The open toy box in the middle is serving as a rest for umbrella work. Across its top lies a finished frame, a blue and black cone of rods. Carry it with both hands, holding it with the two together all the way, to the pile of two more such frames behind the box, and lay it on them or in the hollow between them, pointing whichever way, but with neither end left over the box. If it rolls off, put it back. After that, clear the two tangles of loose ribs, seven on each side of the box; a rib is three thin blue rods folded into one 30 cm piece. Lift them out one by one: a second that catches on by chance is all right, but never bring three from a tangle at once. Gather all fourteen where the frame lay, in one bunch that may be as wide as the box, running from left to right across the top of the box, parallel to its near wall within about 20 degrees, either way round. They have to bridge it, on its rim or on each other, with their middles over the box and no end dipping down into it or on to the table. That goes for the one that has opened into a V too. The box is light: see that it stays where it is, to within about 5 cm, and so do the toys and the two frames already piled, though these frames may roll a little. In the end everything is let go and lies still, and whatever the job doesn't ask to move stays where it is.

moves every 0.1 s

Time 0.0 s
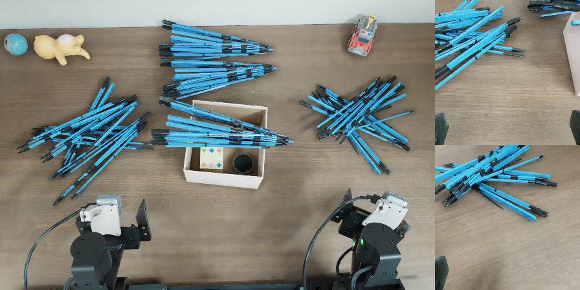C570 R590702296529548583593508463094 L452696292505548587600495497094

R498499501498498498481 L502498501499502502500
R496497502496496497481 L504496503498504504500
R494495504494495496491 L504494504498505506500
R492490505495494495500 L505489505500506508500
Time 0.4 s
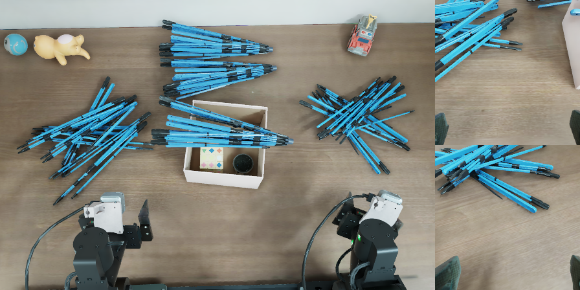C570 R589705296528554580594503466076 L453698292507553585600496494094

R491482507496492494500 L505482506501508511500
R492478508497492494500 L506478507501509512500
R492477509496492493500 L506475508501510513500
R489478510495490492500 L506475509502511514500
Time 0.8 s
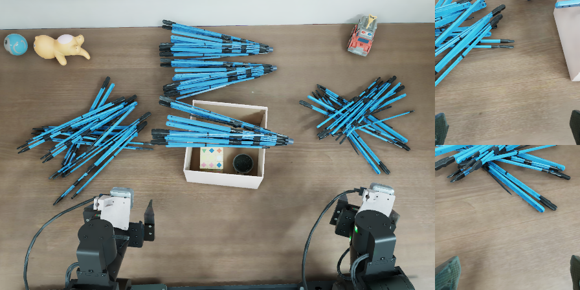C570 R586703297524560576596494474076 L456696293510557581599505484094

R488478511495488492500 L507474510502512514500
R489478511494488491500 L508474510502513515500
R487477512494486491500 L509474511502514515500
R484478512492484492500 L509474511502515515500
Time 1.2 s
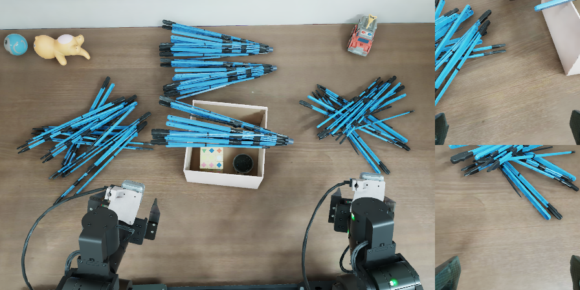C570 R583700299520566572598484487076 L459693295513561578595516471094

R483479512492482492500 L510473512502516516500
R481479513491481492500 L512472512502517516500
R479478513491479491500 L513472512502518516500
R478478514491477492500 L512473512502519516500
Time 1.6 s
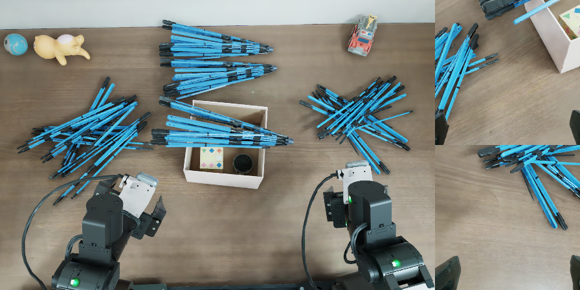C570 R578696302514574565596475508076 L463689298517566573586527456094

R479477514492476492500 L512474512502520516500
R478478514493476493500 L514474512503521516500
R478478514493475493500 L516473512503522515500
R478478514493475494500 L517473511503523514500
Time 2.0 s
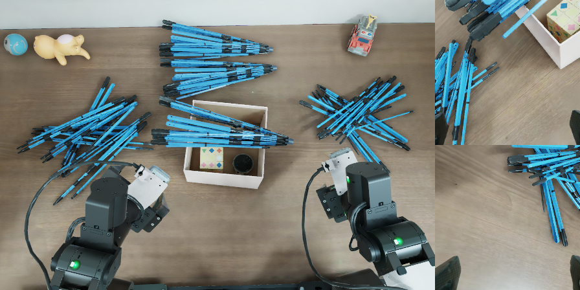C570 R573693305507581558590469532076 L466685301519570569571538441094

R477478514494474494500 L518473512503523513500
R477478514495473495500 L519473511503524512500
R476478513496472496500 L520473511503525512500
R476477514496472496500 L520473511504525511500
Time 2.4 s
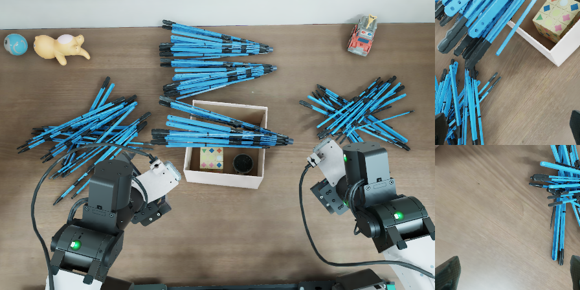C570 R567689308499587549577469556076 L469681303522575563553545428094

R476478514496472497500 L520473511505526511500
R476478514497472497500 L520473511505526510500
R476479514497471498500 L521473511504526510500
R477479513498471499500 L522472511505527509500
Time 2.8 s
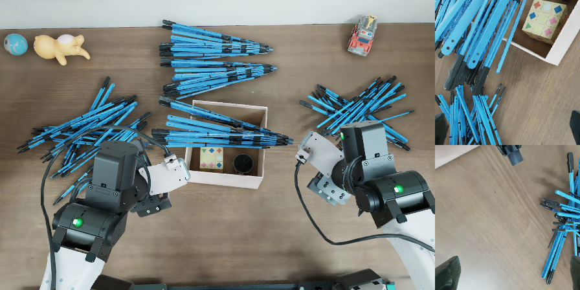C570 R561685311491591540558472577076 L473677306526579556530548418094

R477479514499471500500 L522473510506527509500
R476479513499471500500 L521473510506527508500
R477479513500471501500 L521474509506526507500
R478480513500472501500 L521474510506526507500
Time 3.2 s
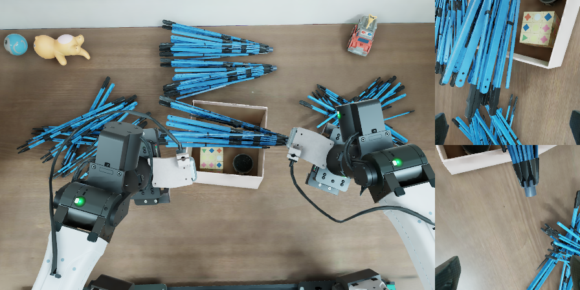C570 R555682315482593531534476591076 L477673308530581550507551414094

R479482512501474502500 L519476508506524506500
R481483511502476503500 L518477508506522504500
R486486508502484503500 L515481505505517502500
R491488506503490503500 L512485503505512500500
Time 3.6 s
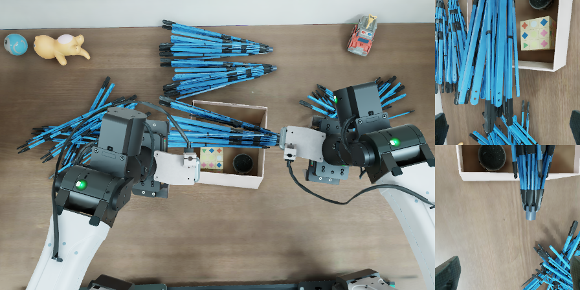C570 R550679317476594526515478596076 L480670310533582546490552415094

R495490505503495503500 L510487501504508499500
R496491504502497502500 L509488501503506498500
R497491504502498502500 L508488501503505498500
R497492505502499502500 L508488501503504498500
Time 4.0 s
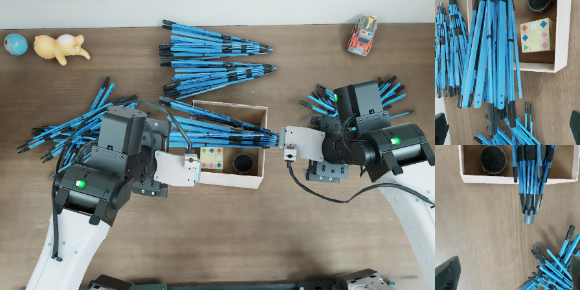C570 R549678317475593526512477596076 L480669310535581546487553416094

R498494504 L507490501502503498500
R499497502 L504494500
R500498502 L502497500
hold
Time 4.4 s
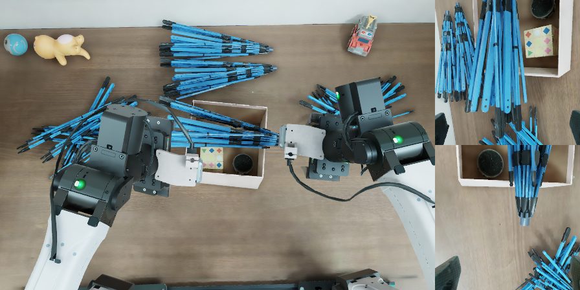C570 R549677318473593527512476596076 L482667310537580547486555418094

hold
hold
hold
R494507503499499500487 L501506505
R489515506499498500487 L503511510
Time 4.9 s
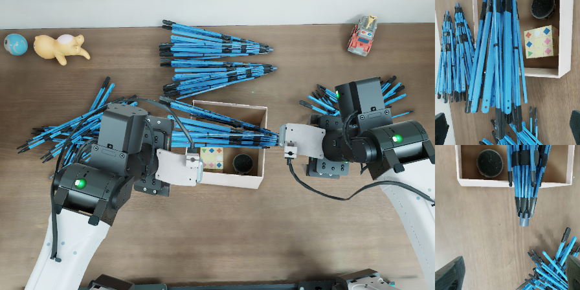C570 R548677319473592527512476596067 L482667311537580547486555418094

R483525514499499500493 L506520518499500501500
R481533515497499499500 L507530521497499501500
R485535508494500498500 L505531515496499502500
R489537503494501498500 L504534510495499502500
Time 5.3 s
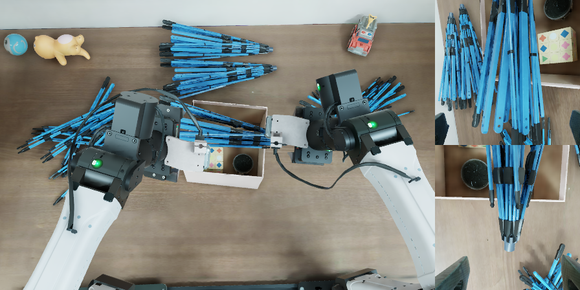C570 R543684326471592527510475596063 L485671319538579548485556419094

R491536503496502498500 L505534510496498502500
R492539502496502498500 L506538511496498502500
R493541500496502497500 L505541509495497502500
R494540499496502497500 L503539508495496502500
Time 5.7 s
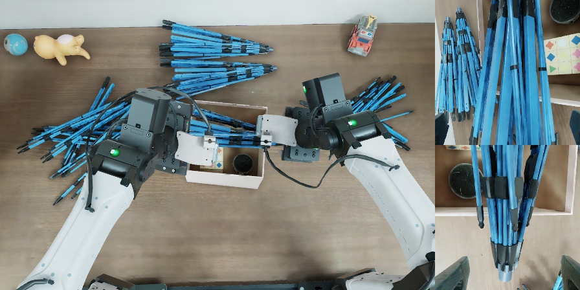C570 R539692330470591528511474596063 L490679324540579547484556419094

R495536497496502497500 L501535507496496502500
R497532496496502497500 L500531505496496503500
R498528495496501496500 L498529502496496503500
R499524495497501496500 L497526501496496503500
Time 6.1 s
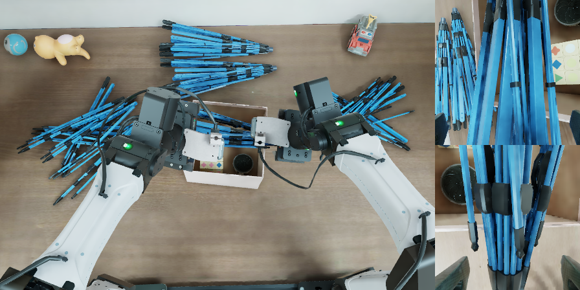C570 R537699332471592527511475596063 L492684327540579547484556419094

R499523495497501497500 L496525500496496503500
R500520493497501497500 L495522499497496503500
R503514496497502497500 L495515499498496502500
R505508499499503498500 L494509500499496502500
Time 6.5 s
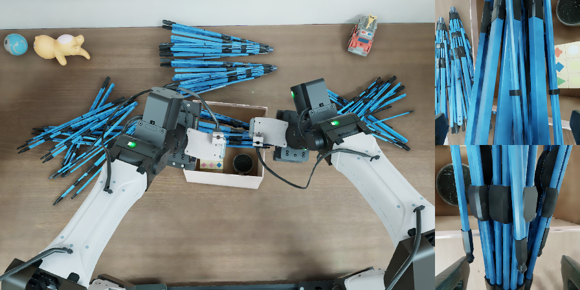C570 R537701332471592527511475596063 L493686328539579547484556419094

R504506499499503498500 L494509500499496502500
R503506498499503498500 L494509500499496502500
R502506498499502498500 L494509500498496502500
R502506498499502498500 L494509499498496502500
R502506498499502498500 L494509499498497502500
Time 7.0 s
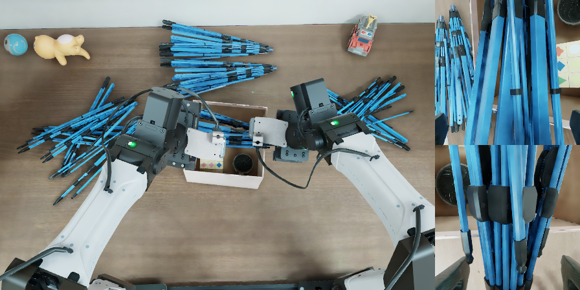C570 R537701332471592527511476596063 L493686329539579547484556419094

R502506498499502498500 L495508499499497501500
R502506498 L496508498
R502505498 L497508498
R502505497 L498504498
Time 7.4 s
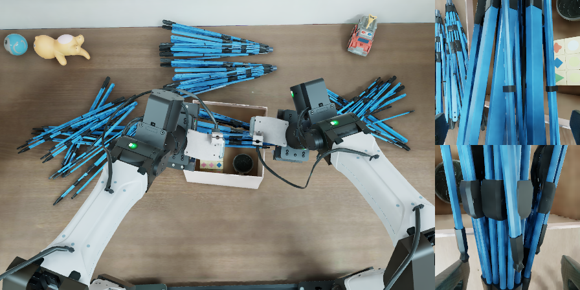C570 R538701333473592527513475596063 L492688328537580547486555418094

R502504497
R501504497
R500502498
hold
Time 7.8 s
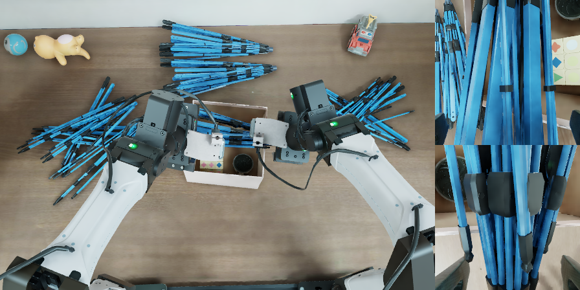C570 R538702332473593527513476596063 L492688328537580547486555418094

hold
hold
R500500500500500500495 L500499500500500500495
R500499500500500500495 L500499500500500500495
R500499500500500500490 L500499500500500500490
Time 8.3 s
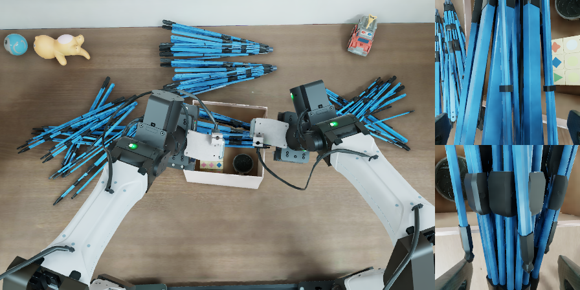C570 R538703332473593527513476596056 L492688328537580547486555418088

R500499500500500500490 L500499500500500500490
R500499500500500500490 L500499500500500500490
R500499500500500500490 L500499500500500500490
R500499500500500500490 L500499500500500500490
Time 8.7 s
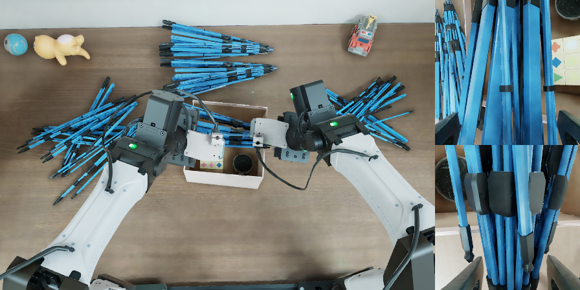C570 R538703332473593527513476596041 L492688328537580547486555418072

R500499500500500500490 L500499500500500500490
R499499500501500500490 L500499500500500500490
R499499500501500500490 L500499500500500500490
R500500500500500500490 L500499501500500500490
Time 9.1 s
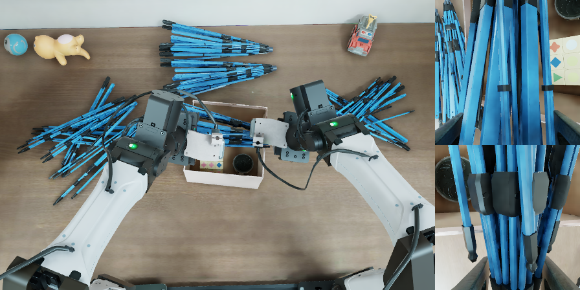C570 R538703332473593527513476596034 L492688328537580547486555418064

R500500500500500500495 L500499501500500500495
R500499500500500500495 L500499501500500500495
R500499500500500500495 L500499501500500500495
R500499500501500500505 L500499501500500500505
R500496500 L500496501
R500494500 L500493501
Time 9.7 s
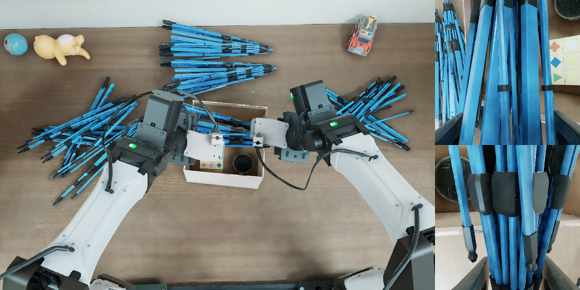C570 R538703332473593526513476596034 L491688328537580547486555417064

R499481505504498502500 L501477502504499502500
R499469511508497503500 L502462504508498504500
R498467527513496505500 L501459517513496505500
R496466542517494507500 L501459530517496505500
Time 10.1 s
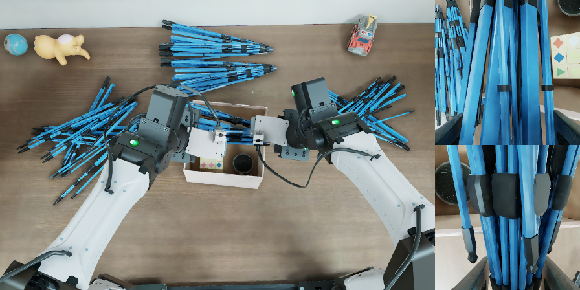C570 R538700335471591529513473596034 L491683329532581550484556419064

R496471542516494507500 L501465530516496504500
R495482544512494506500 L500477534512496504500
R495493545509495506500 L501489537509497504500
R496495536507496505500 L501492530507498503500
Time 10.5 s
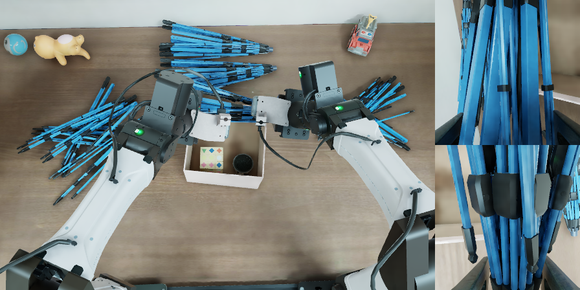C570 R537697348466586538512463592034 L492679339526576559484564425064

R495494536507495505500 L501492531508498502500
R494490542508495506500 L501489535509499502500
R494489537508496506500 L501488531508499502500
R493492536507496506500 L501490531507500503500
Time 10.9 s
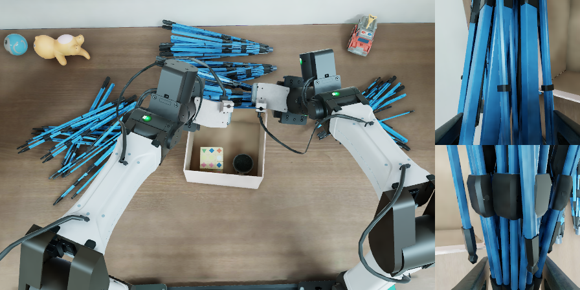C570 R536699358463583541511460591034 L492680347522574563483567427064

R493492541508495507500 L501489535509500503500
R493490536508495506500 L501489531508500502500
R493493535507495506500 L501491530507500503500
R493492540508495507500 L501490534508500503500
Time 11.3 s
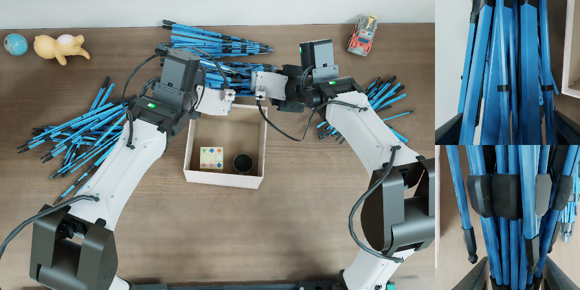C570 R535700368460580545511455589034 L492680356519572567482570431064

R493490535507495506500 L501489530508500502500
R493493534506495506500 L501493530507500502500
R493493538507495506500 L501493533508500502500
R493496545508496507500 L502495539508500503500
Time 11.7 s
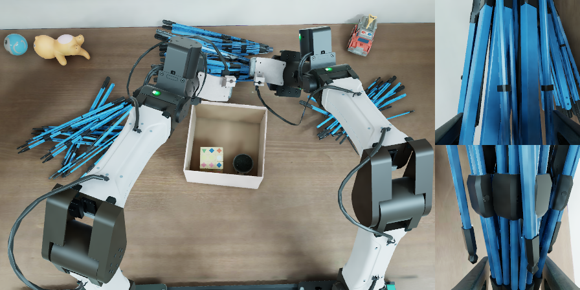C570 R534701379457576549511451586034 L491681366516568571481573434064

R493500544507496507500 L502499539507500503500
R493502541506496507500 L502501538507501503500
R493502540506496506500 L502502537507501502500
R493503538505496506500 L502504536506501502500
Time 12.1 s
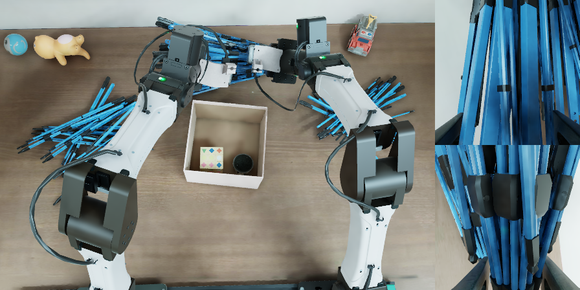C570 R533706392455573551511448585034 L491685377513566574480575437064

R493504537505496506500 L502505535505501502500
R494507533504496506500 L502508532505501502500
R495508528504496505500 L502510528504502501500
R495506523503497504500 L503508522504502500500
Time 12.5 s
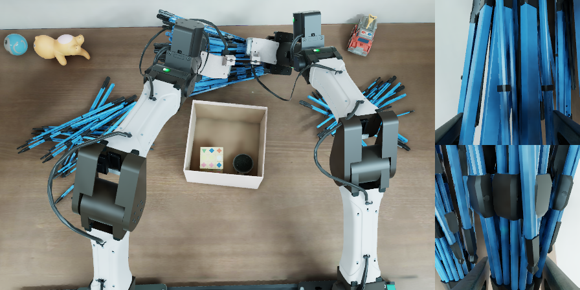C570 R532712401453571552511446584034 L490690386511565575479576438064

R496505516503497504500 L503508516503502500500
R497503511503497504500 L504506511503502500500
R497502508503497504500 L505505509503503500500
R497502507503497504500 L504505508503502500500
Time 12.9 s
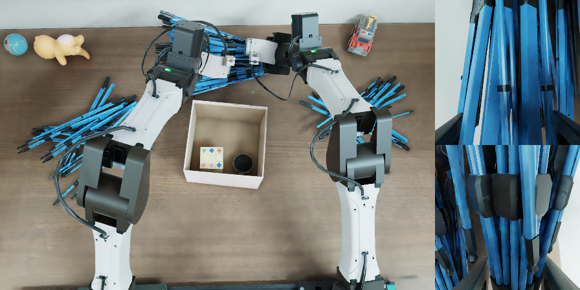C570 R532715404453571553512446583034 L490694388511564576478576439064

R497503506502497504500 L504506506503502500500
R496502504501497504500 L503505504
R496505502501496503500 L502508503
R495507502501496503500 L502510502
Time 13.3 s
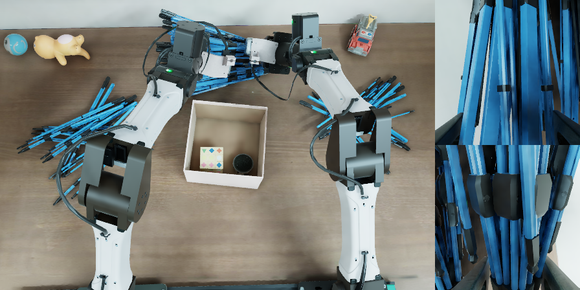C570 R533716405453569554512444582034 L491694389511563577478577440064

R495510501500496503500 L502513501
R496510499499496503500 L502513500
R496508499499497503500 L502511500
R496506499499497503500 L502508500
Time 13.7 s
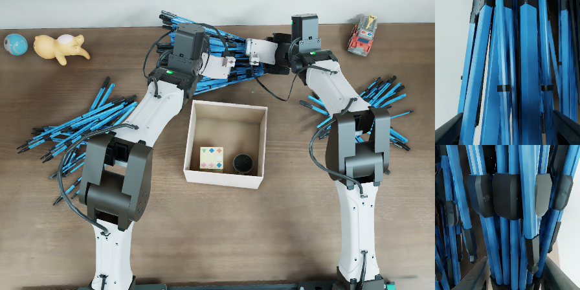C570 R533717406453569555512444582034 L491696389511562577478577441064

R496505499499497503500 L502507500
R497505499499497503500 L502507500
R497505499499497503500 L502508500
R496504498499497503500 L502507500
R496501498499497503500 L502504500
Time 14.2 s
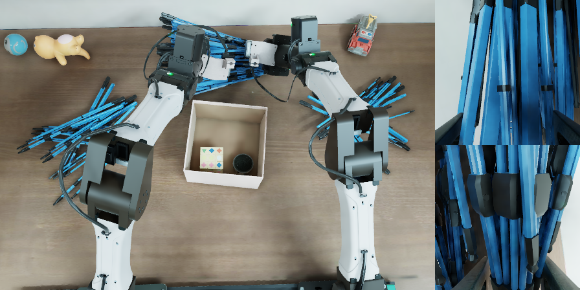C570 R532719405452569554512445582034 L491698389511563577478577440064

R496497499500497503500
R496496500501498502500
R497496500
R499497501
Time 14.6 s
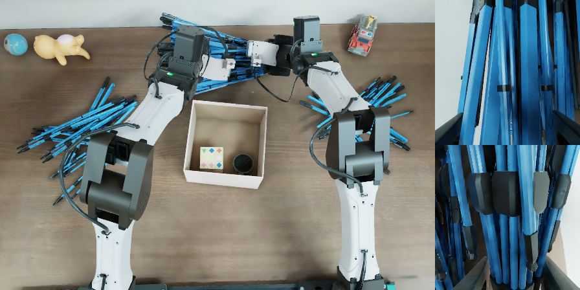C570 R533719405450568553512445583034 L491698389512562577478577441064

R498497500
R498497500
R498498500
R499498500
R499498500
R499498500
R499498500
R499498500
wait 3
R499498500
hold
hold
R499497502500500500514 L500498501500500500514
R500496504500500500511 L500496502500500500511
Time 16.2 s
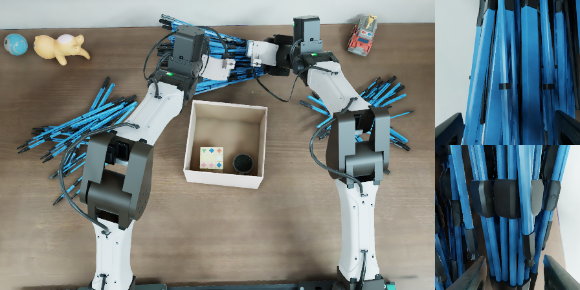C570 R531718405448568552512445583042 L491698389513562577477577441072

R501496504500501499506 L500496503500500500505
R505499506 L499496503
R509501502500503498500 L499492500
R511498501500503497500 L498489497
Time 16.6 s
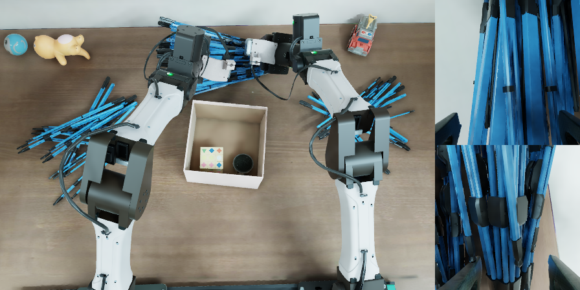C570 R530717405446567552511445583045 L491698389513563577476577441074

R516490495500503497500 L496481489
R522481489500503497500 L495472481
R527471484500503497500 L493462473
R530459483502503497500 L492452470502497499500
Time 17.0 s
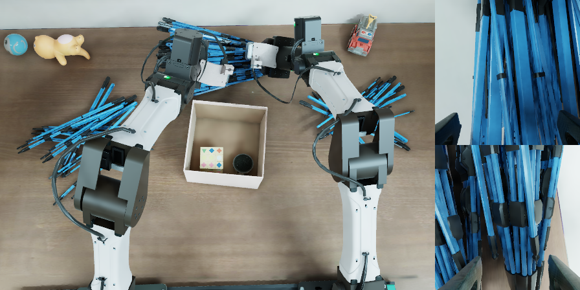C570 R531714400445568548510448585045 L490696384513565575475575439074

R538457484500507498500 L486451469501496497500
R544462482496511500500 L480454467500495496500
R537476488496511499500 L483467476500495496500
R531487491494512500500 L475479481496493495500
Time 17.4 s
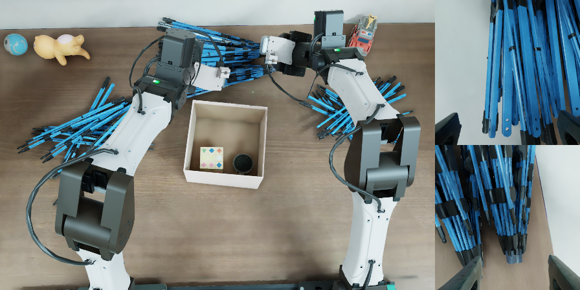C570 R538704395445568549515450585045 L487686375514567573476574437074

R528496492491513501500 L463490482492491494500
R529498490488515502500 L454493480490490493500
R528495494492514501500 L466485485496491494500
R530491495493515501500 L469483484496492493500
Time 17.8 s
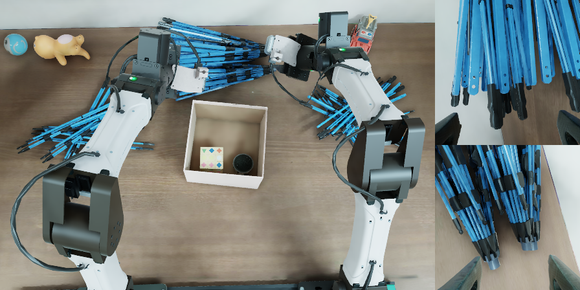C570 R541706392446571545524461589045 L475689371511575566483567427074

R530490494491516501500 L467486481494491493500
R531491492490517501500 L462489479491491493500
R533491494490518501500 L457488480492489494500
R534490494490519501500 L458485481493489494500
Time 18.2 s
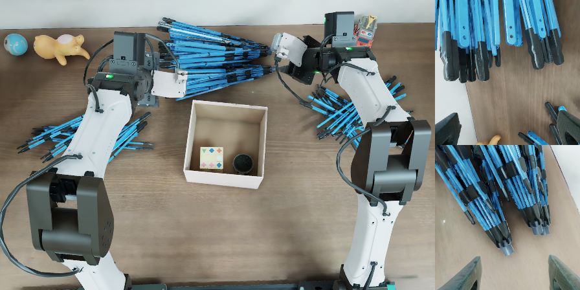C570 R545706388447574542535474590045 L463692364509584554491555417074

R534490494490519500500 L462480484495490494500
R534489495491520500500 L462477486496489495500
R535488495491520499500 L461474488496489495500
R535488496491520499500 L462474490497490496500
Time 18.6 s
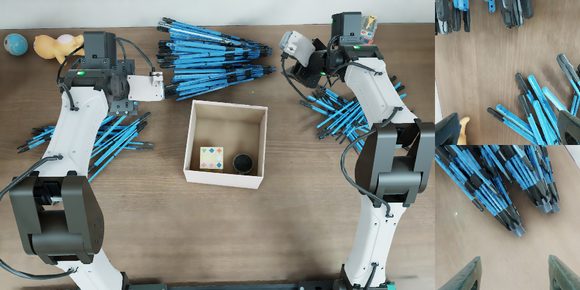C570 R549707384449577538547489587045 L451693358509590543502543410074

R536488496492520498500 L461477490497490497500
R536487497492521498500 L461483488495490498500
R535485497493520498500 L462487488494490498500
R535484497493521498500 L460491489493490499500
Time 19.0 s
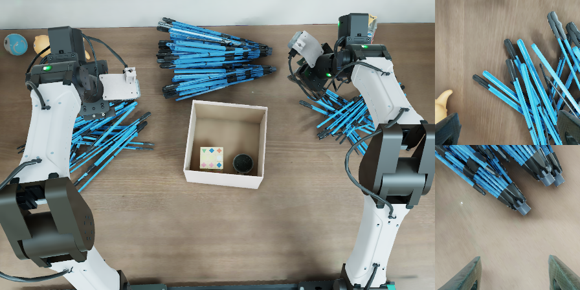C570 R554708381451580534559502581045 L438690353507593536513535407074

R536484497493521497500 L459497488492490499500
R535484497493520497500 L461500488491491499500
R536483497493521497500 L460499488491491500500
R538483498493523497500 L459498488492491501500
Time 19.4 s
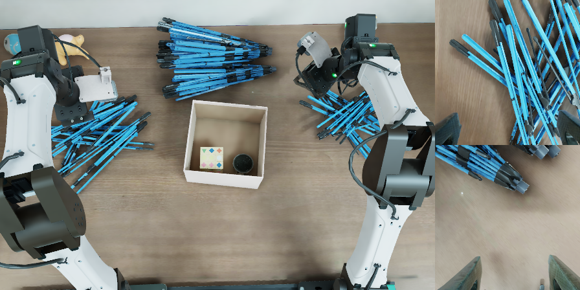C570 R558709377453583531570514570045 L426692348507597525522523405074

R536482499495520496500 L465497490494492501500
R537482498494522496500 L463498488493492502500
R538482496493523496500 L461498486491491503500
R534482498496519495500 L468498490493493503500
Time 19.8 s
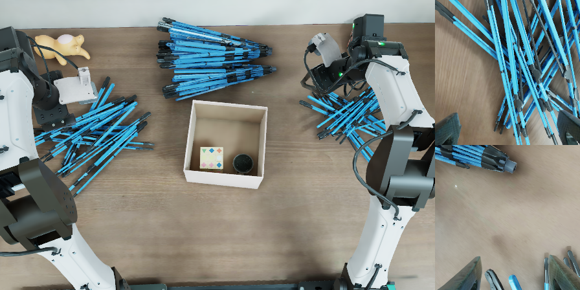C570 R563709374455585528580524555045 L416692344507598517530514406074

R536482497495521495500 L466499490493492505500
R538483495493523495500 L464499487492492505500
R541483493491526495500 L459499485491491505500
R544483493491528494500 L457500483490490506500
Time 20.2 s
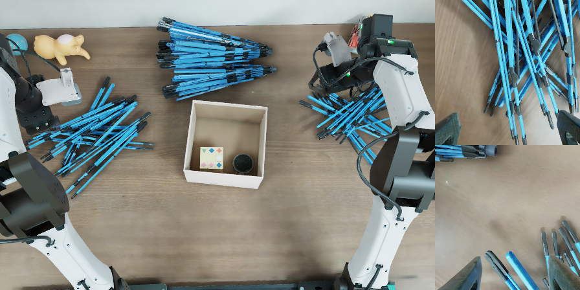C570 R568708370459588525588531536045 L407694341506599509537506407074

R544484492491529494500 L460500484490491506471
R543485491491529494500 L463499485491492506471
R543485490491529494500 L462502486491492506486
R543484490492529493500 L461505484491492507500
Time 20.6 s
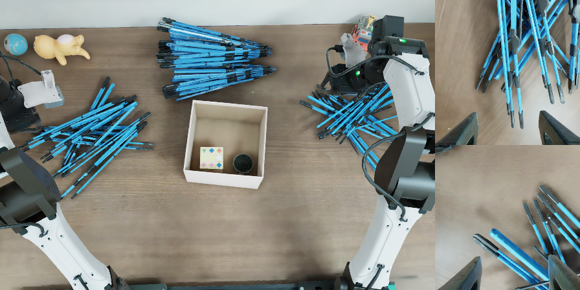C570 R575709365463591521593536509045 L397695338505600501544498410045

R543484490492529492500 L469514486492494506500
R543484490492529492500 L478519488494495506500
R544484489492529491500 L487518491495497505500
R544485489492529491500 L493519489495498503500
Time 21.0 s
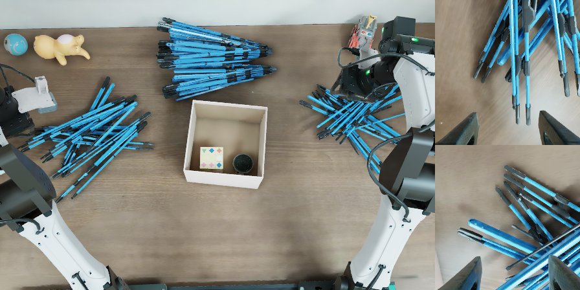C570 R581708361468593517592535481045 L391702337502600498547497412045

R544486488492529491492 L494511489495498502500
R544486488492530490492 L495504489495498502500
R544488486492530490500 L494499490496498503500
R544489486492529489500 L494499490496498503500
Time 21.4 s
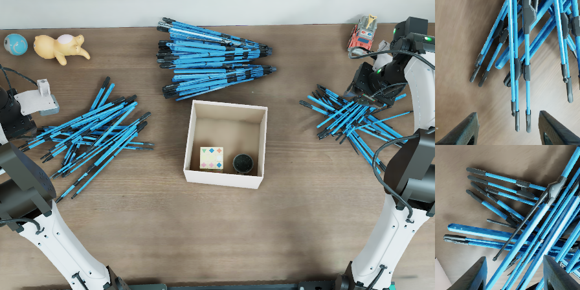C570 R588707357473595515584531455037 L391704336502600497547497412045

R537490489494522489500 L494499490496498503500
R536490491496520489500 L494499490496498503500
R534492491496519489500 L495500491497498502500
R535493489495518490500 L497499494498498502500
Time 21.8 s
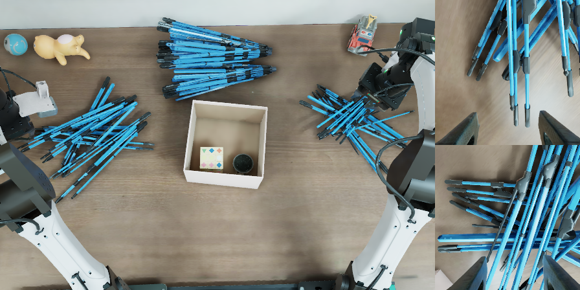C570 R591706355477596514575526439037 L390704335500600495547496412045

R533493489496515490500 L499498496
R529495492497511490500 L500497499
R526498494498509490500 L501497500
R524501494498507490500 L501496501
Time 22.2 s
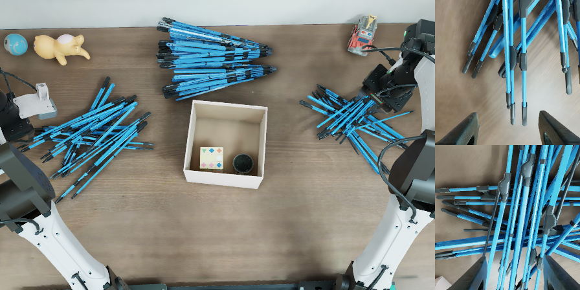C570 R594707354479597513569524432037 L389705334500600493548494412045

R524504492497507491500 L501496501
R523505492497506491500 L501496501
R522505490496505491500 L501496501
R522504489496504491500 L500496501
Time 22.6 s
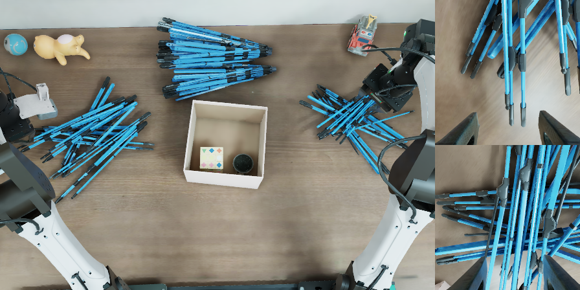C570 R594707355480597514568524430037 L390705334500600493548494413045

R522504490496503491500 L500495501
R521503490496503491500 L500495502
R521503490497503492500 L500496502
R519503491497503492500 L500496501
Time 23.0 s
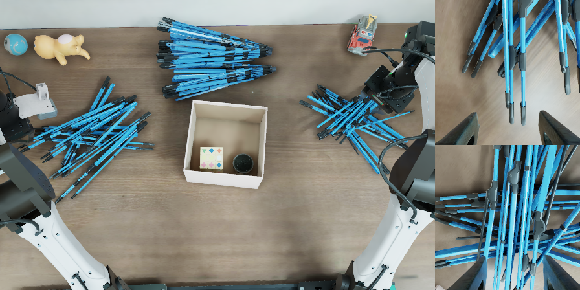C570 R597708353483598512567520429037 L390704334499600494548495413045

R515500494498502494500 L500497501
R509496498500501495500
R504496499
R502495500
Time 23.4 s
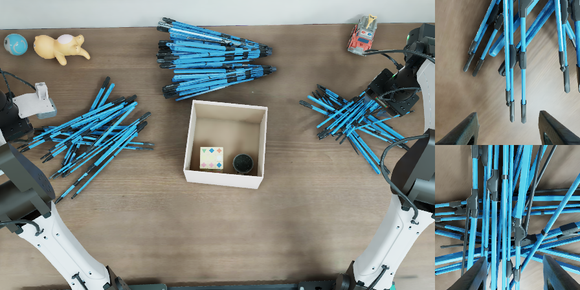C570 R600709352488599510567516428037 L390704334499600494548495413045

R500496500
R499497501
R499498501
hold
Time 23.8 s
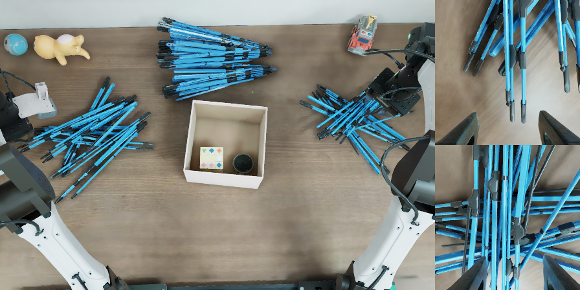C570 R600708352488599511567516428037 L390704334499600494548495413045

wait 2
L501502500
L502504500
L506508498
L508512496
L507517495
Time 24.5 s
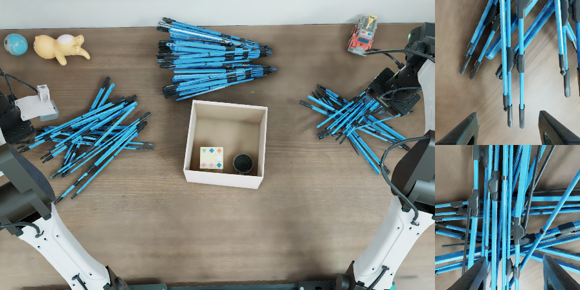C570 R600708352488599511567516428037 L390706333499600495549496413045

L506519496498499500500
L506516497
L505515498
L504514499
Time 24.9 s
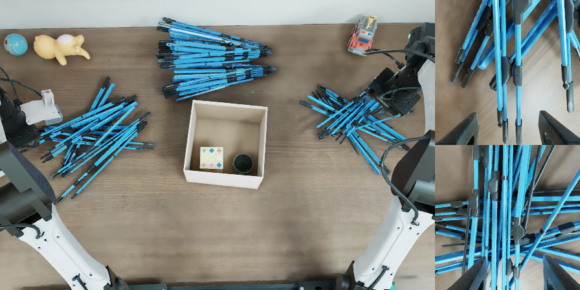C570 R600708352488599511567516428037 L391710333499600494550495413045

L503514499
L503514498
L503511498
L503512498
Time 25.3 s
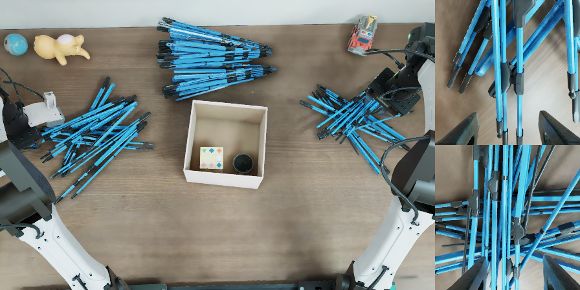C570 R600708352488599511567516428037 L391712333499600494550496413045

L502513498
L503515497
L503513497
L503510497
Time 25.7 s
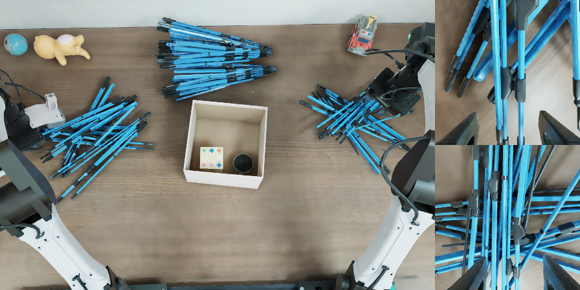C570 R600708352488599511567516428037 L391714333499600495550496413045

L502508498
L502508498
L502508498
L502508498
L502508498
L502507498
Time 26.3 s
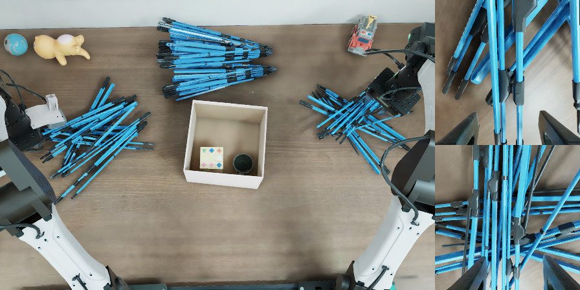C570 R600708352488599511567516428037 L391715332499600494550496413045

L502505499
L501504499
L500504499
L500503499
L500503499
L500503499
L500503499
L500503499
L500503499
L500503499
L500503499
L500503499
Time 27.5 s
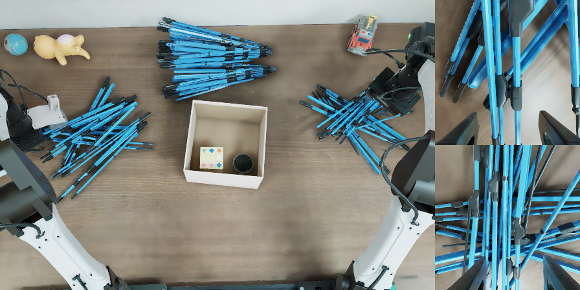C570 R600708352489599511567516428037 L392716332499600493549495413045

hold
hold
hold
hold
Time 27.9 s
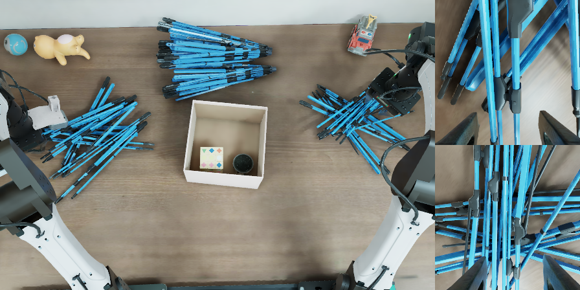C570 R600708352489599511567516428037 L392716332499600493549494413045

L500500500500500500460
L500500500500500500460
L500500500500500500480
L500500500500500500481
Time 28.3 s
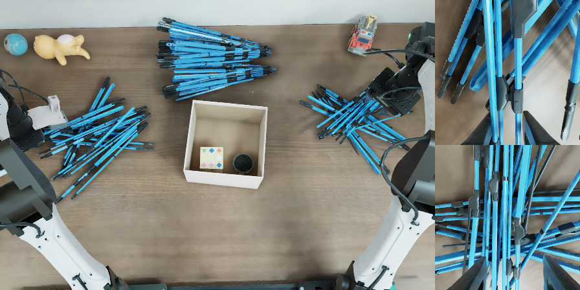C570 R600708352489599511567516428037 L391716332499600493549495413020

L500500500500500500481
L500500500500500500481
L500493500
L500487500
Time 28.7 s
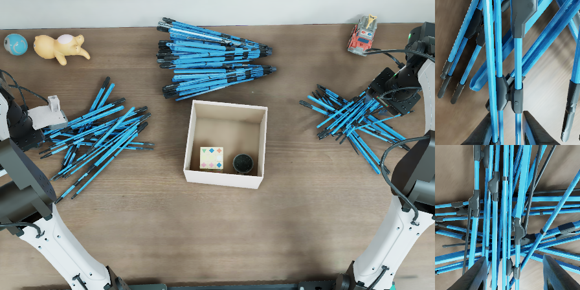C570 R600708352489599511567516428037 L392716332499600492549494413020

L499473502502503500490
L497459505504505500490
L496447510508512500490
L498441512510519499490
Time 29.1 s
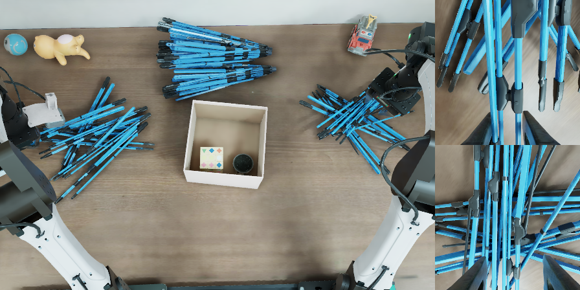C570 R600708352489599511567516428037 L393708330501599489544490411020

L515444515512522499490
L530447518513523499490
L541456517512518499490
L550463517511515499490
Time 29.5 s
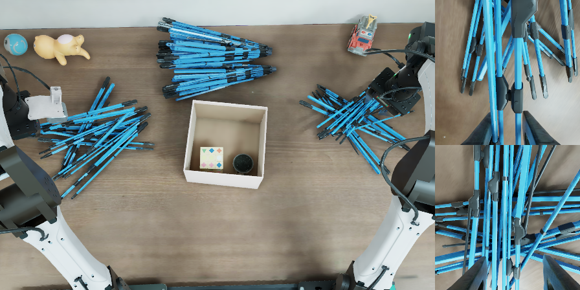C570 R600708352489599511567516428037 L400699333501600494527494404020

L546472513509511498490
L543478511508508498490
L543480510507506498490
L543479510507505498490
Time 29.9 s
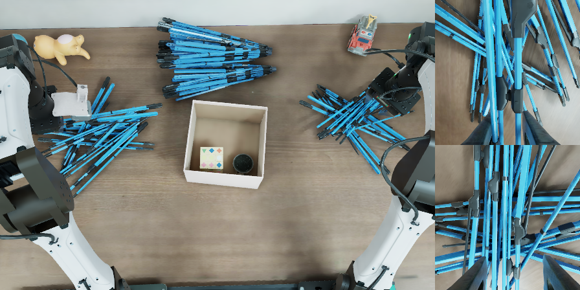C570 R600708352489599511567516428037 L413698336502600495517495402020

L545477511508505498490
L546477511509504498490
L542477510509503498490
L542477509508503498490
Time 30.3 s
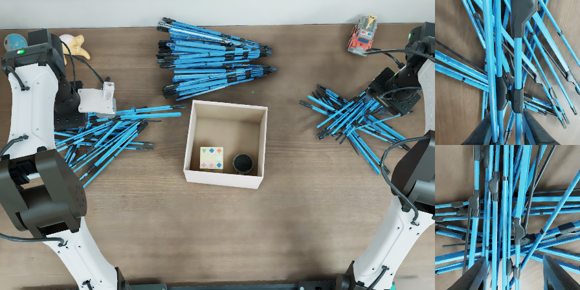C570 R600708352489599511567516428037 L426698339502600497511497401020

L538478508508503498490
L534479508507503498490
L529479506507502498490
L521479505507501498490
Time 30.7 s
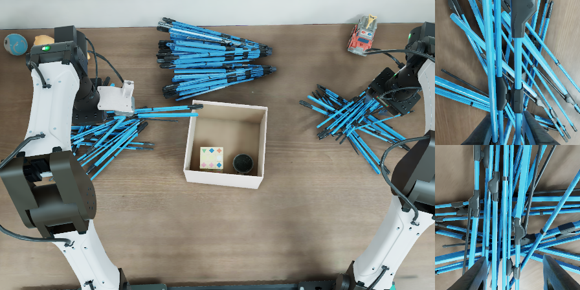C570 R600708352489599511567516428037 L436697341502600498507498400020

L518479504507500498490
L516478504507501497490
L516478503507501497490
L516478504507501498490
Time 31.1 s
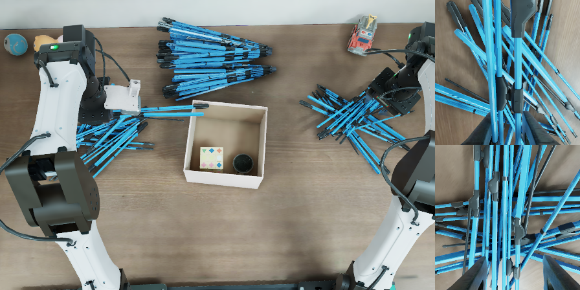C570 R600708352489599511567516428037 L439697341502600499506499400020

L517478504507501498490
L517478504507501498490
L515478504507501498490
L512478504507501498490
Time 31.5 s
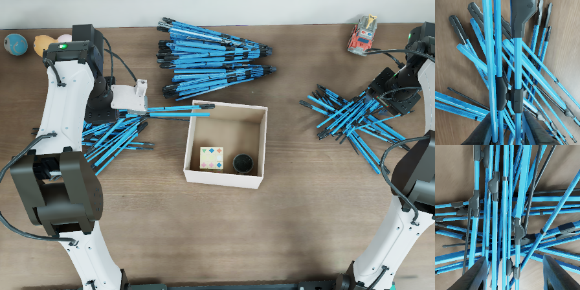C570 R600708352489599511567516428037 L442697342502600499505499400020

L508478503507501498490
L507478503507501498490
L506478503507500498490
L506478503507500498490
L506478503507500498490
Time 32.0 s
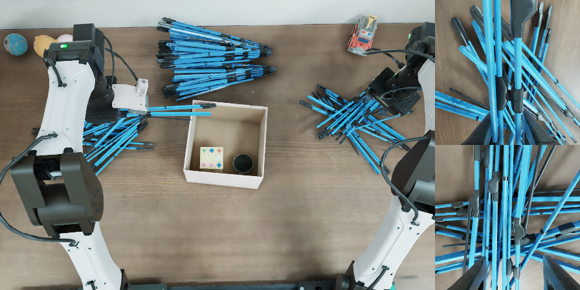C570 R600708352489599511567516428037 L443696342502600500505500400020

L506481502506501498490
L505487502504501498490
L503495502
L501500502
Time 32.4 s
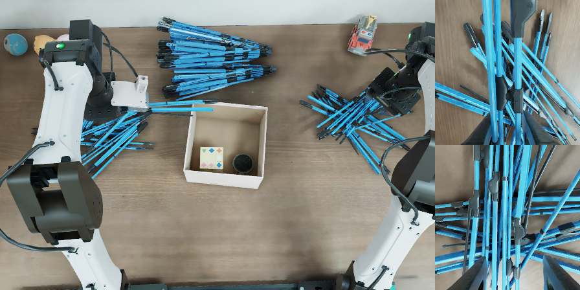C570 R600708352489599511567516428037 L444692342504600505505504400020

hold
hold
hold
hold
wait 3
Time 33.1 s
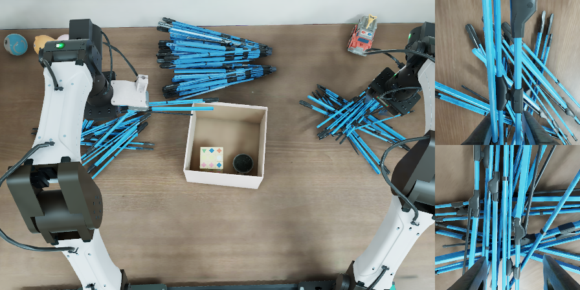C570 R600708352489599511567516428037 L444692343504600505505505400020

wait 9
R500502500 L505502497
R500503500 L510502493499501500490
R500506501 L523502485498502500490
R500510503499499500500 L533503476497503500490
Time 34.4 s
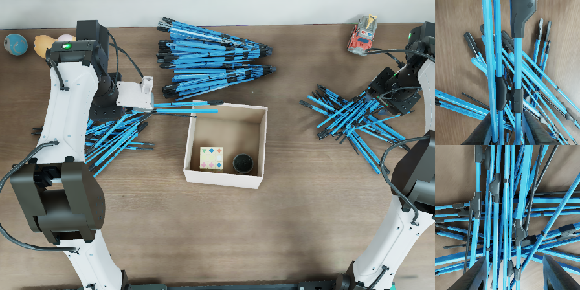C570 R600708353489599512567517428037 L448693341504600503502503400020

R500510501 L526499478498502500490
R500514502 L526492477500501500490
R500518503 L527492475500501500490
R500519503 L527494475
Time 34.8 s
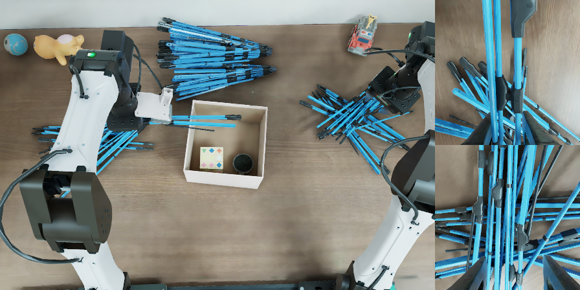C570 R601709354489598513567517428037 L458693336505600501497501400020

R498521501497499501500 L530495475499501500490
R498523500497498501500 L531496473498501500490
R497521499497498501500 L525497476
R496524496496499501500 L526496474499501500490
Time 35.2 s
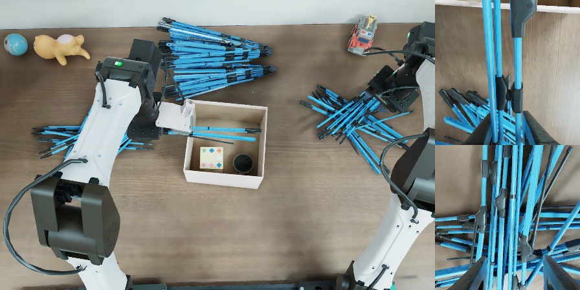C570 R601710356490598516567518429037 L469693330505600498492499400020

R495527494495499502500 L528496471498500500490
R495527492494499502500 L522496476
R495528492494499502500 L523497476499500500490
R495528493494499502500 L521498475498500500490
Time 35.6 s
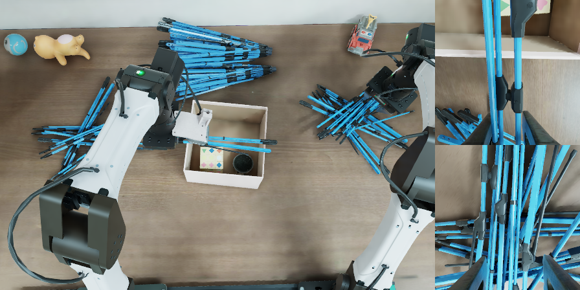C570 R601712357490598516568519429037 L478693325504600497489497401020

R494528492494499502500 L522498475
R494528492494499502500 L517502478498500500490
R493527492494498502500 L510506481
R493526492494498502500 L506508484
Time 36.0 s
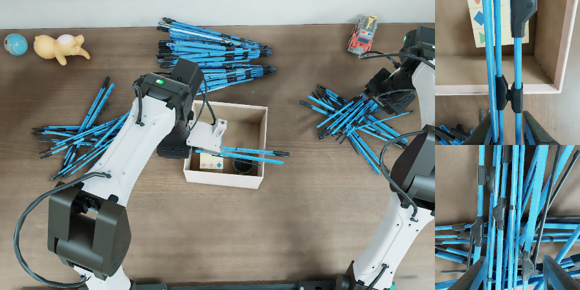C570 R601715357490598516568519429037 L484695320504600495487495401020

R493526492494498502500 L505507486
R493524491494499502500 L503502488
R492523491494499502500 L501502490
R492523491494498502500 L500503491
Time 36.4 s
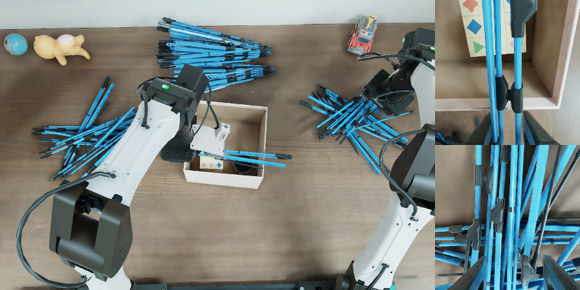C570 R601716357490598515568518429037 L485698320504600495488495401020

R492523492495498502500 L499505491
R493522492495498502500 L499503490
R495522491494499502500 L498501490
R497520491494500502500 L498501491
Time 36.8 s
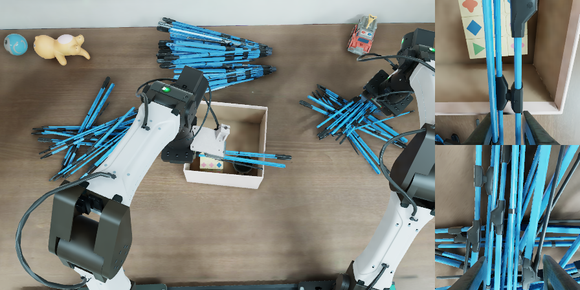C570 R601717357490598516568518429037 L485699320504600495488496401020

R496520491494500502500 L499501491
R496519491495499502500 L498501491
R496518491495499502500 L498501491
R496518491495499502500 L499501491
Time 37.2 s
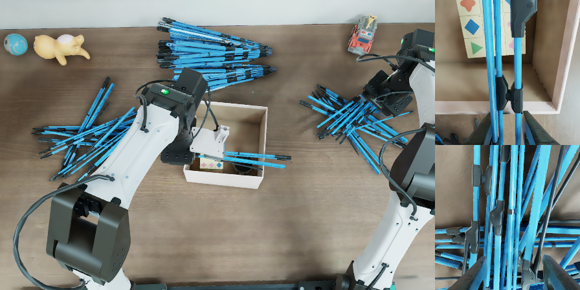C570 R601717357490598515568518429037 L485699319504600496488497401020

R496518491495499502500 L499501493
R496516493496499501500 L500500496
R497511495497499501500 L500501497
R498504498
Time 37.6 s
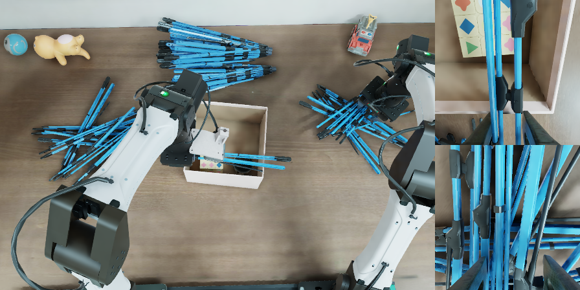C570 R601721355488599511567516428037 L485699318504600496489496401020

hold
hold
hold
R499500500500500500464 L500500500499501500514
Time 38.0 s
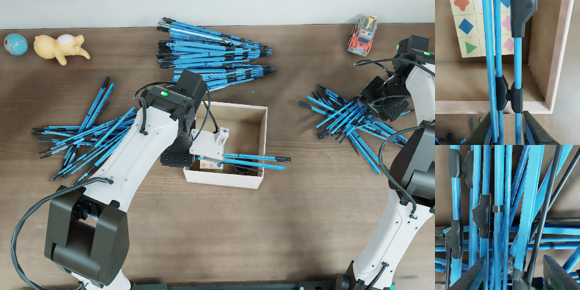C570 R601721355488599511568516428029 L485699318504600496489496401020

R499500500500500500464 L500500500500501500510
R499500500500500500481 L500500500500501499508
R499500500500500500481 L500501504
R500500500500500500481 L500501503
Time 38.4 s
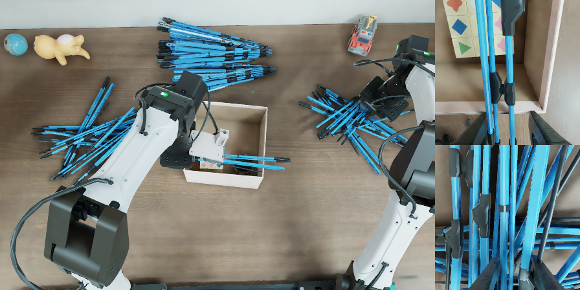C570 R600721355488599511568516428020 L485699316504600494489495401030

L500501503
R500494500 L500494503
R500489500 L500488503
R500477502501497500490 L499477503
R501464505503493499490 L500465505
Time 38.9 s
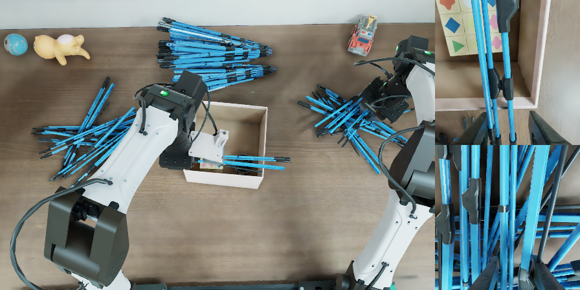C570 R600719352487599507568514428020 L485696315504600492488492401030

R503460511506486498490 L494461508504498499500
R503462512508480498490 L487462507505495499500
R503466510508476498490 L475475503504492499500
R503468508507473498490 L466484502506489499500
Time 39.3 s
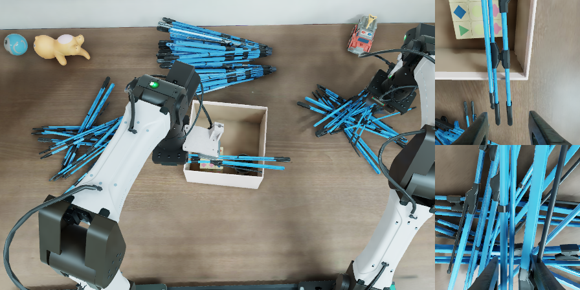C570 R600711353486599507580515442020 L481689315504600492493493401030

R503468508508473497490 L459492498505487499500
R504469509508473497490 L456500491502486500500
R504477507506480498490 L469500494501490500500
R503477507507480498490 L470501494502491500500
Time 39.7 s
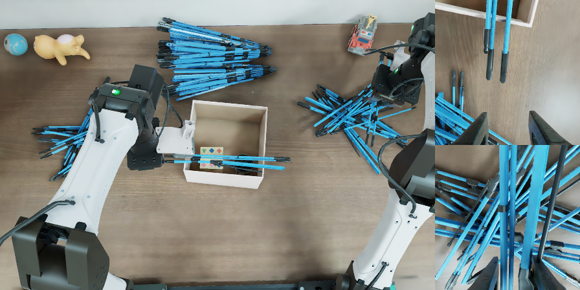C570 R600704354486599507592516464020 L469690313506600494507494400030

R501478506506478498490 L466501494502490500500
R498476505506475498490 L458502491502488500500
R495474506507473498490 L457502491502488501500
R488476505507473498490 L460503491502488501500
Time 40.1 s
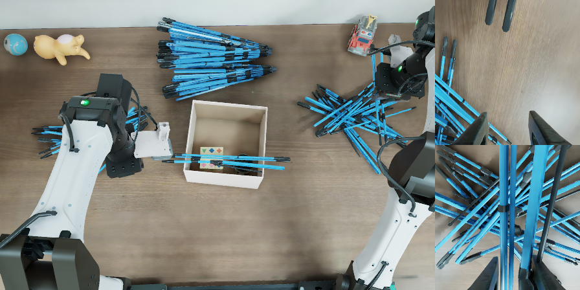C570 R600699354485599506598516487020 L457692311507600496521494402030

R481479505507472498490 L461503491502489500500
R471482503507473499490 L461503491502489500500
R463482501507473499490 L462502491501489500500
R458481497507474499490 L464502491501490501500
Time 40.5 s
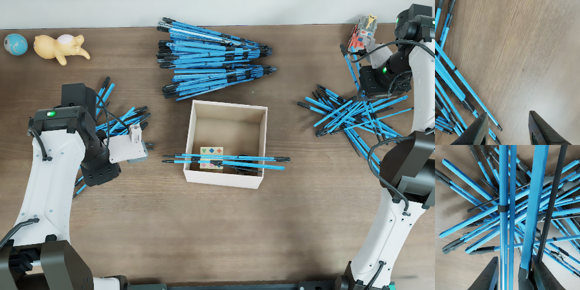C570 R590700354484599501598516514020 L444695308508600497534494406030

R456477496509475498490 L465503492501491501500
R469472498510482499490 L474501494502494501500
R470471497510483499490 L474500494502494501500
R468474497510482499490 L472500493502493500500
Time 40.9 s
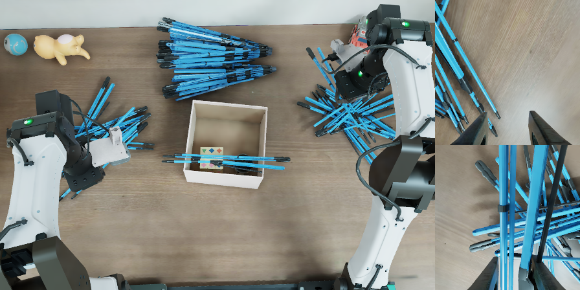C570 R578699353484599501592515536020 L436697306508600498543495410030

R475477497508485499490 L475500494501493500500
R469477497508483499490 L474501493501493500500
R466477497509482499490 L472503493501493500500
R473477497509485499490 L476503493500494501500
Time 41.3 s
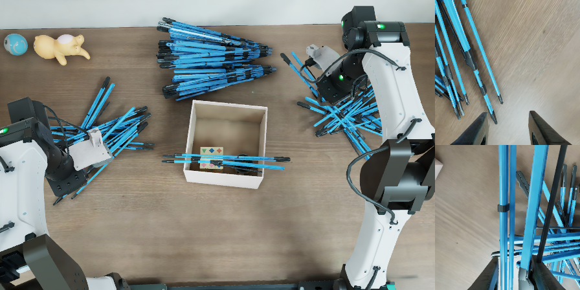C570 R566699352484599500584514553020 L427697304508600501551496414030

R475475497509486499490 L473504492499493500500
R478475498509487499490 L469507491499491500500
R487477499508491500490 L460509490499488500500
R494478500507494500490 L461511490498489499500
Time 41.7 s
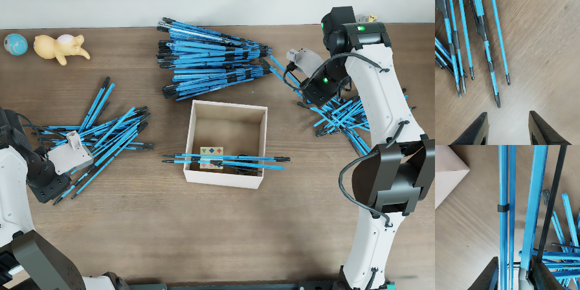C570 R559698352484599500576512564020 L417699302508600502561497421030

R501478501507498500490 L472508493498493499500
R503478501507500500490 L477510497499495500500
R503478501507500500490 L479511500501496500500
R503478501507500500490 L480514498500495500500
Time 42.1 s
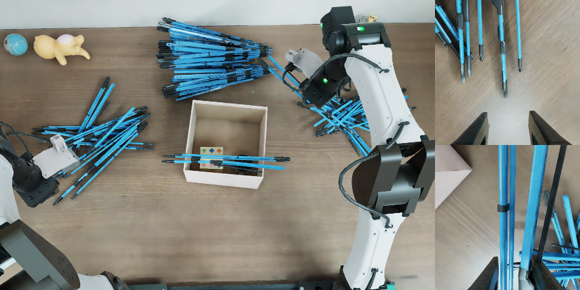C570 R559697352484599501575511565020 L410703301507600503566498425030

R503480501506500500490 L484515495499496499500
R502488501504500500490 L490512495498497498500
R502497501 L494512495498498498500
R501502501 L496512497
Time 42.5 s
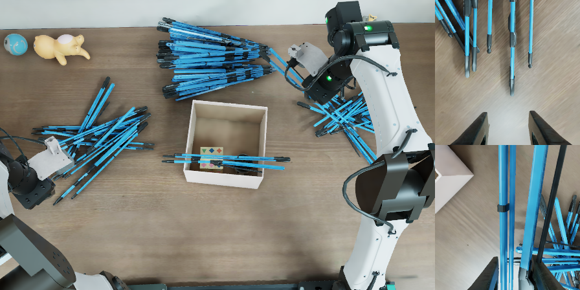C570 R559692352484598506575508566020 L407705301507600504568498427030

R501502500 L498513497
R501502500 L498514497497499498500
R501502500 L498514496497499499500
R501502500 L498513497
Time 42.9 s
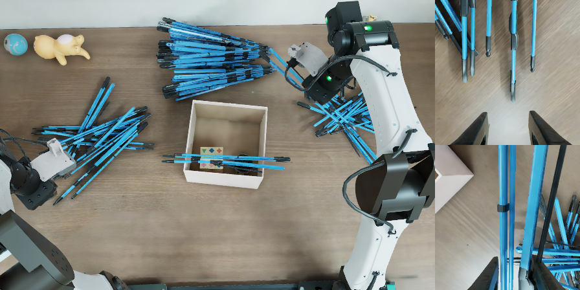C570 R559692352484598506575508566020 L407708301508600504568498427030

R501502500 L498510496
R500502500 L498507497
R500502500 L498506497
L497505497
L497505497
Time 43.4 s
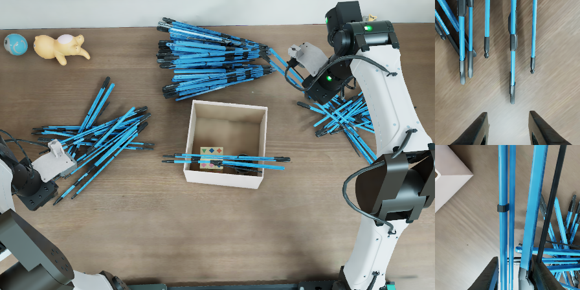C570 R559692352484598506575508566020 L408710301508600504568498427030

L498505497
L497503497
L497501498
L497500498
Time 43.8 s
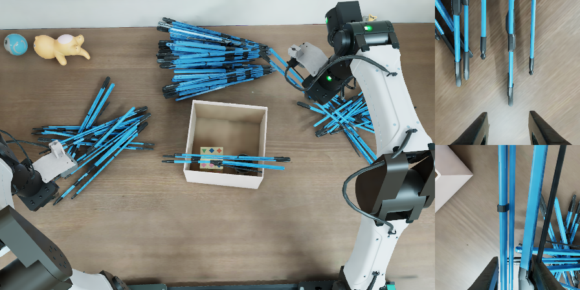C570 R559692352484598506575508566020 L408711300509600503568496427030

L497500499
L497499499
L498499499
L498499500
hold
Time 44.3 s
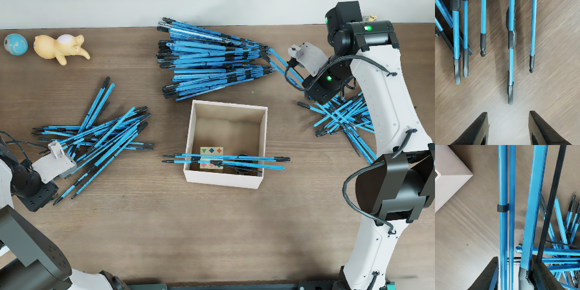C570 R559692352484598506575508566020 L407711300509600502569496427030

hold
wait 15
R493500499500497499490 L500501500
R486501498500494499490 L501502500
R473501496501488499490 L501506499
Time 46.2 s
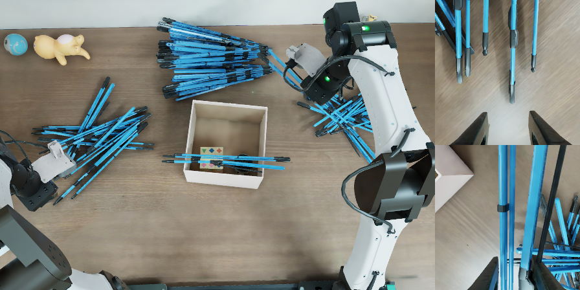C570 R557693352484599505573508568020 L407711300508600502569496427030

R461501494501482499490 L501509499
R467500495501484499490 L502509498
R467500495502483499490 L504513496
R466499496503482499490 L505517495
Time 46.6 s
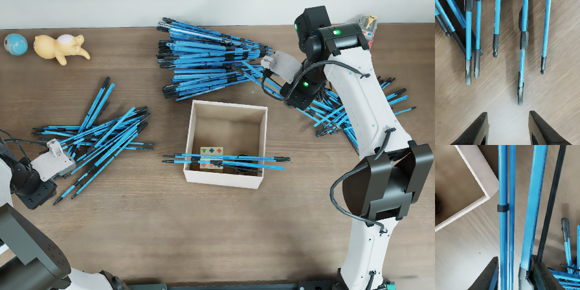C570 R546694350485599502561508579020 L405712302506600504569499427030

R472497498503485499490 L506517493498499498500
R466497498503483499490 L508518491497499497500
R463496499504481499490 L508517492498499497500
R470493500504484500490 L508516492498500497500
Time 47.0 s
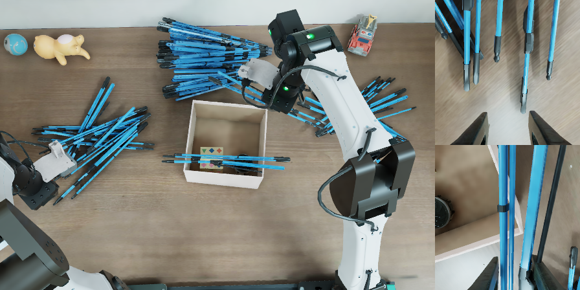C570 R535696349485599501546506589020 L405715302506600504569499428030

R467493498504483500490 L508516491498500497500
R464493498504481500490 L508517492498500497500
R470494500504484500490 L508516492498500497500
R468496498504484500490 L509516492498500497500
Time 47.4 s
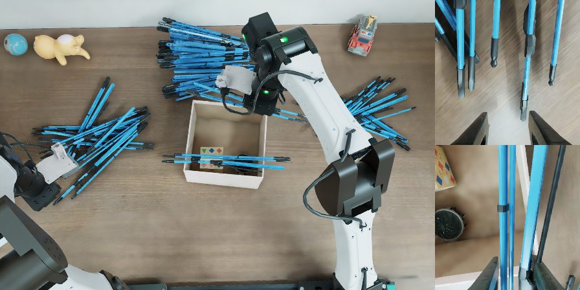C570 R524696348486599500530505595020 L405718302506600504569499428030

R472497498503485500490 L508516492498500498500
R473497499503486500490 L508515492498500497500
R480496500503490501490 L509513492497500497500
R488501501502493501490 L509512492498500497500
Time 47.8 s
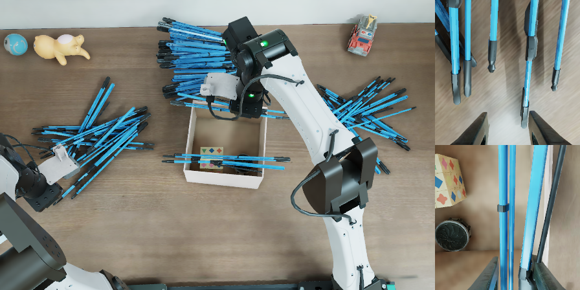C570 R517698346487599498518504598020 L405720302507600504569498428030

R493503502501495501490 L508513493
R494506501500496501490 L509513493498500498500
R494508501499497501490 L509513492498500497500
R494507500499497501490 L509511492498500497500
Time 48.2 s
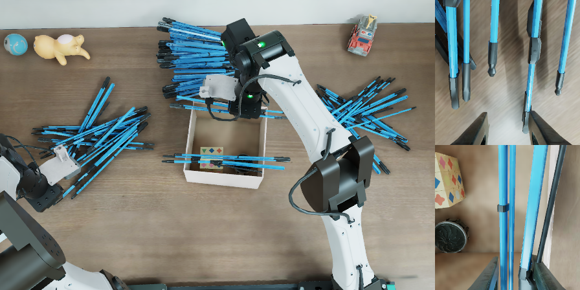C570 R517700347487599497516505599020 L405721302506600504569499428030

R494507499 L509511492498500497500
R494507499 L509511492498500497500
R495508498499498502490 L509512492498500497500
R496507496498498501490 L510512492497500497500
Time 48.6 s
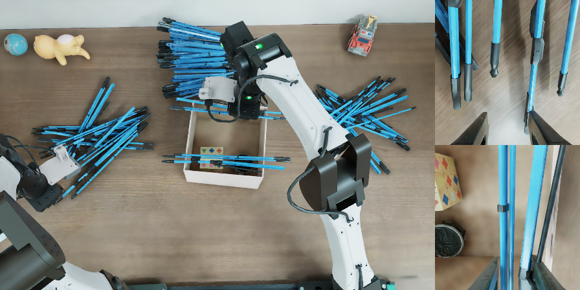C570 R517703347488599497516505599020 L405721302506600505569499428030

R496503497 L510512491497500497500
R495501497 L510512491497500497500
R495501498 L510512491497500497500
R495501498 L510511491497500497500
R495501498 L510511491497500497500
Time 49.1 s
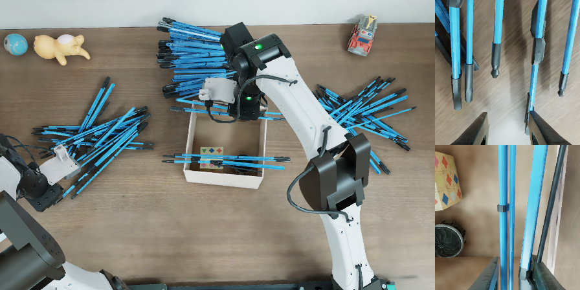C570 R517703347488599496515506599020 L405722302506600505569499428030

R495500498 L510511491497500497500
R496499498 L510511491497500497500
R497499499 L510511490497500497500
L509511491497500497500
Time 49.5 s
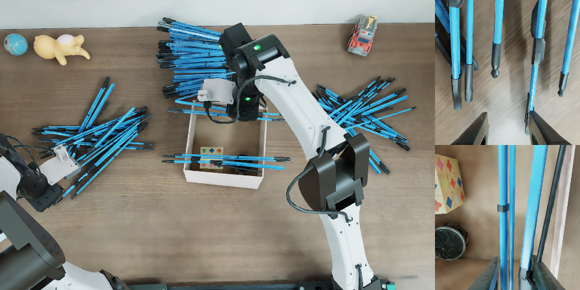C570 R516703346487599495514507599020 L405722302506600505569499428030

L510511491497500497500
L510511491497500497500
L510511490497500497500
R500499500500500500514 L509504490497500497500
R500499500500500500510 L509497490497500497500
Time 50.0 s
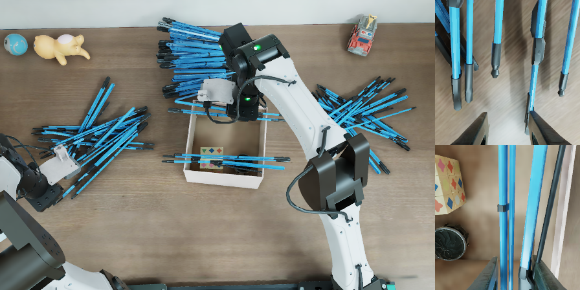C570 R515703346487599495514507599026 L405722302506600504569499428030

R501492500502500500508 L508482491497500497500
R502484500503500500500 L506467494
R505469501507501500500 L498458510502502503500
R507453503511502501500 L493454524506504507500
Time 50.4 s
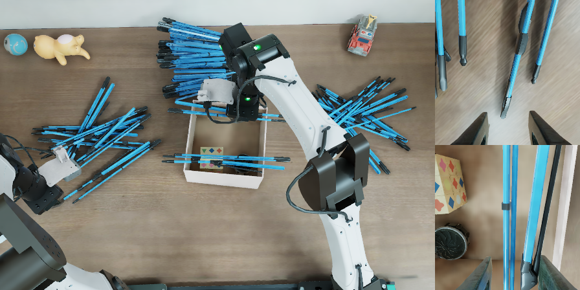C570 R516703346487599495514507599030 L408716299512599497569490428030

R513452504510510501500 L494460528505505508500
R518451505509518500500 L500465529503506507500
R523461506506525499500 L500469528501505507500
R524472506504528499500 L500474527500505507500
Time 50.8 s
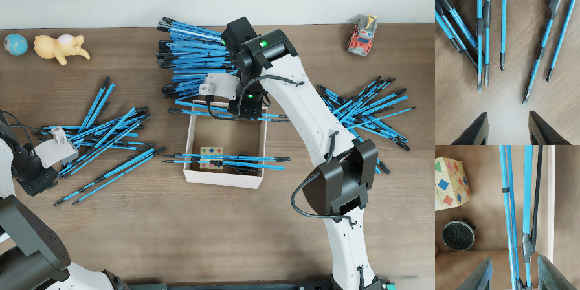C570 R518696345487599498526506597030 L408705307506600499565495424030

R528479507503531498500 L500480526499505506500
R530481506502532498500 L501483524498505505500
R531482503501532497500 L501485525498505505500
R531484502500532496500 L501485526499505505500
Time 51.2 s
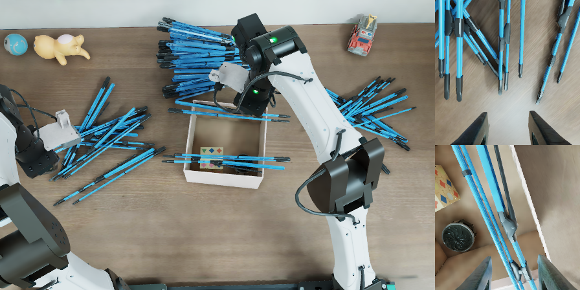C570 R523696346489599498551507586030 L409701315502600495561495421030

R531485501500532496500 L502488526499505505500
R531486502501532496500 L502489526498505506500
R531487502501532496500 L502492526498506506500
R531487501501533495500 L502494526498506506500
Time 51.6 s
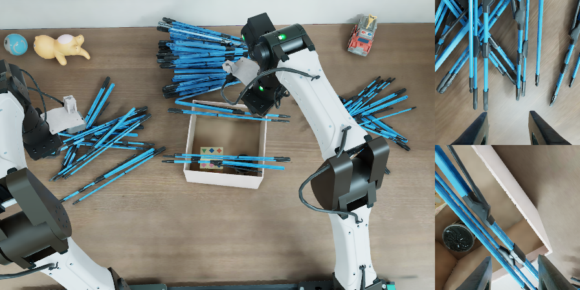C570 R529697346491600497573509568030 L410699323499600493556495417030

R531486501502533495500 L502497525498506505500
R531487501502532495500 L502498525497506505500
R532487501502532495500 L501504520498504504500
R532486501503532495500 L500510514499503504500
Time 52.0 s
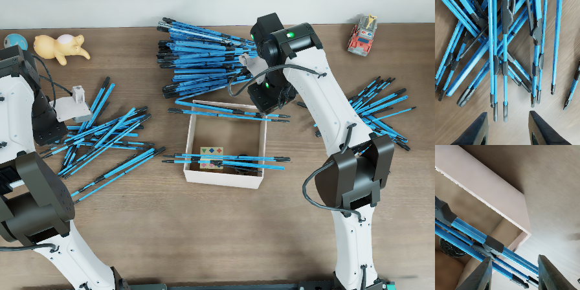C570 R535699346494600496589508545030 L411701330495599489552493415030

R532486501503532494500 L499506507500502503500
R531485500503532494500 L499501504
R531485501504532493500 L501499502
R531486501504532493500 L501499502
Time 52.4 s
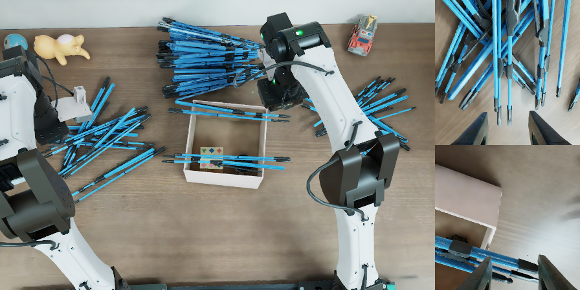C570 R541699346497600496598504518030 L410702330494599489552494415030

R532487500503532493500 L502499502
R532488500503533493500 L502499502
R532489500504533493500 L502499502
R532491500504532492500
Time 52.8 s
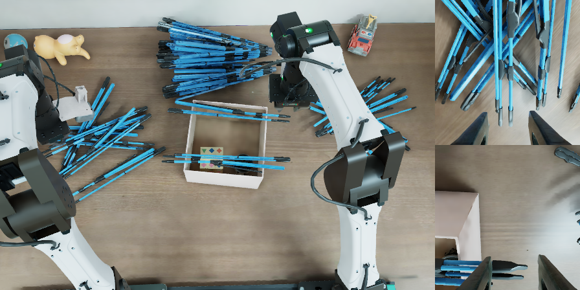C570 R546700346500600495599500489030 L410702331493599489551494414030

R532491500504532492500
R532490501505532491500
R533491500505532491500
R533492500504532491500
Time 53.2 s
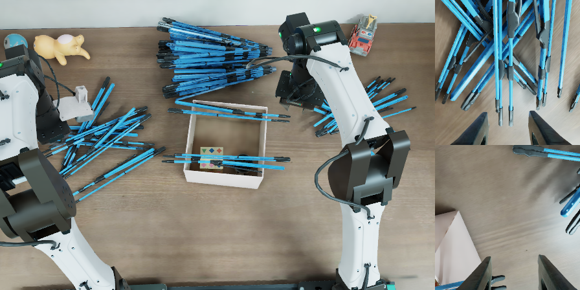C570 R552701346504600495592495462030 L410702331493599489551494414030

R533492500505532491500
R532492500505532490500
R533496500505531490493
R533500500505531490493
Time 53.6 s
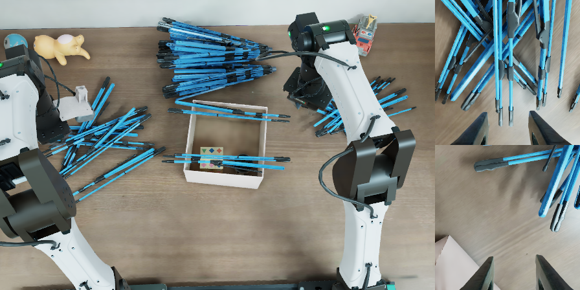C570 R557702346508600495578491438025 L410702331493599489551494414030

R530505498504525491500
R526505499504519492500
R521503498504513493500
R519499499504509494500
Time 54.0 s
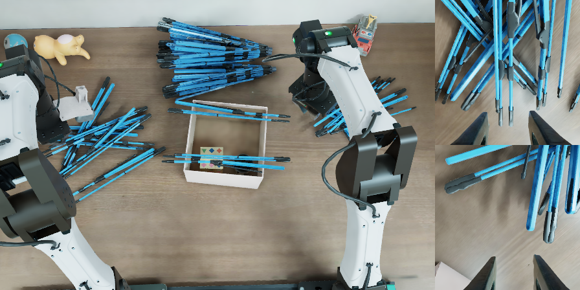C570 R561707345511599493567488426024 L410702331493599489551494414030

R518495499504507494500
R517493500504505495500
R517493500504504495500
R517494500504504495500
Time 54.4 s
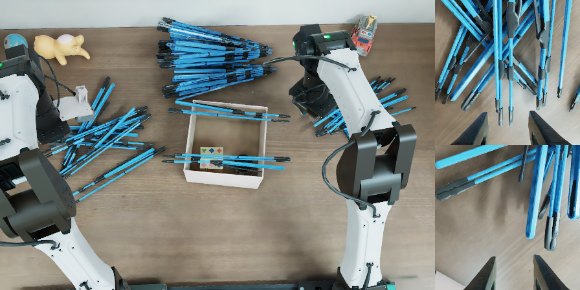C570 R561710345511599492565487425024 L410702331493599489551494414030

R517495500504504495500
R516492500504504495500
R515489500504503495500
R515486500505503495500
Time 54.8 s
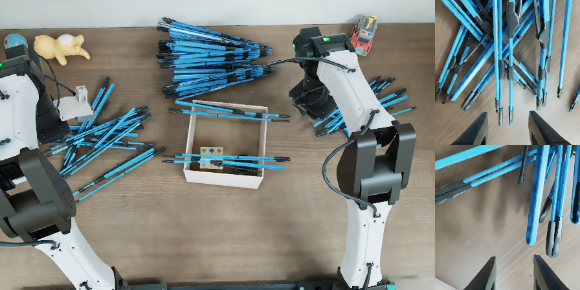C570 R562712345511599492565487425024 L410702331493599489551494414030

R515486500505503496500
R515485500504503496500
R514483501505503496500
R512484502505503496500
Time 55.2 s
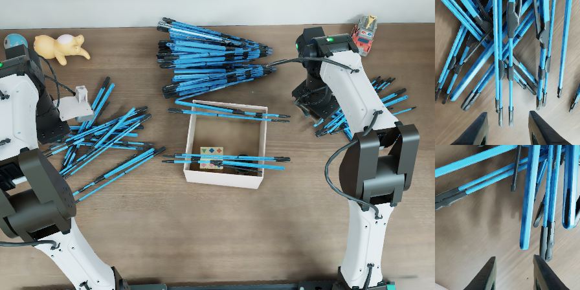C570 R564710345513599494563487424024 L410702331493599489551494414030

R508489501503502497500
R504496500
R501501499
R500502500
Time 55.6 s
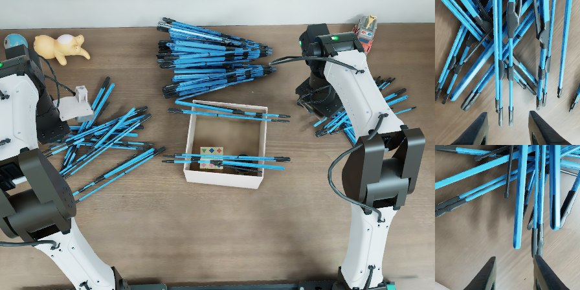C570 R566708346515599497562488422024 L410702331493599489551494414030

R499502500
R499502500
R499502500
R499502500
R499502500
R499502500
R499502501
R499502501
R499502501
hold
R499502501
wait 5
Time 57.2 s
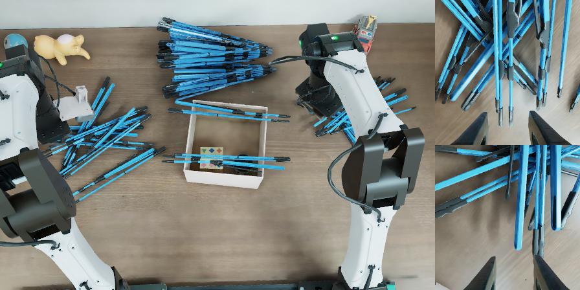C570 R566708346515599497562488422024 L410702331493599489551494414030

hold
hold
hold
hold
L501500498501500499515
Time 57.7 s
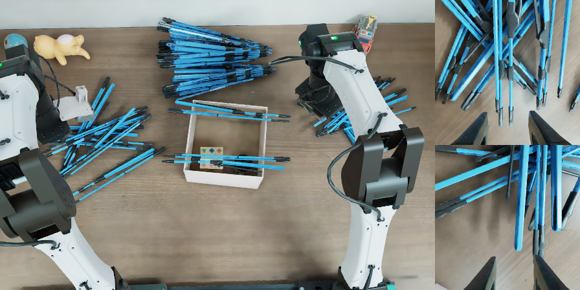C570 R566708346515599496562488422024 L410702331493599489551494414033

L502500496502499499515
L505500492504499498508
L509499486505498496500
L511496484507498494500
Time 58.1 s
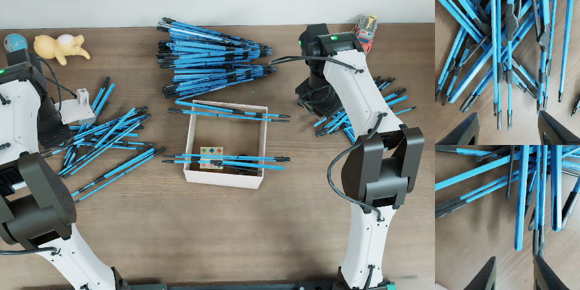C570 R566708346515599496562488422024 L411703330493600494551498414044

L512496485508497493500
L513498484508497492500
L512500483508497492500
L512500482508497491500
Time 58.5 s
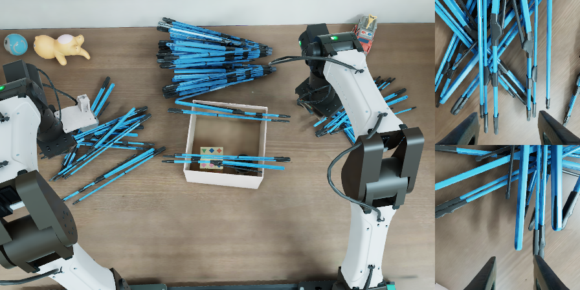C570 R566708346515599496562488422024 L414702326496600503552504415044

L513499482509497491500
L514500482509497490500
L515501482509497490500
L515506484508497490500
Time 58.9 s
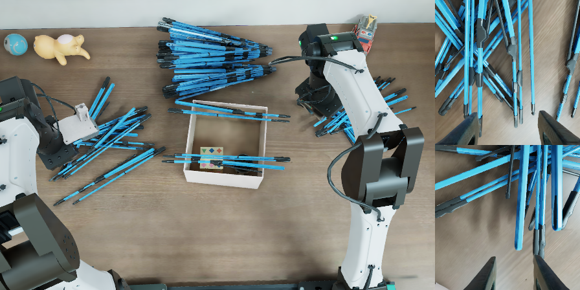C570 R566708346515599496562488422024 L417702322502599513554510417044

L514509486507497491500
L512509489505498492500
L509509492503498493500
L506509495502498494500
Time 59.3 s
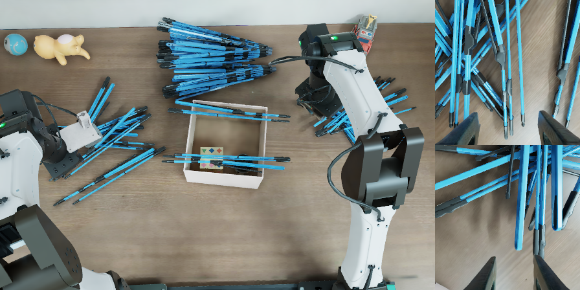C570 R566708346515599496562488422024 L420704320505598518556512418044

L505510496501498495500
L504511496500499496500
L504512496500499496500
L505513496499499496500
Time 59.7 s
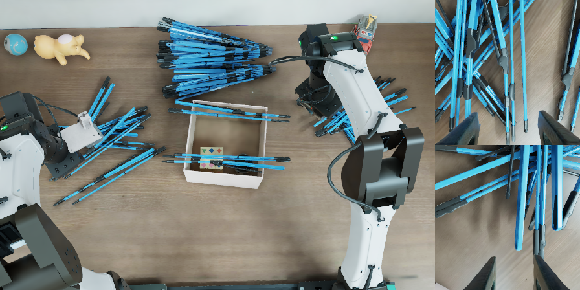C570 R566708346515599496562488422024 L420706321505598520556514418044

L505512494498499495500
L505511494498499495500
L505511494498499495500
L505510494498499495500
L505510494498499495500
L505510494498499495500
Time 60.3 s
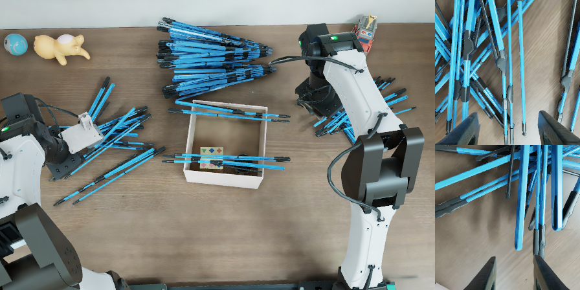C570 R566708346515599496562488422024 L420706321507598520556513418044

L504509495498499496500
L502507496499499497500
L501505498
L500502499
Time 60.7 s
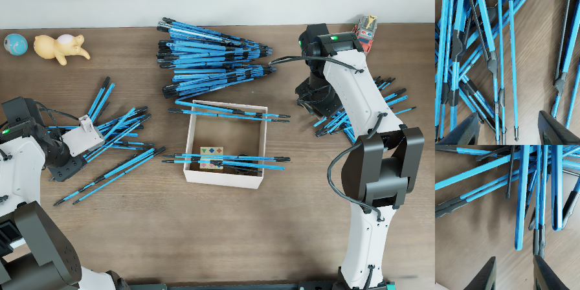C570 R566708346515599496562488422024 L421708320509598519557511419044

hold
hold
hold
L499505501
L500510502
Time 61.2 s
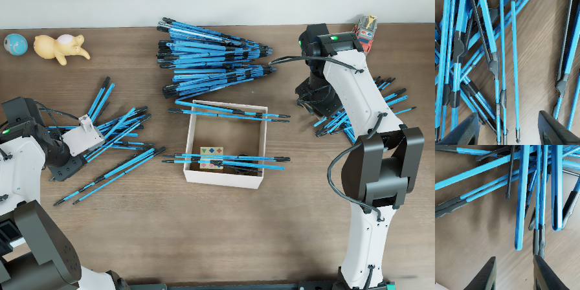C570 R566708346515599496562488422024 L421709320509598520557511419044

L501519503
L502522503
L503518502
L504515501
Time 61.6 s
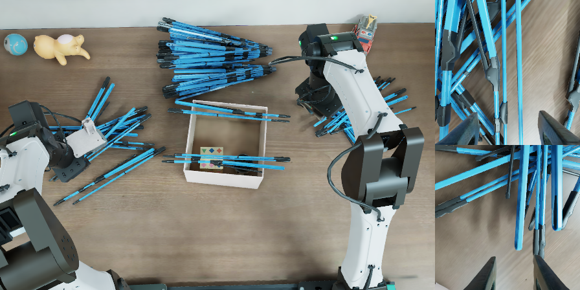C570 R566708346515599496562488422024 L420715321509598520558511419044

L503512502
L503512501
L504511501
L504508501
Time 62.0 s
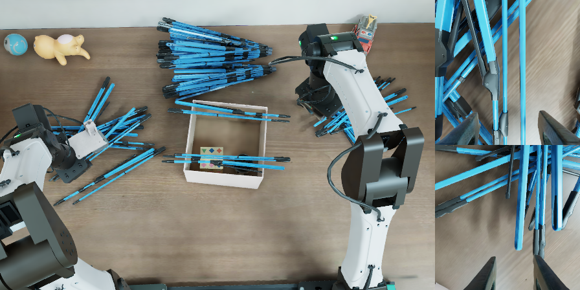C570 R566708346515599496562488422024 L420719322509598520559511420044

L504507501
L504507502
L504509502
L505508502
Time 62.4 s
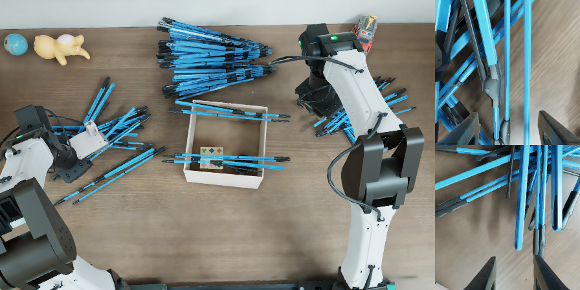C570 R566708346515599496562488422024 L420721322509597520559511420044

L505505501
L505502501
L505501501
L505501501
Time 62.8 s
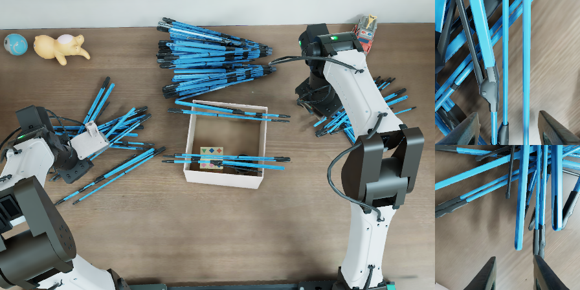C570 R566708346515599496562488422024 L420722322509598520559511420044

L505500501
L503500500
hold
hold
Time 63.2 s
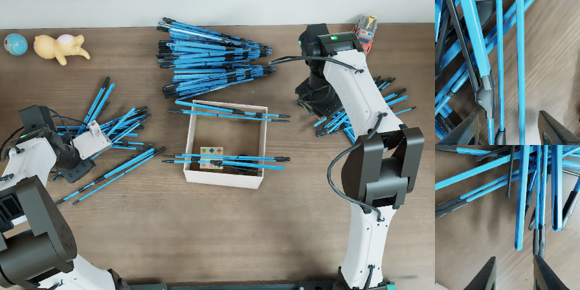C570 R566708346515599496562488422024 L421722322510598520558510419044

hold
L500500500499500501460
L499500500499500501460
L499500500500500501477
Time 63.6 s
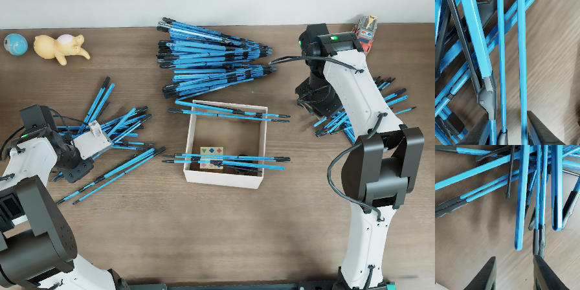C570 R566708346515599496562488422024 L421722323510598520558510419025

L498500500500500501477
L498500499499500501477
L498494500
L498488500
L498473502
L496458507503500502490
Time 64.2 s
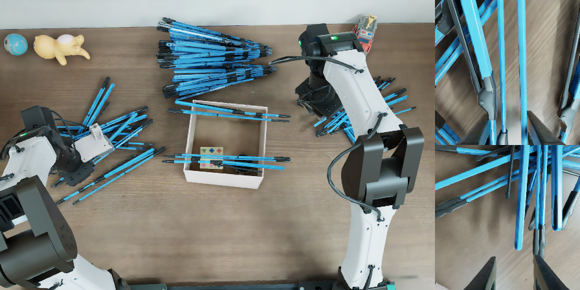C570 R566708346515599496562488422024 L423721319512599512558503419025

L493444514507500504490
L492434517509500504490
L497433517509501504490
L502437517509502504490
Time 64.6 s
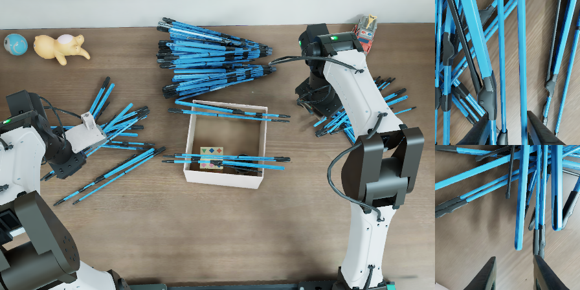C570 R566708346515599496562488422024 L423707320512599512558503418025

L515447517508506504490
L526455517507508504490
L521466514506507504490
L523472514506507504490
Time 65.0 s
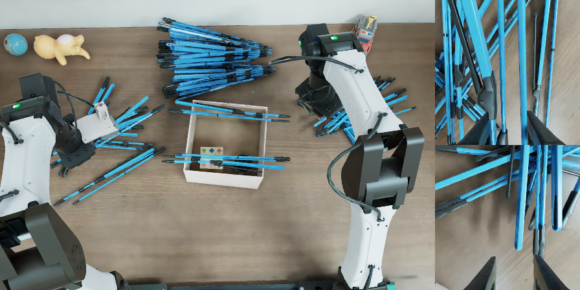C570 R566708346515599496562488422024 L431698322511599511550504413025

L526475513505507504490
L534474514505509504490
L534474515505509503490
L522476513506506502490
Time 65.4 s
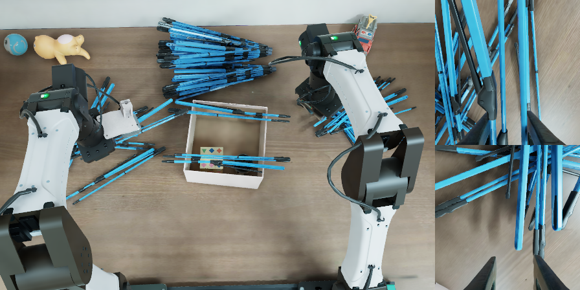C570 R566708346515599496562488422024 L443696324510599508539504408025

L518479512506505502490
L517481510505504502490
L518481511505505502490
L516482511505504501490
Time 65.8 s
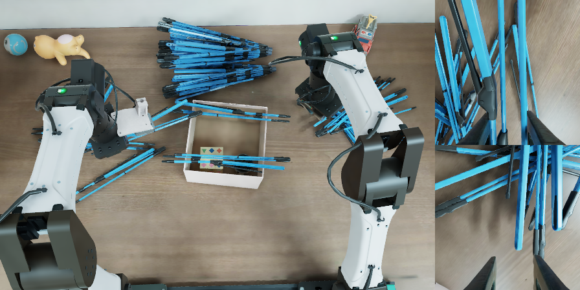C570 R566708346515599496562488422024 L449694325509599508533505406025

L509484510504502501490
L508486509504502500490
L507487509503502500490
L508488508503502500490
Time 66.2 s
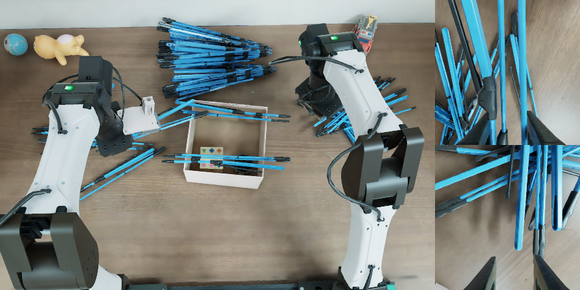C570 R566708346515599496562488422024 L452692326509599508530505405025

L509489509503502500490
L509490509503502500490
L508491509503502500490
L505491508
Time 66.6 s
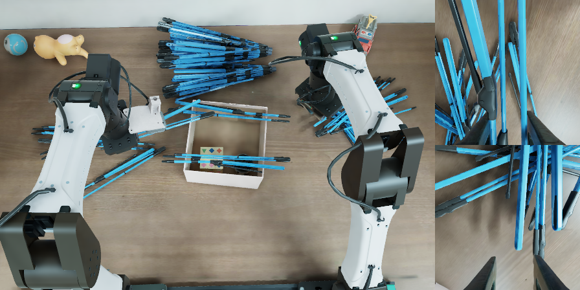C570 R566708346515599496562488422024 L455692326509599508527505404025

L502491508
L500491508
L500491507
L500492507
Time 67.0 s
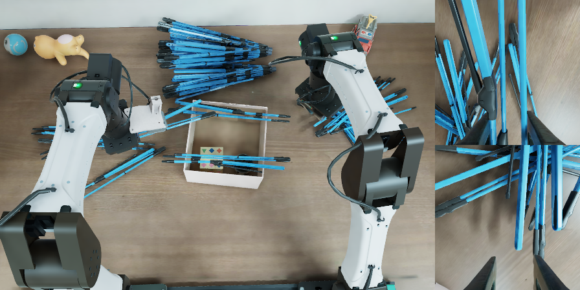C570 R566708346515599496562488422024 L455692326508599508527506404025

L500492507
L500493506
L500496503
L500498501
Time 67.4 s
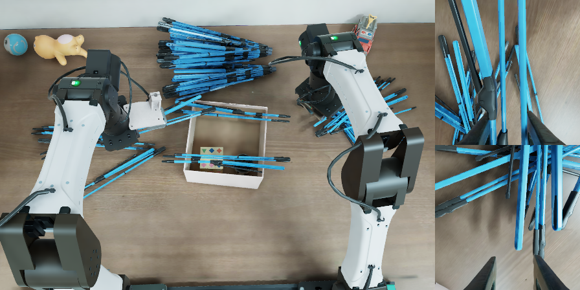C570 R566708346515599496562488422024 L455690328508599511527508404025

hold
hold
R501500499 L508500502499502500490
R500501499 L516500503498504501490
R500503498 L529501506498508501490
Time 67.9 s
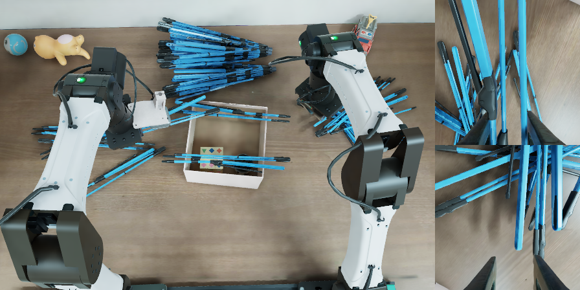C570 R566708346515599496562488422024 L459690329509599509524507403025

R500505497 L537501507497510501490
R500505495 L528501506498508501490
R500507494 L529501506498508501490
R499507494 L532501506498509501490
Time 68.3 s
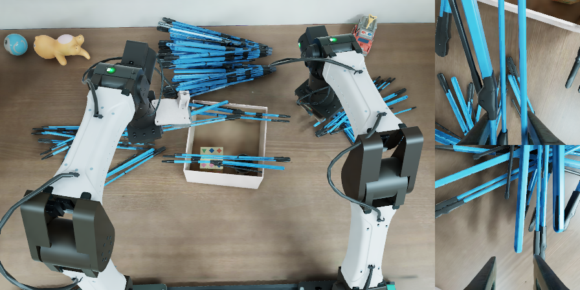C570 R566710345515599496562487423024 L470690331509600505513504401025

R500505494 L526501506499507501490
R500505494 L526502505498508501490
R500507494 L527500506497508501490
R501508494 L532501508498509501490
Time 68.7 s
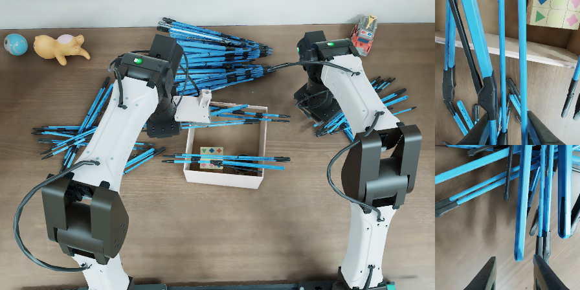C570 R566714344515599495562486423024 L480690333508600501504501400025

R502507494 L534502507498510500490
R502506495 L530502505498509500490
R502506495 L528501506498508500490
R502505496 L526502505498508500490
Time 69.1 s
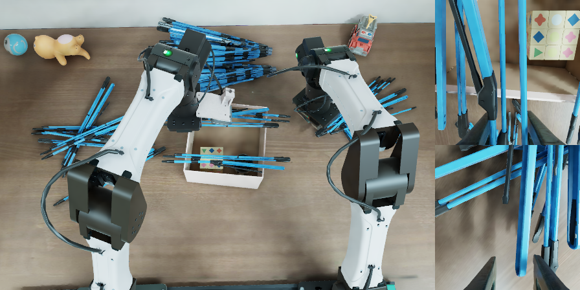C570 R566718344515599494562486423024 L490690335507600498495499400025

R502505496 L525502505498508500490
R503502496 L517502502498506499490
R503501496 L513507502499506499490
R503500497 L511510501499505499490
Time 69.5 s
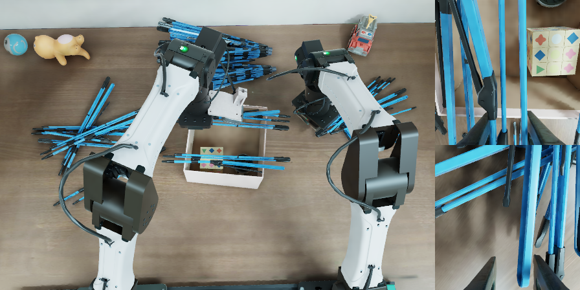C570 R566720344515599495562486423024 L495691336507600496490497401025

R503501497 L511511500498505499490
R504501496 L512511501499505499490
R504500496 L510508502499505498490
R504499497 L507508501500504498490
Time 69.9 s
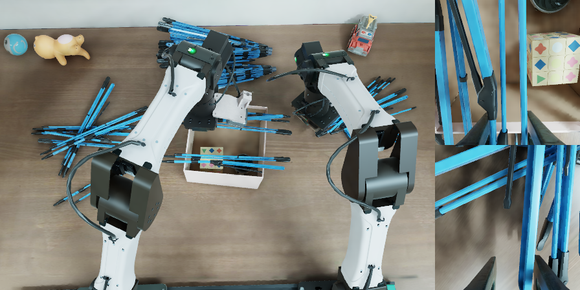C570 R566721344515599495562486423024 L497694336506600495488496401025

R504499497 L505509501500503498490
R504499497 L504511499499503498490
R504500497 L502513495497503499490
R504499497 L501513493497503500490
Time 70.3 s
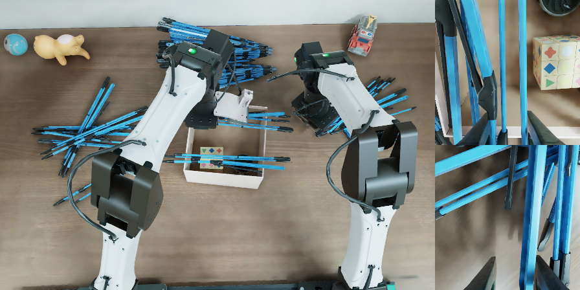C570 R566721344515599495562487423024 L498695338507600498487498401025

R504499497 L501512493497503500490
R504499496 L501510493497503500490
R504499496 L501508493497503500490
R503497497 L501508493497503499490
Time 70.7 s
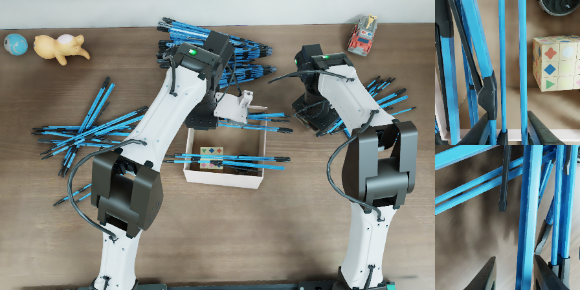C570 R567723343515599494562485423024 L498696337507600497487498401025

R502494500 L501508493497502499490
R500493501 L502505495498502499490
R500493502 L502501497
R500495502 L501501497
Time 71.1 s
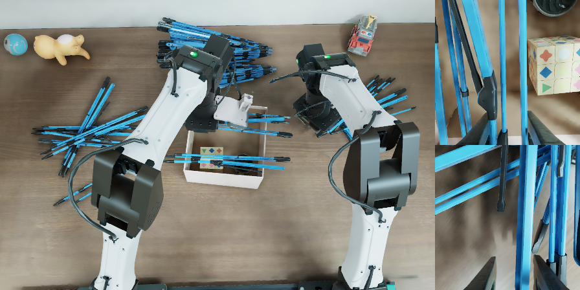C570 R567721343515599495562486423024 L498697336507600495485496401025

R500497501
hold
L499497500
L499497500
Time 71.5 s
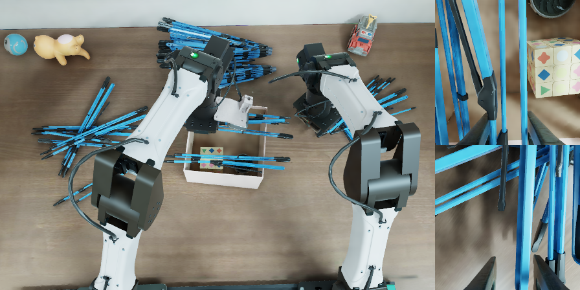C570 R567721343515599495562487422024 L498698336508600494485495401025

L499497500
L499497500
L499497500
L499497500
L499497501
L499497500
L499497501
L499497501
L499498501
L500498501
L500497501
L500498501
L500498501
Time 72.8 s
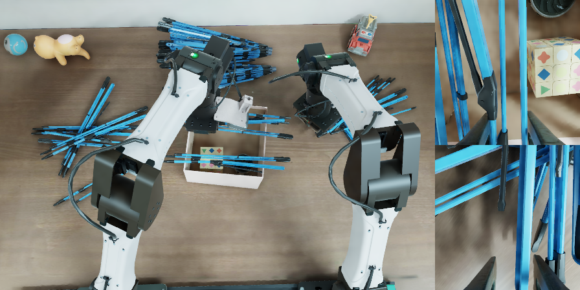C570 R567721343515599495562487422024 L498698336508600494485495401025

L500498501
hold
hold
hold
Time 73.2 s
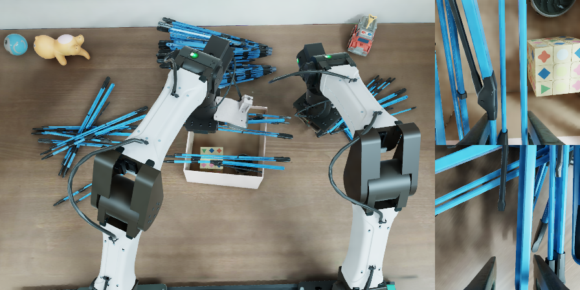C570 R567721343515599495562487422024 L498698336507600494485496401025

hold
hold
R500500501501500500477 L500499501500500500514
R500500500501500500477 L500499501500500500510
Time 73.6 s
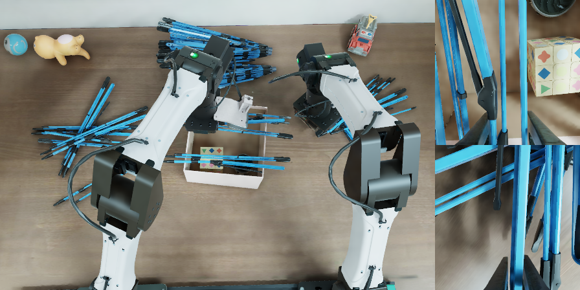C570 R567721343515599496562487422006 L498698336507600494485496401030

R500500500500500500494 L501499501500500500508
hold
L501499502
L501500502
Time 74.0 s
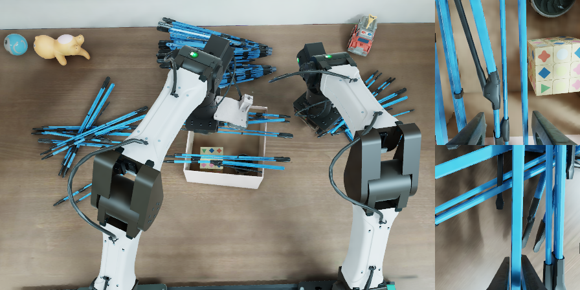C570 R567721343515599496562488422005 L498697336508600495485496401035

R500495499 L500494501501500500500
R500489499 L499488500
R500472501501500500497 L499477501502500500500
R499456505504500500497 L499469502504500500500
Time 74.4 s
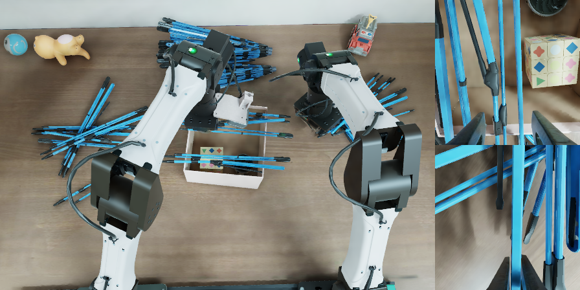C570 R567717341516599493562485423005 L498692336507600495485497401035

R499447508508499501497 L493472503504499500500
R499446509510499501497 L487477502504497501500
R499454507508499501497 L483481501503497501500
R497458504506495501497 L474489500502495501500
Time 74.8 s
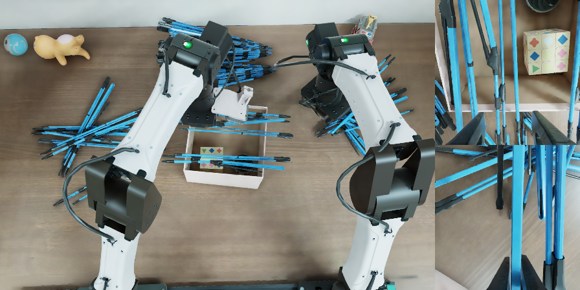C570 R567701343514599501562492422005 L496685335507600498485499401035

R496459501504491501497 L463495501501492501500
R492466498503484502497 L453503498499490502500
R489473498502480504497 L450510496497491502500
R489483497500482503497 L462512495496494502500
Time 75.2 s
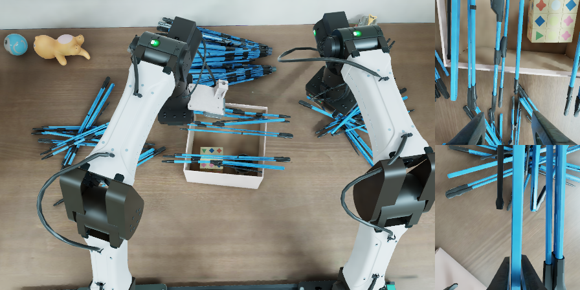C570 R567691342513599504571494430005 L483683335506600500496500400035

R488490497499481503497 L462512495497494502500
R487494496499480504497 L460511494497493502500
R486494495498480504497 L458510493497493502500
R485496491497479504497 L455510494497492503500
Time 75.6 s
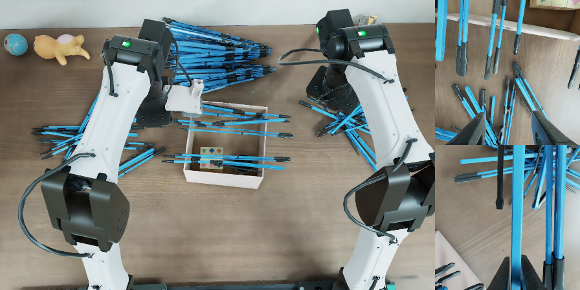C570 R566689341509599506582496443005 L472685335505600499504499400035

R484500490496478504497 L455511494497493503500
R484502490496480503497 L459511493497493502500
R484503489496479504497 L457512493497493502500
R484504489496478504497 L456512492497493502500
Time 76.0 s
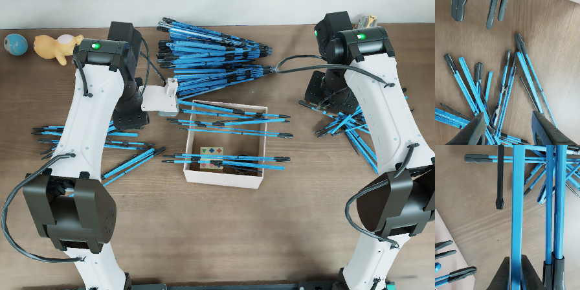C570 R564688339506600505591496459005 L459686334503600498513498401035

R485503491496479504497 L460511492497494502500
R484503491497479504497 L459511492497494502500
R483504491497478504497 L458511492497493502500
R484503491497480504497 L461511491497494502500
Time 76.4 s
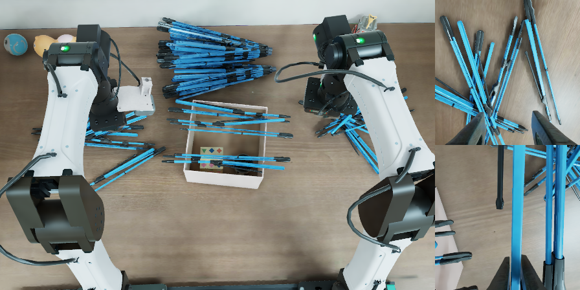C570 R562688337503600503597498477005 L446688334502600497522497402035

R485503492498482504497 L459512491497493502500
R486503492498483504497 L458513491496493502500
R486503493498485503497 L461513491496493502500
R487503495498489503497 L459515491496493502500
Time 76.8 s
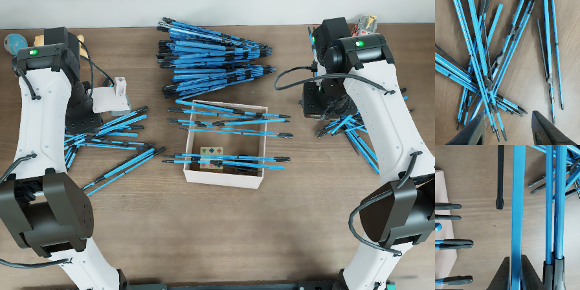C570 R560688336501600503600499491005 L434688332500600497531498405035

R489504496498492502497 L458516492496493501500
R491504496498495502497 L459518493496493501500
R491504496498496502497 L457519494495493501508
R491504496498497502497 L456521496495493501508
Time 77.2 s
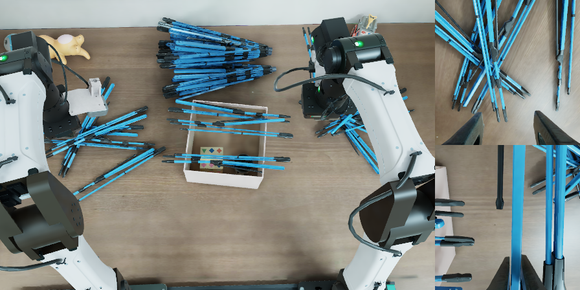C570 R560688335500600503600500494005 L421689331498600498539498408040

R491504496498497502497 L456522497495493501500
R493503497 L469519497495496501500
R496502499 L477522498496497500500
R498502500 L481526499496498500500
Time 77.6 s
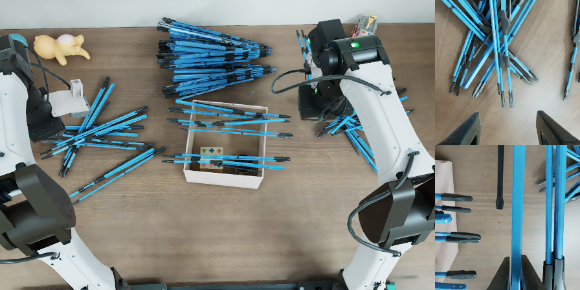C570 R558688335499600501600501496005 L412691330496600497544499410042

L481529498496497499500
L482531495495497499500
L486531493494498498500
L491532491493499498500
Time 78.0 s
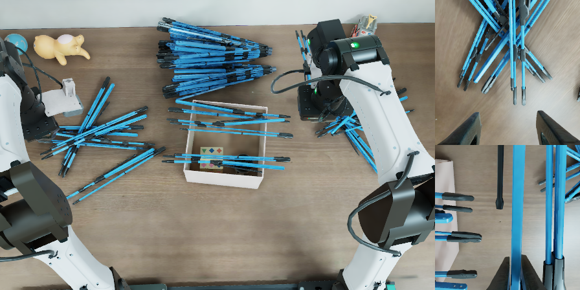C570 R558688335498600501600502496005 L407693332495600500546502411042

L495533490492499497500
L496534490492499497500
L497534490493499497500
L497534490493499497500
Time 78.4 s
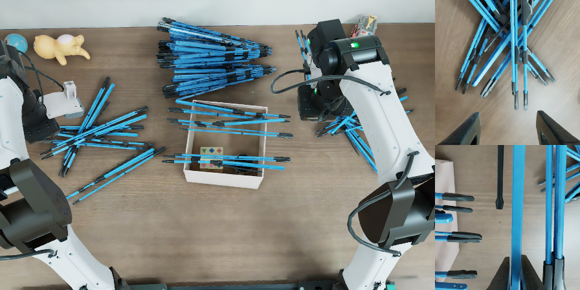C570 R558688335498600501600502496005 L407696332495600499546502411042

L497531489493499497500
L497526490493499497500
L497525490493499497500
L497524490493500497500
L497524490493500497500
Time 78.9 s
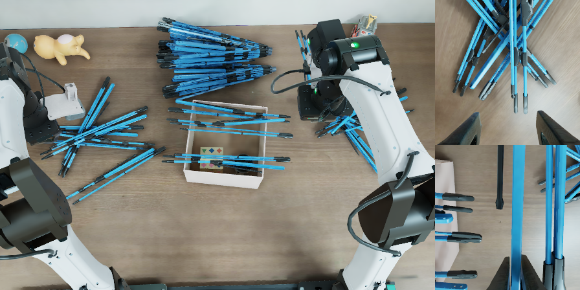C570 R558688335498600501600502497005 L407698332495600498546501411042

L497524490493499497500
L498520492494499497500
L499512495497500499500
L499504498
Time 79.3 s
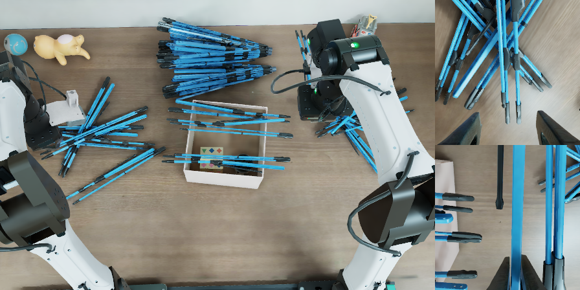C570 R558688335498600501600502497005 L406704329498600493547495412042

hold
L500498500
L500498500
L500498500
hold
L500498500
L500498500
L500498500
L500498500
L500497501
L500497501
L500497501
L500497501
L500498501
L500498501
L500497501
L500498501
R499501498500496500497 L500498501
R497502497500492501497 L500499501
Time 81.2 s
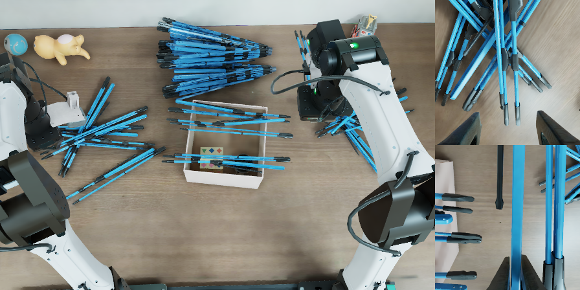C570 R558689335498600501600502498005 L406704329498600492546494412042

R494502494500485502497 L500500500
R491499493500479503497 L501502500500499500500
R489497491501475504497 L502504500
R488494491502473505497 L503507499499498501500
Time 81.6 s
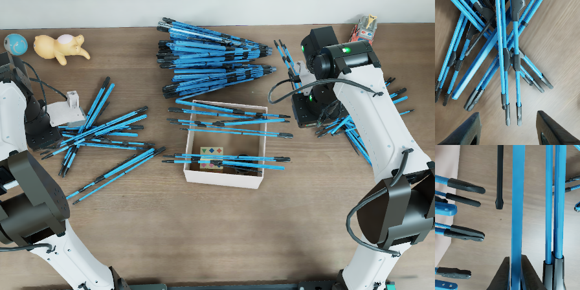C570 R556693333497600497599503516005 L406704330497600493546495412042

R488492489503471506497 L504510498
R487488490505471506497 L504511497498498501500
R487485490505471507497 L503511498
R487485490505471507497 L504511498
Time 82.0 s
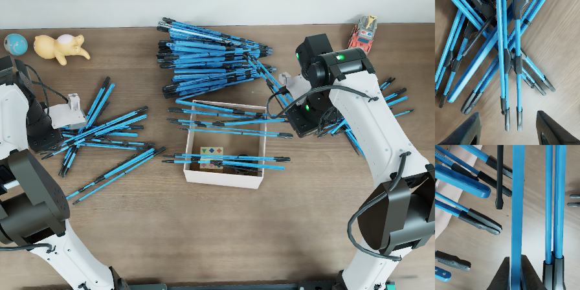C570 R553695331494600495590507542005 L406707329496600493548496412042

R487487490505471507497 L504512498
R487488489506470507497 L504512498
R487488489506470507497 L504511498
R487487489506470507497 L504512498
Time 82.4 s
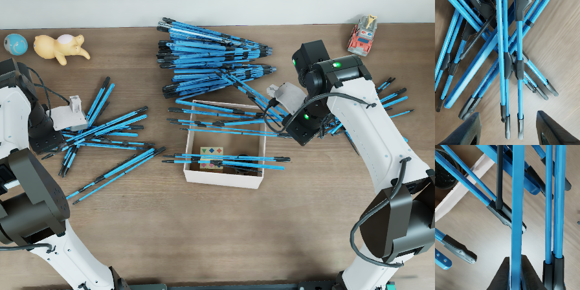C570 R550696328491599494575511566005 L406709329496600493548496412042

R486487490507471507497 L504513498
R486488490507471508497 L503513498
R486488489507471508497 L503514497
R486488489507471508497 L504515497
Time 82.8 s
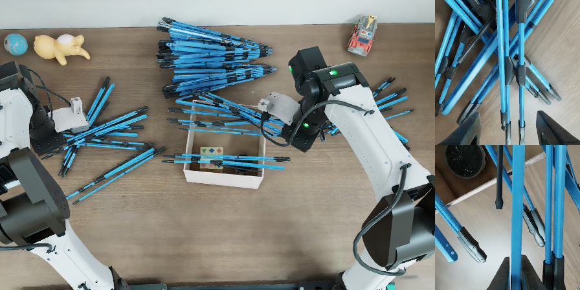C570 R546697326488599494553512584005 L406711329495600494548497412042

R486490489507471508497 L503516497
R486491489507470507497 L503516497
R488496489506474507497 L503515496497499499500
R490499491506479506497 L504514496497499499500
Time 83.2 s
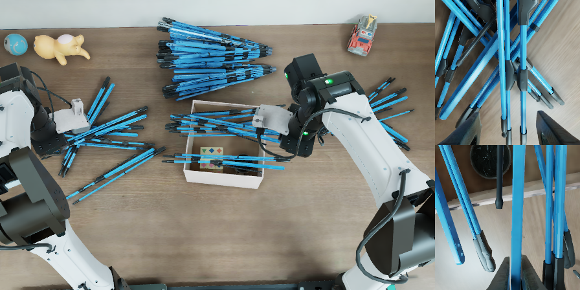C570 R543700324484599494530511595005 L405713329495600494548497412042

R492498493505485505497 L504514496497499499500
R494495494505488505497 L503513496497499499500
R496495495504492504497 L503512496497499499500
R497496496503495503497 L503512497497499499500
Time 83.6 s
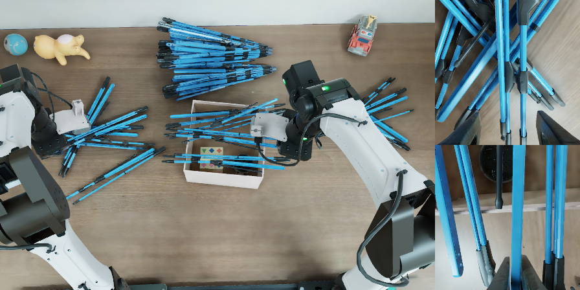C570 R541703324482598494519510598005 L405713329495600494548497412042

R498496497503497503497 L504512497497499499500
R499497497503498502497 L504513496497499499500
R499495497502498502497 L504513496497499498500
R500493497 L504511497497499498500
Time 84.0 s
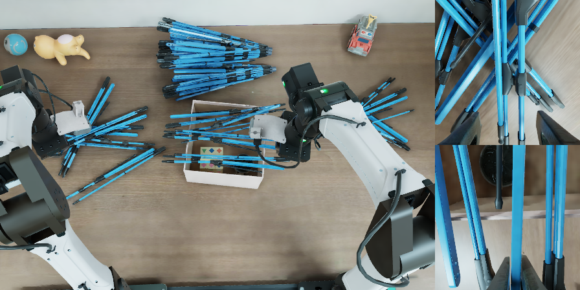C570 R540704324481598494518509598005 L405714329494600494549497413042

R501492497 L503509498
R501492497 L503509498
R501492497 L503509498
R501492497 L502508499
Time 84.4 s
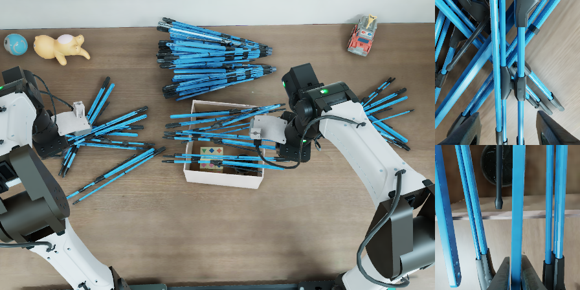C570 R541704323481598494517509598005 L406716328495600492549496413042

R501492498 L502505499
R500492500 L502502500
R500494500
R500497501
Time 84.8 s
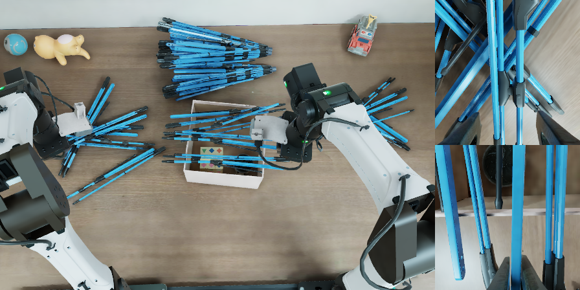C570 R541702323480598496516508598005 L406717328496600492549495413042

hold
hold
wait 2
R499499501501501500514 L500499500500500500460
R499499501501501500510 L500500500500500500460
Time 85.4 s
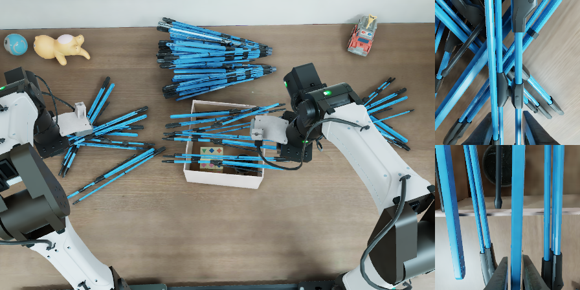C570 R541702323480598496516507598011 L406717328496600492549495413020

R500499500500501500506 L499499500500500500481
L499500500500500500482
L499500500501500501482
L499499501
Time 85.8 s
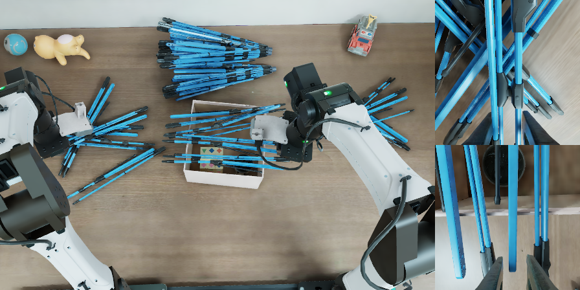C570 R541702323480598496516507598014 L406717328496600491549495413020

L500500499
R501493500 L500493500
R503487500 L500487500
R504474502 L500471501
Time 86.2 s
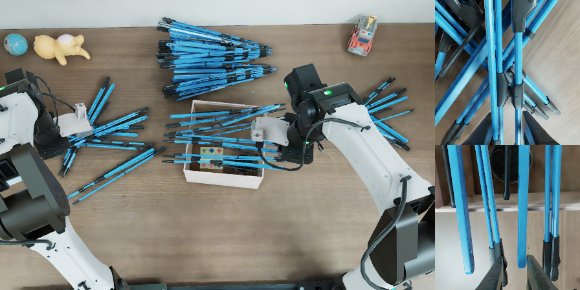C570 R541701321481598493517510598014 L407716327497599489549492413020

R504462506503500501500 L499455504503501501490
R506462510504503501500 L495442512509501503490
R510468512503507501500 L493437514512501504490
R510479510502508501500 L494441513512501504490
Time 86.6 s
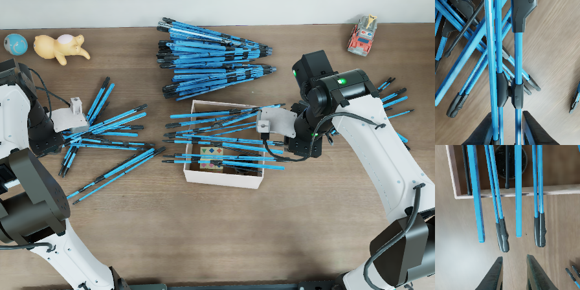C570 R543691322481598494520510598014 L407706326498599487549490414020

R511488511500514500500 L494441512513501504490
R513495512498519499500 L495441510512501503490
R515498513496524499500 L499439508512502502490
R517503514495526498500 L502436509513502502490
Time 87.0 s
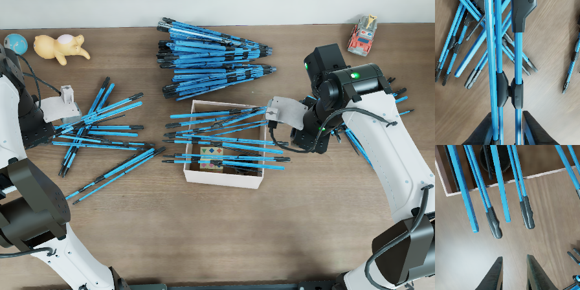C570 R547688324480598496537511592014 L407693327496599491549494413020

R516506514494525498500 L517446508512506501490
R515509513494523498500 L530457508511509500490
R513510512494521498500 L539467507509510499490
R513510512495520497500 L544475504507511498490
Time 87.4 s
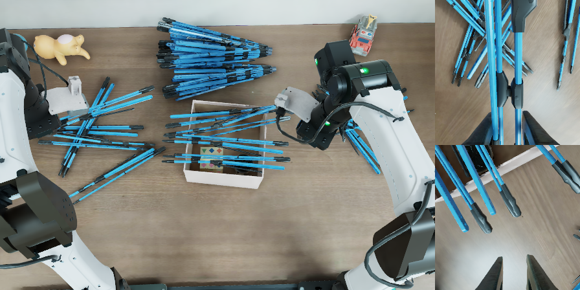C570 R551689325479598496556515581014 L415684329494600496542499409020

R514510513495521497500 L545483500505511497490
R514509513495519497500 L540488497504509496490
R515509514495520497500 L541490497503508496490
R515510513494521497500 L542489497503508496490
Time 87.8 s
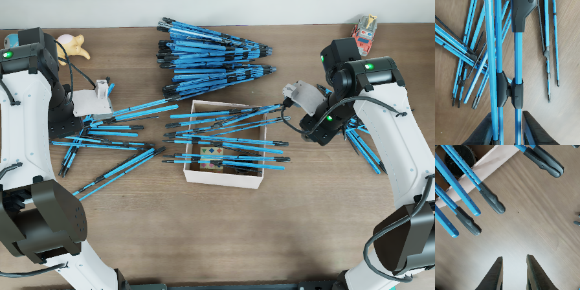C570 R554690327479598496571517569014 L428684328496600495531497405020

R514510512495519497500 L538489498504507496490
R516511512494521496500 L535488498504506496490
R517511514494523496500 L533488497504506496490
R519511515494526496500 L524488498505504497490
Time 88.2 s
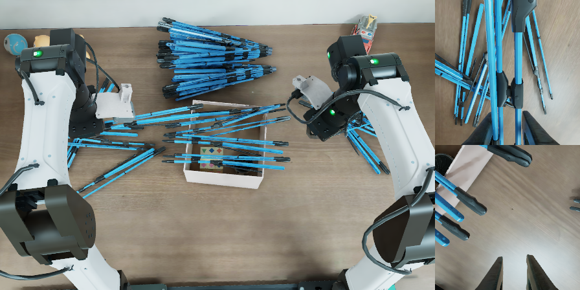C570 R557691328480598496583519552014 L439684328497600494522495403020

R520512514494527496500 L515488498505502497490
R521512514494528496500 L506487499505499497490
R521512514493528496500 L504487500505499497490
R521512514493528496500 L504487500505499497490
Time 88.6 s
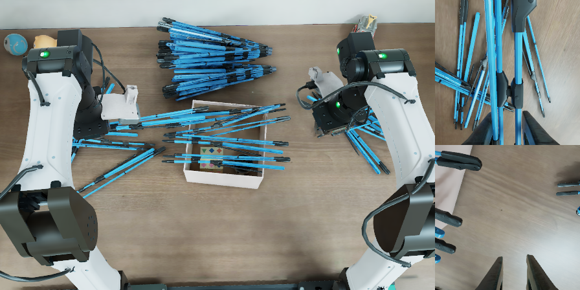C570 R562693331481598496594519526014 L440684327498600494521495402020

R521512514494528495500 L504487500505499497490
R521512514494528495500 L503489500505499498490
R521512514494529495500 L502492500503499499490
R521513514494529495500 L500497500
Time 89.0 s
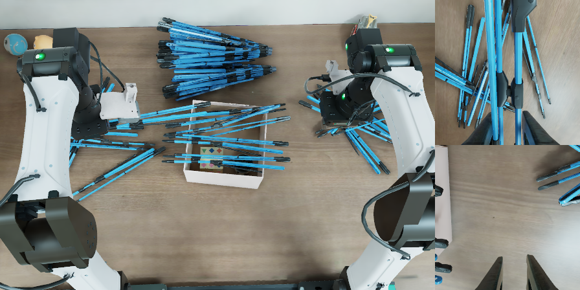C570 R566694333482598497598518499014 L441681327499600499522499402020

R521514513494529495500
R522513513494529495500
R522513513494529495500
R522513513494529495500
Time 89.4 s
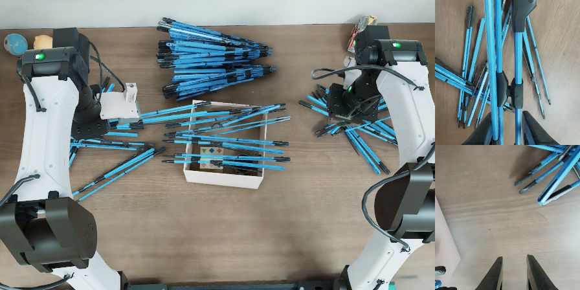C570 R571696336483599497594515471014 L441681327500600499522499402020

R522514512494528495500
R523514512494528495500
R523514512494529495500
R523516513495529494537
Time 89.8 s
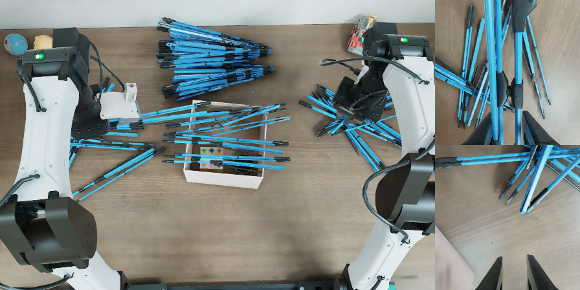C570 R575697338485599497583511446023 L441681327500600499522499402020

R523517512495529494537
R519522510495524495518
R517525508496519495500
R514525506496514496500
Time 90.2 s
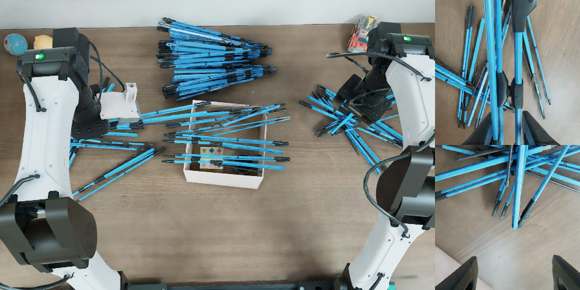C570 R578700341487599499569508428050 L441681327500600499522499402020

R512526503495510496500
R510525499494507497500
R509526498494504497500
R509526498495503497500
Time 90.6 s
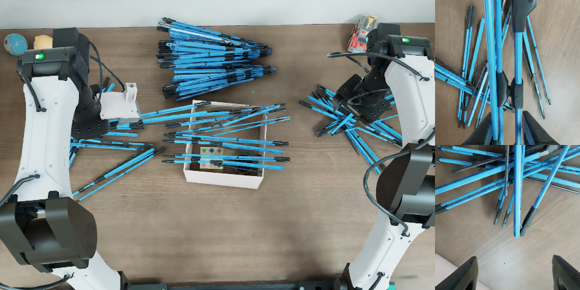C570 R579702342487599499565508424050 L441681327500600499522499402020

R508527497495502497500
R508527496494501497500
R508525496495501497500
R508522497495501497500
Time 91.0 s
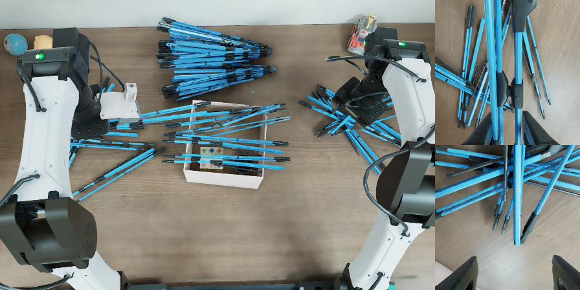C570 R579705341487599499564508424050 L441681327500600499522499402020

R508519497495501497500
R508517497495501497500
R508517498495501497500
R508517498495501497500
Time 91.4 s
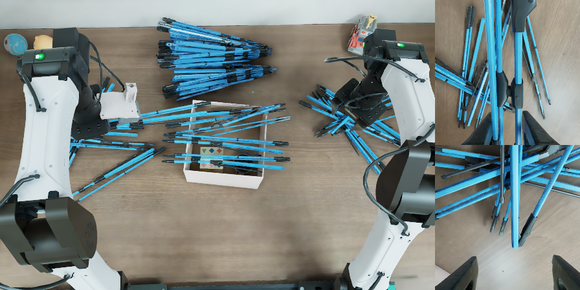C570 R579707341488599498564506423050 L441681327500600499522499402020

R507514498496501498500
R505508498
R503503499
hold
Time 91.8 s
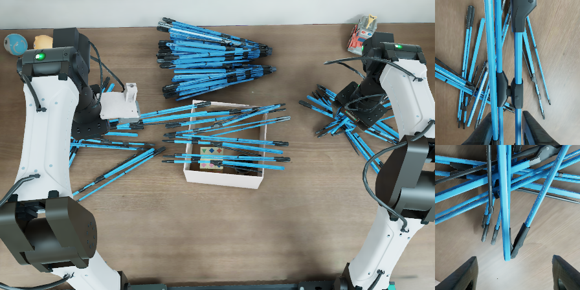C570 R581709340490599495564503423050 L441681327500600498522499402020

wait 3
R499501500 L508500502501502500490
R499502500 L516500503501504499490
R498504499 L529500505502507498490
R498506498499499501500 L540501506503509498490
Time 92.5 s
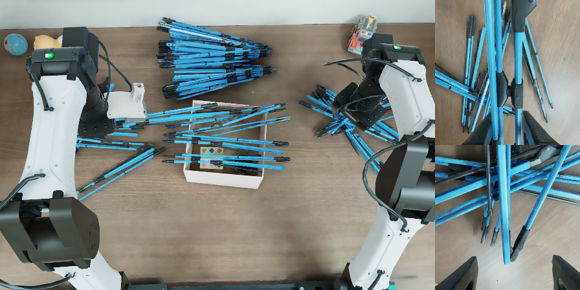C570 R581711340490599495564503423050 L446681328500600500517500402020

R497504498 L534501504503507498490
R497506499 L536501502502507497490
R496509498 L538502501502508496490
R495508498 L534502500501507496490
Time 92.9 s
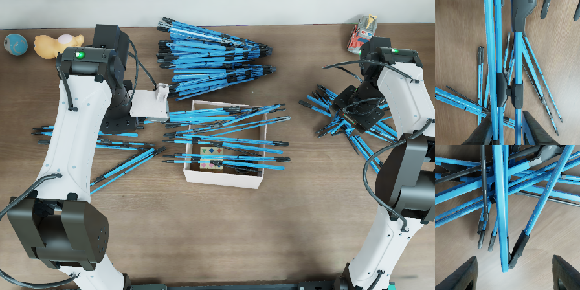C570 R581713340490599494564502423050 L457681331500600504508504400020

R495507498 L538502500501507496490
R494507499 L540503501501508496490
R494506499 L537503501502507496490
R494506499500498501500 L539503502502508496490
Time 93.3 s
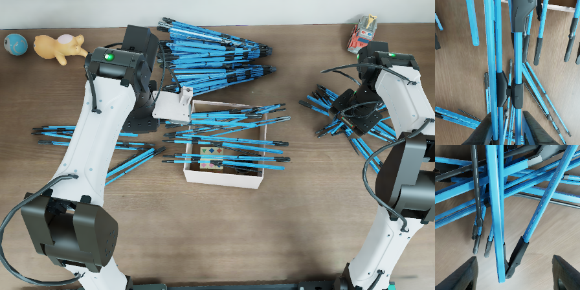C570 R581716339490599494563502423050 L468681332502600507499507400020

R494506500 L541502503502508496490
R494506499 L538503502501507497490
R494507499 L540506504502508496490
R494508500 L539508506503507496490
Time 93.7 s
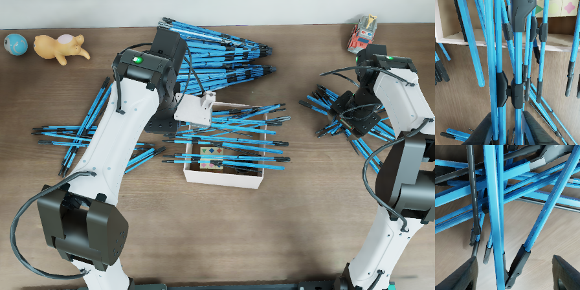C570 R581718339490599495563502423050 L479683333504599509490510401020

R494506499 L531506504502506496490
R494507499 L519513499500503497490
R494508500 L509518499
R494506500 L505518495
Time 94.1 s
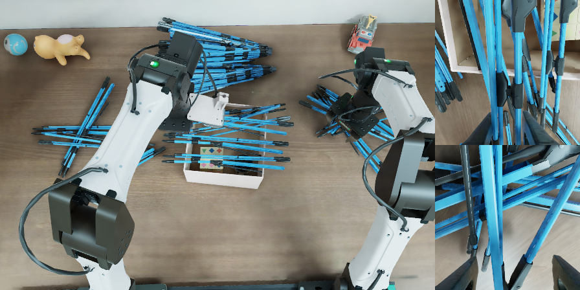C570 R581720339490599495563502423050 L485687336506599513487513402020

R494506499 L504519491497501499490
R494505499 L505517492
R493505500 L504518491497501498490
R493504500 L504513491498501498490
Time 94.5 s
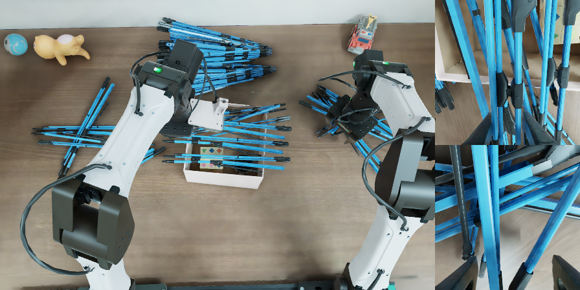C570 R581722339490599495563502423050 L485692335506599512487513402020

R493503500 L504511492
R493502500 L504510492
R493502500 L504509492
R493502500 L504508492
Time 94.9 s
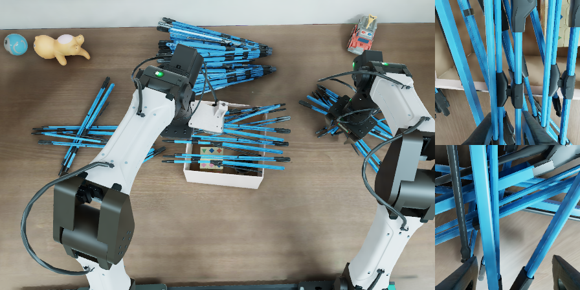C570 R581723339490599495563502423050 L485695335506599512487513402020

R495502500 L504505492
R497501500 L504503492
R498500500 L504502492
R498500500 L504502492
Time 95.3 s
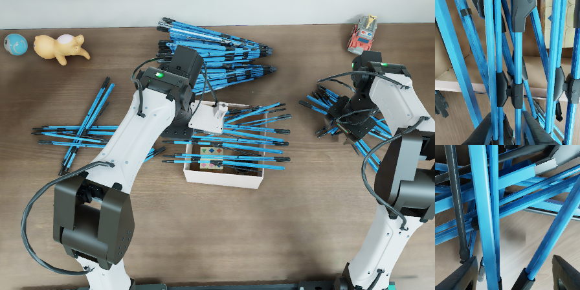C570 R580723338490599494564502423050 L485696335506599512487513402020

R497500500 L504502492
R497500501 L504502492
R497499501 L504502492
R497500501 L503501495
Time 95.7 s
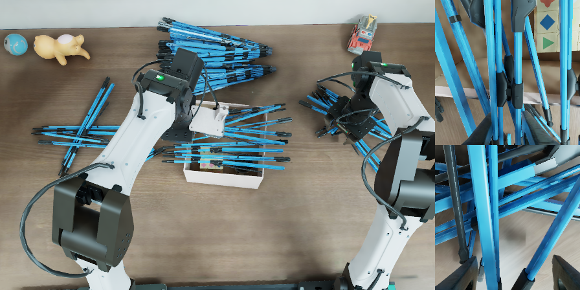C570 R580723338490599494564502423050 L486697333507599511486511402020

R497499501 L501499498
R498499501 L500497501
R498499501 L499496502
L499497502
L499496502
L499496502
L499497502
L499497502
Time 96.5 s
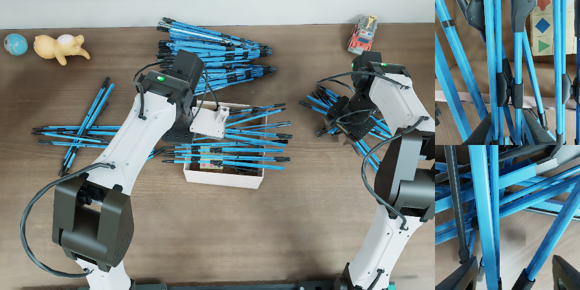C570 R580723338490599494564502423050 L486697333508599510486511402020

L499497502
L500497502
L499497502
L500497502
L500497502
L500497502
L500497502
L500497502
L500497502
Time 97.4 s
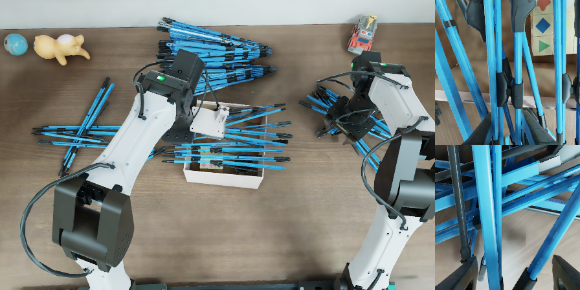C570 R580723338489599494564502423050 L486697333508599510486511402020

L499498501
hold
hold
hold
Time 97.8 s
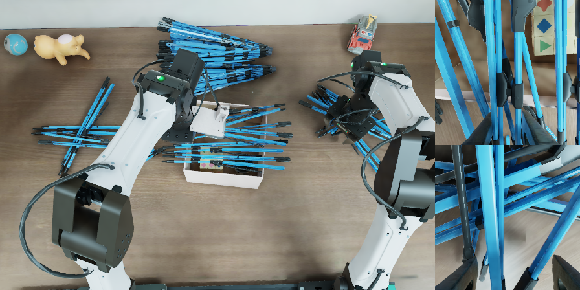C570 R580723339490599494564502423050 L486697333508599510486511402020

hold
hold
hold
R500500500500501500460 L500500500500500501514
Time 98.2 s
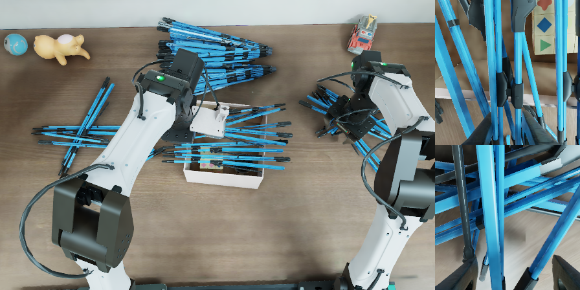C570 R580723339490599494564502423040 L486696333508599511486512402020

R500500500500501500460 L500501500500500501510
R500500500500501500471 L500500500500500500508
R500500500500500500477
R500500499500500500477
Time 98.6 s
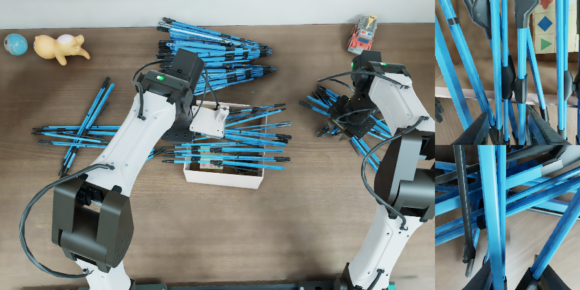C570 R580723339489599494564503423025 L486696333507599511486512402030

R500500499500500500477
R503495499 L500494499
R506490498 L500487498
R512477500501498500490 L499474497
R517466500502496500490 L499464497
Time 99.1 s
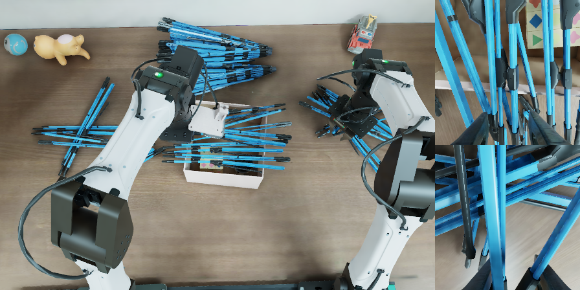C570 R580720338489599492565501424025 L485692332506599509486509401030

R521458502507489501490 L496460497
R523454503512484501490 L494461496502499499500
R521448502514478500490 L484479493500496499500
R519441502517475500490 L476495491499494499500
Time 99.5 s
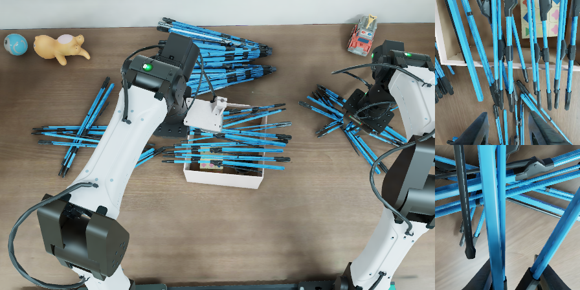C570 R586711338488599496575506435025 L483680330507599511488512401030

R518440503517474499490 L467508488497492499500
R519442501516474499490 L464517483495491500500
R518445500516474498490 L464521481494491500500
R518446499516473497490 L463521480493491499500
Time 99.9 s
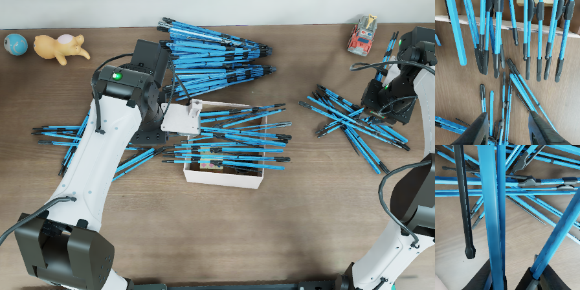C570 R592697339488599506589514456025 L471681326505599510499510401030

R517446498515474497490 L461521479494491499500
R516446498516475496490 L462521480494492498500
R513456498513480497490 L473518483495495498500
R510458497512480496490 L474518483495496498500
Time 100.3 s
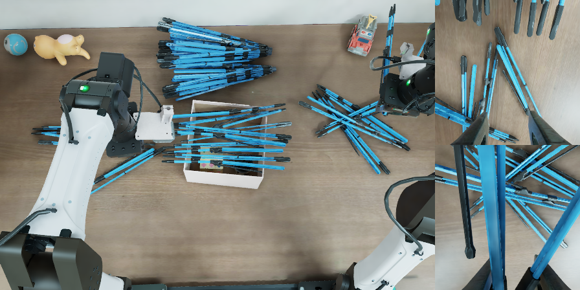C570 R596686340487598513596515479025 L458685321504600508511508401030

R509457496512479496490 L472519481495495498500
R508463496511483496490 L477517483495496498500
R503466495511481496490 L476518483495496497500
R497468493510478495490 L473519482495495497500
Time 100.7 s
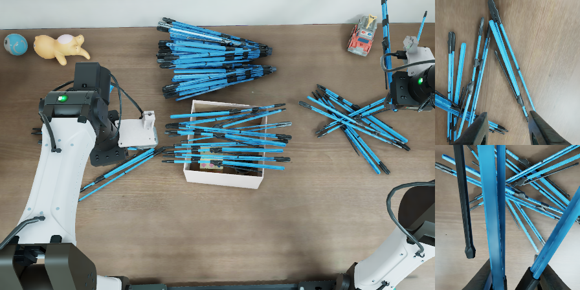C570 R598679340487598516599514498025 L449687317503600507519506402030

R488472491508475494490 L466521479494494497500
R481475490507474493490 L466521479495494498500
R474481489505473493490 L467521479495494498500
R469488488503472493490 L468521478495494497500
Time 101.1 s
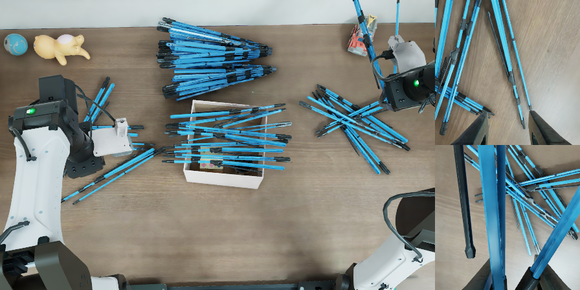C570 R592675340487598518597509523025 L436691312502600504530503405030

R469495485501473492490 L467521478495494497500
R471499483499474492490 L468521478495494498500
R477499485500477492490 L469521479495495498500
R482497486500480493490 L468522478495495498500
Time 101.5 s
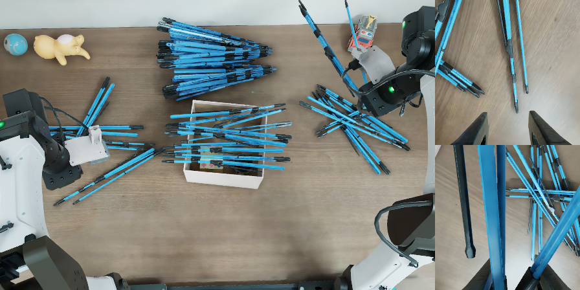C570 R581677338487598512587505548025 L424694307502600503540502408030

R491495488501487495490 L466523477494494498500
R498494490502493496490 L468524477493494498500
R503493490502497497490 L479523482493497497500
R503493491502498497490 L485530484493499497500
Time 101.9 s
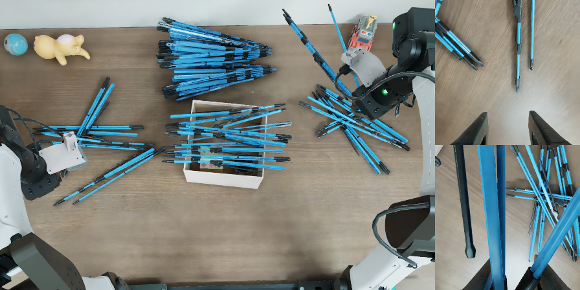C570 R579677338488599511583504555025 L413696303500600504548503412030

R503493491502499498490 L489534486493499496500
R503493491 L490535485492499496500
R502493494 L492533485492499496500
R502496497 L495528486493500496500
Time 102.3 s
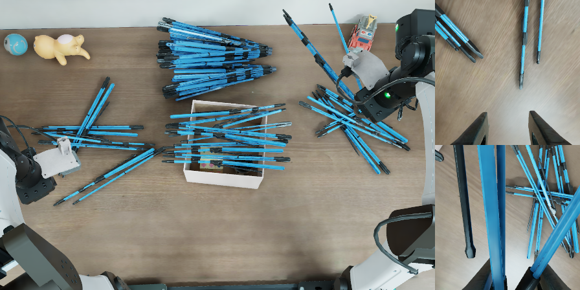C570 R580675336490599513583501556025 L409701302500600503550502414030

R502500498 L499527488493501496500
R501502499 L502528489493501496500
L503529489493501496500
L504529489493501495500
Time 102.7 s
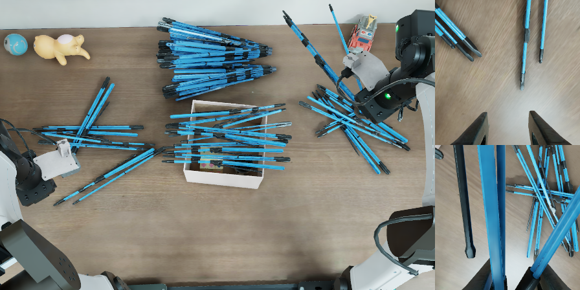C570 R580675335490599513583501556025 L408703301500600502551502414030

L504528490494501495500
L504528489494501495500
L505525489494501495500
L505522489494501495500
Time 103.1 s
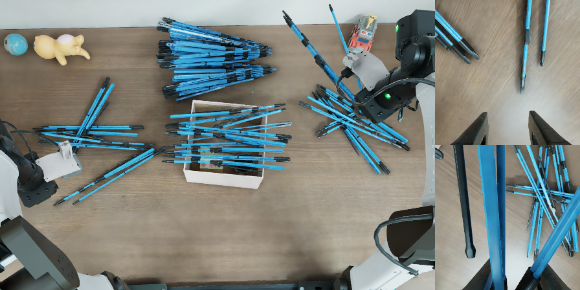C570 R580675335490599513583501556025 L408706301500600502551502414030

L505520490494501496500
L505520490494501496500
L505520489494501496500
L504515491495501496500
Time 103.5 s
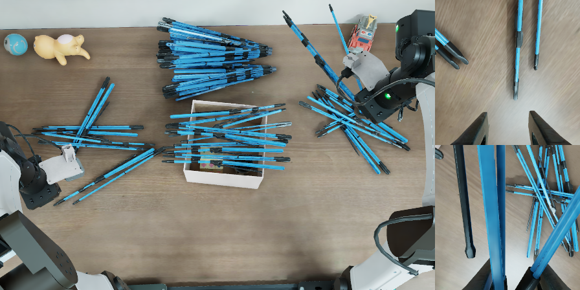C570 R580675335490599513583501556025 L409709300502600498550497414030

L501508495497501498500
L500503498
hold
hold
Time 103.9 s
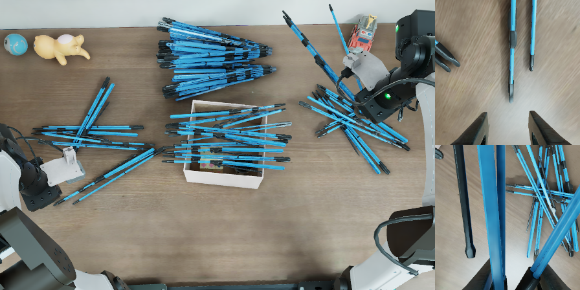C570 R580675335490599513583501556025 L409710299503600497550496413030

hold
hold
R495502500499496499490 L502501500500500500531
R490504499499493498490 L504501501500500500531
R481508497497486497490 L511501503500499500515
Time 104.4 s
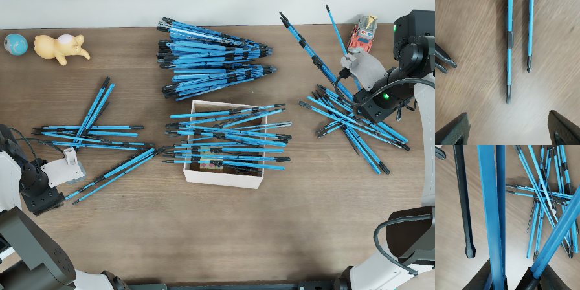C570 R578675335490599512581501559025 L410711298504600496549495413060

R474512494496480496490 L516501506
R470514493495477496490 L522501508
R470515493495475495490 L524499509
R471515494495475496490 L522501509502498501500
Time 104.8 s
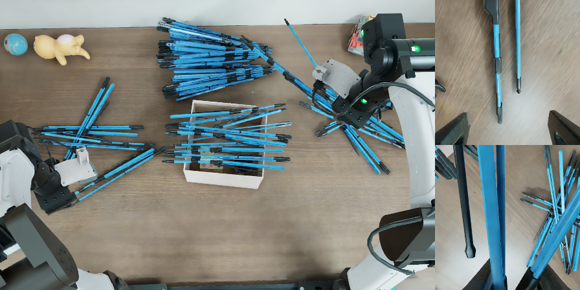C570 R568677334491599507565500576025 L416714299505600494548492413060

R471518493494474496490 L518502509503497501500
R472520493493474496490 L512502507504497501500
R471522493492474496490 L507502505503497501500
R471524494492474496490 L505502505503498501500
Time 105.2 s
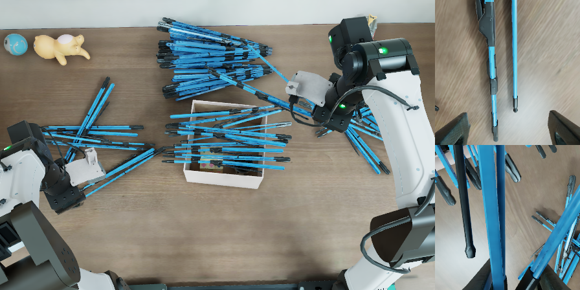C570 R558680333492600503543501590025 L419717300505600495550493414060

R470523494492474496490 L504503505503499501500
R470522493492474497490 L504504504
R470522493492474497490 L504505503
R470520495493474498490 L504506504
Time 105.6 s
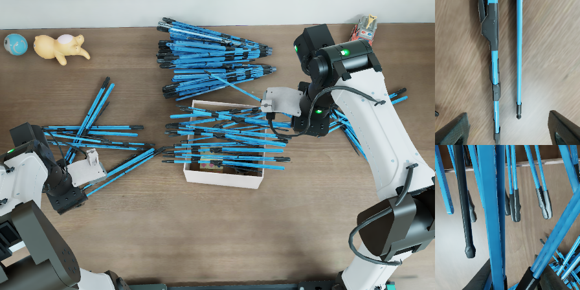C570 R548686330495600494518507598025 L419719301503600496550495414060

R470518496494474499490 L505508503
R473520498495477500490 L505509503
R476521499496480501490 L505508502
R481521500496485501490 L505506503
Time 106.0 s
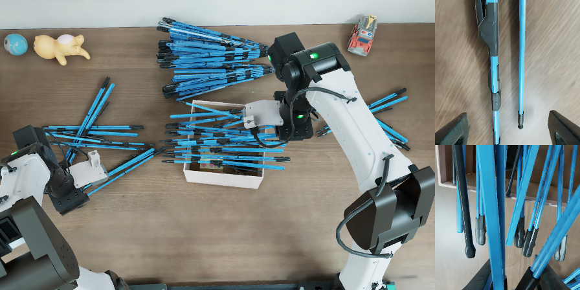C570 R540690328498599489496511599025 L419722301503600497550495414060

R488523500497490501490 L505505503
R493524499496494500490 L504505503
R496524497495497500490 L505504503
R496522497496498500490 L505504502
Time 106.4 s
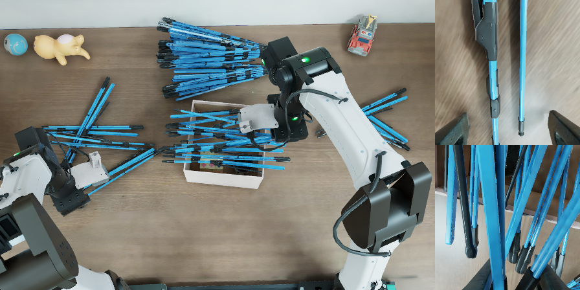C570 R538695329498599490491510599025 L419723301503600497550495414060

R496519497496498500490 L505502503
R496518496495498500490 L504502503
R496518497496498500490 L504502503
R496520497496498500490 L504502503
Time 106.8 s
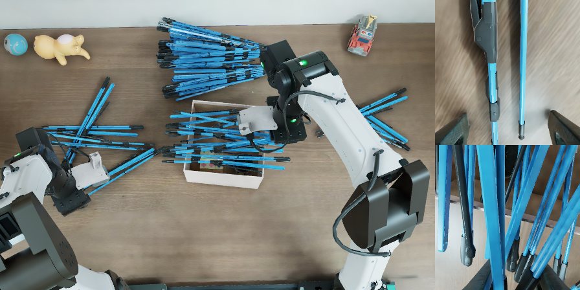C570 R538697330498599490491510599025 L419724300503600497550495414060

R496519496496498500490 L504501503
R496516496496498500490 L504501503
R496513496496498500490 L504500503
R496511496496499500490 L504500503
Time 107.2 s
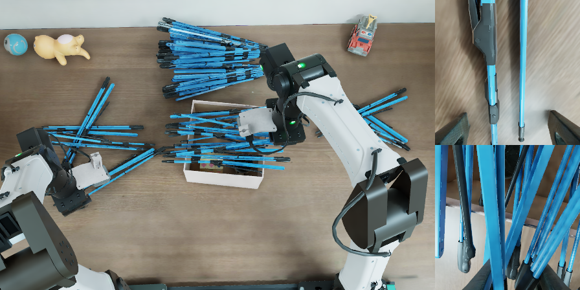C570 R538699329498599489490511599025 L419724301503600497550495414060

R496511497496499500490 L504500503
R496511497496499500490 L503500502
R496511497496499500490 L501500501
R497509497496499500490
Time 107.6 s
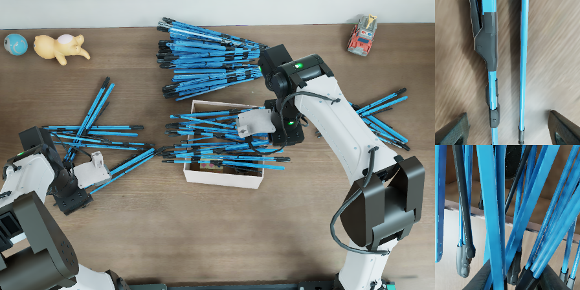C570 R538701329499599488490512599025 L420724301503600497550495414060

R498506497
R498503498
R499501499
hold
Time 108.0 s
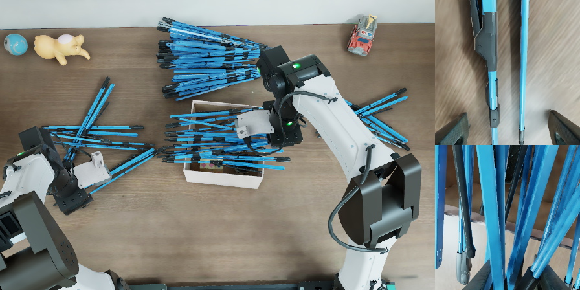C570 R537702329498599486490514598025 L420724301503600497550495414060

hold
hold
hold
hold
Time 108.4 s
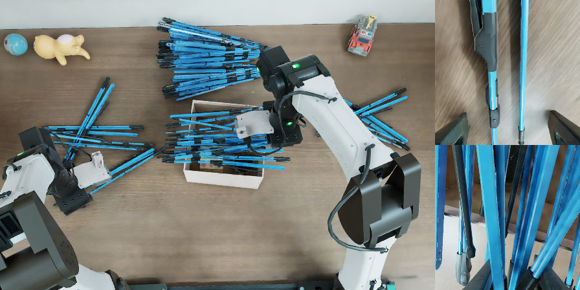C570 R537702329498599486489514598025 L420724301503600497550495414060

hold
R500500500501500500514 L500500501500500500460
R500500501501500500510 L500500500500499500460
R501500499500500500508 L500500500500499500462
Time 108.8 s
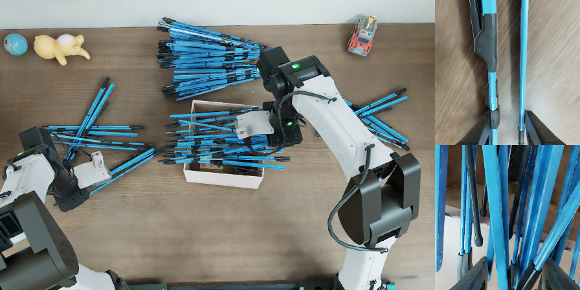C570 R537702328498599485489514598035 L420724301504600497550495414025

L500500500500500500476
L500500500500500500476
L500500500500500500476
R500492501 L498494501
R501485502502500500500 L496489501
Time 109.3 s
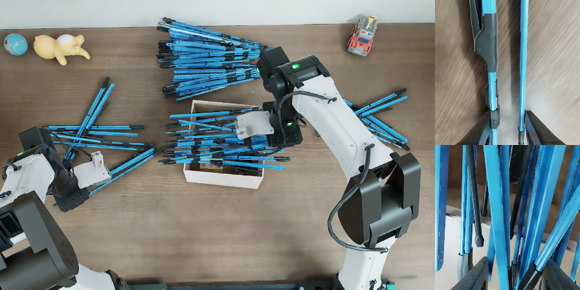C570 R538702328499599485489515598035 L420724301504600496551495414025

R500474505504500501500 L492476503
R500463508506500501500 L486463507
R500457511507500502500 L479453513505500503490
R501457511508500501500 L477449515507501504490
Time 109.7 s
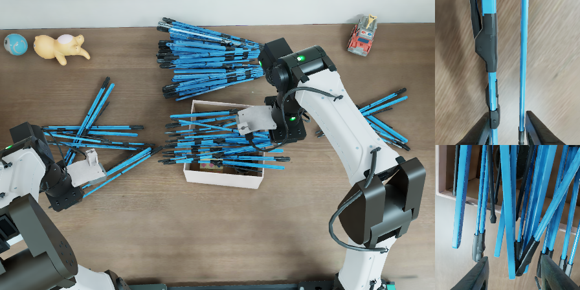C570 R537694328498599486489514598035 L419717299507599491552488415025

R515469514508504501500 L478449514508502504490
R530481516507508500500 L479450513507502504490
R529487513505507500500 L484462511507502504490
R535491513505508500500 L485464511507502504490
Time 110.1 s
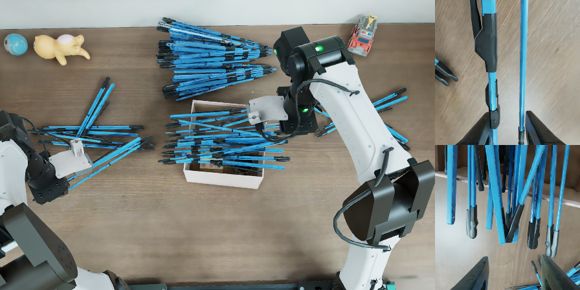C570 R543691331497599488495512599035 L415707301507599492552490415025

R538495512505508499500 L486463507506502503490
R536496509505508499500 L486464508506502504490
R539497508505509499500 L486464509506502504490
R541496508505509499500 L487463507505502504490
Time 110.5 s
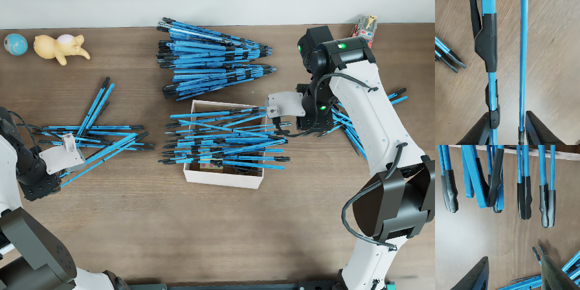C570 R554694334496599488504512599035 L413700302507599493551490415025

R537494507505508499500 L487466507506502504490
R539496509505508499500 L493466510506503504490
R540497509505508499500 L499465511505505503490
R537496508504508499500 L500466513506505503490
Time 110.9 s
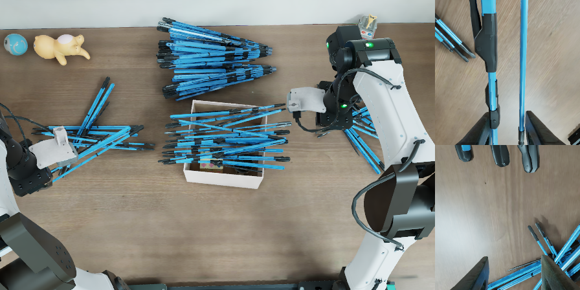C570 R566696337494599490513510599035 L411693303506600494551492414025

R539498508503509498500 L510473516506507503490
R539501509503509498500 L521478519506509503490
R537503509503508499500 L523480518505508502490
R540507509502509499500 L522479518506506502490
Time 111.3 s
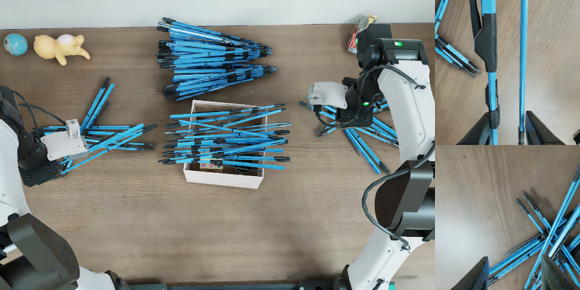C570 R577696340493600495523507597035 L418690307506600494543492410025

R542511510500509499500 L522479518507505503490
R540513509499509499500 L522481517507505503490
R541512512500509499500 L523480517507505503490
R542507516503510499500 L523479517508505502490
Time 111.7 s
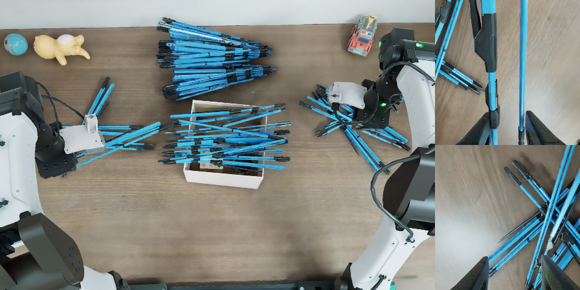C570 R589702341493599492532510594035 L426690311505600494537493407025

R543504517504510499500 L523478517508505502490
R540512515503509499500 L527477519508506502490
R535520515503508499500 L529477520508506502490
R525518512502506499500 L524479518508505502490
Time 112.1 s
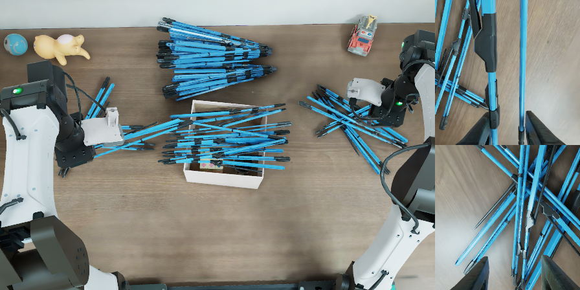C570 R600707345493600495541507591035 L435688315504600497529496404025

R515515507501504500500 L521481515507504502490
R508511504 L519483515506503502490
R505511502 L519483515506504501490
R504513498 L515484514506503501490
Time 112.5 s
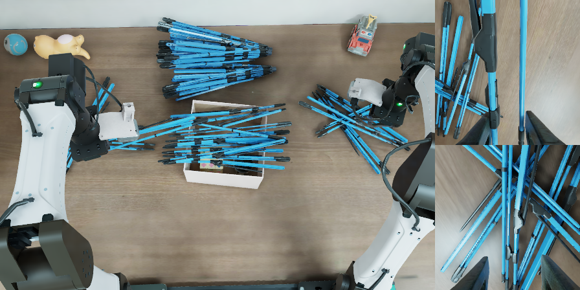C570 R602711347493600497542505590035 L442686319504600500524499403025

R504510498 L509488510504502501490
R504507498 L508489509503501501490
R504505498 L508490509503501501490
R504504498 L509490510503502501490
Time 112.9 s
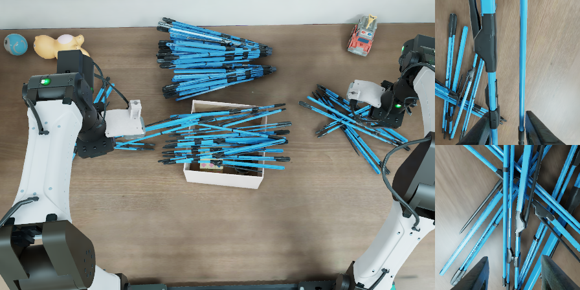C570 R602712347493600497542506590035 L445685320504600501523500403025

R504504499 L508490509503502501490
R504503499 L508490509503502501490
R504503499 L508490509503502501490
R503502500 L506490508503502501490
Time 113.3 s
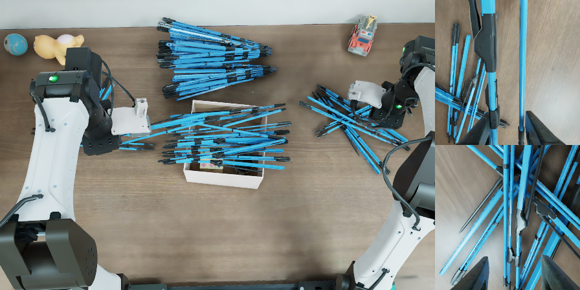C570 R602713346493600496543506590035 L448685322504600502520501402025

R502501500 L503490507503501501490
L501490506503500501490
L500491505503500501490
L500491505503500501490
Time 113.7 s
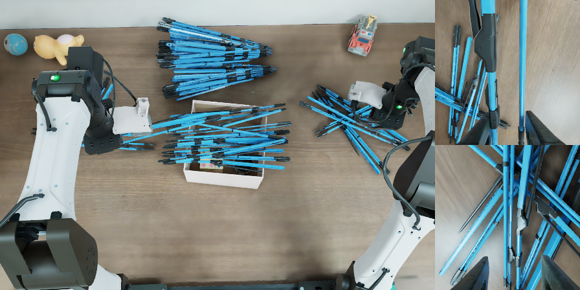C570 R603713346492600496543507590035 L448684322504600502520501402025

L500491505
L500492504
L500495502
L499498501
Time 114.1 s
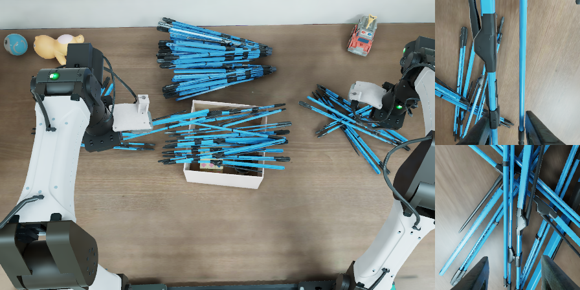C570 R603713346492600496543507590035 L448683323504600504520503402025

hold
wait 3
R500500501 L500495500
R500501501 L501491500
R500504500 L513488507501504501490
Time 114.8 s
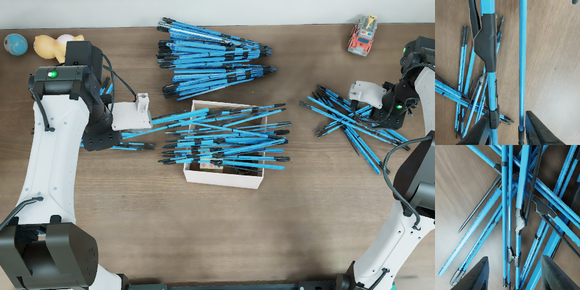C570 R603713347493600497544506590035 L449680323503600504520503402025

R500507499 L524489513502506501490
R500511497 L534497518501508501490
R499514494 L536504518501508501490
R499513494 L528507514500506501490
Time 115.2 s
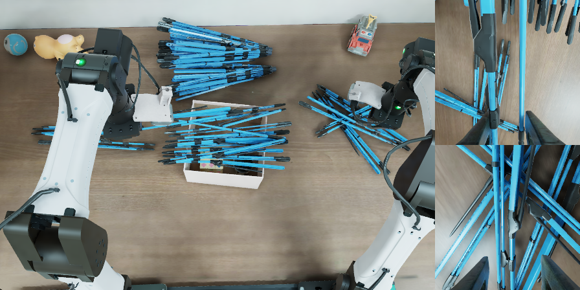C570 R603715348493600499544504590035 L460678328503600505509505401025

R498513493 L528507515501506501490
R498513494 L530506519502506501490
R498513494 L530506518502506501490
R498513495 L532507518502507501490
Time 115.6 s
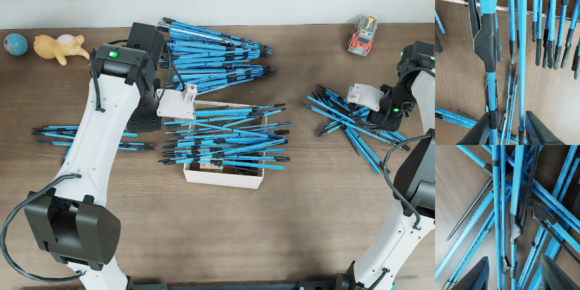C570 R603717347493600499544504590035 L471680332502600506501506400025

R498514495 L533507520503507502490
R498513494 L527506517502506502490
R497514494 L526507516502506502490
R497514494 L526507517502506502490
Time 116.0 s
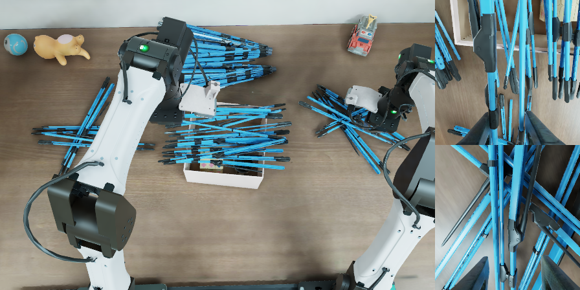C570 R603720348493600499544504590035 L481681338502600509492509401025

R497515494 L529509517502506501490
R497515494 L527513514501506501490
R497513494 L520513511500504502490
R497512494 L511515508
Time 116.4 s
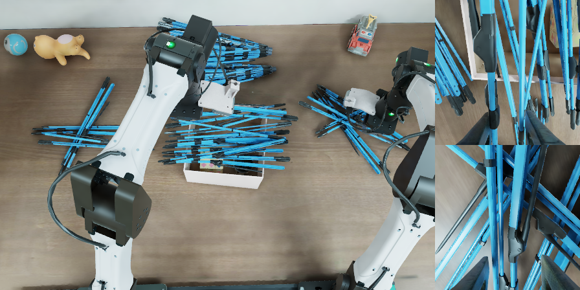C570 R603723347493600499544504590035 L490684341501599510485510402025

R497511494 L505516506
R497510495 L501517503
R497510494 L499520499498500501490
R497509495 L499519496497501502490
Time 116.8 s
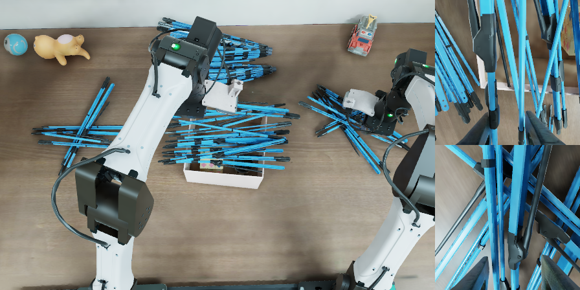C570 R603724347493600499544504590035 L491687344502599513485513402025

R497508494 L499517495497501501490
R497508494 L498517496497501501490
R496508494 L498518495497500501490
R497508495 L498516495
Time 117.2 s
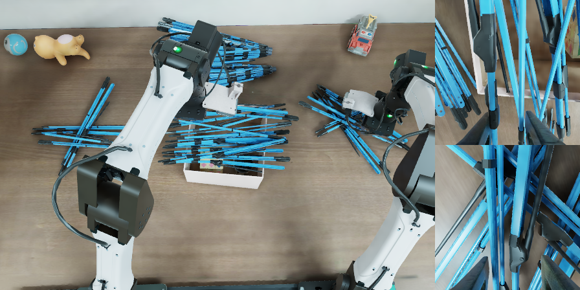C570 R603725347493600499544504590035 L491690344501599513485513402025

R497507495 L498513495
R497506495 L498509495
R497506495 L498508496
R497505495 L498508496
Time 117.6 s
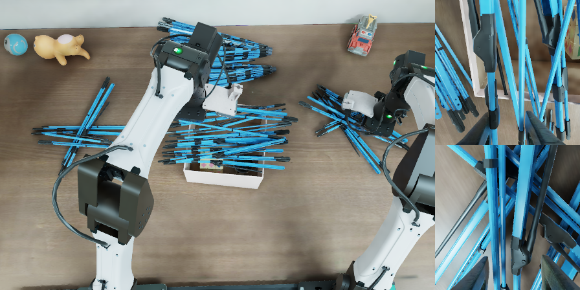C570 R603726347493600498544505590035 L491691344501599512485512402025

R497505496 L498508496
R497503498 L498506496
R498501499 L499502498
hold
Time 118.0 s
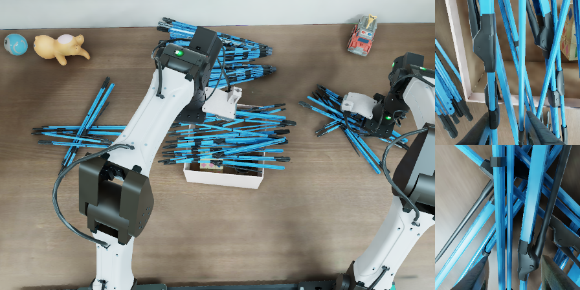C570 R603727346492600497544506590035 L490693343500599510485510402025

hold
hold
hold
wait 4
R500500500500500500466 L500499500501500500514
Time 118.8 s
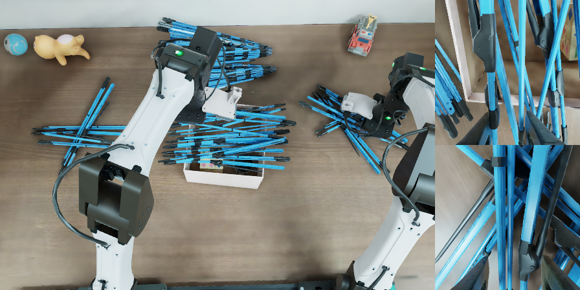C570 R603727346492600497544506590028 L490693343500599510485510402025

R500500500500500500466 L500499500501500500510
R500500500500500500480 L500499499500500500508
R500500500500500500480 L500497500
R500500500500500500480 L500497500
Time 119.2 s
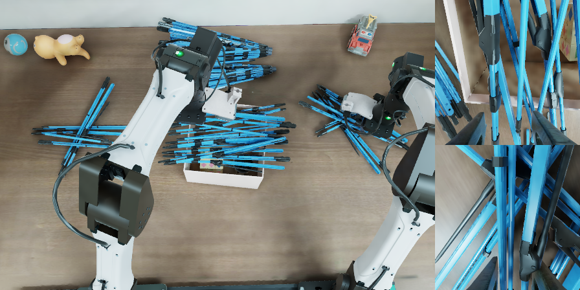C570 R603727346492600497544506590021 L490693343500599510485510402035

L500497500
R500494500 L500491499
R500488500 L500486498
R501473502 L501476500
R501459504 L503467502504500499500
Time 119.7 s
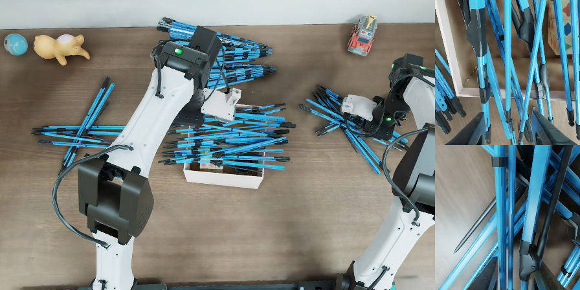C570 R602725343491599491544512589021 L489690340499600507485507401035

R502446512506500498490 L504465503505500498500
R502439514508500497490 L503468502504501499500
R494438511509499497490 L498475501503500499500
R485438509510498496490 L493482502
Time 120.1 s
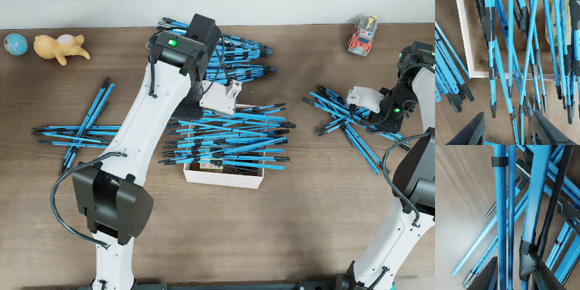C570 R601714342490599489544514589021 L489682340500600509485509402035

R477439506511497496490 L488489500
R471444504511496496490 L485494500501500500500
R468450501510496496490 L480498499
R467455498509497496490 L479505498498501501500
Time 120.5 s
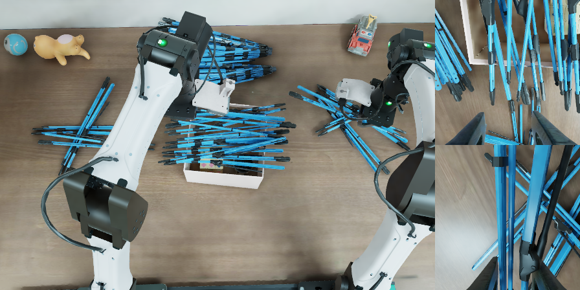C570 R590703343492599493539509592021 L485680339500599510486510401035

R465459494507497496490 L478510498497501501500
R466462490506497496490 L476513498497501500500
R470466490506498496490 L477511498
R471467489506498496490 L475510497498501500500
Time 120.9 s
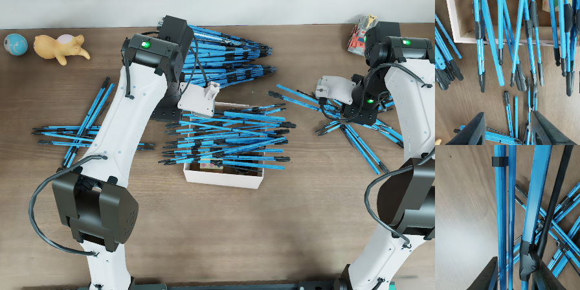C570 R578695341493600496535506594021 L477683339498600508488507401035

R470466488505498496490 L474511496
R473469489505498496490 L476511496497502499500
R477471493506499497490 L471514495496502499500
R481471495507499497490 L467516495496502499500
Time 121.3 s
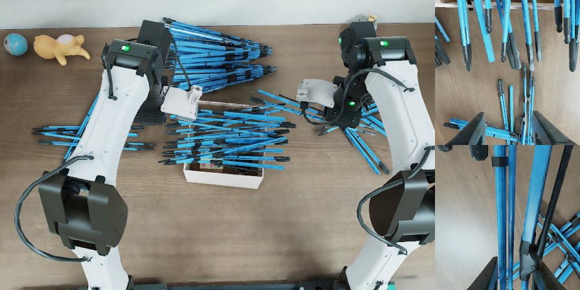C570 R567692337495600494531508595021 L468686337498600506489505401035

R487472497508500497490 L471515495497502499500
R493473500508500497490 L470515495497502499500
R500475502508501498490 L468515494497502499500
R503476503508501498490 L469515494497502499500
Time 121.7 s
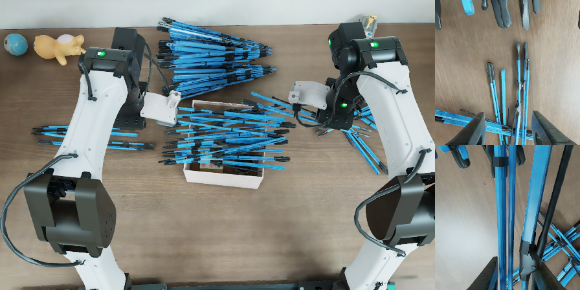C570 R564691335496600493531508595021 L457691336497600503490502400035

R503477504509500498490 L466516494497502499500
R503477504509500498490 L466517494497502499500
R503477503508500498490 L468516494497502499500
R502480503507500499490 L467516494496502499505
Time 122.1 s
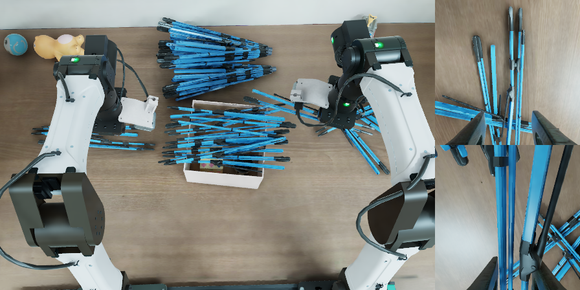C570 R565687336497600498531503595021 L445695334496600500492500400035

R501487503505500499490 L466518494496503500505
R500496501 L468519495496502500500
L473525494496502500500
L479528495496503499500
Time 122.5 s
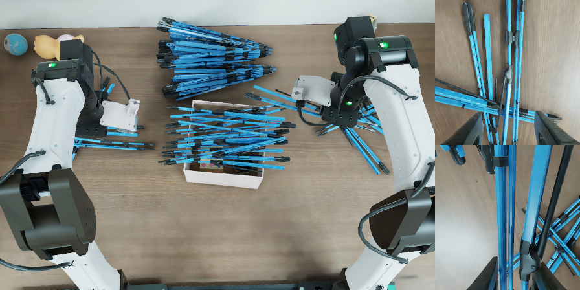C570 R565684337498600501531500595021 L435698334496600501493500400039

L483529494494503499500
L485528495494502499500
L488527496494502499500
L492529495494502499500
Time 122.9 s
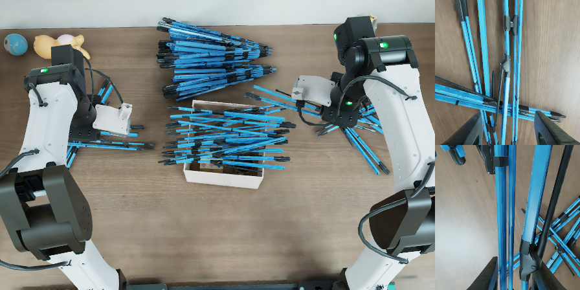C570 R565684337498600501531500595021 L431702333495600501492500400039

L495529495494502499500
L497528495494501499500
L497528495494501499500
L497528495494501499500
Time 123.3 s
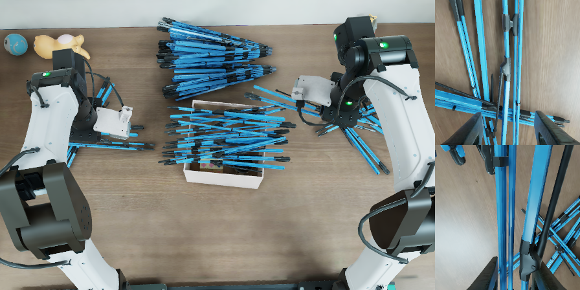C570 R565684337498600501531500595021 L431705333495600501491501400039

L497528494494501499500
L497525494494501499500
L497522494494501499500
L497519495494501499500
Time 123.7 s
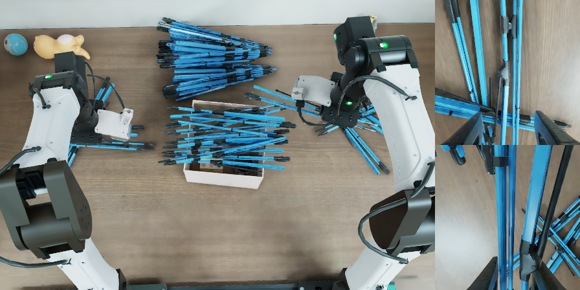C570 R565684337498600501531500595021 L431707333495600500491500400039

L497519495494500499500
L497516496495500499500
L498509497
L499502499
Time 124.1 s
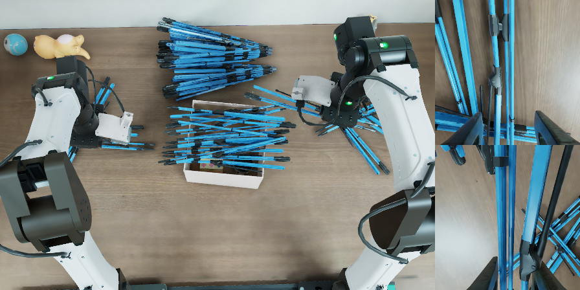C570 R565684337498600501531500595021 L430711332496600496491495401039

hold
hold
R493501498499499500490 L500501501
R486501496 L500502501
R474502493499497499490 L499504501
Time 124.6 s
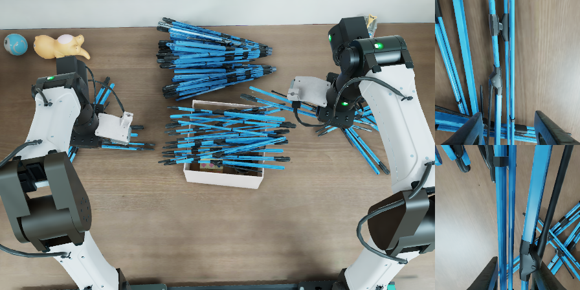C570 R562684336498600501530500596021 L430711332496600496491496401039

R467502490499497499490 L498507501
R463503488499497498490 L498510500
R463504486499497497490 L497512499
R464504486499498497490 L498513499
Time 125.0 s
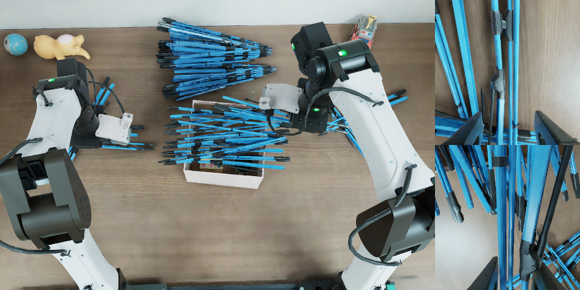C570 R548684333498600501523499597021 L429714333496600496491496400039

R464505486499498497490 L498512499
R465506487499499497490 L499512498
R464506487498499497490 L499511498
R477506493498500497490 L500508498
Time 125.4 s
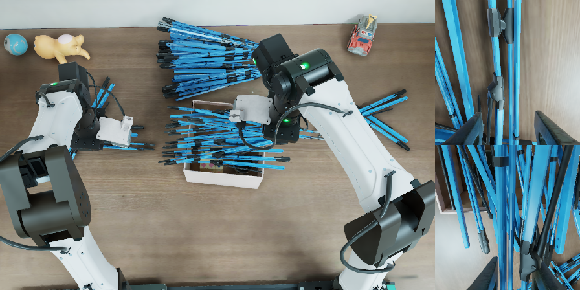C570 R534684328499600501517499598021 L429718332496600496491496401039

R476507495499500497490 L500508499
R472507494499499496490 L500508499
R476507495499499497490 L500508499
R477513495498499497490 L500508498
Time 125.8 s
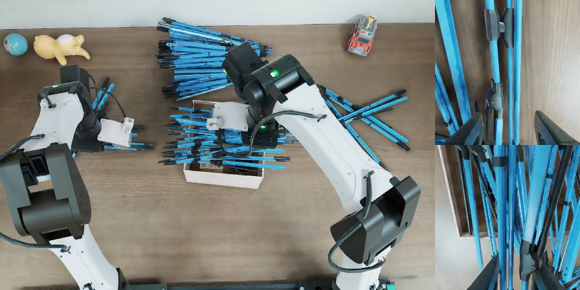C570 R525685325501600501514499599021 L429720332496600496491496401039

R482516497497500497490 L500508499
R483518498497501497490 L500508499
R489520498497500498490 L499507499
R496519500497501498490 L499506499
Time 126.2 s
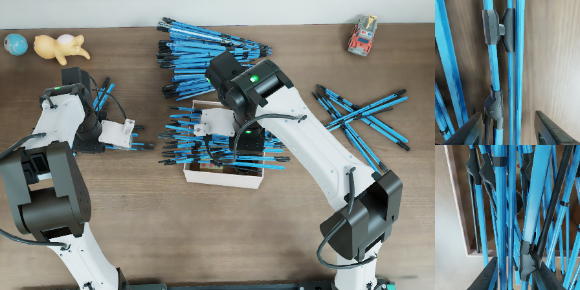C570 R520689324502600498513501599021 L429722332496600496491496401039

R501519501497501498490 L500505499
R503522499496501497490 L500505499
R504522498495501497490 L500504498
R504522498495501497490 L500503498
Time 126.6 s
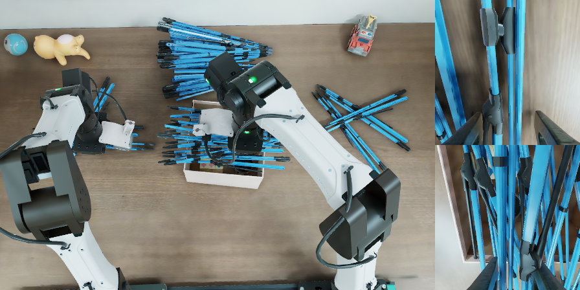C570 R519690324502600499514501599021 L429723332496600496491496401039

R504523498495501497490 L500503499
R504524498495501497490 L500503500
R504523497494501497490 L500503499
R504519497495501498490 L500502499
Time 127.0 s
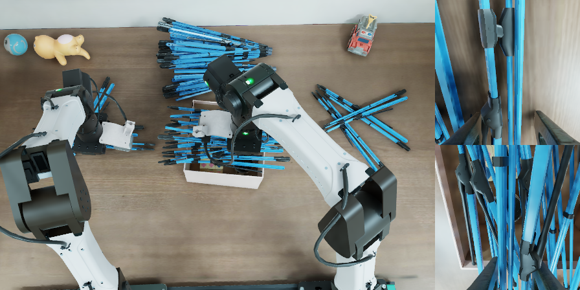C570 R519693324503600498514502599021 L429724332496600496491496401039

R504516497495500498490
R504514497496500498490
R503514497496500498490
R504514497496500498490
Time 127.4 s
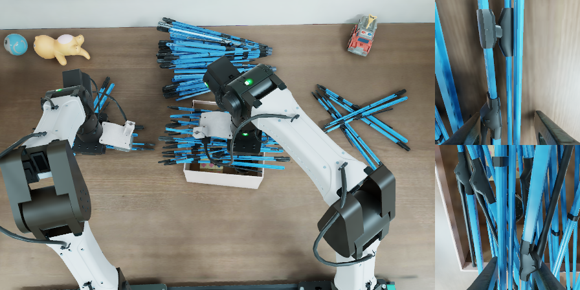C570 R519695324504600496514503599021 L429724332496600496491495401039

R503512498496500499490
R501507499
R500503500
hold
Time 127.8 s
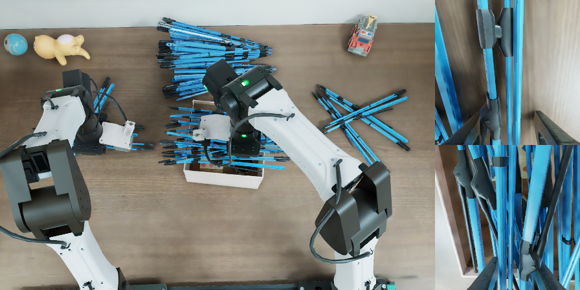C570 R519697323505600494514506599021 L429724332496600496491495401039

hold
hold
R501500500500500500514 L500500500500500501462
R501500500500500500510 L500500500500500501462
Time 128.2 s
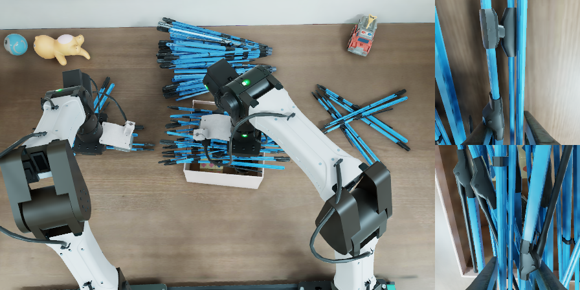C570 R520697323504600493514506599027 L429724332496600496491495401020

R500500500500500500508 L500500500500500500481
L500500500500500500481
L500500500500500500481
hold
R500492500502500500500 L500494500
R500485501503500500500 L500489500
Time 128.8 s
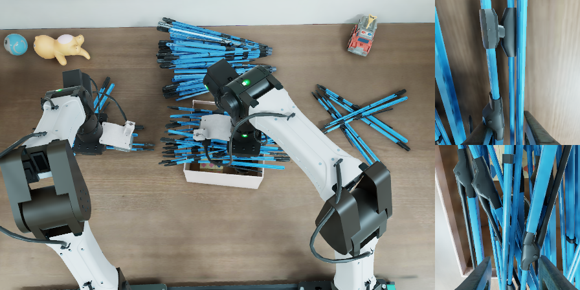C570 R520697323505600493514506599031 L429724332496600495491495401020

R499470501506500500500 L500474501
R498456503510500501500 L499460504
R500452508512506502500 L497443512507501501490
R506453509513511502500 L496431517511501501490
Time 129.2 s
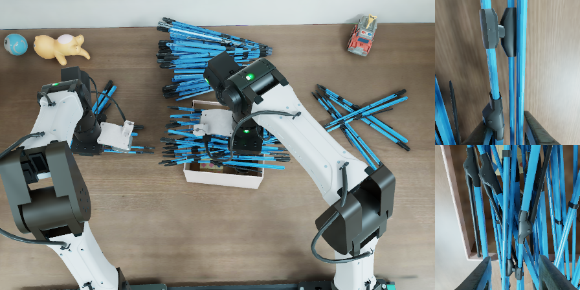C570 R520690324504600495516504599031 L429718328498599488491488401020

R513462510512518503500 L496427517512501501490
R518470511510523503500 L497428517513501500490
R523474512509527503500 L499434515512502499490
R525478512508529503500 L502438512511502499490
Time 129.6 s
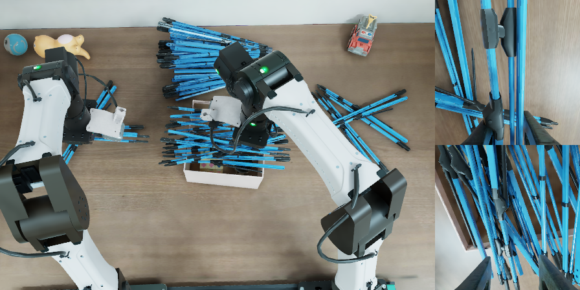C570 R524686326502600499535501594031 L428702330498600491490491401020

R523480509507528503500 L515443512512502498490
R522481506506526502500 L527446511512502498490
R518483504506521502500 L529453509512501497490
R518485504506521502500 L539461509511501497490
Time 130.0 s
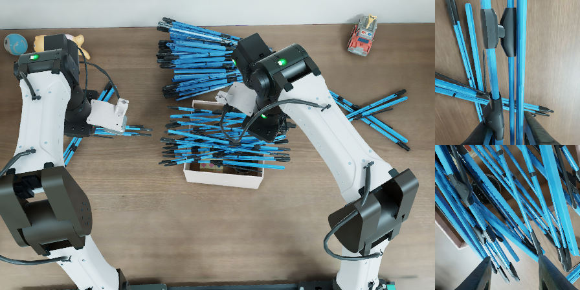C570 R530685328501600499556500583031 L433693331498600494488494401020

R519485505506522502500 L544468507510500497490
R517484504506519502500 L539472506510499497490
R518484505506521502500 L541473504509499497490
R518484505506522502500 L544474501508498496490
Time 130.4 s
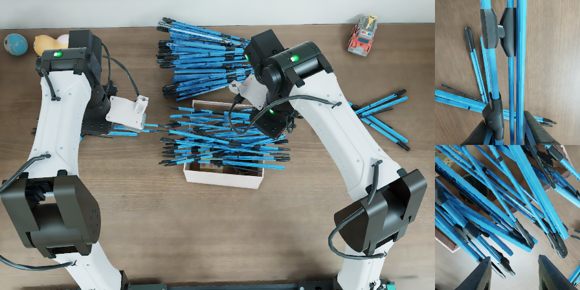C570 R535685330501600500571500570031 L444690332498600498486497401020

R516484504505519502500 L538478500507498497490
R517484504505520502500 L540479500507498496490
R517485505505522503500 L542479498507498496490
R515485503505519502500 L537479498506498496490
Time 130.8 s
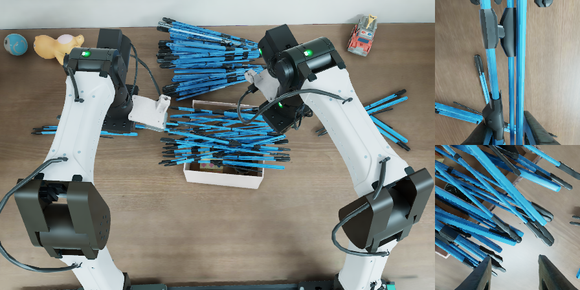C570 R541685332500600501583500555031 L456689332498600499485499401020

R516486504505521503500 L535479498506498496490
R516487504505523503500 L531479499506498496490
R520488506505526503500 L524479499506498496490
R521489506505528503500 L517479500506498496490
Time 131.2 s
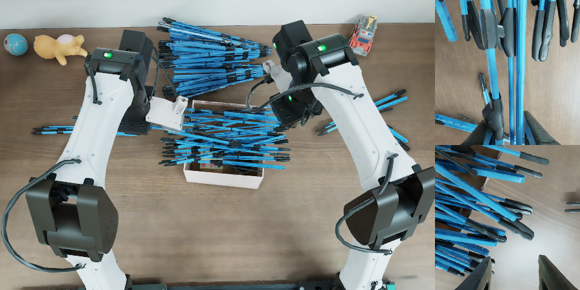C570 R546686334499600501593500536031 L463688332499600500485499401020

R521491506505529504500 L510479501506498497490
R521492505504529504500 L508479501506499497490
R520493505504529503500 L509479501506500497490
R519494506504529503500 L509479502506500497490
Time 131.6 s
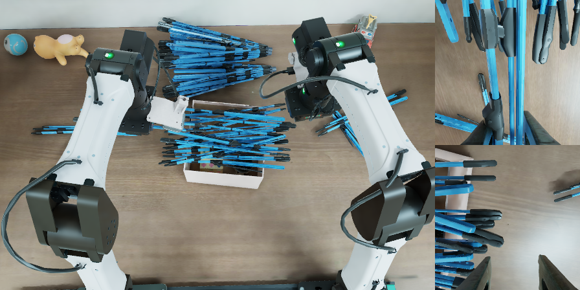C570 R553688336498600502600502509031 L463688332499600500486500401020

R519497506503529503500 L508480502506500497490
R520499506502529503500 L505485502505500497490
R521502506501529502500 L503492501503500498490
R520507507501529502500
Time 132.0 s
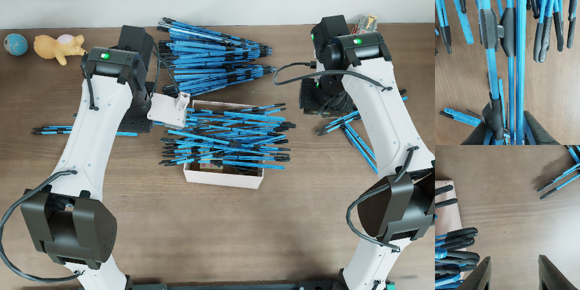C570 R559690339496600504598504481031 L465683332501600505487506401020

R519511507500529502500
R520514507498529502500
R520516507497529501500
R520518508497529501500
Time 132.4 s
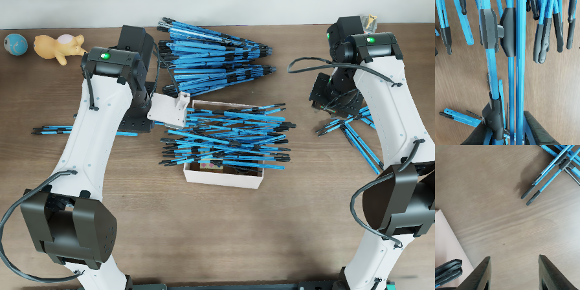C570 R566694341496600504589505454031 L465683332502600505487506401020

R519517508498529501500
R520516508498529500500
R520516507498529500500
R520516508498529500500
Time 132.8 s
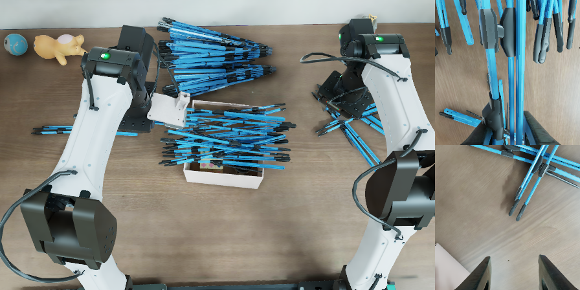C570 R572700343496600502573505432031 L465683332502600505487506401020

R520515509498529500515
R520515509498530500515
R517517511500525499507
R513515511502520499500
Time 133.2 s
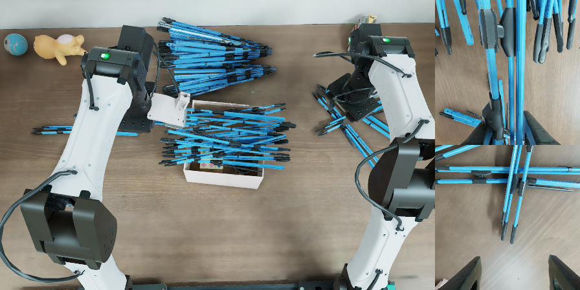C570 R577707345496600501553503415045 L465683332502600505487506401020

R509512508502515499500
R507513502499512499500
R505512500498509499500
R503512499498506499500
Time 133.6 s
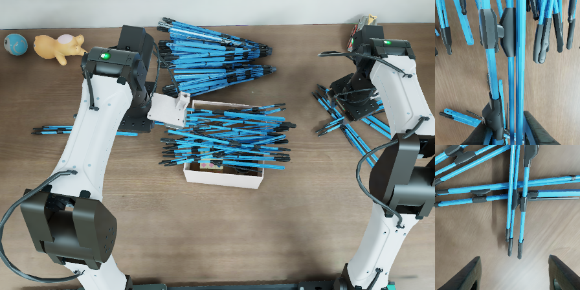C570 R579710347496600502544503410045 L465683332502600505487506401020

R502510499499504499500
R502510499499503499500
R502511499499503499500
R502511499499503498500
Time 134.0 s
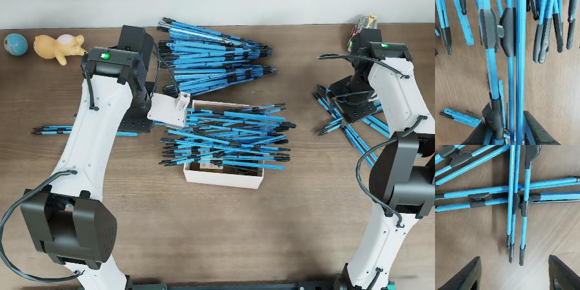C570 R579713347496600502543504410045 L465683332502600505487506401020

R502510498499502498500
R502507498
R501504499
R501502500
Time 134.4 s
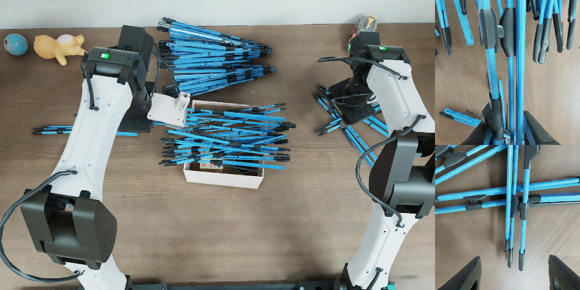C570 R579715347496600502542503409045 L465683332502600505487506401020

R501501500
hold
hold
hold
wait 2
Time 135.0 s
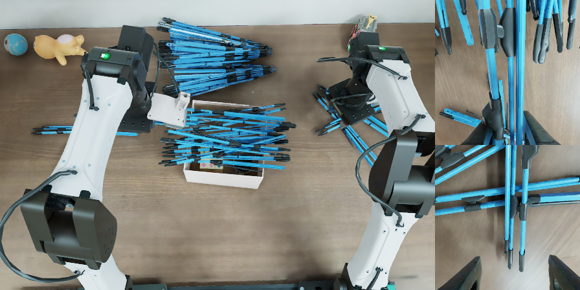C570 R579715347496600501541503409045 L465683332502600505487506401020

hold
hold
R502501500 L508501500
R501502500 L517501500
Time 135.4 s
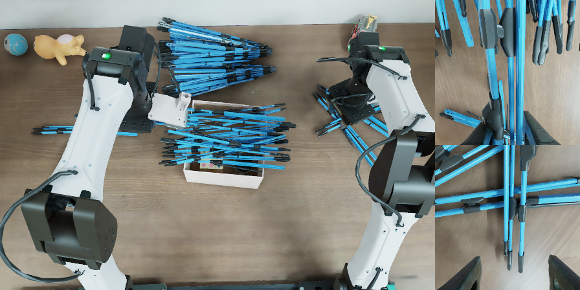C570 R579715347497600501541503409045 L466683332502600505486506401020

R501505500 L530502501501500499490
R500508499500501500500 L538502502
R500509497 L532501504
R499511496 L533501506502498500490
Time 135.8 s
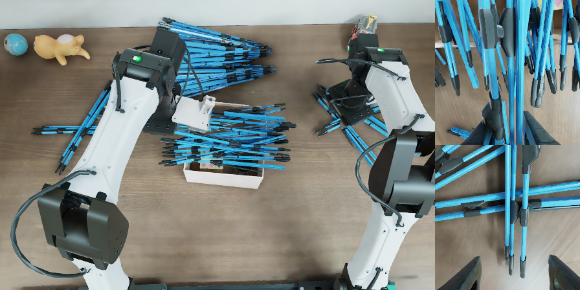C570 R579717347497600502540503408045 L478683331503600506483506402020

R499512496 L534501506502498500490
R499512496 L532501504
R500512496 L533501504502498500490
R500511497 L534501505502497500490
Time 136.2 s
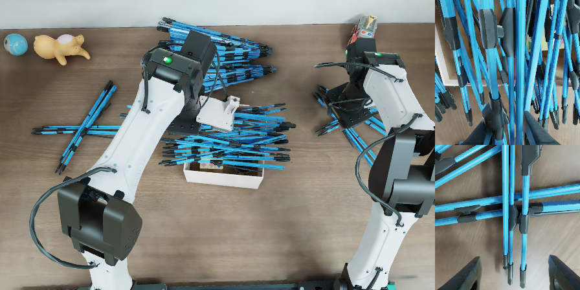C570 R579720347497600502540503408045 L491683332505600507482508402020

R500510497 L532501505502497501490
R499512497 L534502504502498501490
R499513498 L535502504502497501490
R499510497 L524501505502497501490
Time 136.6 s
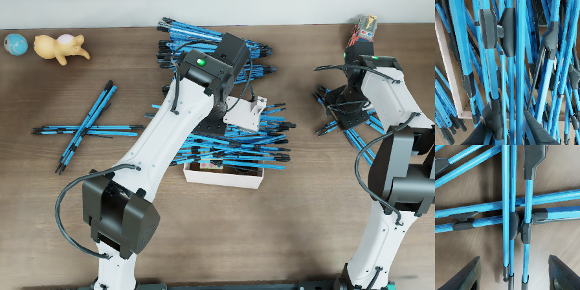C570 R579723347497600502540503408045 L504684332506599509481510402020

R500510496 L522505505502497501490
R500509497 L519507505502497502490
R500509498 L520508505502498502490
R499507497 L513507504
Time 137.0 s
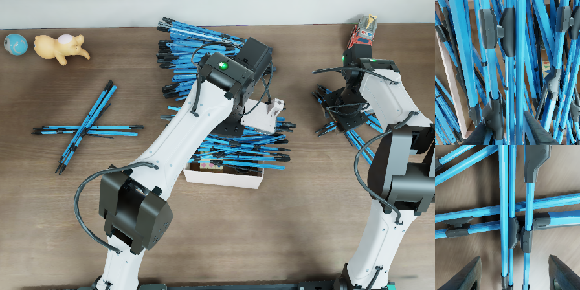C570 R579725347497600502540503408045 L512686332506599509482510402020

R499508497 L505509505
R500508497 L500511506
R500508497 L499514505
R499507497 L496518501499499503490
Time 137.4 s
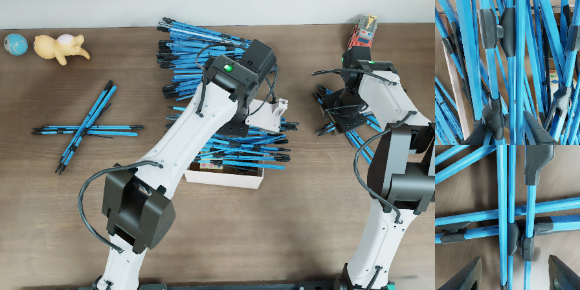C570 R579727347497600502540503408045 L514687333507599511483512402020

R499505497 L495515499499499503490
R500505498 L496514499499499503490
R500505498 L495514499499499503490
R500505498 L495514500
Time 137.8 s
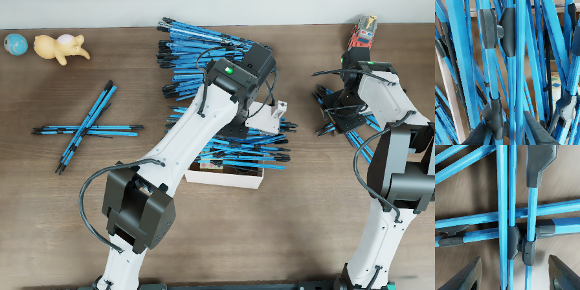C570 R579727347497600502540503408045 L514690333507599510483512402020

R499505497 L495514499500499503490
R499504497 L495511499
R500503497 L494508499500499503490
R500503498 L495504499
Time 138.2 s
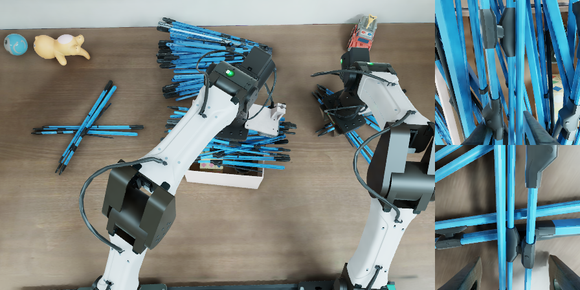C570 R579728347497600502540503408045 L514693333507599510483511402020

R500502498 L495504499
R499502498 L495504499
R499502499 L495503500
R500501500 L496501500
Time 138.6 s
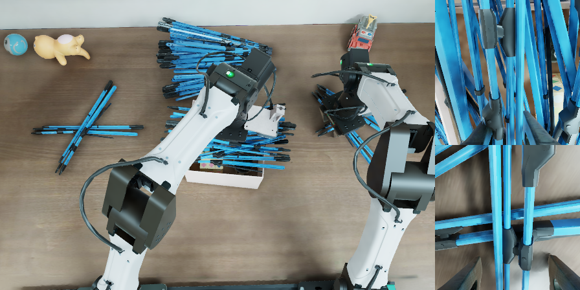C570 R579729346497600502540503408045 L513694333505599510483510402020

L498499500
hold
L499498500
L500497500
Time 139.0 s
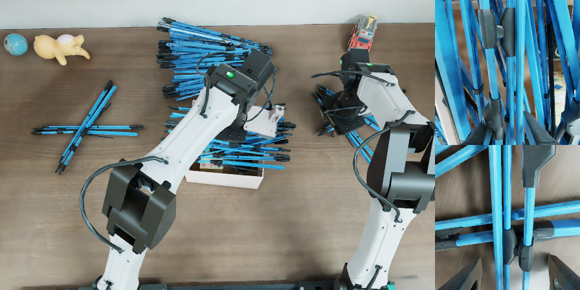C570 R579729346497600502540503408045 L513694333504599510483510402020

L500497500
L500497500
L500497500
L500497500
L500497500
L500497500
L500497500
L500498500
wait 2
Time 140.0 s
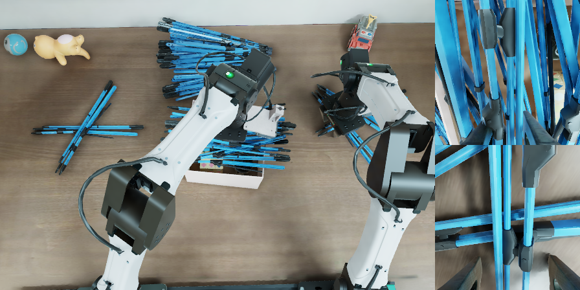C570 R579729346497600501540503408045 L513694333505599510483511402020

hold
hold
R500499500500500500460 L500500500500500500514
R500500500500500500460 L500500500500500500510
R500499500500501500479 L500500500500500500508
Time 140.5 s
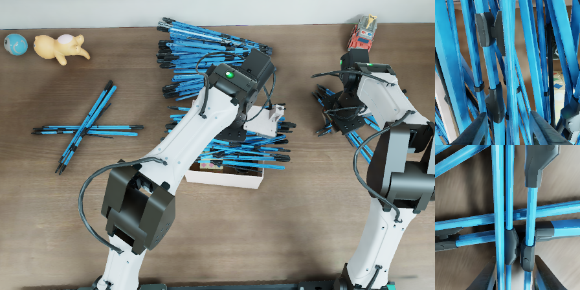C570 R579729346497600501540503408022 L513694333505599510483511402031

R500500500500500500480
R500500500500500500480
hold
R500493500 L500494499
R500487500 L500488498
R500473502501496500490 L499478497
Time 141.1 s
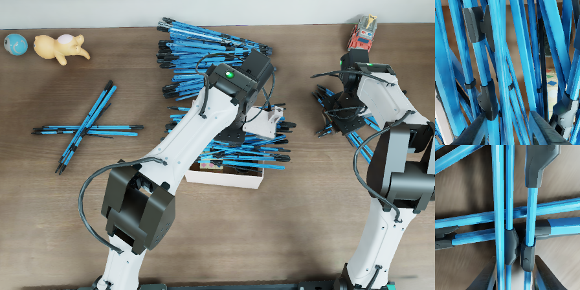C570 R579728345497600499540500408022 L512693332503600508483508402030

R500459504503492500490 L502467500
R500450511507485500490 L504463502503500498500
R500444513510478500490 L505465502503500497500
R501439514512474500490 L497472502502498498500
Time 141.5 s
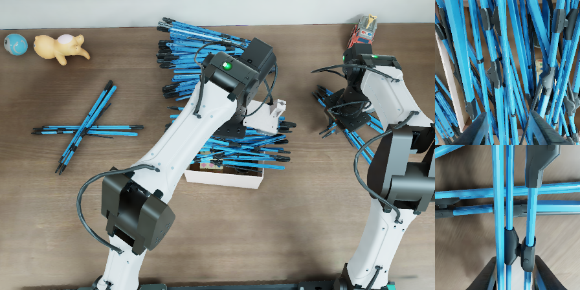C570 R579721343496600495551498414022 L511682330504600509483510402030

R501436514513472500490 L490479502501495498500
R500437513513471500490 L482489504500492498500
R500438511512470500490 L476494505500489497500
R500439509512470500490 L468499505499486497500
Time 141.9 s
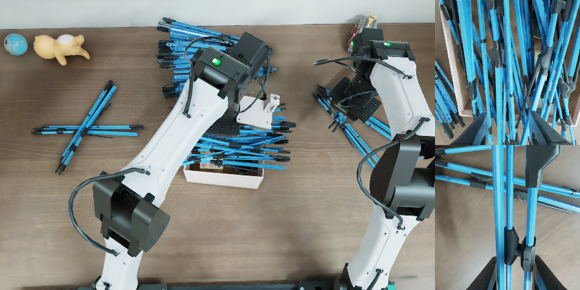C570 R580709345496600499573502431022 L506679331504599510490510401030

R499439509512469500490 L466506503498486498500
R499439508513469499490 L464511502496485498500
R498440507513470499490 L462513501495484497500
R495445504512471499490 L459512502496482497500
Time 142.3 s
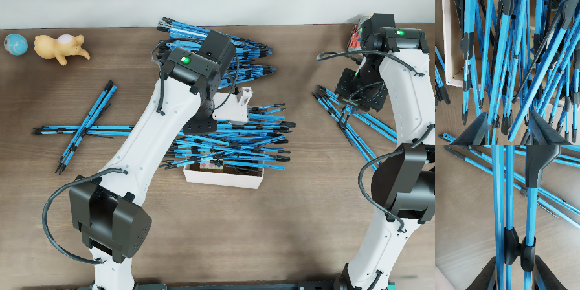C570 R580698346496600502589505455022 L494682332502600508505508400030

R492450502511472499490 L459512501496482496500
R492458501509478500490 L469509500496485496500
R489462500509478500490 L469510500496486496500
R484465499509477499490 L467511501496485496500
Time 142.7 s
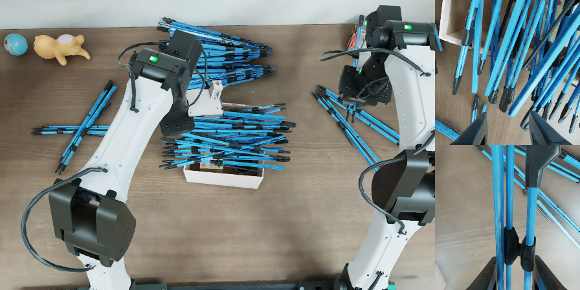C570 R580692346496600503597505475022 L481684333502600507522506403030

R484466497508479499490 L469511501496486496500
R482467495508479499490 L467511501497485496500
R481468494508478499490 L466511501497484496500
R483470494508481500490 L470509500497486496500
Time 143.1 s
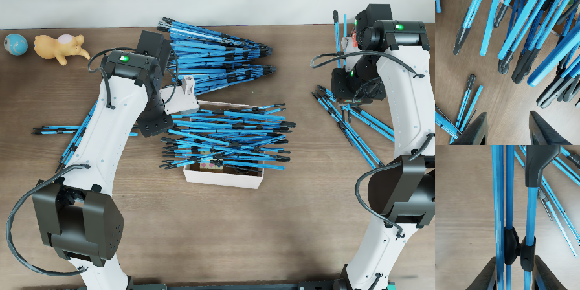C570 R575689345495600504600505495022 L469687334502600504537503407030

R481474491506479499490 L468510501497485497500
R481478489505479499490 L466512501497485497500
R482481488504481499490 L470510501497486497500
R484482488503483499490 L467511501497485497500
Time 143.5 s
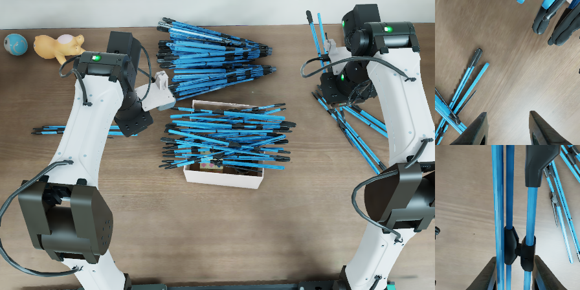C570 R569688344495600504599504514022 L458689334502600503551502414030

R487481489504484499490 L466513501497485497500
R489481490504486499490 L469514500496486497500
R493481491504491500490 L467517500495485497500
R496482493504494500490 L465520501495484497500
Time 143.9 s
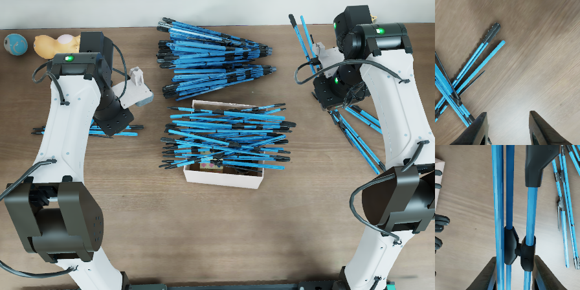C570 R567687343496600503597504525022 L446690335501600504563502423030

R498483494504497500490 L467521502495485497500
R499483494504498500490 L465525503494485497500
R499483494504498501490 L464526503494484497500
R498483494504498501490 L464524505495485497500
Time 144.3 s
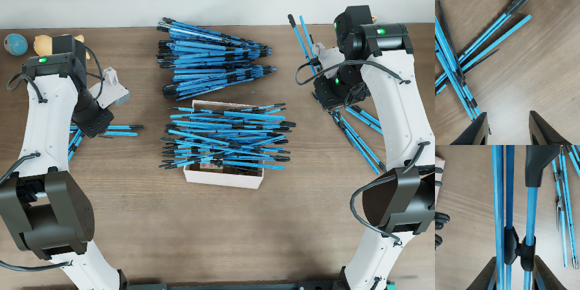C570 R567686343496600504596503526022 L434694334502600500575499434030

R498484495504498501490 L462521507496484497514
R498490497 L460519509497483498514
R498498499 L459519508497483498507
R499502500 L465524506497485498500
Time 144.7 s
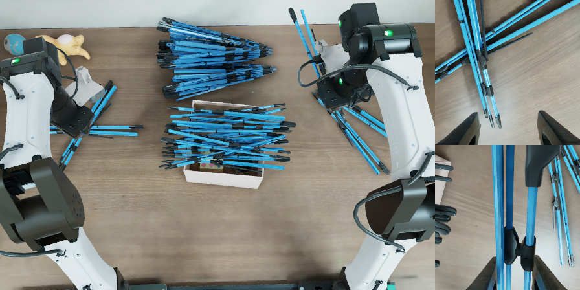C570 R567682342495600508596502528022 L422698336502600499585498447044

R499503500 L473526505497488498500
R500503500 L479526506497491499500
R500502500 L483525505497493499500
L484522505497494499500
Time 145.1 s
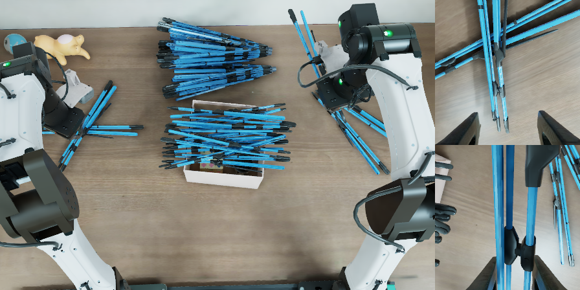C570 R567683342495600507596502528022 L417703336503600498589497454044

L487521504498495499500
L490521504498497499500
L493521502498498499500
L495524499496498498500
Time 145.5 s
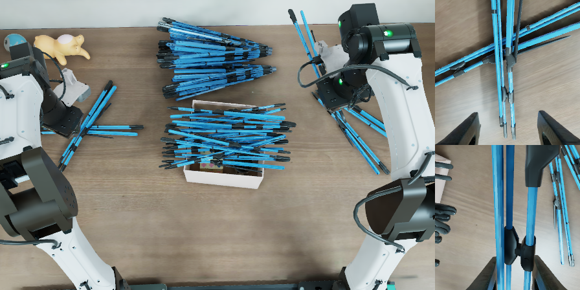C570 R567683342495600507596502528022 L415704338501600501590499456044

L496527496495498498500
L496527495494498498500
L496525494494498497500
L496523495494498498500
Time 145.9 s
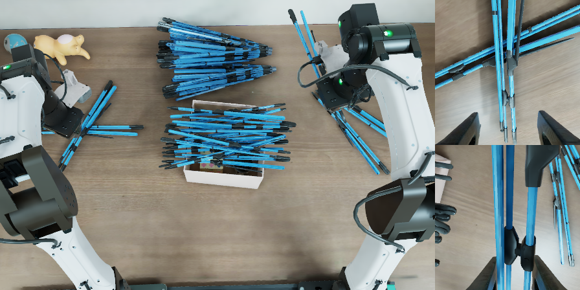C570 R567683342495600507596502528022 L415706338501600501590499456044

L496521495495498498500
L496521495495498498500
L497521494494498497500
L496520495495498498500
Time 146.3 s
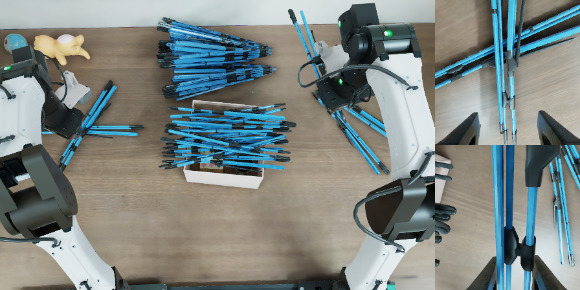C570 R567683342495600507596502528022 L414708338502600499590498457044

L497516496496498498500
L499509498
L500503499
hold
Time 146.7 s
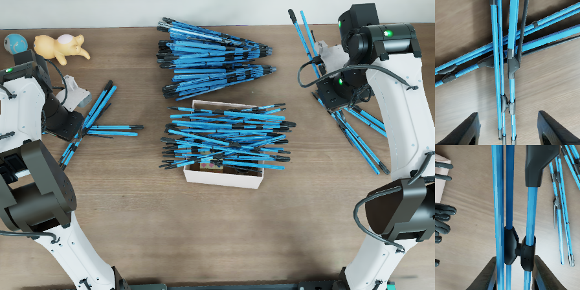C570 R567683342495600507596502528022 L414711337503600497591496458044

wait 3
R496501499499497499490 L500501500
R493501497499493499490 L500502500
R486502494499486498490 L499503500
R481502491499480497490 L499505499
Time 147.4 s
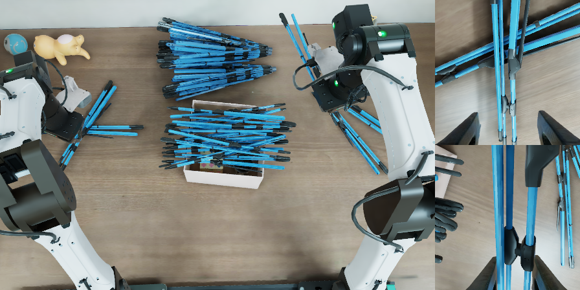C570 R564683341495600505593502536022 L413711337503600497591496458044

R478502487498476496490 L499506498
R479502484498475495490 L499508498
R481501484498474495490 L499509498499500500500
R483499484499474496490 L499509498
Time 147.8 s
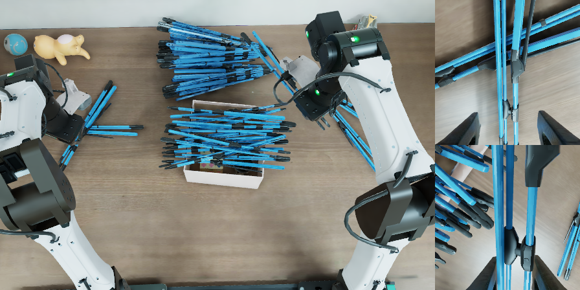C570 R555685337497600501581502558022 L413714337503600497591496459044

R483497484499474496490 L499509498
R483496484499474496490 L499509498
R483495483500474496490 L499509499
R483495484500473496490 L500509499
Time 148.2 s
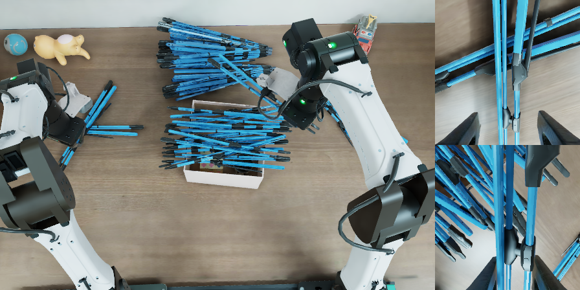C570 R547686334499600497563503578022 L412717336503600496591496459044

R483495484500473496490 L500508499
R483494484500473497490 L500508499
R483495485500474497490 L500508499
R484495485499474497490 L500509499
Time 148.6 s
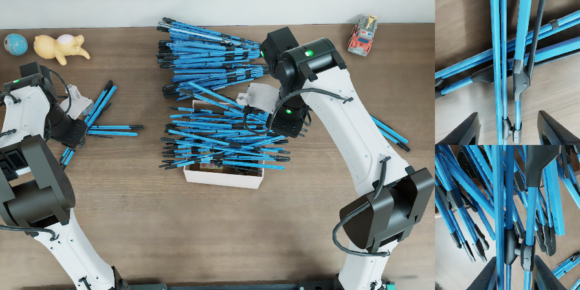C570 R540686330502600495540504592022 L412720336503600496591496459044

R484500485499474497490 L500508499
R485504488499476498490 L500508499
R490505492500482498490 L500505499
R497509494500489498490 L500504499
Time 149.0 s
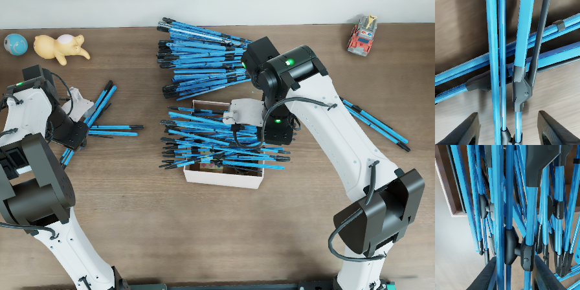C570 R534687326504600493519506598022 L413723336503600496591495459044

R501512497500493498490 L499503499
R503512497500496498490 L499502500
R503510498501497499490 L499502499
R503506498 L500501500
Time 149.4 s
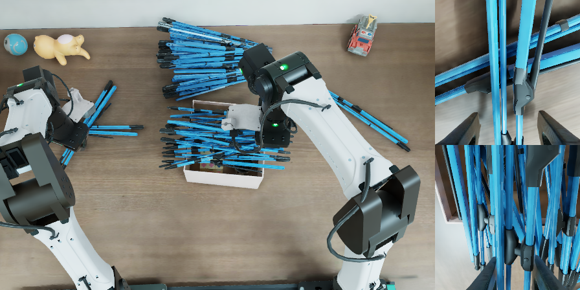C570 R534692326505600492515507599021 L412723336503600496591495459044

R503505498 L500501500
R503504498 L500501500
R503504498 L500502500
R503503498
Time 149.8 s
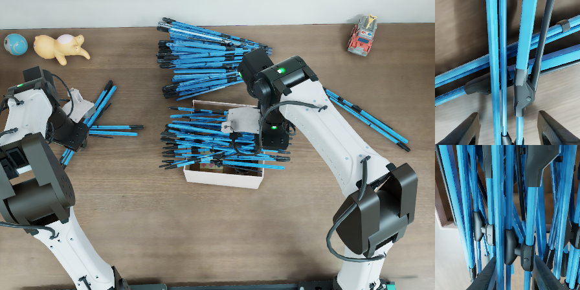C570 R534695326506599491515508599021 L412724336503600496591495459044

R503500498
R503497498
R503497498
R503497498
R503497498
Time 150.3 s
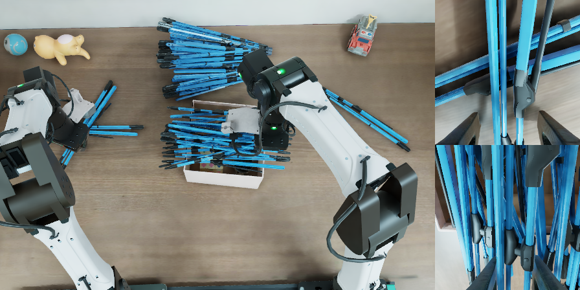C570 R534696326505600492514508599021 L412724336503600496591495459044

R503497498
R503497498
R502497499
R502497500
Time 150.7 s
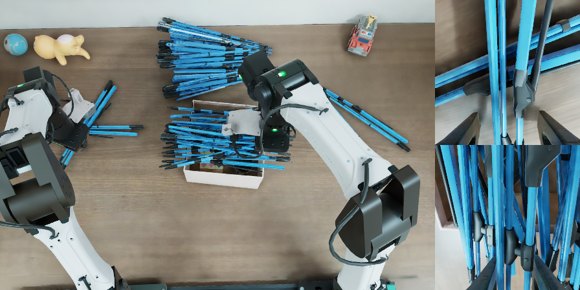C570 R534696325506600492514507599021 L412724336503600496591495459044

R501497501
R501497501
R500498500
R500498500
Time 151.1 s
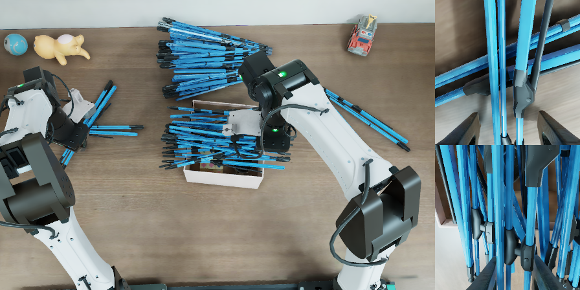C570 R535695325506600493514506599021 L412724336503600496591495459044

hold
hold
hold
hold
R500500501500500500514 L500500500500500500460
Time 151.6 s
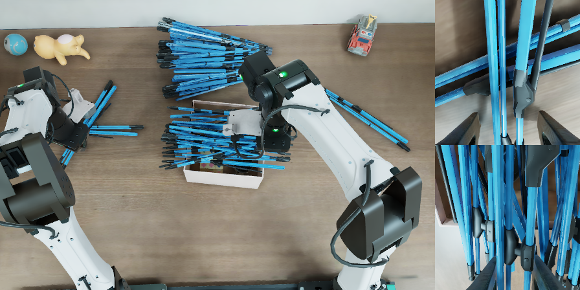C570 R535695325506600493514506599022 L412724336503600496591495459032

R500500501500500500510 L500500500500500500460
R500500501500500500508 L500500500500500500481
L500500500500500500481
L500500500500500500481
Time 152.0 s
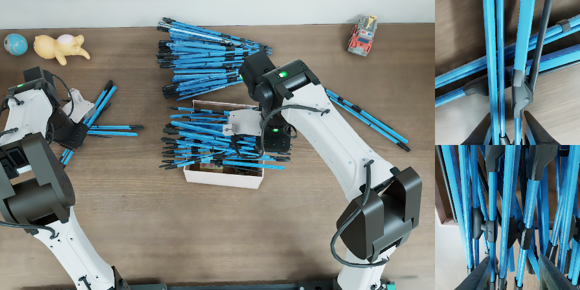C570 R535695325506600493514506599031 L412724336503600496591495459020

hold
R499492501502500500500 L499494500
R499485501503500500500 L498488500
R498470502507500501500 L494477501
R496456503511500501500 L489466505
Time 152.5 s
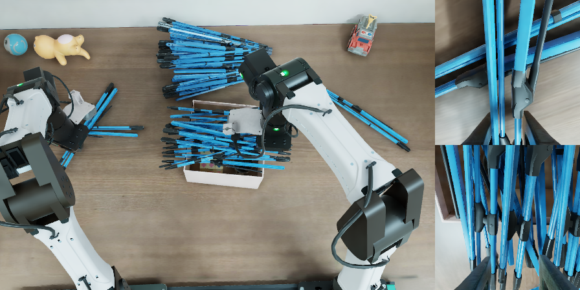C570 R535691325506600495513504599031 L413722334505600492591492459020

R509463510510503502500 L488455511504503501490
R524478516508507502500 L490449515506507502490
R532496517503509502500 L506452514507511502490
R535505516500509501500 L518455513508514502490
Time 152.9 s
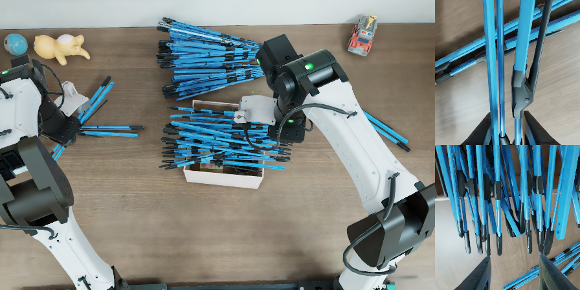C570 R541684330504600503519496598031 L412714334506599490588490454020

R530509513499506501500 L528453511509515501490
R520508506498503500500 L524454513510512502490
R520509506498504500500 L526452512511512502490
R522512508498505501500 L528452510510513501490
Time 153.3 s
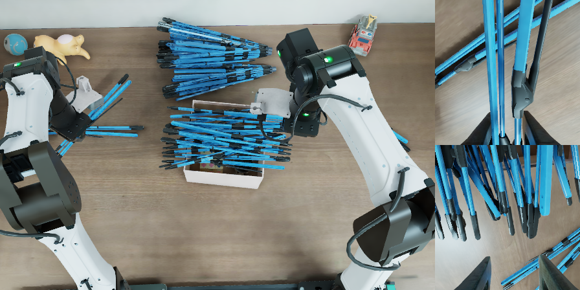C570 R548686333504600504524495597031 L421707335504600491581491442020

R527514510498506502500 L534450510510515500490
R521512506497504501500 L527455512510512500490
R519513506496504502500 L527453513511512500490
R520515508496505503500 L530452511511512499490
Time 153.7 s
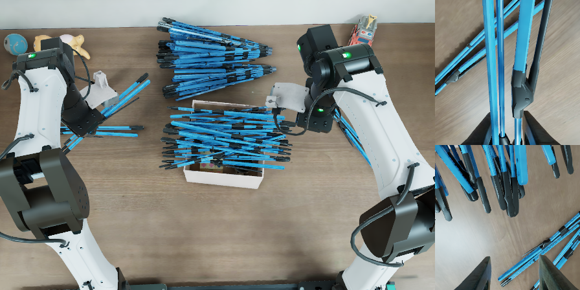C570 R556687336504600504530495595031 L429700335504600491572491432020

R526519511496506503500 L537448511511515499490
R519519508495505502500 L530453511512511499490
R519523508494504503500 L531454511512512499490
R522526510493505503500 L533454508511512498490
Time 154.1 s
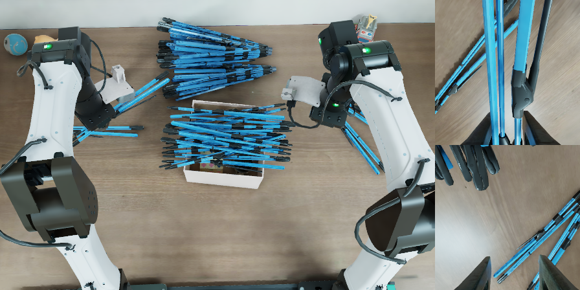C570 R564688340503600505536494593031 L439693336503600493563493423020

R527527513493507503500 L538451508511514498490
R531528516494508503500 L536454508511514498490
R531525520496508504500 L532458507511512498490
R529520520497507504500 L527463505511510498490
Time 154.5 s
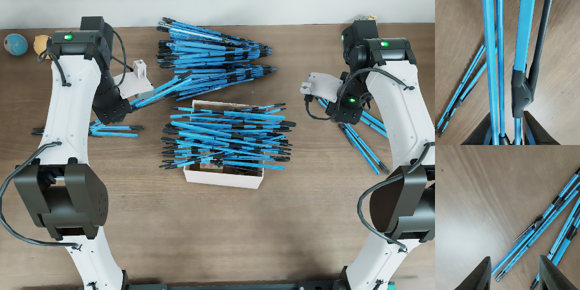C570 R576695343503600500545499590031 L449687338502600495551495414020

R530519521497507505500 L519468504510507497490
R531521521497507505500 L512471503509504497490
R528521518497507505500 L507472502509502497490
R529522517497507504500 L507472502508501497490
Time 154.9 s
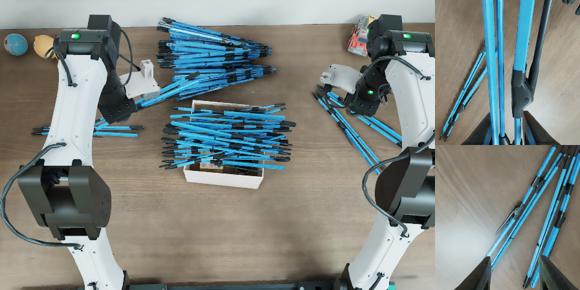C570 R587699349501600500552500585031 L451686338502600496548495412020

R529521518497507504500 L507473501508501497490
R529521518497507504500 L507473502508501497490
R529523516496507505500 L506477502507501498490
R526523514496507505521 L505485501505500498490
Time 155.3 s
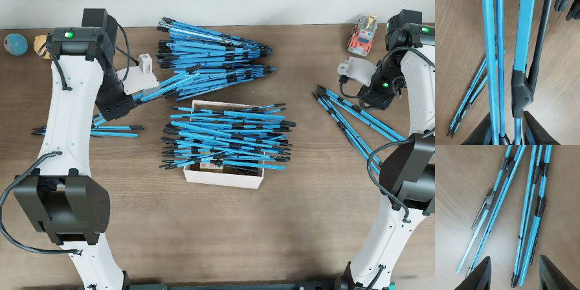C570 R597702354500600499558500581036 L452680338503600502547500412020

R523523514497506505521 L503495500
R514519509497504504511
R508522506497503504500 L500503499
R505525504497502504500 L500503499
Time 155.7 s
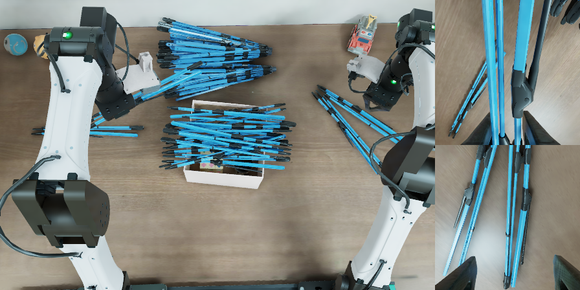C570 R602705356500600498562502579052 L453678338505600504547501412020

R505528505497502504500 L499503499
R506529504497503504500 L499503499
R504528502497503504500 L500503499
R502526500497502504500 L500503499
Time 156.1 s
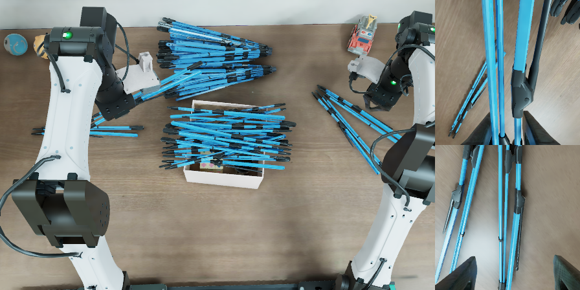C570 R604708358500600499563501578052 L453678338505600504547501412020

R500527497496502504500 L499503499
R499529495495502504500 L499503499
R499528495495502504500 L500503499
R499525495495502504500 L500503499
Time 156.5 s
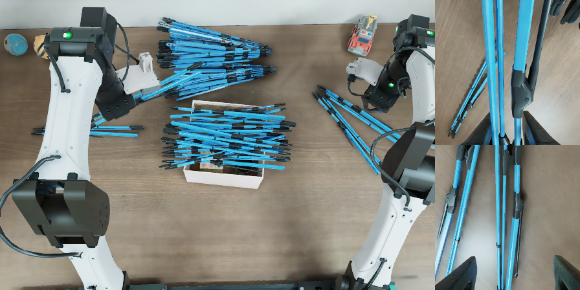C570 R604711359500600499563501578052 L453679338505600503547501412020

R499522495495501504500 L500502500
R499521496495501504500
R499521496496502504500
R499521496496502504500
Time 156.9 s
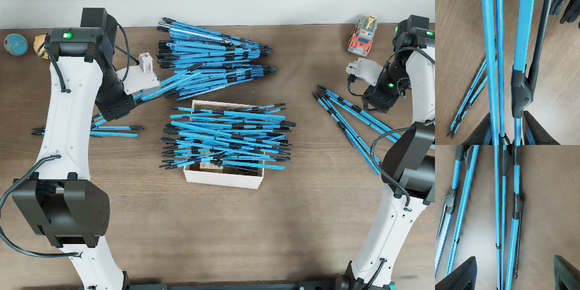C570 R604712359499600499563501578052 L453679338505600503547500412020

R499521495495502504500
R499517496496501504500
R499512497497501503500
R499504498
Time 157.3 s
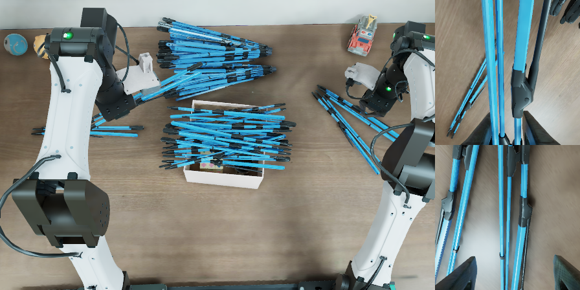C570 R604717358496600496563506577052 L453679338505600503548500412020

hold
hold
hold
hold
R501501500 L507501501501503501490
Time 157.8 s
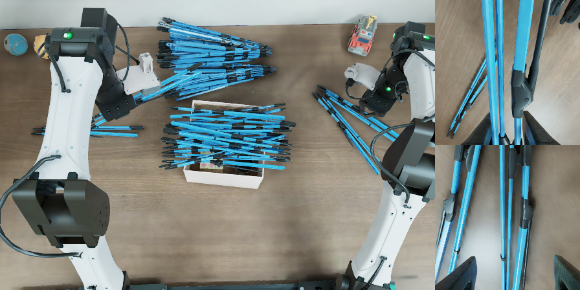C570 R604717358496600496563506577052 L453679338505600503547500412020

R501501500 L514501501502506501490
R503504498 L527501502504512501490
R504506497 L535501500505515502490
R504504498 L526498498505512502490
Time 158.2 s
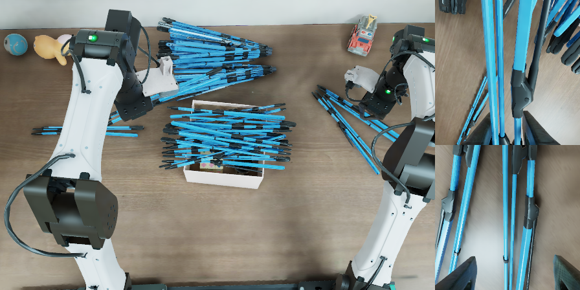C570 R604719356495600494564508577052 L463681339505600505537503407020

R504504499 L526494497507514502490
R505506499501500499500 L528491499509515503490
R504503499 L521491498507513503490
R504503500 L526492497507514503490
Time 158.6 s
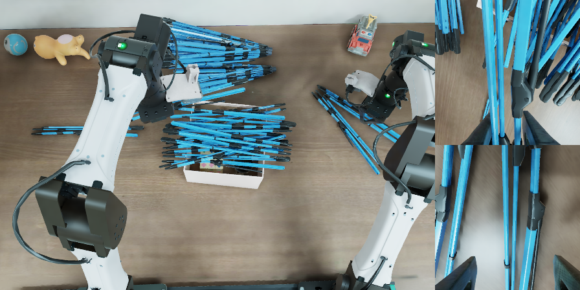C570 R605722355495600493565508576052 L474681339506599510524509403020

R503504502 L528494499508515504490
R502503501 L521493499507512504490
R502504501 L525493498507514504490
R502505502 L527493500509515505490
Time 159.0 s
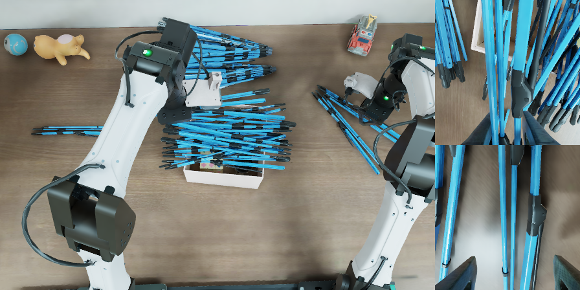C570 R606725355495600494565508576052 L484682340506599516510515402020

R502504502 L521493499508513504490
R501505501 L522494498507513505490
R501505501 L519494500507512505490
R501506501 L520494501508512505490
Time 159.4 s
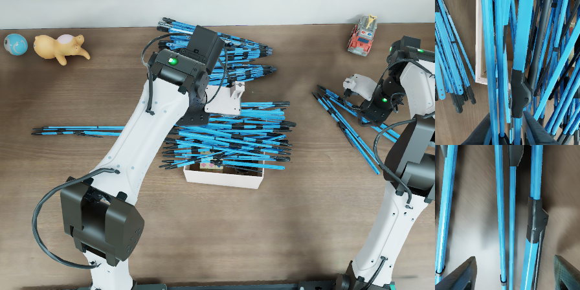C570 R606727355495600494565507576052 L494682339506598521496521402020

R502504501 L514495501506509504490
R501505502 L506502501504506504490
R501506501 L500507502503504503490
R501506501 L499510501503503503490
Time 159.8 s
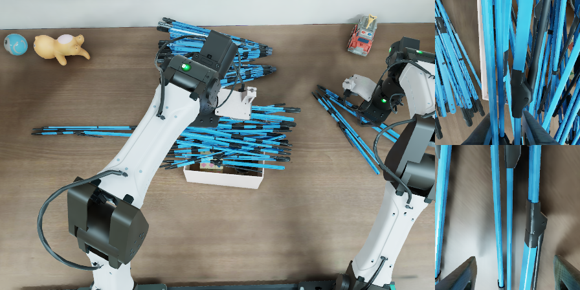C570 R606728355495600495565507576052 L498683339506597524490525404020

R501507500 L498510499502503504490
R501506501 L498505499502503503490
R501506500 L497504499502502503490
R501506500 L496505499502502502490
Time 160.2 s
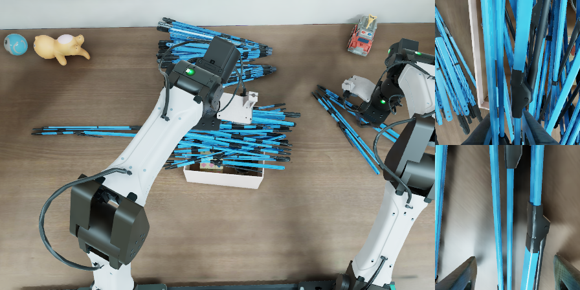C570 R606729355495600495565507576052 L499687339506597524488525404020

R501505500 L495506499502501502490
R501504501 L495503499502501502490
R501503501 L495498499502501502490
R501503501 L496495499502501502490
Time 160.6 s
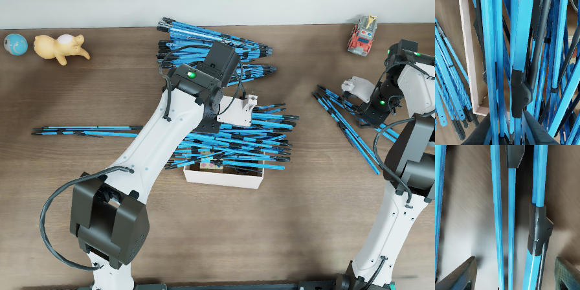C570 R606730355495600495565507576052 L499689339505597524488524404020

R501503501 L496495500502501502490
R501503501 L496495500502501502490
R501503500 L496494500502501501490
R501502500 L496495500
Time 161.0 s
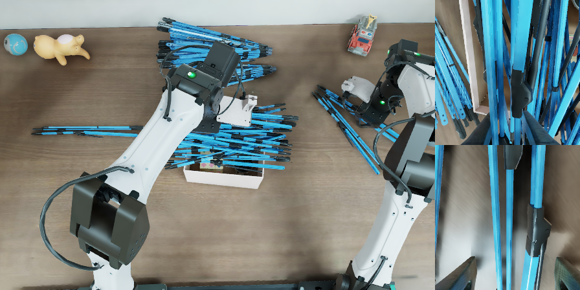C570 R606730355495600495564507576052 L499689339504597524487524404020

R501502500 L497495499
R501502500 L497496500
R501502500 L498497500
R501502500
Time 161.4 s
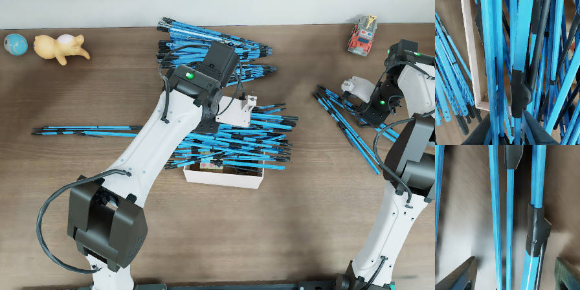C570 R606730355495600495564507576052 L498688339504597525486525404020

R501502500
R501502500
R501502500
R501502500
R500502500500501499460 L500500500501500500514
R500502500500501499460 L500500500501500500510
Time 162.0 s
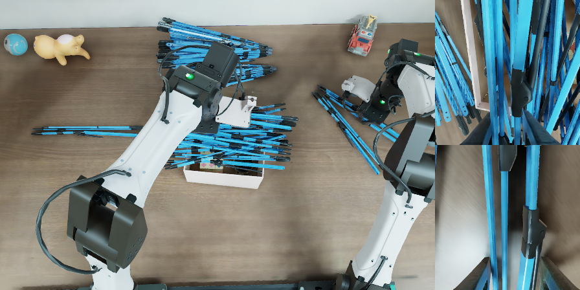C570 R606730356496600497564505577029 L498688339505597525486526404026

R499502497499501500469 L500500500500500500508
R499502496498500500476
R499502496498500500476
R499502497499500500476
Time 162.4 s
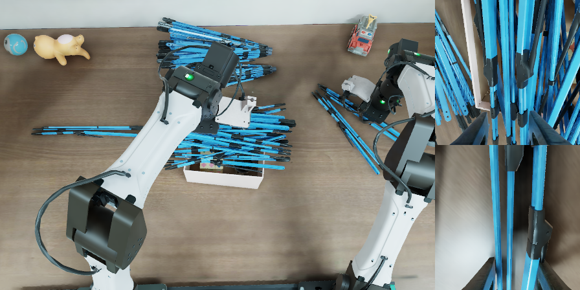C570 R606730357496600497564505577025 L498688339505597526487526404030

R500496498 L500493498
R499491497 L500486496
R499477499 L500472494
R500464499 L501458495503500499500
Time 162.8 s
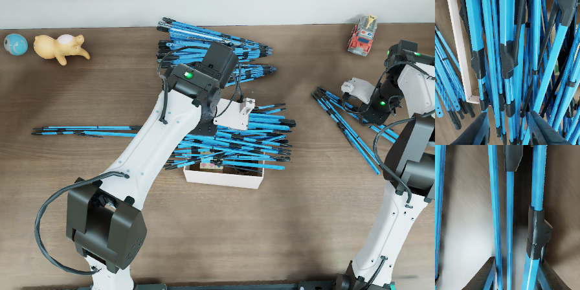C570 R605729353495599491564510576025 L496685336502598521486521403030

R494453505504499499490 L490463499504499498500
R488446511509498497490 L478473502503499498500
R487450510510497497490 L478485502
R480442510512496497490 L470497505499499499500
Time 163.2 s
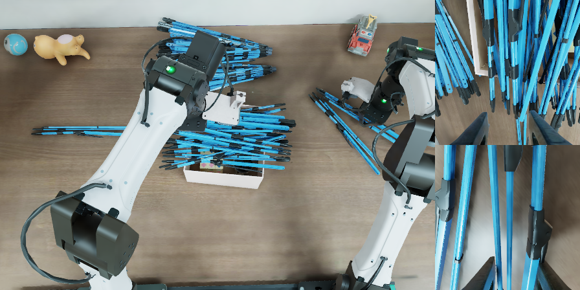C570 R603724352494599489563512577025 L490678336502597524488524404030

R472437506512495497490 L467505504497500499500
R474444503511496497490 L472508501496501498500
R471447500511496498490 L474510501496502498500
R470449497510496498490 L476510500496502497500
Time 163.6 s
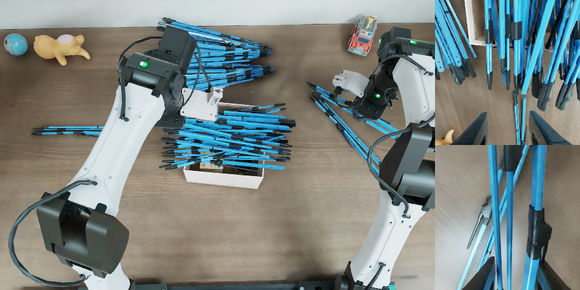C570 R595714351496600493559508581025 L479680337500598521489521403030

R470448497510496498490 L474510500496502497500
R467445496510495498490 L473510501496502497500
R467444495510495498490 L474510501496502497500
R466444494511495498490 L474510501496502497500
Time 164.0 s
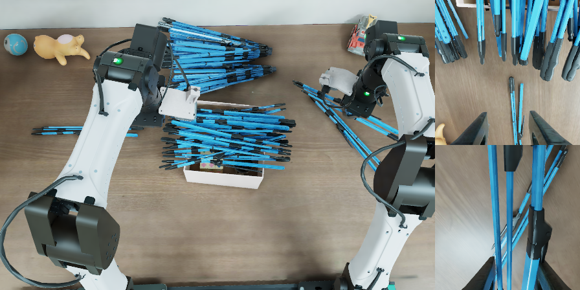C570 R584705349497600496553505585025 L468682338500598518491518402030

R476454497510497498490 L484508500497502497500
R476454496510498498490 L484510501497502497500
R474453493509497498490 L482512501496502497500
R468448493510496498490 L474515502496501497500
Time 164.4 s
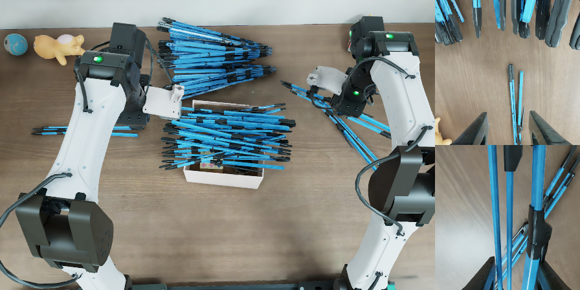C570 R576699347499600497549504587025 L460683339500599517491517402030

R475451497511497499490 L482514501496501497500
R475448499513497499490 L482517501495502497500
R473446499514497499490 L478519502494502497500
R470443498514497499490 L473522503493501497500
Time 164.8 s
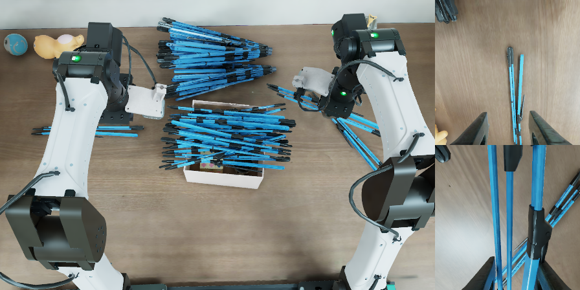C570 R568693344501600497544502590025 L452684339500599516492516402030

R469445498515496500490 L468525504492501497500
R474450499515497500490 L467526505492501496500
R481456498513498501490 L471521506493502496500
R488461500512500501490 L470518508495502497500
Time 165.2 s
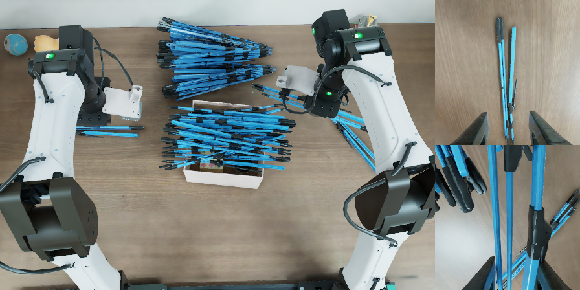C570 R560688343501600501540499592025 L439689339500600509494509401030

R494464501511501501490 L468517510496502497500
R497464502511501501490 L468518509495501497500
R497464502511500501490 L465520509495501496500
R496465502511500502490 L465520509495501496500
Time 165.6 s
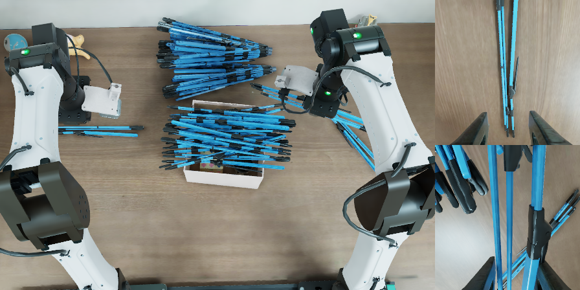C570 R560687343502600502541498591025 L427692341499600506495506400030

R496466502511500502490 L471518508496502496500
R497470501509500501490 L471518508496502497500
R498480500506500501490 L470519508496502497500
R499492500 L468520508496501497500
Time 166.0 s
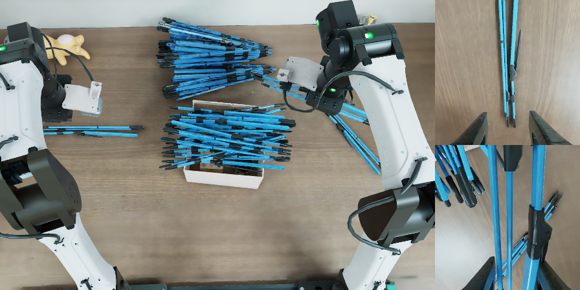C570 R559678344500599511541490591025 L416695342499600503495503400030

L468521506495500497500
R500503500 L472520506495501497500
R500503501 L474519507496501498500
R500503501 L474520506497501498515
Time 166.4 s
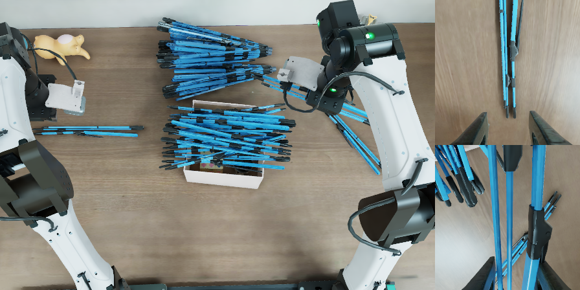C570 R559678344500599511541490591025 L407698343500600500496500400034

R500503501 L474522505496500498515
R500503501 L481520503496500498508
R500503501 L488524503497501498500
R500503501 L493526502497501498500
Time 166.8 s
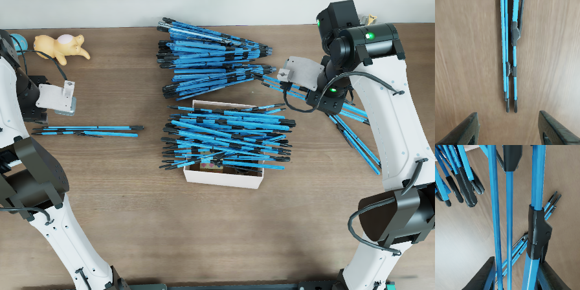C570 R559678344500599511541490591025 L401701344501600498496498400045

R500503501 L494527501497501498500
R500503501 L494530499496500498500
R500503500 L495532496495500497500
R500503500 L498533495494500497500
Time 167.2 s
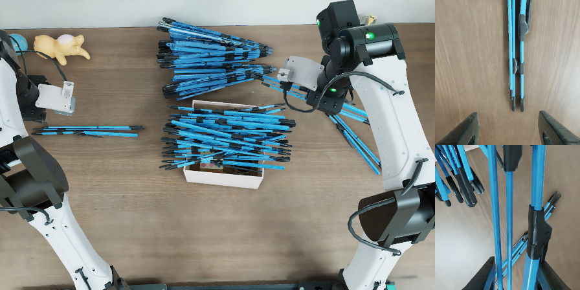C570 R559678344500599511541490591025 L400703345500600500495500400045

R500503500 L499532495494499497500
R500503500 L500532495494499497500
R500503500 L500532495495499497500
L500529495495499497500
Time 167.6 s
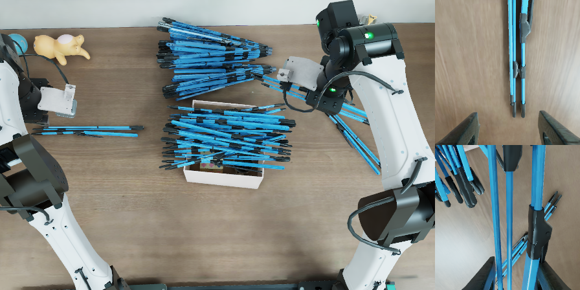C570 R559679344500599511541490591025 L399706345500600500495500400045

L500524494494499497500
L500520495495499497500
L500520496495499497500
L499520496496499497500
L499520496496499497500
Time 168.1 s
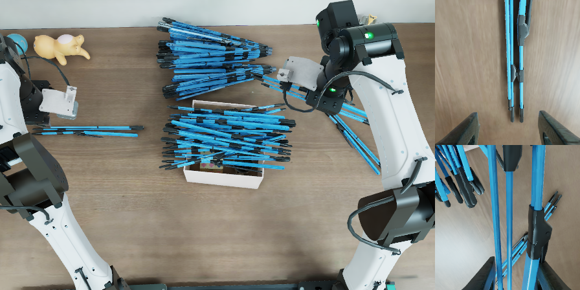C570 R559679344500599511541490591025 L399708345500600498496498400045

L500517496496500498500
L500510497497500498500
L501505499
hold
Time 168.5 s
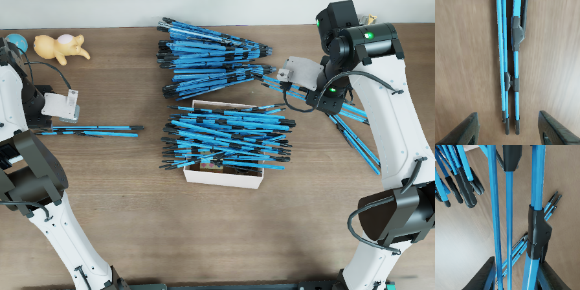C570 R559679344500599511541490591025 L399713344502600495496495400045

L500498501
L500497502
L500497502
L500497502
L500497502
L499497502
L500497502
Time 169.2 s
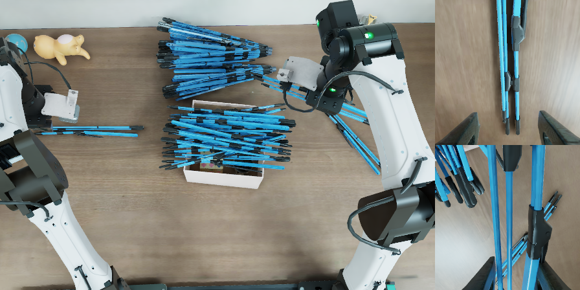C570 R559679344500599511541490591025 L399712344502600495496495400045

L500498501
hold
hold
R492501497501499500490 L501500500
R484501495501498499490 L501501500
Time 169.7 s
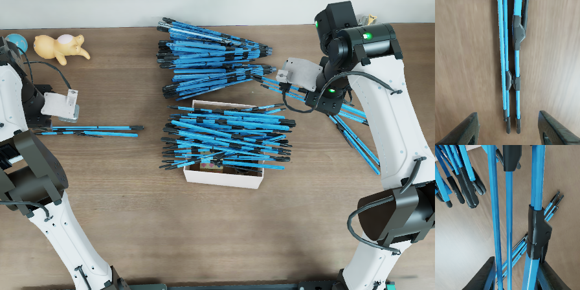C570 R558680343501600509540491591025 L399712344502600495496495400045

R472501491502496499490 L502503499
R464497490505495499490 L503505498
R473495492505497499490 L503506497
R473490491507498499490 L505508495500499500500
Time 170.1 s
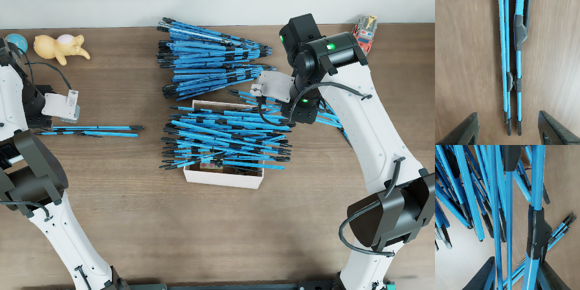C570 R546683340502600508532491594025 L399714345502600495496495400045

R470487491509498500490 L506508495
R477486492508499500490 L507504494
R473484490508498500490 L506499497
R471484491509498500490 L506498498
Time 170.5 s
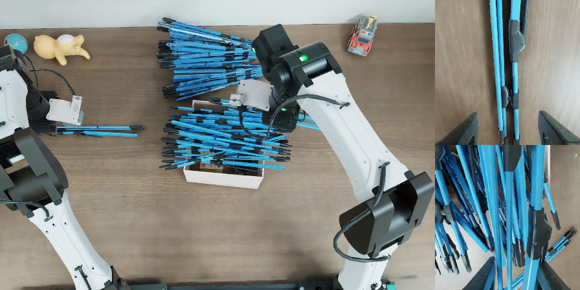C570 R536684337504599511527488595025 L400719343503600494496494400045

R477484493509498501490 L506496498
R473486491508498501490 L505496498
R471486491508498500490 L504497500
R476486493508499501490 L505496499
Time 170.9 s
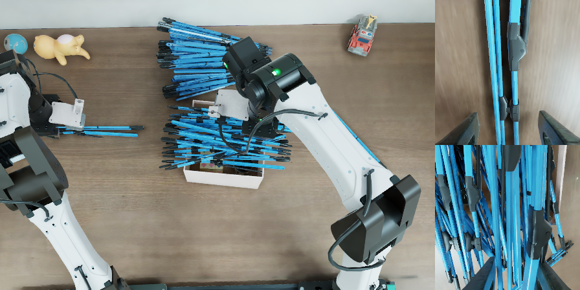C570 R526684334505599515521484596025 L400722343503600494496494400045

R472486494508498501490 L505496499
R473488497508498501490 L505496499
R472488498508498501490 L504497500
R478489501507499501490 L505495499
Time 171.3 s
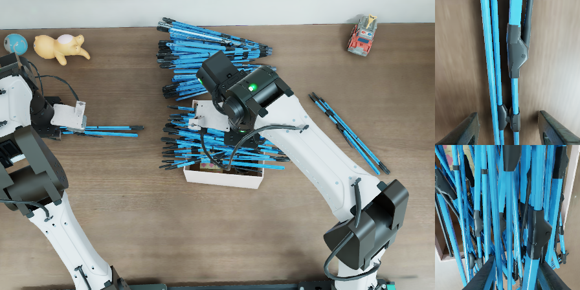C570 R517683330506598519516480597025 L400724343502600494496494400045

R484496504506501501490 L504496499
R488500506505501501490 L504497499
R488502505505501502490 L505499498
R490504503504500501490 L505500498
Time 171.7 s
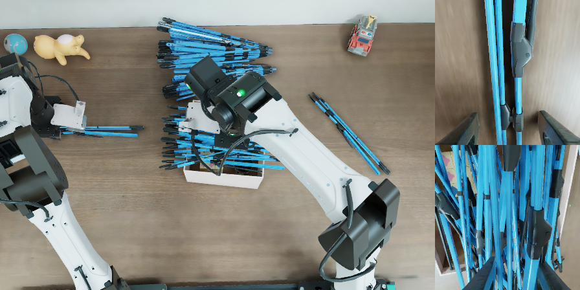C570 R513684331505597523515477596025 L400724343502600495496495400045

R493505501 L506501497
R497507500 L506502497
R498507501 L506503497
R500508501 L506504496
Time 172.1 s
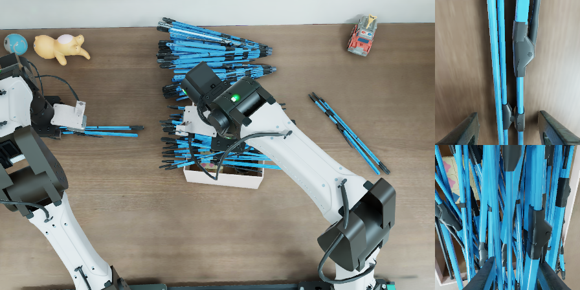C570 R512687331505597523515476596025 L399725344501600496496496400045

R500506502 L506504496
R500503501 L506504495
R500499502 L506504495
R500497502 L506504495
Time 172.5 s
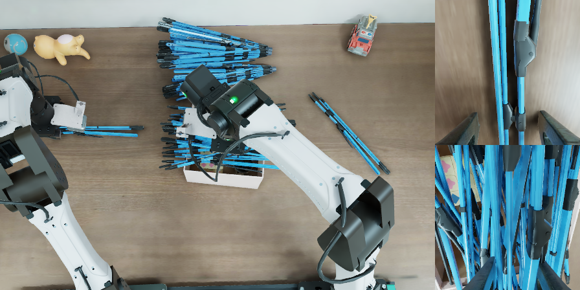C570 R512689330506597523515477596025 L399725344501600497496497400045

R499496502 L507504496
R499496502 L507504496
R499496502 L507504496
R500496501 L505504495
R500497500 L505504495
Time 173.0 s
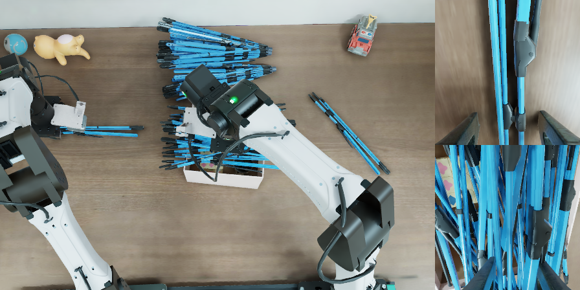C570 R512689331506597524515476596025 L399725344501600497496497400045

R500497500 L505504495
R500496500 L505504495
R500496500 L504504495
R500496500 L505504495
R500496500 L505504495
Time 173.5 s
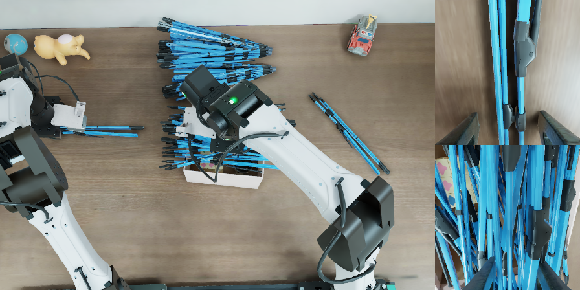C570 R512689331506597524515476596025 L399725344501600497496497400045

R500496500 L504504495
R500496500 L504504495
R500496500 L504504495
R500496500 L504504495
R500497500 L504504495
R500497500 L504504495
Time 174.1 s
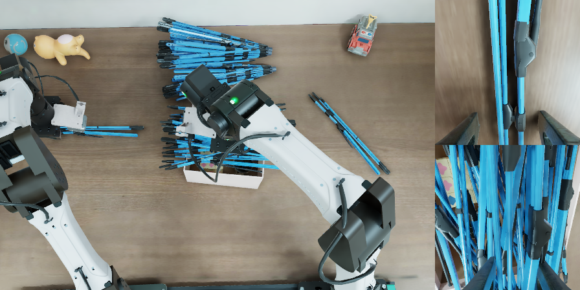C570 R512689331505597524516475596025 L399725344501600497496497400045

L505504495
L504504495
L504504495
L504504495
R500500500500500500514 L504504495498499499460
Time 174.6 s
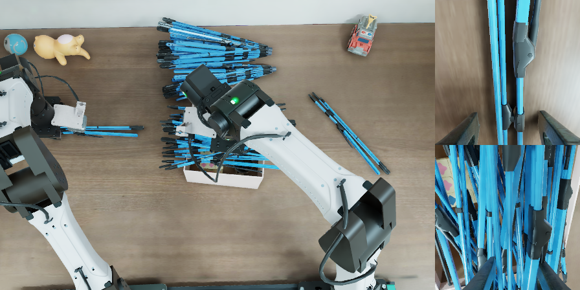C570 R512688331505597525516475596025 L400725343501600497496497400033

R500500500500500500510 L504504496498499499460
R500500500500500500508 L503504497498500499480
L503504498498500499482
L503504498499500500482
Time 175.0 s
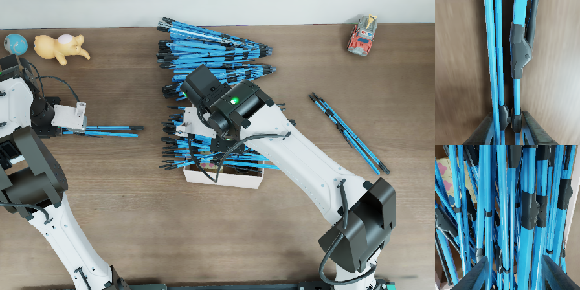C570 R512688331505597525516475596035 L400725343501600497497497400019

L502504499499500500482
R500495498 L503497498
R499489496 L503491498
R499479494 L502474500501499500490
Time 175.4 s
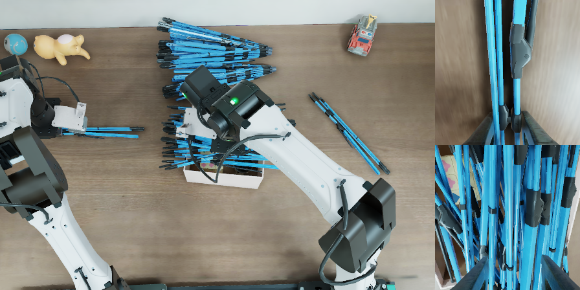C570 R513687329507597523515476596035 L401724341502600494497494400019

R496468494 L501457502503499500490
R503470498502503503500 L497443510510499502490
R511477501501505504500 L494432518516498504490
R518483502499506503500 L493425518519498504490
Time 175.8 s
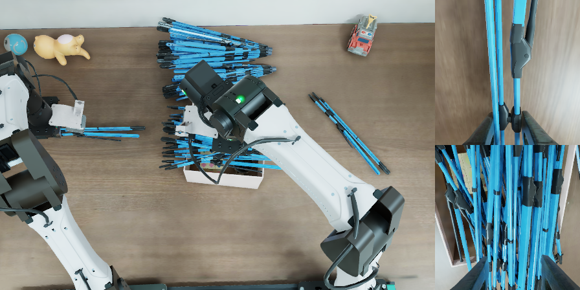C570 R514679327506597524516476596035 L402716340504600494498494400019

R514487502499505503500 L494436516516498504490
R518491505499506504500 L494438514516498504490
R523494506498508505500 L494438511515497503490
R530498505496509505500 L494432510516497503490
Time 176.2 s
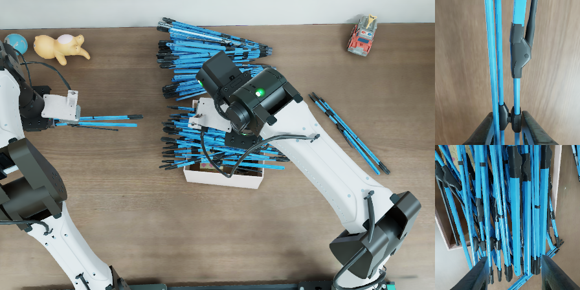C570 R521676328506597524523476594035 L403705341504600502500502400019

R525502502496507503500 L492437511516497503490
R525506501495507503500 L492434510517497504490
R528507502494507504500 L494434508516497503490
R529507503494508504500 L495436507516498503490
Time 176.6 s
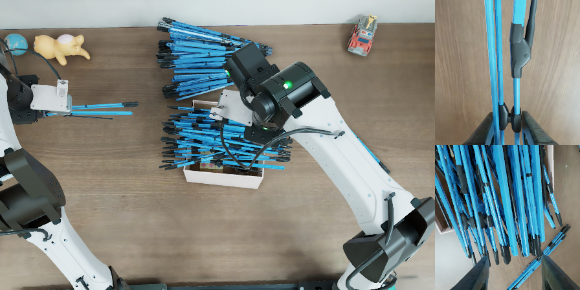C570 R531675329506598521533478592035 L402693342503599511503511401019

R530505503494508504500 L504435508516498503490
R529505502494507505500 L513435505516499503490
R527506501494506504500 L517440505515499503490
R532507501493507504500 L527450504512500503490
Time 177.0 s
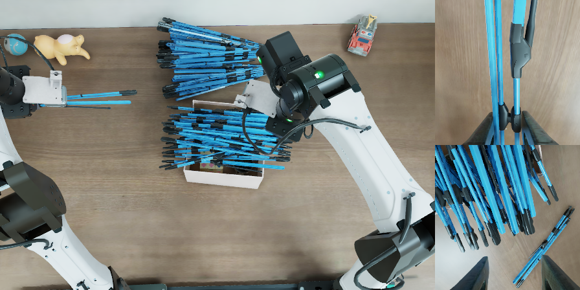C570 R541675331505598518543482589035 L405681342502598519505519402019

R535509501492508504500 L537461503509502503490
R538512501492508504500 L545472500506503502490
R536514500493508504500 L545478498505503502490
R526512498494505504500 L534480498505501503490
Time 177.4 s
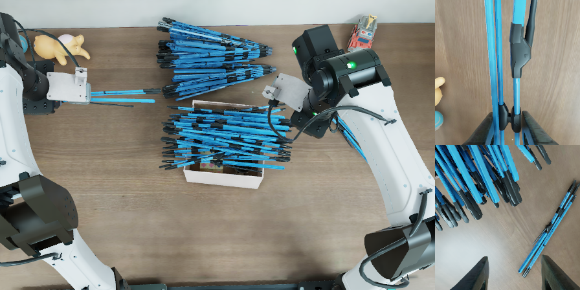C570 R554677332505599512553487584035 L420677342504598521500521402019

R525514500494505505500 L532480498505500504490
R526516502495505505500 L533480498504500504490
R525517502495505505500 L531480497504500504490
R526521501494506504500 L533480497505500504490
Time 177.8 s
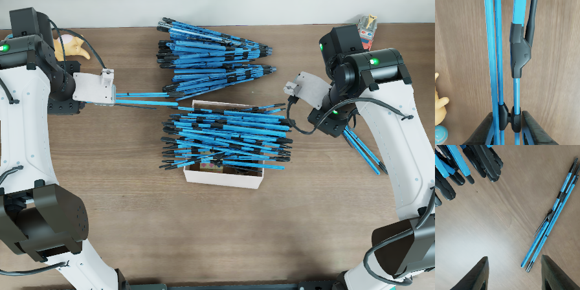C570 R563681332503600509560491579035 L432677342504598520497520402019

R528524502494506505500 L534480496505500504490
R525523501494506504500 L528480498505500504490
R527526501494506504500 L524480499505500504490
R528531502494506504500 L519482498505499504490
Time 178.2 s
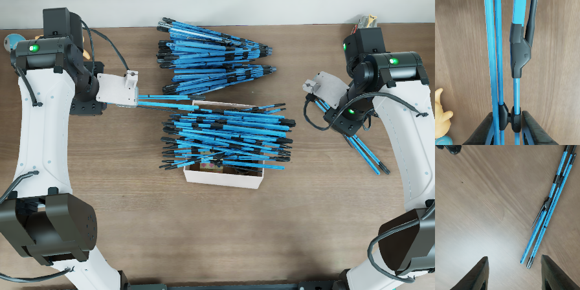C570 R573685333502600508567493574035 L443676341503598519495520402019

R526531501493506504500 L516482498505499503490
R528534501492506504500 L508481498505499503490
R528538502491507505500 L501481499506499503490
R528540502490507505500 L497481499506499503490
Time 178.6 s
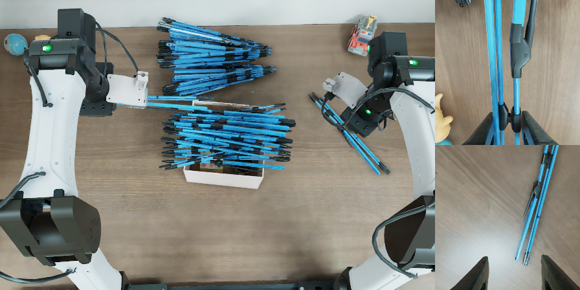C570 R583691334502600506574494567035 L446676341503598519495519402019

R529542501490507505515 L498482499505499503490
R530541502491507505515 L498482500505500503490
R531541500491507505507 L498482500506500503490
R526543499491506505500 L499483501505500502490
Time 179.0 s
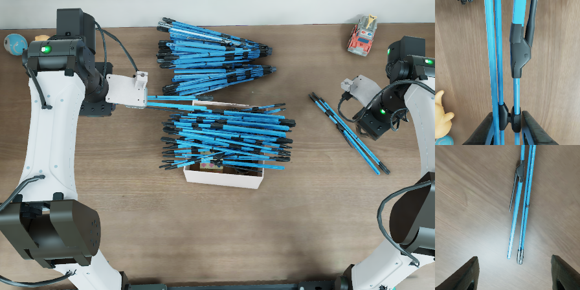C570 R594699336502600502580498560049 L446674340501598521495521402019

R518542499492504505500 L499486501504500502490
R512540498492503505500 L499493503
R509537496493502505500 L500496503
R508533496493502505500 L500497502
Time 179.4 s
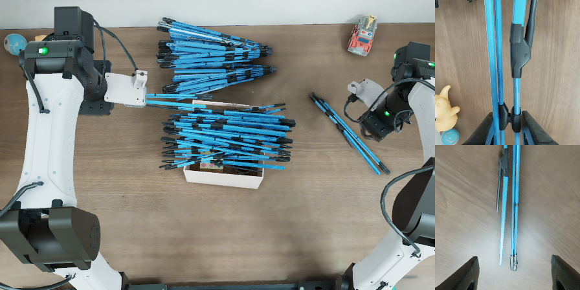C570 R599705336501600500583499556049 L446672340500597523495523403019

R504531495494501505500 L500498502
R501530495494500505500
R499529494494500505500
R499529494494500505500 L500502500
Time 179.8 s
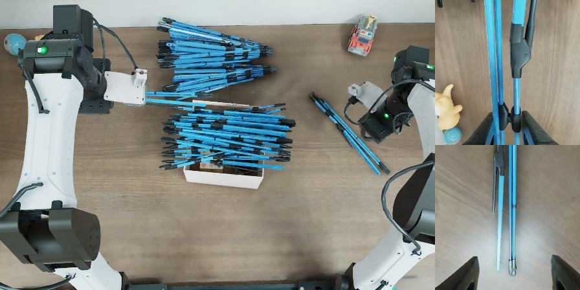C570 R600708337501600499583499556049 L446671341500597524495524403019

R499530494494500505500 L500503500
R499530493494500505500 L500503500
R499527493494500505500 L500503500
R499523493494500505500 L500502500
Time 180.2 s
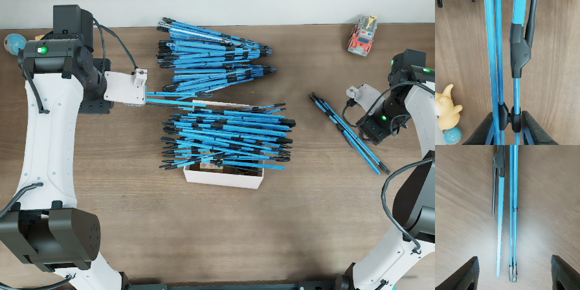C570 R600711336501600499583500556049 L446671341500597524495524403019

R499521494495500505500 L500502500
R499520494495500505500 L500502500
R499520494494500505500 L500502500
R499519494494500505500 L500502500
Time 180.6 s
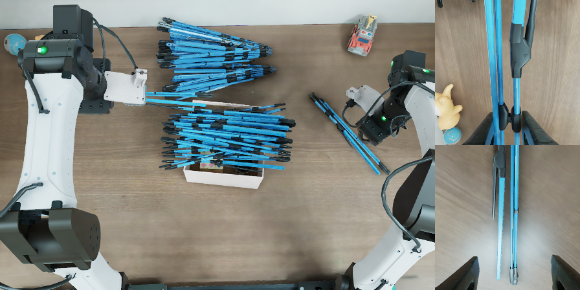C570 R600713336500600498583502556049 L446671341500597524495524403019

R499516495495500504500 L500502500
R499509497498499502500 L500502500
R499503498 L500502500
L500502500
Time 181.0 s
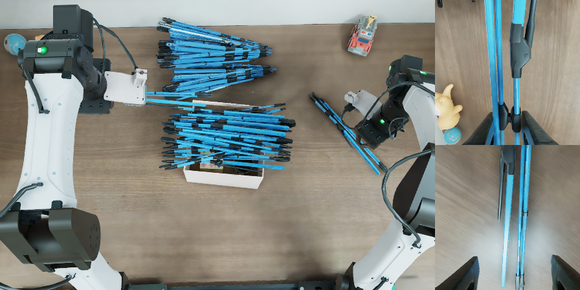C570 R599716335497600494583506556049 L446671341500597524495524403019

hold
hold
hold
hold
L500502500
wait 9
R500500500 L507501499
R501501499 L515502498499501499490
R502504498 L529502497497502499490
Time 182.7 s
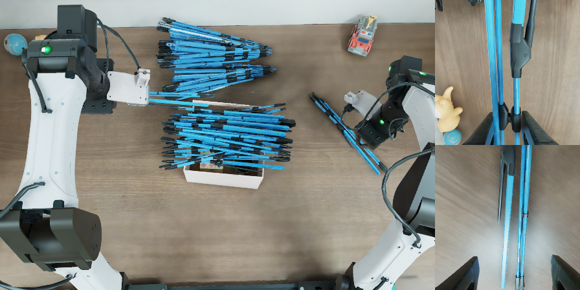C570 R599717335497600494583506556049 L449671341500597523494523403019

R503505497 L539503496496502499490
R502503498 L530502498
R503505498 L529498501500500501490
R503507498 L531495500500500501490
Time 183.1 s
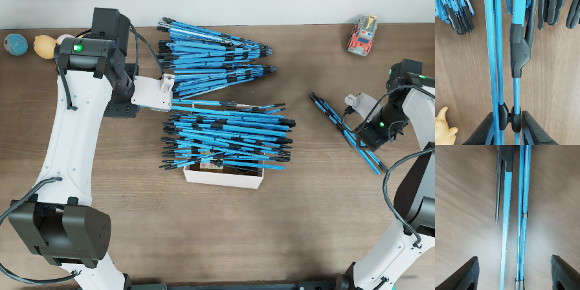C570 R600719334497600495583505556049 L460674339502598518491518402019

R503506497 L526495501
R502507497 L530495502501500500490
R502508498 L532495502500499500490
R501507498 L529494502
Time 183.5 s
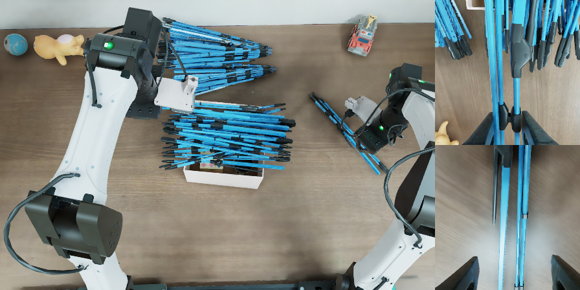C570 R601722333497600495583505556049 L471674338503599514489515402019

R501507498 L532496502500500500490
R500509499 L534495501500500501490
R500508499 L529495502
R500510498 L531496502501500500490
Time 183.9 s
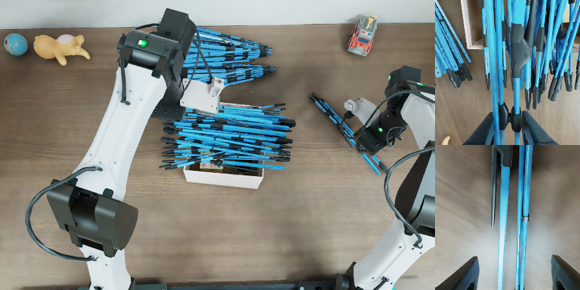C570 R601723333497600496583504556049 L482675337503599511487512402019

R500512499 L528495501501499500490
R500511498 L523495502
R500512497 L520500502501500500490
R500513497 L516503502
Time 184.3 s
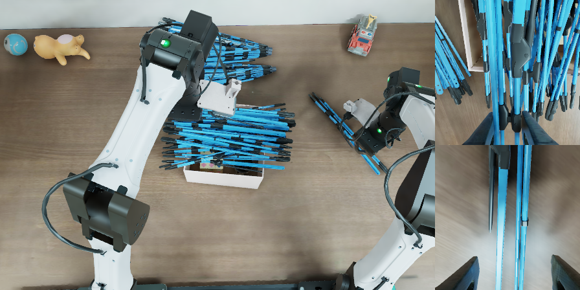C570 R601725334498600497583504556049 L490676336503599510486510401019

R500514497 L515505502
R500512497 L511503502
R500511498 L506506502
R500511498 L501509502
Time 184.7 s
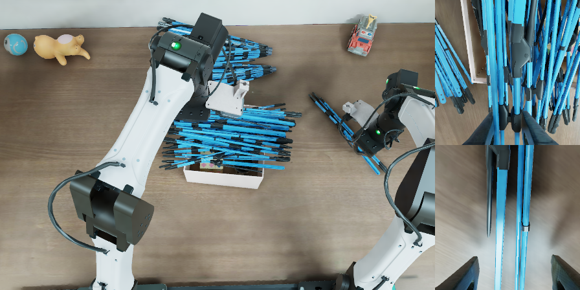C570 R601726334498600497583504556049 L493677337504599511486511402019

R499511498 L500511500
R499511497 L499508499
R499510497 L499506499
R499510497 L499505499
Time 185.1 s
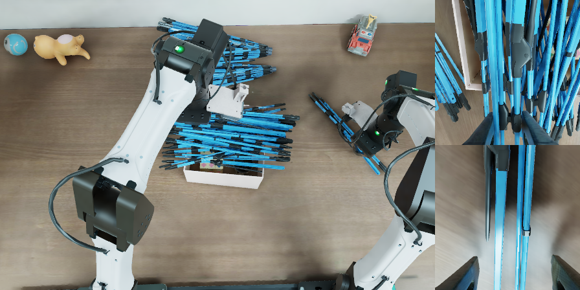C570 R601728334498600497583504556049 L494682337504600509487510401019

R499509498 L499503499
R499509498 L499498498
R500508498 L499495498
R499507498 L499492499
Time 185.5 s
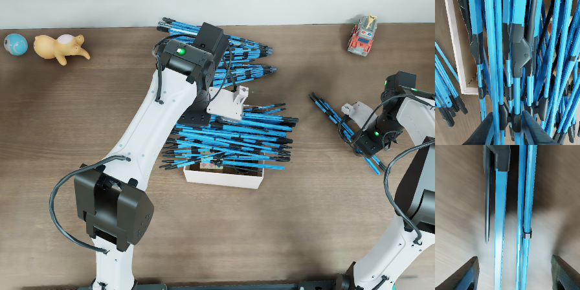C570 R601728333498600497583504556049 L494684337503600508487509401019

R499507498 L499492499
R499507498 L499492499
R500506498 L499492499
R500503499 L499491499
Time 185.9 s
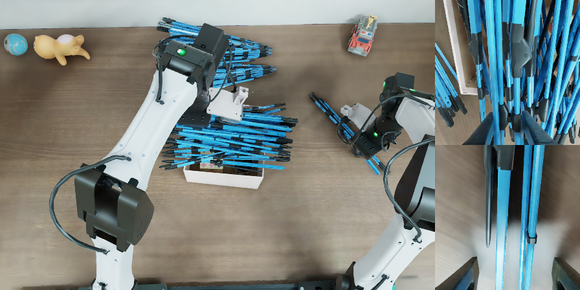C570 R601730333497600495583505556049 L493685337502600509486509401019

L500490499
L500491499
L500495499
hold
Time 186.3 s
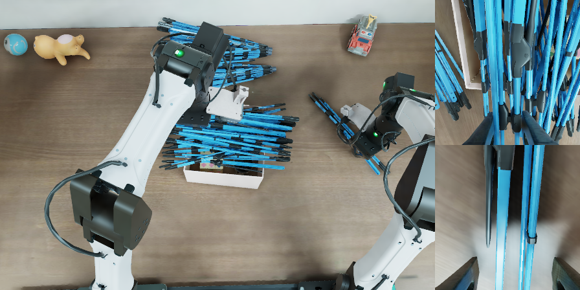C570 R601730333497600495583505556049 L493682337503599511486512402019

hold
hold
hold
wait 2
R500501500500499501460 L500501500499500500514
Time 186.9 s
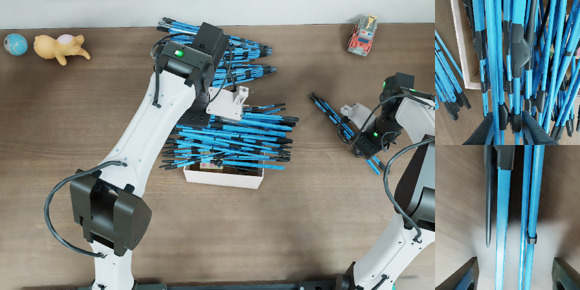C570 R601730333497600495583505556038 L493682337503599511486512402019

R500501500500499501460 L500501501499500500510
R500501500500500501474 L501501501499500500507
R499500499500500501478
R499500499500500501478
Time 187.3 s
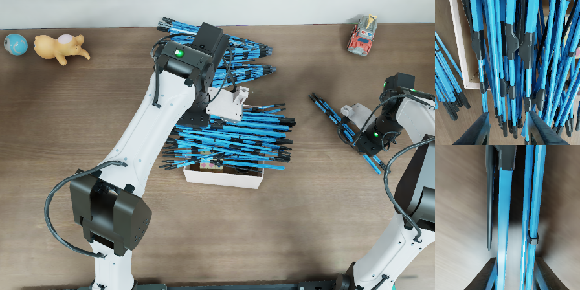C570 R601730333497600495582505556023 L493682336503599511486511402028

R499500500500500501478
L501501502
R499495500 L501494501501500499500
R499490500 L501488499
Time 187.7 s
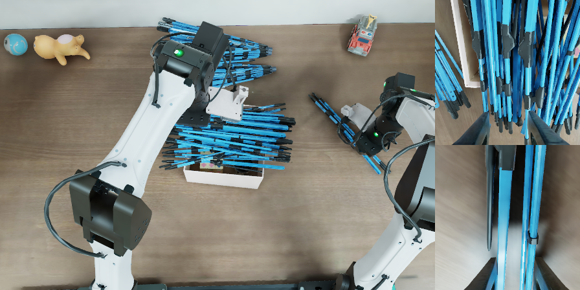C570 R601730333497600495582505556023 L493681336503599511486511402028

R500477502 L500476498503500500500
R500464502 L499467498505500500500
R495452509505498498490 L487473499505498500500
R490444515509496497490 L475482500504496500500
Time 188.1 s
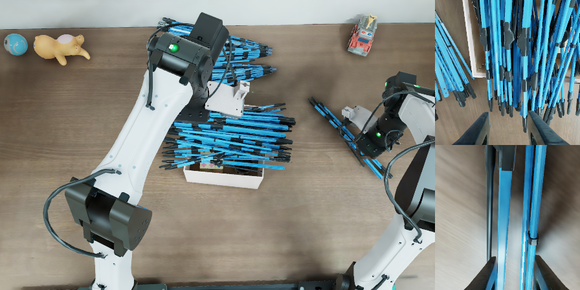C570 R600725328494599487582512556023 L493673335504599513487514402028

R486441516512494497490 L468487499503494500500
R479440517513492497490 L459487498503493500500
R473442514512491497490 L456489496503493500500
R471445512512490498490 L458493496502495500500
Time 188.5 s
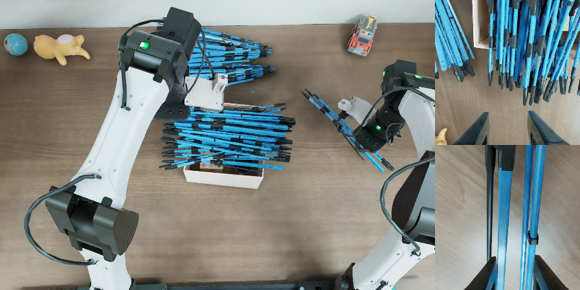C570 R593713330496600491578509562023 L482671336503599515496515401028

R471445511512490498490 L459495496502495500500
R471444510512490498490 L461496497502496499500
R470445510512491498490 L462496496501496499500
R469444510513491498490 L463495495501496499500
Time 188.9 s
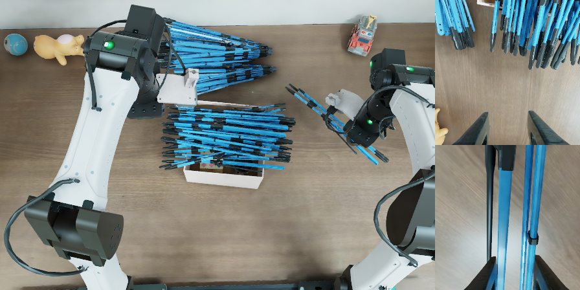C570 R584703330497600494571506570023 L469670337501599517504516401028

R469444508512491499490 L464495494501496498500
R472447507512492499490 L468496494501497498500
R472447506512492499490 L465495495502497497500
R472447505512492498490 L462496495502496497500
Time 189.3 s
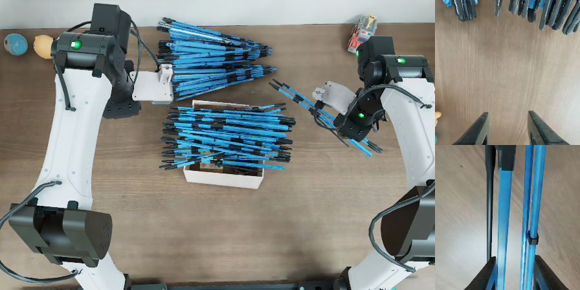C570 R576692331497600497564504577023 L457670337500599517511517402028

R478454505511494499490 L469496494502497497500
R482459504511496499490 L469496494502497497540
R485462502510497498490 L467496494502497497540
R487466502510497498490 L472496495501498497540
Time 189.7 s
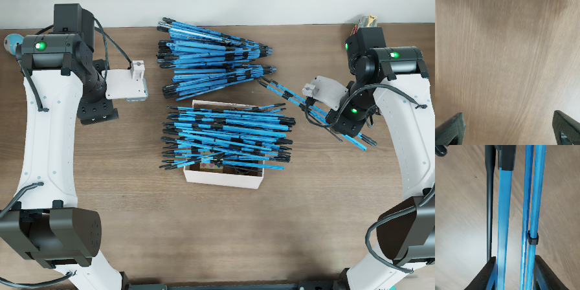C570 R570686332497600500558502581023 L445669337500598518519517403073

R492470503510499498490 L473496495502498498527
R497474502509500499490 L477495497502499498515
R499475502508501499490 L477495497502498498500
R498475502508501499490 L479495498502499498500
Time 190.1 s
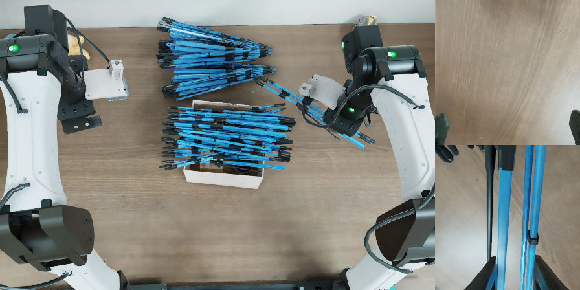C570 R569685332498600501558500582023 L437669336500598518523518404093

R498475502508501499490 L487495500
R498480501507500499490 L490496500502501498500
R499487500505500499490 L491498501501500498500
R500496500 L489500500
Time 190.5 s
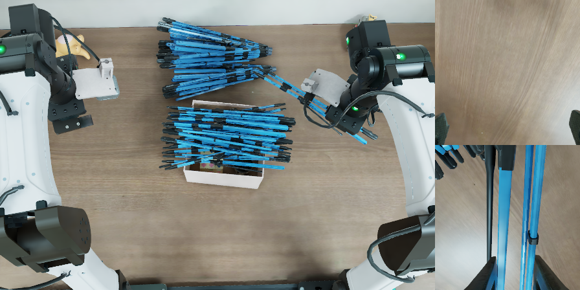C570 R568679333498600508558494581023 L433667336500598519525519405093

L489500501
L490502501500500497500
L490503501
L492503501
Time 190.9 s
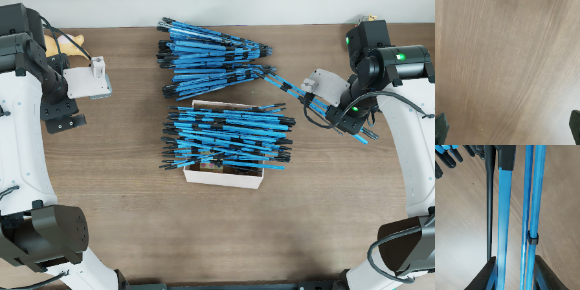C570 R568679333498600508558494581023 L430667336500598520526519405093

L494503501
L497503502
L498503501
L498503501
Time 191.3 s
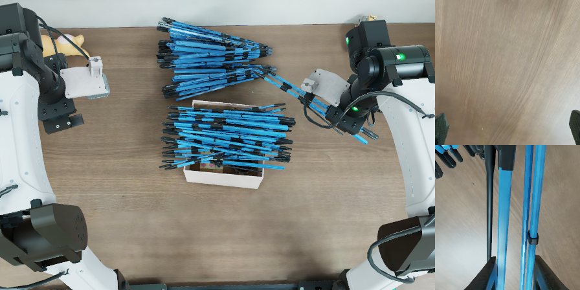C570 R568679333498600508558494581023 L429667336500598520526519405093

L498503501
L498503501
L499503501
hold
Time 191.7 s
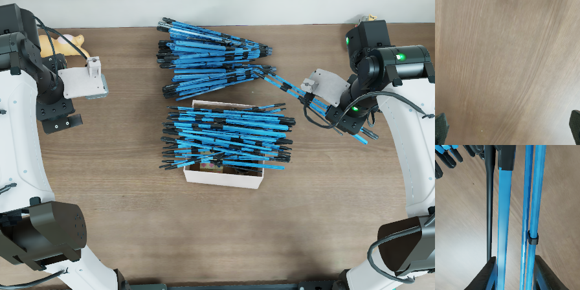C570 R568679333498600508558494581023 L429668336502598520526519405093

hold
hold
hold
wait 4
R494501500499498500490
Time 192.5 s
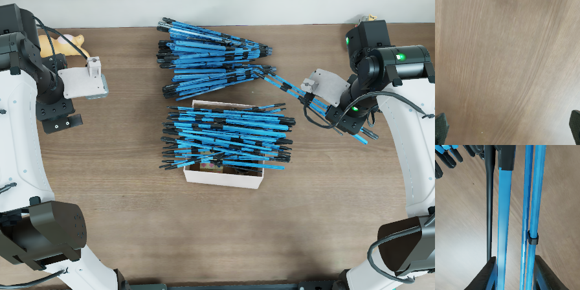C570 R568679333499600509558494581023 L429668336502598520525519405093

R487501500499496499490
R474501502500492499490
R465500504500490498490
R460500506500489498490
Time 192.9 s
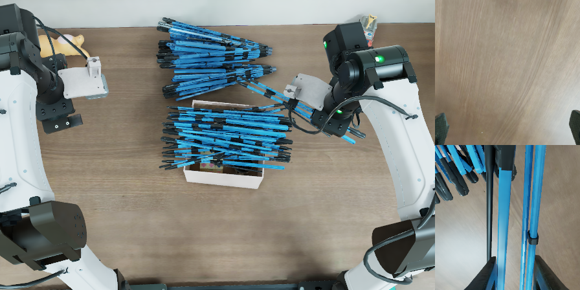C570 R559679332499600507549494587023 L429668336502598520525519405093

R458499509501489498490
R472498509502493499490
R472498509502493499490
R468497509502492498490
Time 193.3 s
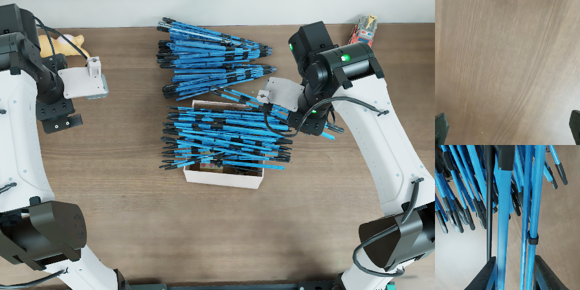C570 R547679332500600507538493592023 L429668336502598520525519405093

R472498509502493498490
R469499508502493499490
R468498509502492499490
R465498510502491499490
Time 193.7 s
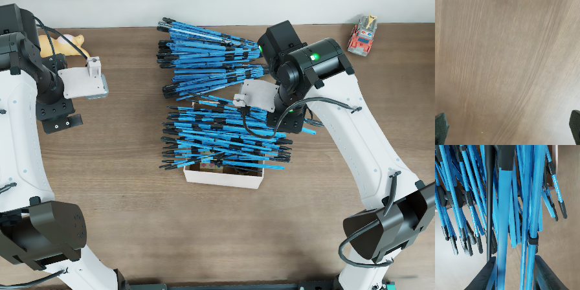C570 R536678333501600508527492596023 L429668336502598520525519405093

R464500508502491499490
R478500508502494499490
R482504508502495499490
R484506508502496499490
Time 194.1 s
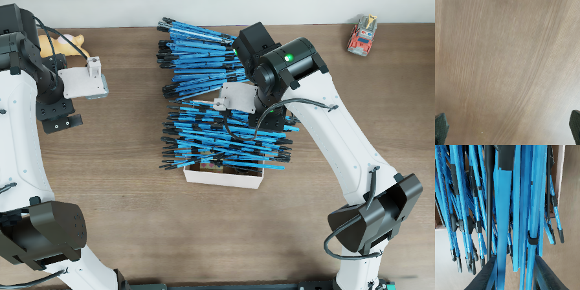C570 R528679334502600508520491598023 L429668336502598520525519405093

R482509507501495499490
R486507507501496499490
R492507508
R496508509
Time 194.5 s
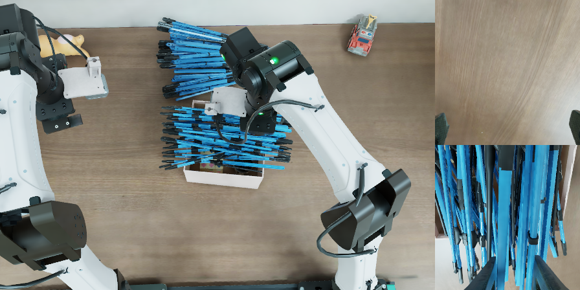C570 R525682334502600508517491598023 L429668336502598520525519405093

R497510508
R499512503
R500511503
R500510502
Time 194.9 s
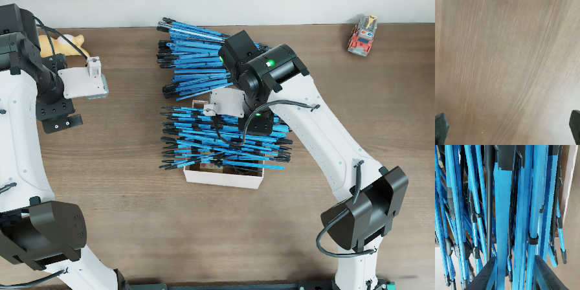C570 R524685335503600508517491598023 L429668336502598520525519405093

R500508502
R500503502
R500498502
R500497503
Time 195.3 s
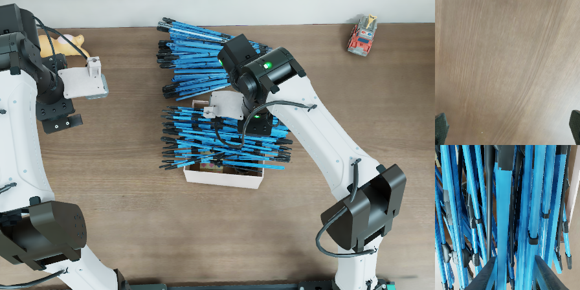C570 R525688334503600507517492598023 L429668336502598520525519405093

R500497503
R499497503
R500497501
R500497501
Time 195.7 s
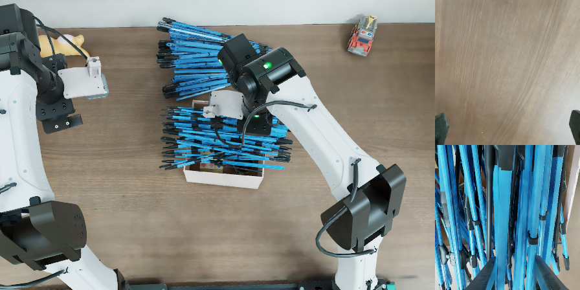C570 R524688335503600508516491598023 L429668336502598520525519405093

R501497500
R500496501
R500497500
R500497500
R501497500
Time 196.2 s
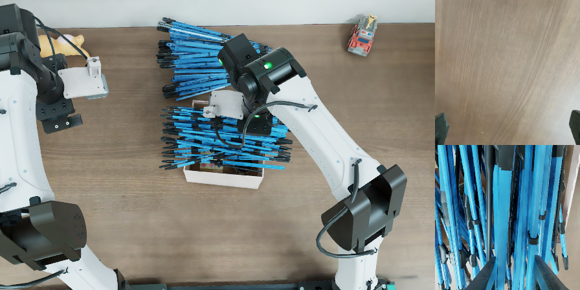C570 R524687335503600509516491598023 L429668336502598520525519405093

hold
hold
hold
hold
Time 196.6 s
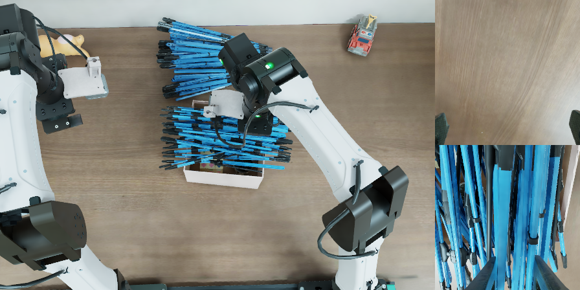C570 R524687335503600509516491598023 L429668336502598520525519405093

R500501500500500500514 L503501497500500501460
R500501500500500500510 L506502495501501501460
R500493499500500500508 L510504491501502501460
R500485498501500500500 L513501486501502501460
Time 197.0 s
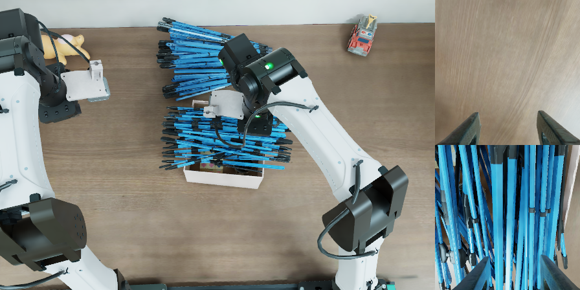C570 R525687335503600509516491598033 L429672336503598518525517405033

R499472498504500501500 L518494483503503501460
R498461499507500502500 L521492483504504501478
R509464497506501502500 L523494482504505501500
R520470495505501502500 L523497481504505501500
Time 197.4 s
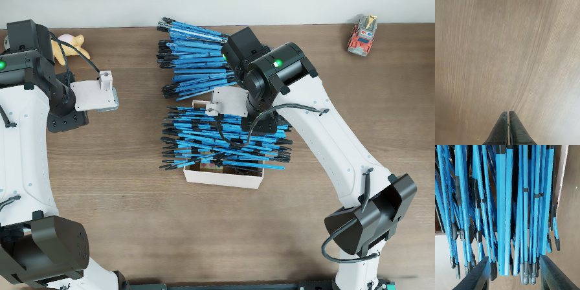C570 R526678333502599512515487598033 L434672332503598520522519404000

R530481495503502502500 L525499480503505501500
R538491494 L525499479503505502500
R543500493497501500500 L525499480503506502500
R542502494 L524500479503505502500
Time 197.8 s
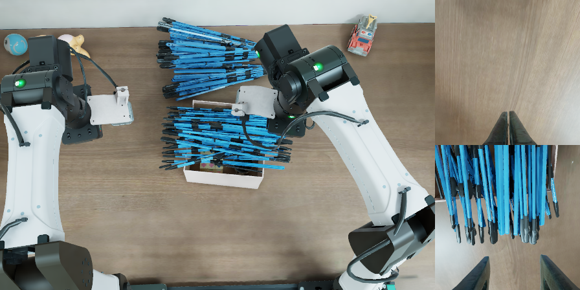C570 R539674331503599514519486597033 L441674327503598522516521403000

R530502495498500501500 L518499483503504501500
R528500494498499502500 L518499483503504501500
R530500493497499503500 L520501482503504501500
R527501494497499503500 L519500483503504501500
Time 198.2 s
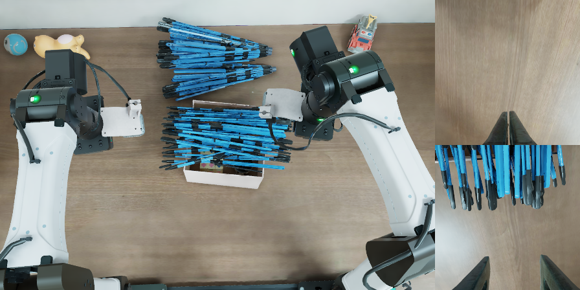C570 R551673329504599513520487597033 L447675322504597523511523403000

R529501494497499503500 L521501481503504501500
R530502492497499503500 L523502479504505502500
R523502495497499503500 L519502481503504502500
R525501494498499503500 L521502480503504502500
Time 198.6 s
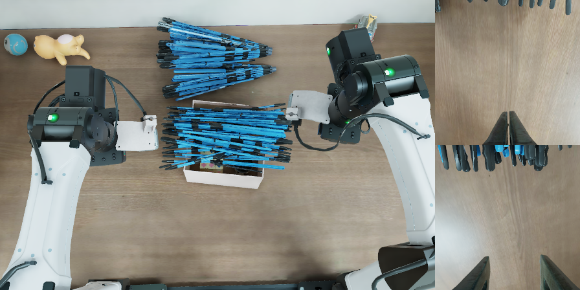C570 R562672327503599512522488597033 L453677318504597525505525403000

R528502493497498503500 L524504478504505502500
R535501492497499503500 L530507473503506502500
R536501492497499503500 L529506472504506502500
R534501491497498504540 L527506474504505502500
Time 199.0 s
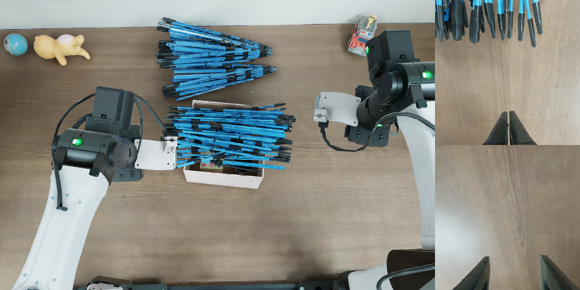C570 R575672325503599512524488596043 L463679311504596527497528404000

R534502491497498504540 L525507475504504502500
R533502491497498504540 L523507476504504502500
R533502491496497504522 L522508477503503502500
R528502492497497504511 L520508479503503502500
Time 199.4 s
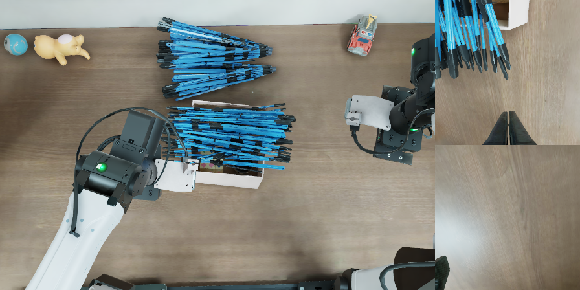C570 R588672322503599510526490596093 L472682304505595529489530405000

R523501495498497504500 L520509480504503502500
R511501498499497504500 L516518486504502502500
R502501500499497504500 L512523492503501501500
R497501502499498504500 L505520495
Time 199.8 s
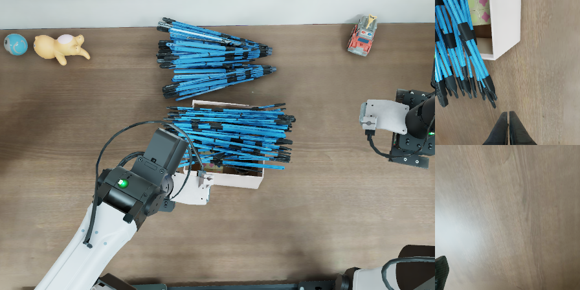C570 R593672321502600509524491597094 L478687301506594532485533407000

R497501502499499504500 L501518497
R497501502499500503500 L500518500
R498501503499500503500 L499520500
R499501503 L499519499
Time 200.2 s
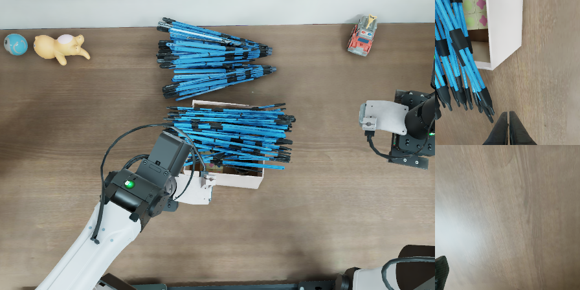C570 R592672320500600509524491597094 L479692302506594533486534407000

R499501504 L498514497
R500502503 L498512497
R500502502 L498512498
R500501502 L498513499
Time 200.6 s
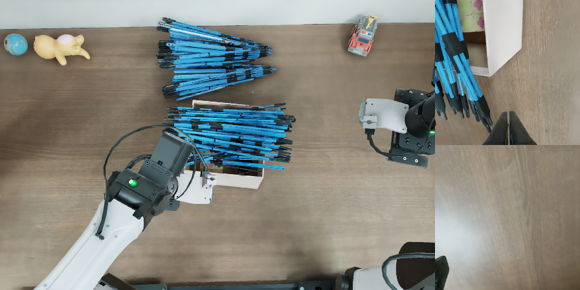C570 R592672321499600508524492597094 L480694303506594533486534407000

R501500501 L498514498
L497513497
L497510496
L497508496
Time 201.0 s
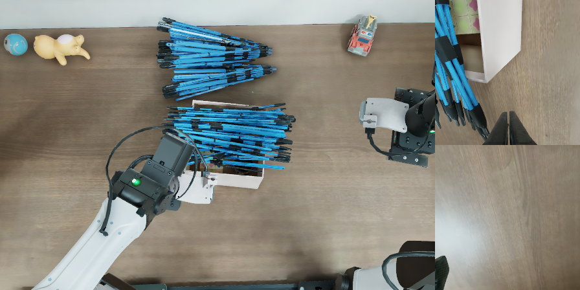C570 R592672321499600508524492597094 L480697304506594533486534407000

L497506496
L497506496
L497506496
L497506496
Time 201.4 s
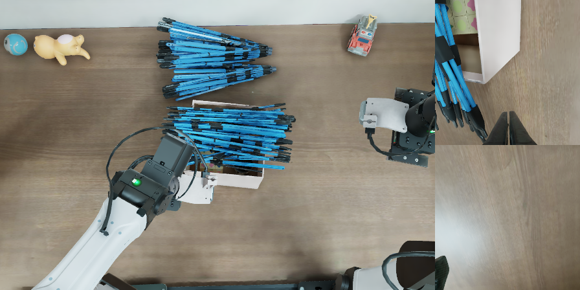C570 R592672321499600508524492597094 L480697303506594533486533407000

L497504497
L498501498
hold
hold
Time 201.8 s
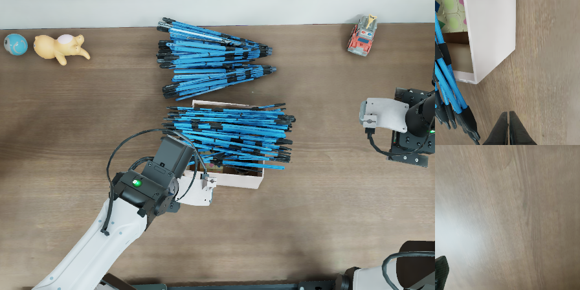C570 R592672321499600508524492597094 L479698303505595532486532406000

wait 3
L500498502
L500498504
L501498508
L502498511
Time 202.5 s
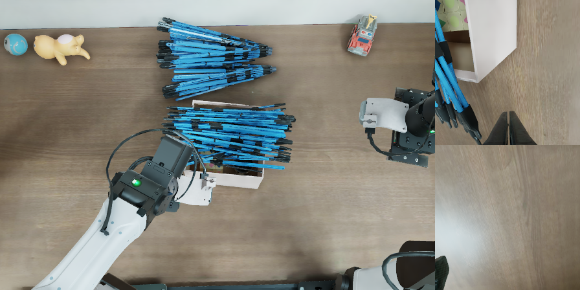C570 R592672321499600508524492597094 L479699303505595532485533407000

L503498514
L503497516
L504493515
L506491516
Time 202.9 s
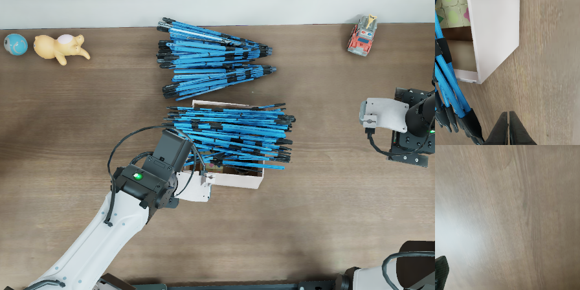C570 R592672321499600508524492597094 L478700305503595531485531406000

L506491517
L506492517
L505492516
L506492516
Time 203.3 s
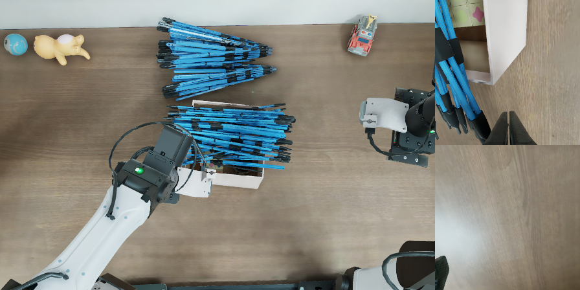C570 R592672321499600508524492597094 L478700307503595531485531406000

L506492514502500498500
L506492512502500498500
L505492510
L505492510
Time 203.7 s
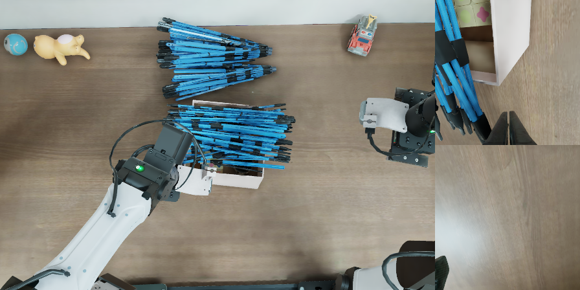C570 R592672321499600508524492597094 L478699308503595531485531406000

L505492510
L505494508
L503497504
L502499501
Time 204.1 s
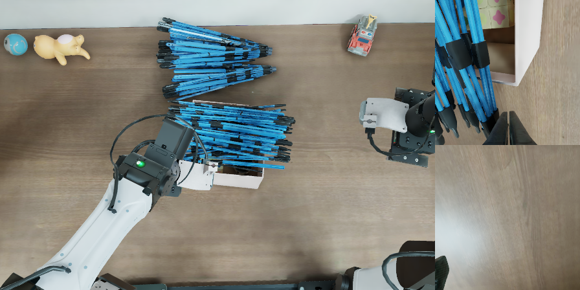C570 R592672321499600508524492597094 L479698311503594533485533407000

hold
hold
hold
hold
hold
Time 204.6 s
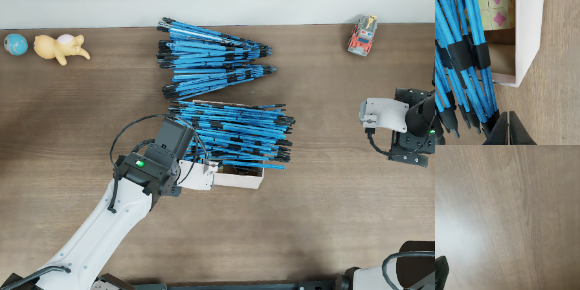C570 R592672321499600508524492597094 L479698311504594533485533407000

hold
L499497496
L498494493
L496487484
L494479478
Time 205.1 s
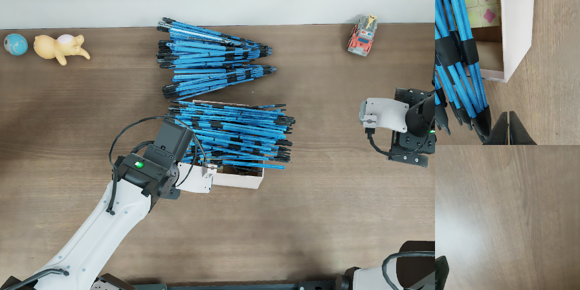C570 R592672321499600508524492597094 L478697308503595530485530406000

L486473480502497498500
L479473484502494497500
L476478491501492496500
L475482496500492496500
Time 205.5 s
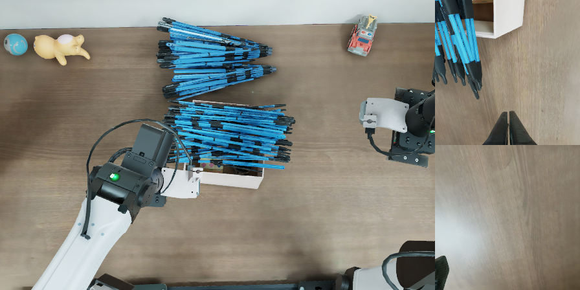C570 R592672321499600508524492597094 L471689303503595531493531405000

L476485498500493496500
L476486497499494496500
L477485497499495496500
L478484498500495496500
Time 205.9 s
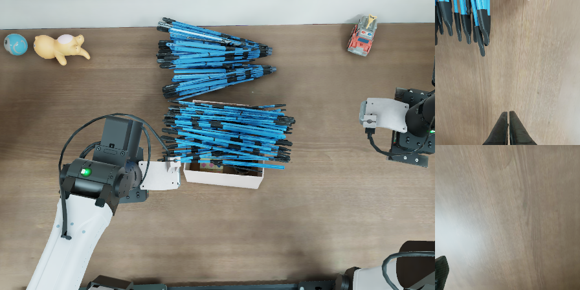C570 R592672321499600508524492597094 L462685304503596529504528404000

L479485498500495496540
L480486497500496497540
L487490497500498498540
L490492497500499498540
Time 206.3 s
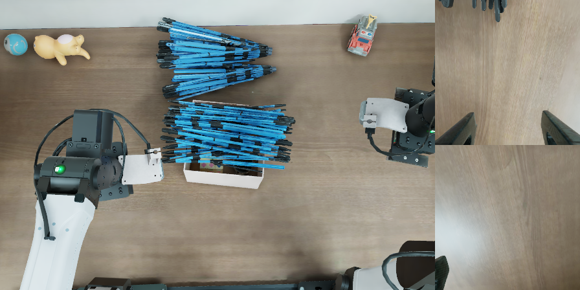C570 R592672321499600508524492597094 L455682304504596529511528405059

L490493496499498498540
L490494496499498498525
L492495497499499498510
L495497497
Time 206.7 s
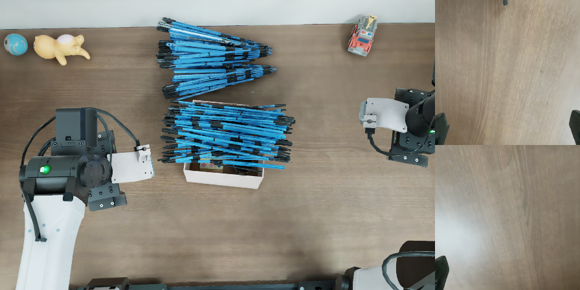C570 R592672321499600508524492597094 L451679304505596529516528405093

L496498498498500499500
L496499498498499499500
L494498497
L494498497498499499500
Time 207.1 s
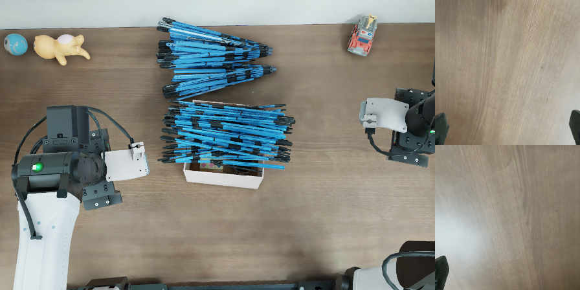C570 R592672321499600508524492597094 L449678304505596528518527405093

L497499497
L500501497
L501501497
L501501497
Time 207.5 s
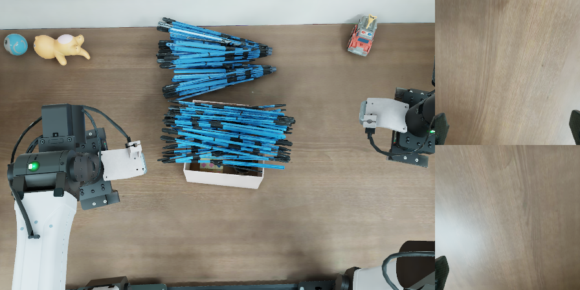C570 R592672321499600508524492597094 L448678304505596528518527405093

L501501497
L501501498
L501501498
hold
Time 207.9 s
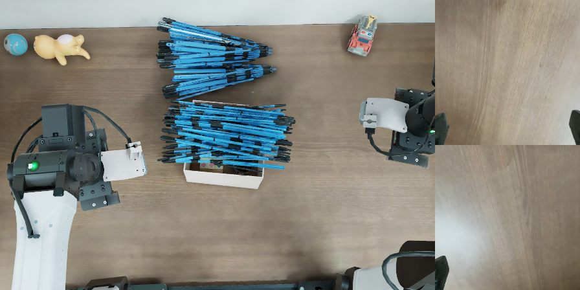C570 R592672321499600508524492597094 L448678304505596527518526405093

hold
hold
hold
hold
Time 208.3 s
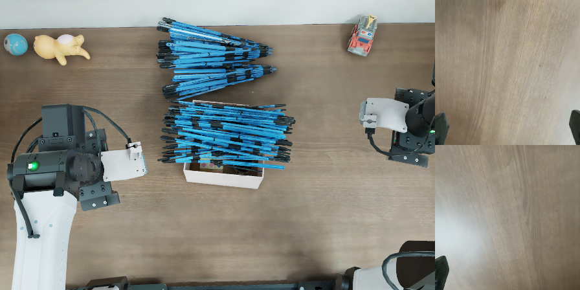C570 R592672321499600508524492597094 L448678304505596527518526405093

hold
hold
hold
hold
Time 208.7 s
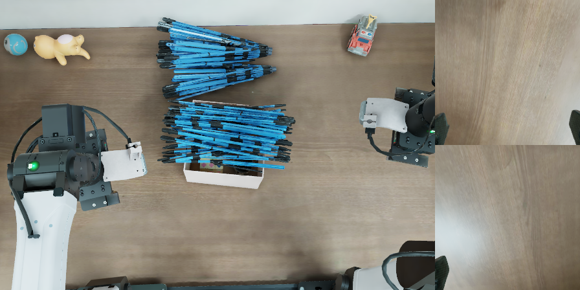C570 R592672321499600508524492597094 L448678304505596527518526405093

hold
hold
hold
hold
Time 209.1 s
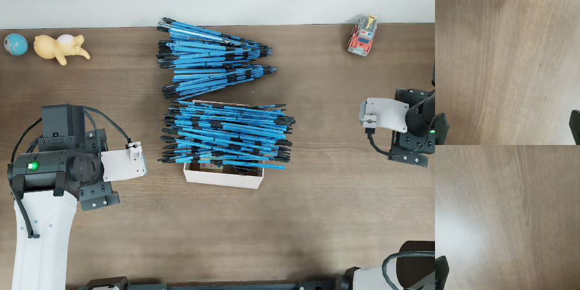C570 R592672321499600508524492597094 L448678304505596527518526405093

done
